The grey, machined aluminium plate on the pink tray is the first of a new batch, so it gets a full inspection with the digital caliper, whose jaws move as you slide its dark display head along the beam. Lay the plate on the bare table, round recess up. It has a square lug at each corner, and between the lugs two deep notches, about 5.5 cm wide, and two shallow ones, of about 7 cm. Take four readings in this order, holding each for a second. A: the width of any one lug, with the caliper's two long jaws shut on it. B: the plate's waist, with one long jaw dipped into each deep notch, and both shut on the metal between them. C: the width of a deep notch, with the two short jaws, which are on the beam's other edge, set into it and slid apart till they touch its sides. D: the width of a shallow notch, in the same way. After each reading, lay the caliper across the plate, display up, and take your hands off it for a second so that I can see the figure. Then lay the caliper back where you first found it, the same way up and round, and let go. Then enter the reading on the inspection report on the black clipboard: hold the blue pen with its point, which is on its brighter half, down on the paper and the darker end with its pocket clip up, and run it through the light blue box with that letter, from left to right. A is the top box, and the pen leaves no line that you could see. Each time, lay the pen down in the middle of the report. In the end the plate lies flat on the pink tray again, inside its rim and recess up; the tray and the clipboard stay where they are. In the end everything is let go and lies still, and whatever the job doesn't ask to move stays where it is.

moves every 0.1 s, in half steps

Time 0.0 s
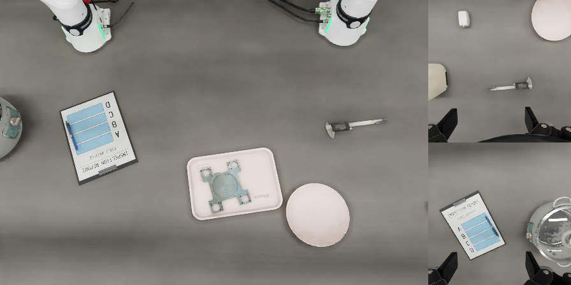C570 R353650323499600506400499505089e359592437 L632654332505600505400505497088e624590447

R508504500500500500469 L498508502500504500463
R516508498500498500469 L496516504502508500463
R540522497500498500470 L488540510502520498464
R560534493498496500486 L482560514504530498482
R580544491498496500500 L478578520504540496500
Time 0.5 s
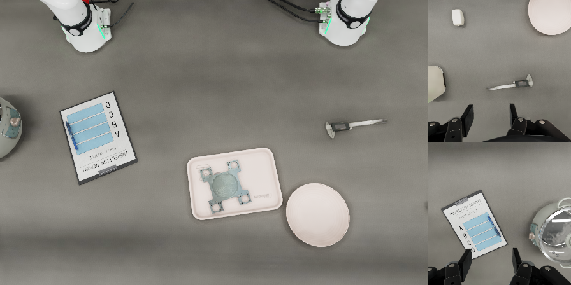C570 R358653323499600507400499503058e360592437 L631660333505600507400504504051e624590447

R590548491498496500500 L478588524504544496500
R576542493 L484572524502540494500
R574540493496496498500 L486570528502540494500
R574542491 L486570530500542494500
R564536493 L488558528500538496500
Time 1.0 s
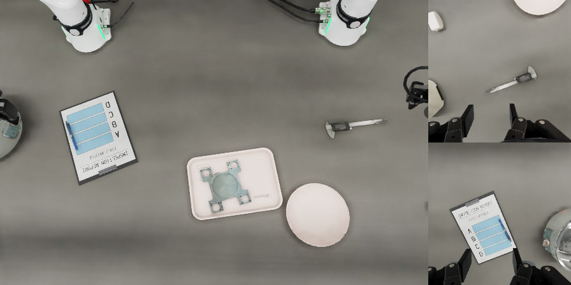C570 R372661322498600506400498499058e362592436 L626676336508599510404505527051e623590447

R572538493498498498500 L486562532500540496500
R580540493498498498500 L486564534500542496500
R572536491 L488554532500538494500
R578540491498498498500 L486560534500540494500
R580542491498496498500 L484562534500544494500
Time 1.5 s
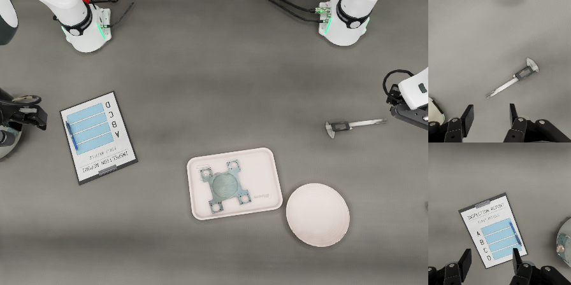C570 R385668321498600506400498495058e364593434 L623690340512599511412505547051e622590447

R570536491 L486554530500540496500
R574540491496498496500 L486560530500540496500
R578542491496498496500 L486564530500542496500
R570536493 L488556526500538496500
R576538493498498498500 L486562526502540496500
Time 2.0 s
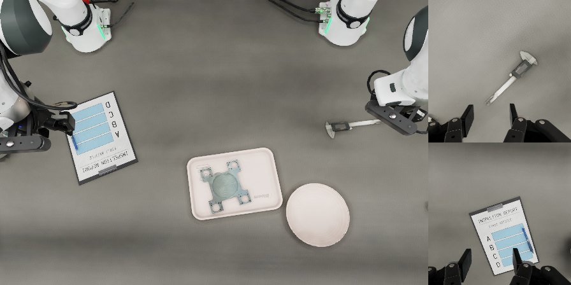C570 R398676320498600505400498492058e367594431 L619703344515598510425505566051e622590447

R580540491 L484568524502544496500
R572536491498498498500 L486562518502540496500
R576538489 L484570518502542496500
R580540487498496498500 L482576518504542496500
R570534487 L484568514502538496500
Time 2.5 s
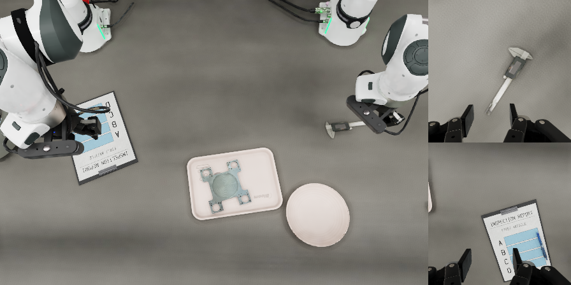C570 R412684320499600504401499489058e370596427 L616716349518598509442504581051e621591445

R576534485498498498500 L484574516504540496500
R578536481496498498500 L482578516504544496500
R570530481 L484568514504540496500
R576534481496498500500 L482572516504540496500
R580536479498496500500 L482576516504542496500
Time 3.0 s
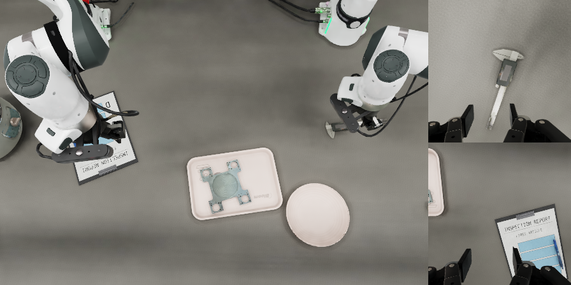C570 R425691320500600504401500486058e374599423 L612729352522597507461502592051e619592440

R570530479 L484568514504538498500
R574534477496496502500 L484566516504538498500
R578536475 L484564514504536498500
R570532477496498502500 L486552510502532498500
R576534477496496500500 L488540508502526498500
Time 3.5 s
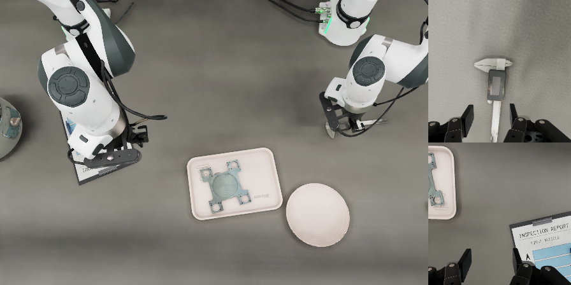C570 R438699319500600504402500482058e379603417 L609742355525597505479500598051e617594433

R580536475 L492530506500522498500
R570532475496498500500 L494520502500518498500
R576534475496496502500 L498510500500514500500
R580538475496496502500 L498504500500510500500
R574532477 L500500498498508500500
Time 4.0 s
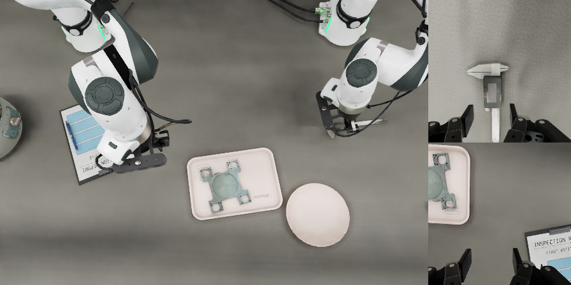C570 R450706318499600503402500479058e385609412 L608745356525597505485499599051e616595431

R580536477496498500500 L500500498498508500500
R584538475494496500500 L500500498498506500500
R574532475494498500500 L500500500498506500500
R578534475496496500500
R584538477
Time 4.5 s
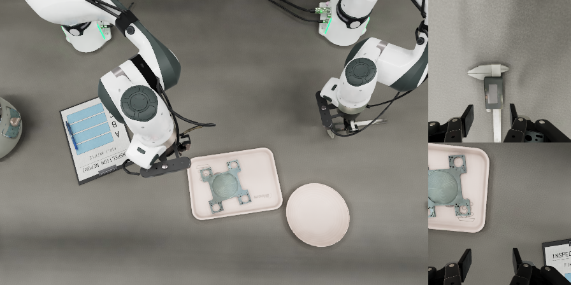C570 R463713317499600502403500475058e392616407 L608745356525597503487500599051e616595431

R574532477496498500500
R578536477496498500500 L502496500
R582538479496496500500 L502496500
R574532479 L504496500
R570544479 L502496500
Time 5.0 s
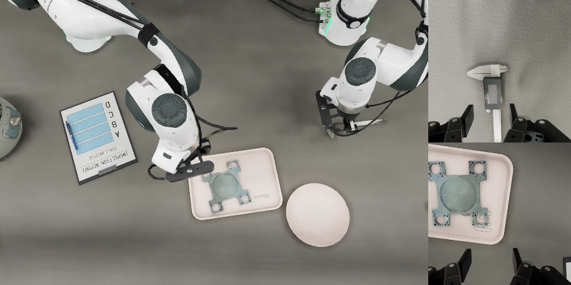C570 R477721315500600501404500472058e399626403 L608745356525597503488500599051e616595431

R566554481498498500500 L502496500
R554550483 L500496500
R540562483
R528566484 L500496500
R520564484 L500496500
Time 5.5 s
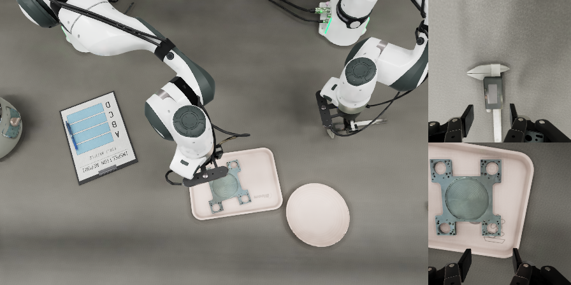C570 R484732315500600501405500470058e405636400 L608745356525597503488500599051e616595431

R516544484 L500496500
R514536484
R512528486
R510524486
R510524488
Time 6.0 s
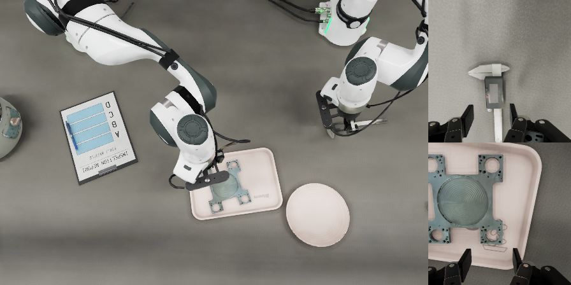C570 R485741314500600502404501470058e406641398 L608745355525597503488501599051e616595431

R508522488
R508520488
R508518488
R508516488
R508516488
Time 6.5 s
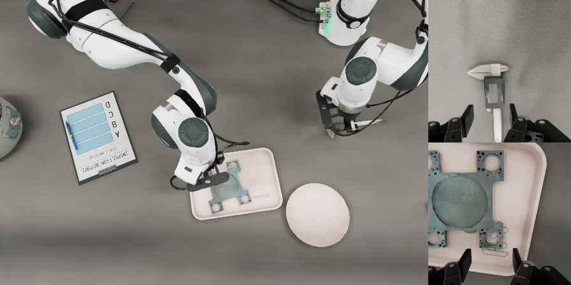C570 R485745314500600502404501470058e407643397 L608745356525597503488500599051e616595431

R508510486
R508506486
R508500486
R508498486
R506496486
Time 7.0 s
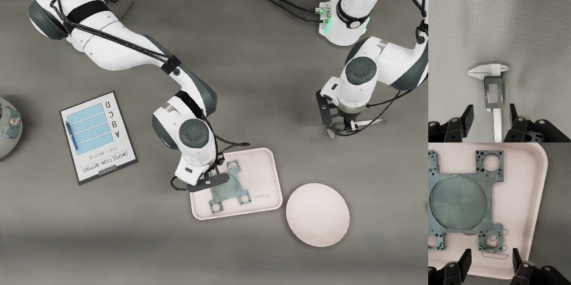C570 R485746314500600501404500471058e407644397 L608745356525597503488500599051e616595431

R506498490
R504500494
R502502496
hold
hold
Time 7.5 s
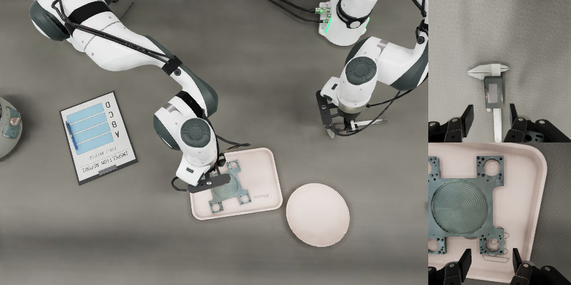C570 R486746313500600500404500471058e407645397 L608745356525597503488500599051e616595431

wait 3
R500506502
R500514502
R502528504
R502538504
R502542504
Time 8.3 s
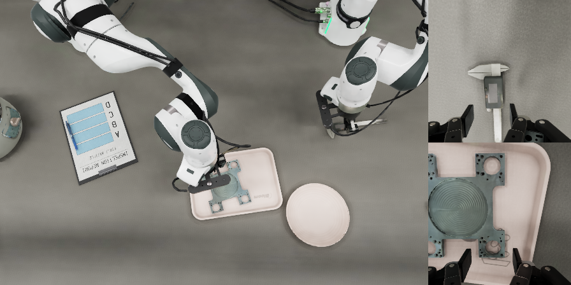C570 R486750313500600500404500471058e408646397 L608745356525597503488500599051e616595431

R502534504
R502526502
R502520502
R502516500
R502516500
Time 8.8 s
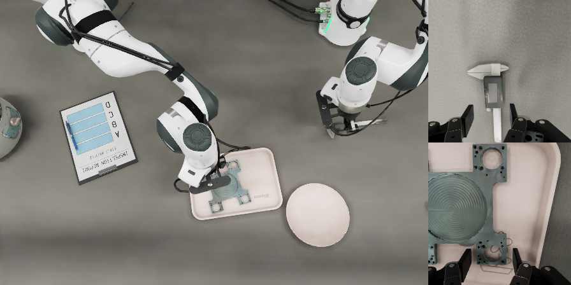C570 R486755313500600500404500471058e408649396 L608745356525597503488500599051e616595431

R502516500
R500518498
R500514498
R500508498
R502504500
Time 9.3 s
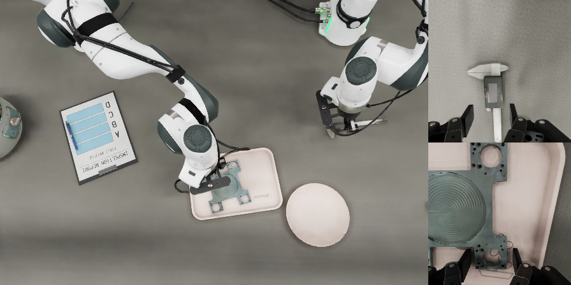C570 R486757313500600500404500471058e409650396 L608745356526597503488500599051e616595431

hold
hold
R502502500500500500460
R502502500500500500460
R502502500500500500460
R500508504502500500460
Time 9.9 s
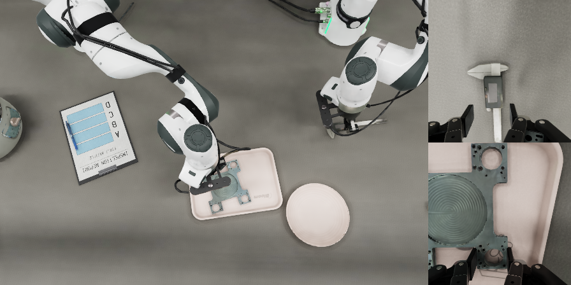C570 R486756313500600499404500471042e409650396 L608745356526597503488500599051e616595431

R500508504502500500460
R500508504502500500460
R500508504
R500508504
R500508504
R500508504
R500500504
R500490504
R500470504
R500448506
R504436530
R509428556502502500490
R509434586502504502490
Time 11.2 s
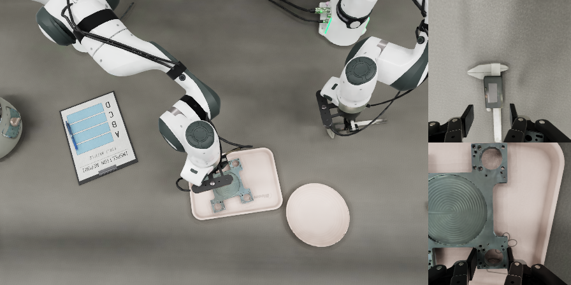C570 R489753314500600499404500472042e409648397 L608745356526597503488500599051e616595431

R507444610504504502490
R499456602
R493464604502504500490
R491468604
R487468590502506500490
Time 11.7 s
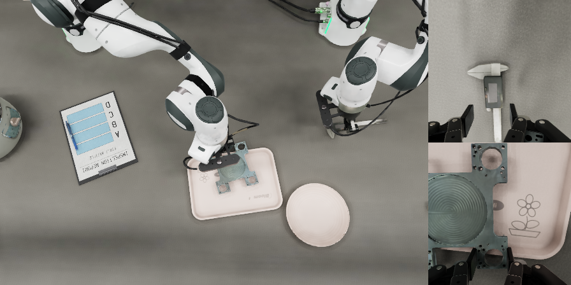C570 R493752330500600499403499474042e410638403 L608745356526597503488500599051e616595431

R487468598
R489466602502506500490
R489464590
R491464596
R491464600500504500490
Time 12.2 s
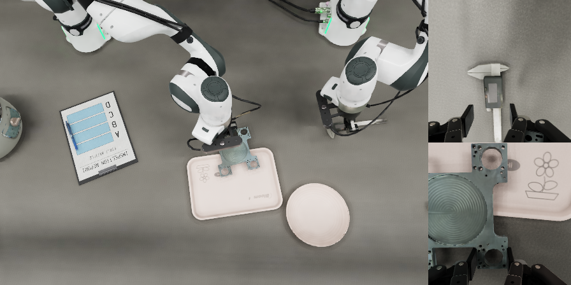C570 R496752345499600500403499476042e411631408 L608745356526597503488500599051e616595431

R489466586
R489466592500504500490
R489466596500506500490
R485466584
R487466590 L500506500
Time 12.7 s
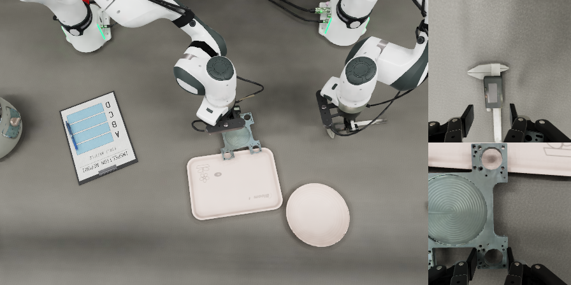C570 R499752360499600500402499479042e411625414 L608745356526597503488500599051e616595431

R487466594500504498490 L500512500
R485466582 L500514500
R483478576 L502532500
R481486564500504500490 L502546502
R481490550 L502552500
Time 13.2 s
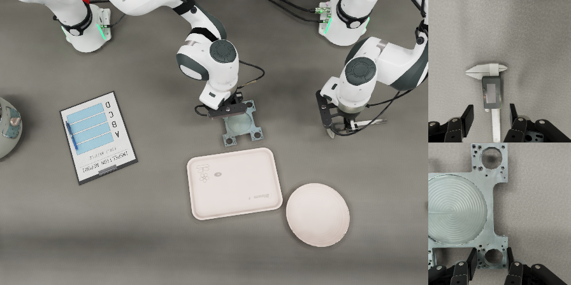C570 R501753373499600500402500481042e412622418 L608746357526597504488499599051e616595430

R478496534 L502556496
R478498520 L502556492
R478500510 L502552490
R480496504 L504542488
R482498502 L504538486
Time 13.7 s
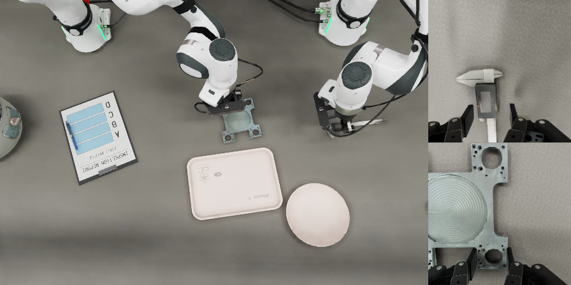C570 R500756376499600501402499481042e413622419 L608751358525597505488498599051e615597427

R484500500 L504534484
R484502500 L502534484
R486500500 L502532484
R484500500 L502530484
R484502500 L502528484
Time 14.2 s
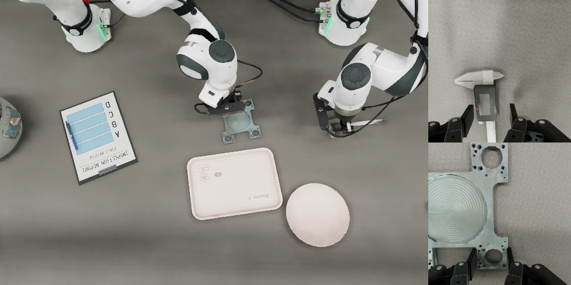C570 R500757376500600501402500481042e413623419 L608752358525597504488499599051e615598425

R484502500 L502526484
R484502500 L502524486
R484502500 L500518490
R484502500 L498508492
R484502500 L498500494
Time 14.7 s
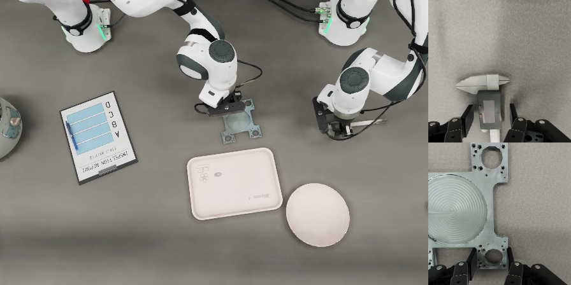C570 R500757376500600501402500481042e413623419 L609756356525597503487500599051e614600422

R484502500 L498496498
R484502500 L500494500
R484502502 L502494504
R484502502 L502494504
R484502502 L502494504
R484502502 L502494504
R484502502 L502494504
R484502502 L502494504
R484502502 L502494504
R484502502 L502494504
R484502502 L502494504
R484502502 L502494504
R484502502 L502496506
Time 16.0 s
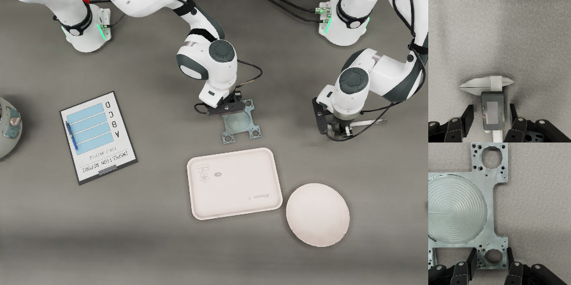C570 R500757376500600500402500482042e413623419 L608756355525597503488501599051e614600422

R484502502 L502498506
R484502502 L502498508
R484502502 L502500506
R484502502 L502500504
R484502502
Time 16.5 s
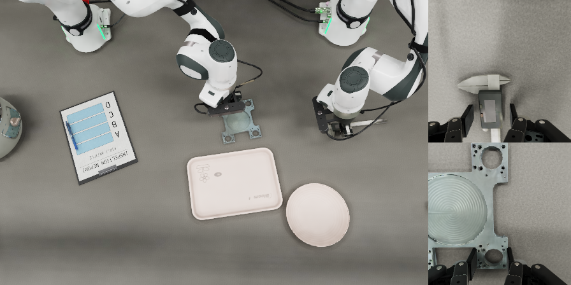C570 R500757376500600500402500482042e413623419 L609756356525597503488500599051e614599422

R484502502
R484502502
R484502502
R484502502498500500516 L500500498502502500460
R484502502498500500516 L500500498502502500460
R484502502498500500516 L500500498500502500460
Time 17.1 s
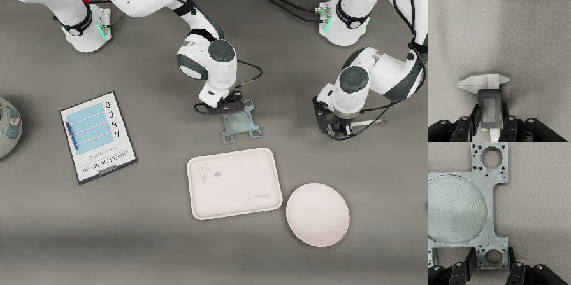C570 R500758376500600500402500482052e413623419 L609755356526597503487500599031e614599422

R484502502500500500512 L498500498500502500467
R488496504 L500502498500502500470
R488496504 L500502498500502500470
R488496504 L500502498500502500470
R488496504
R488496504
R488496504
R488496504
R488490504 L498492498
R488484504 L498484498
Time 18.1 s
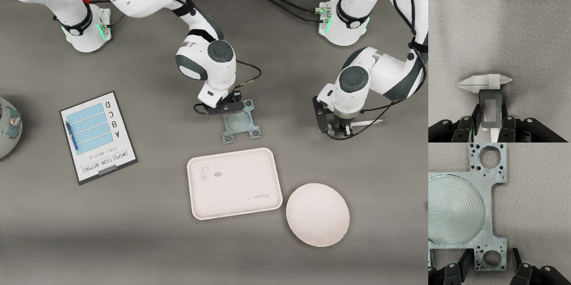C570 R500758376500600500402500482058e413623419 L609755356526597503488500599030e614599423

R488464504 L496458498
R488446504 L496434500500498502490
R488428504 L468426506504486504490
R486414504 L440426515508474506490
R480424508 L442444515508476506490
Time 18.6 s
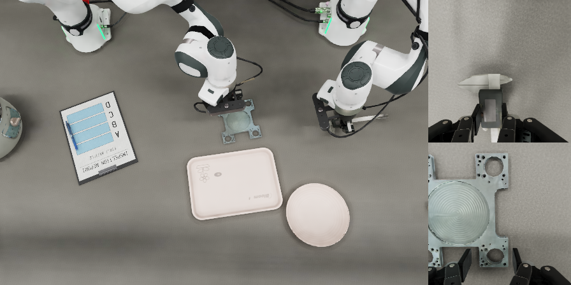C570 R501753374501600498402501482058e412621420 L605747357525597506483498599030e615596428

R478436512 L426466515510472506490
R478450516 L416482517512466506490
R478462518506500504500 L418492515512466506490
R474468526504500506490 L406496515512462506490
R470470532504500506490 L398500513512458506490
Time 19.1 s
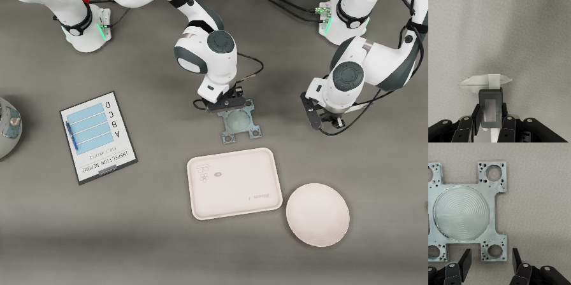C570 R501749374501600497402500482053e410618421 L593742361520597515468492594030e613596430

R470470534504500506491 L406506511512460506490
R463464550500500508500 L400508509514460506490
R455458565498498510500 L396508511516456506490
R451456565496498512500 L404508509516460506490
R441450577494498514500 L398508509516458506490
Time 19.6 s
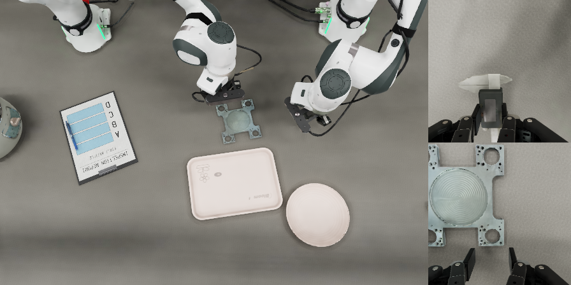C570 R498747381498600497402497481048e409615424 L578742365512596525450485585030e610597428

R433446583492498516500 L394506511516458506490
R433450575492498514500 L402506511516460506490
R429448577490498516500 L398506513516460506490
R425448579490496516500 L392504515516456506490
R429452567490498516500 L400504513516460506490
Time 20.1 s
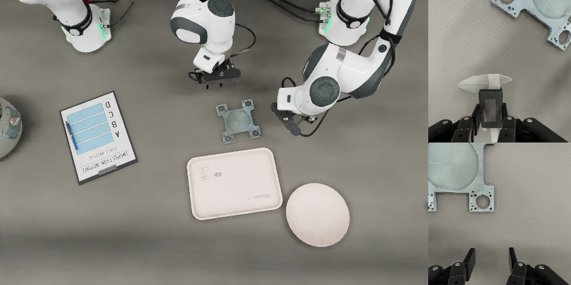C570 R492743394491599491403489479048e406608432 L563741368503594533434477571030e607600424

R427450571488498516500 L396504513516460508490
R425450573486498518500 L390504513516458510490
R431452565488498518500 L400504511514460508490
R429450571486496518500 L396502513514458510490
R427450573486496520500 L390502513512456512490
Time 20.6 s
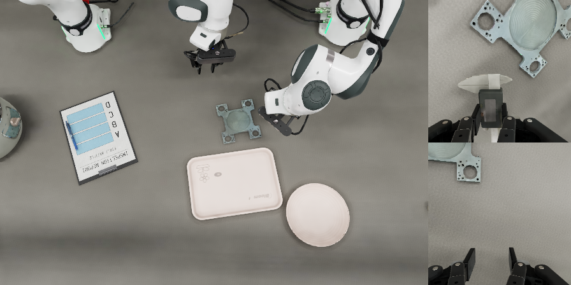C570 R484739407482597484405479478048e402603440 L548741371491592538422469555030e604601422

R433452565486496518500 L398502511510460512490
R431452569486496520500 L394504509508460512490
R429450573484496520500 L388506509508456512490
R435452563484496518500 L398506507508460512490
R435452567482496520500 L394508509508458512490
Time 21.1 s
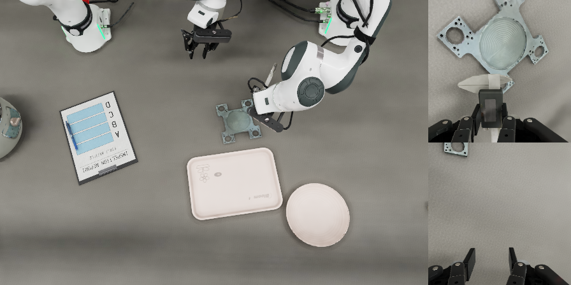C570 R476735420473593476408467478048e400600447 L533739375477589538415462537030e602602422

R433452571480494522500 L392506509508456514490
R439454563482496522500 L402506507506458512490
R467472554480494522500 L400506511506458512490
R495490542480494524500 L398506515508456512490
R512500530482496522500 L408508515508458512490
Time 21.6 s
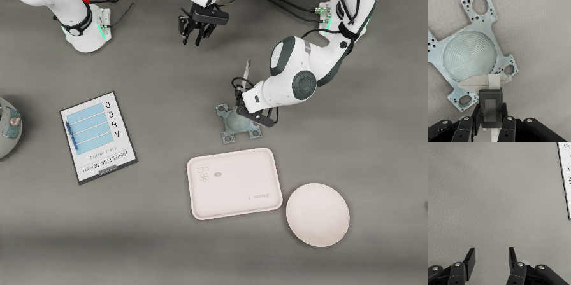C570 R471732431463586464414454478048e401601452 L516739377461586534413454518030e600603421

R536516520486498522500 L406508517508456512490
R550530509488498520500 L402508515508454512490
R548528499490500518500 L412508513508458510490
R538522498492502514500 L408508515510458510490
R528512498494502512500 L404508515510456512490
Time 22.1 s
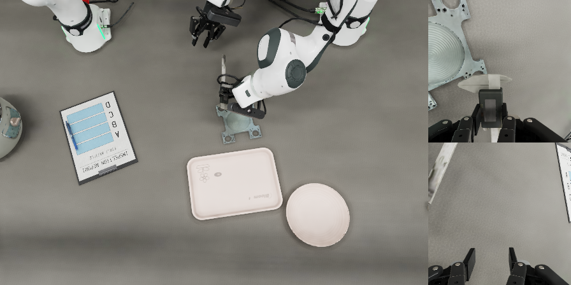C570 R479739433457580458418446480048e413609452 L501738381449582526415447499030e597604421

R518498498494502510500 L416508509510460510490
R508486498494500508500 L428522507508466508490
R500480498496500506500 L438536501508470508490
R494482492496500506500 L452542493508476506490
R492484484496502506500 L464544490506484506490
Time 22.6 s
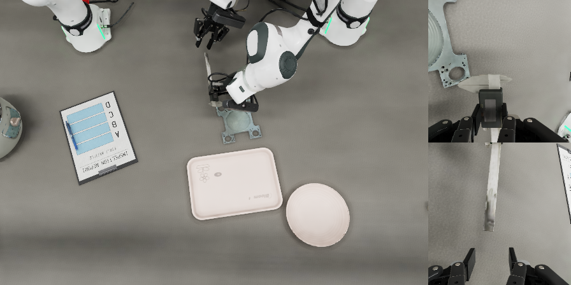C570 R481740433456579457419445480048e417613451 L492740384443579520418444486030e593606420

R490490472498502506500 L472536486504488504490
R488498462498502506500 L476522484504490504490
R487502456 L476512486504490504490
R489506456 L478506488502492504490
R494504466 L480504490502492504490
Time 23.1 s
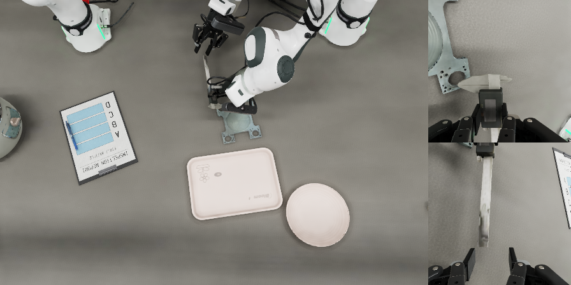C570 R480742427455577456419443483048e418614450 L491744383442579520419444484030e592609417

R494504470 L480506490502492504490
R496500474 L482508492502494504490
R496500476 L486508496
R496498478 L492506498
R496496482 L496502498
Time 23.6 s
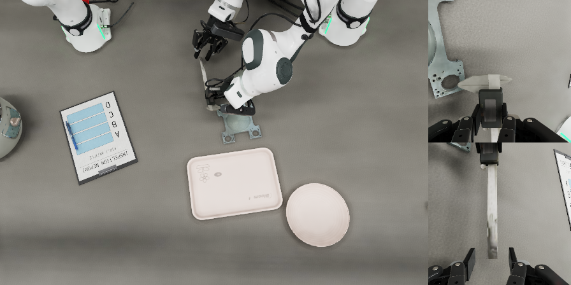C570 R480744423454577456419443484048e418614449 L489745382440578519420443481030e591611415

R496498482504496504500
R494498482504496504500 L502496500
R494496482 L502496502
R494494486 L504496502
R494492490 L504496502
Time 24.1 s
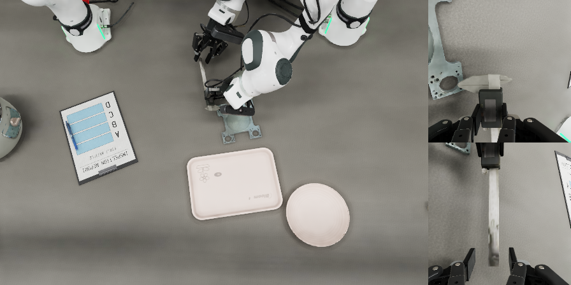C570 R479745420454577456420443483048e419615448 L488745382440578519420443481030e591611415

R496492494 L504496502
R496492496 L504496502
R496492496 L504496502
R496492498 L504496502
R498492500 L504496502
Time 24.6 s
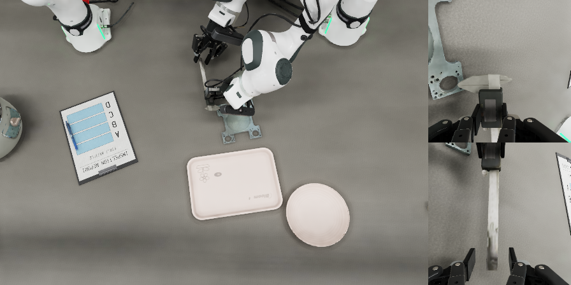C570 R479745419454577456421442481048e419615447 L488745382440578519420443481030e591611415

R498492504 L504496502
R498492506 L504496502
R498492504 L504498502
R496492502 L504498502
R494492500 L504498502
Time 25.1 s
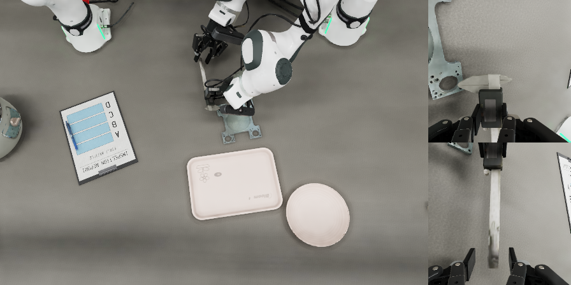C570 R479744420454578457421442481048e418615447 L488745382440578519420443481030e591611415

R494494500 L504498502
R496496500 L504498502
R496498502 L504500502
L504500502
hold
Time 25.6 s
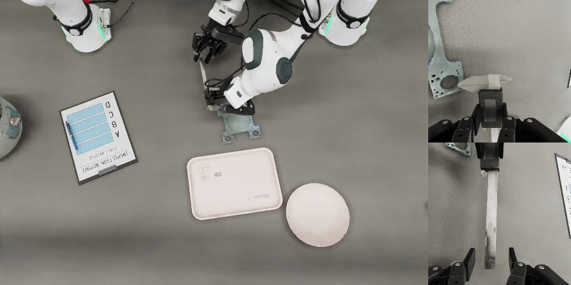C570 R479744420454577456421442481048e418614447 L489745382440578519420443482030e591611415

hold
hold
hold
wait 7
R500500500500502498460
R500500500500502498460
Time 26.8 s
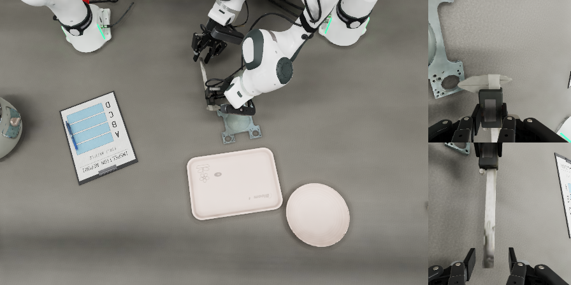C570 R479744420454577457421442481040e418614447 L489745382440578519420443481030e591611416

R500502500500502498460
R500502500500500498468
R498502498500500500483
R498502498500500500486
R498502498500500500486
R498502498500500500486
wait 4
R500502496 L500502504
R500502492 L498502508
R502502482 L496502514502500500490
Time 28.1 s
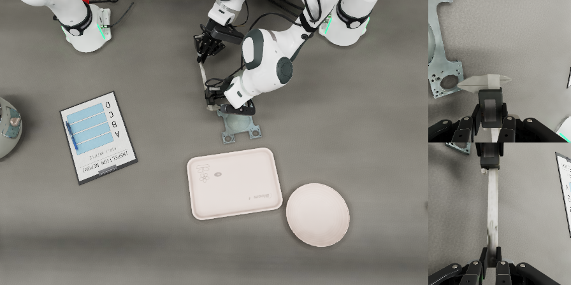C570 R479744420454578457420442481015e418614447 L489745382440578519420443481030e591610416

R502502474 L494502522
R504502464500498500490 L490500532502498500490
R505502456 L488500538
R508502462 L492502534
R508502462500494502490 L492500530
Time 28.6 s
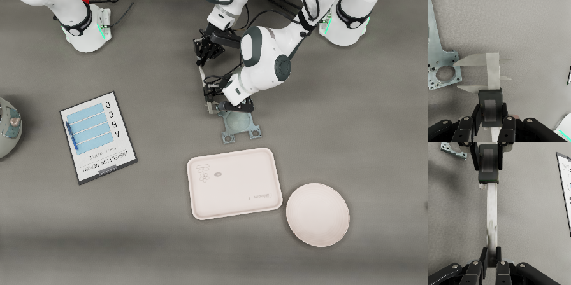C570 R479744417454578458420443481015e418614446 L487744385440577520420443481030e591610416

R510500462498492502490 L494500528
R510500464498492502490 L494500524
R512500466498492502490 L496500522
R512500468498492502490 L496500520498496498490
R512500472496492502490 L498500516
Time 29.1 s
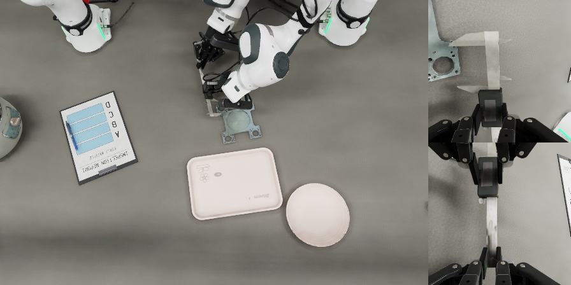C570 R479744414454579459420443481015e417614445 L486744388439577520421443479030e591610416

R510500474496492502490 L498500514
R510502476496492502490 L500500510
R512504478496492502490 L500502510
R512508478496492502490 L500506510
R512512480496492502490 L500510510
R512512480496494502490 L500512508
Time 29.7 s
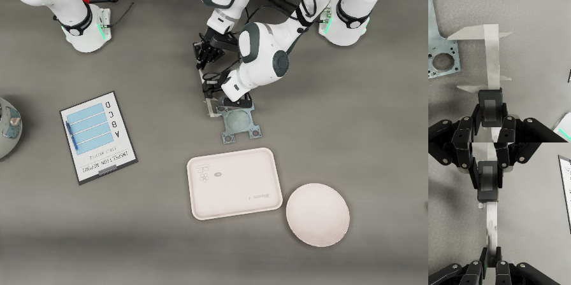C570 R479745413455579459420443480015e417614445 L486745389439577520421443479030e590610417

R512514480496494504490 L500512506
R512512478496494504490 L500512502
R512512478496494504490 L500512502
R512512478496494504490 L500512502
R512512480496494504490 L500512502
R512512480496494504490 L500512502
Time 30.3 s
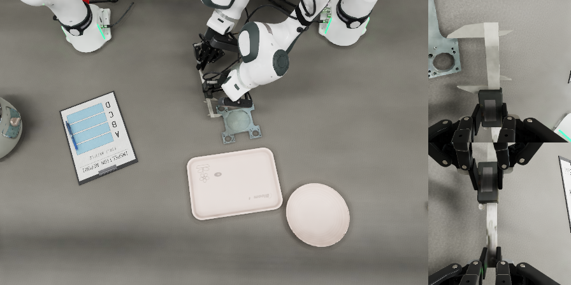C570 R479745413455579458420443480015e418615444 L486745389439577519421443479030e590610417

R512510482496494504490 L500510504
R510508488 L498510506
R508504494 L498508506
R506500498 L496504502
R504496500 L496500500
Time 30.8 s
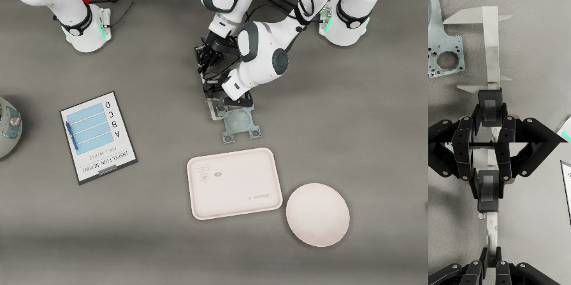C570 R480747410455578456421442479015e419616444 L487747390440578518420444479030e590611417

R502492502 L496498498
R502492504 L494496496
R502492502 L496496496
R502492502 L496496494
R502494500 L498498494
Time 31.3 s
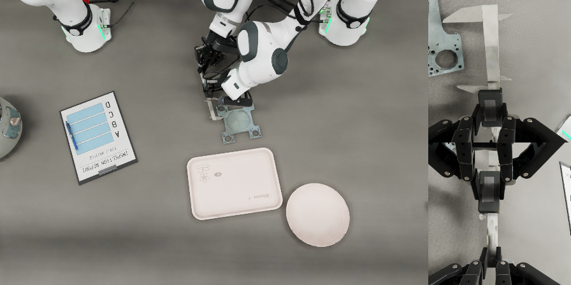C570 R479747410454577456422441479015e420617444 L487747390440578519420444479030e589611417

R502494500 L498498494
R504494500 L498498494
R504494500 L498498494
R504494502 L498498494
R504496502 L500500496
R504496502 L500500496
R504496502
R504496502
R504496504
R502496504
R502498504
R502500504 L498502498
R502502504 L498504498502502502490
R502506504 L498508498504504502490
R500510504 L498512498506506502490
R500514504 L498516498506506502490
R498518504 L498518498506508502490
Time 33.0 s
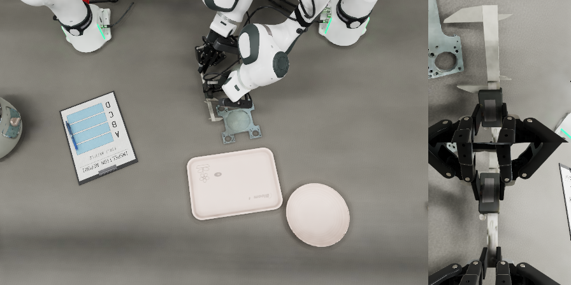C570 R480747410454577455422441479015e420617444 L487747390439577521421443479030e590611416

R498522502 L498520498506508500490
R498522502 L498518498504508500490
R498524502 L500518498504506500490
R498524504 L502516500
R498524504 L502514500
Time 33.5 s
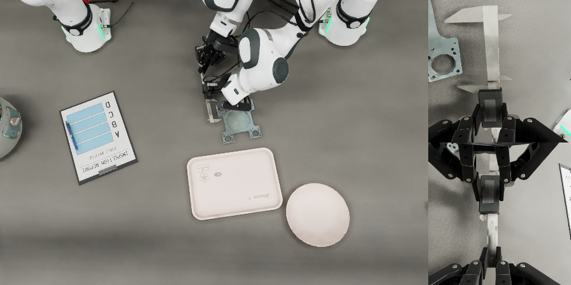C570 R480747410454577455422441479015e420617444 L486748390439575524421442479030e590613414

R498524504 L502514500
R498522502 L502512500
R498522502 L502510500
R498520502 L502510500
R496518502 L502508502
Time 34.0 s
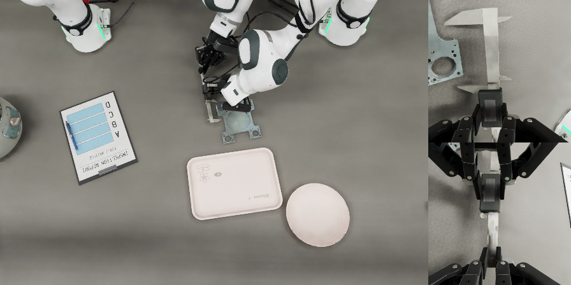C570 R480748411455577455422441479015e420617444 L486749390439576524421442481030e590613413

R496514500 L502506502
R498510500 L502504502
R498506500 L502502502
R500504500
L504500502
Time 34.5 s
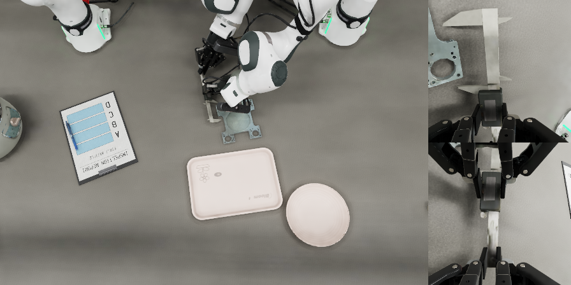C570 R480749411454577455422441479015e421618444 L486750390439575525421442481030e589614413

L504500502
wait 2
L502498504
R500498506 L502498498
R498498510 L504500494
R498498514 L504500490
R496498518 L506500486
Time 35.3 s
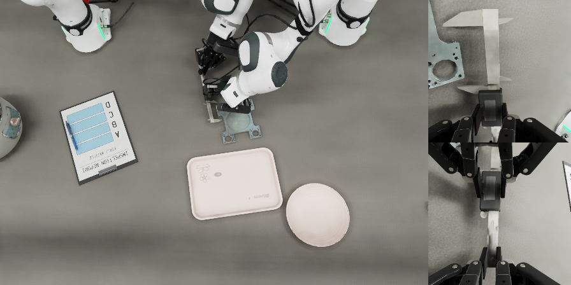C570 R480750410455577455422442479015e421618444 L486750389440576525420443481030e589614413

R496498522 L506500482
R494498526 L506500480
R492496530 L506500480
R490496534 L504500480
R488496536 L504500480
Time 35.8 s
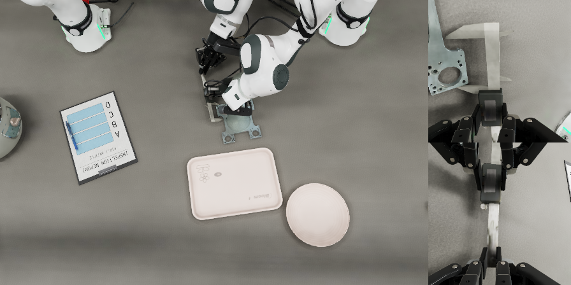C570 R480750411455578455421442479015e421618444 L488750387440576525420443480030e590614412

R488494538 L502500478
R487494540 L502498476
R485492540 L500498474
R485490540 L500498474
R485490540 L498498472
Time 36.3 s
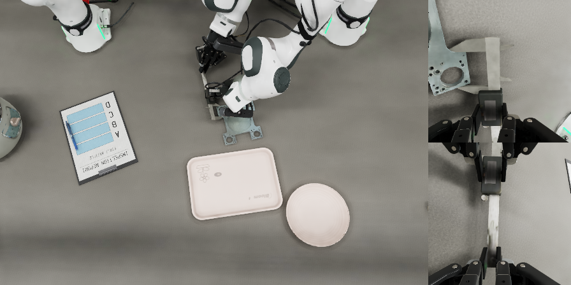C570 R481751413456578455421443479015e421618445 L488750386440576526420444480030e590614412

R483490544 L500498466
R483490546 L500498462
R483490546 L499498460494498500490
R481488546 L499498460494498500490
R481488544 L499498460492496500490
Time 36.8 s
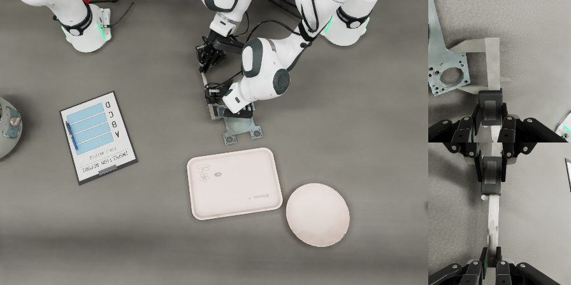C570 R481751413456578455421443479015e421618445 L488750386441575528419444480030e590614412

R481488544 L499498460492496502490
R481488544 L499498460492496502490
R481488544 L499498460492496502490
R481488544 L499498460492496502490
R481488544 L499498460492496502490
R481488544 L499498460492496502490
R481488544 L499498460492496502490
R481488544 L499498460492496502490
R481488544 L499498460492496502490
R481488544 L499498460492496502490
R481488544 L499498460492496502490
R481488544 L499498460492496502490
R481488544 L499498460492496502490
R481488544 L499498460492496502490
R481488544 L499498460492496502490
R481488544 L499498460492496502490
R481488544 L499498460492496502490
R481488544 L499498460492496502490
R481488544 L499498460492496502490
R481488544 L499498460492496502490
R481488544 L499498460492496502490
R481488544 L499498460492496502490
R484492534 L500498468494496502490
R490494524 L500498478494498500490
R494498514 L500500486
R498500504502500502490 L500500496496498500490
R498500504502500502516 L500500496
R498500504502500502516 L500500496
R498500504502500502516 L500500496
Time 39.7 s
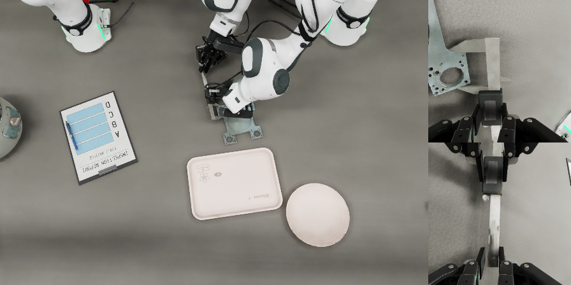C570 R481751414457578455420443478026e421618445 L488750386441575528419444480030e590614412

R496498504500502502508 L500500496
R494496502 L500500496
R494496502
R494494502
R494494502 L498496502
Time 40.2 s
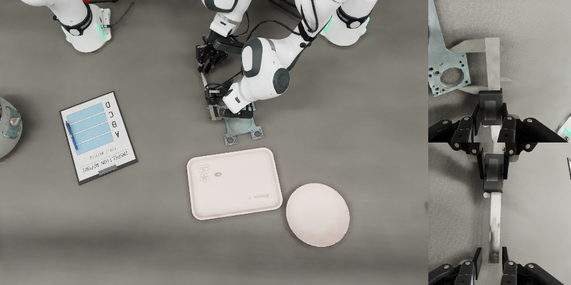C570 R481751414456578455421443478030e421618445 L489751386441576526419445479030e590615412

R494494502 L500496502
R496496502 L500496502
R498496502 L500496504
R502492508 L500496504
R504488516 L500496504
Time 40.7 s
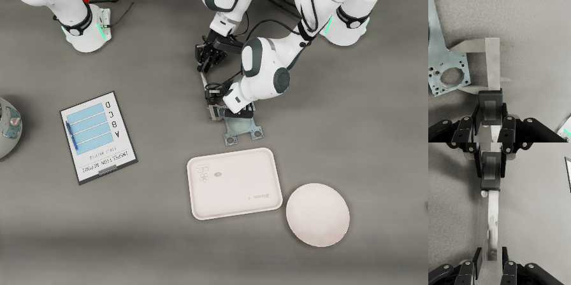C570 R480751414455577455421442479030e421618445 L489751386441576526420444479030e590615412

R508478534 L500496504
R511468550 L500496502
R497454558500498496500 L498488502
R483440560502498494500 L494480500
R451434543504498488500 L492470500
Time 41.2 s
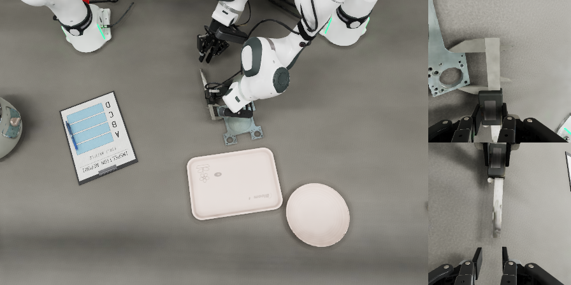C570 R482746424456579457421443477030e419616447 L488751386441576526420444480030e590614412

R422430525506496486500 L490462496
R416440509506496484500 L490460496
R406450485508496482500 L490456496
R402460469510494480500 L490454496
R414472467510494484500 L492458500
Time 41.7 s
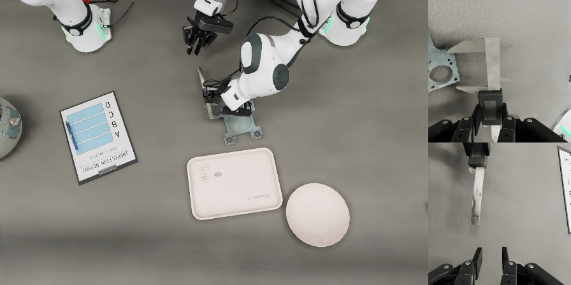C570 R470737424462583460418450474030e405604449 L486746385439575525421442481030e590613413

R419482451510494484512 L500464496502508494490
R429490439510494484512 L506470494500516492490
R443496443508494486511 L510476492500516490490
R443500433508494486500 L516482484498522486490
R445500427508492486500 L520488480496530484490
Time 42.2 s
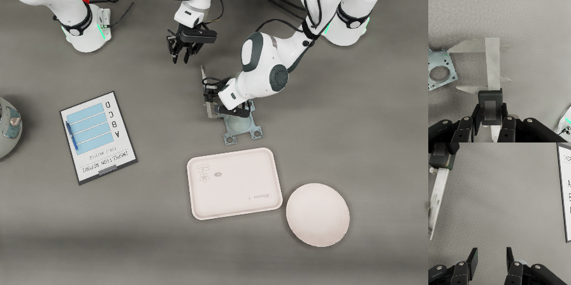C570 R460737414467588465415457471042e394597448 L488744385445578529417445491030e591611415

R451498435506492486500 L518490480496528484490
R449496427504490486500 L520494476496530484490
R447494423502490486500 L522496476494534482490
R451494433502490486500 L520498478496530482490
R447494431502490486500 L520500474494532480490
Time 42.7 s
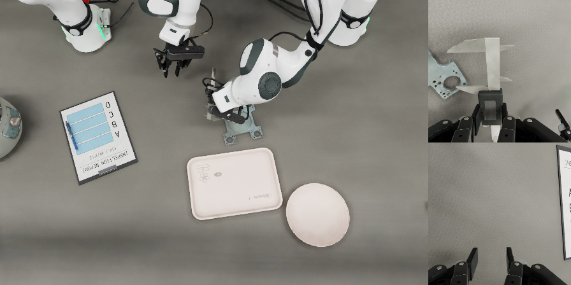C570 R452739400473591469413463468042e388595445 L492743382457583536414450512030e590612415

R445494429504490486500 L522504472494534480490
R451492437502490488500 L520508474494530480490
R447492435504490486500 L520512470494530480490
R443494433502490486500 L522516466492532478490
R447494443502490486500 L520518468494530480490
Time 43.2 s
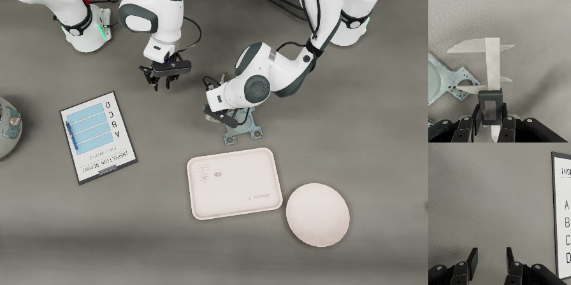C570 R444740387478593472412469465042e383594443 L496742380472588539415458533030e588613415

R439494441502490486500 L522518466492532480490
R437492443504490486500 L524518464492534478490
R443492451502490488500 L524518464492532480490
R435490451502490488500 L524516462490534480490
R431492451502492486500 L527516460490538480490
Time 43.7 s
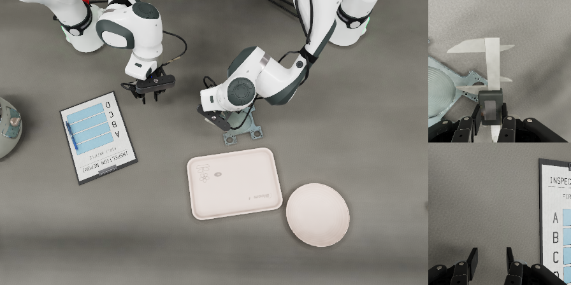C570 R434741375483595475411475462042e379594440 L500744377487591539421467551030e585615414

R439492461502492488500 L526516462490534480490
R431492461502492488500 L527516460490536480490
R430490463502492488500 L529516458488538480490
R438490471502492488500 L529516458490534480490
R432490471504494486500 L529514456488536480490
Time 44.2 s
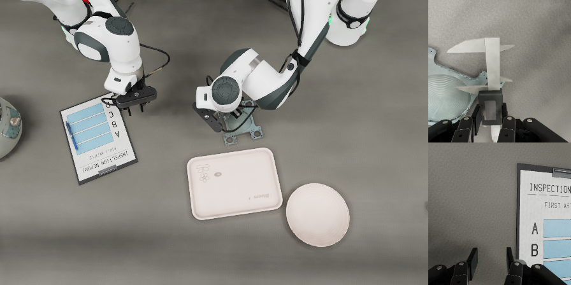C570 R421742365488597477411479460042e375593438 L504745374502594535432475569030e582618413

R426490473504494486500 L533514454488538478490
R434490479502494486500 L529512456488534478490
R428490479502494486500 L531512456488536478490
R424490481502494486500 L531512454486538478490
R434488487502496488500 L531512454488534478490
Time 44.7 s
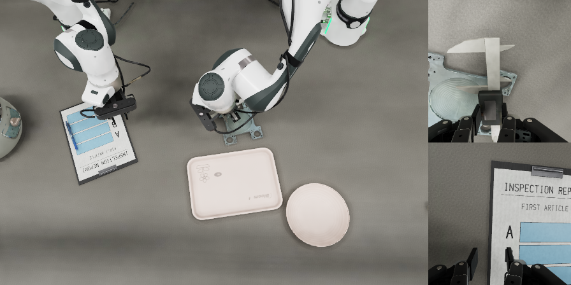C570 R408743358493598481411485458042e372593436 L508746371516595528447484583030e579620413

R428488487500496488500 L533510452486536478490
R424486487500496488500 L535510450486538478490
R432486491500494490500 L531508452486534478490
R424486491500494490500 L531508454486532478490
R420486489498496490500 L531508452486534478490
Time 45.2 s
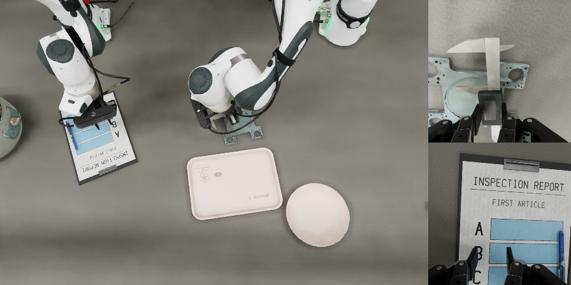C570 R394744354496599485411490456042e368593435 L512748367528594519465492593030e577622414

R430486493498496490500 L529508454486530480490
R424488491498496490500 L523514458488520484490
R422488489498496490500 L520520462490514486490
R430488491496496490500 L518520464490508488490
R424488487496496492500 L516522464492506488490
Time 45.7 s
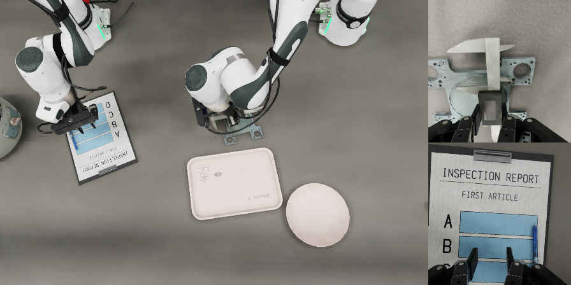C570 R380744351501599487411495455042e365593434 L514750366533593514475495597030e575623415

R426490487496496492500 L512520464490504490490
R430490485498496494500 L508518462490504492490
R448490489 L506514462490504492490
R456492487 L504512462490504492490
R464494488498498496500 L504510462490504492490
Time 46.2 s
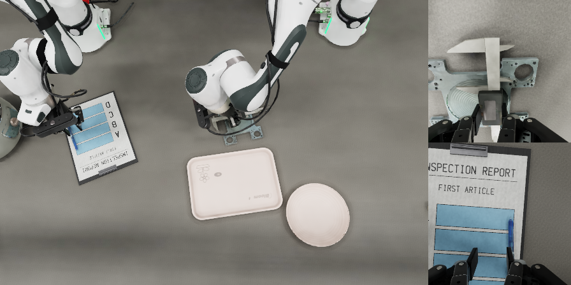C570 R369744348504599487411498454042e363593434 L515752366534593514475495597030e575624414

R466496490 L504510462490504492490
R466498490 L506510462490504492490
R468500490 L506508462490502492490
R470500490502498500500 L506508462490502492490
R476502492 L506506462490502494490
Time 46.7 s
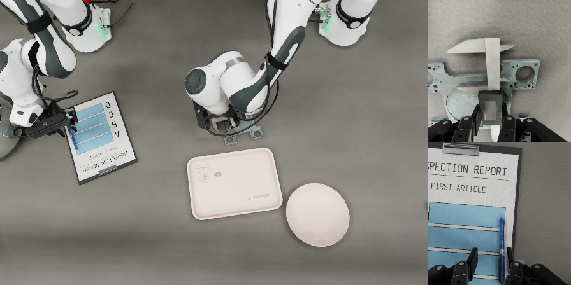C570 R365743347506599487411500454042e362593433 L515753366534593514475495597030e574625414

R478506492 L506506464490504494490
R480512492 L504504470490502494490
R482516492 L502504482494500496490
R484514494 L500502492
R486510492
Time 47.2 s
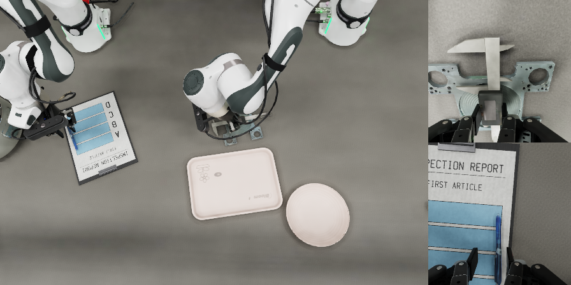C570 R363744347507599488411501454042e363594432 L515754361536593509477499597030e573626414

R488506492
R488502492 L504502502
R488502492 L504502502
R490502494 L504502502
R490502494 L504502502
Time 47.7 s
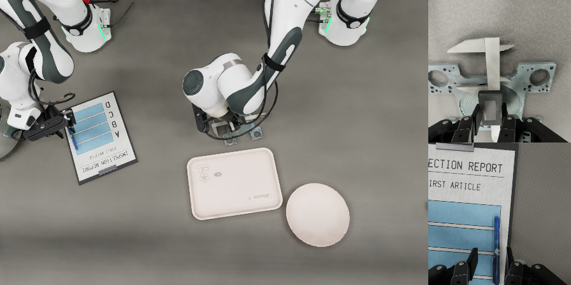C570 R363745347507599489412500453042e363594431 L515754361536593509476500597030e573626414

R492502494 L504502502
R494502496 L504502502
R496502498 L504502502
R498500498
hold
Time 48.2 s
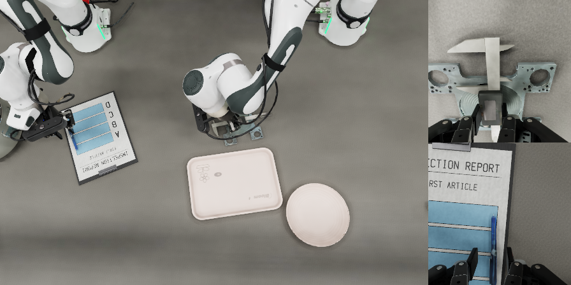C570 R362745346506599488412500453042e363594431 L515754361537593509476500597030e573626414

hold
L502502502500500500522
L502502502500500500522
L502502502500500500522
L500500502500500500514
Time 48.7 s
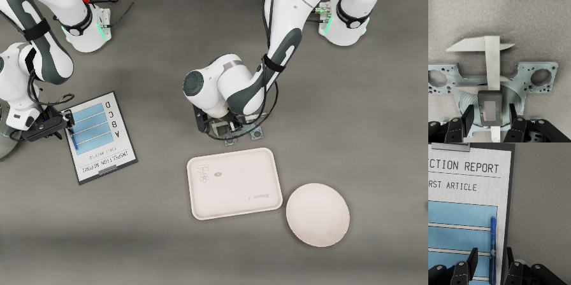C570 R361745346506599488412499453042e363594431 L516755362537592509476500597051e573627414

L498496500
L494492500
L494490500
L494490500
L496492500
L496492500
L498494502
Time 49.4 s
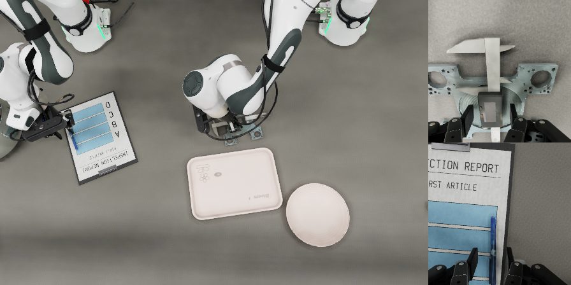C570 R361745346506599488412499453042e363594431 L515755361537592509476500597051e573627414

L500494502
L502486502
L504480502
L502456502500500502500
L504434502500502506500
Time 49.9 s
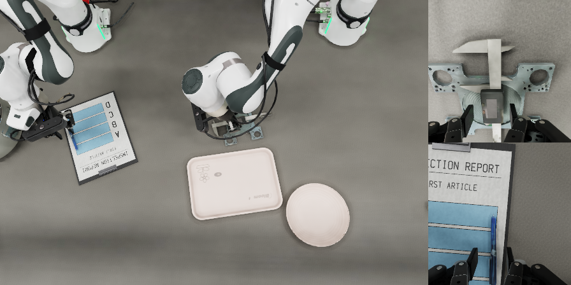C570 R362745346506599488412499453042e363594431 L514751361536593508476501597051e574625414

L500418504498502514500
L502410506498502520500
L506426510500502520500
L508448514502504518500
L508476518504504514500
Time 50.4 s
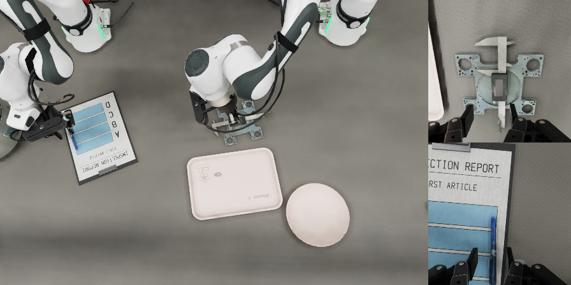C570 R362745346506599488412499453042e363594431 L513736359529596504476504597051e579616418

L506498518506504510500
L502510518506504508500
L500514516508502508500
L500512514508502508500
L498510512508502508500
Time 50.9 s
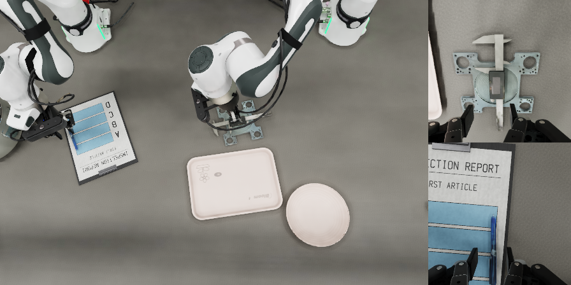C570 R362745346506599488412499453042e363594431 L514736360528596504476503597051e581614419

L500506508506502506500
L502502504
L502498504
L500496502
L500496502
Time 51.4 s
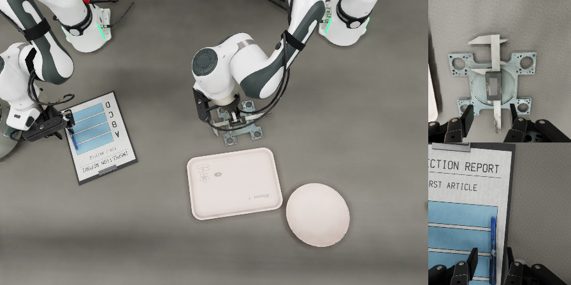C570 R362745346506599488412499453042e363594431 L514737361525597507477499597051e582614419

hold
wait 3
L498508500
L498516500
L498536500
L498556500
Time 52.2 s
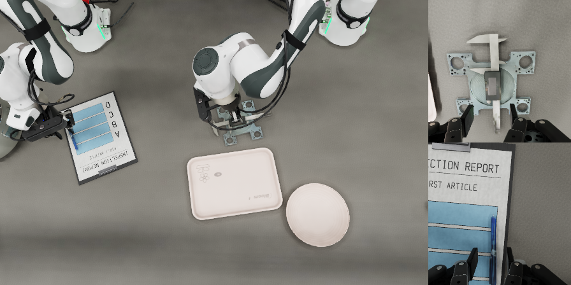C570 R362745346506599488412499453042e363594431 L514738362525597507477499597051e582614419

L498552498
L496560494
L496558490
L496556486
L496552486
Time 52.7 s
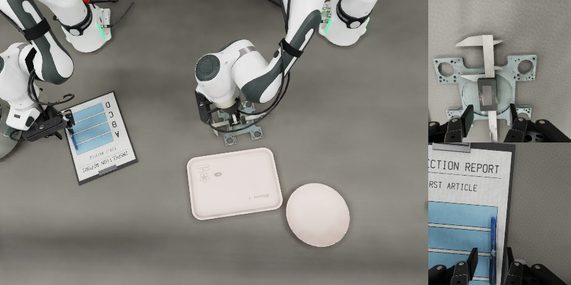C570 R362745346506599487412499453042e363594431 L514746363524597508478498597051e580616417

L496546484
L496540484
L496536484
L496534484494500496500
L496534484494500496500
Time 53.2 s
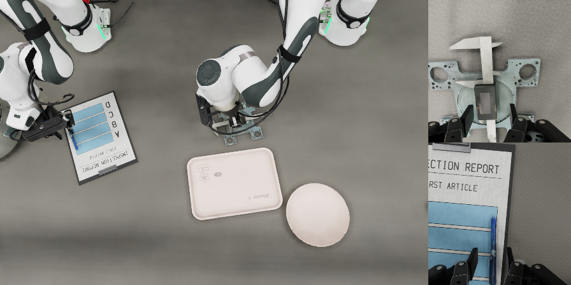C570 R362745346506599487412499453042e363594431 L514750363524597508478497597051e579618416

L496534482494500496500
L498530482494500496500
L498524482494500496500
L498520482494500496500
L498516482494500496500
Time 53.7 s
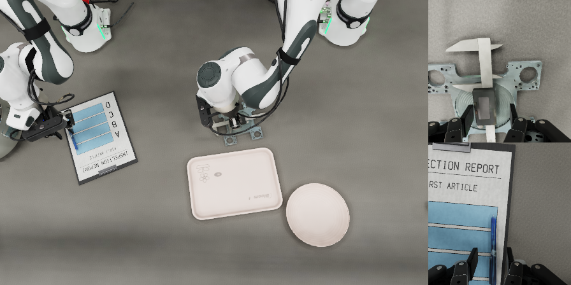C570 R362745346506599487412499453042e363594431 L514752363523597508478497597051e579619415

L498516482494500496500
L498514484494498496500
L496512488496498496500
L492506490
L492502494
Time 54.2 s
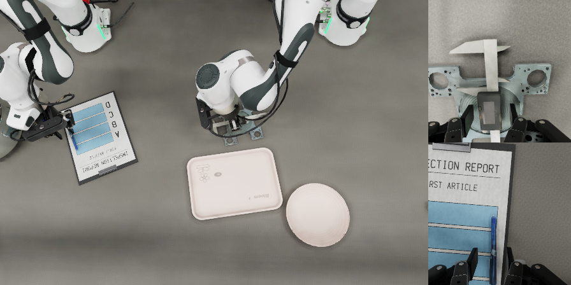C570 R362745346506599488412499453042e363594431 L514754361525597506478500598051e578621415

L496498496
L502496500
L506494502
L506494502
L506496504
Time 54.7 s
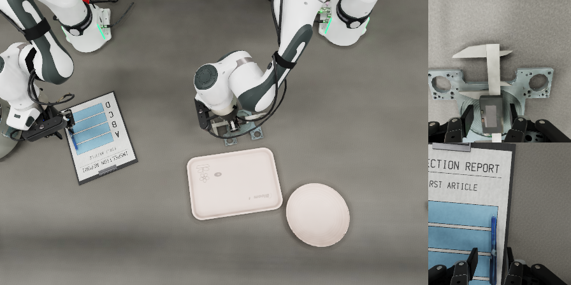C570 R362745346506599488412500453042e363594431 L513754361525597506478500597051e577622414

L504496504
L504498504
L502498502
hold
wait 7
L502498502500500500460
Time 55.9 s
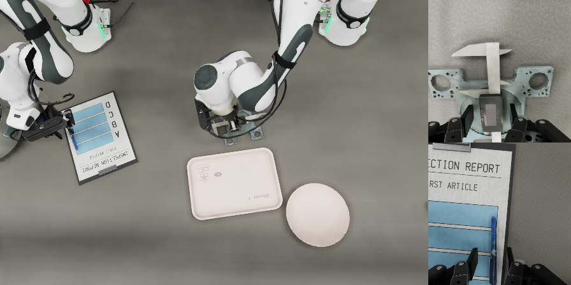C570 R362745346506599488412500453042e363594431 L514754361526596506478500597051e577622414

L502498502500500500460
L502498502500500500460
L502498502500500500467
L502498502500500500470
L502498502500500500470
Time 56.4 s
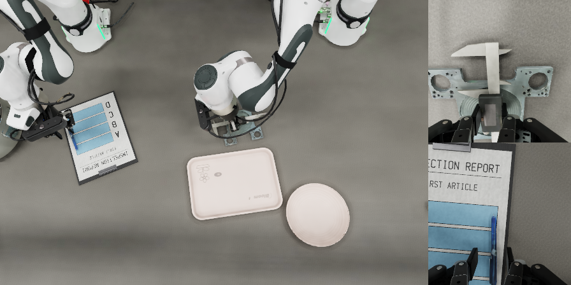C570 R362745346506599488412500453042e363594431 L514754361526596506478500597030e577621415

L502498502500500500470
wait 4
L502488502
L502480502
L504456502
L506438502
L536442500
L564454499
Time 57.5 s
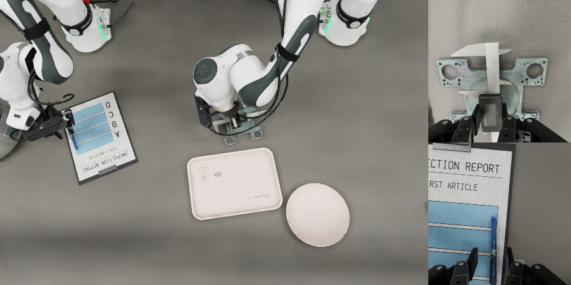C570 R362745346506599488412500453042e363594431 L516747360526596505477501597030e579618416

L566474501
L580490501502504504490
L584500501502508504490
L570504499500508506490
L576504497500508506490
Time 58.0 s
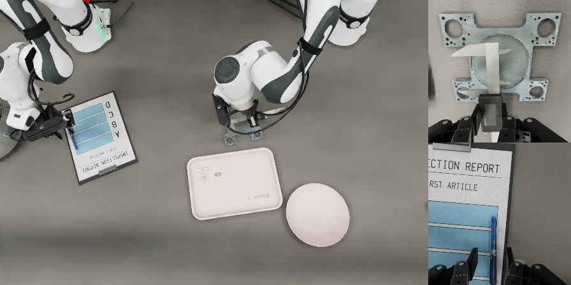C570 R362745346506599488412500453042e363594431 L531745361528596507476500597030e587611419

L580500493498508506490
L570498491498508506490
L576498491498508506490
L582496489498510506490
L570498489498510506490
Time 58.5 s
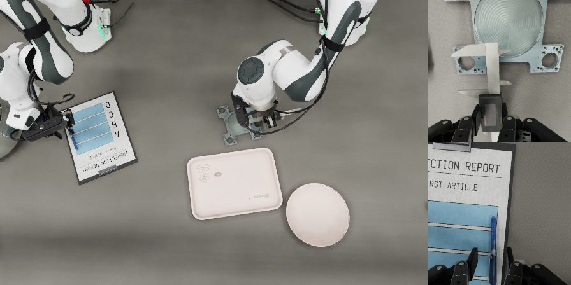C570 R362745346506599488412500453042e363594431 L546745361527596507478499598030e593606421

L576496489498508504490
L580496489498508504490
L570496489496508506490
L574496489496508506490
L580496489496508506490
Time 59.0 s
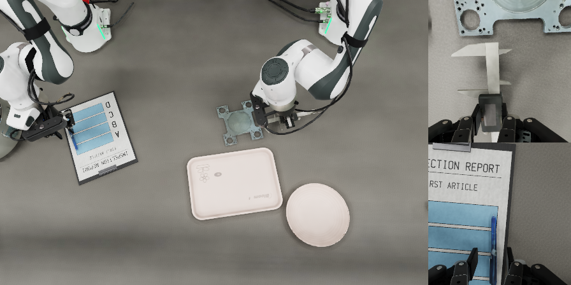C570 R362745346506599488412500453042e363594431 L560746361528596507479499598030e599602424

L570494489496508506490
L576494487496508506490
L580494485496510506490
L570494485496510506490
L574494485498508506490
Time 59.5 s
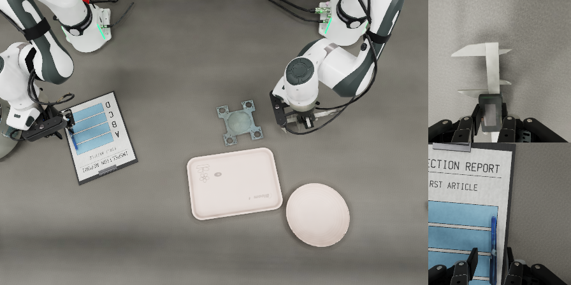C570 R362745346506599488412500453042e363594431 L576746360528596506481499598030e604599426

L578492487498508504490
L568492485496508504490
L574492485496508504490
L578494485496508506490
L570492485496508506490
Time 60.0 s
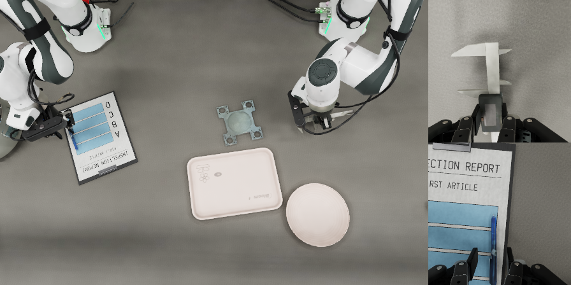C570 R362745346506599488412500453042e363594431 L590747360528596507482498598030e609597428

L576492483496508506490
L582492483494510506490
L570492483494510504490
R500506500 L576492485496508504490
R500512500 L580492485496508504490
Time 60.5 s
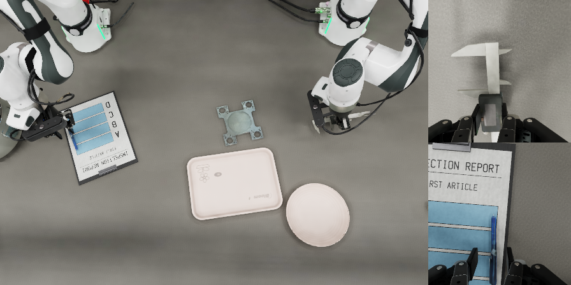C570 R362745346506599488412500453042e363594431 L605747360528596506484498599030e614596430

R500514500 L568490483496508506490
R500530500 L566500481494508506490
R500542498 L558506483494508504490
R500548496 L548508483494508504490
R500552494 L528516484496508504490
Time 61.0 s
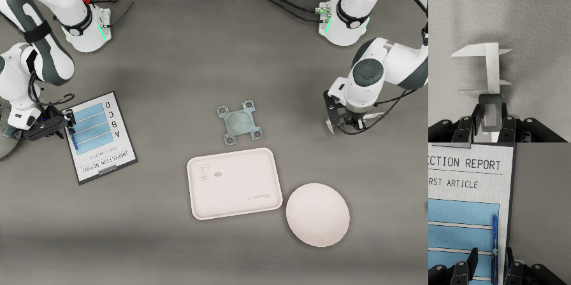C570 R362747347507599488411501454042e363594430 L616748359528596506485499599030e617595430

R498552492 L514522482496508504490
R500546490 L504526480496506504490
R500538486 L500526480496506504490
R500532484 L502530478498504504490
R500530482 L502530478
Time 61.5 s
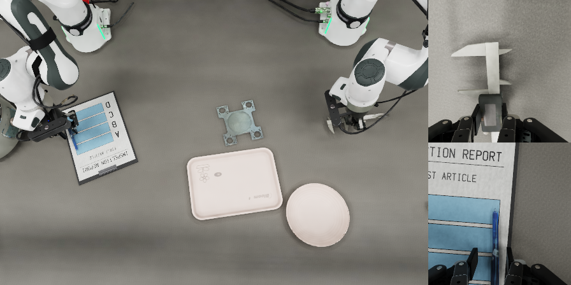C570 R362752348506599488411500454042e365596425 L618751360527596505487499599030e617596429

R500530482 L504532476
R500528482 L504526474
R500526484 L504526472
R502524484 L504526472
R502522484 L502520470
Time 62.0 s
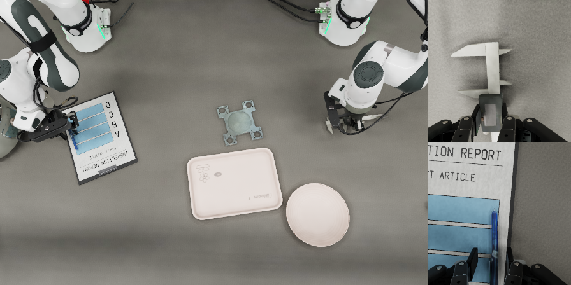C570 R361753348506599488411500454042e365597424 L618754361526596506487498599030e617597426

R502522484 L502518470
R502522484 L502514470
R500520486 L502512468
R500516490 L502510468
R498510494 L502510468
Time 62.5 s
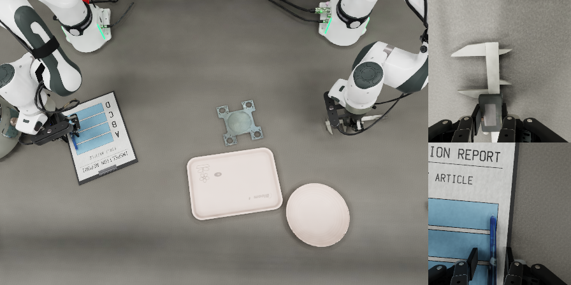C570 R362755346506599488412499453042e366598421 L618754360526596505488498599030e616597426

L504510472
R500496500 L504510480
R502492502 L502508488
R502492502 L500504496
R502492504
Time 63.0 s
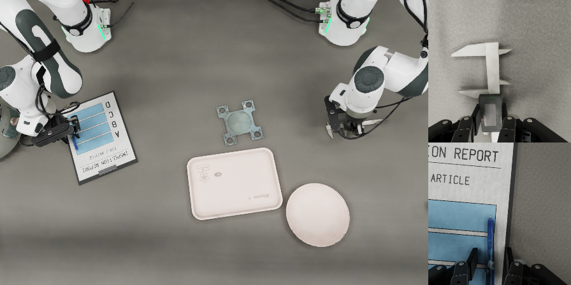C570 R361756346506599488412499453042e366599419 L618756357526597504488499599030e616599423

R500500500 L500500500
hold
hold
hold
hold
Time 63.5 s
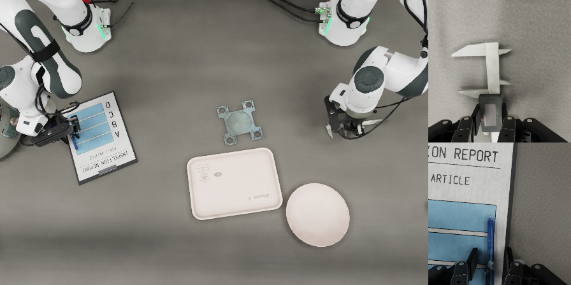C570 R361756346506599488412500453042e366599419 L618756357526597504488500599030e616599423

hold
hold
R500500500500500500460 L500500500500500500521
R500500500500500500460 L500500500500500500521
R500500500500500502460 L500500500500500500521
R496502502502500502475 L500500502500500500515
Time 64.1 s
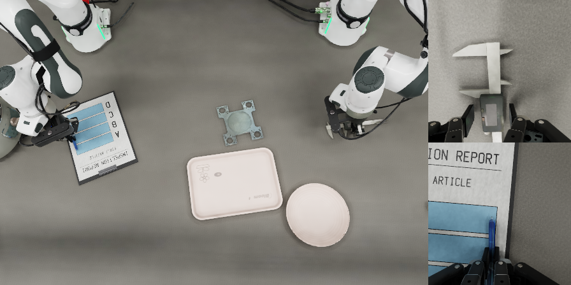C570 R362756345506599487412500453010e366599420 L618756357526597503488500599050e616599423

R496502504502500502490
R496502504502500502491
R498502504502500502491
R502504504502500502491
R504504504
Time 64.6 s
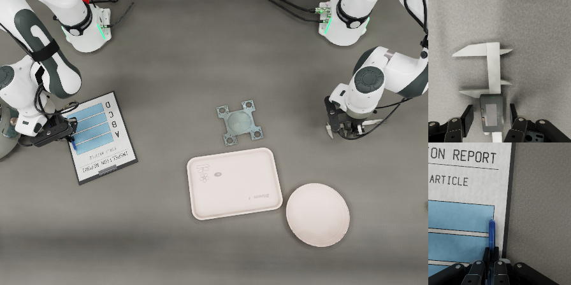C570 R361756345506599487412499453009e366599420 L618756357526597503488500599051e616599423

R504504504
R502504504
R500502504
R500494504 L500494504
R500486504 L500488504
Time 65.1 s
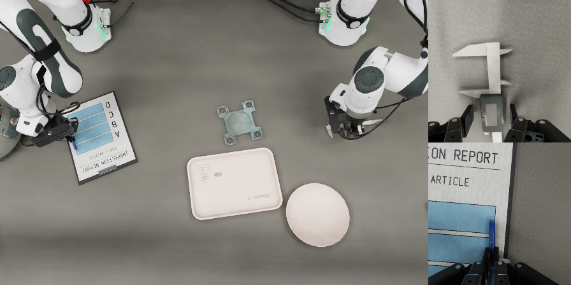C570 R361756345505599488412498453009e366599420 L618756357526597503488500599051e616599423

R500464504 L498470502
R502440504 L498452502
R518430508512498504491 L492436502
R538422510522498510491 L488422504
R554432511530498514491 L484426506
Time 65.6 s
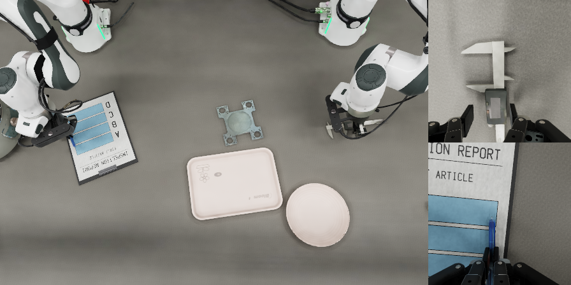C570 R361752347500600495412498452009e366597424 L618752355526596502487501599051e617597425

R564444505534496518491 L484436510
R562460499536496520491 L488454514
R556470495538494524491 L490468516
R552480491540494525491 L492478518506502504500
R552488489542494527491 L492482520506502504500
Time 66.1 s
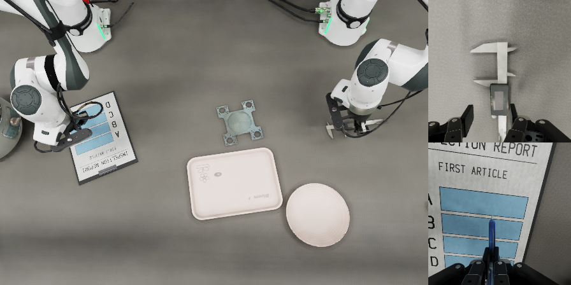C570 R373742352485596522414498449009e372598425 L617747354527596501487502599051e617595430

R554494487542494527491 L492482518506502504500
R558498485542494527491 L492482518506502502500
R558498485542494527491 L494482516
R560496487542494525491 L496484512
R562494487544492525491 L498488508
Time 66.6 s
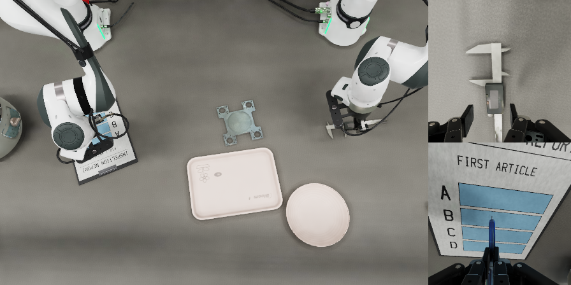C570 R382740354467582546416497446009e384607413 L616745356526597504487500599051e618595432

R564494487544494523491 L500494506
R564494487542494521491 L500500502
R562496487536496520491
R556500487532496514491 L500506498
R542502487522498508491 L500504496
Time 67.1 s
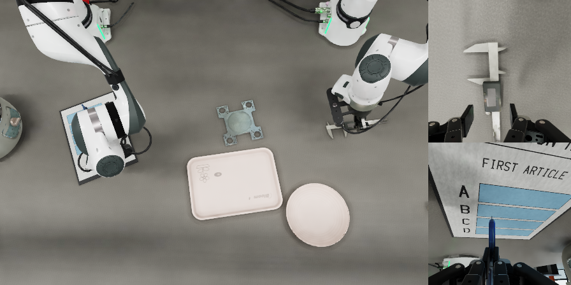C570 R389738355454563562418496442009e395622403 L616744357526597504488500599051e618594434

R538506488518498504491 L500504496
R534506492514500500491 L500504496
R534506496514500500491 L500504496
R532506496512500498491 L500504496
R530510496510500496491 L500504496
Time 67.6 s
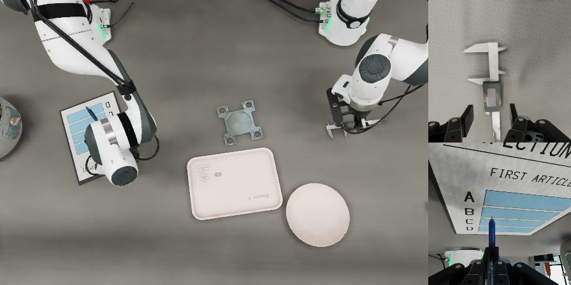C570 R392739354450556566419496441009e398630399 L616744357526597504488500599051e618594434

R526516496508502494491 L500504496
R522516496506502494491 L500504496
R522512498504502492491 L500504496
R522506498504502492491 L500504496
R522502498504502492491 L500504496
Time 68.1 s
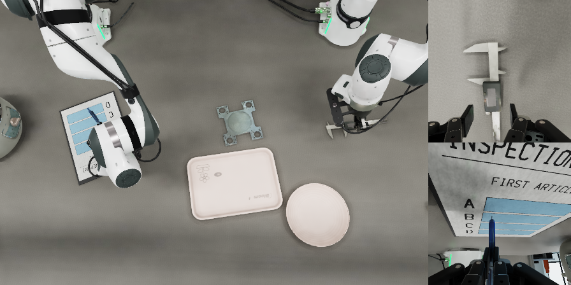C570 R392742354449555566419496441009e399633398 L616744357526597504488500599051e618594434

R522500498504502490491 L500504496
R522500498504502490491 L500504496
R520502500504502492491 L500502494
R514502500504504492491 L498502494
R508504502504504494491 L498500494
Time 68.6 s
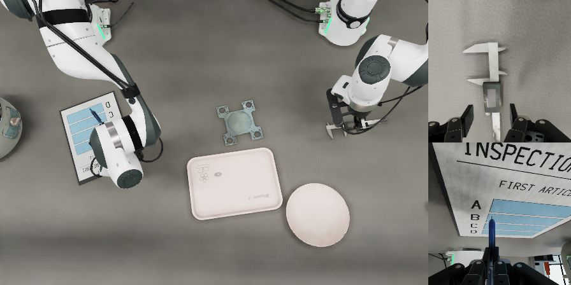C570 R394741354450556567419498441009e399633397 L616744357526597504488499599051e618594433

R502504500
hold
hold
hold
R504498502
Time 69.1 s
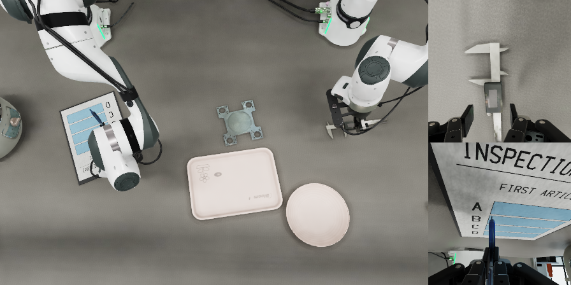C570 R394742354452555568418500442009e398634396 L616744357526597504488499599051e618594433

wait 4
R498500502
R498504502
R498508502
R498514502
R498518502
R498522502
R500524500
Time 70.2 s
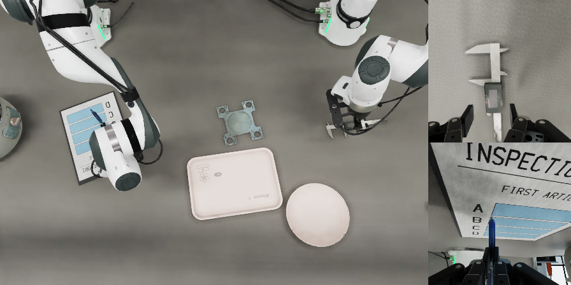C570 R395743354452555568418501442009e398634396 L616744356526597504487500599051e618594433

R500526498
R500526496
R502524494
R494520490
R486518486
R470518478
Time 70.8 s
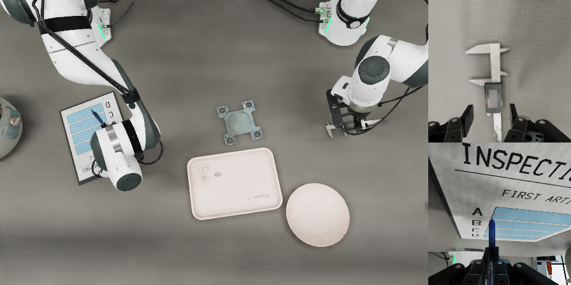C570 R394744355452554569418501442009e398635395 L616744356526597504487500599051e618594433

R454518473
R442518467
R434518465494496498491
R432518463494496500491
R430518463494494500492
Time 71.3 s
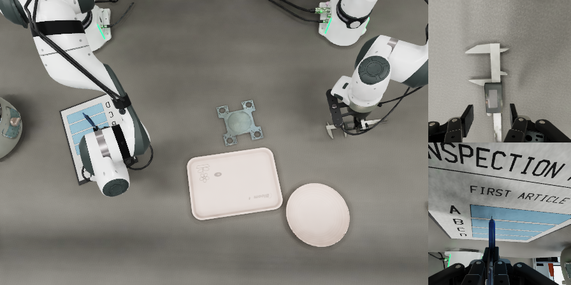C570 R387744351454555570417501444009e396636394 L616744356526597504487500599051e618594433

R430516465494494502492
R430516465496494502491
R430516465496494502491
R430516465496494502492
R430516463496492502492
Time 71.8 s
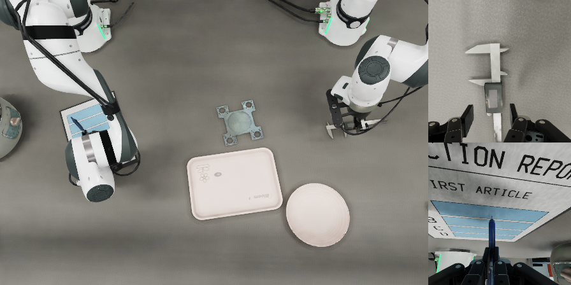C570 R377744347454555570417501444009e392636392 L616744356526597504487500599051e618594433

R430516463496492502492
R429516461496492502491
R432516463496494502491
R444516467496494502492
R450516469496494502491
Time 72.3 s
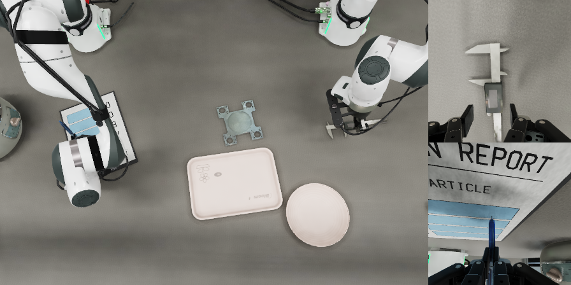C570 R368744344454555570417502444009e389636390 L616744356526597504487500599051e618594433

R454516471496492502491
R456514471496492502491
R458514473496492502491
R464514474496494502491
R464514474496494502491
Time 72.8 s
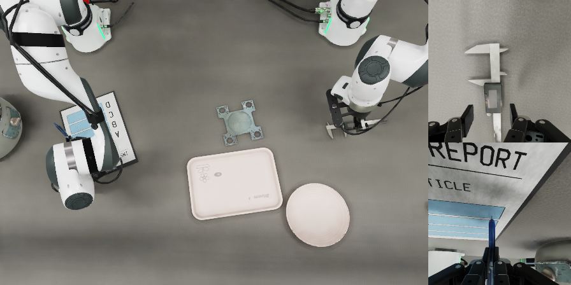C570 R364744342454555570417502444009e388637389 L616744357526597504487500599051e618594433

R462514474496494502491
R460514475496492502491
R464514474496492502491
R470514478496492502491
R474514480496494502491
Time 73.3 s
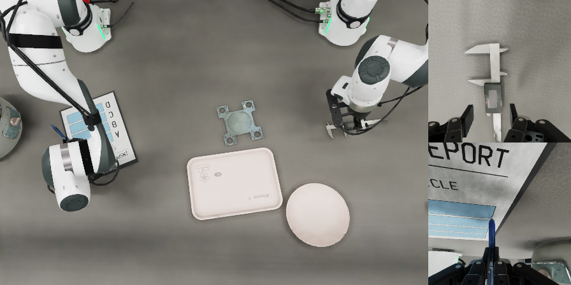C570 R362744341454555570417502444009e387637389 L616744357526597504487500599051e618594433

R476514480496494502491
R476514480496494504491
R478514480496492504491
R480514484496494502491
R486514488
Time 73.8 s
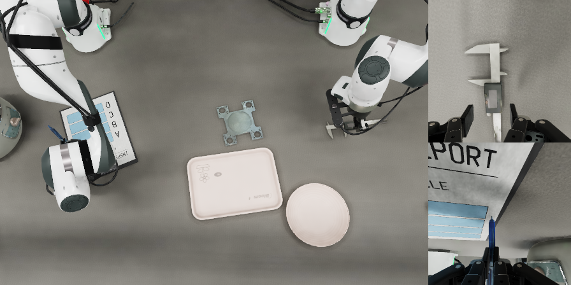C570 R360744340452555568418500442009e387638389 L616744357526597504487500599051e618594433

R492514492
R494514492
R494514494
R494514494
R496506494
R496496494
R500478496
R506460500496498496491
R520464506486496486491
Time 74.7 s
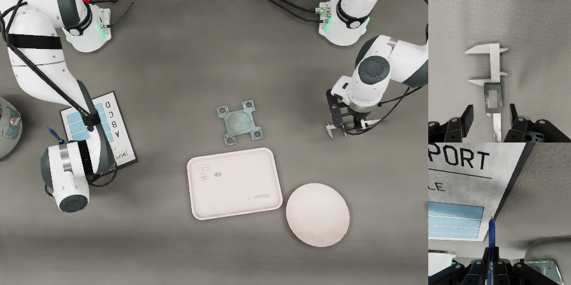C570 R359744338451557567419500441009e387636389 L616744357526597504487500599051e618594433

R532468516476492476491
R542476527468492468491
R551478547466492464491
R557480561465492460491
R559484567465492458491
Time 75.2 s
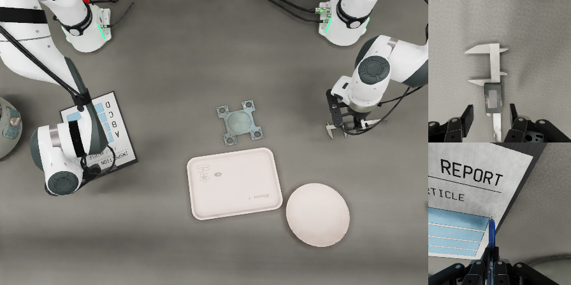C570 R364745334458577549424499435009e384622397 L616744357526597504487500599051e618594433

R559488569467492458491
R559492571467492458491
R559494569467492458491
R559496567465494456491
R559494565465494456491
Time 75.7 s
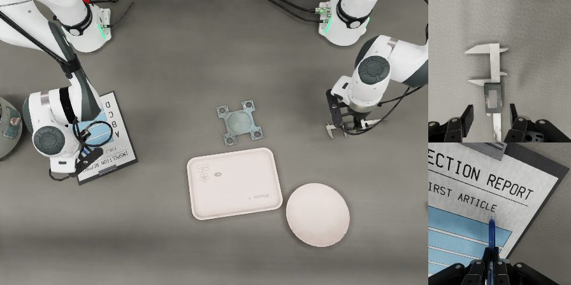C570 R373748338474593526430500429009e378607410 L616744357526597504487500599051e618594433

R557492565465494456491
R555490563467492458491 L502506500
R553490561467492458491 L502514500
R551490559467492458491 L502534500
R545490557470494462491 L502548500498500500500
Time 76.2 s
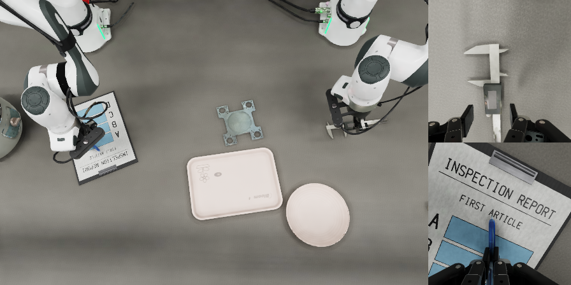C570 R382751341497600502435500424009e372600420 L616745357525597503487500599051e618595432

R533488552478496472491 L502550498
R525494548484498478491 L502554498
R521498540488500482491 L502550496
R516502536490500486491 L502546494
R510504532494500490491 L502538492
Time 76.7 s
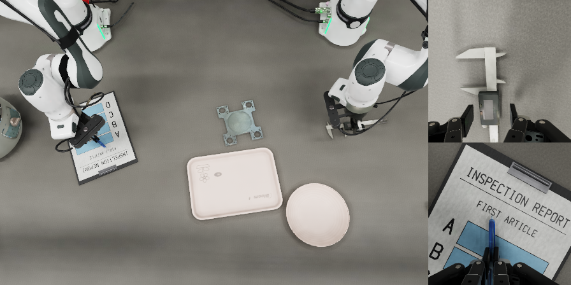C570 R386753344509599492438499422009e370599422 L616751358525597502487501599051e617596428

R506506530498502494491 L502534490
R504510526 L502530488
R502510524 L502526488
R502514522 L502522486
R502516522 L502520486
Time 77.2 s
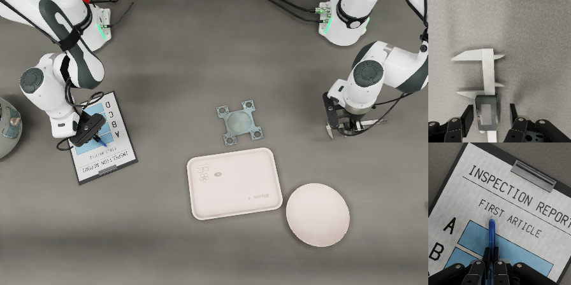C570 R386754345510599491438499422009e370599421 L616753358524597502487501599051e616597426

R502512522 L502518486
R504506520 L502516486
R504502520 L502516486
R504498518 L502516486
R504498518 L502514488
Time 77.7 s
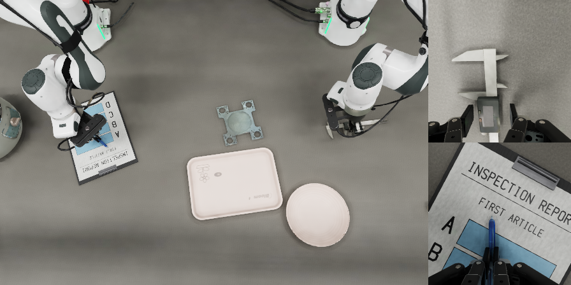C570 R386756345510599491438499422009e370600420 L616755357525597503487501599051e616598425

R504498518 L500510492
R504498518 L500504496
R502498518
R502498518 L500494502
R502496516 L500492504
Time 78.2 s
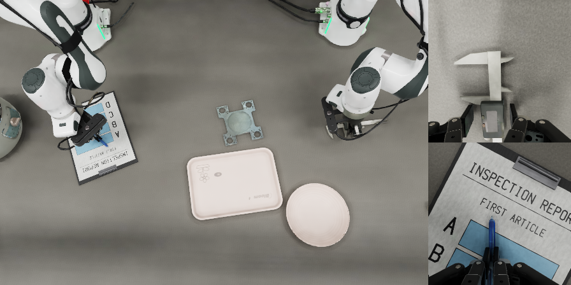C570 R386756346511599490437499423009e370600420 L616756356526597503487500599051e615599422

R500496514 L500492504
R500496510 L500492504
R500496506 L500492504
R500496502 L500492504
R500496498 L500492504
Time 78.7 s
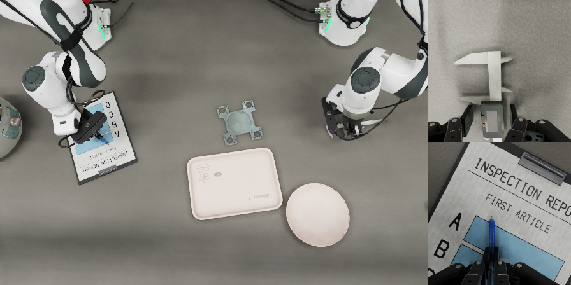C570 R386756348511599491437500422009e370599421 L616756356526597503487500599051e615599422

R500496496 L500492504
R500496494 L500494504
R500496494 L502496506
R500496494 L502498508
R500496494 L502500508
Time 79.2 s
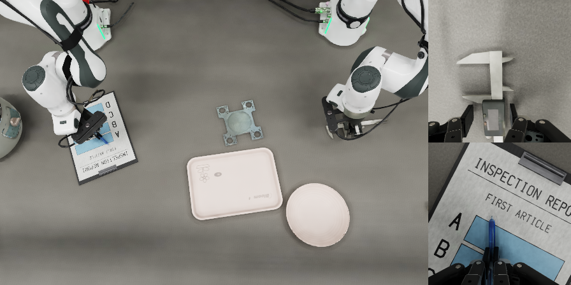C570 R386756348511599491437500422009e370599421 L616756356525597502487501599051e616599423

R500496496 L502500506
R500496496 L502500504
R500498496
R500500496
hold
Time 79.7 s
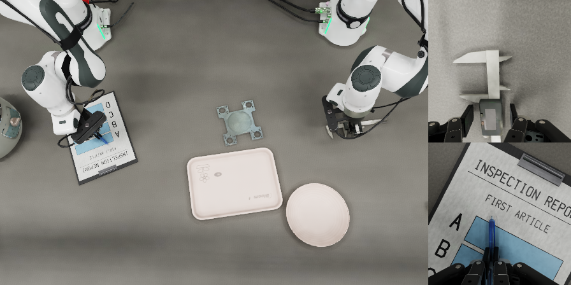C570 R386755348511599491437500423009e370599421 L616756357525597503487501599051e616599423

hold
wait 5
R500502500500500500528 L500500500500500500460
R500502500500500500527 L500500500500500500460
R500502500500500500528 L500500500500500500460
R500502500500500500517 L500500500500500500466
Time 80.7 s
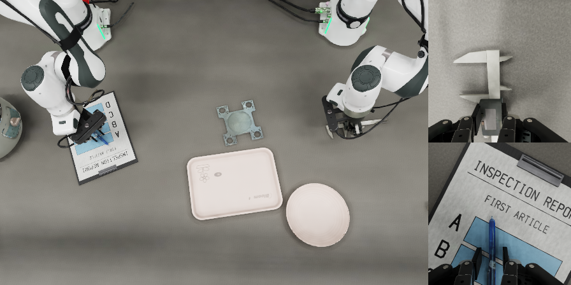C570 R386755348511599491437500423034e370599421 L616756357525597503487501599030e616599423

R500502500500500500505 L500500500500500500470
L500500500500500500470
L500500500500500500470
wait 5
R500494500 L500490500
R500486500 L500480500
R500464500 L498456500
R500444500 L496434500502498502490
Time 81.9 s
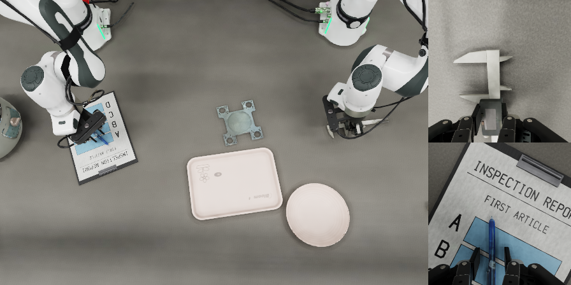C570 R386755347511599491437500423036e370598422 L617753356526596503487501599030e616598425

R500436500 L466428506506488506490
R502436504 L436432513512476510490
R512448512498500500512 L410450515516468512490
R518464520498500502512 L396470511518464514490
R516478524498500502512 L414488501516472510490
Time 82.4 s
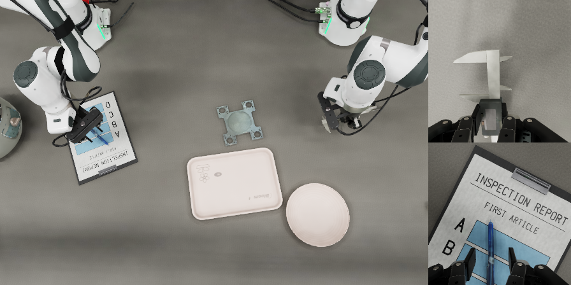C570 R388747346511599491436500423048e368596427 L607743360521597513471494595030e616595432

R534482536496502504500 L412498499516468510490
R551480541494504506500 L406506499518462510490
R546478537492504506500 L418512497516468510490
R559474543490504504500 L412514493518468510490
R565472547488504504500 L408516495518464510490
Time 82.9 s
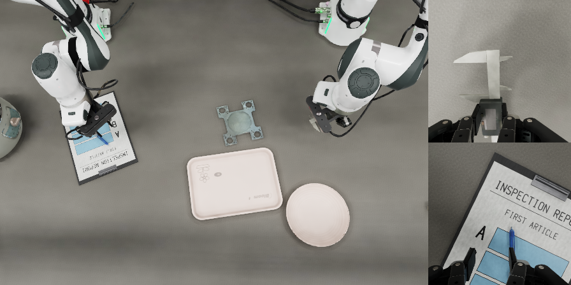C570 R397747351507599490435497424048e370595430 L594740363513596523454485587030e614595431

R559472543488504504500 L412516493518466510490
R567470547488504504500 L406514493518464510490
R573470549488504504500 L400514495520462512490
R565472543488504502500 L406512495518466512490
R569472545488506502500 L402512495518466512490
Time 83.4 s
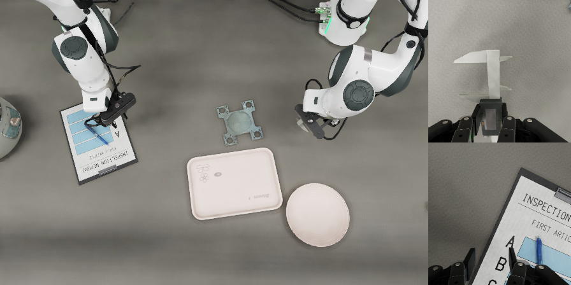C570 R410744358502599485433490427048e372594435 L581740364502594533438475574030e611598427

R571472547488506502500 L398512495518462512490
R563472545488504502500 L404512495518466512490
R569472549490504504500 L400512497518464514490
R571470553490506506500 L396510497518462516490
R565470547490506506500 L404510497516466514490
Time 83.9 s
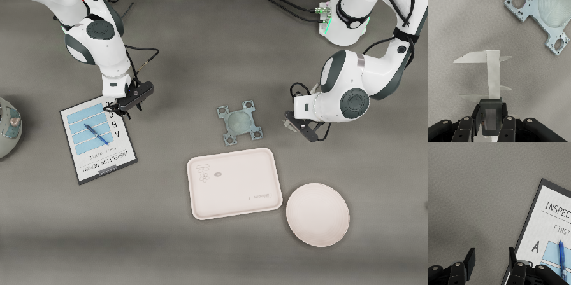C570 R423742366498598479430484431048e374593438 L567739366488591539426466558030e609599424

R571468545488506508500 L400510497514464516490
R573468545488506508500 L396508497512462518490
R565470541488504508500 L404510495510464518490
R571470545488504508500 L402510491508464518490
R571472547486506508500 L398512491506462520490
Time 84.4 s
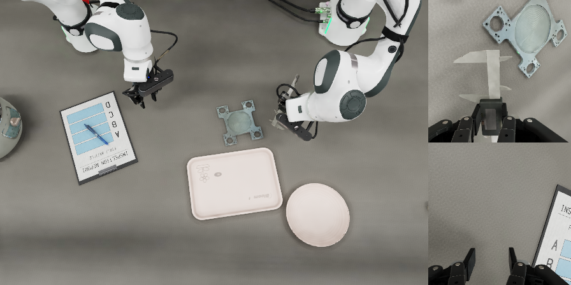C570 R435739374492596474428477435048e376593441 L553738368473587541420456540030e608600423

R565474541488506508500 L406514491506464518490
R569474545486506508500 L406516495506462518490
R571476547486506508500 L406516497506460518490
R565482543486506508500 L414516497504462518490
R571484547486506510500 L412514499504462518490
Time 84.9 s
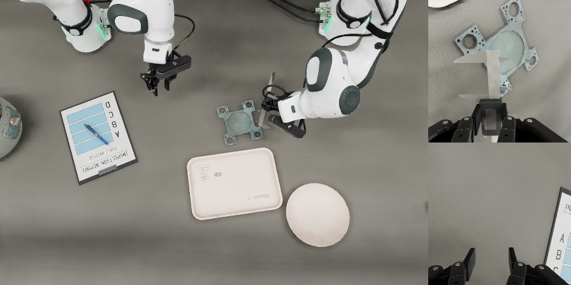C570 R447735383486594468426468441048e380593444 L538737369455582536419446522030e607601422

R575490551486506510500 L410512499506460518490
R569494545488506510500 L418512497506464516490
R575496549488506510500 L416512497504462516490
R575496551486508512500 L412514497504460518490
R569498547488508510500 L420514497504464516490
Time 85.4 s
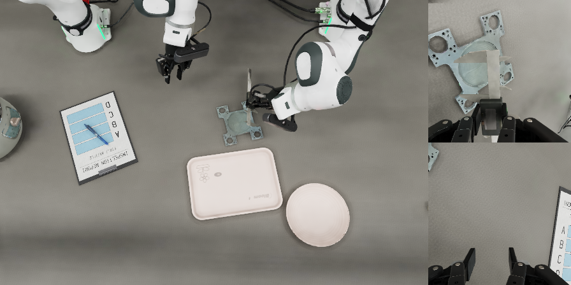C570 R458731393478590462425459448048e386595445 L523736371440576526422438502030e605601423

R575498553486508510500 L418516499504464516490
R577498555486508512500 L416516497504464518490
R569498549486508510500 L424518495502466516490
R575498553486508512500 L438532497502474512490
R577498557486508512500 L452544495502478508490
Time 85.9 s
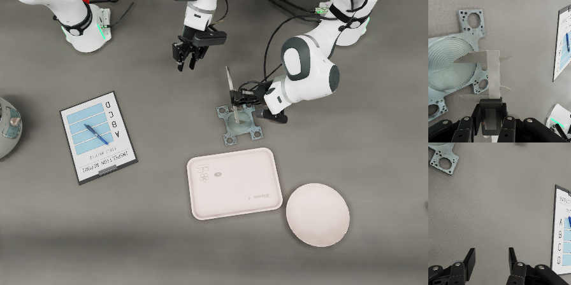C570 R469729403469584456426450456048e396599445 L511736373430569516429431487030e602602423

R571498551488508510500 L462546490500482508490
R579502555486510512500 L472546486500488506490
R581506557486512512500 L478546482500492504490
R575510549488510512500 L480540480500494502490
R583528543486512512500 L480530478498492504490
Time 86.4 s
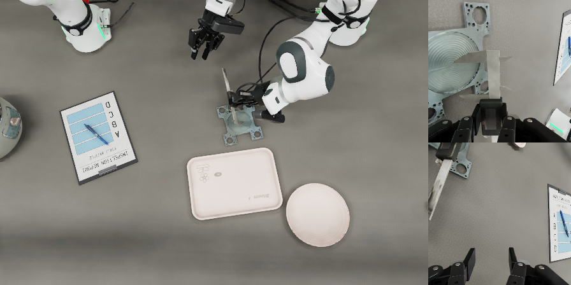C570 R480727412461578451427441465048e409607446 L509741374428568514430430483030e601604420

R588542535484512514500 L480524478498492504490
R582546525484512514500 L480520478498494504490
R586556517484512514500 L482518480498494502490
R588562509482512514500 L482518480498494502490
R578554505484510512500 L482518484
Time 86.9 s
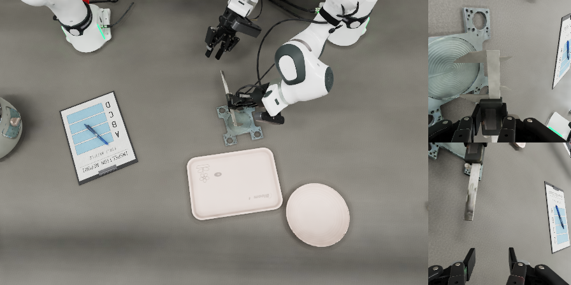C570 R492734416450570448430432476048e424622447 L508742372427568512431430483030e600605418

R566546503486508510500 L486516490
R546532495490504506500 L492510496
R530520488492502502500 L496502498
R518512474 L500496500
R510510464 L502492500
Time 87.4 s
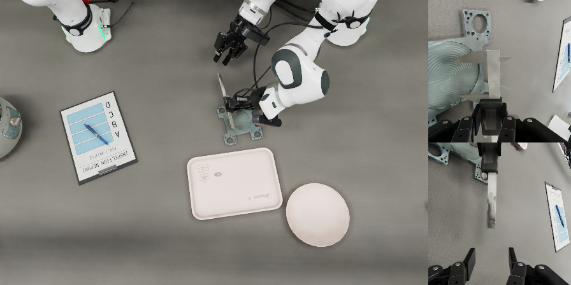C570 R497739414446566448432429482048e432634448 L506744371427567512432429482030e599607415

R507512458 L504492502
R507518458 L504492504
R510520468 L504494504
R512522472502494500500 L504494504
R514522476502492500500 L504494504
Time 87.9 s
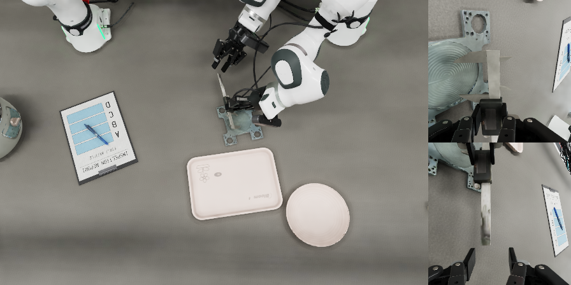C570 R496740408444565448432429485048e432635446 L506744371427567511432429482030e599607415

R514520478502492500500 L504494502
R514518480502492500500 L504494502
R514518484502492500500 L506494504
R514518482502492500500 L506496504
R516518482502492500500 L506498506
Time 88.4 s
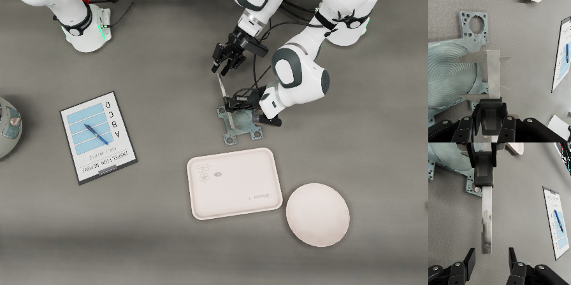C570 R496741405444564448432428485048e432635445 L506743371427567511432429482030e599607416

R516518484502492500500 L506500506
R516516488502492498500 L504500504
R516514492502492498500
R516512496502492498500
R514512498502492500500
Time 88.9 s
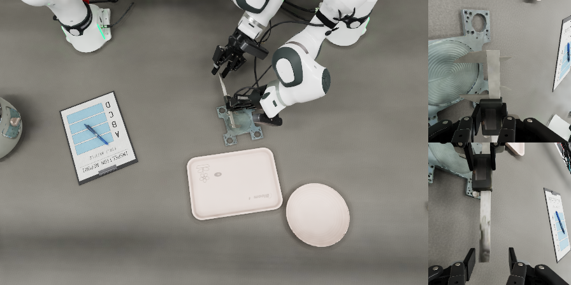C570 R496742403445565448432429484048e433636444 L507744371427568511431429482030e599606416

R514512498500492500500
R512510498500494500500
R508508500
R506504502
R504500502
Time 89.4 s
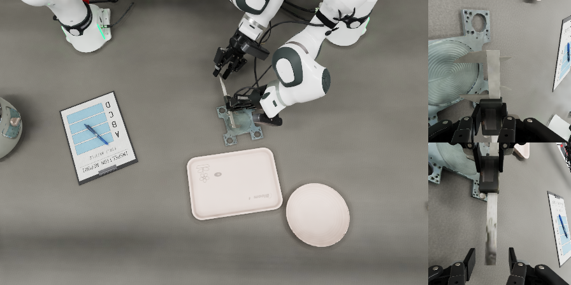C570 R497744403446565446432429482048e433637444 L507744371427568511431429482030e599606416

R504498502
R502496502
hold
hold
hold
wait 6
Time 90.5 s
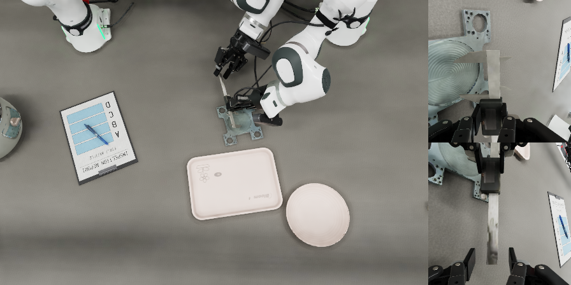C570 R498743403447565446432429482048e433637444 L507744371427568511431429482030e599606416

R498500500500500502460
R498500500500500500460
R498500500500500500460
R500500500500500500468
R500500500500500500484
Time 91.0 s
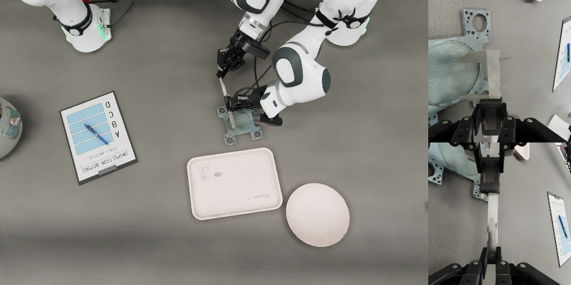C570 R498743403446565446432429482015e433637444 L507744371427568511432429482030e599606416

R500500500500500500486
R500500500500500500486
R500500500500500500486
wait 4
R500500496 L498500502
R502500494 L496500506
R504500484 L496500514
R506502476 L494500524
R510502466 L492500534
R511504460502500500490 L491502544
R512504466 L493502542
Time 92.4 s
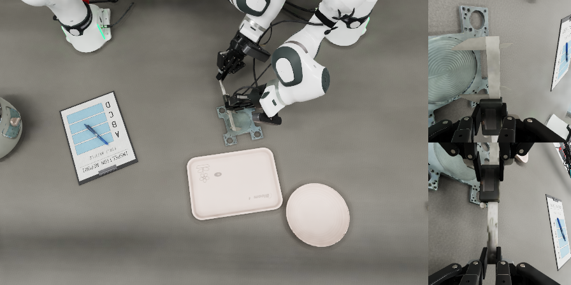C570 R497743399446564446433428482015e433637444 L506743373426567511432429481030e599606417

R514506468 L495502546
R514506470 L497502544
R514506474 L499502540500500498490
R514506476 L498502536
R514506478 L500502534
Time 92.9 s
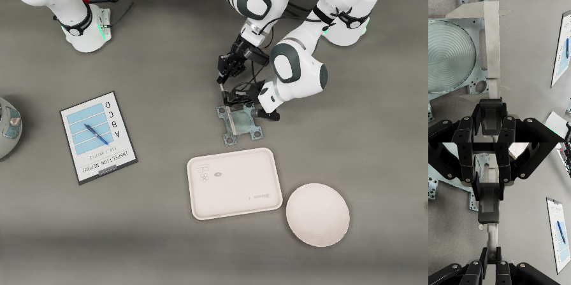C570 R498743396445564446433428481015e434639443 L505743376426566512433429480030e599606417

R512506482 L500502528
R512506484 L500502526
R510508486 L502502522
R510510488 L502504520
R510514488 L502508520
R510518488 L500512520
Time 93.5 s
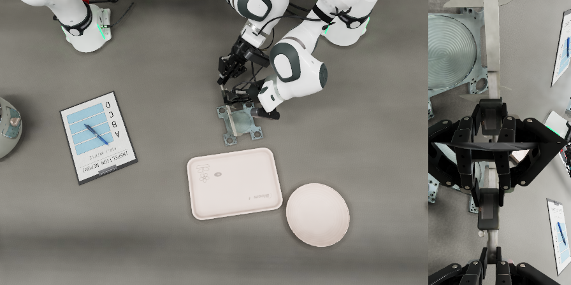C570 R499743395445564446433428481015e434639443 L505743377426566512433429480030e599606418

R508518490 L500514520
R508520490 L500514518
R506518492 L500514516
R506518492 L500514516
R506518492 L500512516
R506516492 L500512514
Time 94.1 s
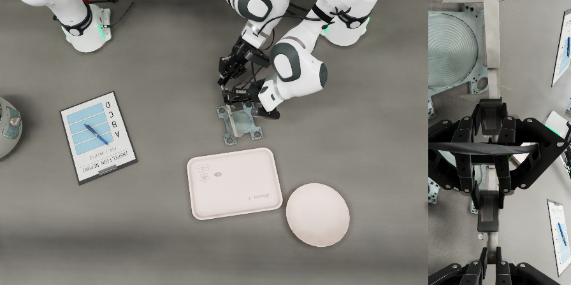C570 R499744395446564446434428481015e434640442 L505744378426566512433429480030e598606418

R506516492 L500512514
R506516494 L498512514
R504514494 L498510510
R502510496 L500508506
R502506500 L500504502
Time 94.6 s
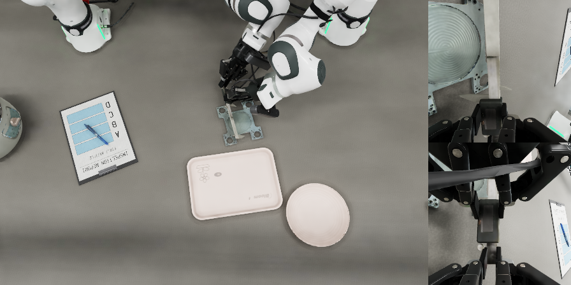C570 R500745393446564446433428482015e434641442 L505745380427567512432429481030e598606418

R500504502
R500502504
R498500504
R498500504 L500498496
R498500504 L500498496
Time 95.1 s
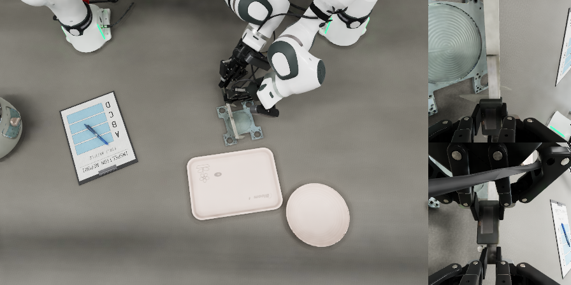C570 R500746393446565446432429482015e434642442 L505745380427567512432430481030e598606418

R498500504 L500498496
R498500504 L500498496
R498500504 L500498496
R498502504 L500500496
R498502504 L500502496
R498506504 L500504496
R498508504 L500508496
R498512504 L500510496
R498514502 L500514494
R498514502 L500514492
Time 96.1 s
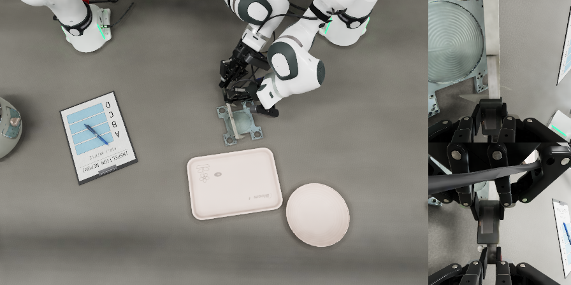C570 R500747394447565446432429481015e435642441 L505747381427568512431430481030e597607417

R496514500 L500514492
R496512498 L498512490
R496510498 L498510488
R496508496 L498506488
R496506496 L500504488
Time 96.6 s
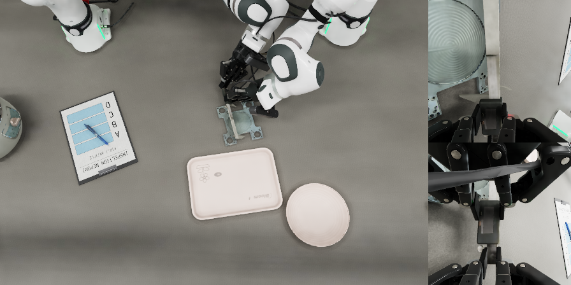C570 R500749394447566447432429481015e435642441 L505748381427567513432429482030e597607416

R498504496 L500504488
R498502496 L500502488
R498502496 L500502488
L500502490
L500502490
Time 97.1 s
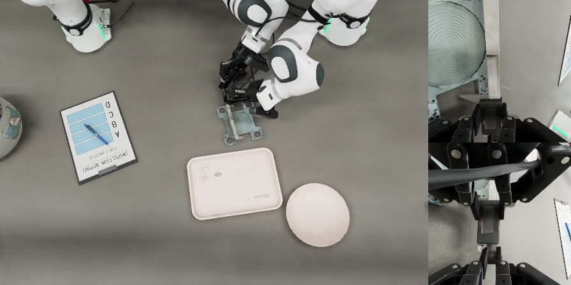C570 R500749394447565446432429481015e435643441 L505749380427567512432429482030e597608416

L500500494
L502500496
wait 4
R498498506 L500500496
R498498512 L500500492
R496498516 L502500488
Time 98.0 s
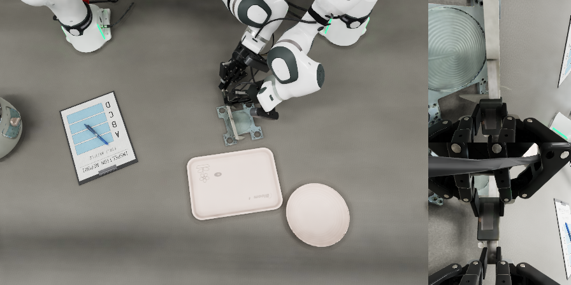C570 R500749394446565446432429481015e435643441 L505749379427567511432429481030e597608415

R494498520 L502500484
R492498524 L500500482
R490498526 L498500482
R488498528 L496500482
R486496530 L494500482
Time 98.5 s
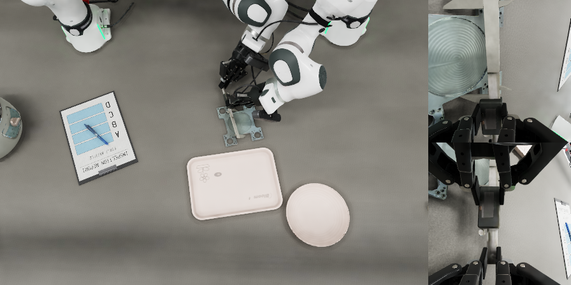C570 R500750395447565446433429481015e435643442 L507749376427567510432429481030e597608415

R486496532 L494500482
R484494534 L494500482
R484494538 L494500478
R483494542 L496500474
R483494546 L498500468
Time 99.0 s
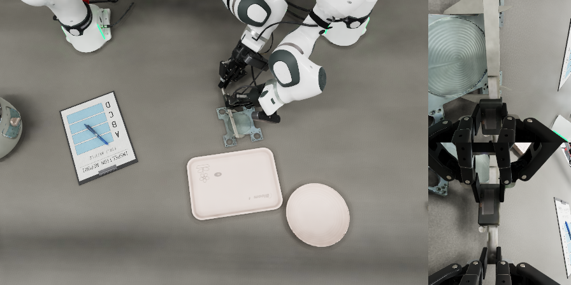C570 R499750395446565446432429482015e435643442 L506749376427567511432429482030e597609414

R481494550 L500502464
R483494550 L500500464
R483494550 L502500464
R483494548 L502500462
R485492548 L502500462
R485492548 L502500462
R485492548 L502500462
R485492548 L502500462
R485492548 L502500462
R485492548 L502500462
R485492548 L502500462
R485492548 L502500462
R485492548 L502500462
R485492548 L504500462
R485492548 L504500462
R485492548 L504500462
R485492548 L504500462
R485492548 L504500462
R485492548 L504500462
R485492548 L504500462
R485492548 L504500462
R485492548 L504500462
R485492548 L504500462
R485492548 L504500462
R485492548 L504500462
R485492548 L504500462
R488494538 L502500470
R490496528 L502498478
R494498518 L502498486
R498500508 L502498496500498500490
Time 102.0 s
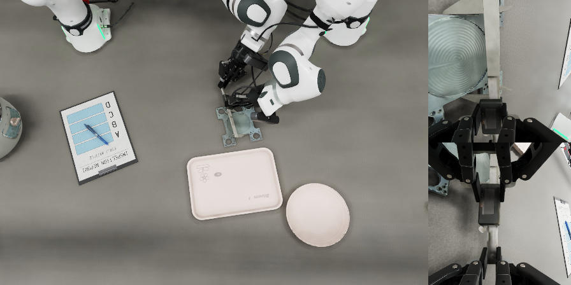C570 R499750395446564446433428482015e435643442 L506750376427567512432429482030e597609414

R498500508502500500516 L502498496
R498500508502500500516 L502498496
R498500508502500500516 L502498496
R498498508502500500508
R500492506 L502502504
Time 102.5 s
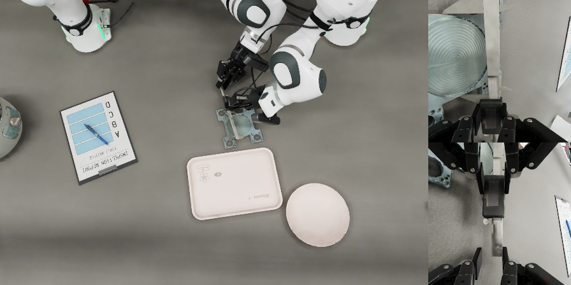C570 R498752396446564446433428482030e435644442 L506749374426567511433429481030e597609414

R502488504 L500502510
R502486502 L500502510
R502486502 L500502510
R502486502 L500502510
R500488500 L500502510
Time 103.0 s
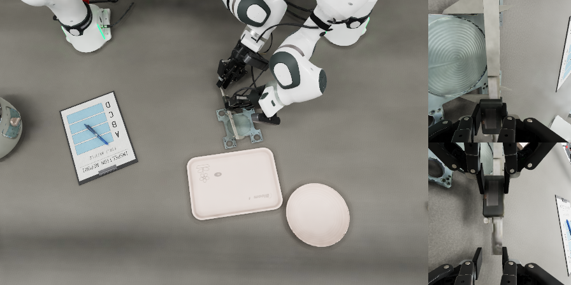C570 R499751397446565446432429482030e435643442 L506749374426567511433429481030e597609414

R498494500 L500502510
R496494508 L500502510
R498494516 L502502508
R502484538 L502502506
R505474556 L504502504
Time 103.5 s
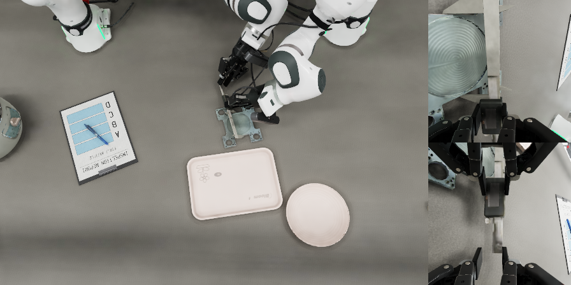C570 R500750399447566447432429481030e435641443 L506749375427567511432429482030e597609414

R489456564502496498500 L502494502
R469444564504494494500 L502484500
R439438543508492490500 L500476500
R412438521512492486500 L500466500
R406448505514492486500 L500464498
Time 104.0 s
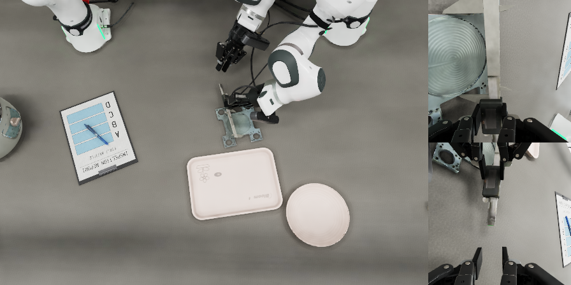C570 R497741409453570447431433473030e429629446 L505748376427567511432429483030e597609414

R392458485516492486500 L502458498
R388468477516490484500 L502456500
R398480477516490486500 L504460500
R400490467516488488512 L506466500502506496490
R403496459516488488512 L508472498500514492490
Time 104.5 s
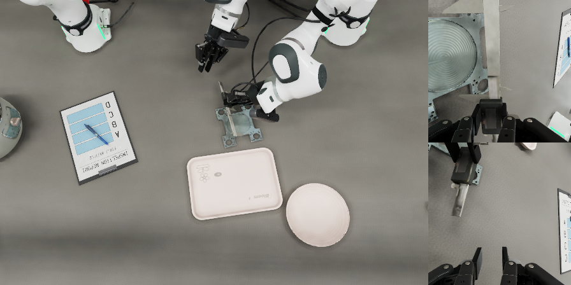C570 R483736405461578451427442464030e413611442 L505744375427568512432429484030e598606417

R417500461514488490511 L506476496498514492490
R417502455514488488500 L506482490496520490490
R419502449514486488500 L506488486494524486490
R427500453512486488500 L504490482496524486490
R423500447510486488500 L500490478496526486490
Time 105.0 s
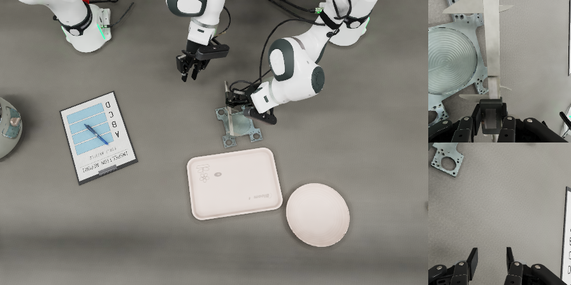C570 R468738396471586459425453454042e399602440 L507743375437575519423436501030e598605419

R421498443510484488500 L500492480494528488490
R429498449508486490500 L498494480496526488490
R425496445508484490500 L500496480496526488490
R423496445508484488500 L500500480496528486490
R429496449508484490500 L500502480496526486490
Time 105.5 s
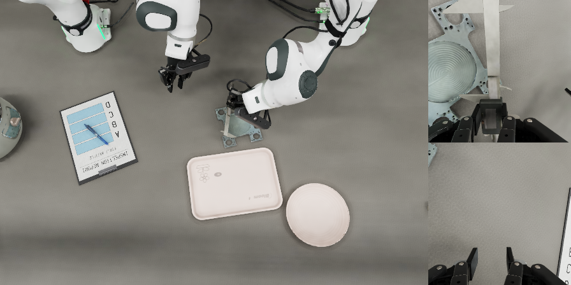C570 R456740386480592465425463445042e389597440 L509742373448582525420443520030e597605419

R423496447508486490500 L500504478496528484490
R419496447508486490500 L500508476496530484490
R429496455506486490500 L500510476498526484490
R423496455508488490500 L500514474498526484490
R421496455508488490500 L502518472496528482490
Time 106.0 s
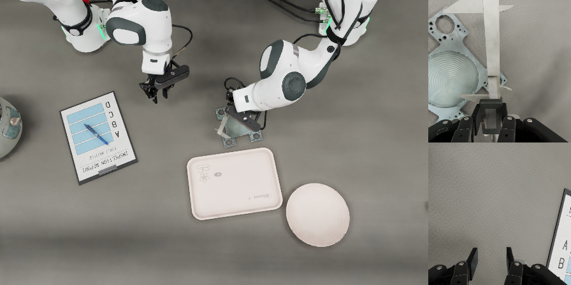C570 R443741377488595470427471439042e381594439 L510742372462588529421453540030e594606420

R427494461508488492500 L500518474498526484490
R423496461508490490500 L500518472496526482490
R421496461508490490500 L502518472496528480490
R428496467508490492500 L504516472496526482490
R424496465508490492500 L504516472496526482490
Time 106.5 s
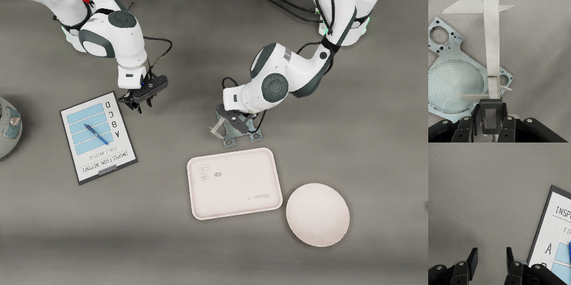C570 R429741368495597476429480433042e376593438 L511743370476592529427463557030e591609419

R422496465508490492500 L506516470494528480490
R428494469506492492500 L508516472494526480490
R422494467506492492500 L506516470494526480490
R420496465506492492500 L508518470494528478490
R428494469506492494500 L508518470494526480490
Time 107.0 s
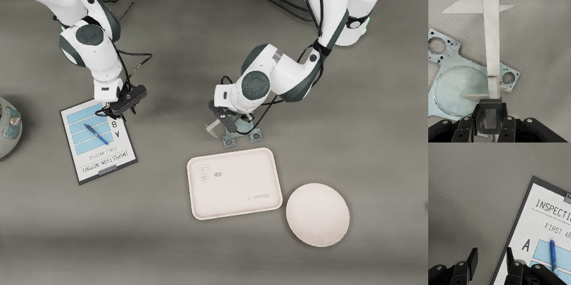C570 R415742361501598482430487429042e371593437 L512744368491596527437473573030e588611418

R424496467506492494500 L508518468494528478490
R420496467506490494500 L510518466492528478490
R428496471504490494500 L510518468494526480490
R424496469504492494500 L510518466492528480490
R422498467506492494500 L514518466492532478490
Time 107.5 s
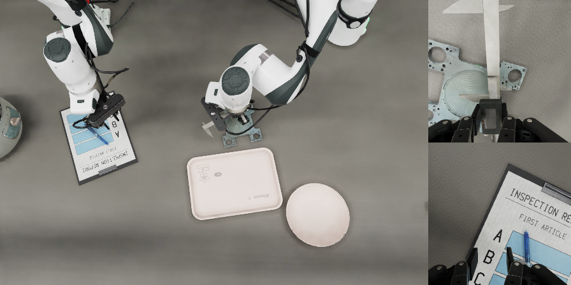C570 R401742355506599486433494426042e369593436 L512745366505598521449484584030e584613418

R430498469506492496500 L514516466492530480490
R432500469506492496500 L514516466492532478490
R440500469508492496500 L514514466492532480490
R450502471508492496500 L514514466494530480490
R468504476508494498500 L512512468496522484490
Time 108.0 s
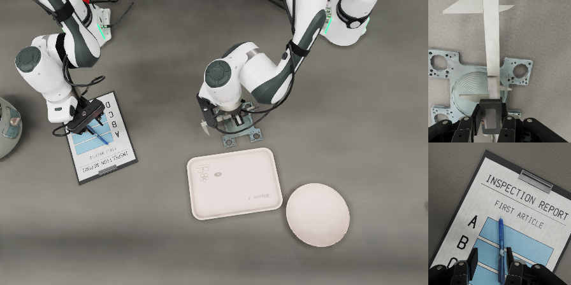C570 R388742350510599488435497424042e366593435 L513746364517598513464494593030e580615419

R480512480506496498500 L514516466494524482490
R490522486506496498500 L516520464492528480490
R496524490506496500500 L514528466494524482490
R498522490506496500500 L510530472496516486490
R502518488 L510530474498508488490
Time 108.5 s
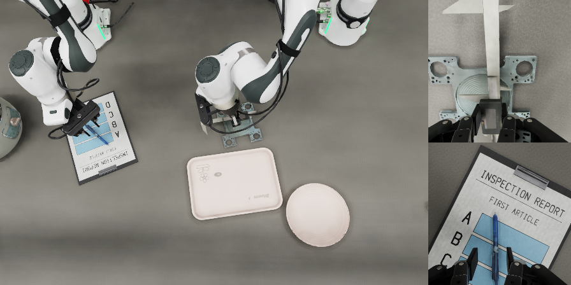C570 R386743349511599489436498423042e366593434 L514748363524597507476499597030e577617419

R502514488 L512530472500504490490
R502512488 L510528472500504492490
R502510490 L510524472500502494490
R502510492 L508522472500502494490
R504508494 L508522472498502494490
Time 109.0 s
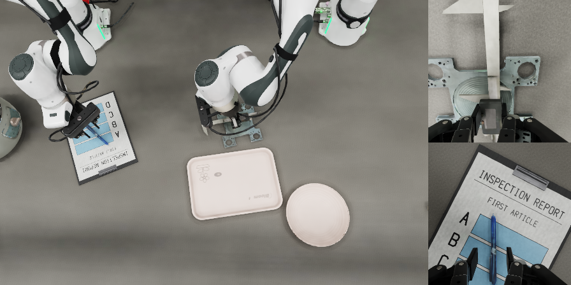C570 R386744348511599490437499423042e366594432 L515751363526596507477499597030e576619418

R504506496 L506520472
R504502500 L506516474
L506514474
R500496504 L506512474
R498496502 L506512472
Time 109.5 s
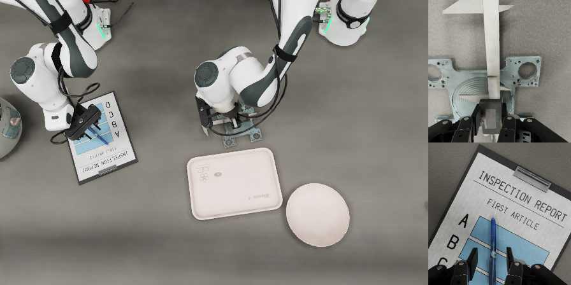C570 R386745347511599491437500422042e367594430 L515752362526596507477499597030e575620418

R498496502 L506512472
R498496502 L504512476
R500496504 L502510486
R500496504 L500506494
R500496504
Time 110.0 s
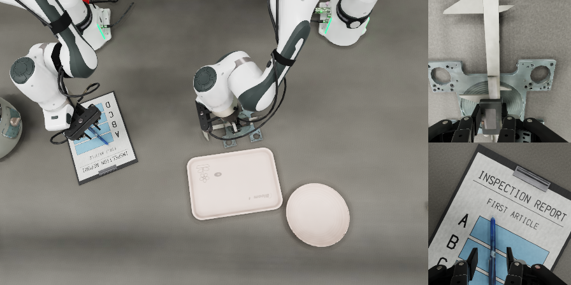C570 R386745347511599491437500423042e367594430 L515754359528596506478501597030e574622417

R500496504
R500496504 L502498502
R500496504 L504498502
R500496504 L504498502
R500496504 L504498502
R500496504 L504498502
R500496504 L502498502
R500496504 L502498502
L502498502
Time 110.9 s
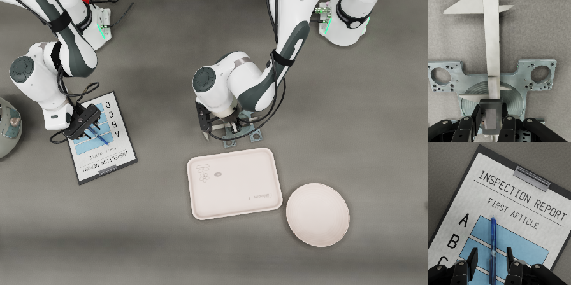C570 R386745348511599491437500423042e367594431 L515754359528596506478501598030e574622417

hold
hold
hold
hold
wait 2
L502498502502500500521
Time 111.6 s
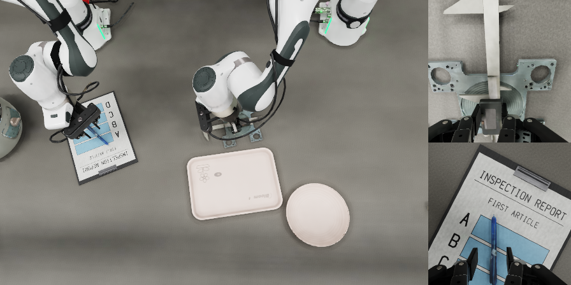C570 R386744348511599491437500423042e366594431 L515754359528596506478501598030e574622417

L502498502502500500522
L500498502500500502521
L500498502500500502515
hold
hold
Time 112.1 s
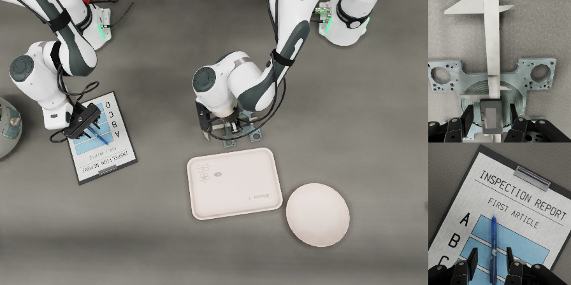C570 R386744348511599491437500423042e366594431 L515754359528596506478501598051e574622417

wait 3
L500502504
L498502504
hold
L498492502
L498482500
L502456500
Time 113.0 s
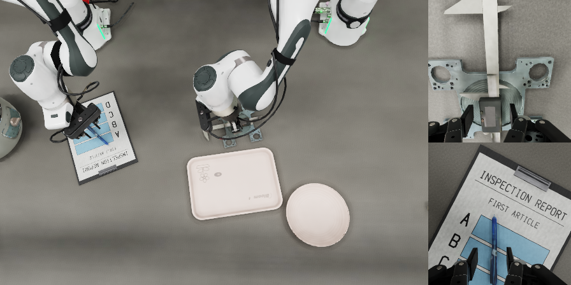C570 R386744348511599491437500422042e367594431 L515753359528596506478501598051e575621417

L504434500
L512418502500500502500
L520408506502500504500
L522424510
L520442512
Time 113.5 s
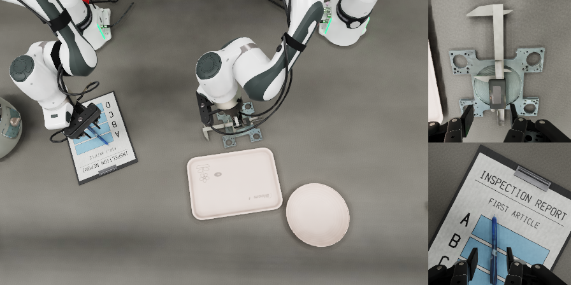C570 R386744348511599491437500422042e367594431 L516739358525597503479502598051e580614421

L514468514
L508488514
L502500512
L500504512
L500502508
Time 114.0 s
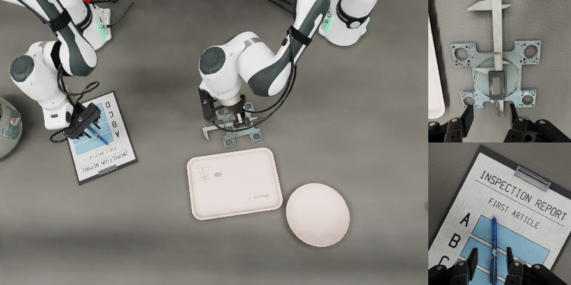C570 R386744348511599491437500422042e367594431 L518736359525597504479502598051e582612422

L498502506
L498500504
hold
hold
L496500496
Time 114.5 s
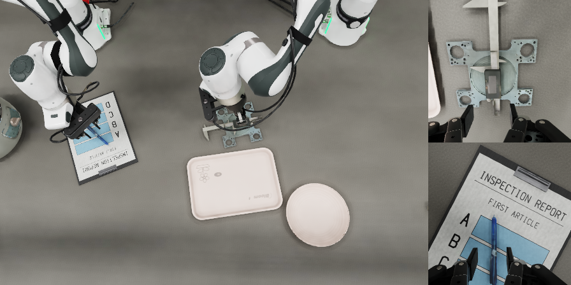C570 R386744348511599491437500422042e367594431 L518736360525597506478500598051e582612422

L496500494
L496500494
L496502496
L496504496
L498506498
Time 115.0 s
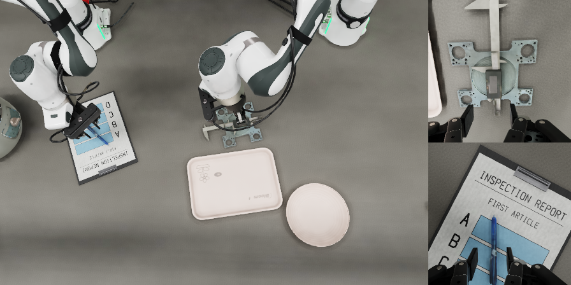C570 R386744348511599491437500423042e367594431 L518736360525597506478500598051e582612422

L498506498
L498506498
L498504498
hold
hold
hold
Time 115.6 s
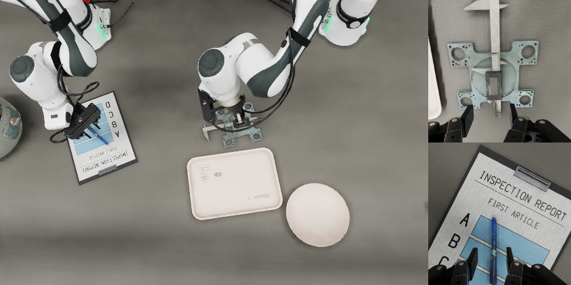C570 R386744348511599491437500423042e367594431 L518737359525597506478500598051e581612421

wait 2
L502506500
L502514500
L502534500
L500554500
L498548498
L496552496
L496548494
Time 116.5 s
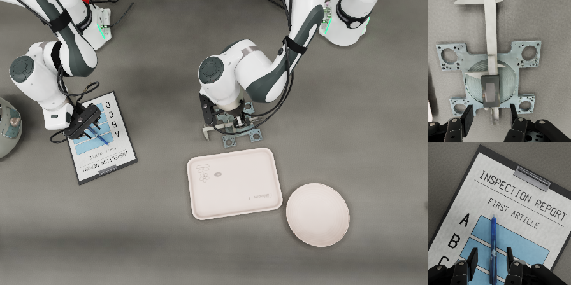C570 R386744348511599491437500423042e367594431 L518744360526596508478498598051e579615420

L494544492494500504500
L496540492494500502500
L496534492494500502500
L498530492494500502500
L496526492494500502500
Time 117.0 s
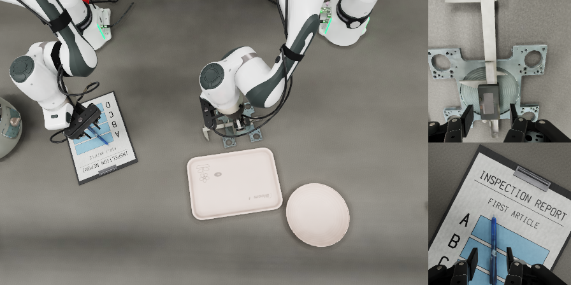C570 R386744348511599491437500423042e367594431 L518750360526596508479498598051e578618418

L498522490494500502500
L498520492494500502500
L498522490494500502500
L498516490494500502500
L498512492494500500500
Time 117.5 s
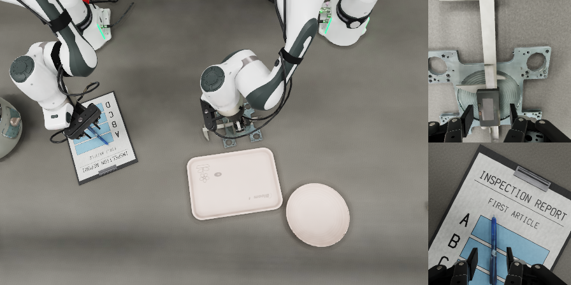C570 R386744348511599491437500423042e367594431 L518753361526596508479497598051e577619417

L496508492494500500500
L496506490492500502500
L496504490492500502500
L496504492492500502500
L500504494494500500500
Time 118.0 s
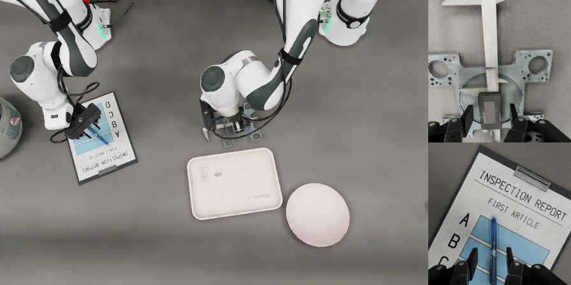C570 R386744348511599491437500423042e367594431 L517753360524597507479498598051e577619417

L504504496
L504504500
L504502502
L504500504
L504498504
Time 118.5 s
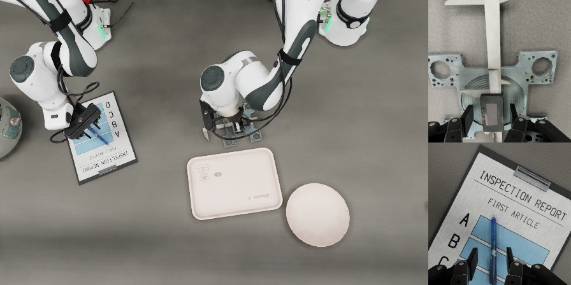C570 R386744348511599491437500423042e367594431 L518754359525597505479500598051e577620417

L502498504
L502496502
L502496500
L502496500
L502496500
L502496500
L502496500
L502496502
L502496502
L500496502
L500496502
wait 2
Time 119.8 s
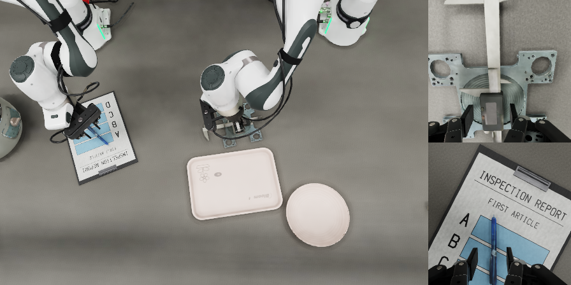C570 R386744348511599491437500423042e367594431 L518754359525597505479500598051e577619417

hold
hold
hold
hold
L500500500500500500460
L500500500500500500460
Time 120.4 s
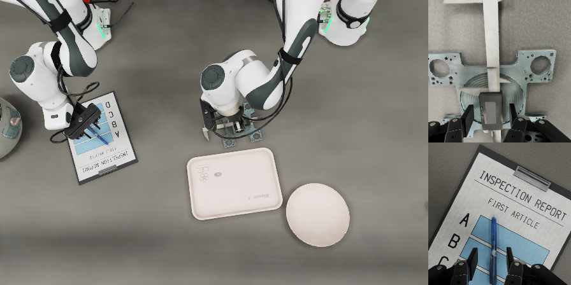C570 R386744348511599491437500423042e367594431 L518754359525597505479500598042e577619417

L500500500500500500460
L500500500500500500467
L500500500500500500470
L500500500500500500470
L500500500500500500470
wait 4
L500490500
L500482500
L504458500
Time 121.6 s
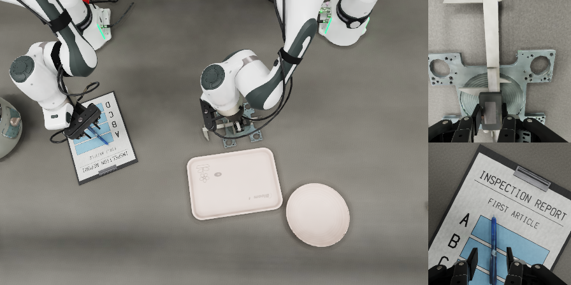C570 R386744348511599491437500423042e367594431 L518753359525597505479500598030e577618418

L510434500
L542436501
L572446503
L578466505
L592482505504504498490
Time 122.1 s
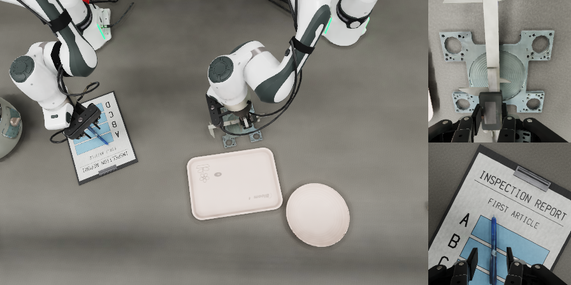C570 R386744348511599491437500423042e367594431 L525745359525597504477502597030e582612421

L594490501504508500490
L582496499502508502490
L584496499502508504490
L588492499502508504490
L578490499502508504490
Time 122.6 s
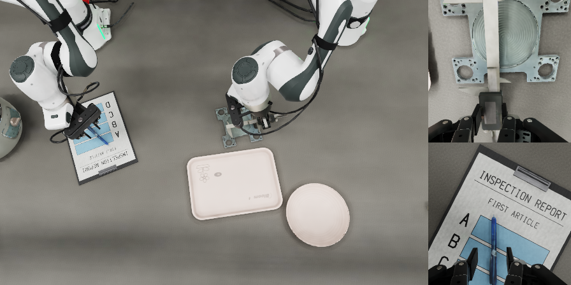C570 R386744348511599491437500423042e367594431 L541746359526596505478501598030e589607423

L584488499502508502490
L588488497500508502490
L576490497500508502490
L582490497500508504490
L586490497500508504490
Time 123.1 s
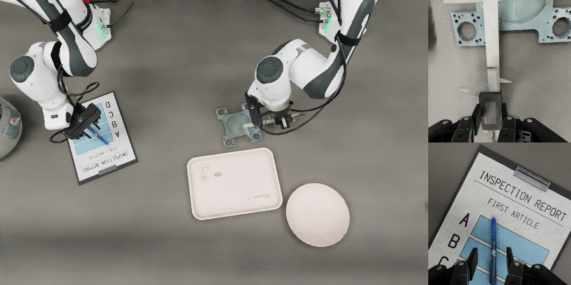C570 R386744348511599491437500423042e367594431 L556746359526596505480501598030e595603425

L576488497500508504490
L582488495500506504490
L586486495500506504490
L576488495500508502490
L582488493500508502490
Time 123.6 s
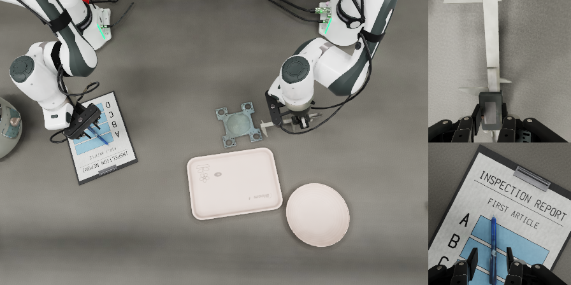C570 R386744348511599491437500423042e367594431 L572747360526596505481501598030e602599427

L586488493500508502490
L576488493500508504490
L582486493500508504490
L586486493500508504490
L578486491500506502490
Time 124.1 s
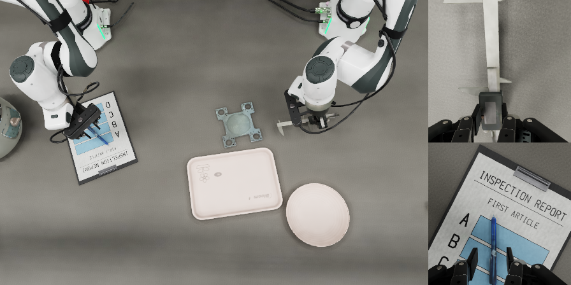C570 R386744348511599491437500423042e367594431 L587747360526596505482500598030e607597429

L582486491498506502490
L586486491498508502490
L576486491498508504490
L582486491500508504490
L588486491500508504490
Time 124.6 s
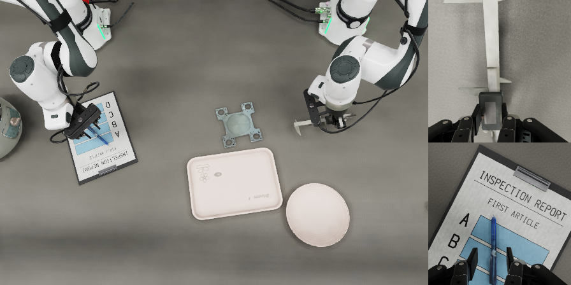C570 R386744348511599491437500423042e367594431 L602747360526597505484500599030e612596431

L580484489498506502490
L586486489498506502490
L588486489498508502490
L578486489498508502490
R500506500 L584486489498508502490
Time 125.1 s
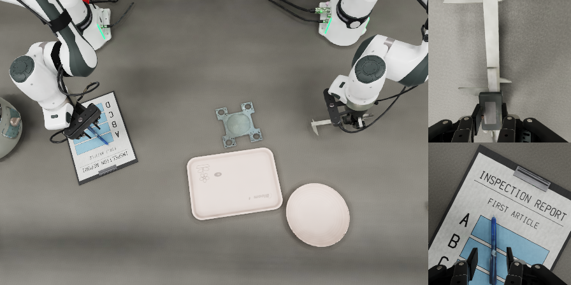C570 R386744348511599491437500423042e367594431 L617747360525597504485500599030e616595432

R500512500 L584486489498506502490
R500516500 L578486489498506502490
R500532502 L566498489498506502490
R500546502 L552508487498506502490
R500552500 L538512488498506500490
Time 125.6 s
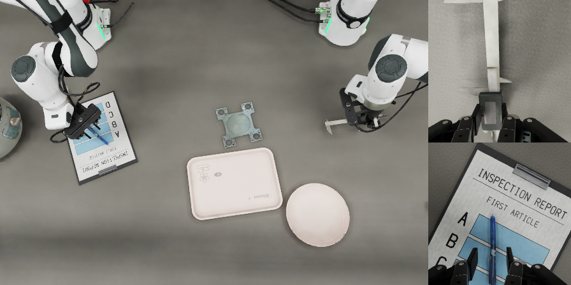C570 R386746348510599490436499423042e367594430 L628748360525597504485500599030e620594432

R504552500 L524520488500506500490
R504548498 L516524484
R504540494 L514528482
R504532492 L514526480
R502528490 L514526480
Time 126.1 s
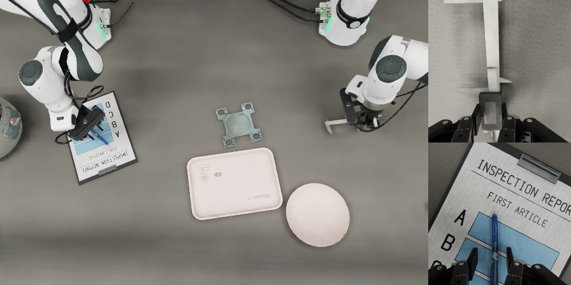C570 R386752349510599491436499423042e369597425 L629751361524597503487500599030e619595430

R504528488 L516526478
R504524488 L516520476
R504522488 L518518476
R504518488 L516516474
R506516488 L516512474
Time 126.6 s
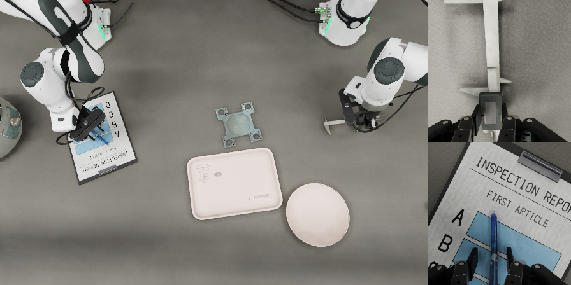C570 R385754349510599491436499423042e369598423 L629754362524597503488500599030e619596428

R506514488 L516510474
R506514490 L516508472
R504514490 L516506472
R502512492 L516506472
R500508496 L516506474
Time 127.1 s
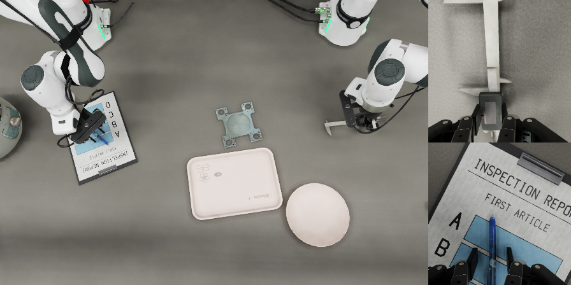C570 R386756348511599491437500423042e369599421 L630754360524597503488500599030e619597427

L510506482
L504506490
R500494502 L500504496
R500494502
R500494502
R500494502
R500494502
R500494502
R500494502
R500494502
R500494502
R500494502
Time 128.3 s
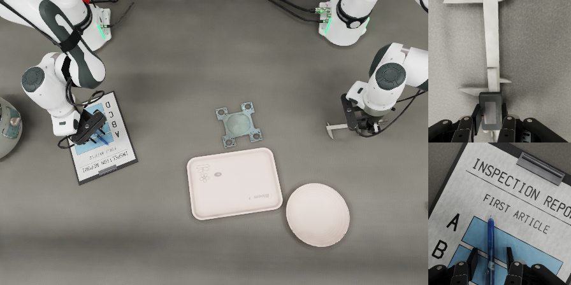C570 R386756347511599491437500423042e369599420 L631755358525597503488500599030e619598424

R500494504
R500496504
R500498506
R500500508
R500500508
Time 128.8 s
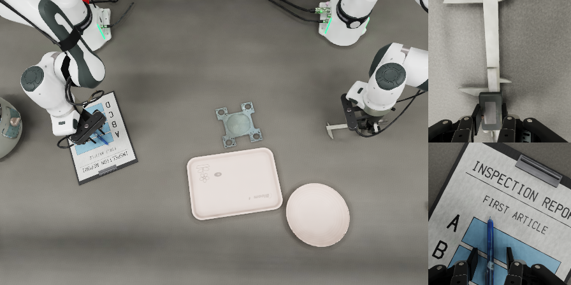C570 R386755347511599491437500423042e369599421 L631755358525597503488500599030e619598424

R500500506
R500500504
hold
hold
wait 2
R502500500500500500460 L498500502500500500522
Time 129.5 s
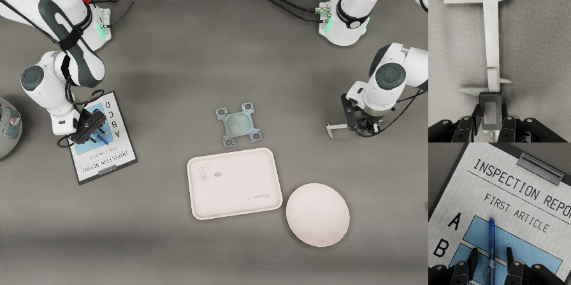C570 R386755348511599491437500422042e369599421 L631755358525597503488500599030e619598424

R500500500500500500460 L498500502500500500522
R500500500500500500460 L498500502500500500522
R500500500500502500475 L500500502500500500514
R500500500500502500490 L504500502
R500500500500502500492 L506498502
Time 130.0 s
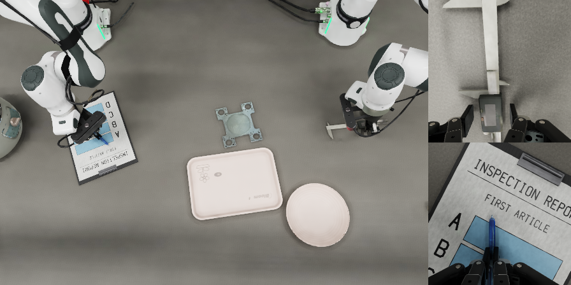C570 R386755348511599491437500423009e369599421 L630755358525597503489500599051e618598424

R500500500500502500492 L506498502
R500500500500502500492 L506498502
L504498502
L504500502
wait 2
R498492500 L498490502
R498482500 L498480502
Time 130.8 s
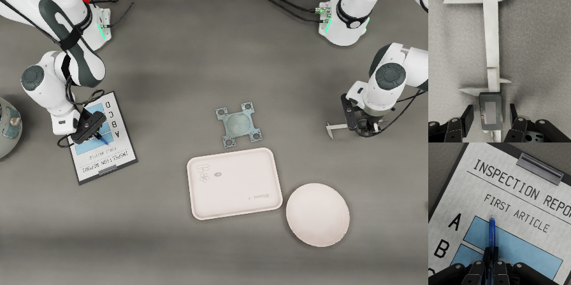C570 R386755348511599491436500423009e369598422 L631755358525597503488500599051e619598425

R500460500502500502492 L506458502500500492500
R500440502 L512436504502500484500
R502436510512500512492 L524426504504500472500
R504440516520504520492 L528422500502498462500
R504456520528506530492 L524434498502496464500
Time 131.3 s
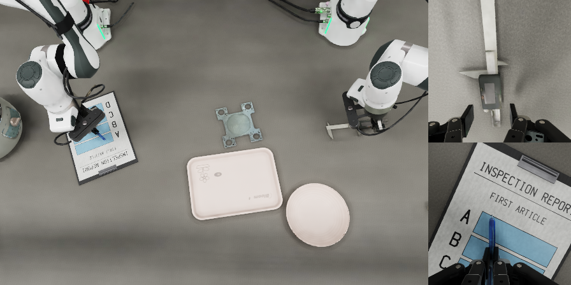C570 R386746351505600498434502425009e368595429 L635748359536593505490499599051e619596429

R506470514532508534492 L516450498500496470500
R506484506534508536492 L508466498500496480500
R504494500534508538492 L506476498498498488500
R500502494534508538492 L504480498498498492500
R498512490535506540492 L504482498498498494500
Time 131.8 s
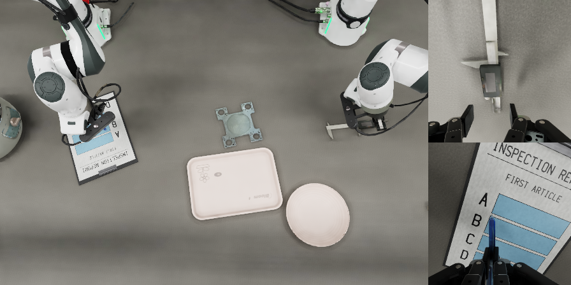C570 R389739358487597521429505430009e371595429 L636745359544590506490499599051e618595430

R498518488537506540492 L504482498498496494500
R500520486537506542492 L502482498498496494500
R500520484537506542492 L500484496498498494500
R502518484537506542492 L498486498
R504518486537506542492 L498490500
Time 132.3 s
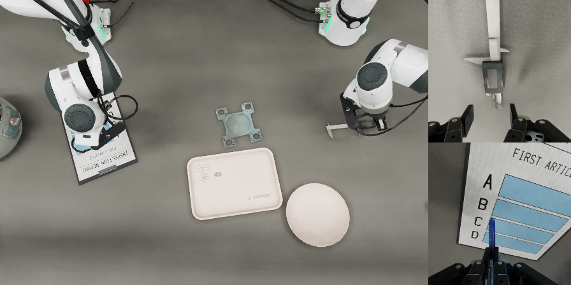C570 R390736362469584545423505436009e379602419 L637744358547588506488500599051e618595430

R504518486539506542492 L500494502
R504518486539506542492
R506520486537506540492
R504526482526502530492 L500504504
R506536480520502524492 L500504504
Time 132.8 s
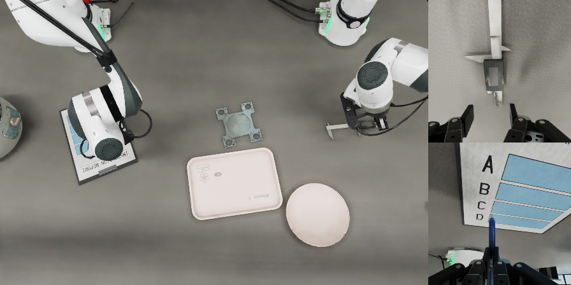C570 R391734365456564563419502441009e388614407 L637743358547588505488500599051e618595431

R504540482516502520492 L498504504
R502536484514502516492 L498504504
R502540484510500510492 L498504504
R502544482506500506492 L498504502
R502542484
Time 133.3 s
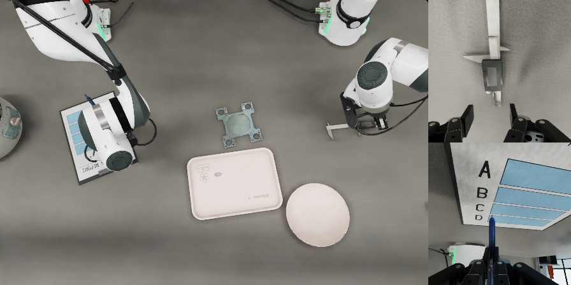C570 R391737365453557567419501442009e392620402 L637743358547588506488500599051e618595431

R502536486
R502532486
R502530486
R502528486
R500528488
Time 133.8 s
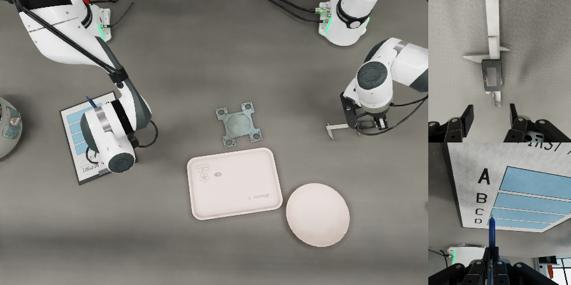C570 R391739364452557567419500442009e392622401 L637743359547588506488500599051e618595431

R498522492
R496514494
R496504496
R496496498
R498490500
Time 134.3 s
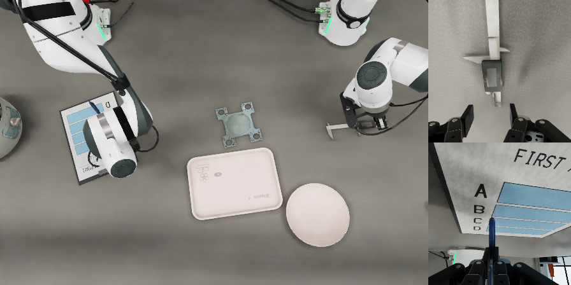C570 R391742363453555568418501443009e393626399 L637743358547588505488500599051e618595431

R498490500
R498492502
R498492504
R498494504
R498494504
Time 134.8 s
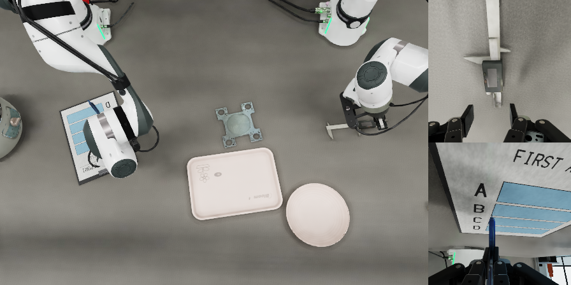C570 R391742362452556568418500442009e393626399 L637743358547588505488500599051e618595431

R498494506
R498496506
R496498506
R498500506
R498502504
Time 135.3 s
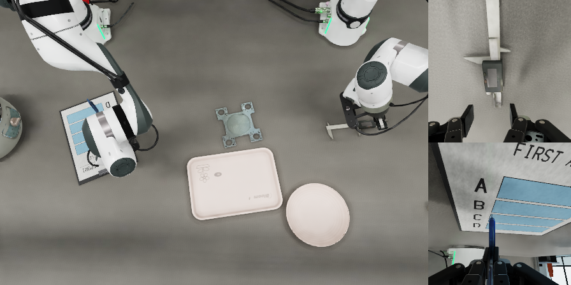C570 R391741363452555568418500442009e392625399 L637743358547588505488500599051e618595431

hold
R500504498
R502504498
R502504496
R502504496
R502506496
R500510498
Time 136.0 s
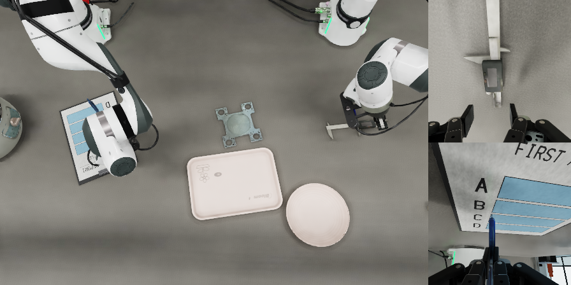C570 R391741363452556568419500442009e392625399 L637743358547588505488500599051e618595431

R500514498
R500518498
R500522498
R500524498
R500528498
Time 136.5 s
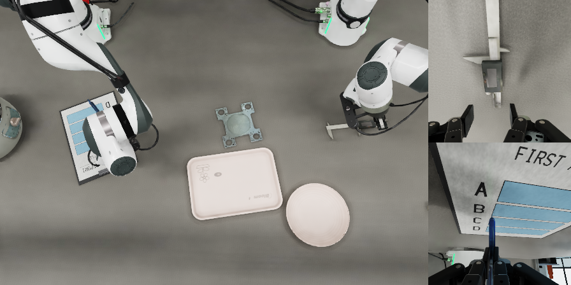C570 R391742363452557567419500442009e392625399 L637743358547588505488500599051e618595431

R500530498
R502530498
R502530496
R494524492
R486524488
R470524480
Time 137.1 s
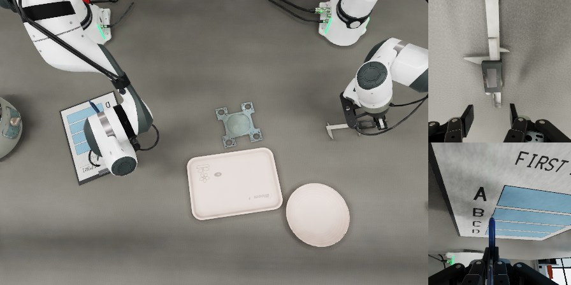C570 R391744363452557567419500442009e392625399 L637743358547588505488500599051e618595431

R456524475
R444524471
R440524467
R438522467
R440522467
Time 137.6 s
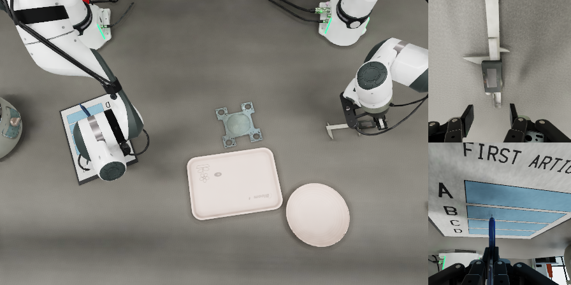C570 R382744360452556567418498442009e390625397 L637743358547588505488500599051e618595431

R442522469
R444522469
R444522467
R442522467
R442522465
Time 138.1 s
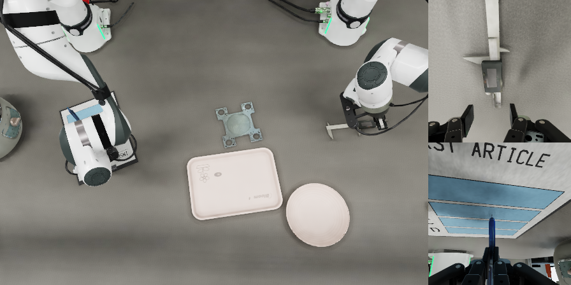C570 R372744356452556567418498442009e387626396 L637743358547588505488500599051e618595431

R442522465
R444522463
R446522463
R458522467
R464522468
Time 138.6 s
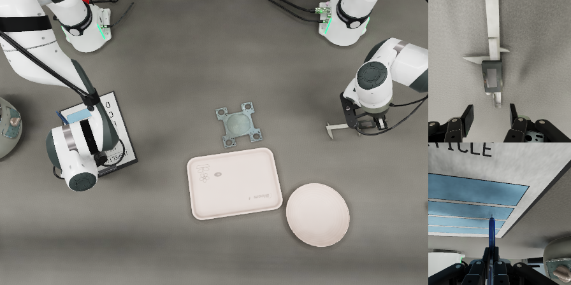C570 R364744353452556567418498443009e384626394 L637743358547588505488500599051e618595431

R468522470
R470522470
R470522472
R474522474
R474522474
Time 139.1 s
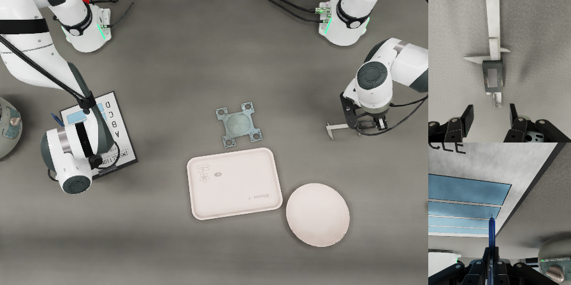C570 R360744351452556567418498443009e383627393 L637743358547588505488500599051e618595431

R474522474
R474520474
R476520476
R482522478
R486522480
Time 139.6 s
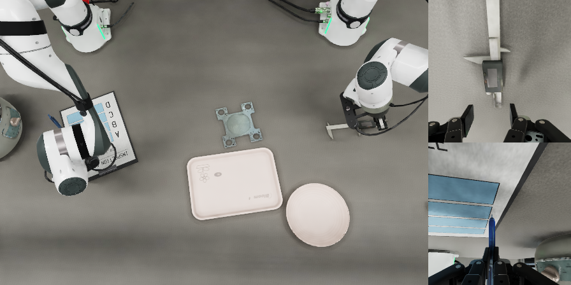C570 R358744350452556567418499443009e382627393 L637743358547588505488500599051e618595431

R488520482
R488520482
R490520482
R490520482
R492520484
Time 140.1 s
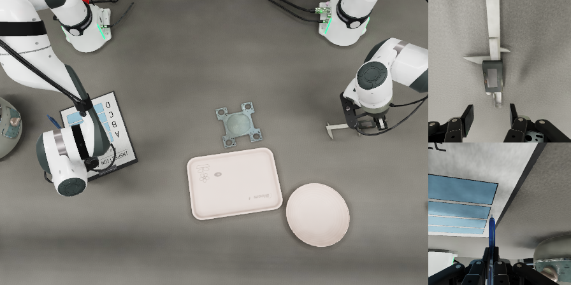C570 R357744349452556567418499442009e382627393 L637743358547588505488500599051e618595431

R492520484
R492520484
R494512486
R494504488
R500484490500498498492
R504466494
R518470496488494488492
R532476498478492476492
R542486503470490468492
R548490515468488462492
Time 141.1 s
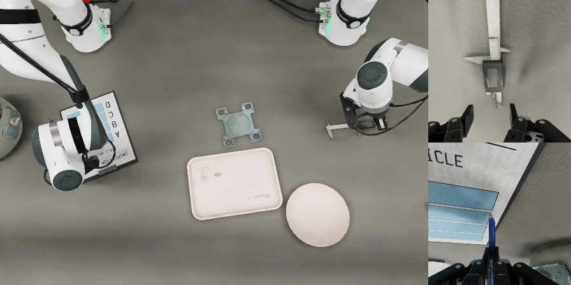C570 R361743345454568558421499438009e381621397 L637743358547588505488500599051e618595431

R550494525467490460492
R552496529465490460492
R554500531465492458492
R554502529465492456492
R552502529467492456492
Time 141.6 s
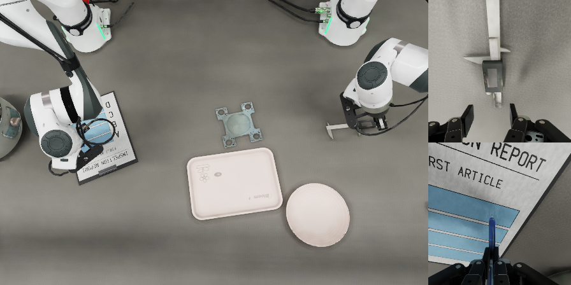C570 R369745345467588535427500432009e376607410 L637743358547588505488500599051e618595431

R550502527467492456492
R548500525467492458492
R548500523465492458492
R548500521465492458492 L500506502
R548498519465492458492 L500514500
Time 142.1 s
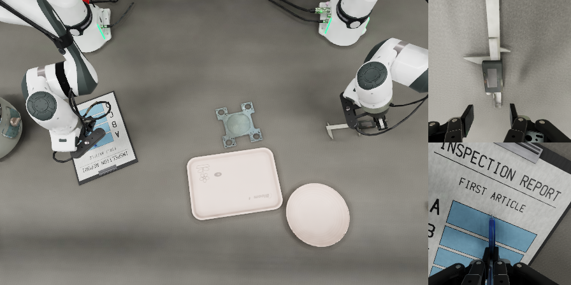C570 R379749345488599512433501426009e370600420 L637744358547588505488500599051e618595430

R544498519467492460492 L500532500
R538496516470492464492 L500546500
R526492514478496474492 L500546496
R516500512482498480492 L500544494
R512506508488498486492 L500538492
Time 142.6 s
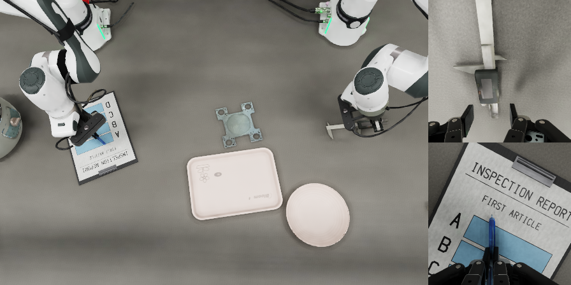C570 R386751347506600495437500423009e368597424 L637750360546588508489497599051e616597426

R508510506490498488492 L500530490494498500500
R504512504494500492492 L500524490492498500500
R500516502496502494492 L502518490492498498500
R498520500 L504514492492498498500
R498520498 L504510492492500498500
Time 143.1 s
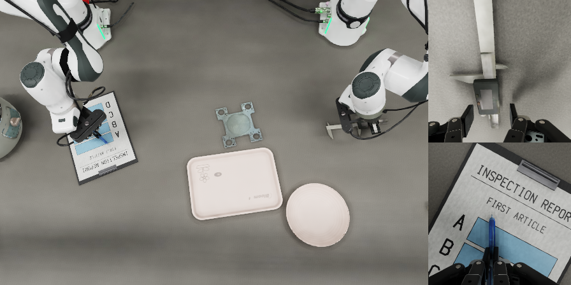C570 R387752348509599490437498422008e368597424 L636754359546589508489497599051e615599422

R498522498 L502506492492500498500
R498524498 L502504492492500498500
R498520496 L502502492494498498500
R498516496 L502502492494498498500
R500510494 L502502492494498498500
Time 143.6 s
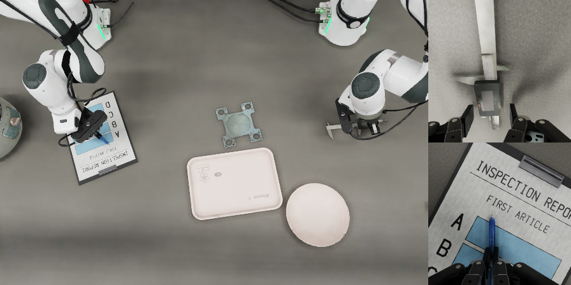C570 R387754348509599490437498422008e368598422 L636754359546589507488498599051e615600422

R500508494 L502502494494500498500
R500506494 L502502496
R500506494
R500506494
R502504494
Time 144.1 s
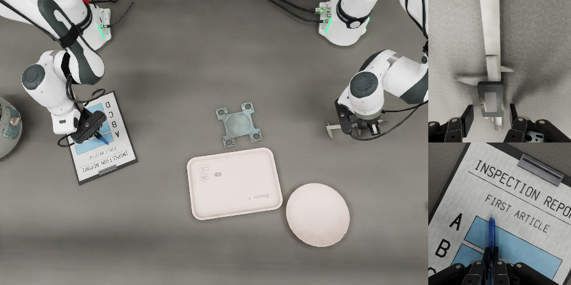C570 R386755348510599491437499423008e368599421 L637755358546588505488500599051e615600421

R502502494
R502500496
hold
hold
hold
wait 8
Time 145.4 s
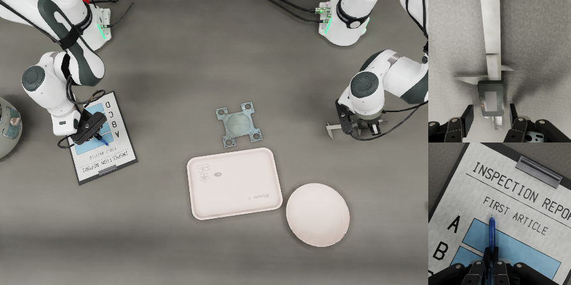C570 R386755347511599490437499423008e368599420 L637755358546588505488500599051e615600421

R500500502502500500528 L500498502500500500460
R500500502502500500528 L500498502500500500460
R500500502502500500528 L500498500500500500460
R500500502502500500517 L500498500500500500467
R500500500500500500505 L500498500500500500470
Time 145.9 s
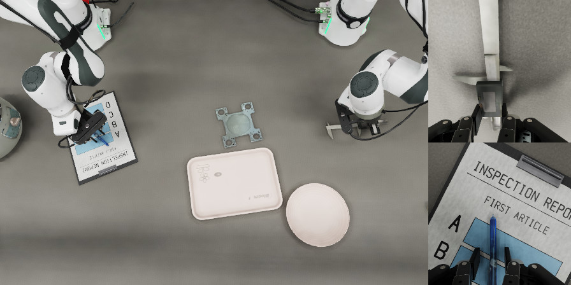C570 R387755347511599491437500423036e368599420 L637755358547588505489500599030e615600421

L500498500500500500470
L500498500500500500470
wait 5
R500490500 L500488500
R500482500 L500478500
R500462500 L498454502
R500442502 L498430502500498500490
R498434504 L476424508502484500490
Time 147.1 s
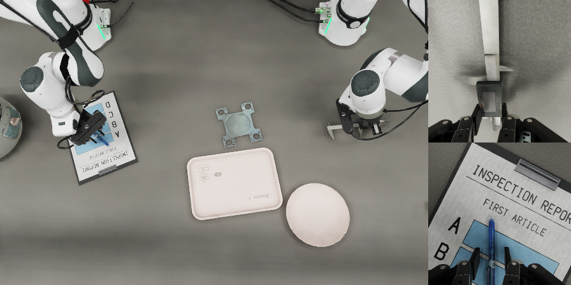C570 R387753346511599491437500422036e368598421 L637751357547588505487502599030e615599423

R498432508 L450426517502470502490
R498446512 L424446521504458502490
R496464514 L410466517504452502490
R496478518 L406482511504448500490
R494486520 L406492507504446498490
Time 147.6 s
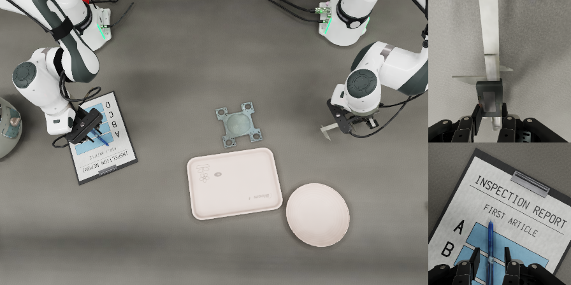C570 R387747345512599491437500422036e367596427 L624743361542589516462501593030e614596429

R494488520 L408498505504444498490
R494488518 L408504503504442498490
R494486516 L408508503506442498490
R496486512 L406510503506442498490
R498488508 L402510503508442498490
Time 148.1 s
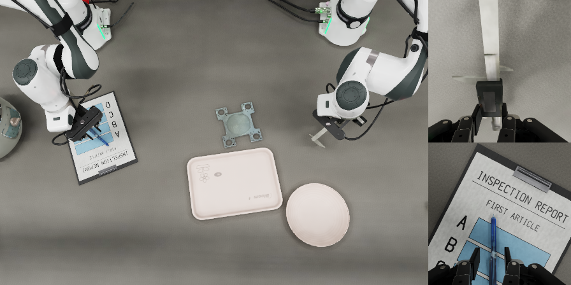C570 R387746347511599491437500423036e366595428 L609742364534589529433501574030e610598426

R500492504 L400508503508442498490
L398508503508442498490
R500504498 L398506503508444498490
R500506496 L396506505508444500490
R500506496 L396506505508444500490
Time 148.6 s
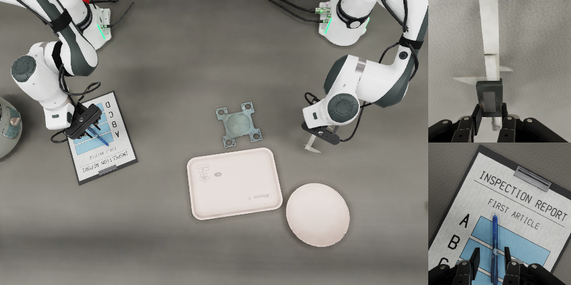C570 R387745348511599491436499423036e366594430 L593743366522589539412501547030e606601422

R500506496 L394506507508442500490
R500506496 L394504507508442500490
R500506496 L392504507508442502490
R500506496 L392504507508444502490
R500506496 L392502509508444502490
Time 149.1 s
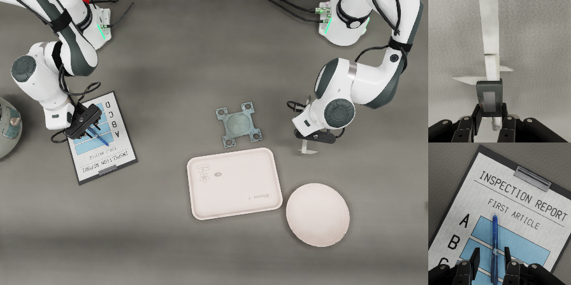C570 R387745348511599491436499423036e366594430 L576743368507589545401501514030e604602421

R500506496 L392502507508444502490
R500506496 L390504507506444502490
R500506496 L390506505506442502490
R510502498500498500512 L388508503504442504490
R520498498500496500512 L390508503504442504490
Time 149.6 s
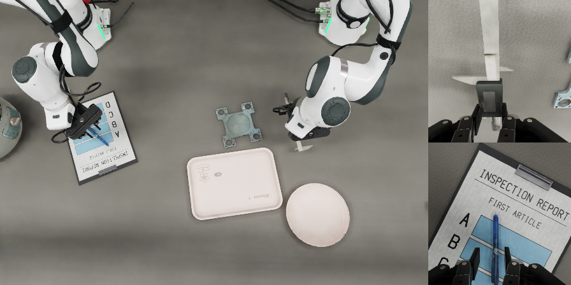C570 R387746348510599491437500423042e366595430 L559742370491588546402501479030e602603421

R546494507500490500512 L392508505504444504490
R570490517500484498500 L394508507504444504490
R592486525500480498500 L400508511504446504490
R600482531500480498500 L404508511504448504490
R588482527500482498500 L422506511504456502490
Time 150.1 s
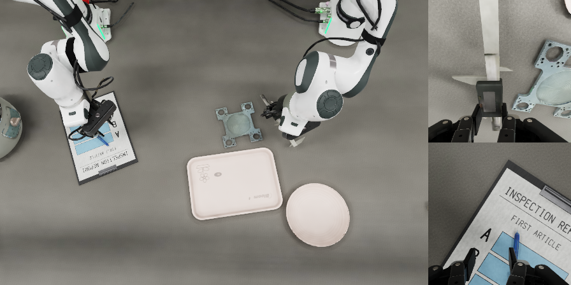C570 R399745351512599492445500416048e369595430 L543743371476588540414500450030e600603422

R584478529500482498500 L424504511504458502490
R582476529500482498500 L422502511504456504490
R572476527500484498500 L428500509504460504490
R578474529500480498500 L426500511504460504490
R582472531500478498500 L424498513504458504490
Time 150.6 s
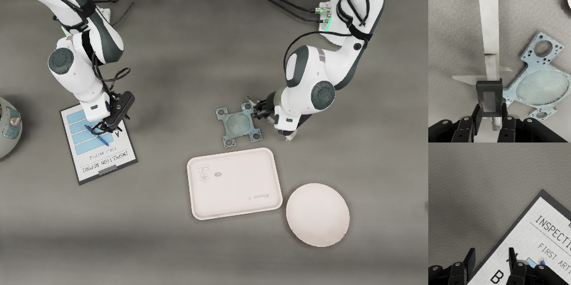C570 R414744356514599494456501410048e372595432 L532743372467588534428500431030e598603424

R574472527500480498500 L428498511502462504490
R578472529498476498500 L426498513502460504490
R582472531498474498500 L424496513504458504490
R572474529498476498500 L432496513504460504490
R578474529500472498500 L430496513504460504490
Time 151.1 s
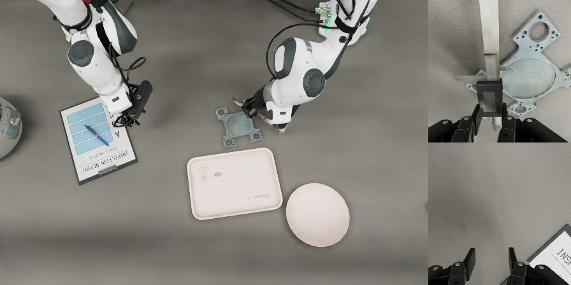C570 R429741361516599495468501405048e375594433 L521743373459588525445499416030e595603426

R580474529500468498500 L426496513504456504490
R572476525500470498500 L432496513504460502490
R578478525500468496500 L428498513504460502490
R584482527500466496500 L426500513504458504490
R576486525500468496500 L432502511504460504490
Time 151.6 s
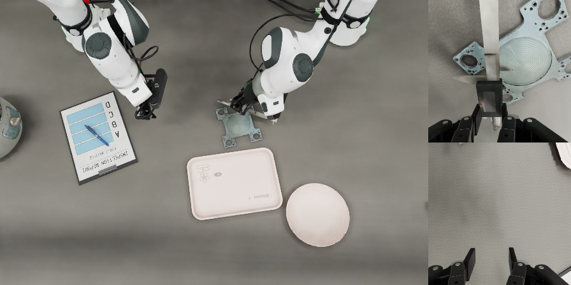C570 R441738365517598498484500401048e376594434 L511742374455588516464498407030e592603428

R584494525500464496500 L428504511504458504490
R588502527500460496500 L422508511504454502490
R574506521500464498500 L432508509506462502490
R564526517502462498500 L420510509506458504490
R552544511502458498500 L408508505506452506490
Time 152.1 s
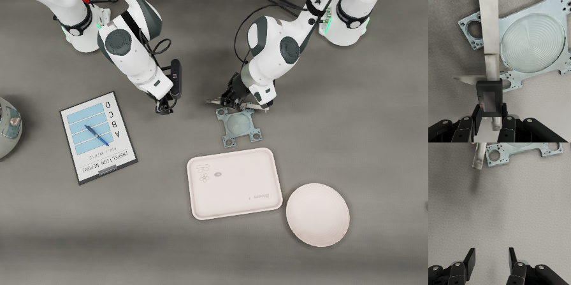C570 R456738370519598501508500400048e380597431 L500742376452588503490498401030e587604431

R538546506502464496500 L396510501504446506490
R530544502502470496500 L388512505504444506490
R522526498500482496500 L402530505506452506490
R518510494498488496500 L418546503506460506490
R520502496496494496500 L444554497506474504490
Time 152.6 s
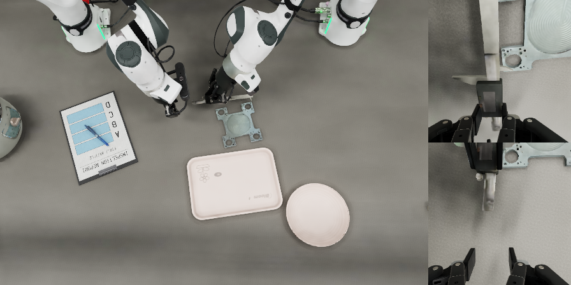C570 R459745371519598506521502402048e384600425 L487743378452587490516497401030e579608432

R522500498496494496500 L462554490506482504490
R532506502498496496500 L472540488506488504490
R540514505 L476524490504492504490
R550522505 L478512492504494506490
R552524507 L480506494504496506490
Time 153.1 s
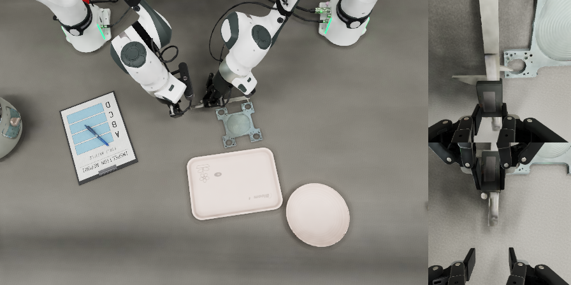C570 R462747372519598506523501403048e385601424 L485748377453587488521498402030e575612430

R546520505 L480506496504496506490
R540518501 L480506498504498504490
R532512500 L482508498
R528510498 L488508498
R528508498 L492508500
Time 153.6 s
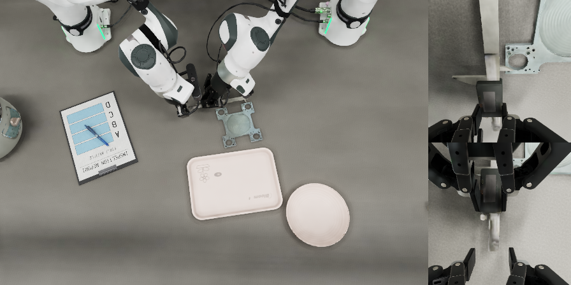C570 R468750374519598507523502403048e389604420 L483749377452587489522500402030e575613428

R524506498 L496504500
R524506498
R524506498
R522506498 L502496502
R518504496 L502496504
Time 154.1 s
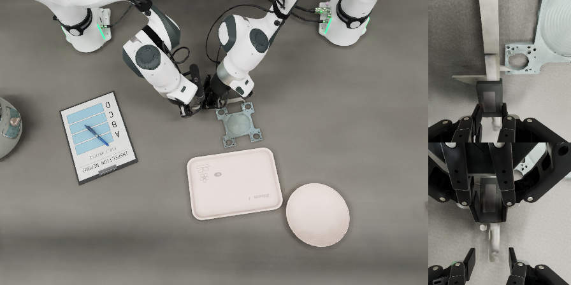C570 R470752374519598506523502403048e391606420 L482749377451587489522500403030e574614428

R514502496 L502496504
R512498496 L502496504
R510498496 L502496504
R510496496 L502496504
R508498498 L502496504
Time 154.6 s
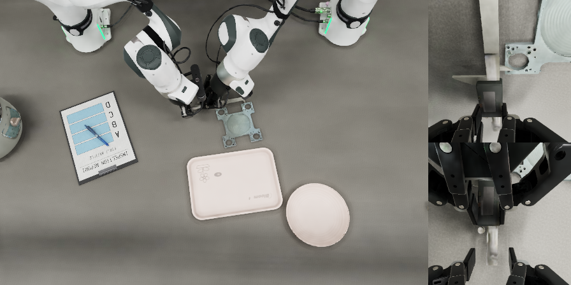C570 R471752374520598506523501403048e391606419 L482749377451587489522500403030e574614428

R506498500 L502496504
L502496502
L502496502
L504496502
L504496502
L504498502
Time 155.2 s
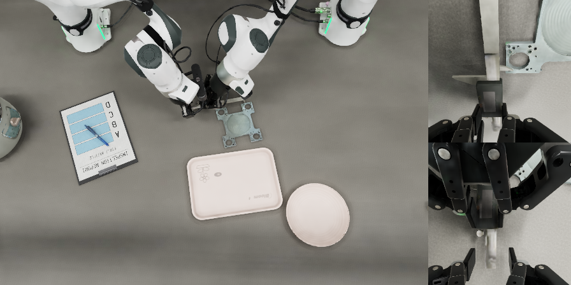C570 R472752374520598505523500403048e391606419 L482749377451587489522500402030e574614428

L504498502
L504500502
L506500502
L506502502
L504502502
hold
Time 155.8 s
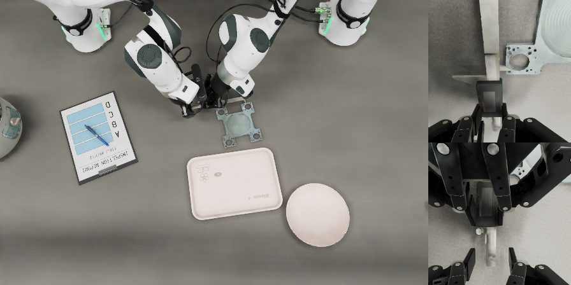C570 R472752374520598505523500403048e391606419 L483749377451587489522500402030e574614428

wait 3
R502500502 L502500500
R504500504500502500500 L504500502500502500490
R506500506500504500500 L506500502
R508500510500506500500 L508500502500504500490
R508500508 L506500502
R504500506 L504498500
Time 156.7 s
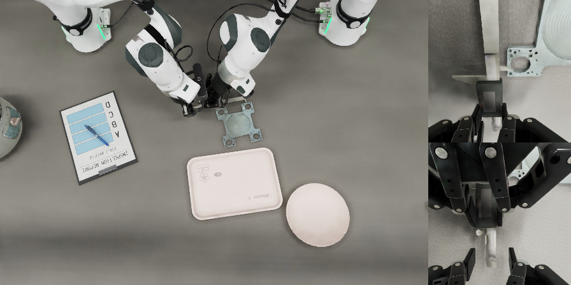C570 R473752375520598505521501402048e392606420 L483749378452587490522501402030e575613428

hold
hold
hold
hold
hold
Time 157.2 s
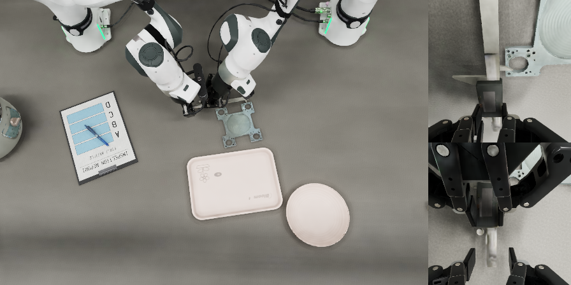C570 R473752375520598505520501402048e392606420 L484749377452587490520500402030e575613428

hold
hold
hold
hold
hold
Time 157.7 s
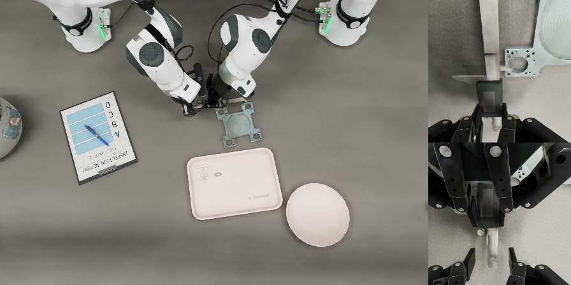C570 R473752375520598505520500402048e392606420 L484749377451587490520500402030e575613428

hold
hold
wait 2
R498498500 L500502498498498500490
R498498498498496500500 L498502498498496500490
hold
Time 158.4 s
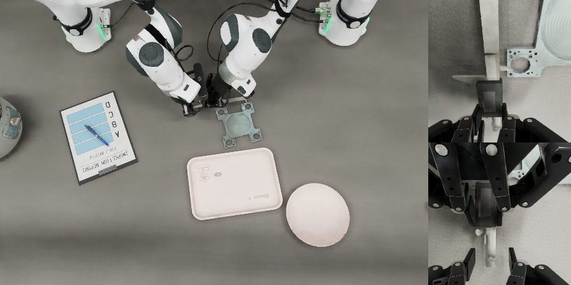C570 R473752375520598504520500402048e392606420 L484749378451587491521501402030e575613428

L498502494
L498502494
L498504494
L498504496
L498504498
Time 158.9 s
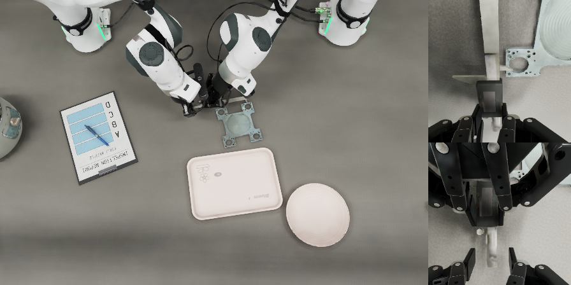C570 R473752374520598504521500402048e392606420 L484749377451587489522500402030e575613428

L496504498
L496504498
L496504498
L496504498
L496504498
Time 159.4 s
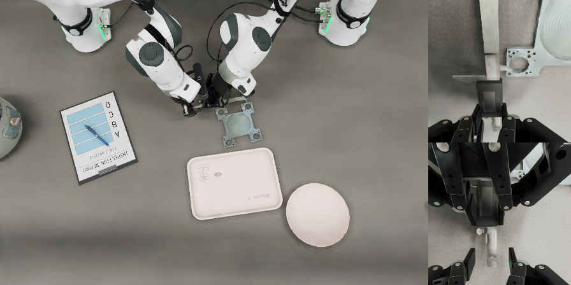C570 R473752374520598504522500402048e392606420 L484749377451587489522500402030e575613428

L496504498
L496504498
L496504498
L498504498
hold
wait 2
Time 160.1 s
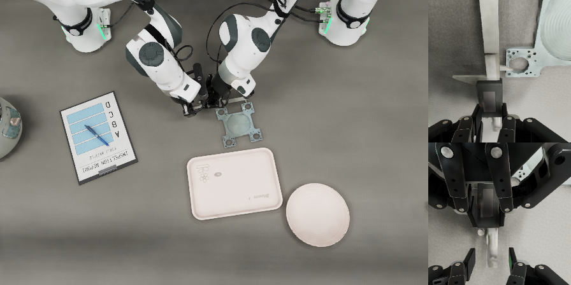C570 R473752374520598504522500402048e392606420 L483749377451587489522500402030e575614428

hold
hold
R500498500500502500460
R500498500500502500460
R500498502500502500460
R500498502502502500468
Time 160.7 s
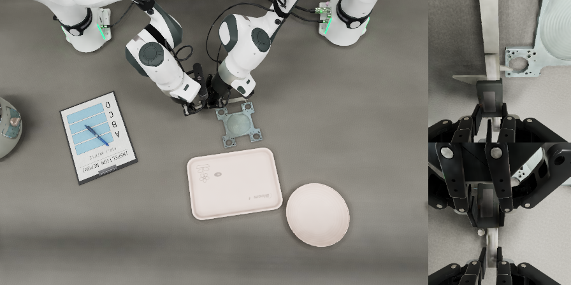C570 R473752374520598504522499402016e392606420 L483749377451587489522500402030e575614427

R500498502502502500484
R500498502502502500485
R500498502502502500486
R500498502502502500486
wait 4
R496498502 L504500502
R492500500 L508500502
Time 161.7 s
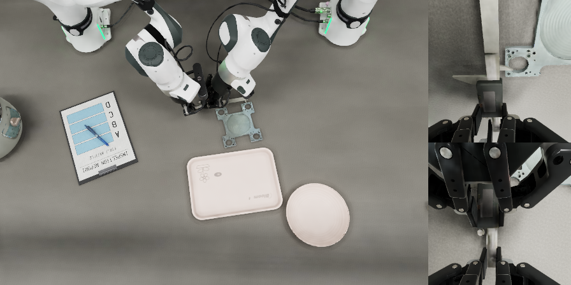C570 R473752374520598504521500402015e392606420 L483749377451587489522500402030e575614427

R484500498 L518500504
R474500496 L528500506
R468500494 L536500508502502500490
R466500494 L538498508
R472500494 L538498508
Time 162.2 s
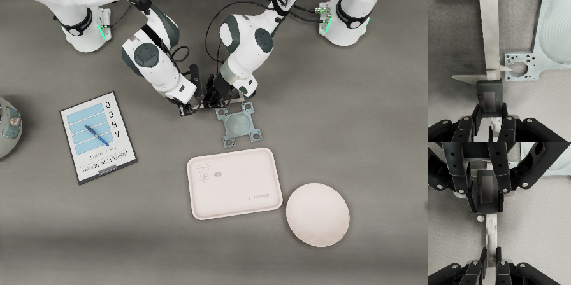C570 R469752374520598504520500402015e390605420 L485750377451586489521500402030e576614426

R478500496 L538498510
R482500498 L540496511
R488500500 L536494510
R492500500 L532494510
R496502500 L530496508
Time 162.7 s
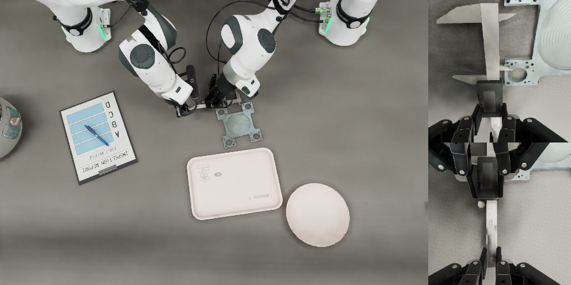C570 R467752373520598505519501402015e389605420 L487750378450586489521500402030e577613426

R496504502 L528498508
R498508500 L526502508
R498512500 L526504506
R500512500 L524506504
R502514500 L522506504
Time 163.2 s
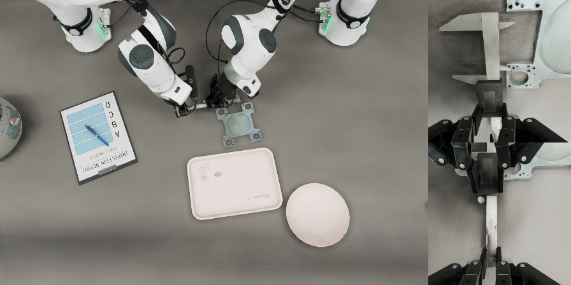C570 R466752373520598505519501402015e389605420 L488751378450586489521500402030e577613426

R502514498 L520506504
R502512498 L520504502
R504512498 L518504502
R504512498 L518504502
R504512498 L518504502
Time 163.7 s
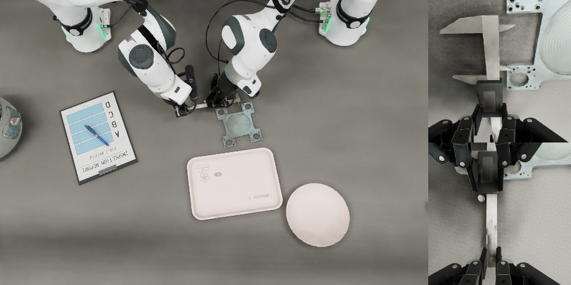C570 R466752374520598505519501402015e389605420 L488751379451586490521500402030e577613425

R504512498 L518504502
R504512498 L516502502
R506510498 L512500500
R504506498 L506498500
R504504500 L502494500
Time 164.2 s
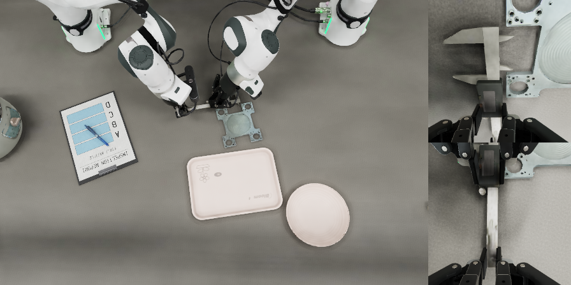C570 R466753373520598504521500402015e389605419 L490752379451587490521500402030e578613425

R504502498 L500492498
R504500498 L498492498
L498492498
L498492498
L496494500
L496494500
L494494500
R500504502 L494496500
R500504502 L494496500
R500504502 L494496500
R498504502 L494496502
R498504502 L494496500
L492496500
L492496500
L492496500
L492496500
L492498500
R498504500 L494500500
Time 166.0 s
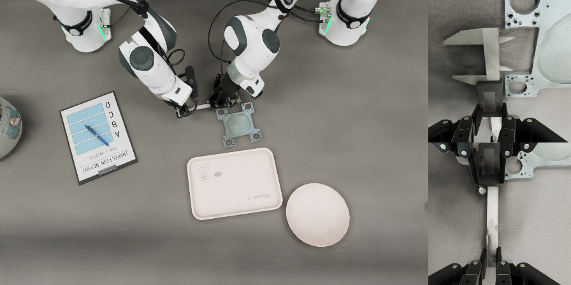C570 R466754373520598505521500402015e390606419 L491752379452587490521500402030e578613425

R498506498 L494504498
R498510496498498500490 L494508498500498502490
R500512496 L492512498
R498512494 L492514496
R498512492 L492518494498498500490
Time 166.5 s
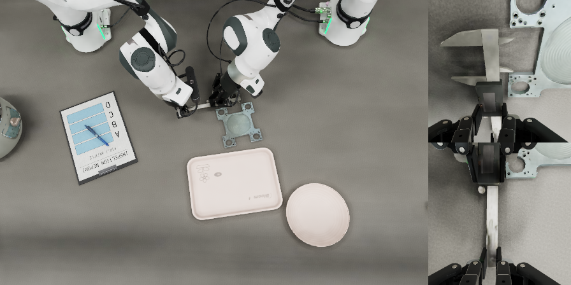C570 R466755374520598506522501403015e390606418 L491752380451587490522501402030e578613425

R498510492 L492518492
R498508490498498500490 L494520490
R500504490 L494520490
R500502488 L496522490
R500500490 L496522490
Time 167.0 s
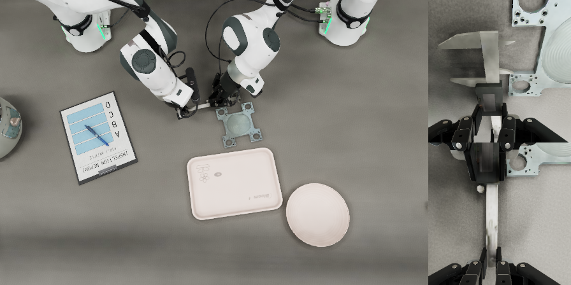C570 R466756374519598506523501403015e390607417 L490751380450586489523501403030e578613425

R500500492 L496522490
R500498492 L496522492
R502498494 L498520494
R504496496 L500518496
R506496498 L506516498
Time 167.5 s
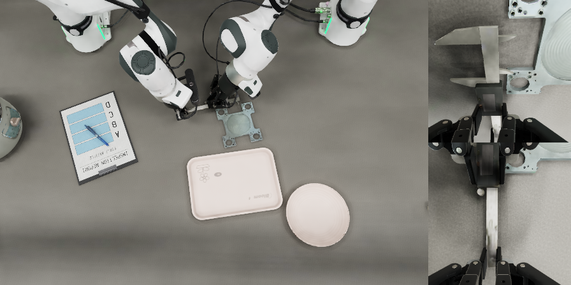C570 R465757373519598506523501403015e390607417 L488752378450586489522500402030e576614424

R506496498 L510516500
R506496498 L512514500
R506496498 L512512502
R506496500 L510510502
R504496500 L510508502
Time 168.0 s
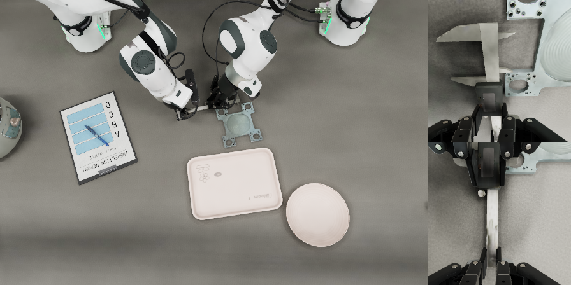C570 R466757373519598505523501403015e390607417 L489753378451586488522499402030e576615424

R504496500 L508506502
R502496500 L508506502
R502496500 L506504502
R500496500 L506502502
R500496502 L504500502
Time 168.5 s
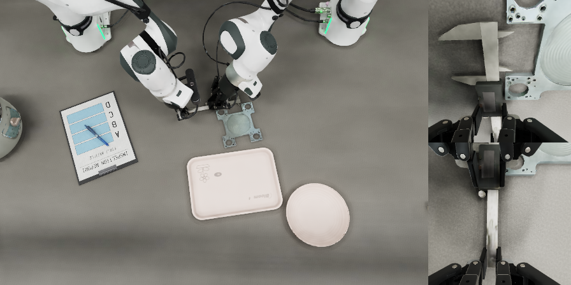C570 R466757372520598505523500403015e391608417 L489754378451587488522499402030e576615424

R498496502 L504498502
R498496500 L502498502
R498496500 L502498502
R498496500 L502498502
R498496500 L502498502
R498496500 L502498502
R498496500 L502498502
R502496500 L500498500
R506496498 L498498496
R510496498 L494496494
R512496498 L492496494
R516496500 L488496494
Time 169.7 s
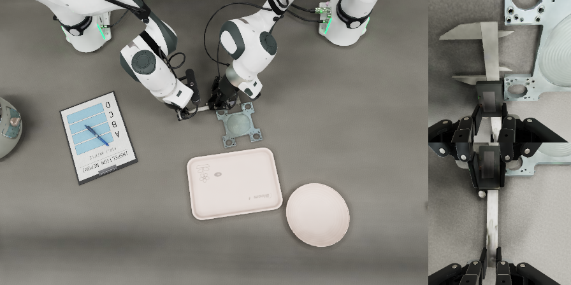C570 R467757372520598505523500403015e391608417 L490754378452587489522500403030e576615424

R518498502 L484496494
R522498504 L482496494
R524498504 L480496494
R526500506 L478498494
R526502506 L478498494
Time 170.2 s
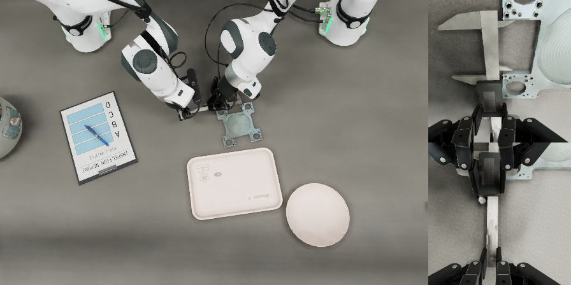C570 R468756372520598504524499403015e391608417 L489754377452587489523500403030e576615424

R526502508 L476500494
R526504508 L474500494
R528504508 L474500494
R528504508 L472500494
R528504510 L472500494
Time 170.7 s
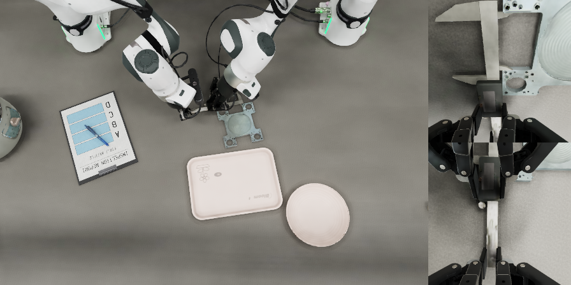C570 R469756372520598504524499403015e392608417 L488754377452587489523500403030e576615424

R528504510 L472500494
R528504510 L472500496
R528504510 L472500496
R528504510 L472500496
R528504510 L472500496
R528504510 L472500496
R528504510 L472500496
R528504510 L472500496
R528504510 L472500496
R528504510 L472500496
R528504510 L472500496
R528504510 L472500496
R528504510 L472500496
R528504510 L472500496
R528504510 L472500496
R530504510 L470500494
R530504510 L468500494
R532504512 L466500494
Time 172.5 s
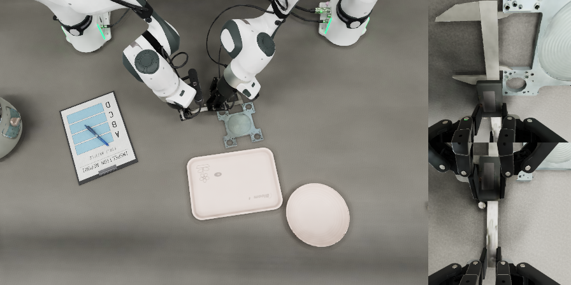C570 R469756371520598504524499403015e392608417 L488754377452587489523500403030e576615424

R534502512 L464500494
R534502512 L464498494
R534502512 L464498494
R534502512 L466498494
R534502512 L466498494
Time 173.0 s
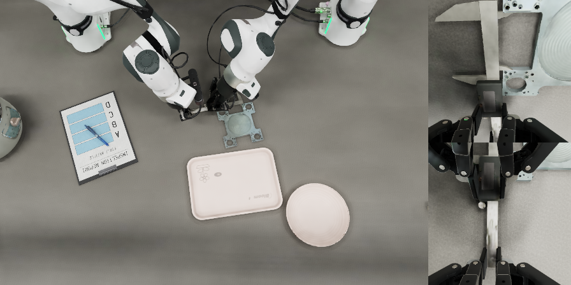C570 R469756371520598504524499403015e392608417 L488754377453587489523500403030e575615424

R534502512 L466498494
R534502512 L466498494
R534502512 L466498494
R534502512 L466498494
R534502512 L466498494
R534502512 L466498494
R534502512 L466498494
R534502512 L466498494
R534502512 L466498494
R534502512 L466498494
R534502512 L466498494
R534502512 L466498494
R534502512 L466498494
R534502512 L466498494
R534502512 L466498494
R534502512 L466498494
R534502512 L466498494
R534502512 L466498494
R534502512 L466498494
R534502512 L466498494
R534502512 L466498494
R526502510 L472498496
R518502506 L480498496
R510502504 L488498498
R504502502500502500490 L496498498
R504502502500502500515 L496498498
R504502502500502500515 L494498498
R504502502500502500515 L494498498
R502502502500502500508 L492498498
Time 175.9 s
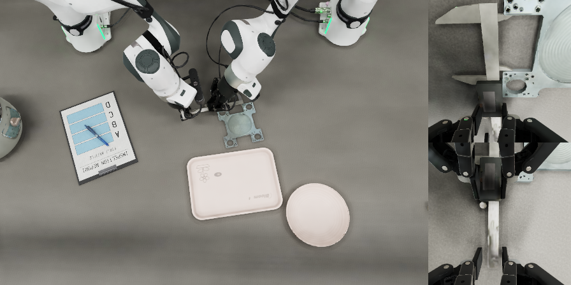C570 R470756372520598504525499403030e392608417 L489755376452587489524501403030e576616423

L490496500
R496504500 L488494500
R496504498 L486492500
R496504498 L486492498
R496504500 L486492498
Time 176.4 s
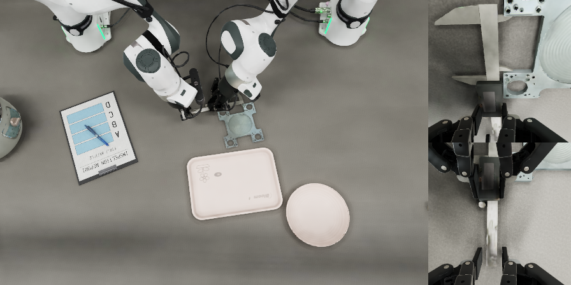C570 R470756371520598504524499403030e392608417 L489755377452587489522500403030e576616423

R496504500 L486492496
R498504502 L488494496
R492498502 L492496496
R486494500 L496500498
R470478496
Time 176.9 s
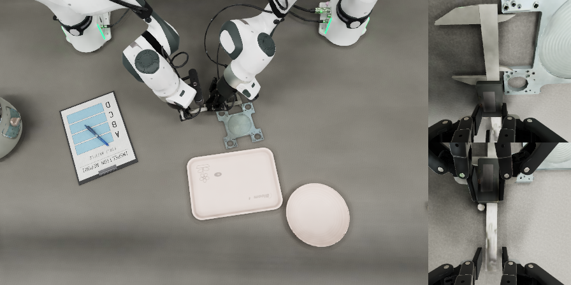C570 R469756371520598504523499403030e391608417 L488754376451587489522500403030e576616423

R456462491
R440440489500504500500 L500494502
R428422489500510502500 L500484504
R416414493502524504500 L500472506
R412410495502534504500 L500462512
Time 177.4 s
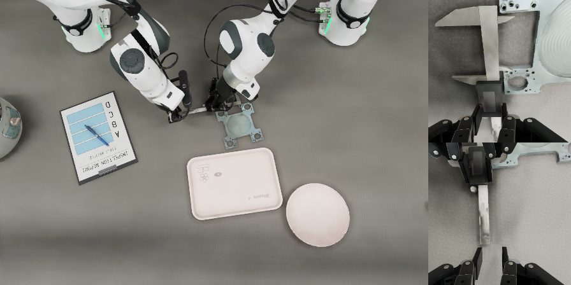C570 R460749366520598502515499401030e385603420 L487753376451586488522499402030e576616423

R404428497502542504500 L502454514
R398448497502544504500 L506448520
R412468499504536504500 L514452524
R410480495504534504512 L534460514
R412486489504534502512 L550468499504500494490
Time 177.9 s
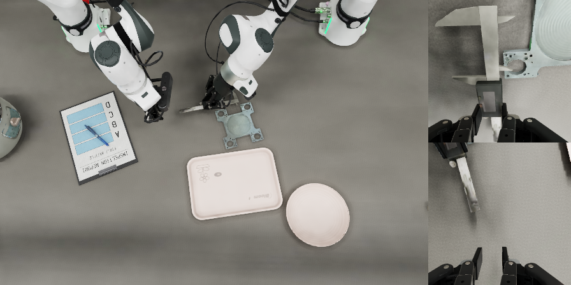C570 R444743363517598498492500400036e379597428 L485748375450586487522499403030e577613425

R424488491502530500512 L554476495504500494490
R420488487500532500500 L570482481506500494490
R418486485500532500500 L582486473504500496490
R426484487500530500500 L578488475504502496490
R422482485500530500500 L584488469504504496490
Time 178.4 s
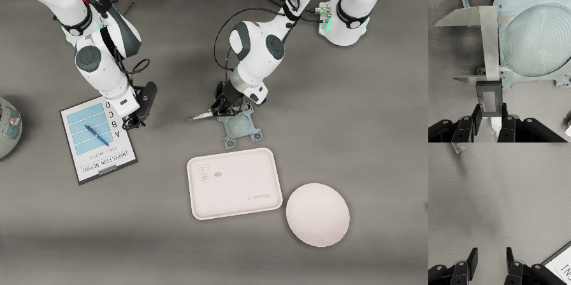C570 R430745359515599497474501403042e375596429 L494748367452587487524499403030e580611425

R420480483498530500500 L588488465504504496490
R426480487498528498500 L582486469504506496490
R420480485498528498500 L580488473504506496490
R416482483498528498500 L576490477504506496490
R426480487498524498500 L564492487502506496490
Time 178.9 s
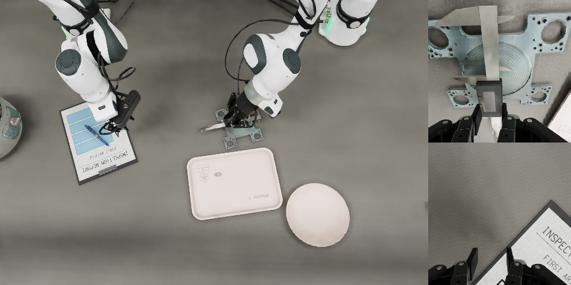C570 R417745356513599495460500408042e372595430 L504749358453587488524499403030e584610422

R422480485500524498500 L550498499502506496490
R420480483500524498500 L536504512502506498490
R430480485500522498500 L526504520504506498490
R428480485498522498500 L518508522504504498490
R432480487498520498500 L514510520
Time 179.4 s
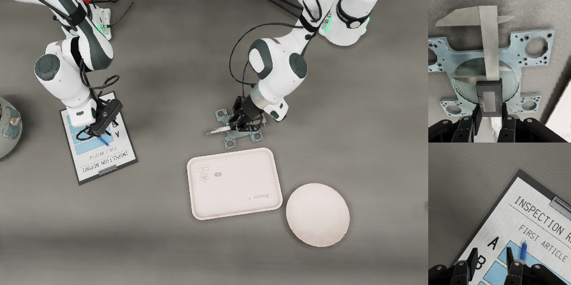C570 R401746351511599493447500415042e369595429 L509750356454588488522499402030e586610420

R436480489498518498500 L514512520
R452478495498514498500 L512510518
R460478495498512498500 L512510516
R466480496498510498500 L512508514
R468480496498510498500 L510506512
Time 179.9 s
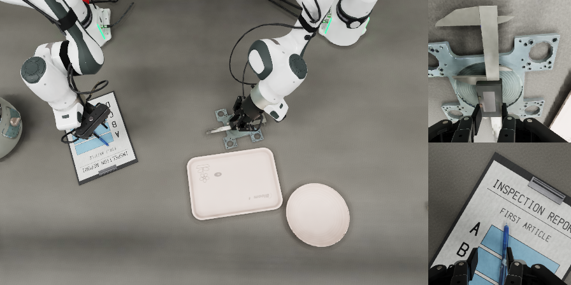C570 R392746349510599492441500419042e367595429 L510752357454588489522499402030e585611420

R470480498498510498500 L510506510
R474480498498508498500 L510504510
R478482498498508498500 L508504510
R484482500 L508504510
R488486502 L508502510
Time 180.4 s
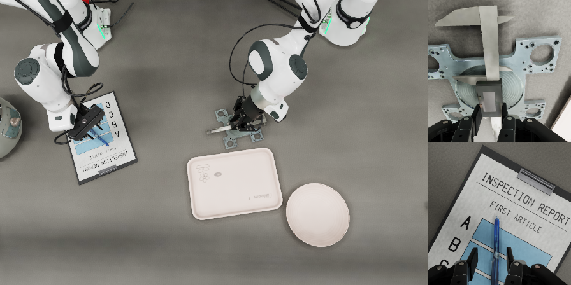C570 R388746347510599492438500421042e366595429 L510753357454588489521499402030e585611420

R490492502 L508502508
R492494502 L508502508
R492494502 L506500508
R494492500 L504500506
R496492500 L504498506
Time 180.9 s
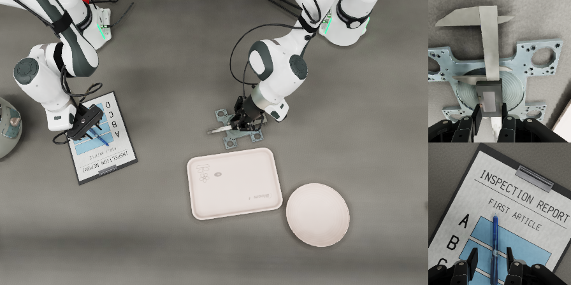C570 R387746348510599491438499422042e366595429 L510753357454588490522500402030e585611419

R498492500 L504498506
R498492500 L504498506
R498492500 L504498506
R500492502 L504498506
R502492502 L504498506
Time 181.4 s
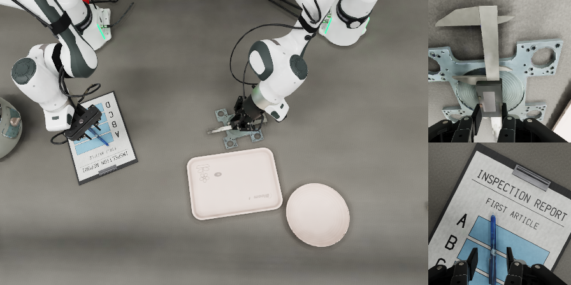C570 R386746347510599491436500423042e366595429 L511753357454588490521500402030e585611419

R504492502 L504498506
R504492504 L502498504
R502494504
R500496504
L498498498
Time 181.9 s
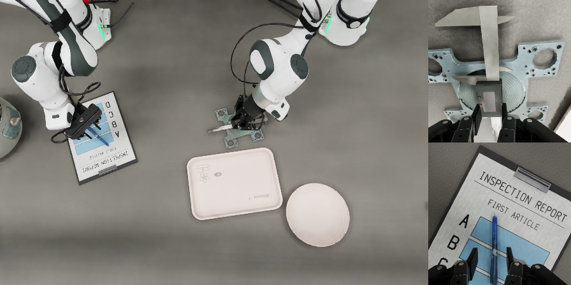C570 R387745348511599490437499422042e366594430 L511753358454588490521500402030e586611420

L498498496
L498498496
L498498496
L498498496
L498498496
L498498496
L498498496
L498498496
L498498496
L498498496
L498498496
L498498498
L496498498500500500522
L496498498500500500522
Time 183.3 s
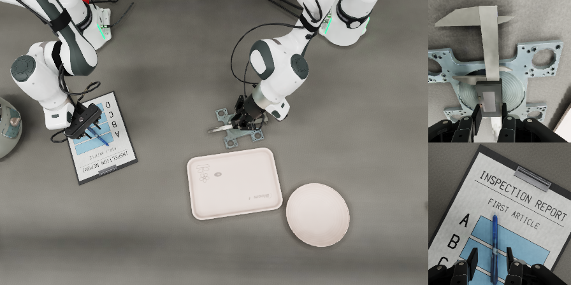C570 R386745348511599490437499422042e366594430 L511753358454588490521500402033e586611420

L496498498500500500522
L498500498500500500515
hold
L500506502
L500506502
L500506502
L500506500
L500506500
L500506500
L500506500
L500496500
L500486500
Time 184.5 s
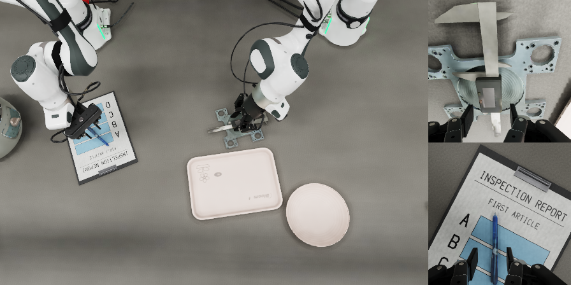C570 R386745348511599491437499422042e366594430 L511752358454588490521500402052e586610421

L508460502502500492500
L514434504504500486500
L528414512506498474500
L542402521508498466500
L544414529506496468500
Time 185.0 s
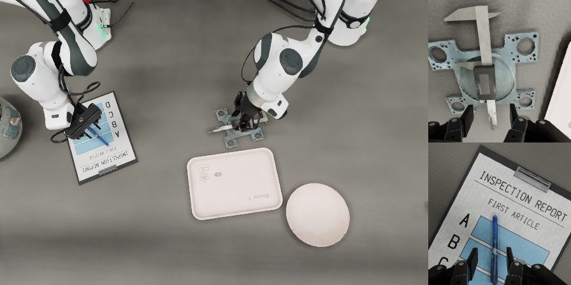C570 R386745348511599491437499422042e366594430 L512743356467594493520500402052e586606427

L540430529506496476500
L528458526504498488500
L520482520502498494500
L514494512
L510496510
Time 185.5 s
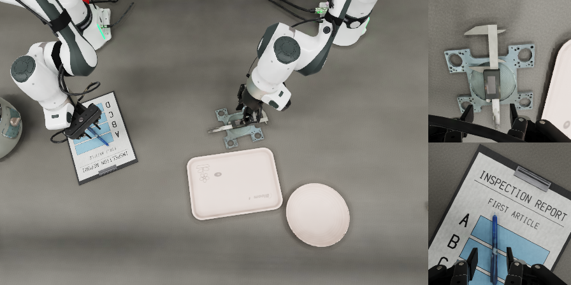C570 R386745348511599491437500422042e366594430 L516737358474596495521500402052e589602434

L506494508
L504492506
L504490506
L504490506
L504490504
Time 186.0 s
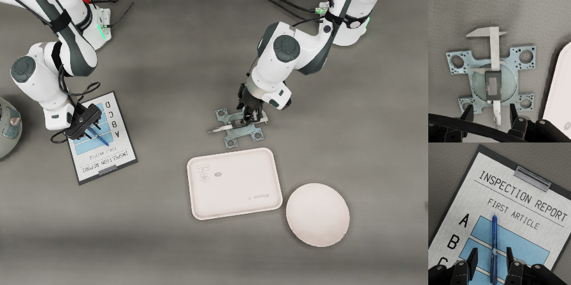C570 R386745348511599491437500422042e366594430 L516737359475597495522500402052e589601434

L502494502
hold
hold
hold
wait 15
L494510498
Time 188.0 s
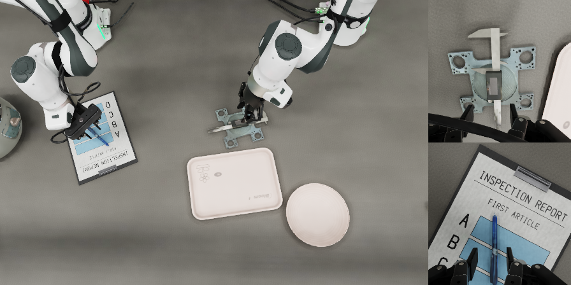C570 R386745348511599491437500422042e366594430 L517736359474597494522500402052e590601435

L490516496
L478538494
L468552490
L468548488
L468548486
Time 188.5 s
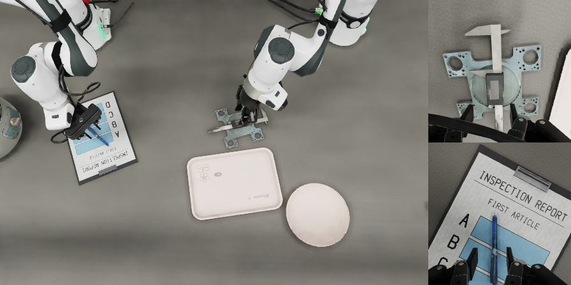C570 R386745348511599491437500422042e366594430 L515743360476597494521499402052e586604433

L472544486
L476538486
L482526486
L486522488
L488518488
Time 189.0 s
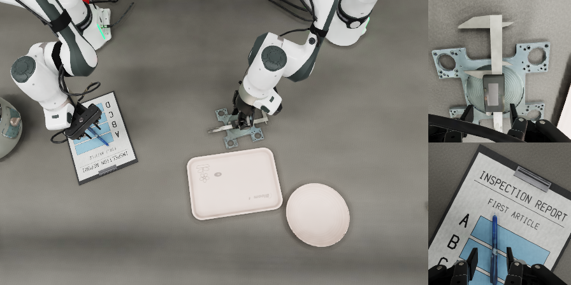C570 R386745348511599491437500422042e366594430 L512749359477597493522499403052e581608430

L490516490
L490514492
L490516492
L490516492
L492514492
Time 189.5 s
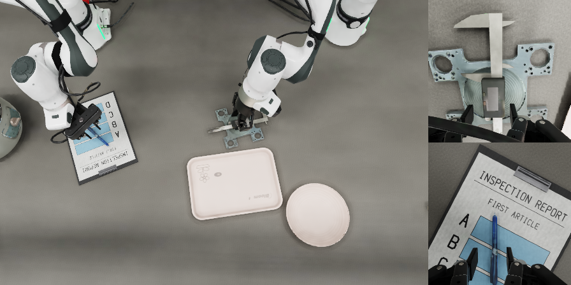C570 R386745348511599491437500422042e366594430 L512753359477597494522499403052e580610428

L492510490
L492504490
L490500492
L490498492
L490498494
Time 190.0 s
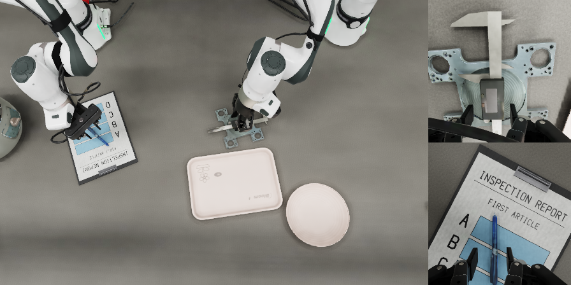C570 R386745348511599491437500422042e366594430 L512753359476597494523499403052e579610427

L494500494
L496502496
hold
hold
hold
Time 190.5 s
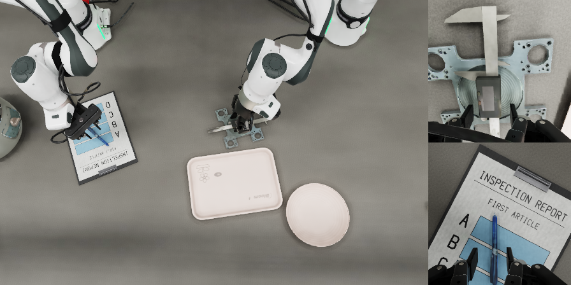C570 R386745348511599491437500422042e366594430 L511754358474596494522500402052e579611426

hold
hold
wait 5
L502498502500500500460
L502498500500500500460
L502498500500500500460
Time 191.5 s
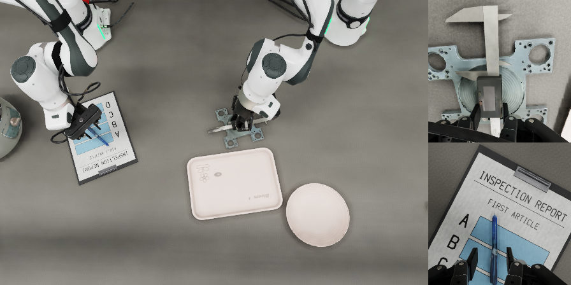C570 R386745348511599491437499422042e366594430 L511754358474596494522500402031e579611426

L502498500500500500466
L502498500500500500470
L502498500500500500470
L502498500500500500470
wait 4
R508498502500498500506 L502488500
R518498504500496498506 L502478500
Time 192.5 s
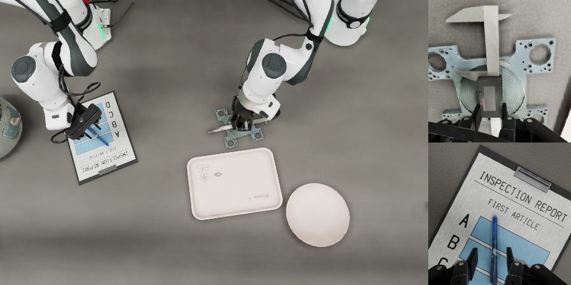C570 R387745348511599491437499422042e366594430 L511754358474596494522500402030e579611426

R542494511500490496506 L500452502
R564490517500486496500 L496428504
R582486523500482494500 L472426522
R594480527500478492500 L453434541498496500490
R584480523500482492500 L453456547
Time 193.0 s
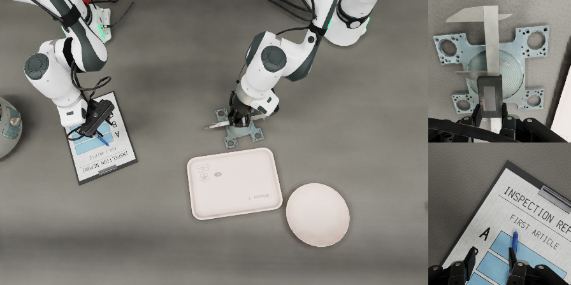C570 R398745351513599492446500416048e368594431 L507745359473596495521501402030e581607431

R584476523498480490500 L445478557498492500490
R584474523498480490500 L443494561498492500490
R576474519500480490500 L449498551498492500490
R582472521500478490500 L441500547496492500490
R588472523500476490500 L433504545494490502490
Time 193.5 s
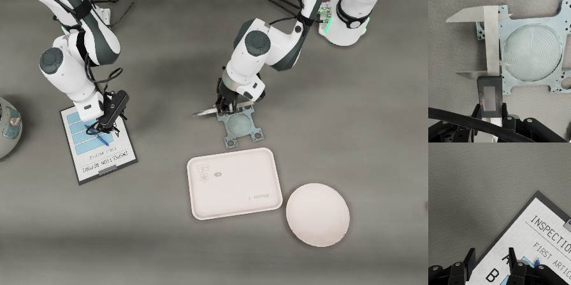C570 R412743354519598492458501409048e370594432 L496743371472596496523503403030e579607435

R582474523502478490500 L436504537492490502490
R588474527502476490500 L444518525492492502490
R592474529502472488500 L454532515492492500490
R582476527502474490500 L464536502494492500490
R586476529502470488500 L472538494494494500490
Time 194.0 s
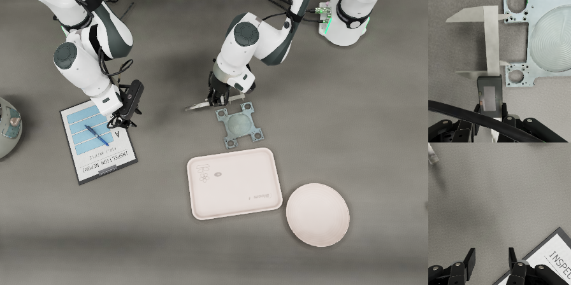C570 R425740358524597494472501404048e372594434 L490745377471596495525503403030e576608438

R592476529504468488500 L476536490494494500490
R582480525504472488500 L480528490494494502490
R590480525504470488500 L482518490494494502490
R596482527504466486500 L482510490496494502490
R586488525504470488500 L482506490496494502490
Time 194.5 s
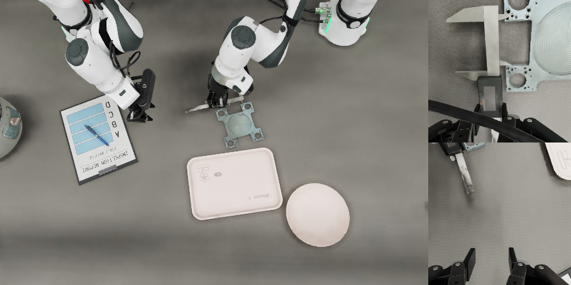C570 R440736362530595498493500400048e374594434 L489749377472596494525501403030e573611437

R588500523504464486500 L482504490496494502490
R588514523504460484500 L484504492496494502490
R576538519506456484500 L486506494498494502490
R564556513506456484500 L490506496
R546556507506466486500 L496504496
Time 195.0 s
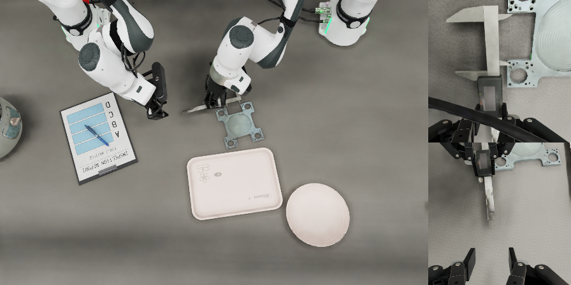C570 R451739366535593506520498402048e377596430 L487750377471595492528501404030e572612437

R536550502508476488500 L500502496
R532534498506488490500 L502498496
R536522500506494492500 L504496498
R546518503504498494500 L502496500
R554518509504500494500 L502496502
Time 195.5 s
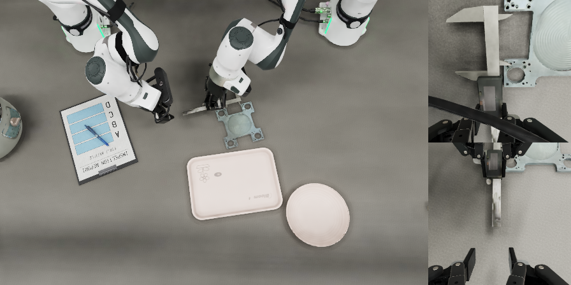C570 R455744367537592510528499404048e379600422 L487750376471595492528500404030e571612436

R560524511 L502498504
R560528511 L502498504
R552526509 L502496504
R548524507504504498500 L502496502
R542520505504506498500 L502496502
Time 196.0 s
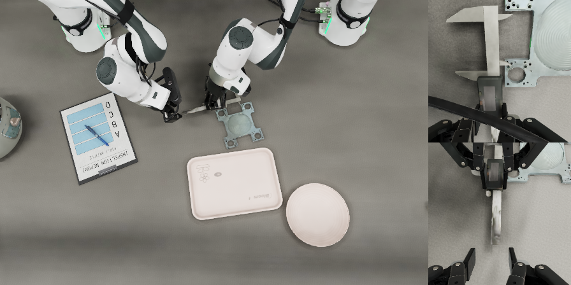C570 R461747369538592511530499404048e381602419 L487750376471595492528500404030e571612436

R538518504504506498500 L502498502
R536518504504504498500 L502496502
R532516504 L502496502
R532516504 L502498502
R532518504 L502498502
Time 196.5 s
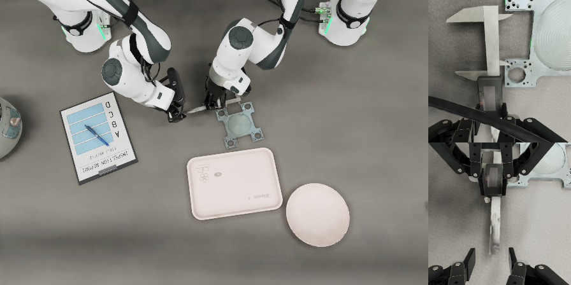C570 R464749370539592511530499404048e383604418 L487750376471595492528500404030e571612436

R530516504 L502498502
R526514504 L502498502
R522512502 L502498502
R520510502 L502498502
R518510500 L502498502
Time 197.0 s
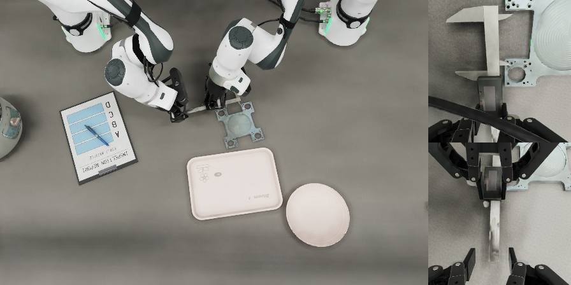C570 R466749370539591511529500404048e384605417 L487750376471595492528500404030e571612436

R514510500 L504498502
R510508500 L504500502
R502506498 L504500504
L504500504
L504500504
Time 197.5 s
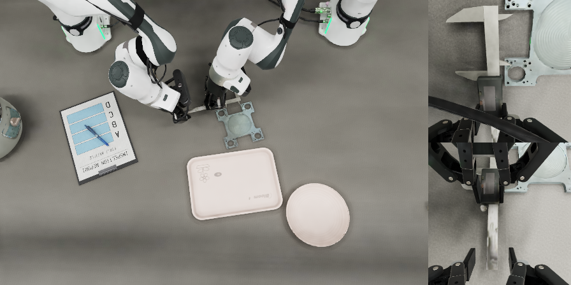C570 R468751370539591512528501404048e385606415 L487750376471595492528500404030e572612436

R498496500 L504500504
R498496502 L504500502
R500496502
R500496502
R498496502
R498496502
R498496502
R498496502
R498496502
R498496502
R498496502
R498496502
R498496502
R498496502
R498496502
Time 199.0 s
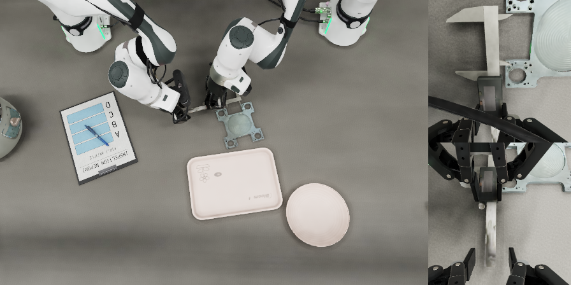C570 R468751370539591512527500404048e385606415 L487750376471595492528500404030e572612436

R498498502
R498500504
R498500504
R496502504
R496500504500500500460
R498500504500500500460
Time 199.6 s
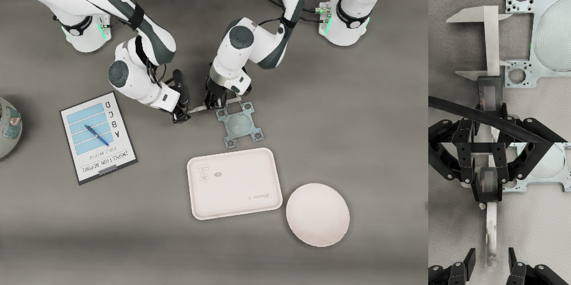C570 R468751370539591512527500404040e385606416 L487750376471595492528500404030e572612436

R498500502500500500460
R500500500500500500468
R500500500500500500484
R500500500500500500486
R500500500500500500486
R500500500500500500486
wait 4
R496500500 L504500502
R492502500 L510500502
R492502500 L510500502
R492502500 L510500502
R492502500 L510500502
R492504500 L510502502
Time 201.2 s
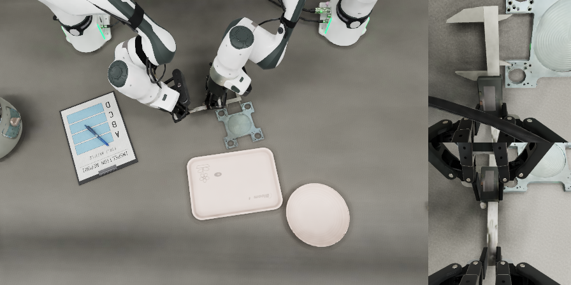C570 R468751370539591512527501404015e385606416 L487750376471595492528500404030e572612436

R492506500 L510504502
R492508500 L508508502
R494512500 L506512500
R496512500 L504512498
R500512498 L502512496
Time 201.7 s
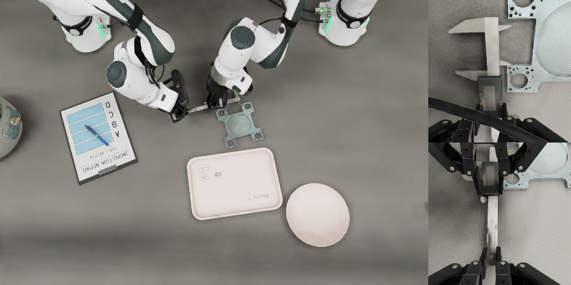C570 R466751370539591512527501404015e385606416 L488751377472596493527501404030e572612436

R502512498 L500510494
R502510496 L500510494
R504510496 L500508494
R504510496 L500508494
R504510496 L498508492
R504510496 L498508494
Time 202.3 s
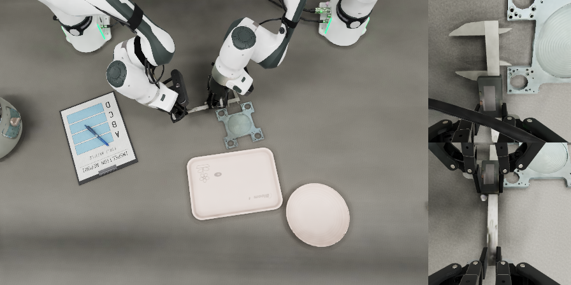C570 R466752370539591511527501404015e385606416 L489751377471595493527501404030e572612436

R504510498 L498506494
R504510498 L498506494
R504508498 L496506494
R504506498 L496504494
R504504498 L496502494
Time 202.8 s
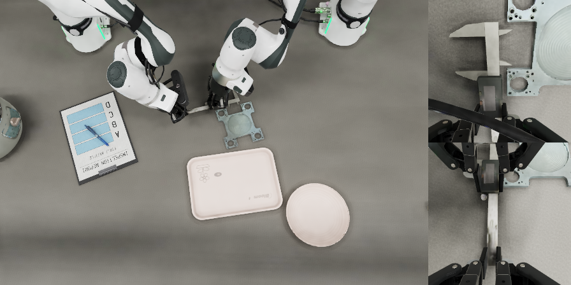C570 R466753370539591511527500404015e385606415 L489752377471595492527501404030e572612436

R504502498 L496500494
L494498494
L494498496
L492496496
L492496496
L492496496
L492496498
L494496498
L494496498
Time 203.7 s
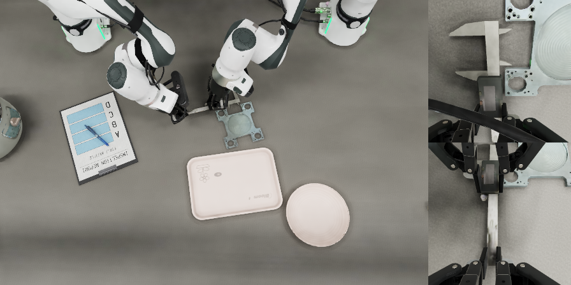C570 R466753370539591511527500404015e385607414 L489752377471595492527500404030e572612435

R502500504 L496498500
R502500504 L496498500
R502500504
R502500504
R502500504
R502500504
R502502504
R502504504 L500502502
R500508504 L502506502
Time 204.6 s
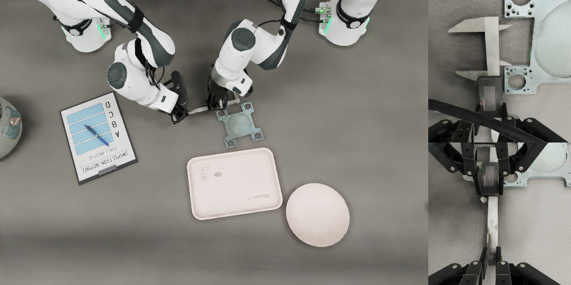C570 R467753370539591511527500404015e385607414 L488752376471595492527500404030e571613435

R500512504 L502510502
R500514504 L502514502
R500516504 L502516502
R500516504 L500516502
R500514502 L502514500
R500510500 L502510498
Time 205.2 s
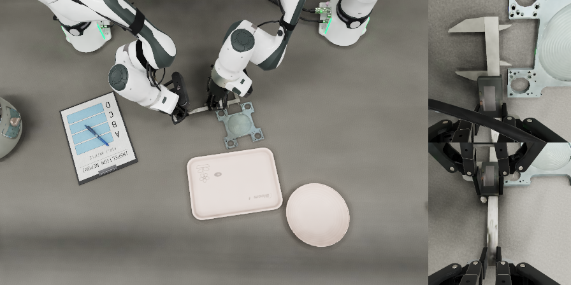C570 R467755370539591513527502404015e385608413 L488754377472596493528501404030e571613435

R500506498 L502508496
R500504498 L502506494
R500504496 L502506494
R500504496 L502504494
R500504496 L502504494
L502502496
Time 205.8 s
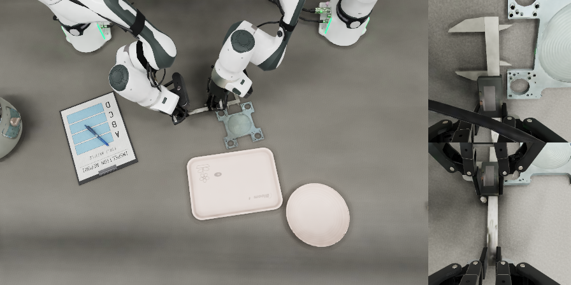C570 R467755370539591512527501404015e386608413 L488755377471595492527500404030e570614435

hold
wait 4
R504498500 L498498498
R506498498 L496498494
R510498498 L492498492
R514498500 L490500490
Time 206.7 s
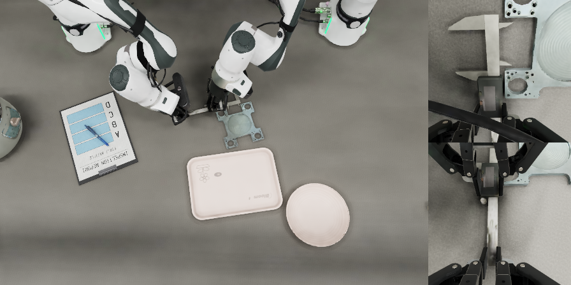C570 R467755370539591511527500404015e386608412 L488755376471595492527500404030e570614434

R514500500 L488500492
R514502502 L488502492
R514502504 L488504494
R514502504 L486504494
R516502506 L486502494
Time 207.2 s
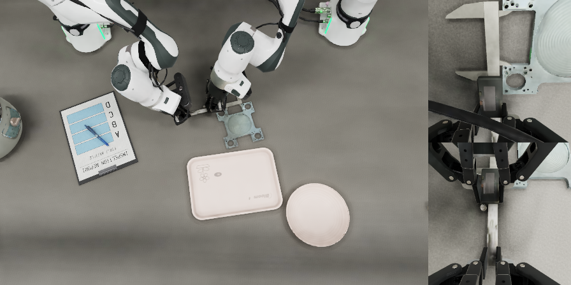C570 R468755369540591511527500404015e386609412 L487754375470595491528500404030e570614434

R518502506 L482502494
R522500506 L480502492
R524500508 L476502492
R528500508 L474502490
R532498510 L470502490
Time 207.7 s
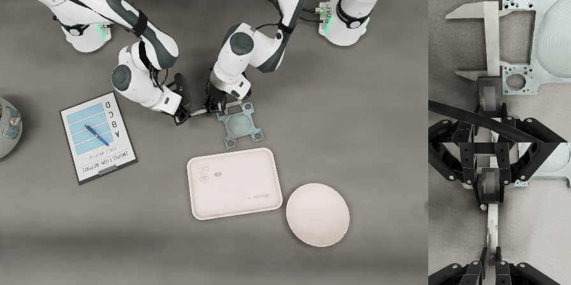C570 R468756369539591511528500404015e387609412 L487755375471595492528501404030e570615434

R534498510 L468500488
R538496512 L464500488
R538496512 L464500488
R538494514 L464500490
R538494514 L466498490
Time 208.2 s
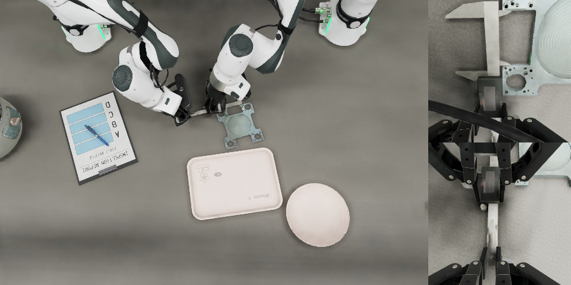C570 R468756369539592510528499404015e387609412 L487755375471596493528502404030e570615434

R538492514 L466498490
R538492514 L466498492
R538492514 L466498492
R538492514 L466498492
R538492514 L466498492
R538492514 L466498492
R538492514 L466498492
R538492514 L466498492
R538492514 L466498492
R538492514 L466498492
R538492514 L466498492
R538492514 L466498492
R538492514 L466498492
R538492514 L466498492
R538492514 L466498492
R538492514 L466498492
R538492514 L466498492
R538492514 L466498492
R538492514 L466498492
R538492514 L466498492
R538492514 L466498492
R538492514 L466498492
R532494512 L472498492
R524496510 L478498494
R516498508502500498490 L484500496
R508500506 L490500496
R508500506502500500516 L490500496
R508500506502500500516 L490500496
R508500506502500500516 L490500496
R506500504502502500508 L492502502
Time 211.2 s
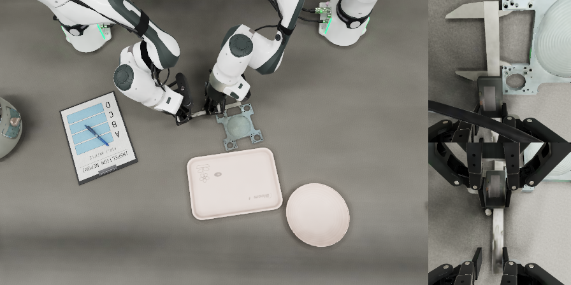C570 R469757370539592511528499404031e387609412 L486755373470595492528500404030e569615433

L496504508
L496504508
L496504508
L498504508
L502504508
R500498496 L504502508
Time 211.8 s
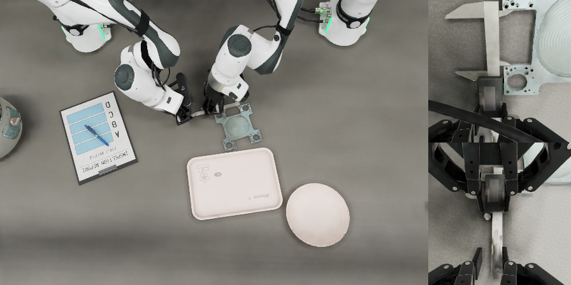C570 R469757370539592511527500404030e388610412 L485755373470595492528500404030e569616433

R498498494 L506502506
R492494492 L506500504
R484488490 L508500502
R466474486 L508500502
R448462481 L508500502
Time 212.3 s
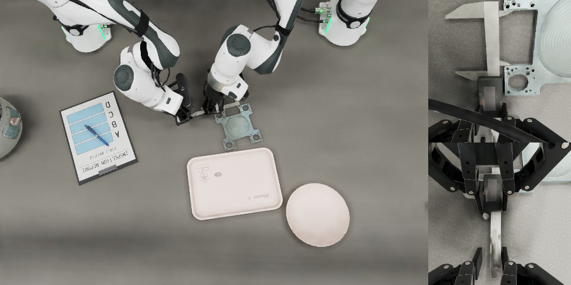C570 R469756370539591511526501404030e387609412 L485755374471595492528500404030e568616434

R432442477498504500500 L506492506
R420424477498508502500 L506484508
R414412485498520508500 L504472512
R414406493498532512500 L504460514
R404420495498542516500 L502450518
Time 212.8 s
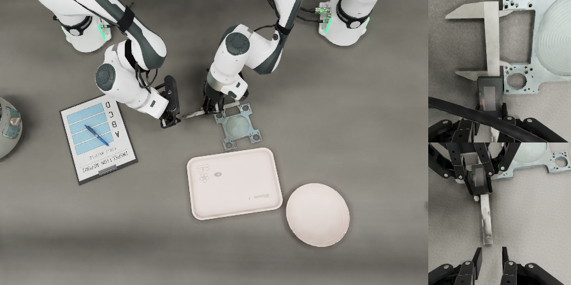C570 R459748363538592508514503401030e381603417 L485754373472595491528499404030e569616435

R394436495498544518500 L504442520
R412458501498532514500 L506450520
R406474497498530512512 L526460508
R404482493500532512512 L544470495
R410486491498530510511 L548476491
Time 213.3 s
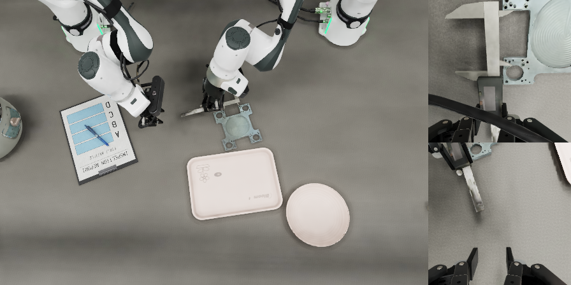C570 R444744361532595502491505400042e378598426 L486749373471595490529499404030e571613436

R406486485498530510500 L564482477504502498490
R402484483496532512500 L574484465504504498490
R410482485496530510500 L574484465504506498490
R406480483494530510500 L580484461504508498490
R402478483494530510500 L580484461504508500490
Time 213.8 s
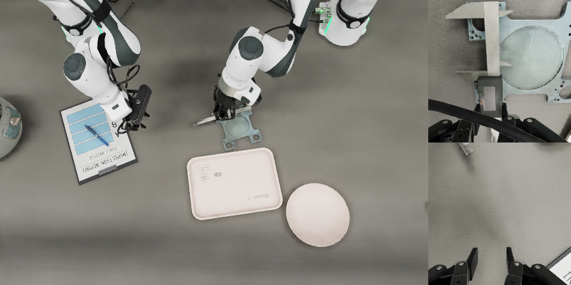C570 R430745358526597499473506404042e375597427 L497750364474596490530499405030e574611433

R408478485494526510500 L572482467504508500490
R402478485494526510500 L568484471504508502490
R398478483494528508500 L564486475504506502490
R410478485494524506500 L550486483504506502490
R404478485494524506500 L534494496504506504490
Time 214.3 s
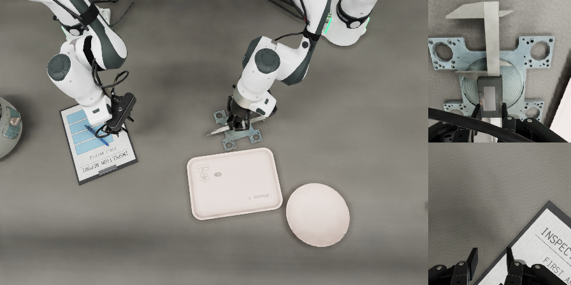C570 R415746354520598496457505410042e372596429 L509751355477597491530498404030e578611429

R400476483496524508500 L518500506504506504490
R412476487496520506500 L508500514504506506490
R410476487496520506500 L502504516504506506490
R414476489496518506500 L500506514502504506490
R418476491496518506500 L500506510502504506490
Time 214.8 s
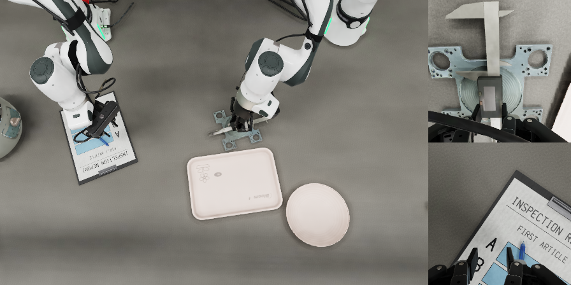C570 R400746350515599494446503416042e369595429 L511752356477597492529499404030e578611428

R436476497496514504500 L498506506502504506490
R446476501496512502500 L498506504500504506490
R454476503496510502500 L498506502500504504490
R456476503496508502500 L498506502500504504490
R458476503496508502500 L496504500500504506490
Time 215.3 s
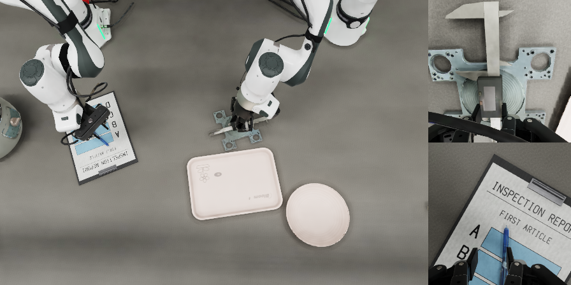C570 R393746348512599493440502420042e368595428 L511753357477597493528500404030e578611428

R460476503496508502500 L496504500498504506490
R464476504496506502500 L494502500498504506490
R470476506 L494502498498502506490
R474480508 L496502498498502506490
R478486508496504500500 L496500498498502506490
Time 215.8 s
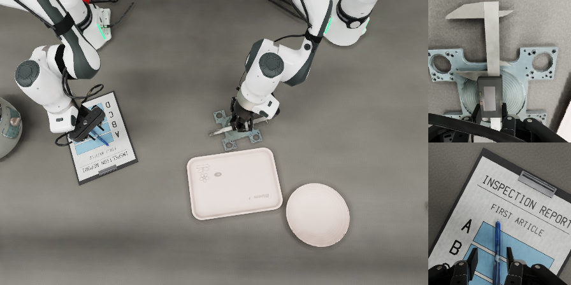C570 R389746347511599493438501422042e367595428 L511754357476597493528500404030e578611427

R478488508
R480488506
R484486504
R486486504
R486484502
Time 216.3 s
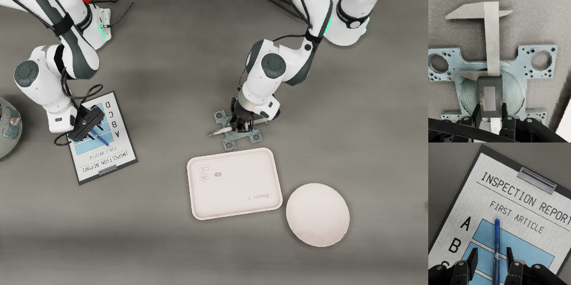C570 R388747347511599493437501422042e367595428 L510754356474596492527500404030e578611426

R486484502
R486484502
R488484504
R492486506
R496488506
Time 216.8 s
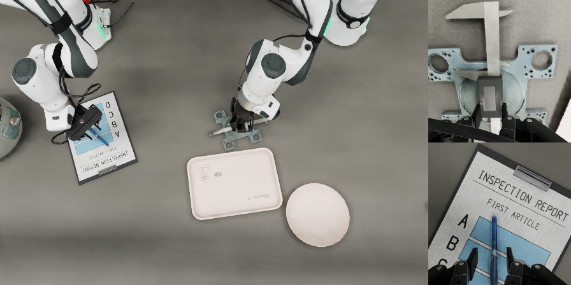C570 R386746348511599491436500423042e366595429 L510754356474596492527500404030e578611426

R500490504
R500496500
hold
R502504498
R502506498
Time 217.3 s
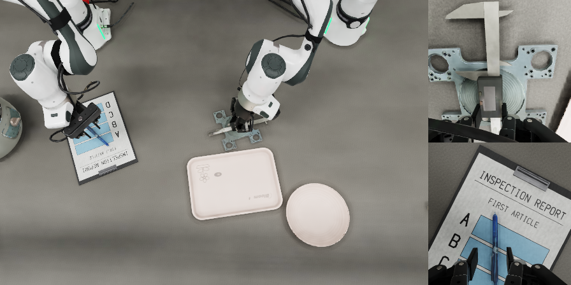C570 R386744348511599490436499423042e366594431 L510754356474596492527500404030e578611426

R502506498
R502506498
R502506498
R502506498
R502504498
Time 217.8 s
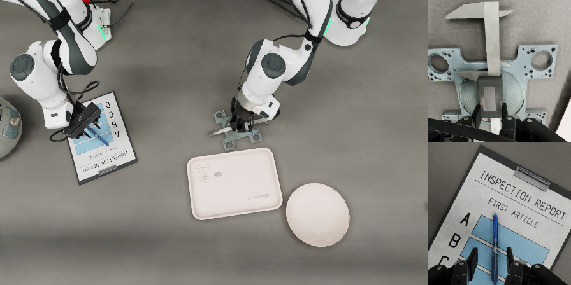C570 R386744348511599490437499423042e366594431 L510754356474596492527500404030e578611426

R502504498
R502504498
R502504498
R502504498
R502504498
R502502496
R502500496
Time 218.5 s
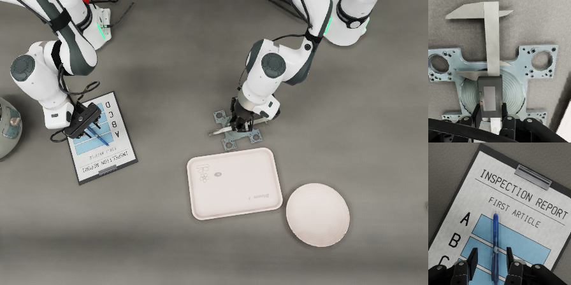C570 R386745348511599491437500423042e366594431 L510754357474596492527500404030e578611426

R502500496 L500498500500500500522
R502500496 L500498500500500500522
L500498498500500500522
L500500498500500500515
hold
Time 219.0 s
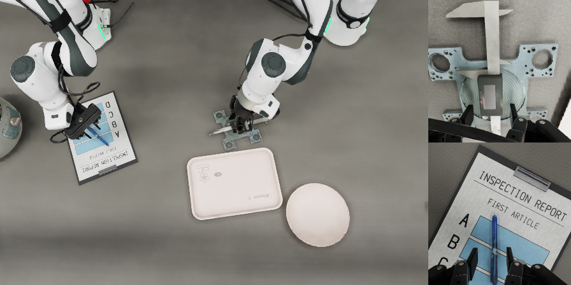C570 R386745348511599491437500423042e366594430 L510753357474596492527500404052e579611427

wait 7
L500492500
L500484500
L504458502
L510432504
L522414512502502498500
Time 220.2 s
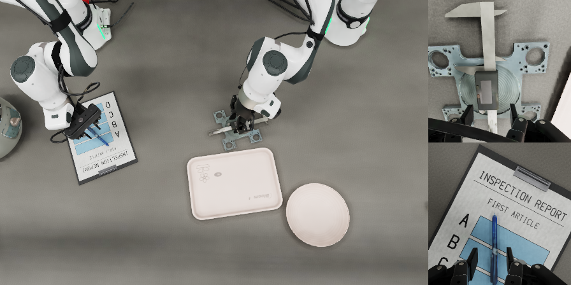C570 R386745348511599491437500423042e366594430 L511749355473596491527499404052e580609428

L534404518
L536420522
L534438522
L524466520504498496500
L516486516504498494500
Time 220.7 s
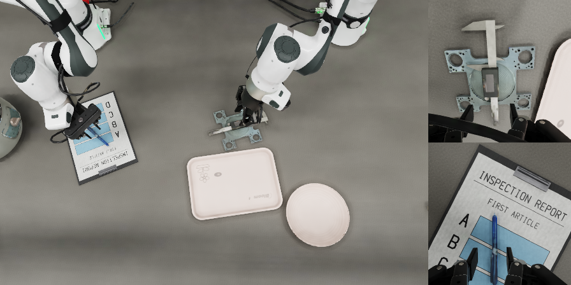C570 R386745348511599491437500423042e366594430 L515737357473596492526500403052e588602434

L508496510502498494500
L504500506
L502498504
L502498502
L502496502
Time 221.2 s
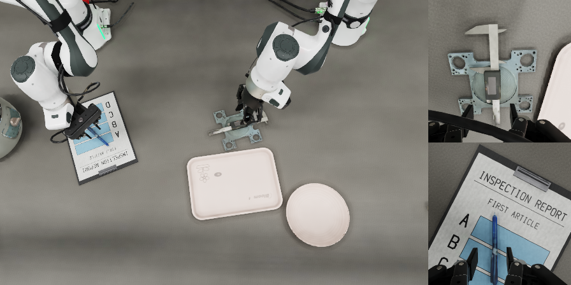C570 R386745348511599491437500423042e366594430 L516737358475596492527499404052e588602435

hold
L500496500
L498496500
hold
hold
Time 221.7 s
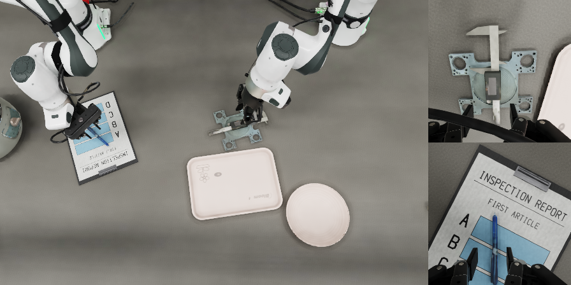C570 R386745348511599491437500423042e366594430 L516737358476597493527500404052e588601435

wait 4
L500508500
L500514500
L500536500
L500556502
L500556500
L498564494
L498564488
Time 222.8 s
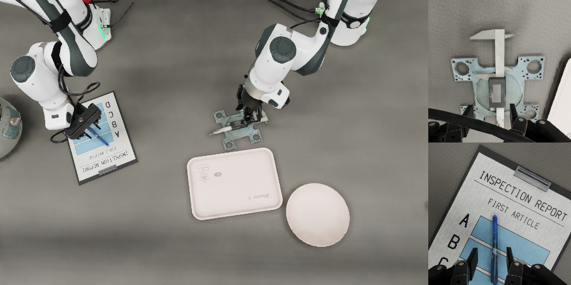C570 R386745348511599491437500423042e366594430 L516742360477597494528501404052e587603434

L496562486
L496558484
L494552482
L492546482496504504500
L492542480496502504500
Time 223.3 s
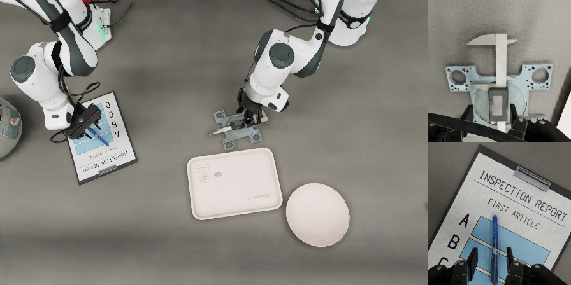C570 R386745348511599491437500423042e366594430 L517748361477597494527501404052e584605431

L490538478496502504500
L490538478
L490538478
L490534480
L490530480
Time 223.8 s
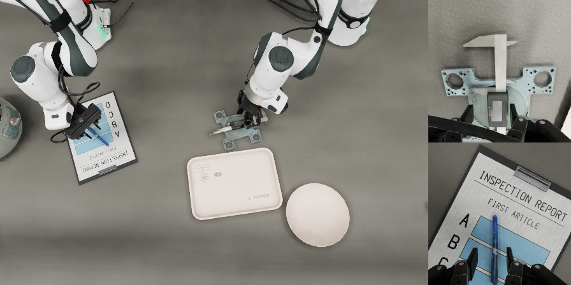C570 R386745348511599491437500423042e366594430 L517751361477597495527501404052e583607430

L490526480
L490522480
L490522480
L492520482
L496516488
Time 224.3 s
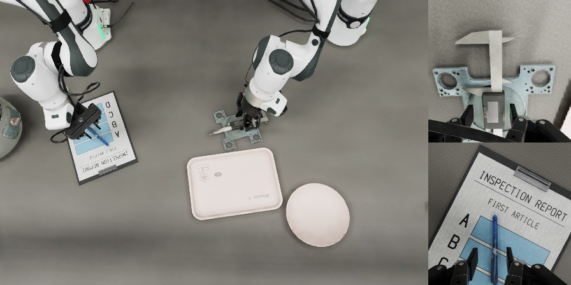C570 R386745348511599491437500423042e366594430 L516753359475597493527500404052e581609428

L496510492
hold
L498496502
L500492504
L502492504
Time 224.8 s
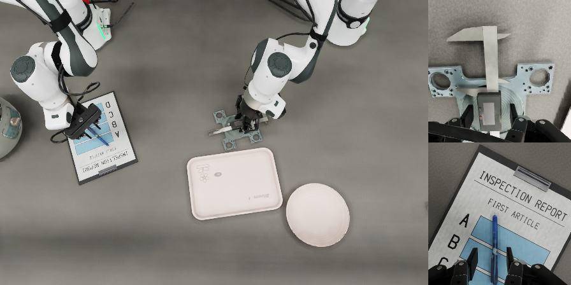C570 R386745348511599491437500423042e366594430 L516755358475597493527500404052e580610427

L504494504
L504494504
L504494504
L504494504
L504494504
L504494504
L504494504
L504496504
L504498506
L506500506
L504500506
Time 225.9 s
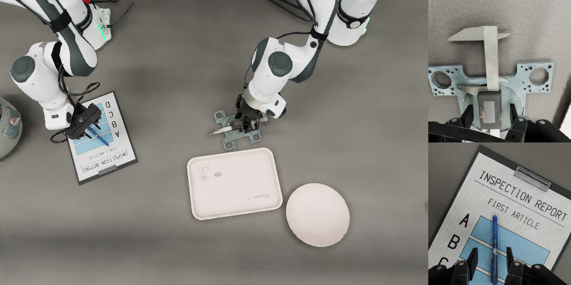C570 R386745348511599491437500423042e366594430 L516754358475597493527500404052e581610427

L504500504
hold
hold
hold
hold
L498500500500500500460
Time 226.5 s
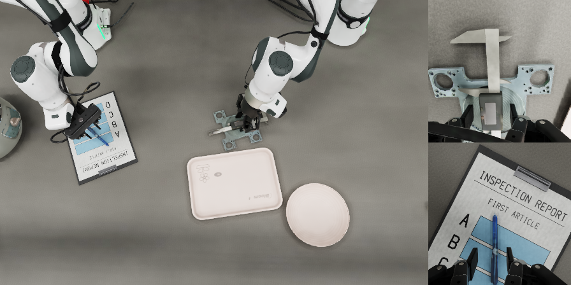C570 R386745348511599491437500423042e366594430 L516754358475597493527500404051e581609427

L498500500500500500460
L498500500500500500460
L498500500500500500466
L498500500500500500470
L498500500500500500470
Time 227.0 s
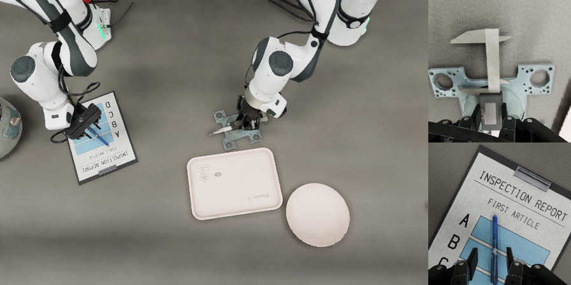C570 R386745348511599491437500423042e366594430 L516754358475597493527500404030e581609427

L498500500500500500470
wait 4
L500490498
L500482498
L504456496500502500490
L506434500502506500490
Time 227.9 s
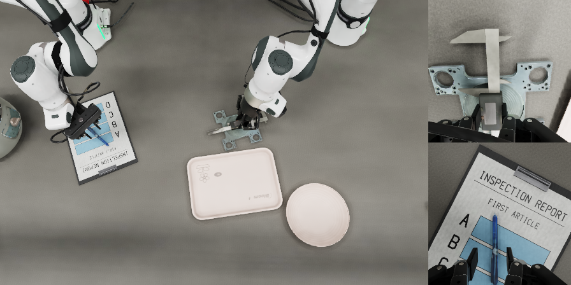C570 R386745348511599491437500423042e366594430 L516752358475597493526499403030e582608428

L526436502502522500490
L546448503502536500490
L564470503500546498490
L574488503500552498490
L574496503500554498490
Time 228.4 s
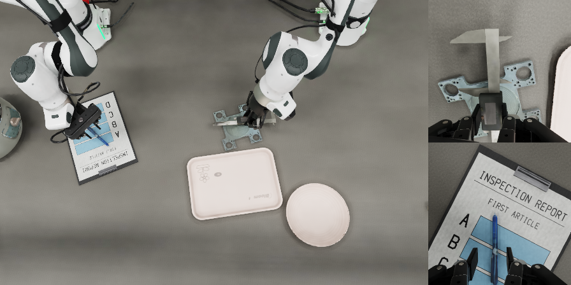C570 R386745348511599491437500423042e366594430 L523745358474596499503499400030e588604430

L568496503502554498490
L564494503502554498490
L562492503500554498490
L562492503500556500490
L564492503500556500490
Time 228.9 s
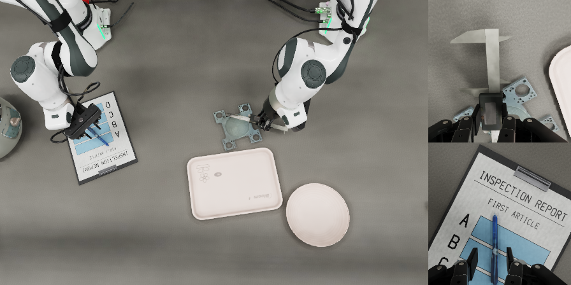C570 R386745348511599491437500423042e366594430 L534746358475596508469500405030e594602427

L564494503500556498490
L566492501500556498490
L566492501500556498490
L566492501500556498490
L566492499498554498490
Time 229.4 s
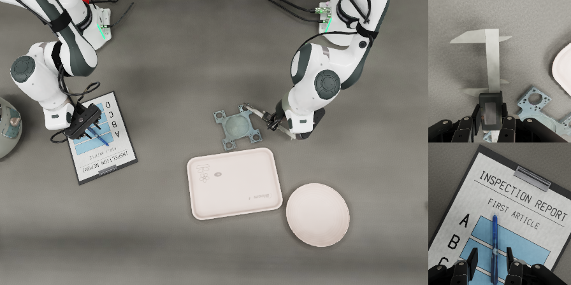C570 R386745348511599491437500423042e366594430 L545746359479596516438500422030e598601426

L566494499498554498490
L568494499500554498490
L568494499500556498490
L570492497500556498490
L570492495500556498490
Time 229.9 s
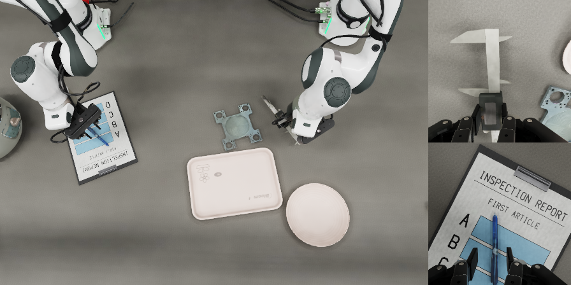C570 R386745348511599491437500423042e366594430 L556746359485596522415499447030e601601424

L570492495498554498490
L570492493498554496490
L572492493498554496490
L572492495500556496490
L574492495500556496490
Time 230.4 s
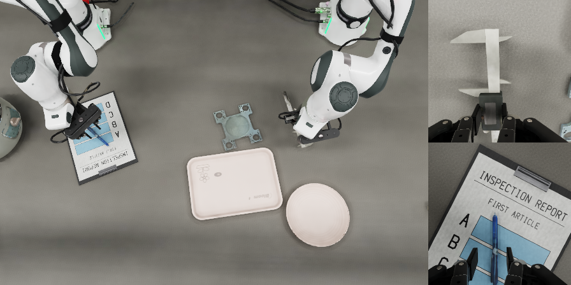C570 R386745348511599491437500423042e366594430 L567746359493596525402499479030e603601424

L574492495500556496490
L576492493500554496490
L576492495498554496490
L576492495498554498490
L576492497498556498490
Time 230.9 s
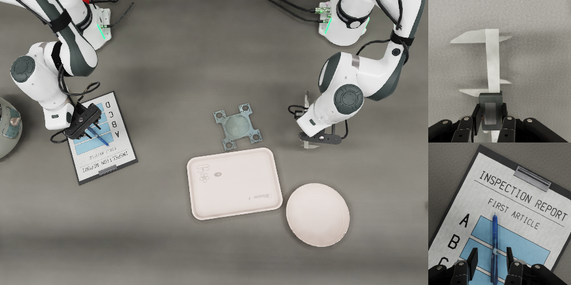C570 R386745348511599491437500423042e366594430 L578746359502597526401499514030e605600424

L576490497498556496490
L576490497498556496490
L576490497498554496490
L574492495498554498490
L576492495498554498490
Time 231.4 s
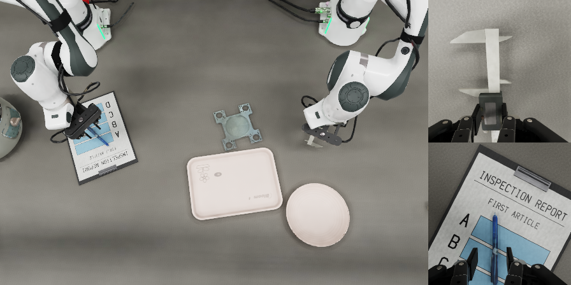C570 R386745348511599491437500423042e366594430 L589746359511596525412498547030e608599425

L574492493496556498490
L574494491494556498490
L572494489494556498490
L572494489494556498490
L572492489494556500490
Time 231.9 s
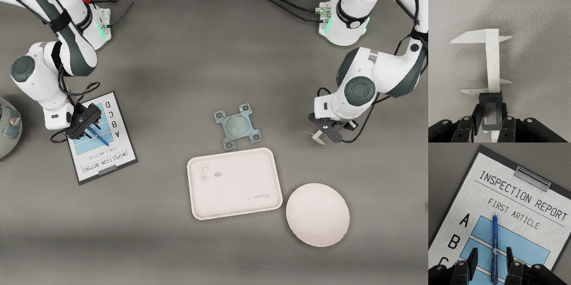C570 R386745348511599491437500423042e366594430 L601746359519596520433498574030e611598427

L572492489494556500490
L570492491494556500490
L570490491494556500490
L568490491494556500490
R500506500 L568490491494556500490
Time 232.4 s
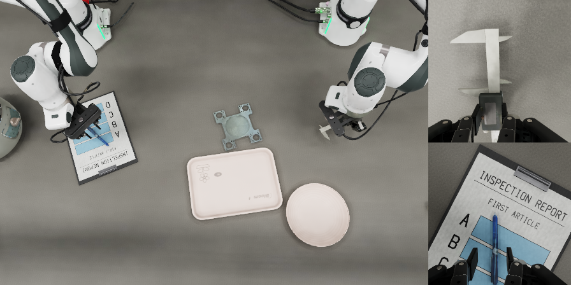C570 R386745348511599491437500423042e366594430 L613747359524596512462498592030e614596429

R500514498 L568492491494556500490
R502530496 L556504491494548500490
R502542492 L544514491494536500490
R502548488 L530518492494526500490
R502554484 L518522490496518500490
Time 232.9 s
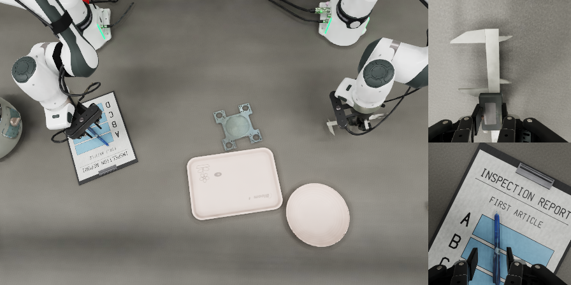C570 R386747349511599491436501423042e366595429 L620749359525597506484498599030e617595430

R502554484 L512524488496512498490
R502550482 L510526484496508498490
R502544480 L510528482496506498490
R502540478 L510530482
R500538476 L510532482
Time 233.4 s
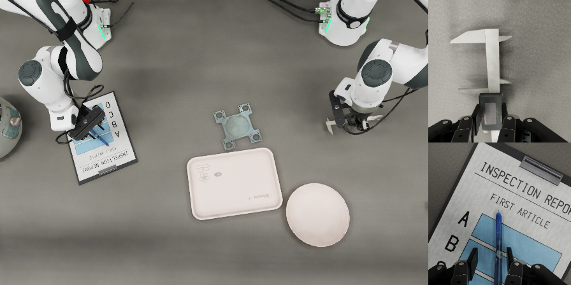C570 R387752350511599492436501423042e368596425 L621751360525597505487498599030e617596429

R500534476 L510526482
R500530476 L510524480
R500526476 L510522480
R500524476 L510518478
R498522476 L510516478
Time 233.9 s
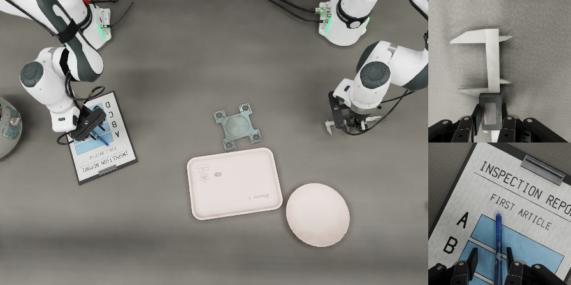C570 R387753349511599491436500423042e368597424 L621754360525597505488498599030e616597427

R498522478 L510512478
R498522482 L510512478
R498520488 L510510478
R500514494 L508510480
R502506498 L504508484
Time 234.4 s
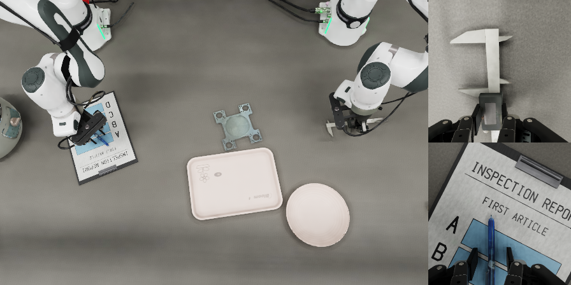C570 R386756347511599491437500423042e368599420 L622755358526597503489500599030e616598425

L500506488
R502492502 L496502494
R500492504 L496500498
R500494504
R500494504
R500494504
R500494504
R500494504
R500494504
R500494504
R500494504
R500494504
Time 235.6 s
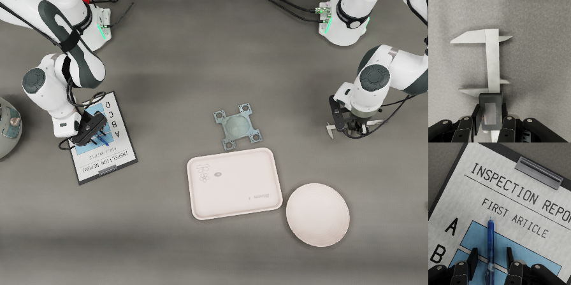C570 R387756346511599491437500423042e368600419 L622755357526597503488500599030e616598424

R500494504
R498496506
R498498506
R500498506
hold
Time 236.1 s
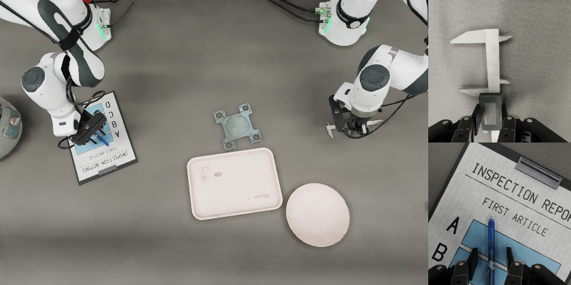C570 R387755347511599490437500423042e368599420 L622755357526597503488500599030e616598424

hold
hold
hold
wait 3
R498502500502500500460 L498500502500500500522
R498500500502500500460 L498500502500500500522
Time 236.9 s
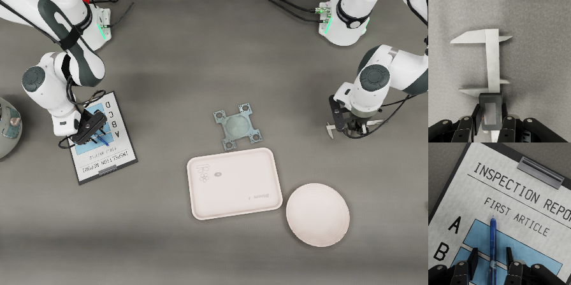C570 R387755347511599491437500422041e368599420 L622755357526597503488500599030e616598424

R498500498500500500460 L498500502500500500522
R498500496500500500475 L498500502500500500515
R500500496500500500490
R500500496500500500491
R500500496500500500492
R502500496500500500492
hold
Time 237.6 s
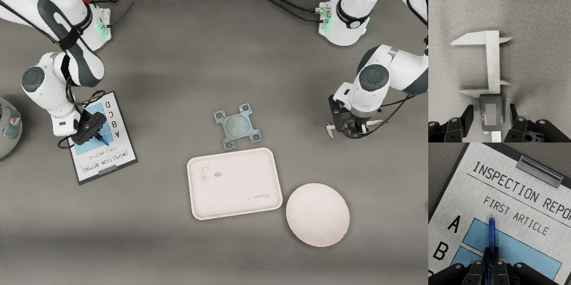C570 R387755347511599491437500423009e368599420 L622755357526597503488501599052e616598424

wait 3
R500494500 L502494502
R500484500 L502486502
R500462500 L504466504
R500440502500500502492 L508448504
R498434514510504512492 L522432504502500496500
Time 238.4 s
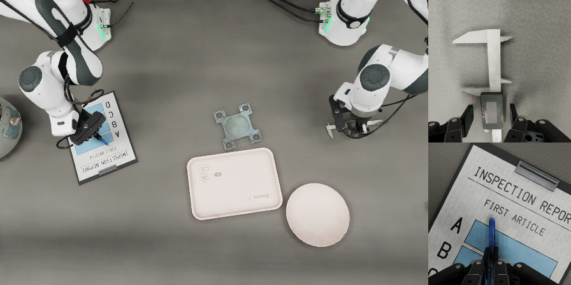C570 R387751347511599493437501423009e368598423 L622754357526596503488501599052e616598425

R498436528520506522492 L534422506502500492500
R498452538528510530492 L534430508502502492500
R500468538530510534492 L530440508502504494500
R500484534532510534492 L520458510
R498494530534508536492 L514472512
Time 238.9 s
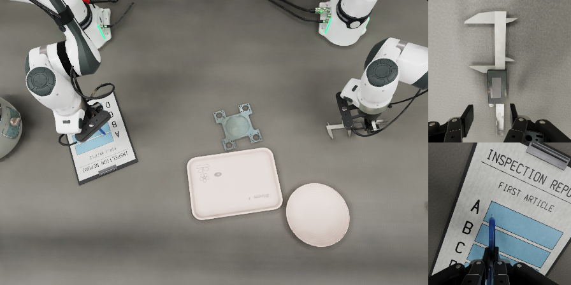C570 R387742355493599512431504427009e368595430 L627746356530595503486502599052e618595431

R496500528534508536492 L508480512
R494506522534508538492 L506482514
R496512520534508538492 L506482512
R498516518536508538492 L506482512
R498518516536508538492 L506482512
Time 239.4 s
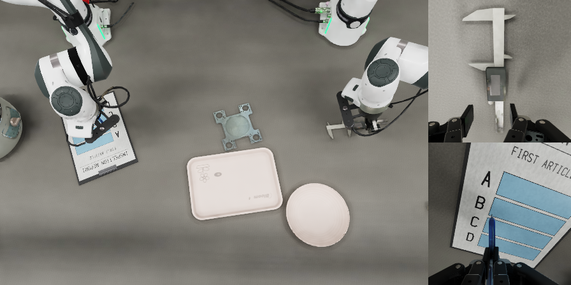C570 R387738364474590536426505433009e373598425 L627745356531595503488501599052e619595432

R500518516536508538492 L502484510
R500518516537508540492 L500488508
R500518516537508540492 L498494506
R502518516534506538492 L496500504
R502520512532506534492 L496504502
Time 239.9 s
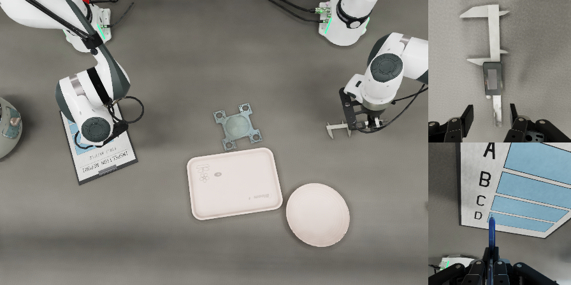C570 R387735371459571557420503440009e381606414 L628743358530595503489500599052e620594435

R502522506524504528492 L496506500
R502528502520502522492 L496506498
R502532502516502518492 L496504496
R502534502514502516492 L496504496
R502538498510500510492 L496504496
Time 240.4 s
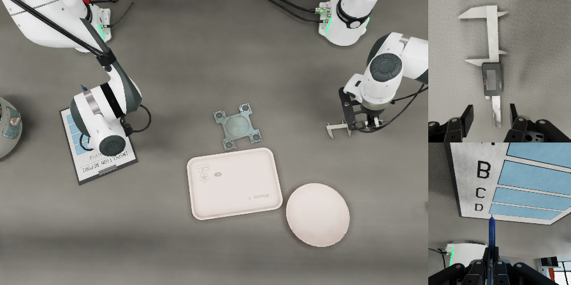C570 R386736374453558566419501442009e386613407 L628743358530595503489500599052e620594435

R504542494506500506492 L498504496
R504542492 L498504496
R504534494 L500504496
R504530494 L500504496
R504526494 L500504496
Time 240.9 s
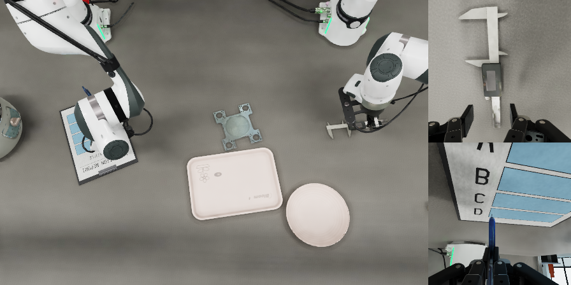C570 R387738374452556567419500442009e387616405 L628743358530595503489500599052e620594435

R504524494 L500504496
R504526496 L500504496
R502526496 L500504496
R502524496 L500504496
R502520496 L500502496
R500514496 L500502496
R498506494
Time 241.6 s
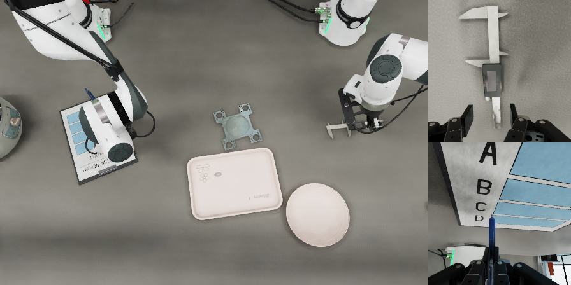C570 R387741374452555568419500442009e388618403 L628744358530595504489500599052e619594434

R496500496
R496496496
R498496498
R498496500
R500496502
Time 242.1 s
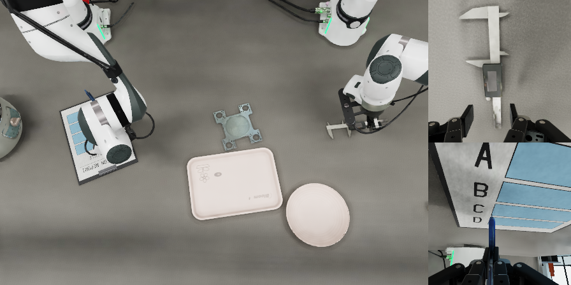C570 R387742373452555568418500442009e388619402 L628744357530595504489500599052e619594434

R500496504
R500496504
R498496504
R498496504
R498496504
R498496504
R498498506
R498500504
hold
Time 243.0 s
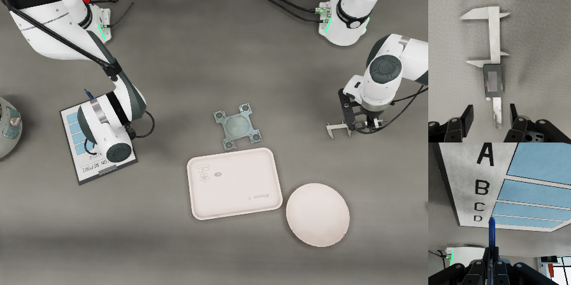C570 R387741373452556568419500442009e387618403 L628744357530595503489500599052e619594434

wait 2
R500502498
R500506498
R500510498
R500516500
R500520500
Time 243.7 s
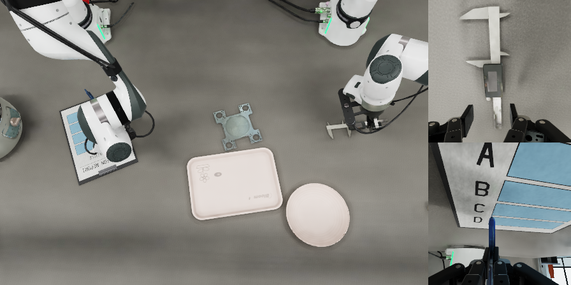C570 R387742373452556567419500442009e387618403 L628744357530595503489500599052e619594434

R500522500
R500524500
R500528498
R500528498
R500528496
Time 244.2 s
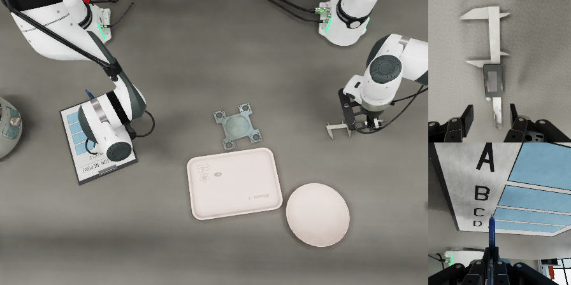C570 R387744374452557567419500442009e387618402 L628744357530595503489500599052e619594434

R492524492
R484522488
R468522480
R454522475
R446522473
R444522471
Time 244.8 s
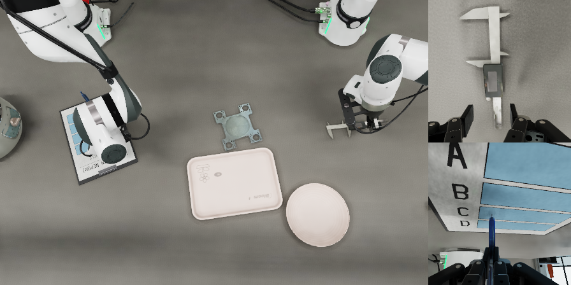C570 R381744371451557567419498442009e386618402 L628744357530595503489500599052e619594434

R444522471
R444522471
R444522471
R446522469
R446522469
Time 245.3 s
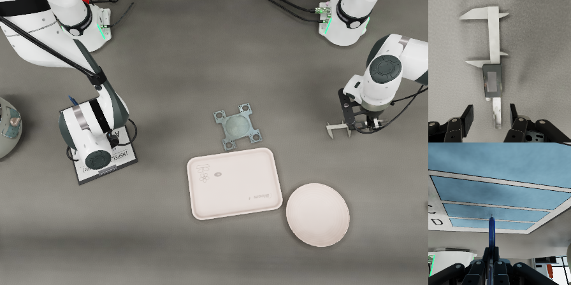C570 R371744367452557567418498442009e383618400 L628744357530595503489500599052e619594434

R446522469
R446522467
R446520465
R446520463
R448520463
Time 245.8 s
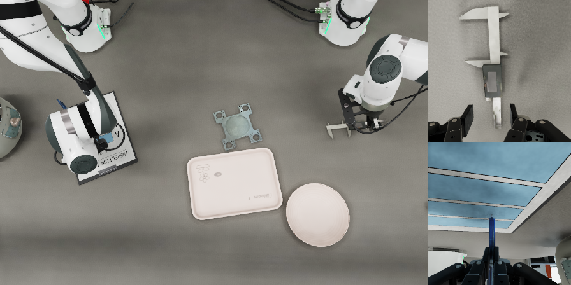C570 R362744364452557567418498442009e380618399 L628744357530595503489500599052e619594434

R462520468
R466520470
R470520472
R472520472
R474520472
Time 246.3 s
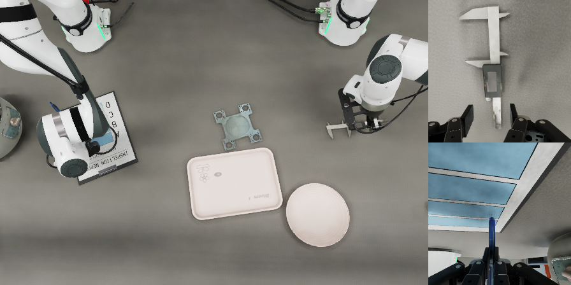C570 R356744362452557567418498442009e379619398 L628744357530595503489500599052e619594434

R478520474
R478520474
R478520474
R476520474
R478520476
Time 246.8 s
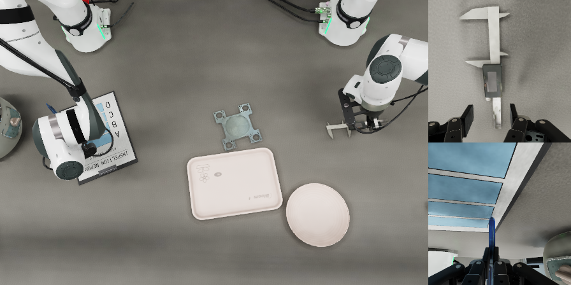C570 R354744360452557567418498442009e378619397 L628744357530595503488500599052e619594434

R484520478
R488520480
R492520482
R492520482
R492520482
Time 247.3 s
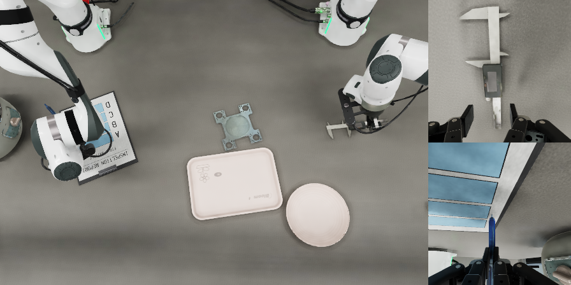C570 R353744360452557567418499442009e377620397 L628744357530595503488500599052e619594434

R492520482
R494520484
R494520484
R494520484
R494512486
R496502488
R500484490500498498492
R506466492
R520470490490496486492
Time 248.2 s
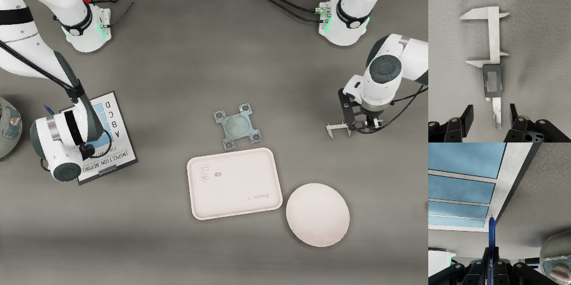C570 R353743358452557566419499442009e377619398 L628744357530595503488500599052e619594434

R536476488480492476492
R550486487470490468492
R558492497466490464492
R560496507465490460492
R562498511465490458492
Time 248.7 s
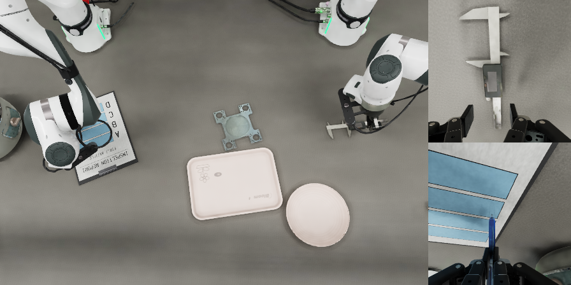C570 R360743352458576549424499435009e375610406 L628744357530595503488500599052e619594434

R560502511467492458492
R560502509467492458492
R558502507467492458492
R558502505465492458492
R558502505465492458492
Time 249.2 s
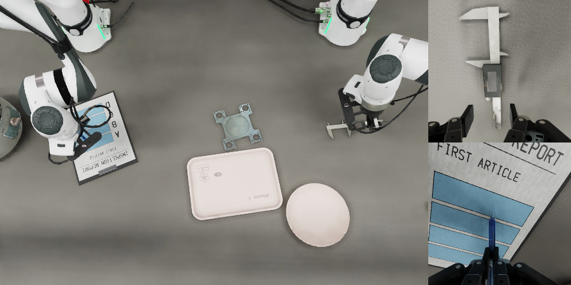C570 R371746350475593526429501430009e370601417 L628744358530595503488500599052e619594434

R558500505465492458492
R556500505467492458492 L500506500
R554500503467492460492 L500514500
R552500499468492462492 L500534498
R546498499468492466492 L502548498
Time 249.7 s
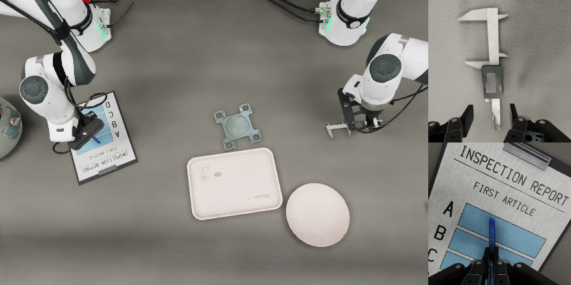C570 R382749347498600503434501425009e367597424 L627745358529596503488501599052e619594433

R534496502476494474492 L504550496
R522502504484496480492 L504554494
R514506504488498486492 L504552492
R512510500490498488492 L504550490
R508514500494500492492 L504544488
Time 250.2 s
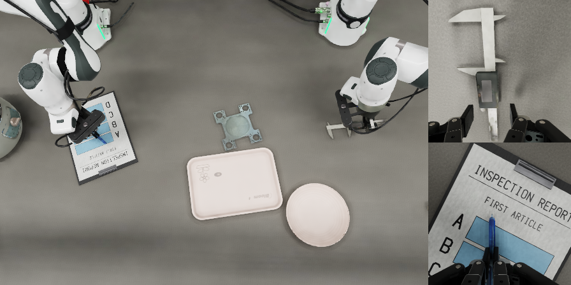C570 R386750347509599492437499423009e367597425 L627750359529596503488501599052e618595430

R504518502 L506538488
R502524500 L506534486
R502524498 L506528484
R502526498 L506524484
R502526496 L506522482
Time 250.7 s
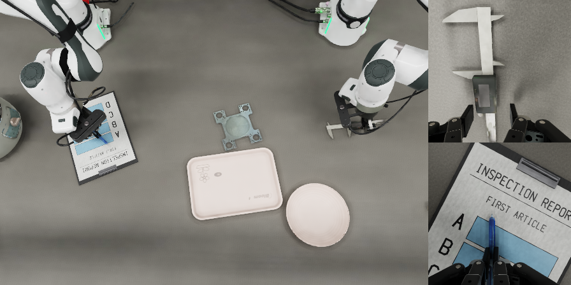C570 R386753348509599490437498422009e367597423 L627752360529596503488500599052e618596427

R502520496 L506522482
R502516496 L506522482
R502512494 L506522482
R502510494 L506520484
R502508494 L504516488
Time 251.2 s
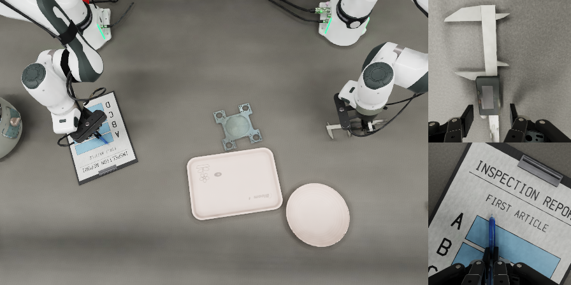C570 R386754348509599491437499422009e367598422 L627754358530595503488500599052e617597425

R504508494 L502512492
R502508494 L500504498
R502506492
R502504492 L498494504
R502502494 L498492504
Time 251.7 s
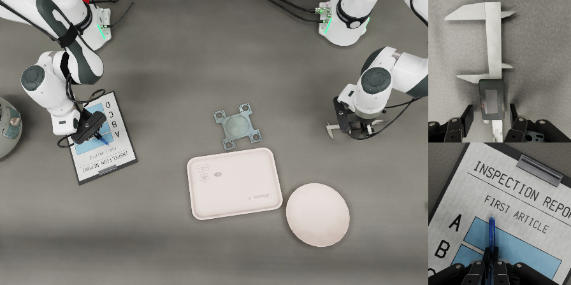C570 R386755347510599491436500423009e367599421 L628756357531595504488500599052e616599423

L498492504
L498492504
L498492504
L498492504
L498492504
L498492504
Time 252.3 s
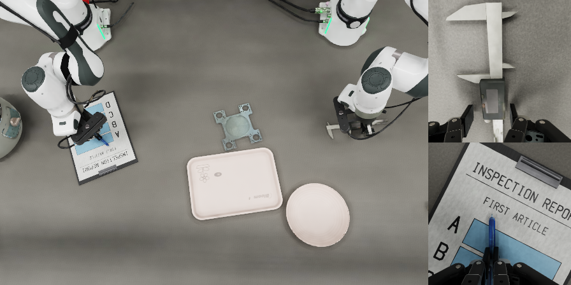C570 R387755347511599491436500423009e367599420 L628756357530595503488500599052e616599423

L498494506
L500496508
L500498510
L500500508
L500500506
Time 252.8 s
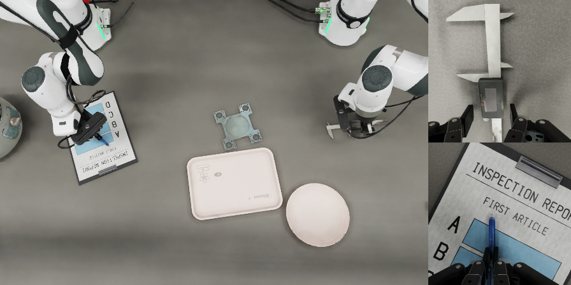C570 R387755347511599491436500423009e367599420 L628755357530595503488500599052e617598424

hold
hold
hold
hold
R500498502500498500528 L500500498500500500460
R500498502500498500528 L500500498500500500460
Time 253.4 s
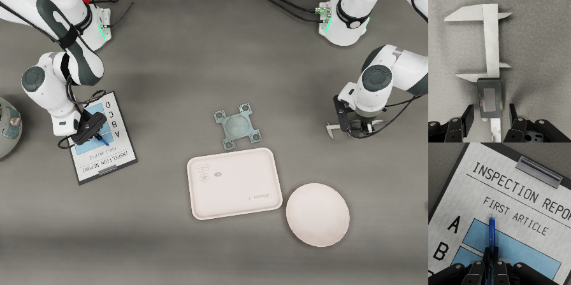C570 R387755347511599491437500423014e367599420 L628755358530595503488500599042e617598424

R500498502500500500528 L500500498500500500460
R500498502500500500517 L500500498500500500466
R500498504500500500505 L500500498500500500470
L502500498500500500470
L502500498500500500470
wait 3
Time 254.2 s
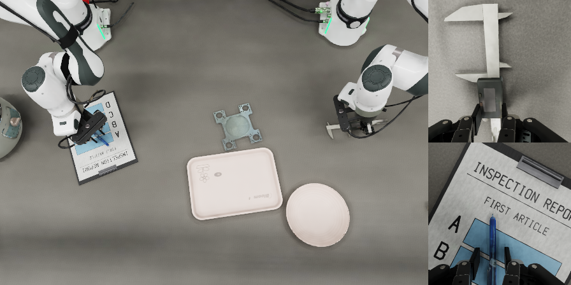C570 R387755347511599491437500422036e367599420 L627755358530595503488500599030e617598424

hold
hold
R500490500 L500490498
R500482498 L500480498
R500462500 L498456500
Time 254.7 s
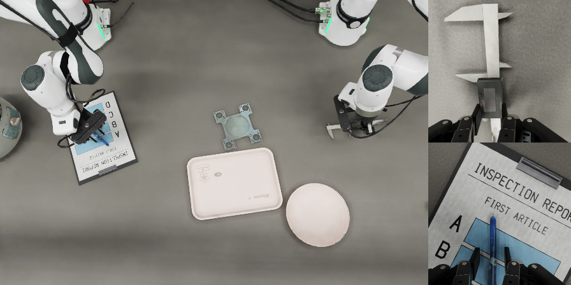C570 R387754347511599491437500422036e367598422 L628754357530595503488501599030e617598425

R500446500 L496432502500498500490
R498444502 L466430510502484500490
R496450502 L438436521502472502490
R494468504 L440458521502474502490
R500486508502502502512 L424480523500468502490
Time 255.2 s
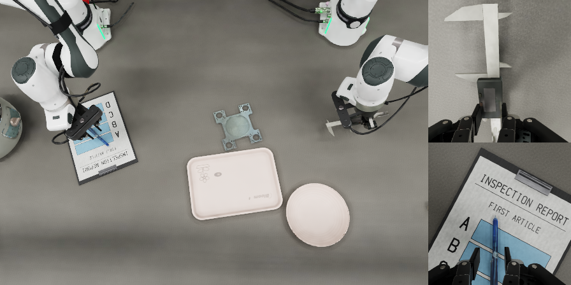C570 R388745347512599490437500422036e366595429 L623744359531595506478501598030e618594433

R506498510502504504512 L414496525502460502490
R508504508502504504511 L426504521502464502490
R530504518500504502500 L418504519502462500490
R546500525498506502500 L410504519502458500490
R544498523 L424506513504464500490
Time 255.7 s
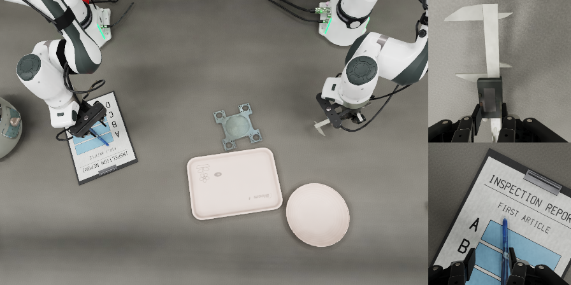C570 R392745351512599492436501423048e367594431 L610743364528595512457501590030e615594434

R558494527496506502500 L418508513504462500490
R566492533494506502500 L414512513504458500490
R560494529494506502500 L422514511504462500490
R566494533494506500500 L414518513504460500490
R570494535494508500500 L408520515506458500490
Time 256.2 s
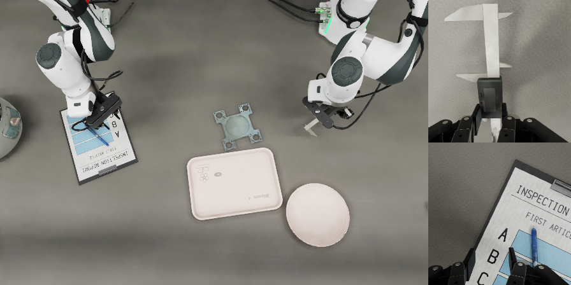C570 R404745358512599490434501425048e369593435 L597742368525595518437502578030e613594434

R562494529494506500500 L416520513506462500490
R568492531494508500500 L412518515506460500490
R574492533494508500500 L408518515506458500490
R566492529494506500500 L416518513506462500490
R572492533494506500500 L412518515506460500490
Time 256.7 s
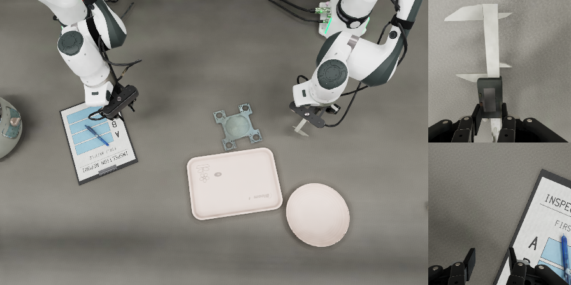C570 R416744365512599489431500428048e371593438 L584742371520595523421501561030e609595432

R574492535494508498500 L406518517506456500490
R566492529494508498500 L414518515506462500490
R572492533492508498500 L410518517506460500490
R576492535492508498500 L404518519506458502490
R570494531494508498500 L412518517506460502490
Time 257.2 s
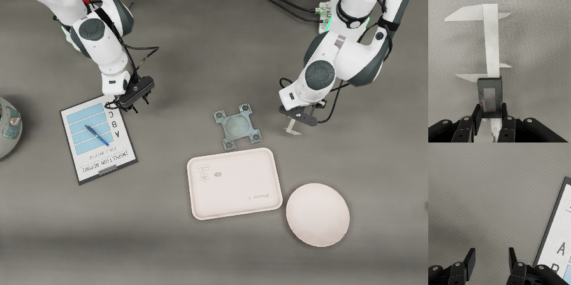C570 R429743372511598486427498431048e374592439 L571743375513595527409501541030e606597431

R574494535494508496500 L408518517506460502490
R580492535494508496500 L404518519506456500490
R574492529494506496500 L414518515506462500490
R582492529494508496500 L408518517506460500490
R588492531494508494500 L402520519506458502490
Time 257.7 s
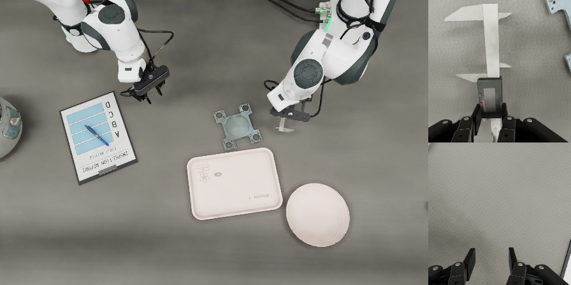C570 R441741380512598483425498434048e376592441 L558743379507595530402501519030e603598431

R578494525496508496500 L410520515504460502490
R582498527496508496500 L406520515504460502490
R586500529496508498500 L400522515504456502490
R578504525496508498500 L408522511502460502490
R584508529498510498500 L404524513502458502490
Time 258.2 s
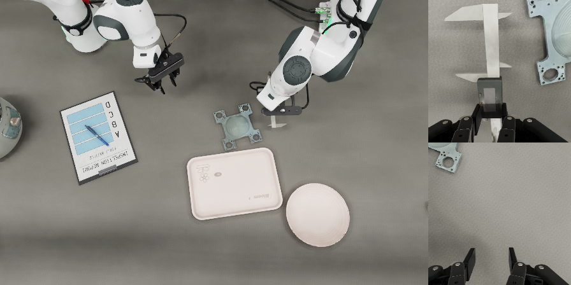C570 R453738388514597479421498438048e378593443 L545743383499595532400501495030e600598430

R588512529498510498500 L400524513502456502490
R580516523498510500500 L410524511504460502490
R586518525498510500500 L422536509504468502490
R590518529498510500500 L434548505502474502490
R582518523498510500500 L446550501502478502490
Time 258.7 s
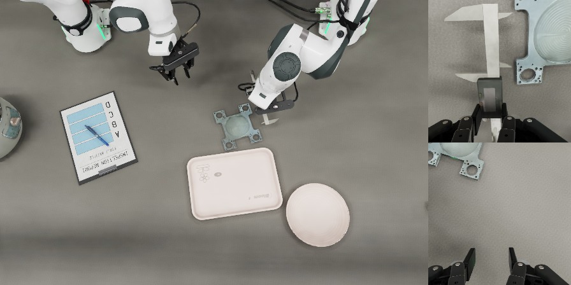C570 R466737396514596476418498443048e381593443 L534744386493595531403501477030e597600430

R588518527496510498500 L458552499502484502490
R592518529496510498500 L466550496502488502490
R584520525496510498500 L470542496502492502490
R588520529496510500500 L472534496502492502490
R592522531496510500500 L472526496502492504490
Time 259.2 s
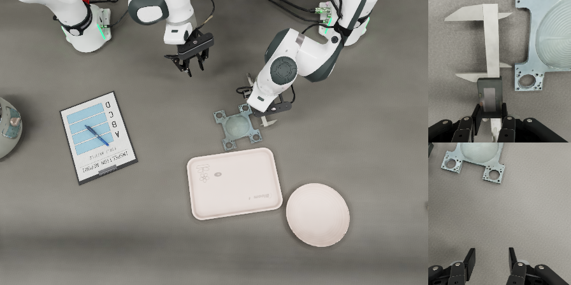C570 R478735403514595473414498448048e387595443 L533749386493595531403501474030e595602427

R586522527496510500500 L472522496502492504490
R592522531496510498500 L472520496502494504490
R596522533496512498500 L474520496502494502490
R586522527496510498500 L478520498
R592524531494510498500 L484518498
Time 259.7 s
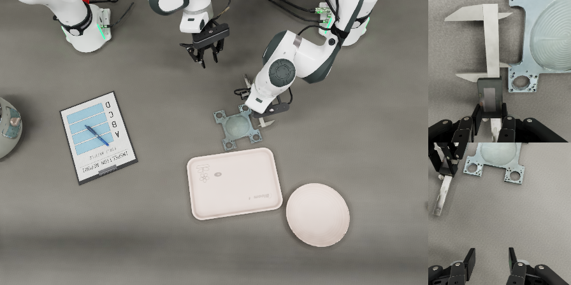C570 R491734411514595471411499454048e393598444 L530751386491594532404500472030e593603426

R598526533494512498500 L492512498
R590528527494510498500 L500504496
R596540525492514498500 L504496496
R600550519492516496500 L506492498
R592554511492516496500 L504492500
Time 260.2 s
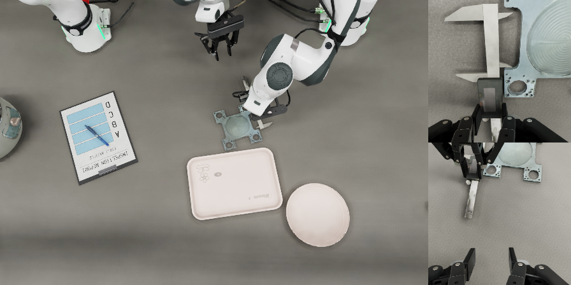C570 R503735418513594467408499461048e401602444 L529752385490594532404500471030e592605424

R592568503492516496500 L504492504
R590578495490518496500 L504492506
R578574489490516496500 L504492504
R568568487490514498500 L504492504
R552558479492508498500 L504492504
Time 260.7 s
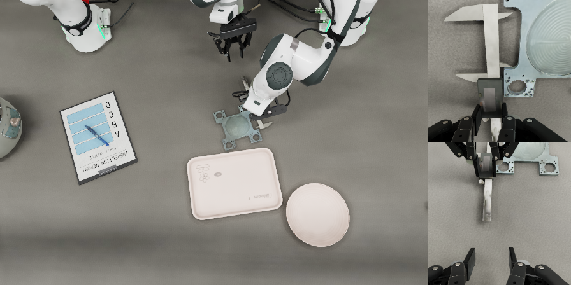C570 R514742420512593464405500469048e411609443 L529752385490594532404500471030e592605424

R542548471492504498500 L506494504
R533544458492502498500 L506494504
R531546450494502500500 L506498506
R531550446 L508498506
R533554448 L506500506
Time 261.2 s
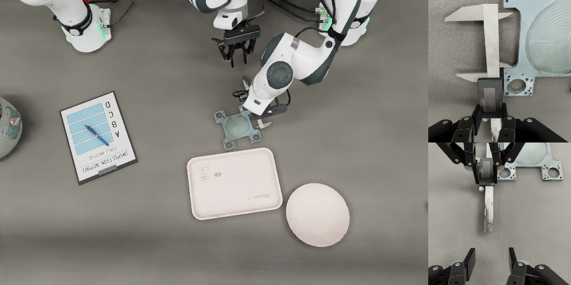C570 R516744415511592462404500472048e415612442 L529752385490594532404500471030e592604425

R531552456 L506500504
R529552460
R530548464496496500500
R528546466496494498500
R528544468496494498500
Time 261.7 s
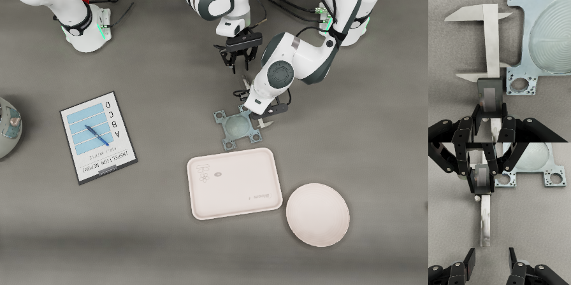C570 R518747411510592462404499473048e417615440 L529752386491594532404500471030e592604425

R526542472496494498500
R526544472
R526544472
R526544474
R526542476
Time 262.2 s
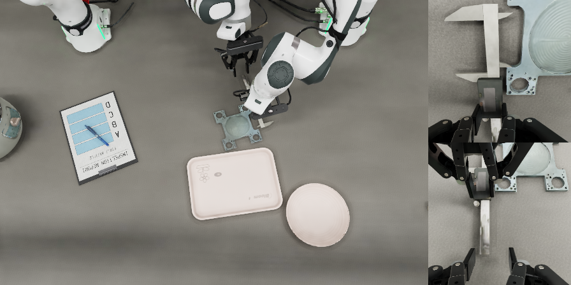C570 R518748408510592461404499473048e418616439 L529752386491594532404500471030e592604425

R524540480
R522538484
R522536486
R522536486
R522536486
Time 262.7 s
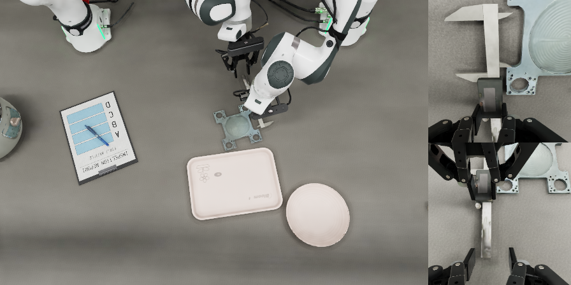C570 R520749407511591461404499472048e419618439 L529752386491594532404500471030e592604425

R518536488
R510532492
R506522496
R502508500
R500496502
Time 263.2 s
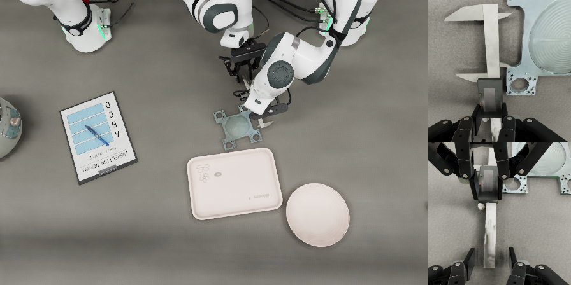C570 R522754405512591461405499470048e422622437 L529752386491594532404500471030e592604425

R498488502
R496488502
R492490504
R492492504
R492492504
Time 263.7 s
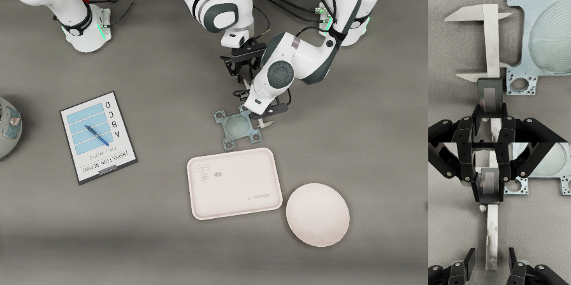C570 R523754405512591461404500470048e422622437 L529752386491594532404500471030e592604425

R490492504
R490494504
R490496504
R490498504
R492500502
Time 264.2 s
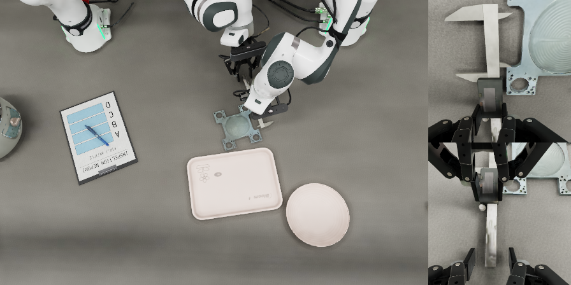C570 R522753406512591461404500470048e421621438 L529752386491594532404500471030e593604425

R496500500
hold
hold
hold
R500500498500500502460
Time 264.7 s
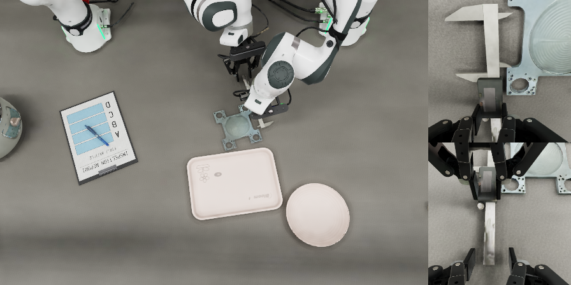C570 R521753406512591461404500470048e421620438 L529752386491594532404500471030e593604425

R500500498500500502460
R502500498500500500460
R504500500500500500468
R500502498500500502484
R498504498500500502486 L502504504
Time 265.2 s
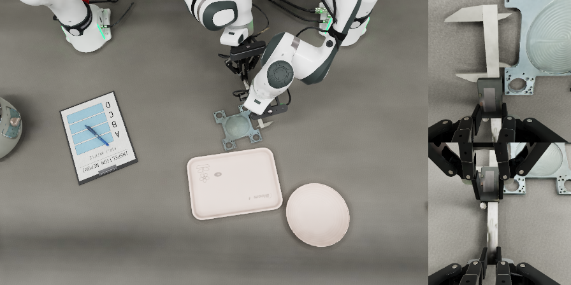C570 R522753406512591461404500471015e421620438 L529751385490594532404500471030e592604425

R498504498500500502486 L502504504
R498504498500500502486 L502504504
R498504498 L502504504
R498504498 L502504504
R498504498 L502504504
R498504498 L502504504
R500504498 L502504504
R500506498 L502506502
R500508500 L504508502
R502512500 L504512500
R502516500 L504514500
R504518500 L504518498
R504520500 L502518498
R504520500 L502518496
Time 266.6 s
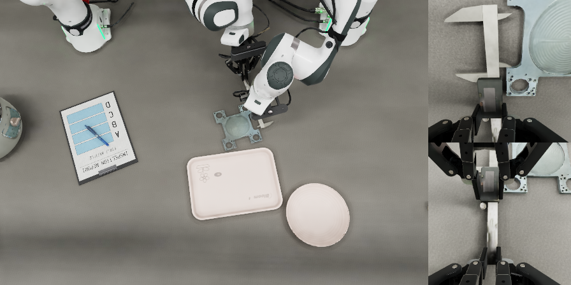C570 R522754406512591461404499470015e422621438 L529752386491594532404501471030e592604425

R502518498 L500516494
R502516498 L498514492
R500514498 L498512492
R500512496 L496510492
R500510496 L496508490
R500510496 L496508490
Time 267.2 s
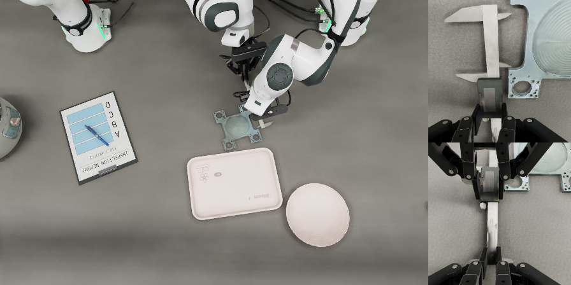C570 R522755406511591461405499470015e422622438 L530753386491594533404501471030e592605424

R500510496 L496508490
R500508496 L496506492
R500504498 L496504492
L496500494
L498498496
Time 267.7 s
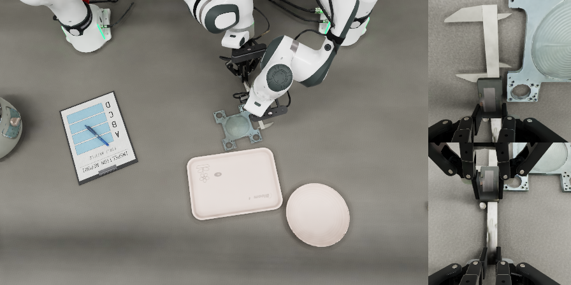C570 R522756406511591461404498471015e423623438 L530754385491594532404501471030e591605423

L498498496
hold
R502498504
R502498504
R502498504
R502498504
R502498504
R502498504
R502498504
R502498504
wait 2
R500498498 L494498502
R498498494 L490498506
R498498490 L488498508500502500490
R496498486 L486498510
R498498484502500498490 L484498514
R498498480 L484498516
R500498478 L482498520
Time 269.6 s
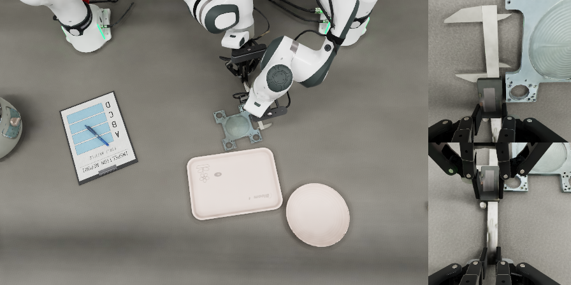C570 R522756405511591460404498471015e423623438 L529754385491594532404500472030e591606423

R500498476 L482500522
R502498474 L482500524
R504498474 L484500526
R504498472 L484500526
R506498470 L486500528
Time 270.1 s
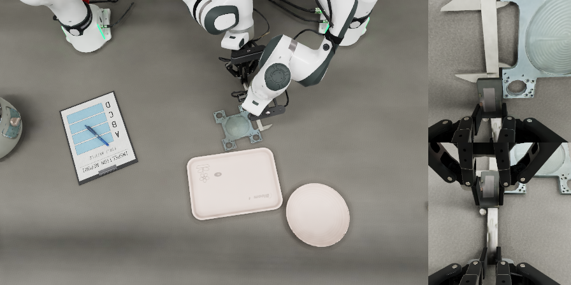C570 R522756404510591460404498472015e423623437 L528754386491594532404500473030e591606423

R508498470 L486500528
R508500468 L486500530
R510500466 L486500532
R510500462 L486500536
R510500464 L486500536
R510500464 L486500536
R512500464 L486500536
R512498466 L486500538
R512498466 L486500538
R512498466 L486500538
R512498466 L486500538
R512498466 L486500538
R512498466 L486500538
R512498466 L486500538
R512498466 L486500538
R512498466 L486500538
R512498466 L486500538
R512498466 L486500538
R512498466 L486500538
R512498466 L486500538
R512498466 L486500538
R512498466 L486500538
R512498466 L486500538
R512498466 L486500538
R512498466 L486500538
R512498466 L486500538
R512498466 L486500538
R512498466 L486500538
R512498466 L486500538
R510500472 L490500532
R506502478502500498490 L492500524
R504502484 L494500516500500500490
R502504490 L496498510
R502504490500500500516 L496498510
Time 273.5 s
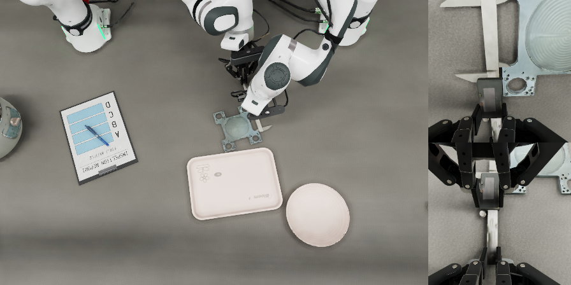C570 R521756403510591460404498472015e423623437 L528754386490594532404499473030e591606423

R502504490500500500516 L496498510
R502504490500500500515 L496498510
R502502490500500500508 L496498510
R504502494 L496498510
R506500496 L496498510
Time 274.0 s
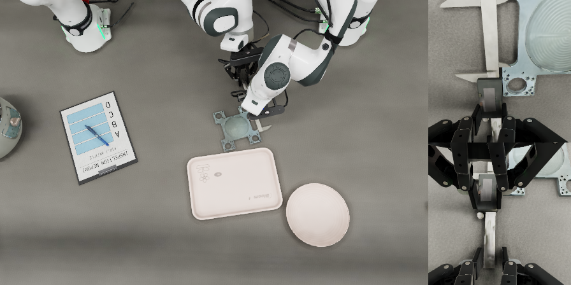C570 R521756402510591460404498472030e423623437 L527754386490594532404499474030e591606423

R506500496 L496498508
R506500498 L496498508
R506500498 L498498506
R506500498
R504500498
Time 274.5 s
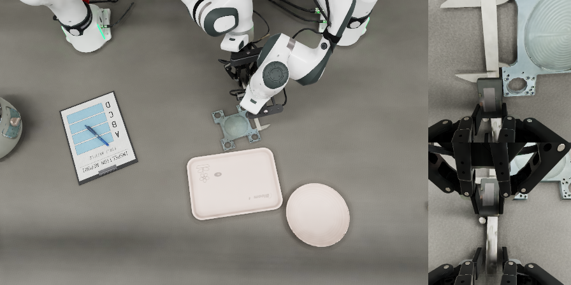C570 R521756402510591460404498472030e423623437 L527754387490594532403499474030e591606424

R500496506
R496490514
R490476534
R485462552 L502498498
R467444564502496500500 L504490498
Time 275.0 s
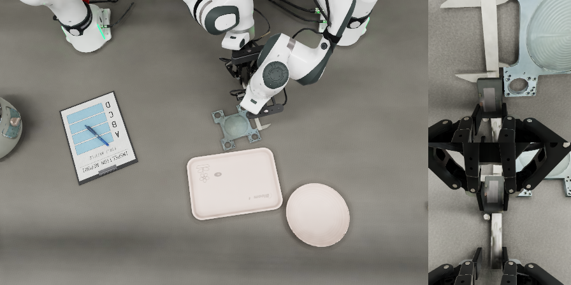C570 R522756404511591460404499471030e423623437 L527754387490594532404499473030e591606424

R447428569504494502500 L506482498
R419418555506490504500 L506474498
R396416539508486506500 L508468498
R394428521508484508500 L508468500
R384444501508484506500 L512466502
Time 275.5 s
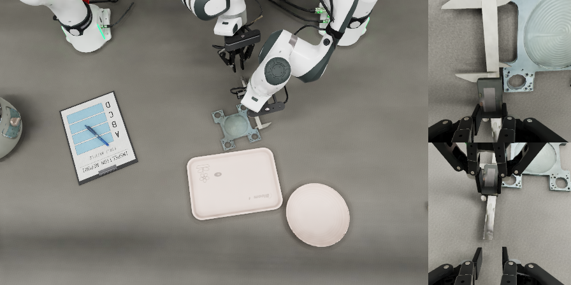C570 R514745412512592463407498463030e414612440 L527751387490595531404498472030e592604426

R380458488510484506500 L514466504
R390472487510488504500 L514470502
R390480481510488504512 L514474498502508498490
R390484479508488504512 L512476492502516498490
R400486483506490504511 L510482488502518498490
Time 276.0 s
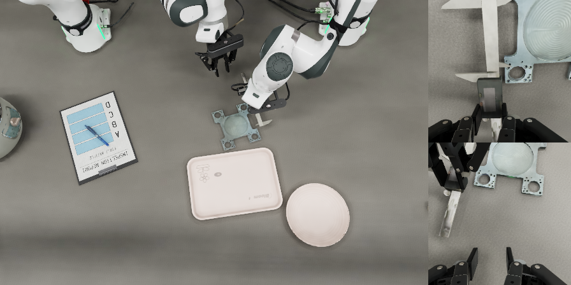C570 R499743405513594468411497455042e404605438 L527747388490594532404499473030e594602428

R398486479506490504500 L508488478500530498490
R396484477506490504500 L504492468500540498490
R404484479506490502500 L502496464500540498490
R400482475506490502500 L497502458500544500490
R396484473506490502500 L495510454500546500490
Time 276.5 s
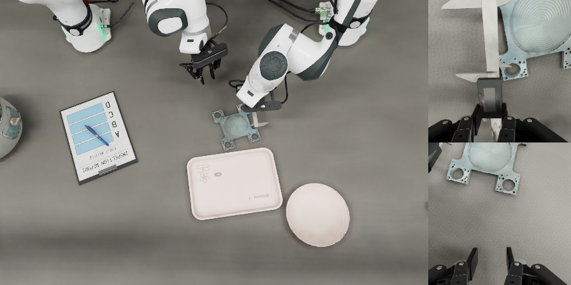C570 R486744398513595472414497449042e397601436 L528743386496595532400498491030e594602428

R404484477504492502500 L495516456502544498490
R400484475504492502500 L493520454502544498490
R396484475504492502500 L491520452502546498490
R406482479504492502500 L491520454502544498490
R402482475504492502500 L491520454502546498490
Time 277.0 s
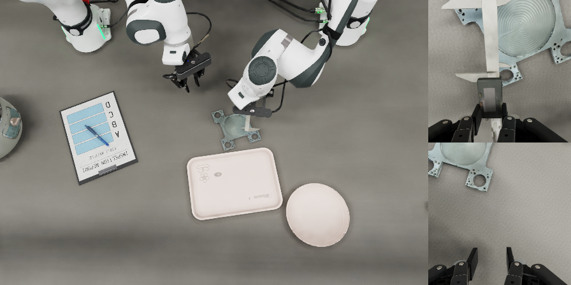C570 R472744391513596476417497444042e390599435 L527744382503595531401498514030e592604425

R398482473504490502500 L491520454502548498490
R406482479504492502500 L491518456502544498490
R402484477504492502500 L489518456502544496490
R400484477504492500500 L489518456502546496490
R410484483502492500500 L489518458502544496490
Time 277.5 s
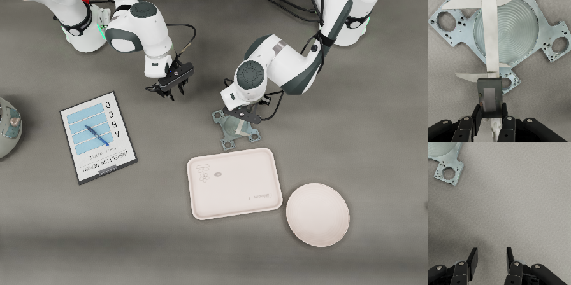C570 R458744382512597480421497439042e384597434 L526744377510595529407499537030e589607422

R406482481502492500500 L487518456502544498490
R404482481502492502500 L487520454502546498490
R412482485502494502500 L489518458502544498490
R408482481500494502500 L489518456500546496490
R406484481500494502500 L489518456500548496490
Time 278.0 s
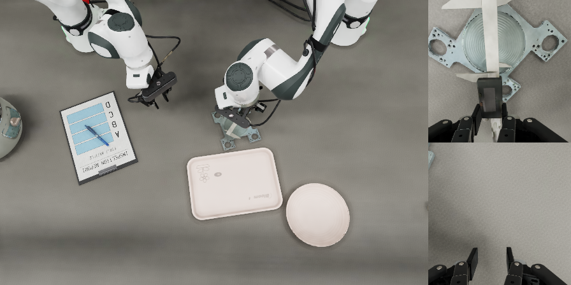C570 R444744375512598483424498435042e379595434 L525744373516596525418499557030e587610420

R414484485500494502500 L489518458500544496490
R410484483502492502500 L489518456502544496490
R408484481502492502500 L491518454502546496490
R414484485500494502500 L491518454502542496490
R410484483500494502500 L491518454502544496490
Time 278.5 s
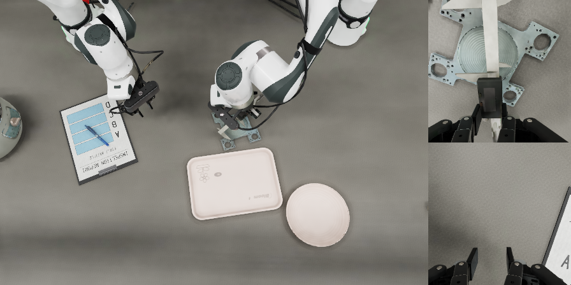C570 R432745368513598485428499431042e375594434 L524745369520596520431499573030e585612419

R406484483500494502500 L489520454502546496490
R414484487500494502500 L491518456502544496490
R412484485502494504500 L489518454500544496490
R408486483502494504500 L491518454500546496490
R416486489504496504500 L491518456500542494490
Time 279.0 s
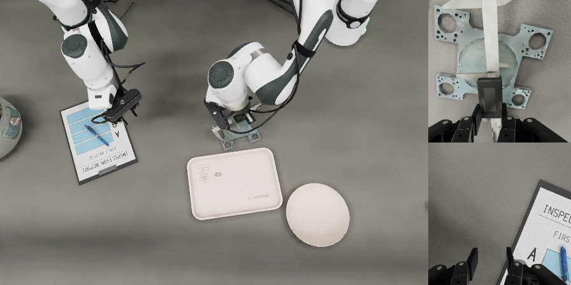C570 R416745360513598486431499428042e372594433 L522745364524596514452500588030e584614417

R412484485504496504500 L491520456502542496490
R410484481504496504500 L491524456502540496490
R420482483504496502500 L491524458502536496490
R418482479504496502500 L494530464502528494490
R422482479504494502500 L494534468500520496490
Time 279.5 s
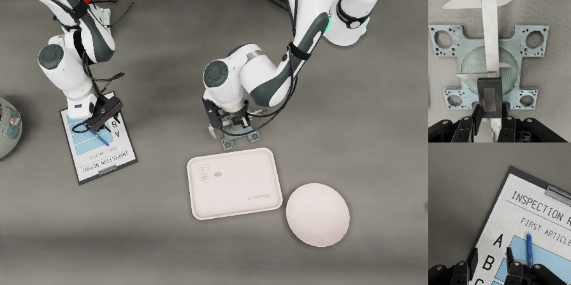C570 R402745353511599488434498425042e369594432 L521746361527596509467500595030e582615416

R428484481506494502500 L496536472500514496490
R448486493 L496532474500512496490
R458488497 L494530472500510498490
R466490498 L492528472500510498490
R468492500504498500500 L492528472500510498490
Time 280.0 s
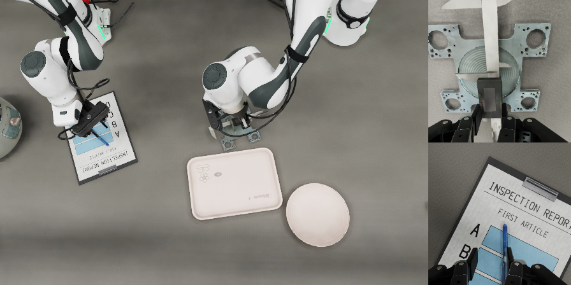C570 R393744349511599489435498424042e366594431 L522748361528596509469500595030e582617416

R468494500 L492528472500510498490
R472496502 L492528472500510498490
R476498504 L492528472500510498490
R482498506 L492526472498510498490
R486504508 L494526472498510498490
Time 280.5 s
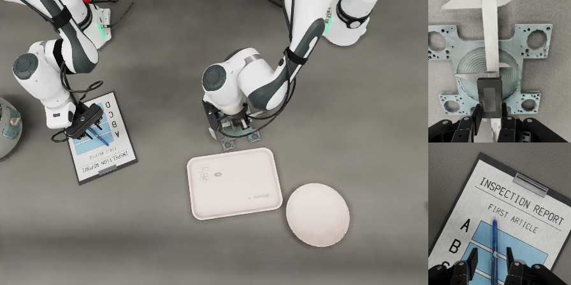C570 R388743346510599489436498423042e365594431 L522750361528595510469500595030e581617415

R488510508506500500500 L494528472498510498490
R488514508506500500500 L494528472498510500490
R490512508 L494528472498510500490
R492510508 L494526472498510498490
R494506508 L496524472500510498490
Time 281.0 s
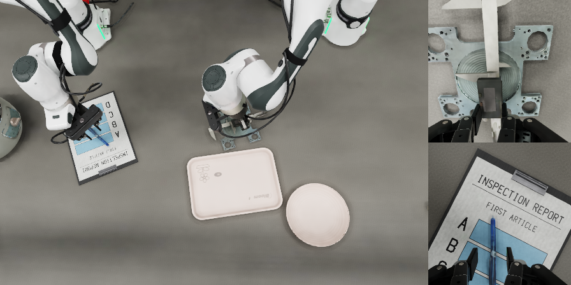C570 R387744346510599489436498423042e365594430 L521751361528596509470500595030e581618415

R494504510 L496522472500508498490
R494502510 L494520476500506500490
R494502510 L496516482
R494502510 L500508488
R496500508 L502500494
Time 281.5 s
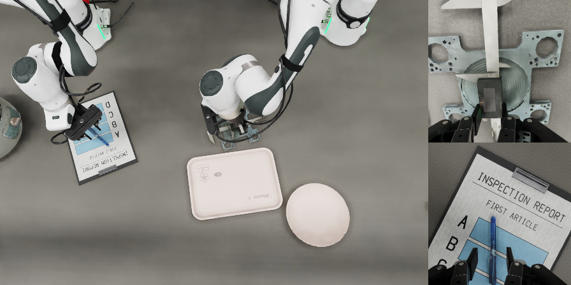C570 R387745347510599491436499423042e365595430 L520754358529595508473500596030e579621413

R498498506 L504498498
R500498504 L504498502
L502498504
L502498504
L500498504
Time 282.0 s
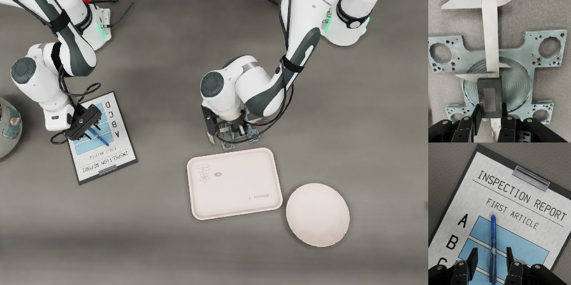C570 R386745347510599491436500423042e365595430 L521754357529595508473500596030e579621412

L500498504
L500498504
L500498504
L502498504
L502498504
L502498504
L502498504
L502498504
L502498504
L504498502
L504498502
L504498502
L504498502500500498522
L504498502500500498522
L504498502500500498522
L504498502500500498515
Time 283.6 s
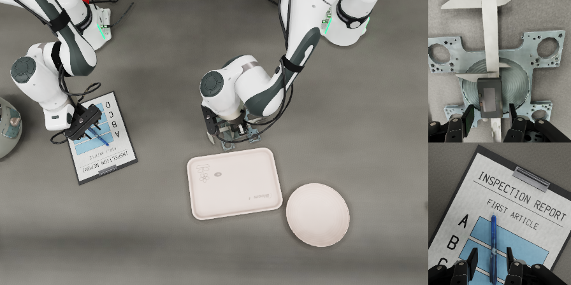C570 R386745347510599491436500423042e365594430 L520754358529595508473500596051e579621413

L504498502
L502498502
hold
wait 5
L500490500
L500482500
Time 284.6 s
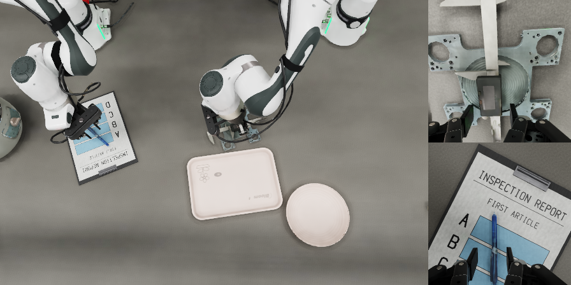C570 R386745348510599491436500423042e365594430 L521753358529595508473500596052e580621413

L494456498500500502500
L488434496498498504500
L476418494498498506500
L466412492498498510500
L466430494500496510500
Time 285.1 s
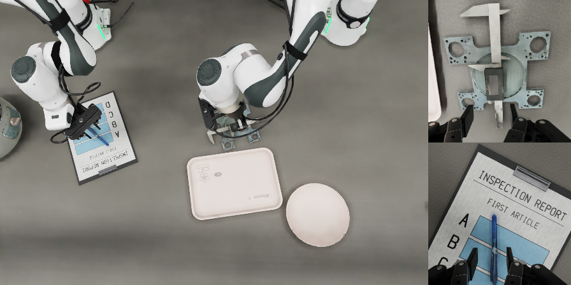C570 R386745348510599491436500423042e365594430 L519741356528596505474503596052e582616416

L468452496502496508500
L476478498506496506500
L480496500506496506500
L482506500508496506500
L484508500508496506500
L484508500508496506500
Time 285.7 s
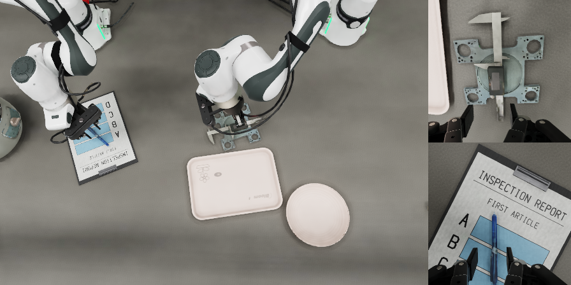C570 R386745348510599491436500423042e365594430 L517735356527596504473504596052e583614418

L484508500508496506500
L484508498506498504500
L486508496
L490508496
L492508498
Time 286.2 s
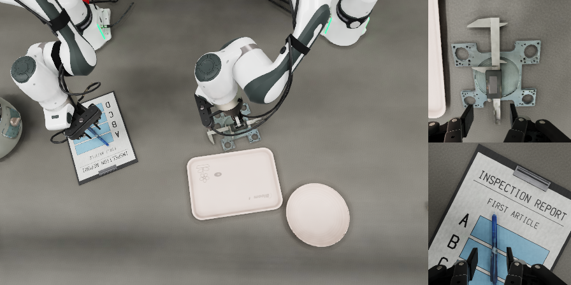C570 R386745348510599491436500423042e365594430 L515736356525597507472501596052e583615417

L496506498
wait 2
L502496500
L502496502
L504496502
L504496502
L504496502
L504496502
L504496502
L504496502
L504496502
L504496502
L504496502
L504496502
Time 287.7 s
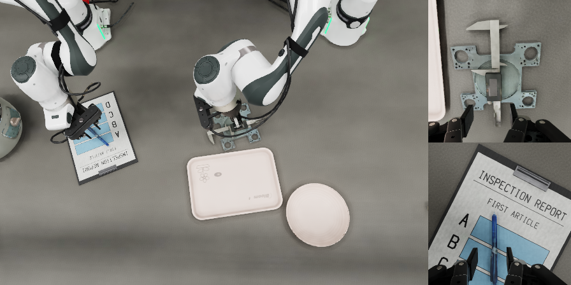C570 R386745348510599491436500423042e365594430 L515736356525597507472500596052e582616416

L504498502
hold
L504502502
L504502502
hold
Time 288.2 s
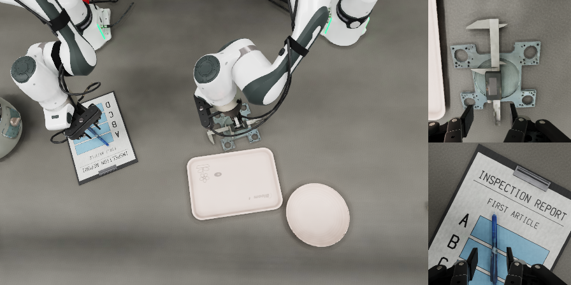C570 R386745348510599491436500423042e365594430 L515736356525597507472500596052e582615416

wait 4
L498508498
L498516498
L498536498
L496556496
L494552494
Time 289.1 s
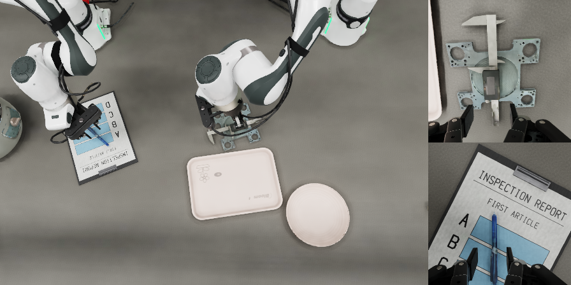C570 R386745348510599491436500423042e365594430 L516739357525596508472500596052e582616416

L492562490
L490562488
L490562486
L490558486
L490552486
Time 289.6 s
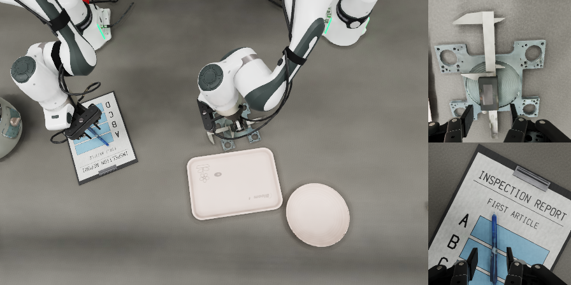C570 R386745348510599491436500423042e365594430 L517746358525597509472498596052e581618414

L490544486
L490540486
L490536484
L490536484
L490538484
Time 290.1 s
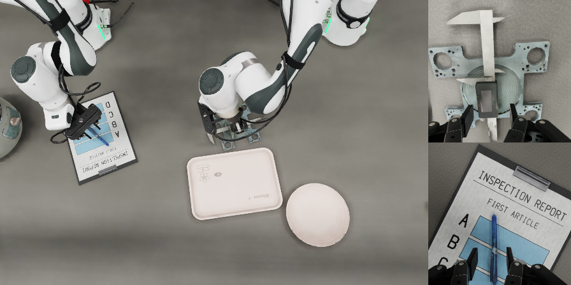C570 R386745348510599491436500423042e365594430 L517750358524597509472498596052e580620413

L490534484
L490528484494500498500
L490524484494500498500
L488520484494500500500
L488520484494500500500
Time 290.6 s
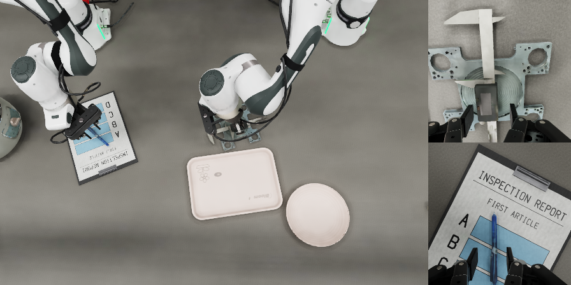C570 R386745348510599491436500423042e365594430 L517752358524597509472498596052e580621413

L488520484494500498500
L490518488
L490514490
L490508492
L492502494
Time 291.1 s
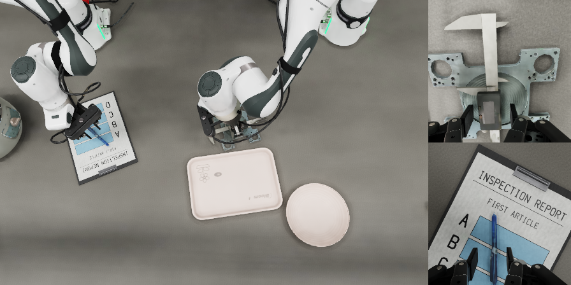C570 R386745348510599491436500423042e365594430 L516754357525597507472500596052e579623412

L496498496
L500496498
L502496500
L504496502
L504498504
L504498504
L504498504
L504498504
L504498504
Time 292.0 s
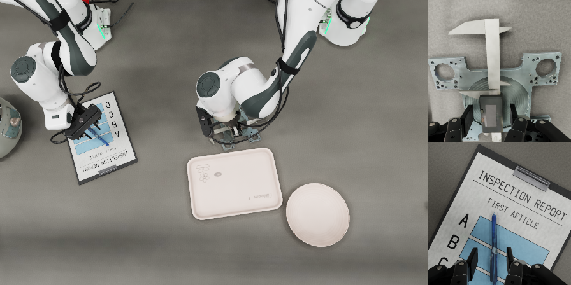C570 R386745348510599491436500423042e365594430 L515754356525597507472500596052e578623412

L504498504
L502498502
hold
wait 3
L500498502500500502460
L500498502500500502460
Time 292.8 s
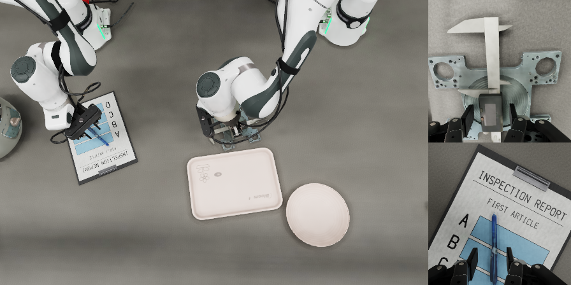C570 R386745348510599491436500423042e365594430 L515754356525597507472500596042e578623412

L500498502500500502460
L500498502500500502466
L500498502500500502470
L500498502500500502470
L500498502500500502470
L500498502
L500498502
L500498502
L500498500
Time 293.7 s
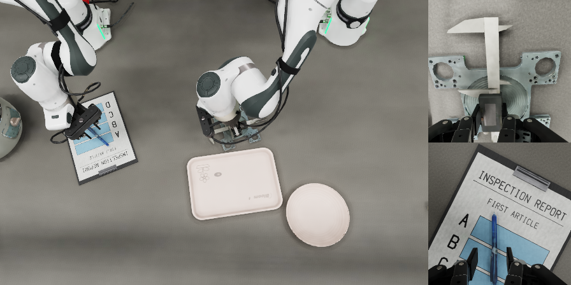C570 R386745348510599491436500423042e365594430 L515754356525597507472500596030e578623412

L502488500
L502478500
L508454500
L514434502
L544440505502502500490
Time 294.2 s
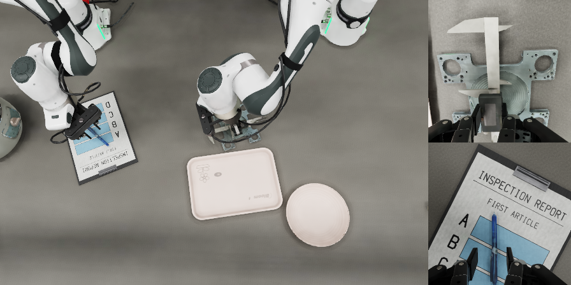C570 R386745348510599491436500423042e365594430 L515749355524597505472502596030e580620413

L574454509
L582472513506504498490
L592488511506506498490
L592496509504508500490
L580500507504508502490
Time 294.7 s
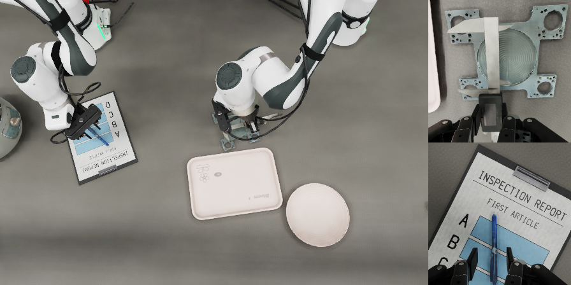C570 R386745348510599491436500423042e365594430 L529745356525597506472501596030e587613416

L584500505502508502490
L590496503500508502490
L582494501500508500490
L588492499500510500490
L592492497500510500490
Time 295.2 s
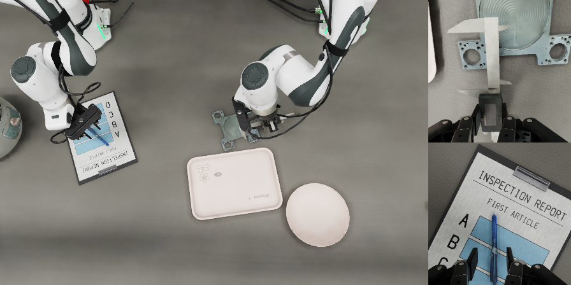C570 R386745348510599491436500423042e365594430 L545746357525597507474500596030e594607419

L582492495498510500490
L588492495498510500490
L592492495498510500490
L582490495498510500490
L588490495498510500490
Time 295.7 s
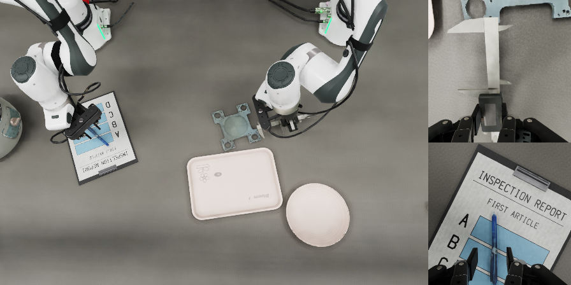C570 R386745348510599491436500423042e365594430 L561747358525597507476500597030e600602422

L590490495498512500490
L582490493498510500490
L586490493498510500490
L590490493498510500490
L582490491498510500490
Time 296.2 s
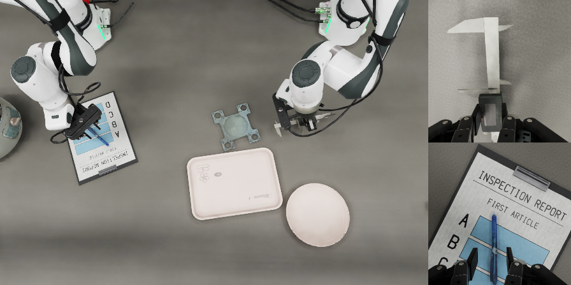C570 R386745348510599491436500423042e365594430 L576747358525597506478500598030e605599425

L586490491498510500490
L590488491498512500490
L582488491498510500490
L586488491498510500490
L590488491498510500490
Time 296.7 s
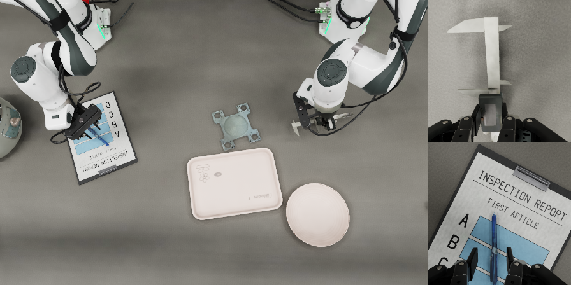C570 R386745348510599491436500423042e365594430 L593747359525597505480499598030e611597428

L582488491498510500490
L588488491498510500490
L592488489498510498490
L584488489498510498490
R500506498 L588488489498510500490
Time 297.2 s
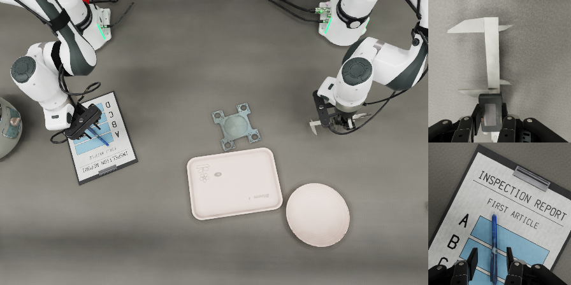C570 R386745348510599491436500423042e365594430 L609748359525597505483499598030e616595430

R502510498 L588488489498510500490
R502514498 L582488489498510500490
R502530496 L572498487498510498490
R502540494 L558506487498510498490
R502542490 L544512487498508498490
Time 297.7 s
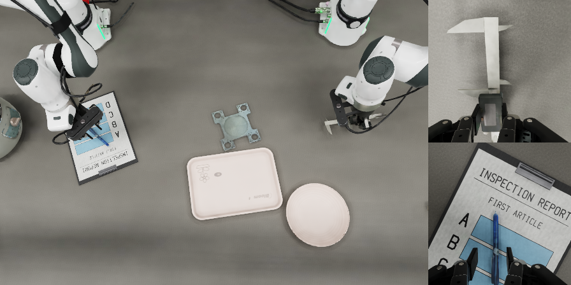C570 R387748348510599492436501423042e365595428 L621749360525597504485500599030e619595431

R502542488 L528518486500508500490
R502536488 L518524484500508500490
R502530488 L512528480500508498490
R500522490 L512528480500506498490
R500518492 L512530480
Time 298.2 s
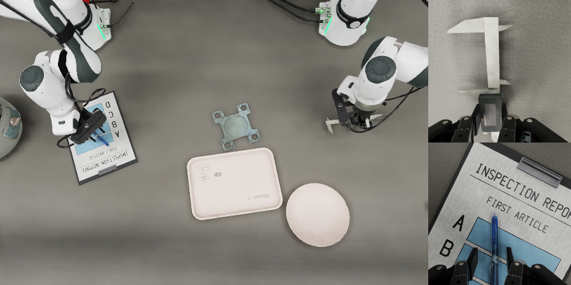C570 R387753348510599493436501423042e366598422 L623751361525597503487500599030e619596429

R498518492 L512530478
R498514492 L510524476
R498512492 L510522476
R498508492 L510520474
R498506492 L510516474
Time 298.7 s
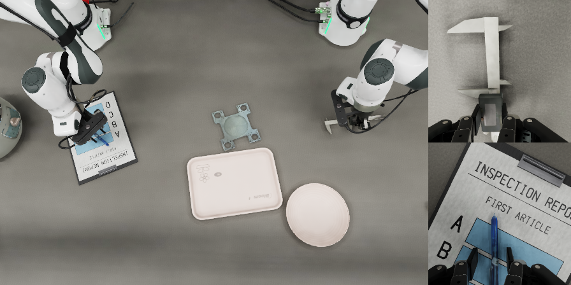C570 R387755348510599493436501423042e366599420 L623754361524597503488500599030e619597427

R498504492 L512514472
R498504492 L512512472
R498504496 L512510472
R498504498 L510510472
L510510472
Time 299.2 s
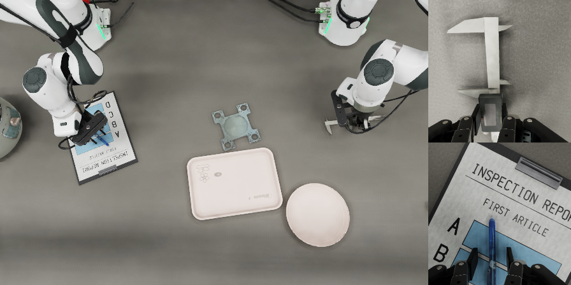C570 R387755347510599491436500423042e366599420 L623755361524597503488500599030e619597426

L508508474
L506508478
L502506486
L500502494
hold
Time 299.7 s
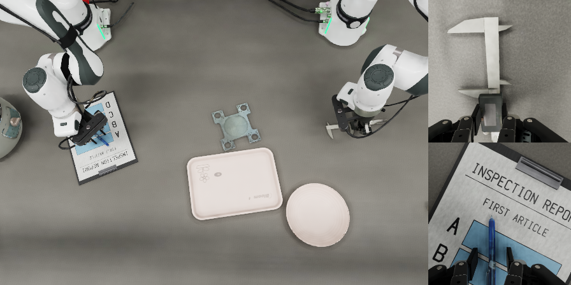C570 R387756347510599491436500423042e366599419 L624756357525597502488501599030e619598423

hold
hold
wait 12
R500498502500500498460 L498500504500500500521
R500498502500500498460 L500500504500500500521
R498498502500500500460 L500500504500500500521
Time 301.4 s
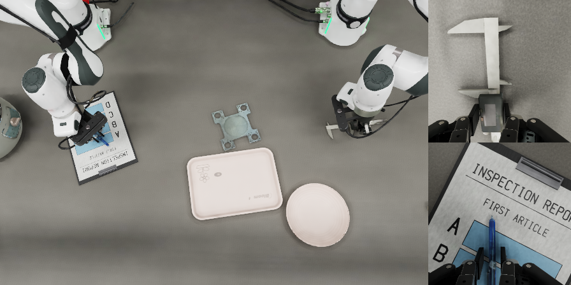C570 R387756347511599491436500423018e366599419 L624756357526597502488501599043e619598423

R498498502500500500474 L500500502500500500515
R498498502500500500490
R500498502500500500492 L504498502
R498498502500500500492 L504498502
R500498502500500500492 L504498502
L504498502
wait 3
R500490498 L500492502
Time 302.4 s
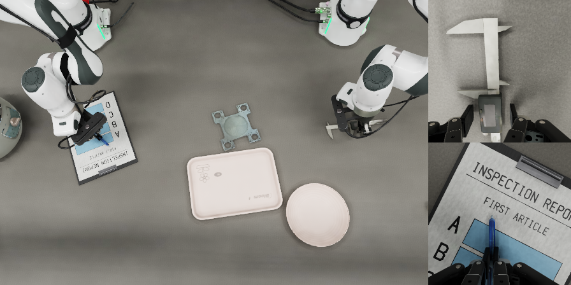C570 R387755347511599491436500423009e365599420 L624756358526597503488501599051e619598424

R500482498 L500484502
R500460500 L500462502
R500440504502500502492 L500440502
R498438524514504512492 L500412502
R495440540522506520492 L496390504
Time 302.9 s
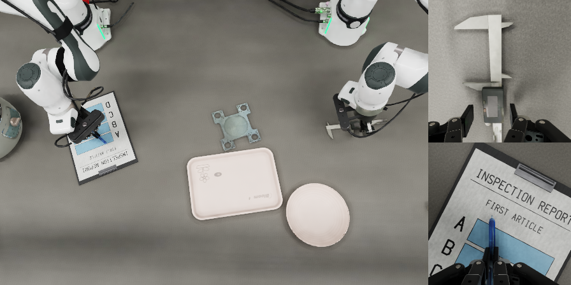C570 R387749348509599493436501423009e365596425 L625751357527596502487501599051e619597427

R494458536520508520492 L494404506
R494472536524508524492 L494410510
R492484538528510530492 L492418516502504506500
R491490542534512536492 L492436518504504506500
R491492540536512538492 L490446518504504506500
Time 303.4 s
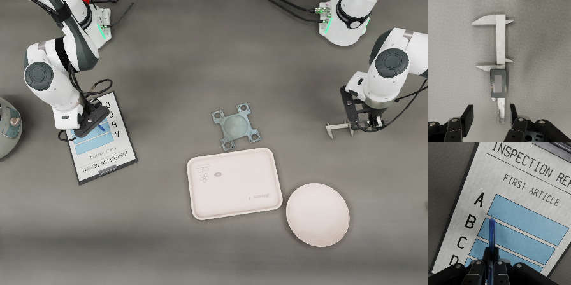C570 R386743359494599511433504426009e366594432 L626737356528596502487502599051e621592439

R490490536537512540492 L488464516504502506500
R488494534537512540492 L488478516504502506500
R488500530537512542492 L488486516504504506500
R488506528537512542492 L488490514504504506500
R488510528537512544492 L488490514502504506500
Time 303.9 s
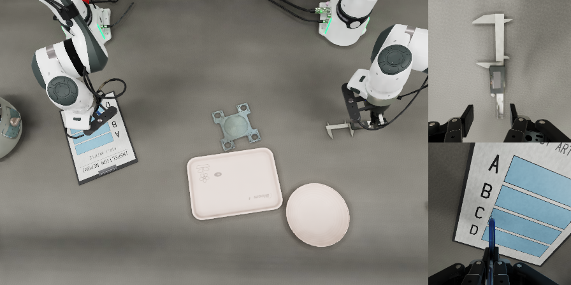C570 R385738371476591535427507432009e369595429 L626735356528596502487502599051e621591442

R488512526537510544492 L488488512502504506500
R488510526537510544492 L490488510
R488510526537510546492 L494488508
R488508522535508544492 L498492506
R490510516531506542492 L500496504
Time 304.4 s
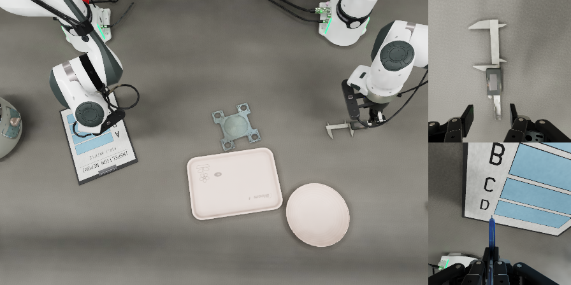C570 R384736381462573557421507439009e374601419 L624733358526597502489501599051e622591444

R490510508526506536492
R490516502520504532492
R490520496514502528492 L500504498
R490524494512502526492 L500504496
R490522490508500522492 L500504496
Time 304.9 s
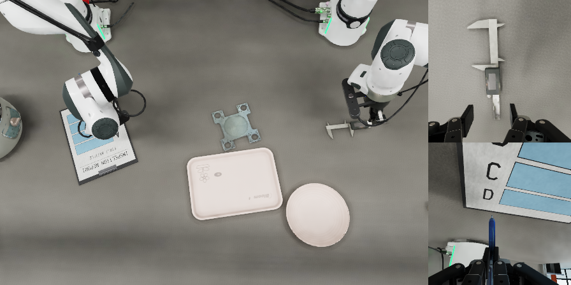C570 R383737386456560567419505442009e378606411 L624733358525597502489501599051e622591445

R492524486504500518492 L500504496
R492528482502500516492 L500504496
R490526480500498514492 L500504496
R490524480500498514492 L500504496
R490520480498498514492 L500504496
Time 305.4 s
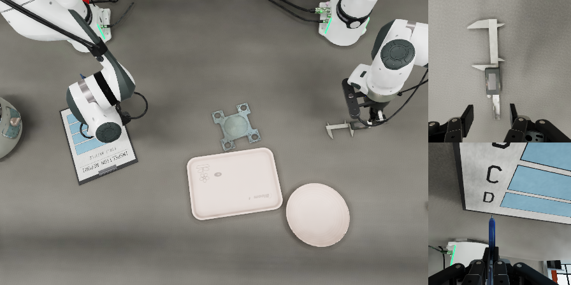C570 R383739386456558568418505442009e379608409 L624733358525597502489501599051e622591445

R490518480498498514492 L500504496
R490516478498498514492 L500504496
R490516478498498514492 L500504496
R492516482500498512492 L500504496
R494514488500498508492 L500504496
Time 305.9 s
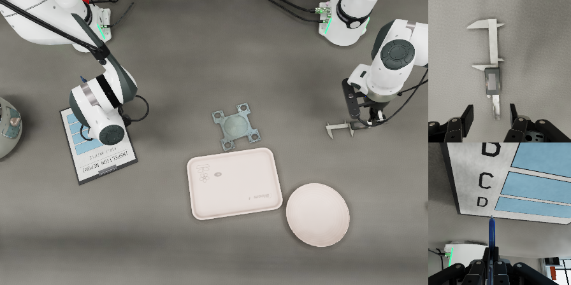C570 R383740384453557567419501442009e380610407 L624733358525597503489500599051e622591445

R496508494 L500502496
R496502498 L500502494
R498494500 L500500494
R498492500 L500500494
R500492502 L500500496
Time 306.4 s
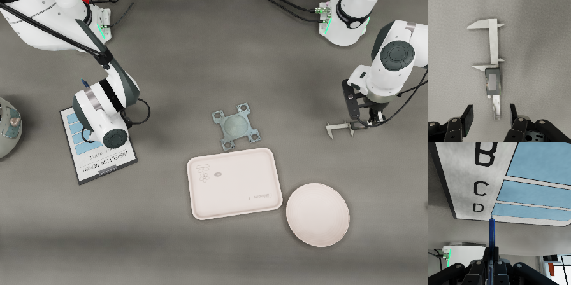C570 R382742383451555567419500442009e381612405 L624733358526597503489500599051e622591444

R498492502
R498494504
R498494504
R498494504
R498494504
R498496506
R498498506
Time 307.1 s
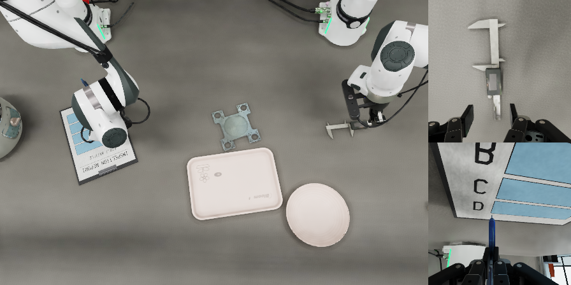C570 R382741383451556567419499442009e381612406 L624733358526597503489500599051e622591444

R498500506
R500502504
hold
R502504500
R502504498
R502504498
R502506498
R502508498
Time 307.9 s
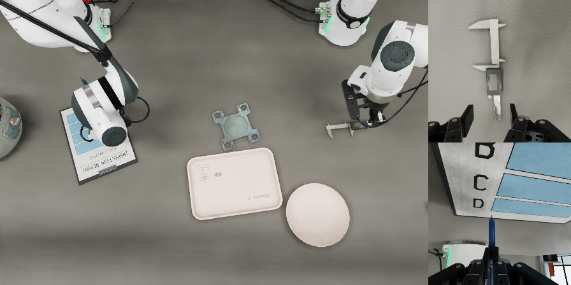C570 R382740384451556567419499442009e381611407 L624733358525597503489500599051e622591444

R502512498
R502516498
R502520500
R502524500
R502526500
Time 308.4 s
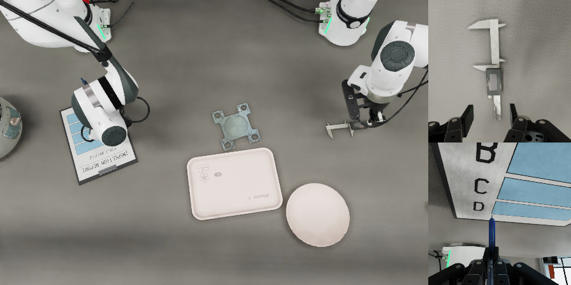C570 R382742384452557567419500441009e381611406 L624733358525597503489500599051e622591444

R502528498
R502530498
R502532498
R502530498
R502528496
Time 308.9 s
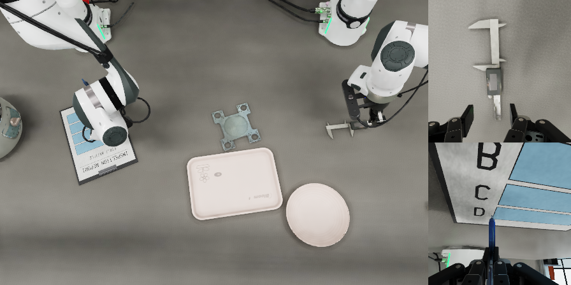C570 R382744384452557566419500441009e381612406 L624733358525597503488500599051e622591444

R492524492
R484522486
R470520480
R454520473
R442520467
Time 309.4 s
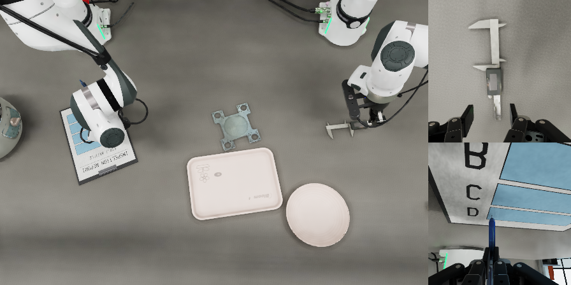C570 R379744383452557567419500441009e380612405 L624733358525597503488500599051e622591444

R440520467
R442520469
R446520469
R448520467
R448520467
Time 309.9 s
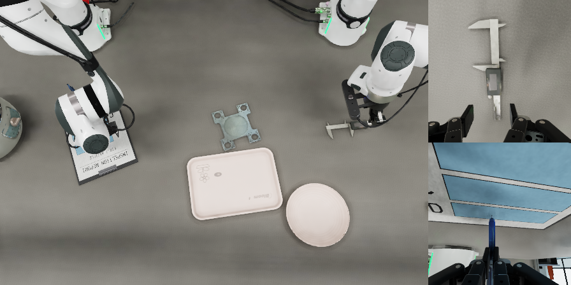C570 R369744379452557567419500442009e377612404 L624733358525597503488500599051e622591444

R448520465
R446520465
R446520463
R446520463
R448518463
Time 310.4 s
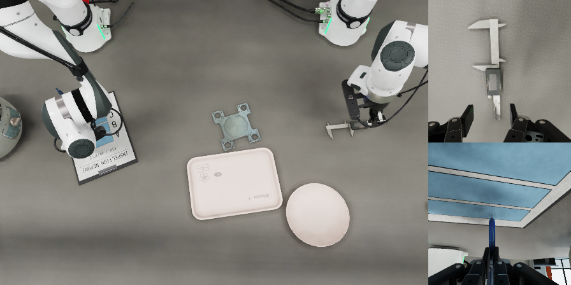C570 R359744375452557567419500442009e374612403 L624734358525597503488500599051e622591444

R450518463
R464518468
R468518470
R472518472
R472518472
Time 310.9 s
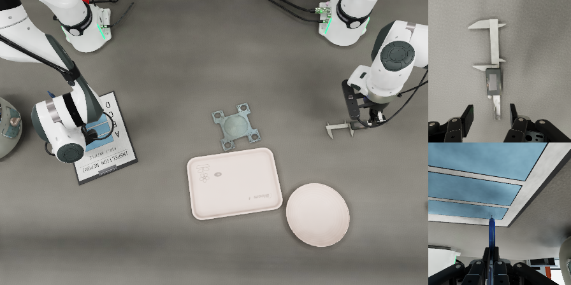C570 R353744372452557567419500442009e372613402 L624734358525597503488500599051e622591444

R474518474
R478518476
R478518476
R478518476
R476518474
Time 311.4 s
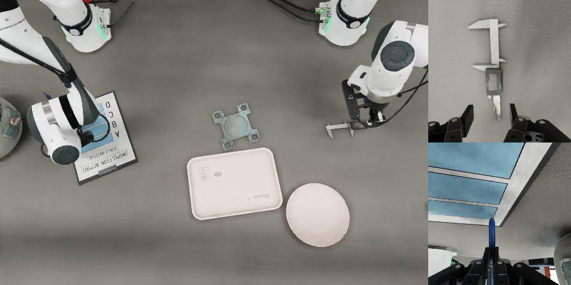C570 R350744371452557567419500442009e371613401 L624734358525597503488500599051e622591444

R480518476
R484518478
R488518482
R492518482
R492518484
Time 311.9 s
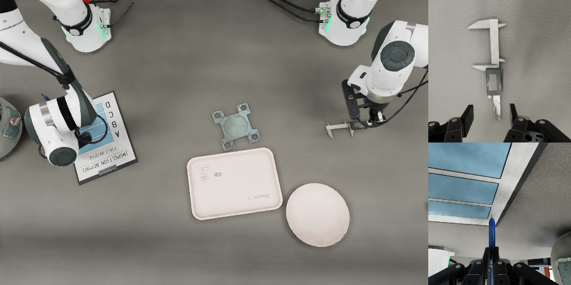C570 R348744370452557567419500442009e371614401 L624734358525597503488500599051e622591444

R494518486
R494518486
R494518486
R494518486
R496510488
R496500488
R502482492
R508464494498500500492
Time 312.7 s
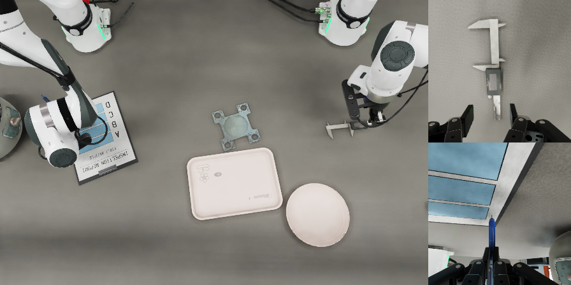C570 R348744369452557567419500442009e371614401 L624734358525597503488500599051e622591444

R526468488488496490492
R542472483480494480492
R558480479470490470492
R568488483464490464492
R570492491463492460492
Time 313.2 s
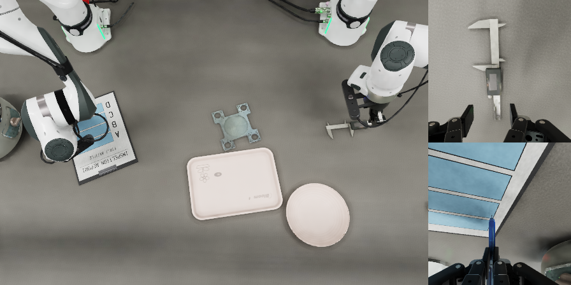C570 R355744361456572554423501436009e370609406 L624734358526597503488500599051e622591444

R570494497463494460492
R568496499463494460492
R566498497463494460492
R566498497463494460492
R566498495463494460492
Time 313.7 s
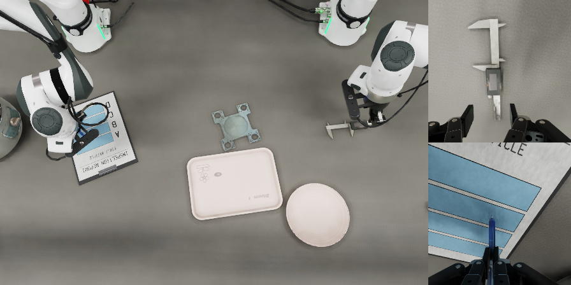C570 R367747355472591532428502430009e367601417 L624734358526597503488500599051e622591444

R566496495463494460492
R566496493465494460492
R564496493466492462492
R562496491464492462492
R562496491464492462492
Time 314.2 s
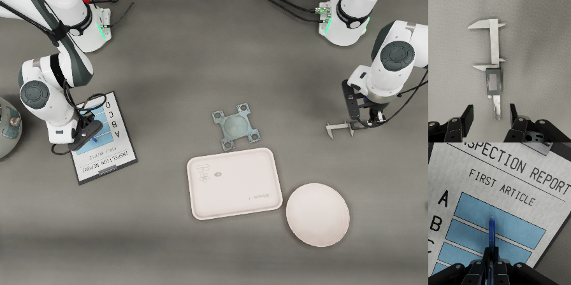C570 R379749349494600508434502425009e365598423 L624734358526597503488500599051e622591444

R556494493466494466492
R538490500476496476492
R526496504482498482492
R518502506488500486492
R514506506490500488492
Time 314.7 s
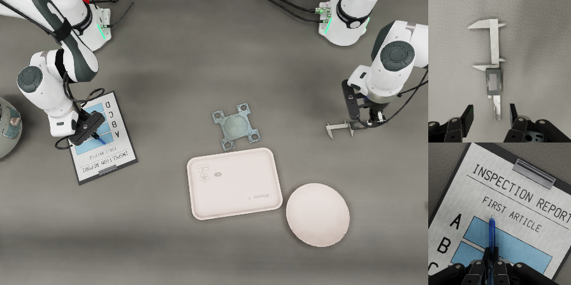C570 R386751346508600494437500422009e365597423 L624734358526597503488500599051e622591444

R508506508494502492492
R506512508
R504516508
R504522506
R504520506
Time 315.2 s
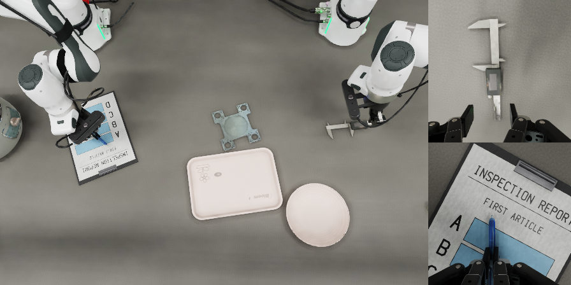C570 R386752346510599491438499422009e365598422 L624734358526597503488500599051e622591444

R504522506
R504520506
R504514504
R504510504
R506506502
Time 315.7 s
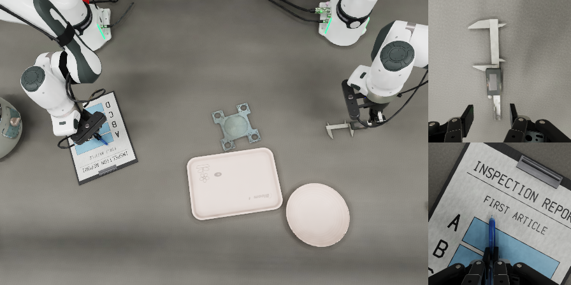C570 R386755347510599491438499422009e365599420 L624734358526597502488500599051e622591444

R506504502
R506502502
R506502502
R504502502
hold
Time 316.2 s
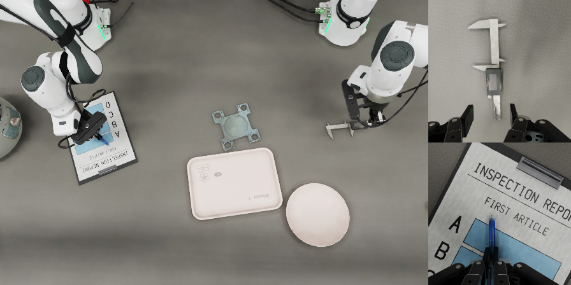C570 R387755347511599491437500423009e365599420 L624734358526597502488500599051e622591444

hold
hold
hold
hold
R500500500500500500528
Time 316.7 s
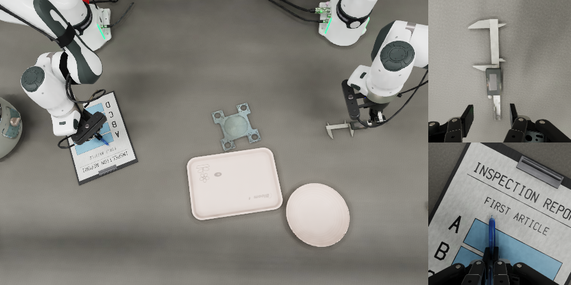C570 R387755347511599491436500423009e365599420 L624734358526597502488500599051e622591444

R500500500500500500528
R500500500500500500528
R500500500500500500517
hold
hold
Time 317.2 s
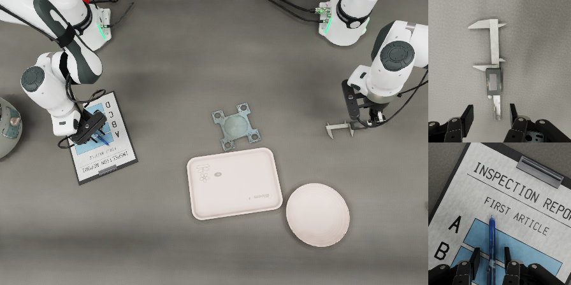C570 R387755347511599491436500423036e365599420 L624734358526597502488500599051e622591444

hold
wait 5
R500490500500500500522
R500480500500500500522
R504452502500500500521
R510424502500502502509
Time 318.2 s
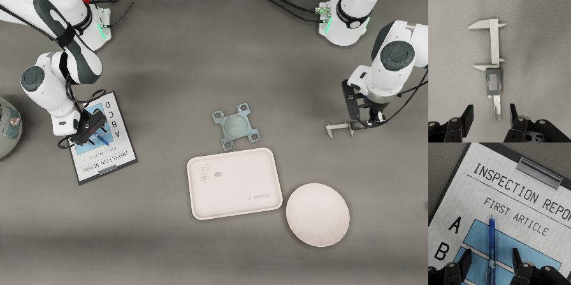C570 R387754347511599491437500423058e365599421 L624733358525597502488501599051e622591444

R538420510502506502500
R564424519504510502500
R570440525504510504500
R580460529504512504500
R582474529504514506500
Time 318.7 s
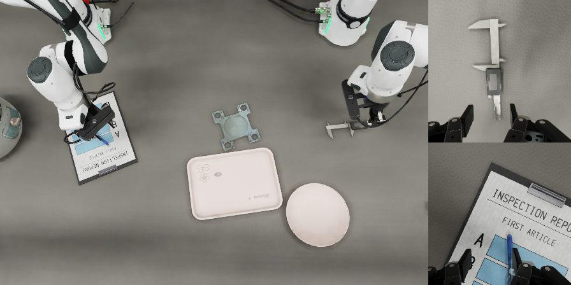C570 R399746348511599491433501426058e367595428 L624733358525597502488501599051e622591444

R570482527504514506500
R574484525506514506500
R580484521506514506500
R572486517506512506500
R578488515504514506500
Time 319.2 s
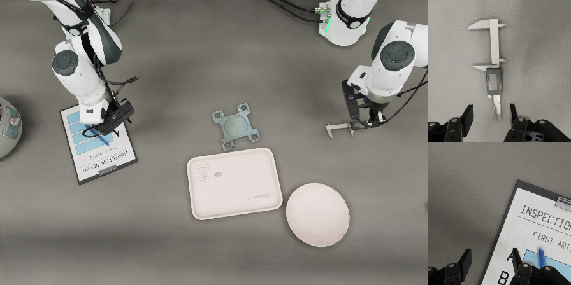C570 R412745352510599492428502431058e371595429 L624733358525597502488501599051e622591444

R582492515504514506500
R574498513504514506500
R578500513506514508500
R582502513506514508500
R574500509506514508500
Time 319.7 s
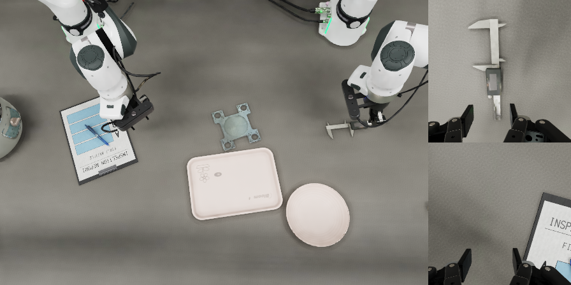C570 R429743356509599493422502438058e375596428 L624733358526597502488501599051e622591444

R578500509504514508500
R582500511504516508500
R572500509504514508500
R578500509504514508500
R580500507504514508500
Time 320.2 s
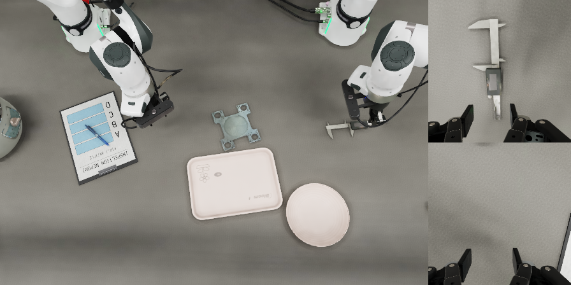C570 R445743360508600495417504444058e381599426 L624733358526597502488501599051e622591444

R572500505502514510500
R576500505502514510500
R580500507502516510500
R572500503502514510500
R576500503502514510500
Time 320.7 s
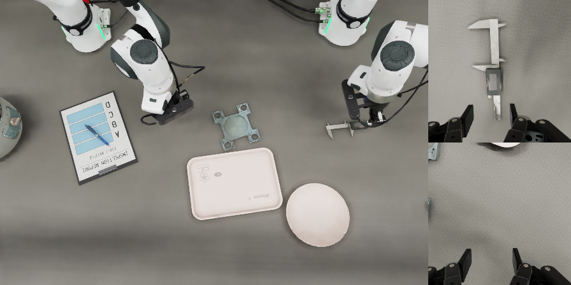C570 R460743363506600497413504451058e387602424 L624733358526597502488501599051e622591444

R580500503500516510500
R572502501500514510500
R576502503500516510500
R578502501500516510500
R570500497498514510500
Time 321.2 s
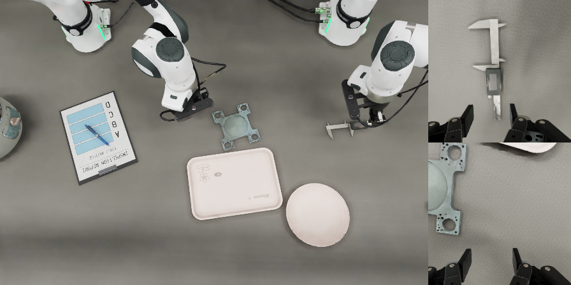C570 R476743367506600500409505458058e394606421 L624733358526597502488501599051e622591444

R576500497498514512500
R574500497498514512500
R570500495498514512500
R548500489496512510500
R538504488496510510500
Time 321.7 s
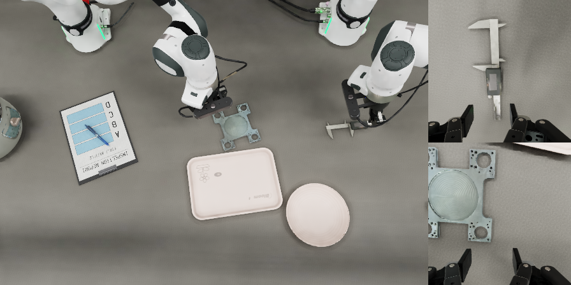C570 R489743369505600502407505464058e401611420 L624733358526597502488501599051e622591444

R528506486496510510500
R526506488496510510500
R524504488494508510500
R520504490494508510500
R516502490494506512500
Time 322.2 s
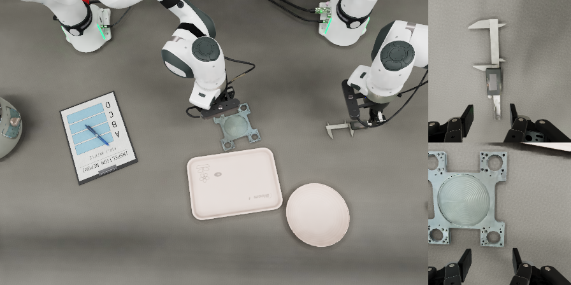C570 R495745370504600503406505467058e405615419 L624733358526597502488501599051e622591444

R508506488494506512500
R502510486494504510500
R496514484492504510500
R494512482492504510500
R494508482492504508500
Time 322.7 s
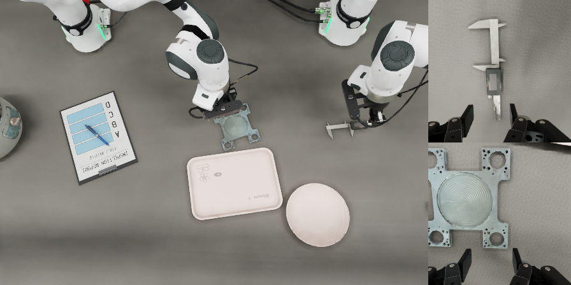C570 R496747371503600504405504468058e406617418 L624733358526597502488501599051e622591444

R496502482492502508500
R496498482492502508500
R496496484492502508500
R496496484492502508500
R496498488494502508500
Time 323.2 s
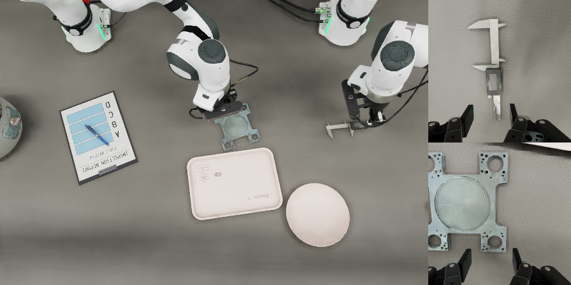C570 R496747369502600501405502469058e407617418 L624733358526597502488501599051e622591444

R498498494496502506500
hold
hold
hold
hold
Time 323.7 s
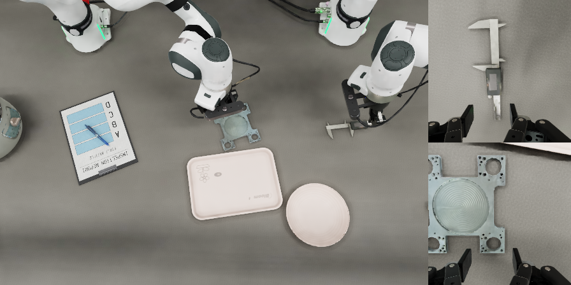C570 R496747369499600500405499469058e408618419 L624733358526597502488501599051e622591444

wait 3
R500508500
R500514502
R502528502
R504538500
R506540500
R510534496
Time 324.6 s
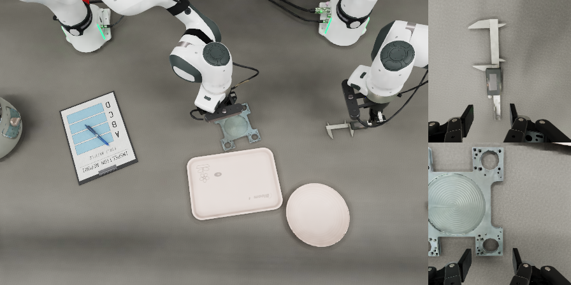C570 R495752369498600501405498469058e409620417 L624733358526597502488501599051e622591444

R510528496
R510522494
R510520496
R510518496
R510520496
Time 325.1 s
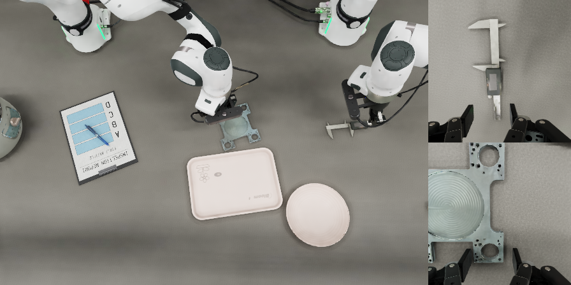C570 R495756369498600501405498469058e410622416 L624733358526597502488501599051e622591444

R510520496
R510516496
R510510496
R510504496
R510502496
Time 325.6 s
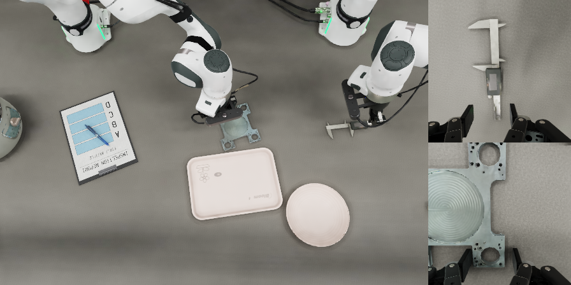C570 R496758369498600501405499469058e411623416 L624733358526597502488501599051e622591444

R508500498
R504502500
hold
hold
hold
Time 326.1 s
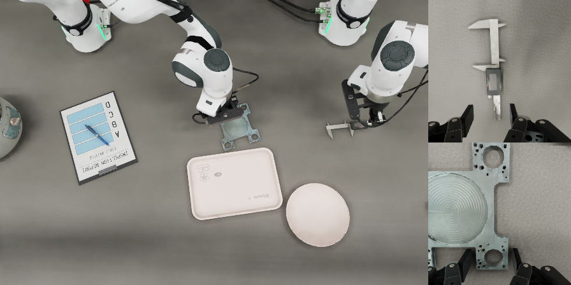C570 R497758369499600500405499469058e411624416 L624733358526597502488501599051e622591444

hold
hold
hold
R498498500500500500460
R498498500500500500460
R498498500500500500460
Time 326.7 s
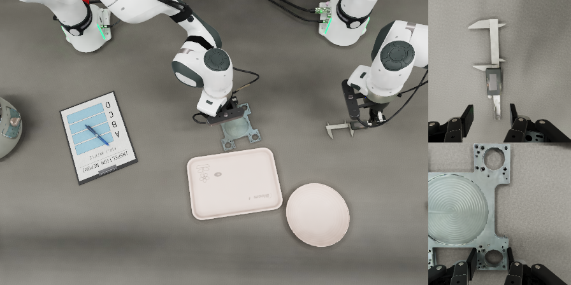C570 R497758369500600500405500469042e412624416 L624733358526597502488501599051e622591444

R494502502500500500460
R492502502500500500460
R492502502500500500460
R492502502
R492502502
R492502502
R492502502
R492492502
R492482502
R492460502
R492436502
R492414492500502500490
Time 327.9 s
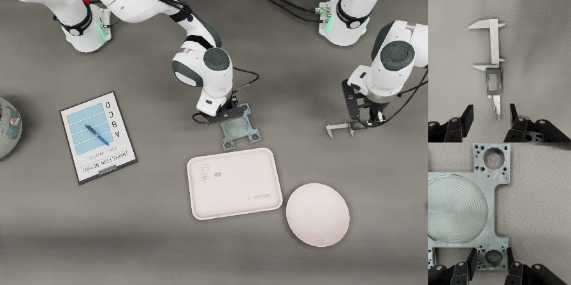C570 R497756368500600499405500469042e411623416 L624733358526597502488501599051e622591444

R492396484
R489410458502504500490
R489434436504506500490
R493458434504506500490
R499476422504506498490
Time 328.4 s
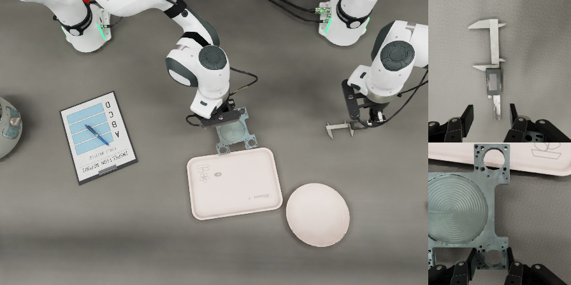C570 R494746360499600498404498473042e407619416 L624733358526597502488501599051e622591444

R507486416506506498490
R513490424506504496490
R517492418506504496490
R519492414508504496490
R521490424508504496490
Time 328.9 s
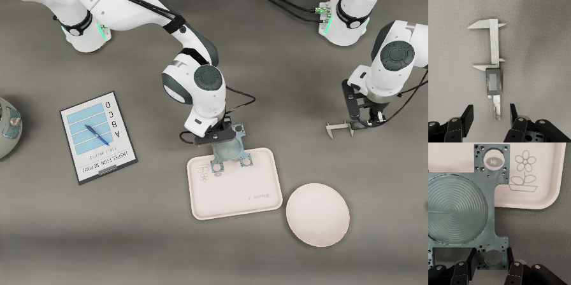C570 R490746345498600497402497478042e407624411 L624733358526597502488501599051e622591444

R521488418508504496490
R523488414506504494490
R523488422506504494490
R521490418508504494490
R521490414508504494490
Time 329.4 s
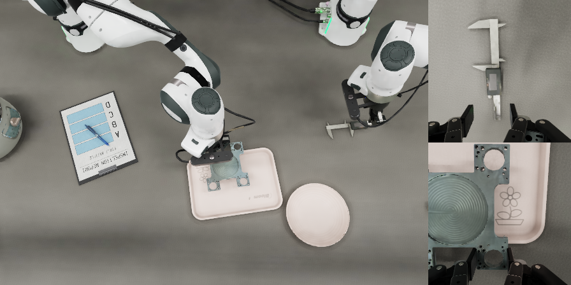C570 R488746328497600497401496484042e409633405 L624733358526597502488501599051e622591444

R523490422508504494490
R525504432506502492490
R527516444506500492490
R528516464506498492490
R528520482508498494490
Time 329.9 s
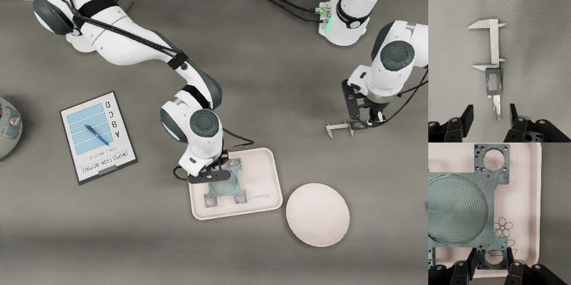C570 R488750317497600497401496488042e410643400 L624733358526597502488501599051e622591444

R528518492508496494490
R528508498506496492490
R526506500506496492490
R526502502506496492490
R528500500504496492490
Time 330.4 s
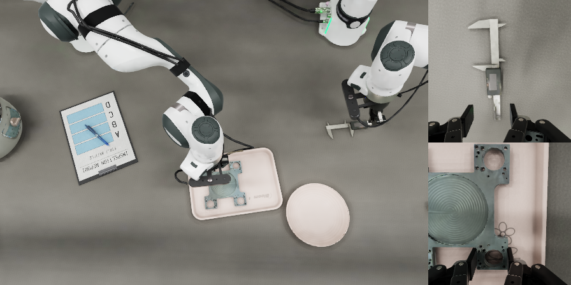C570 R487755316496600498401496488042e411648399 L624733358526597502488501599051e622591444

R528496500504496492490
R528500500504496492490
R528506500504496492490
R528506500504496492490
R528510500504496492490
R528514500504496492490
R528512500504496492490
R528512500504496492490
R528512500504498492490
R528512502504498492490
R528512502504498492490
R528512502504498492490
R528512502504498492490
R528512502504498492490
R528512502504498492514
R528512502504498492514
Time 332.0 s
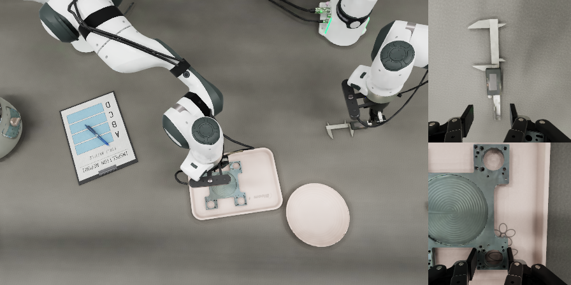C570 R488756316496600498401496487042e411649398 L624733358526597502488501599051e622591444

R528512502504498492514
R528510502504498492510
R524502500502496492500
R520500500502496494500
R516500500
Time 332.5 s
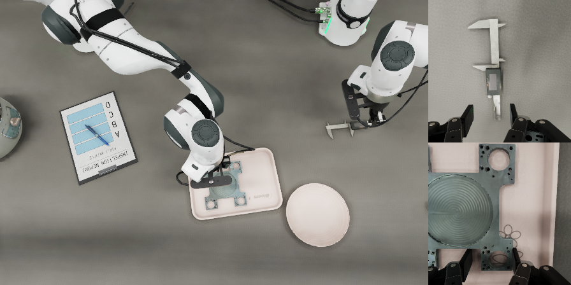C570 R489757316498600499401498487056e411651398 L624733358526597502488501599051e622591444

R516500500
R514500502
R512500502
R512500502
R510490502
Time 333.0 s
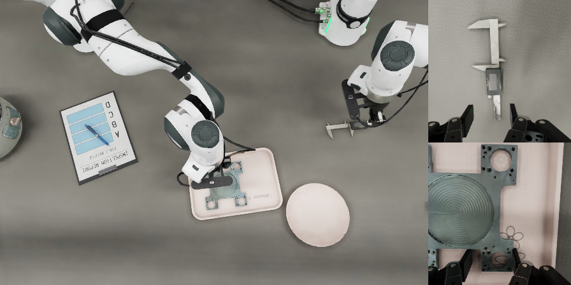C570 R490757316499600500401499486056e412651398 L624733358526597502488501599051e622591444

R508480502
R508454504
R506426504
R502394504
R494366508
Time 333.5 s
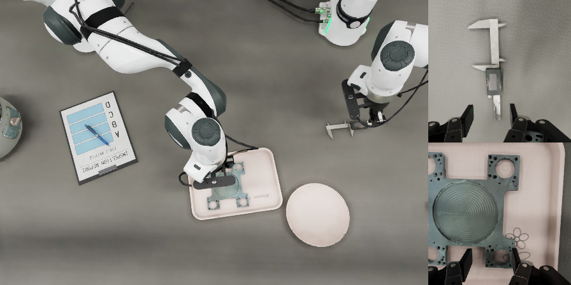C570 R493753315502600499401501486056e412651398 L624733358526597502488501599051e622591444

R486358512
R480362516504500506500
R478392518504500506500
R478420518504500506500
R478452518504500504500
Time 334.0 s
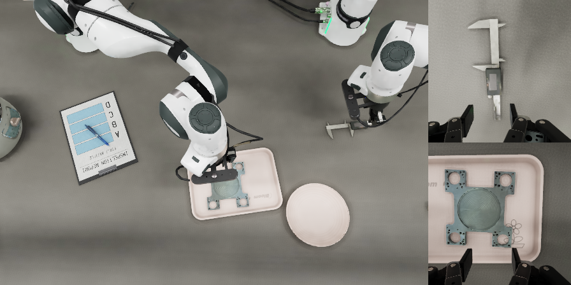C570 R494733314502600498401502486056e410643400 L624733358526597502488501599051e622591444

R478472516504500504500
R478480516504500506500
R478480516504500506500
R478480516504500506500
R478480514504500504500
R480480512
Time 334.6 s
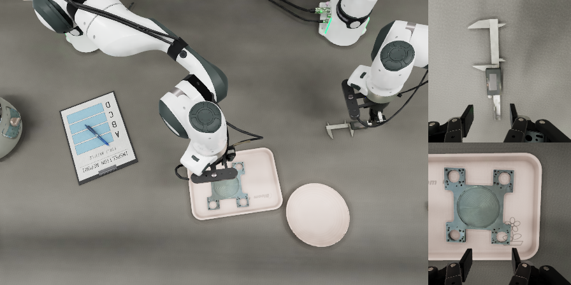C570 R493732315501600499401501486056e410642401 L624733358526597502488501599051e622591444

R482482510
R484488508
R488494506
R492502502
R498504500
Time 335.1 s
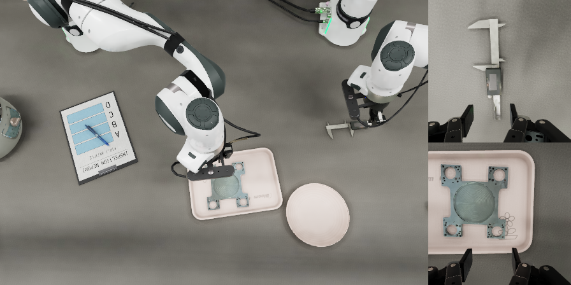C570 R490729317500600500401500486056e409639401 L624733358526597502488501599051e622591444

R504506498
R506504496
R508502496
R506502494
R506502494
R504502492
R504502494
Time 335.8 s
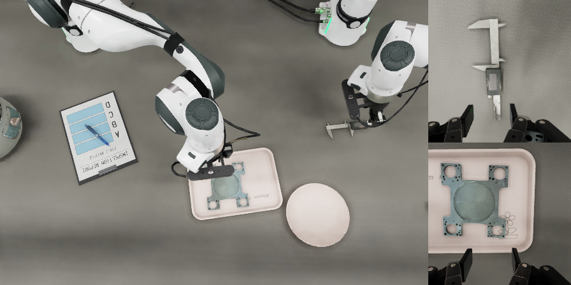C570 R491729317500600500401500486056e409638401 L624733358526597502488501599051e622591444

R504502494
R502502496
R502504496
R502504496
R502504496
R502502498
R502502498
hold
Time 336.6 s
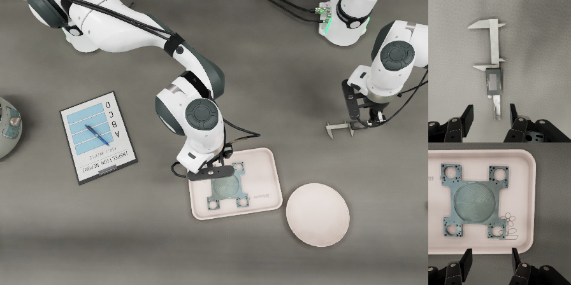C570 R491730317500600500401500486056e409639401 L624733358526597502488501599051e622591444

hold
hold
hold
hold
hold
hold
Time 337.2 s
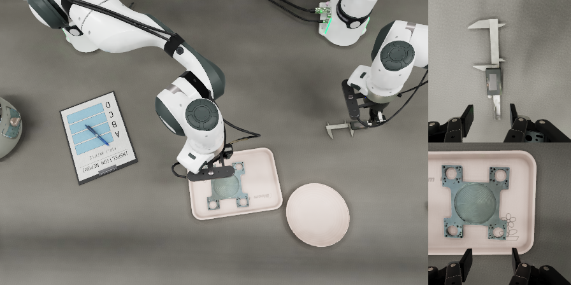C570 R491730316500600500401500486056e409639401 L624733358526597502488501599051e622591444

hold
hold
hold
hold
hold
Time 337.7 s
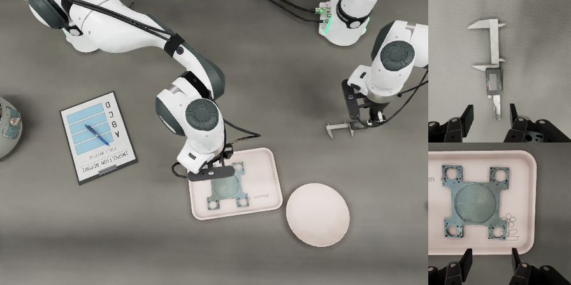C570 R491730316501600500401500486056e409639401 L624733358526597502488501599051e622591444

hold
hold
hold
hold
hold
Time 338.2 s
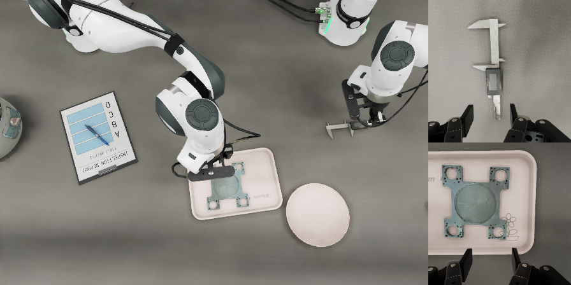C570 R491730316501600500401500486056e409639401 L624733358526597502488501599051e622591444

done
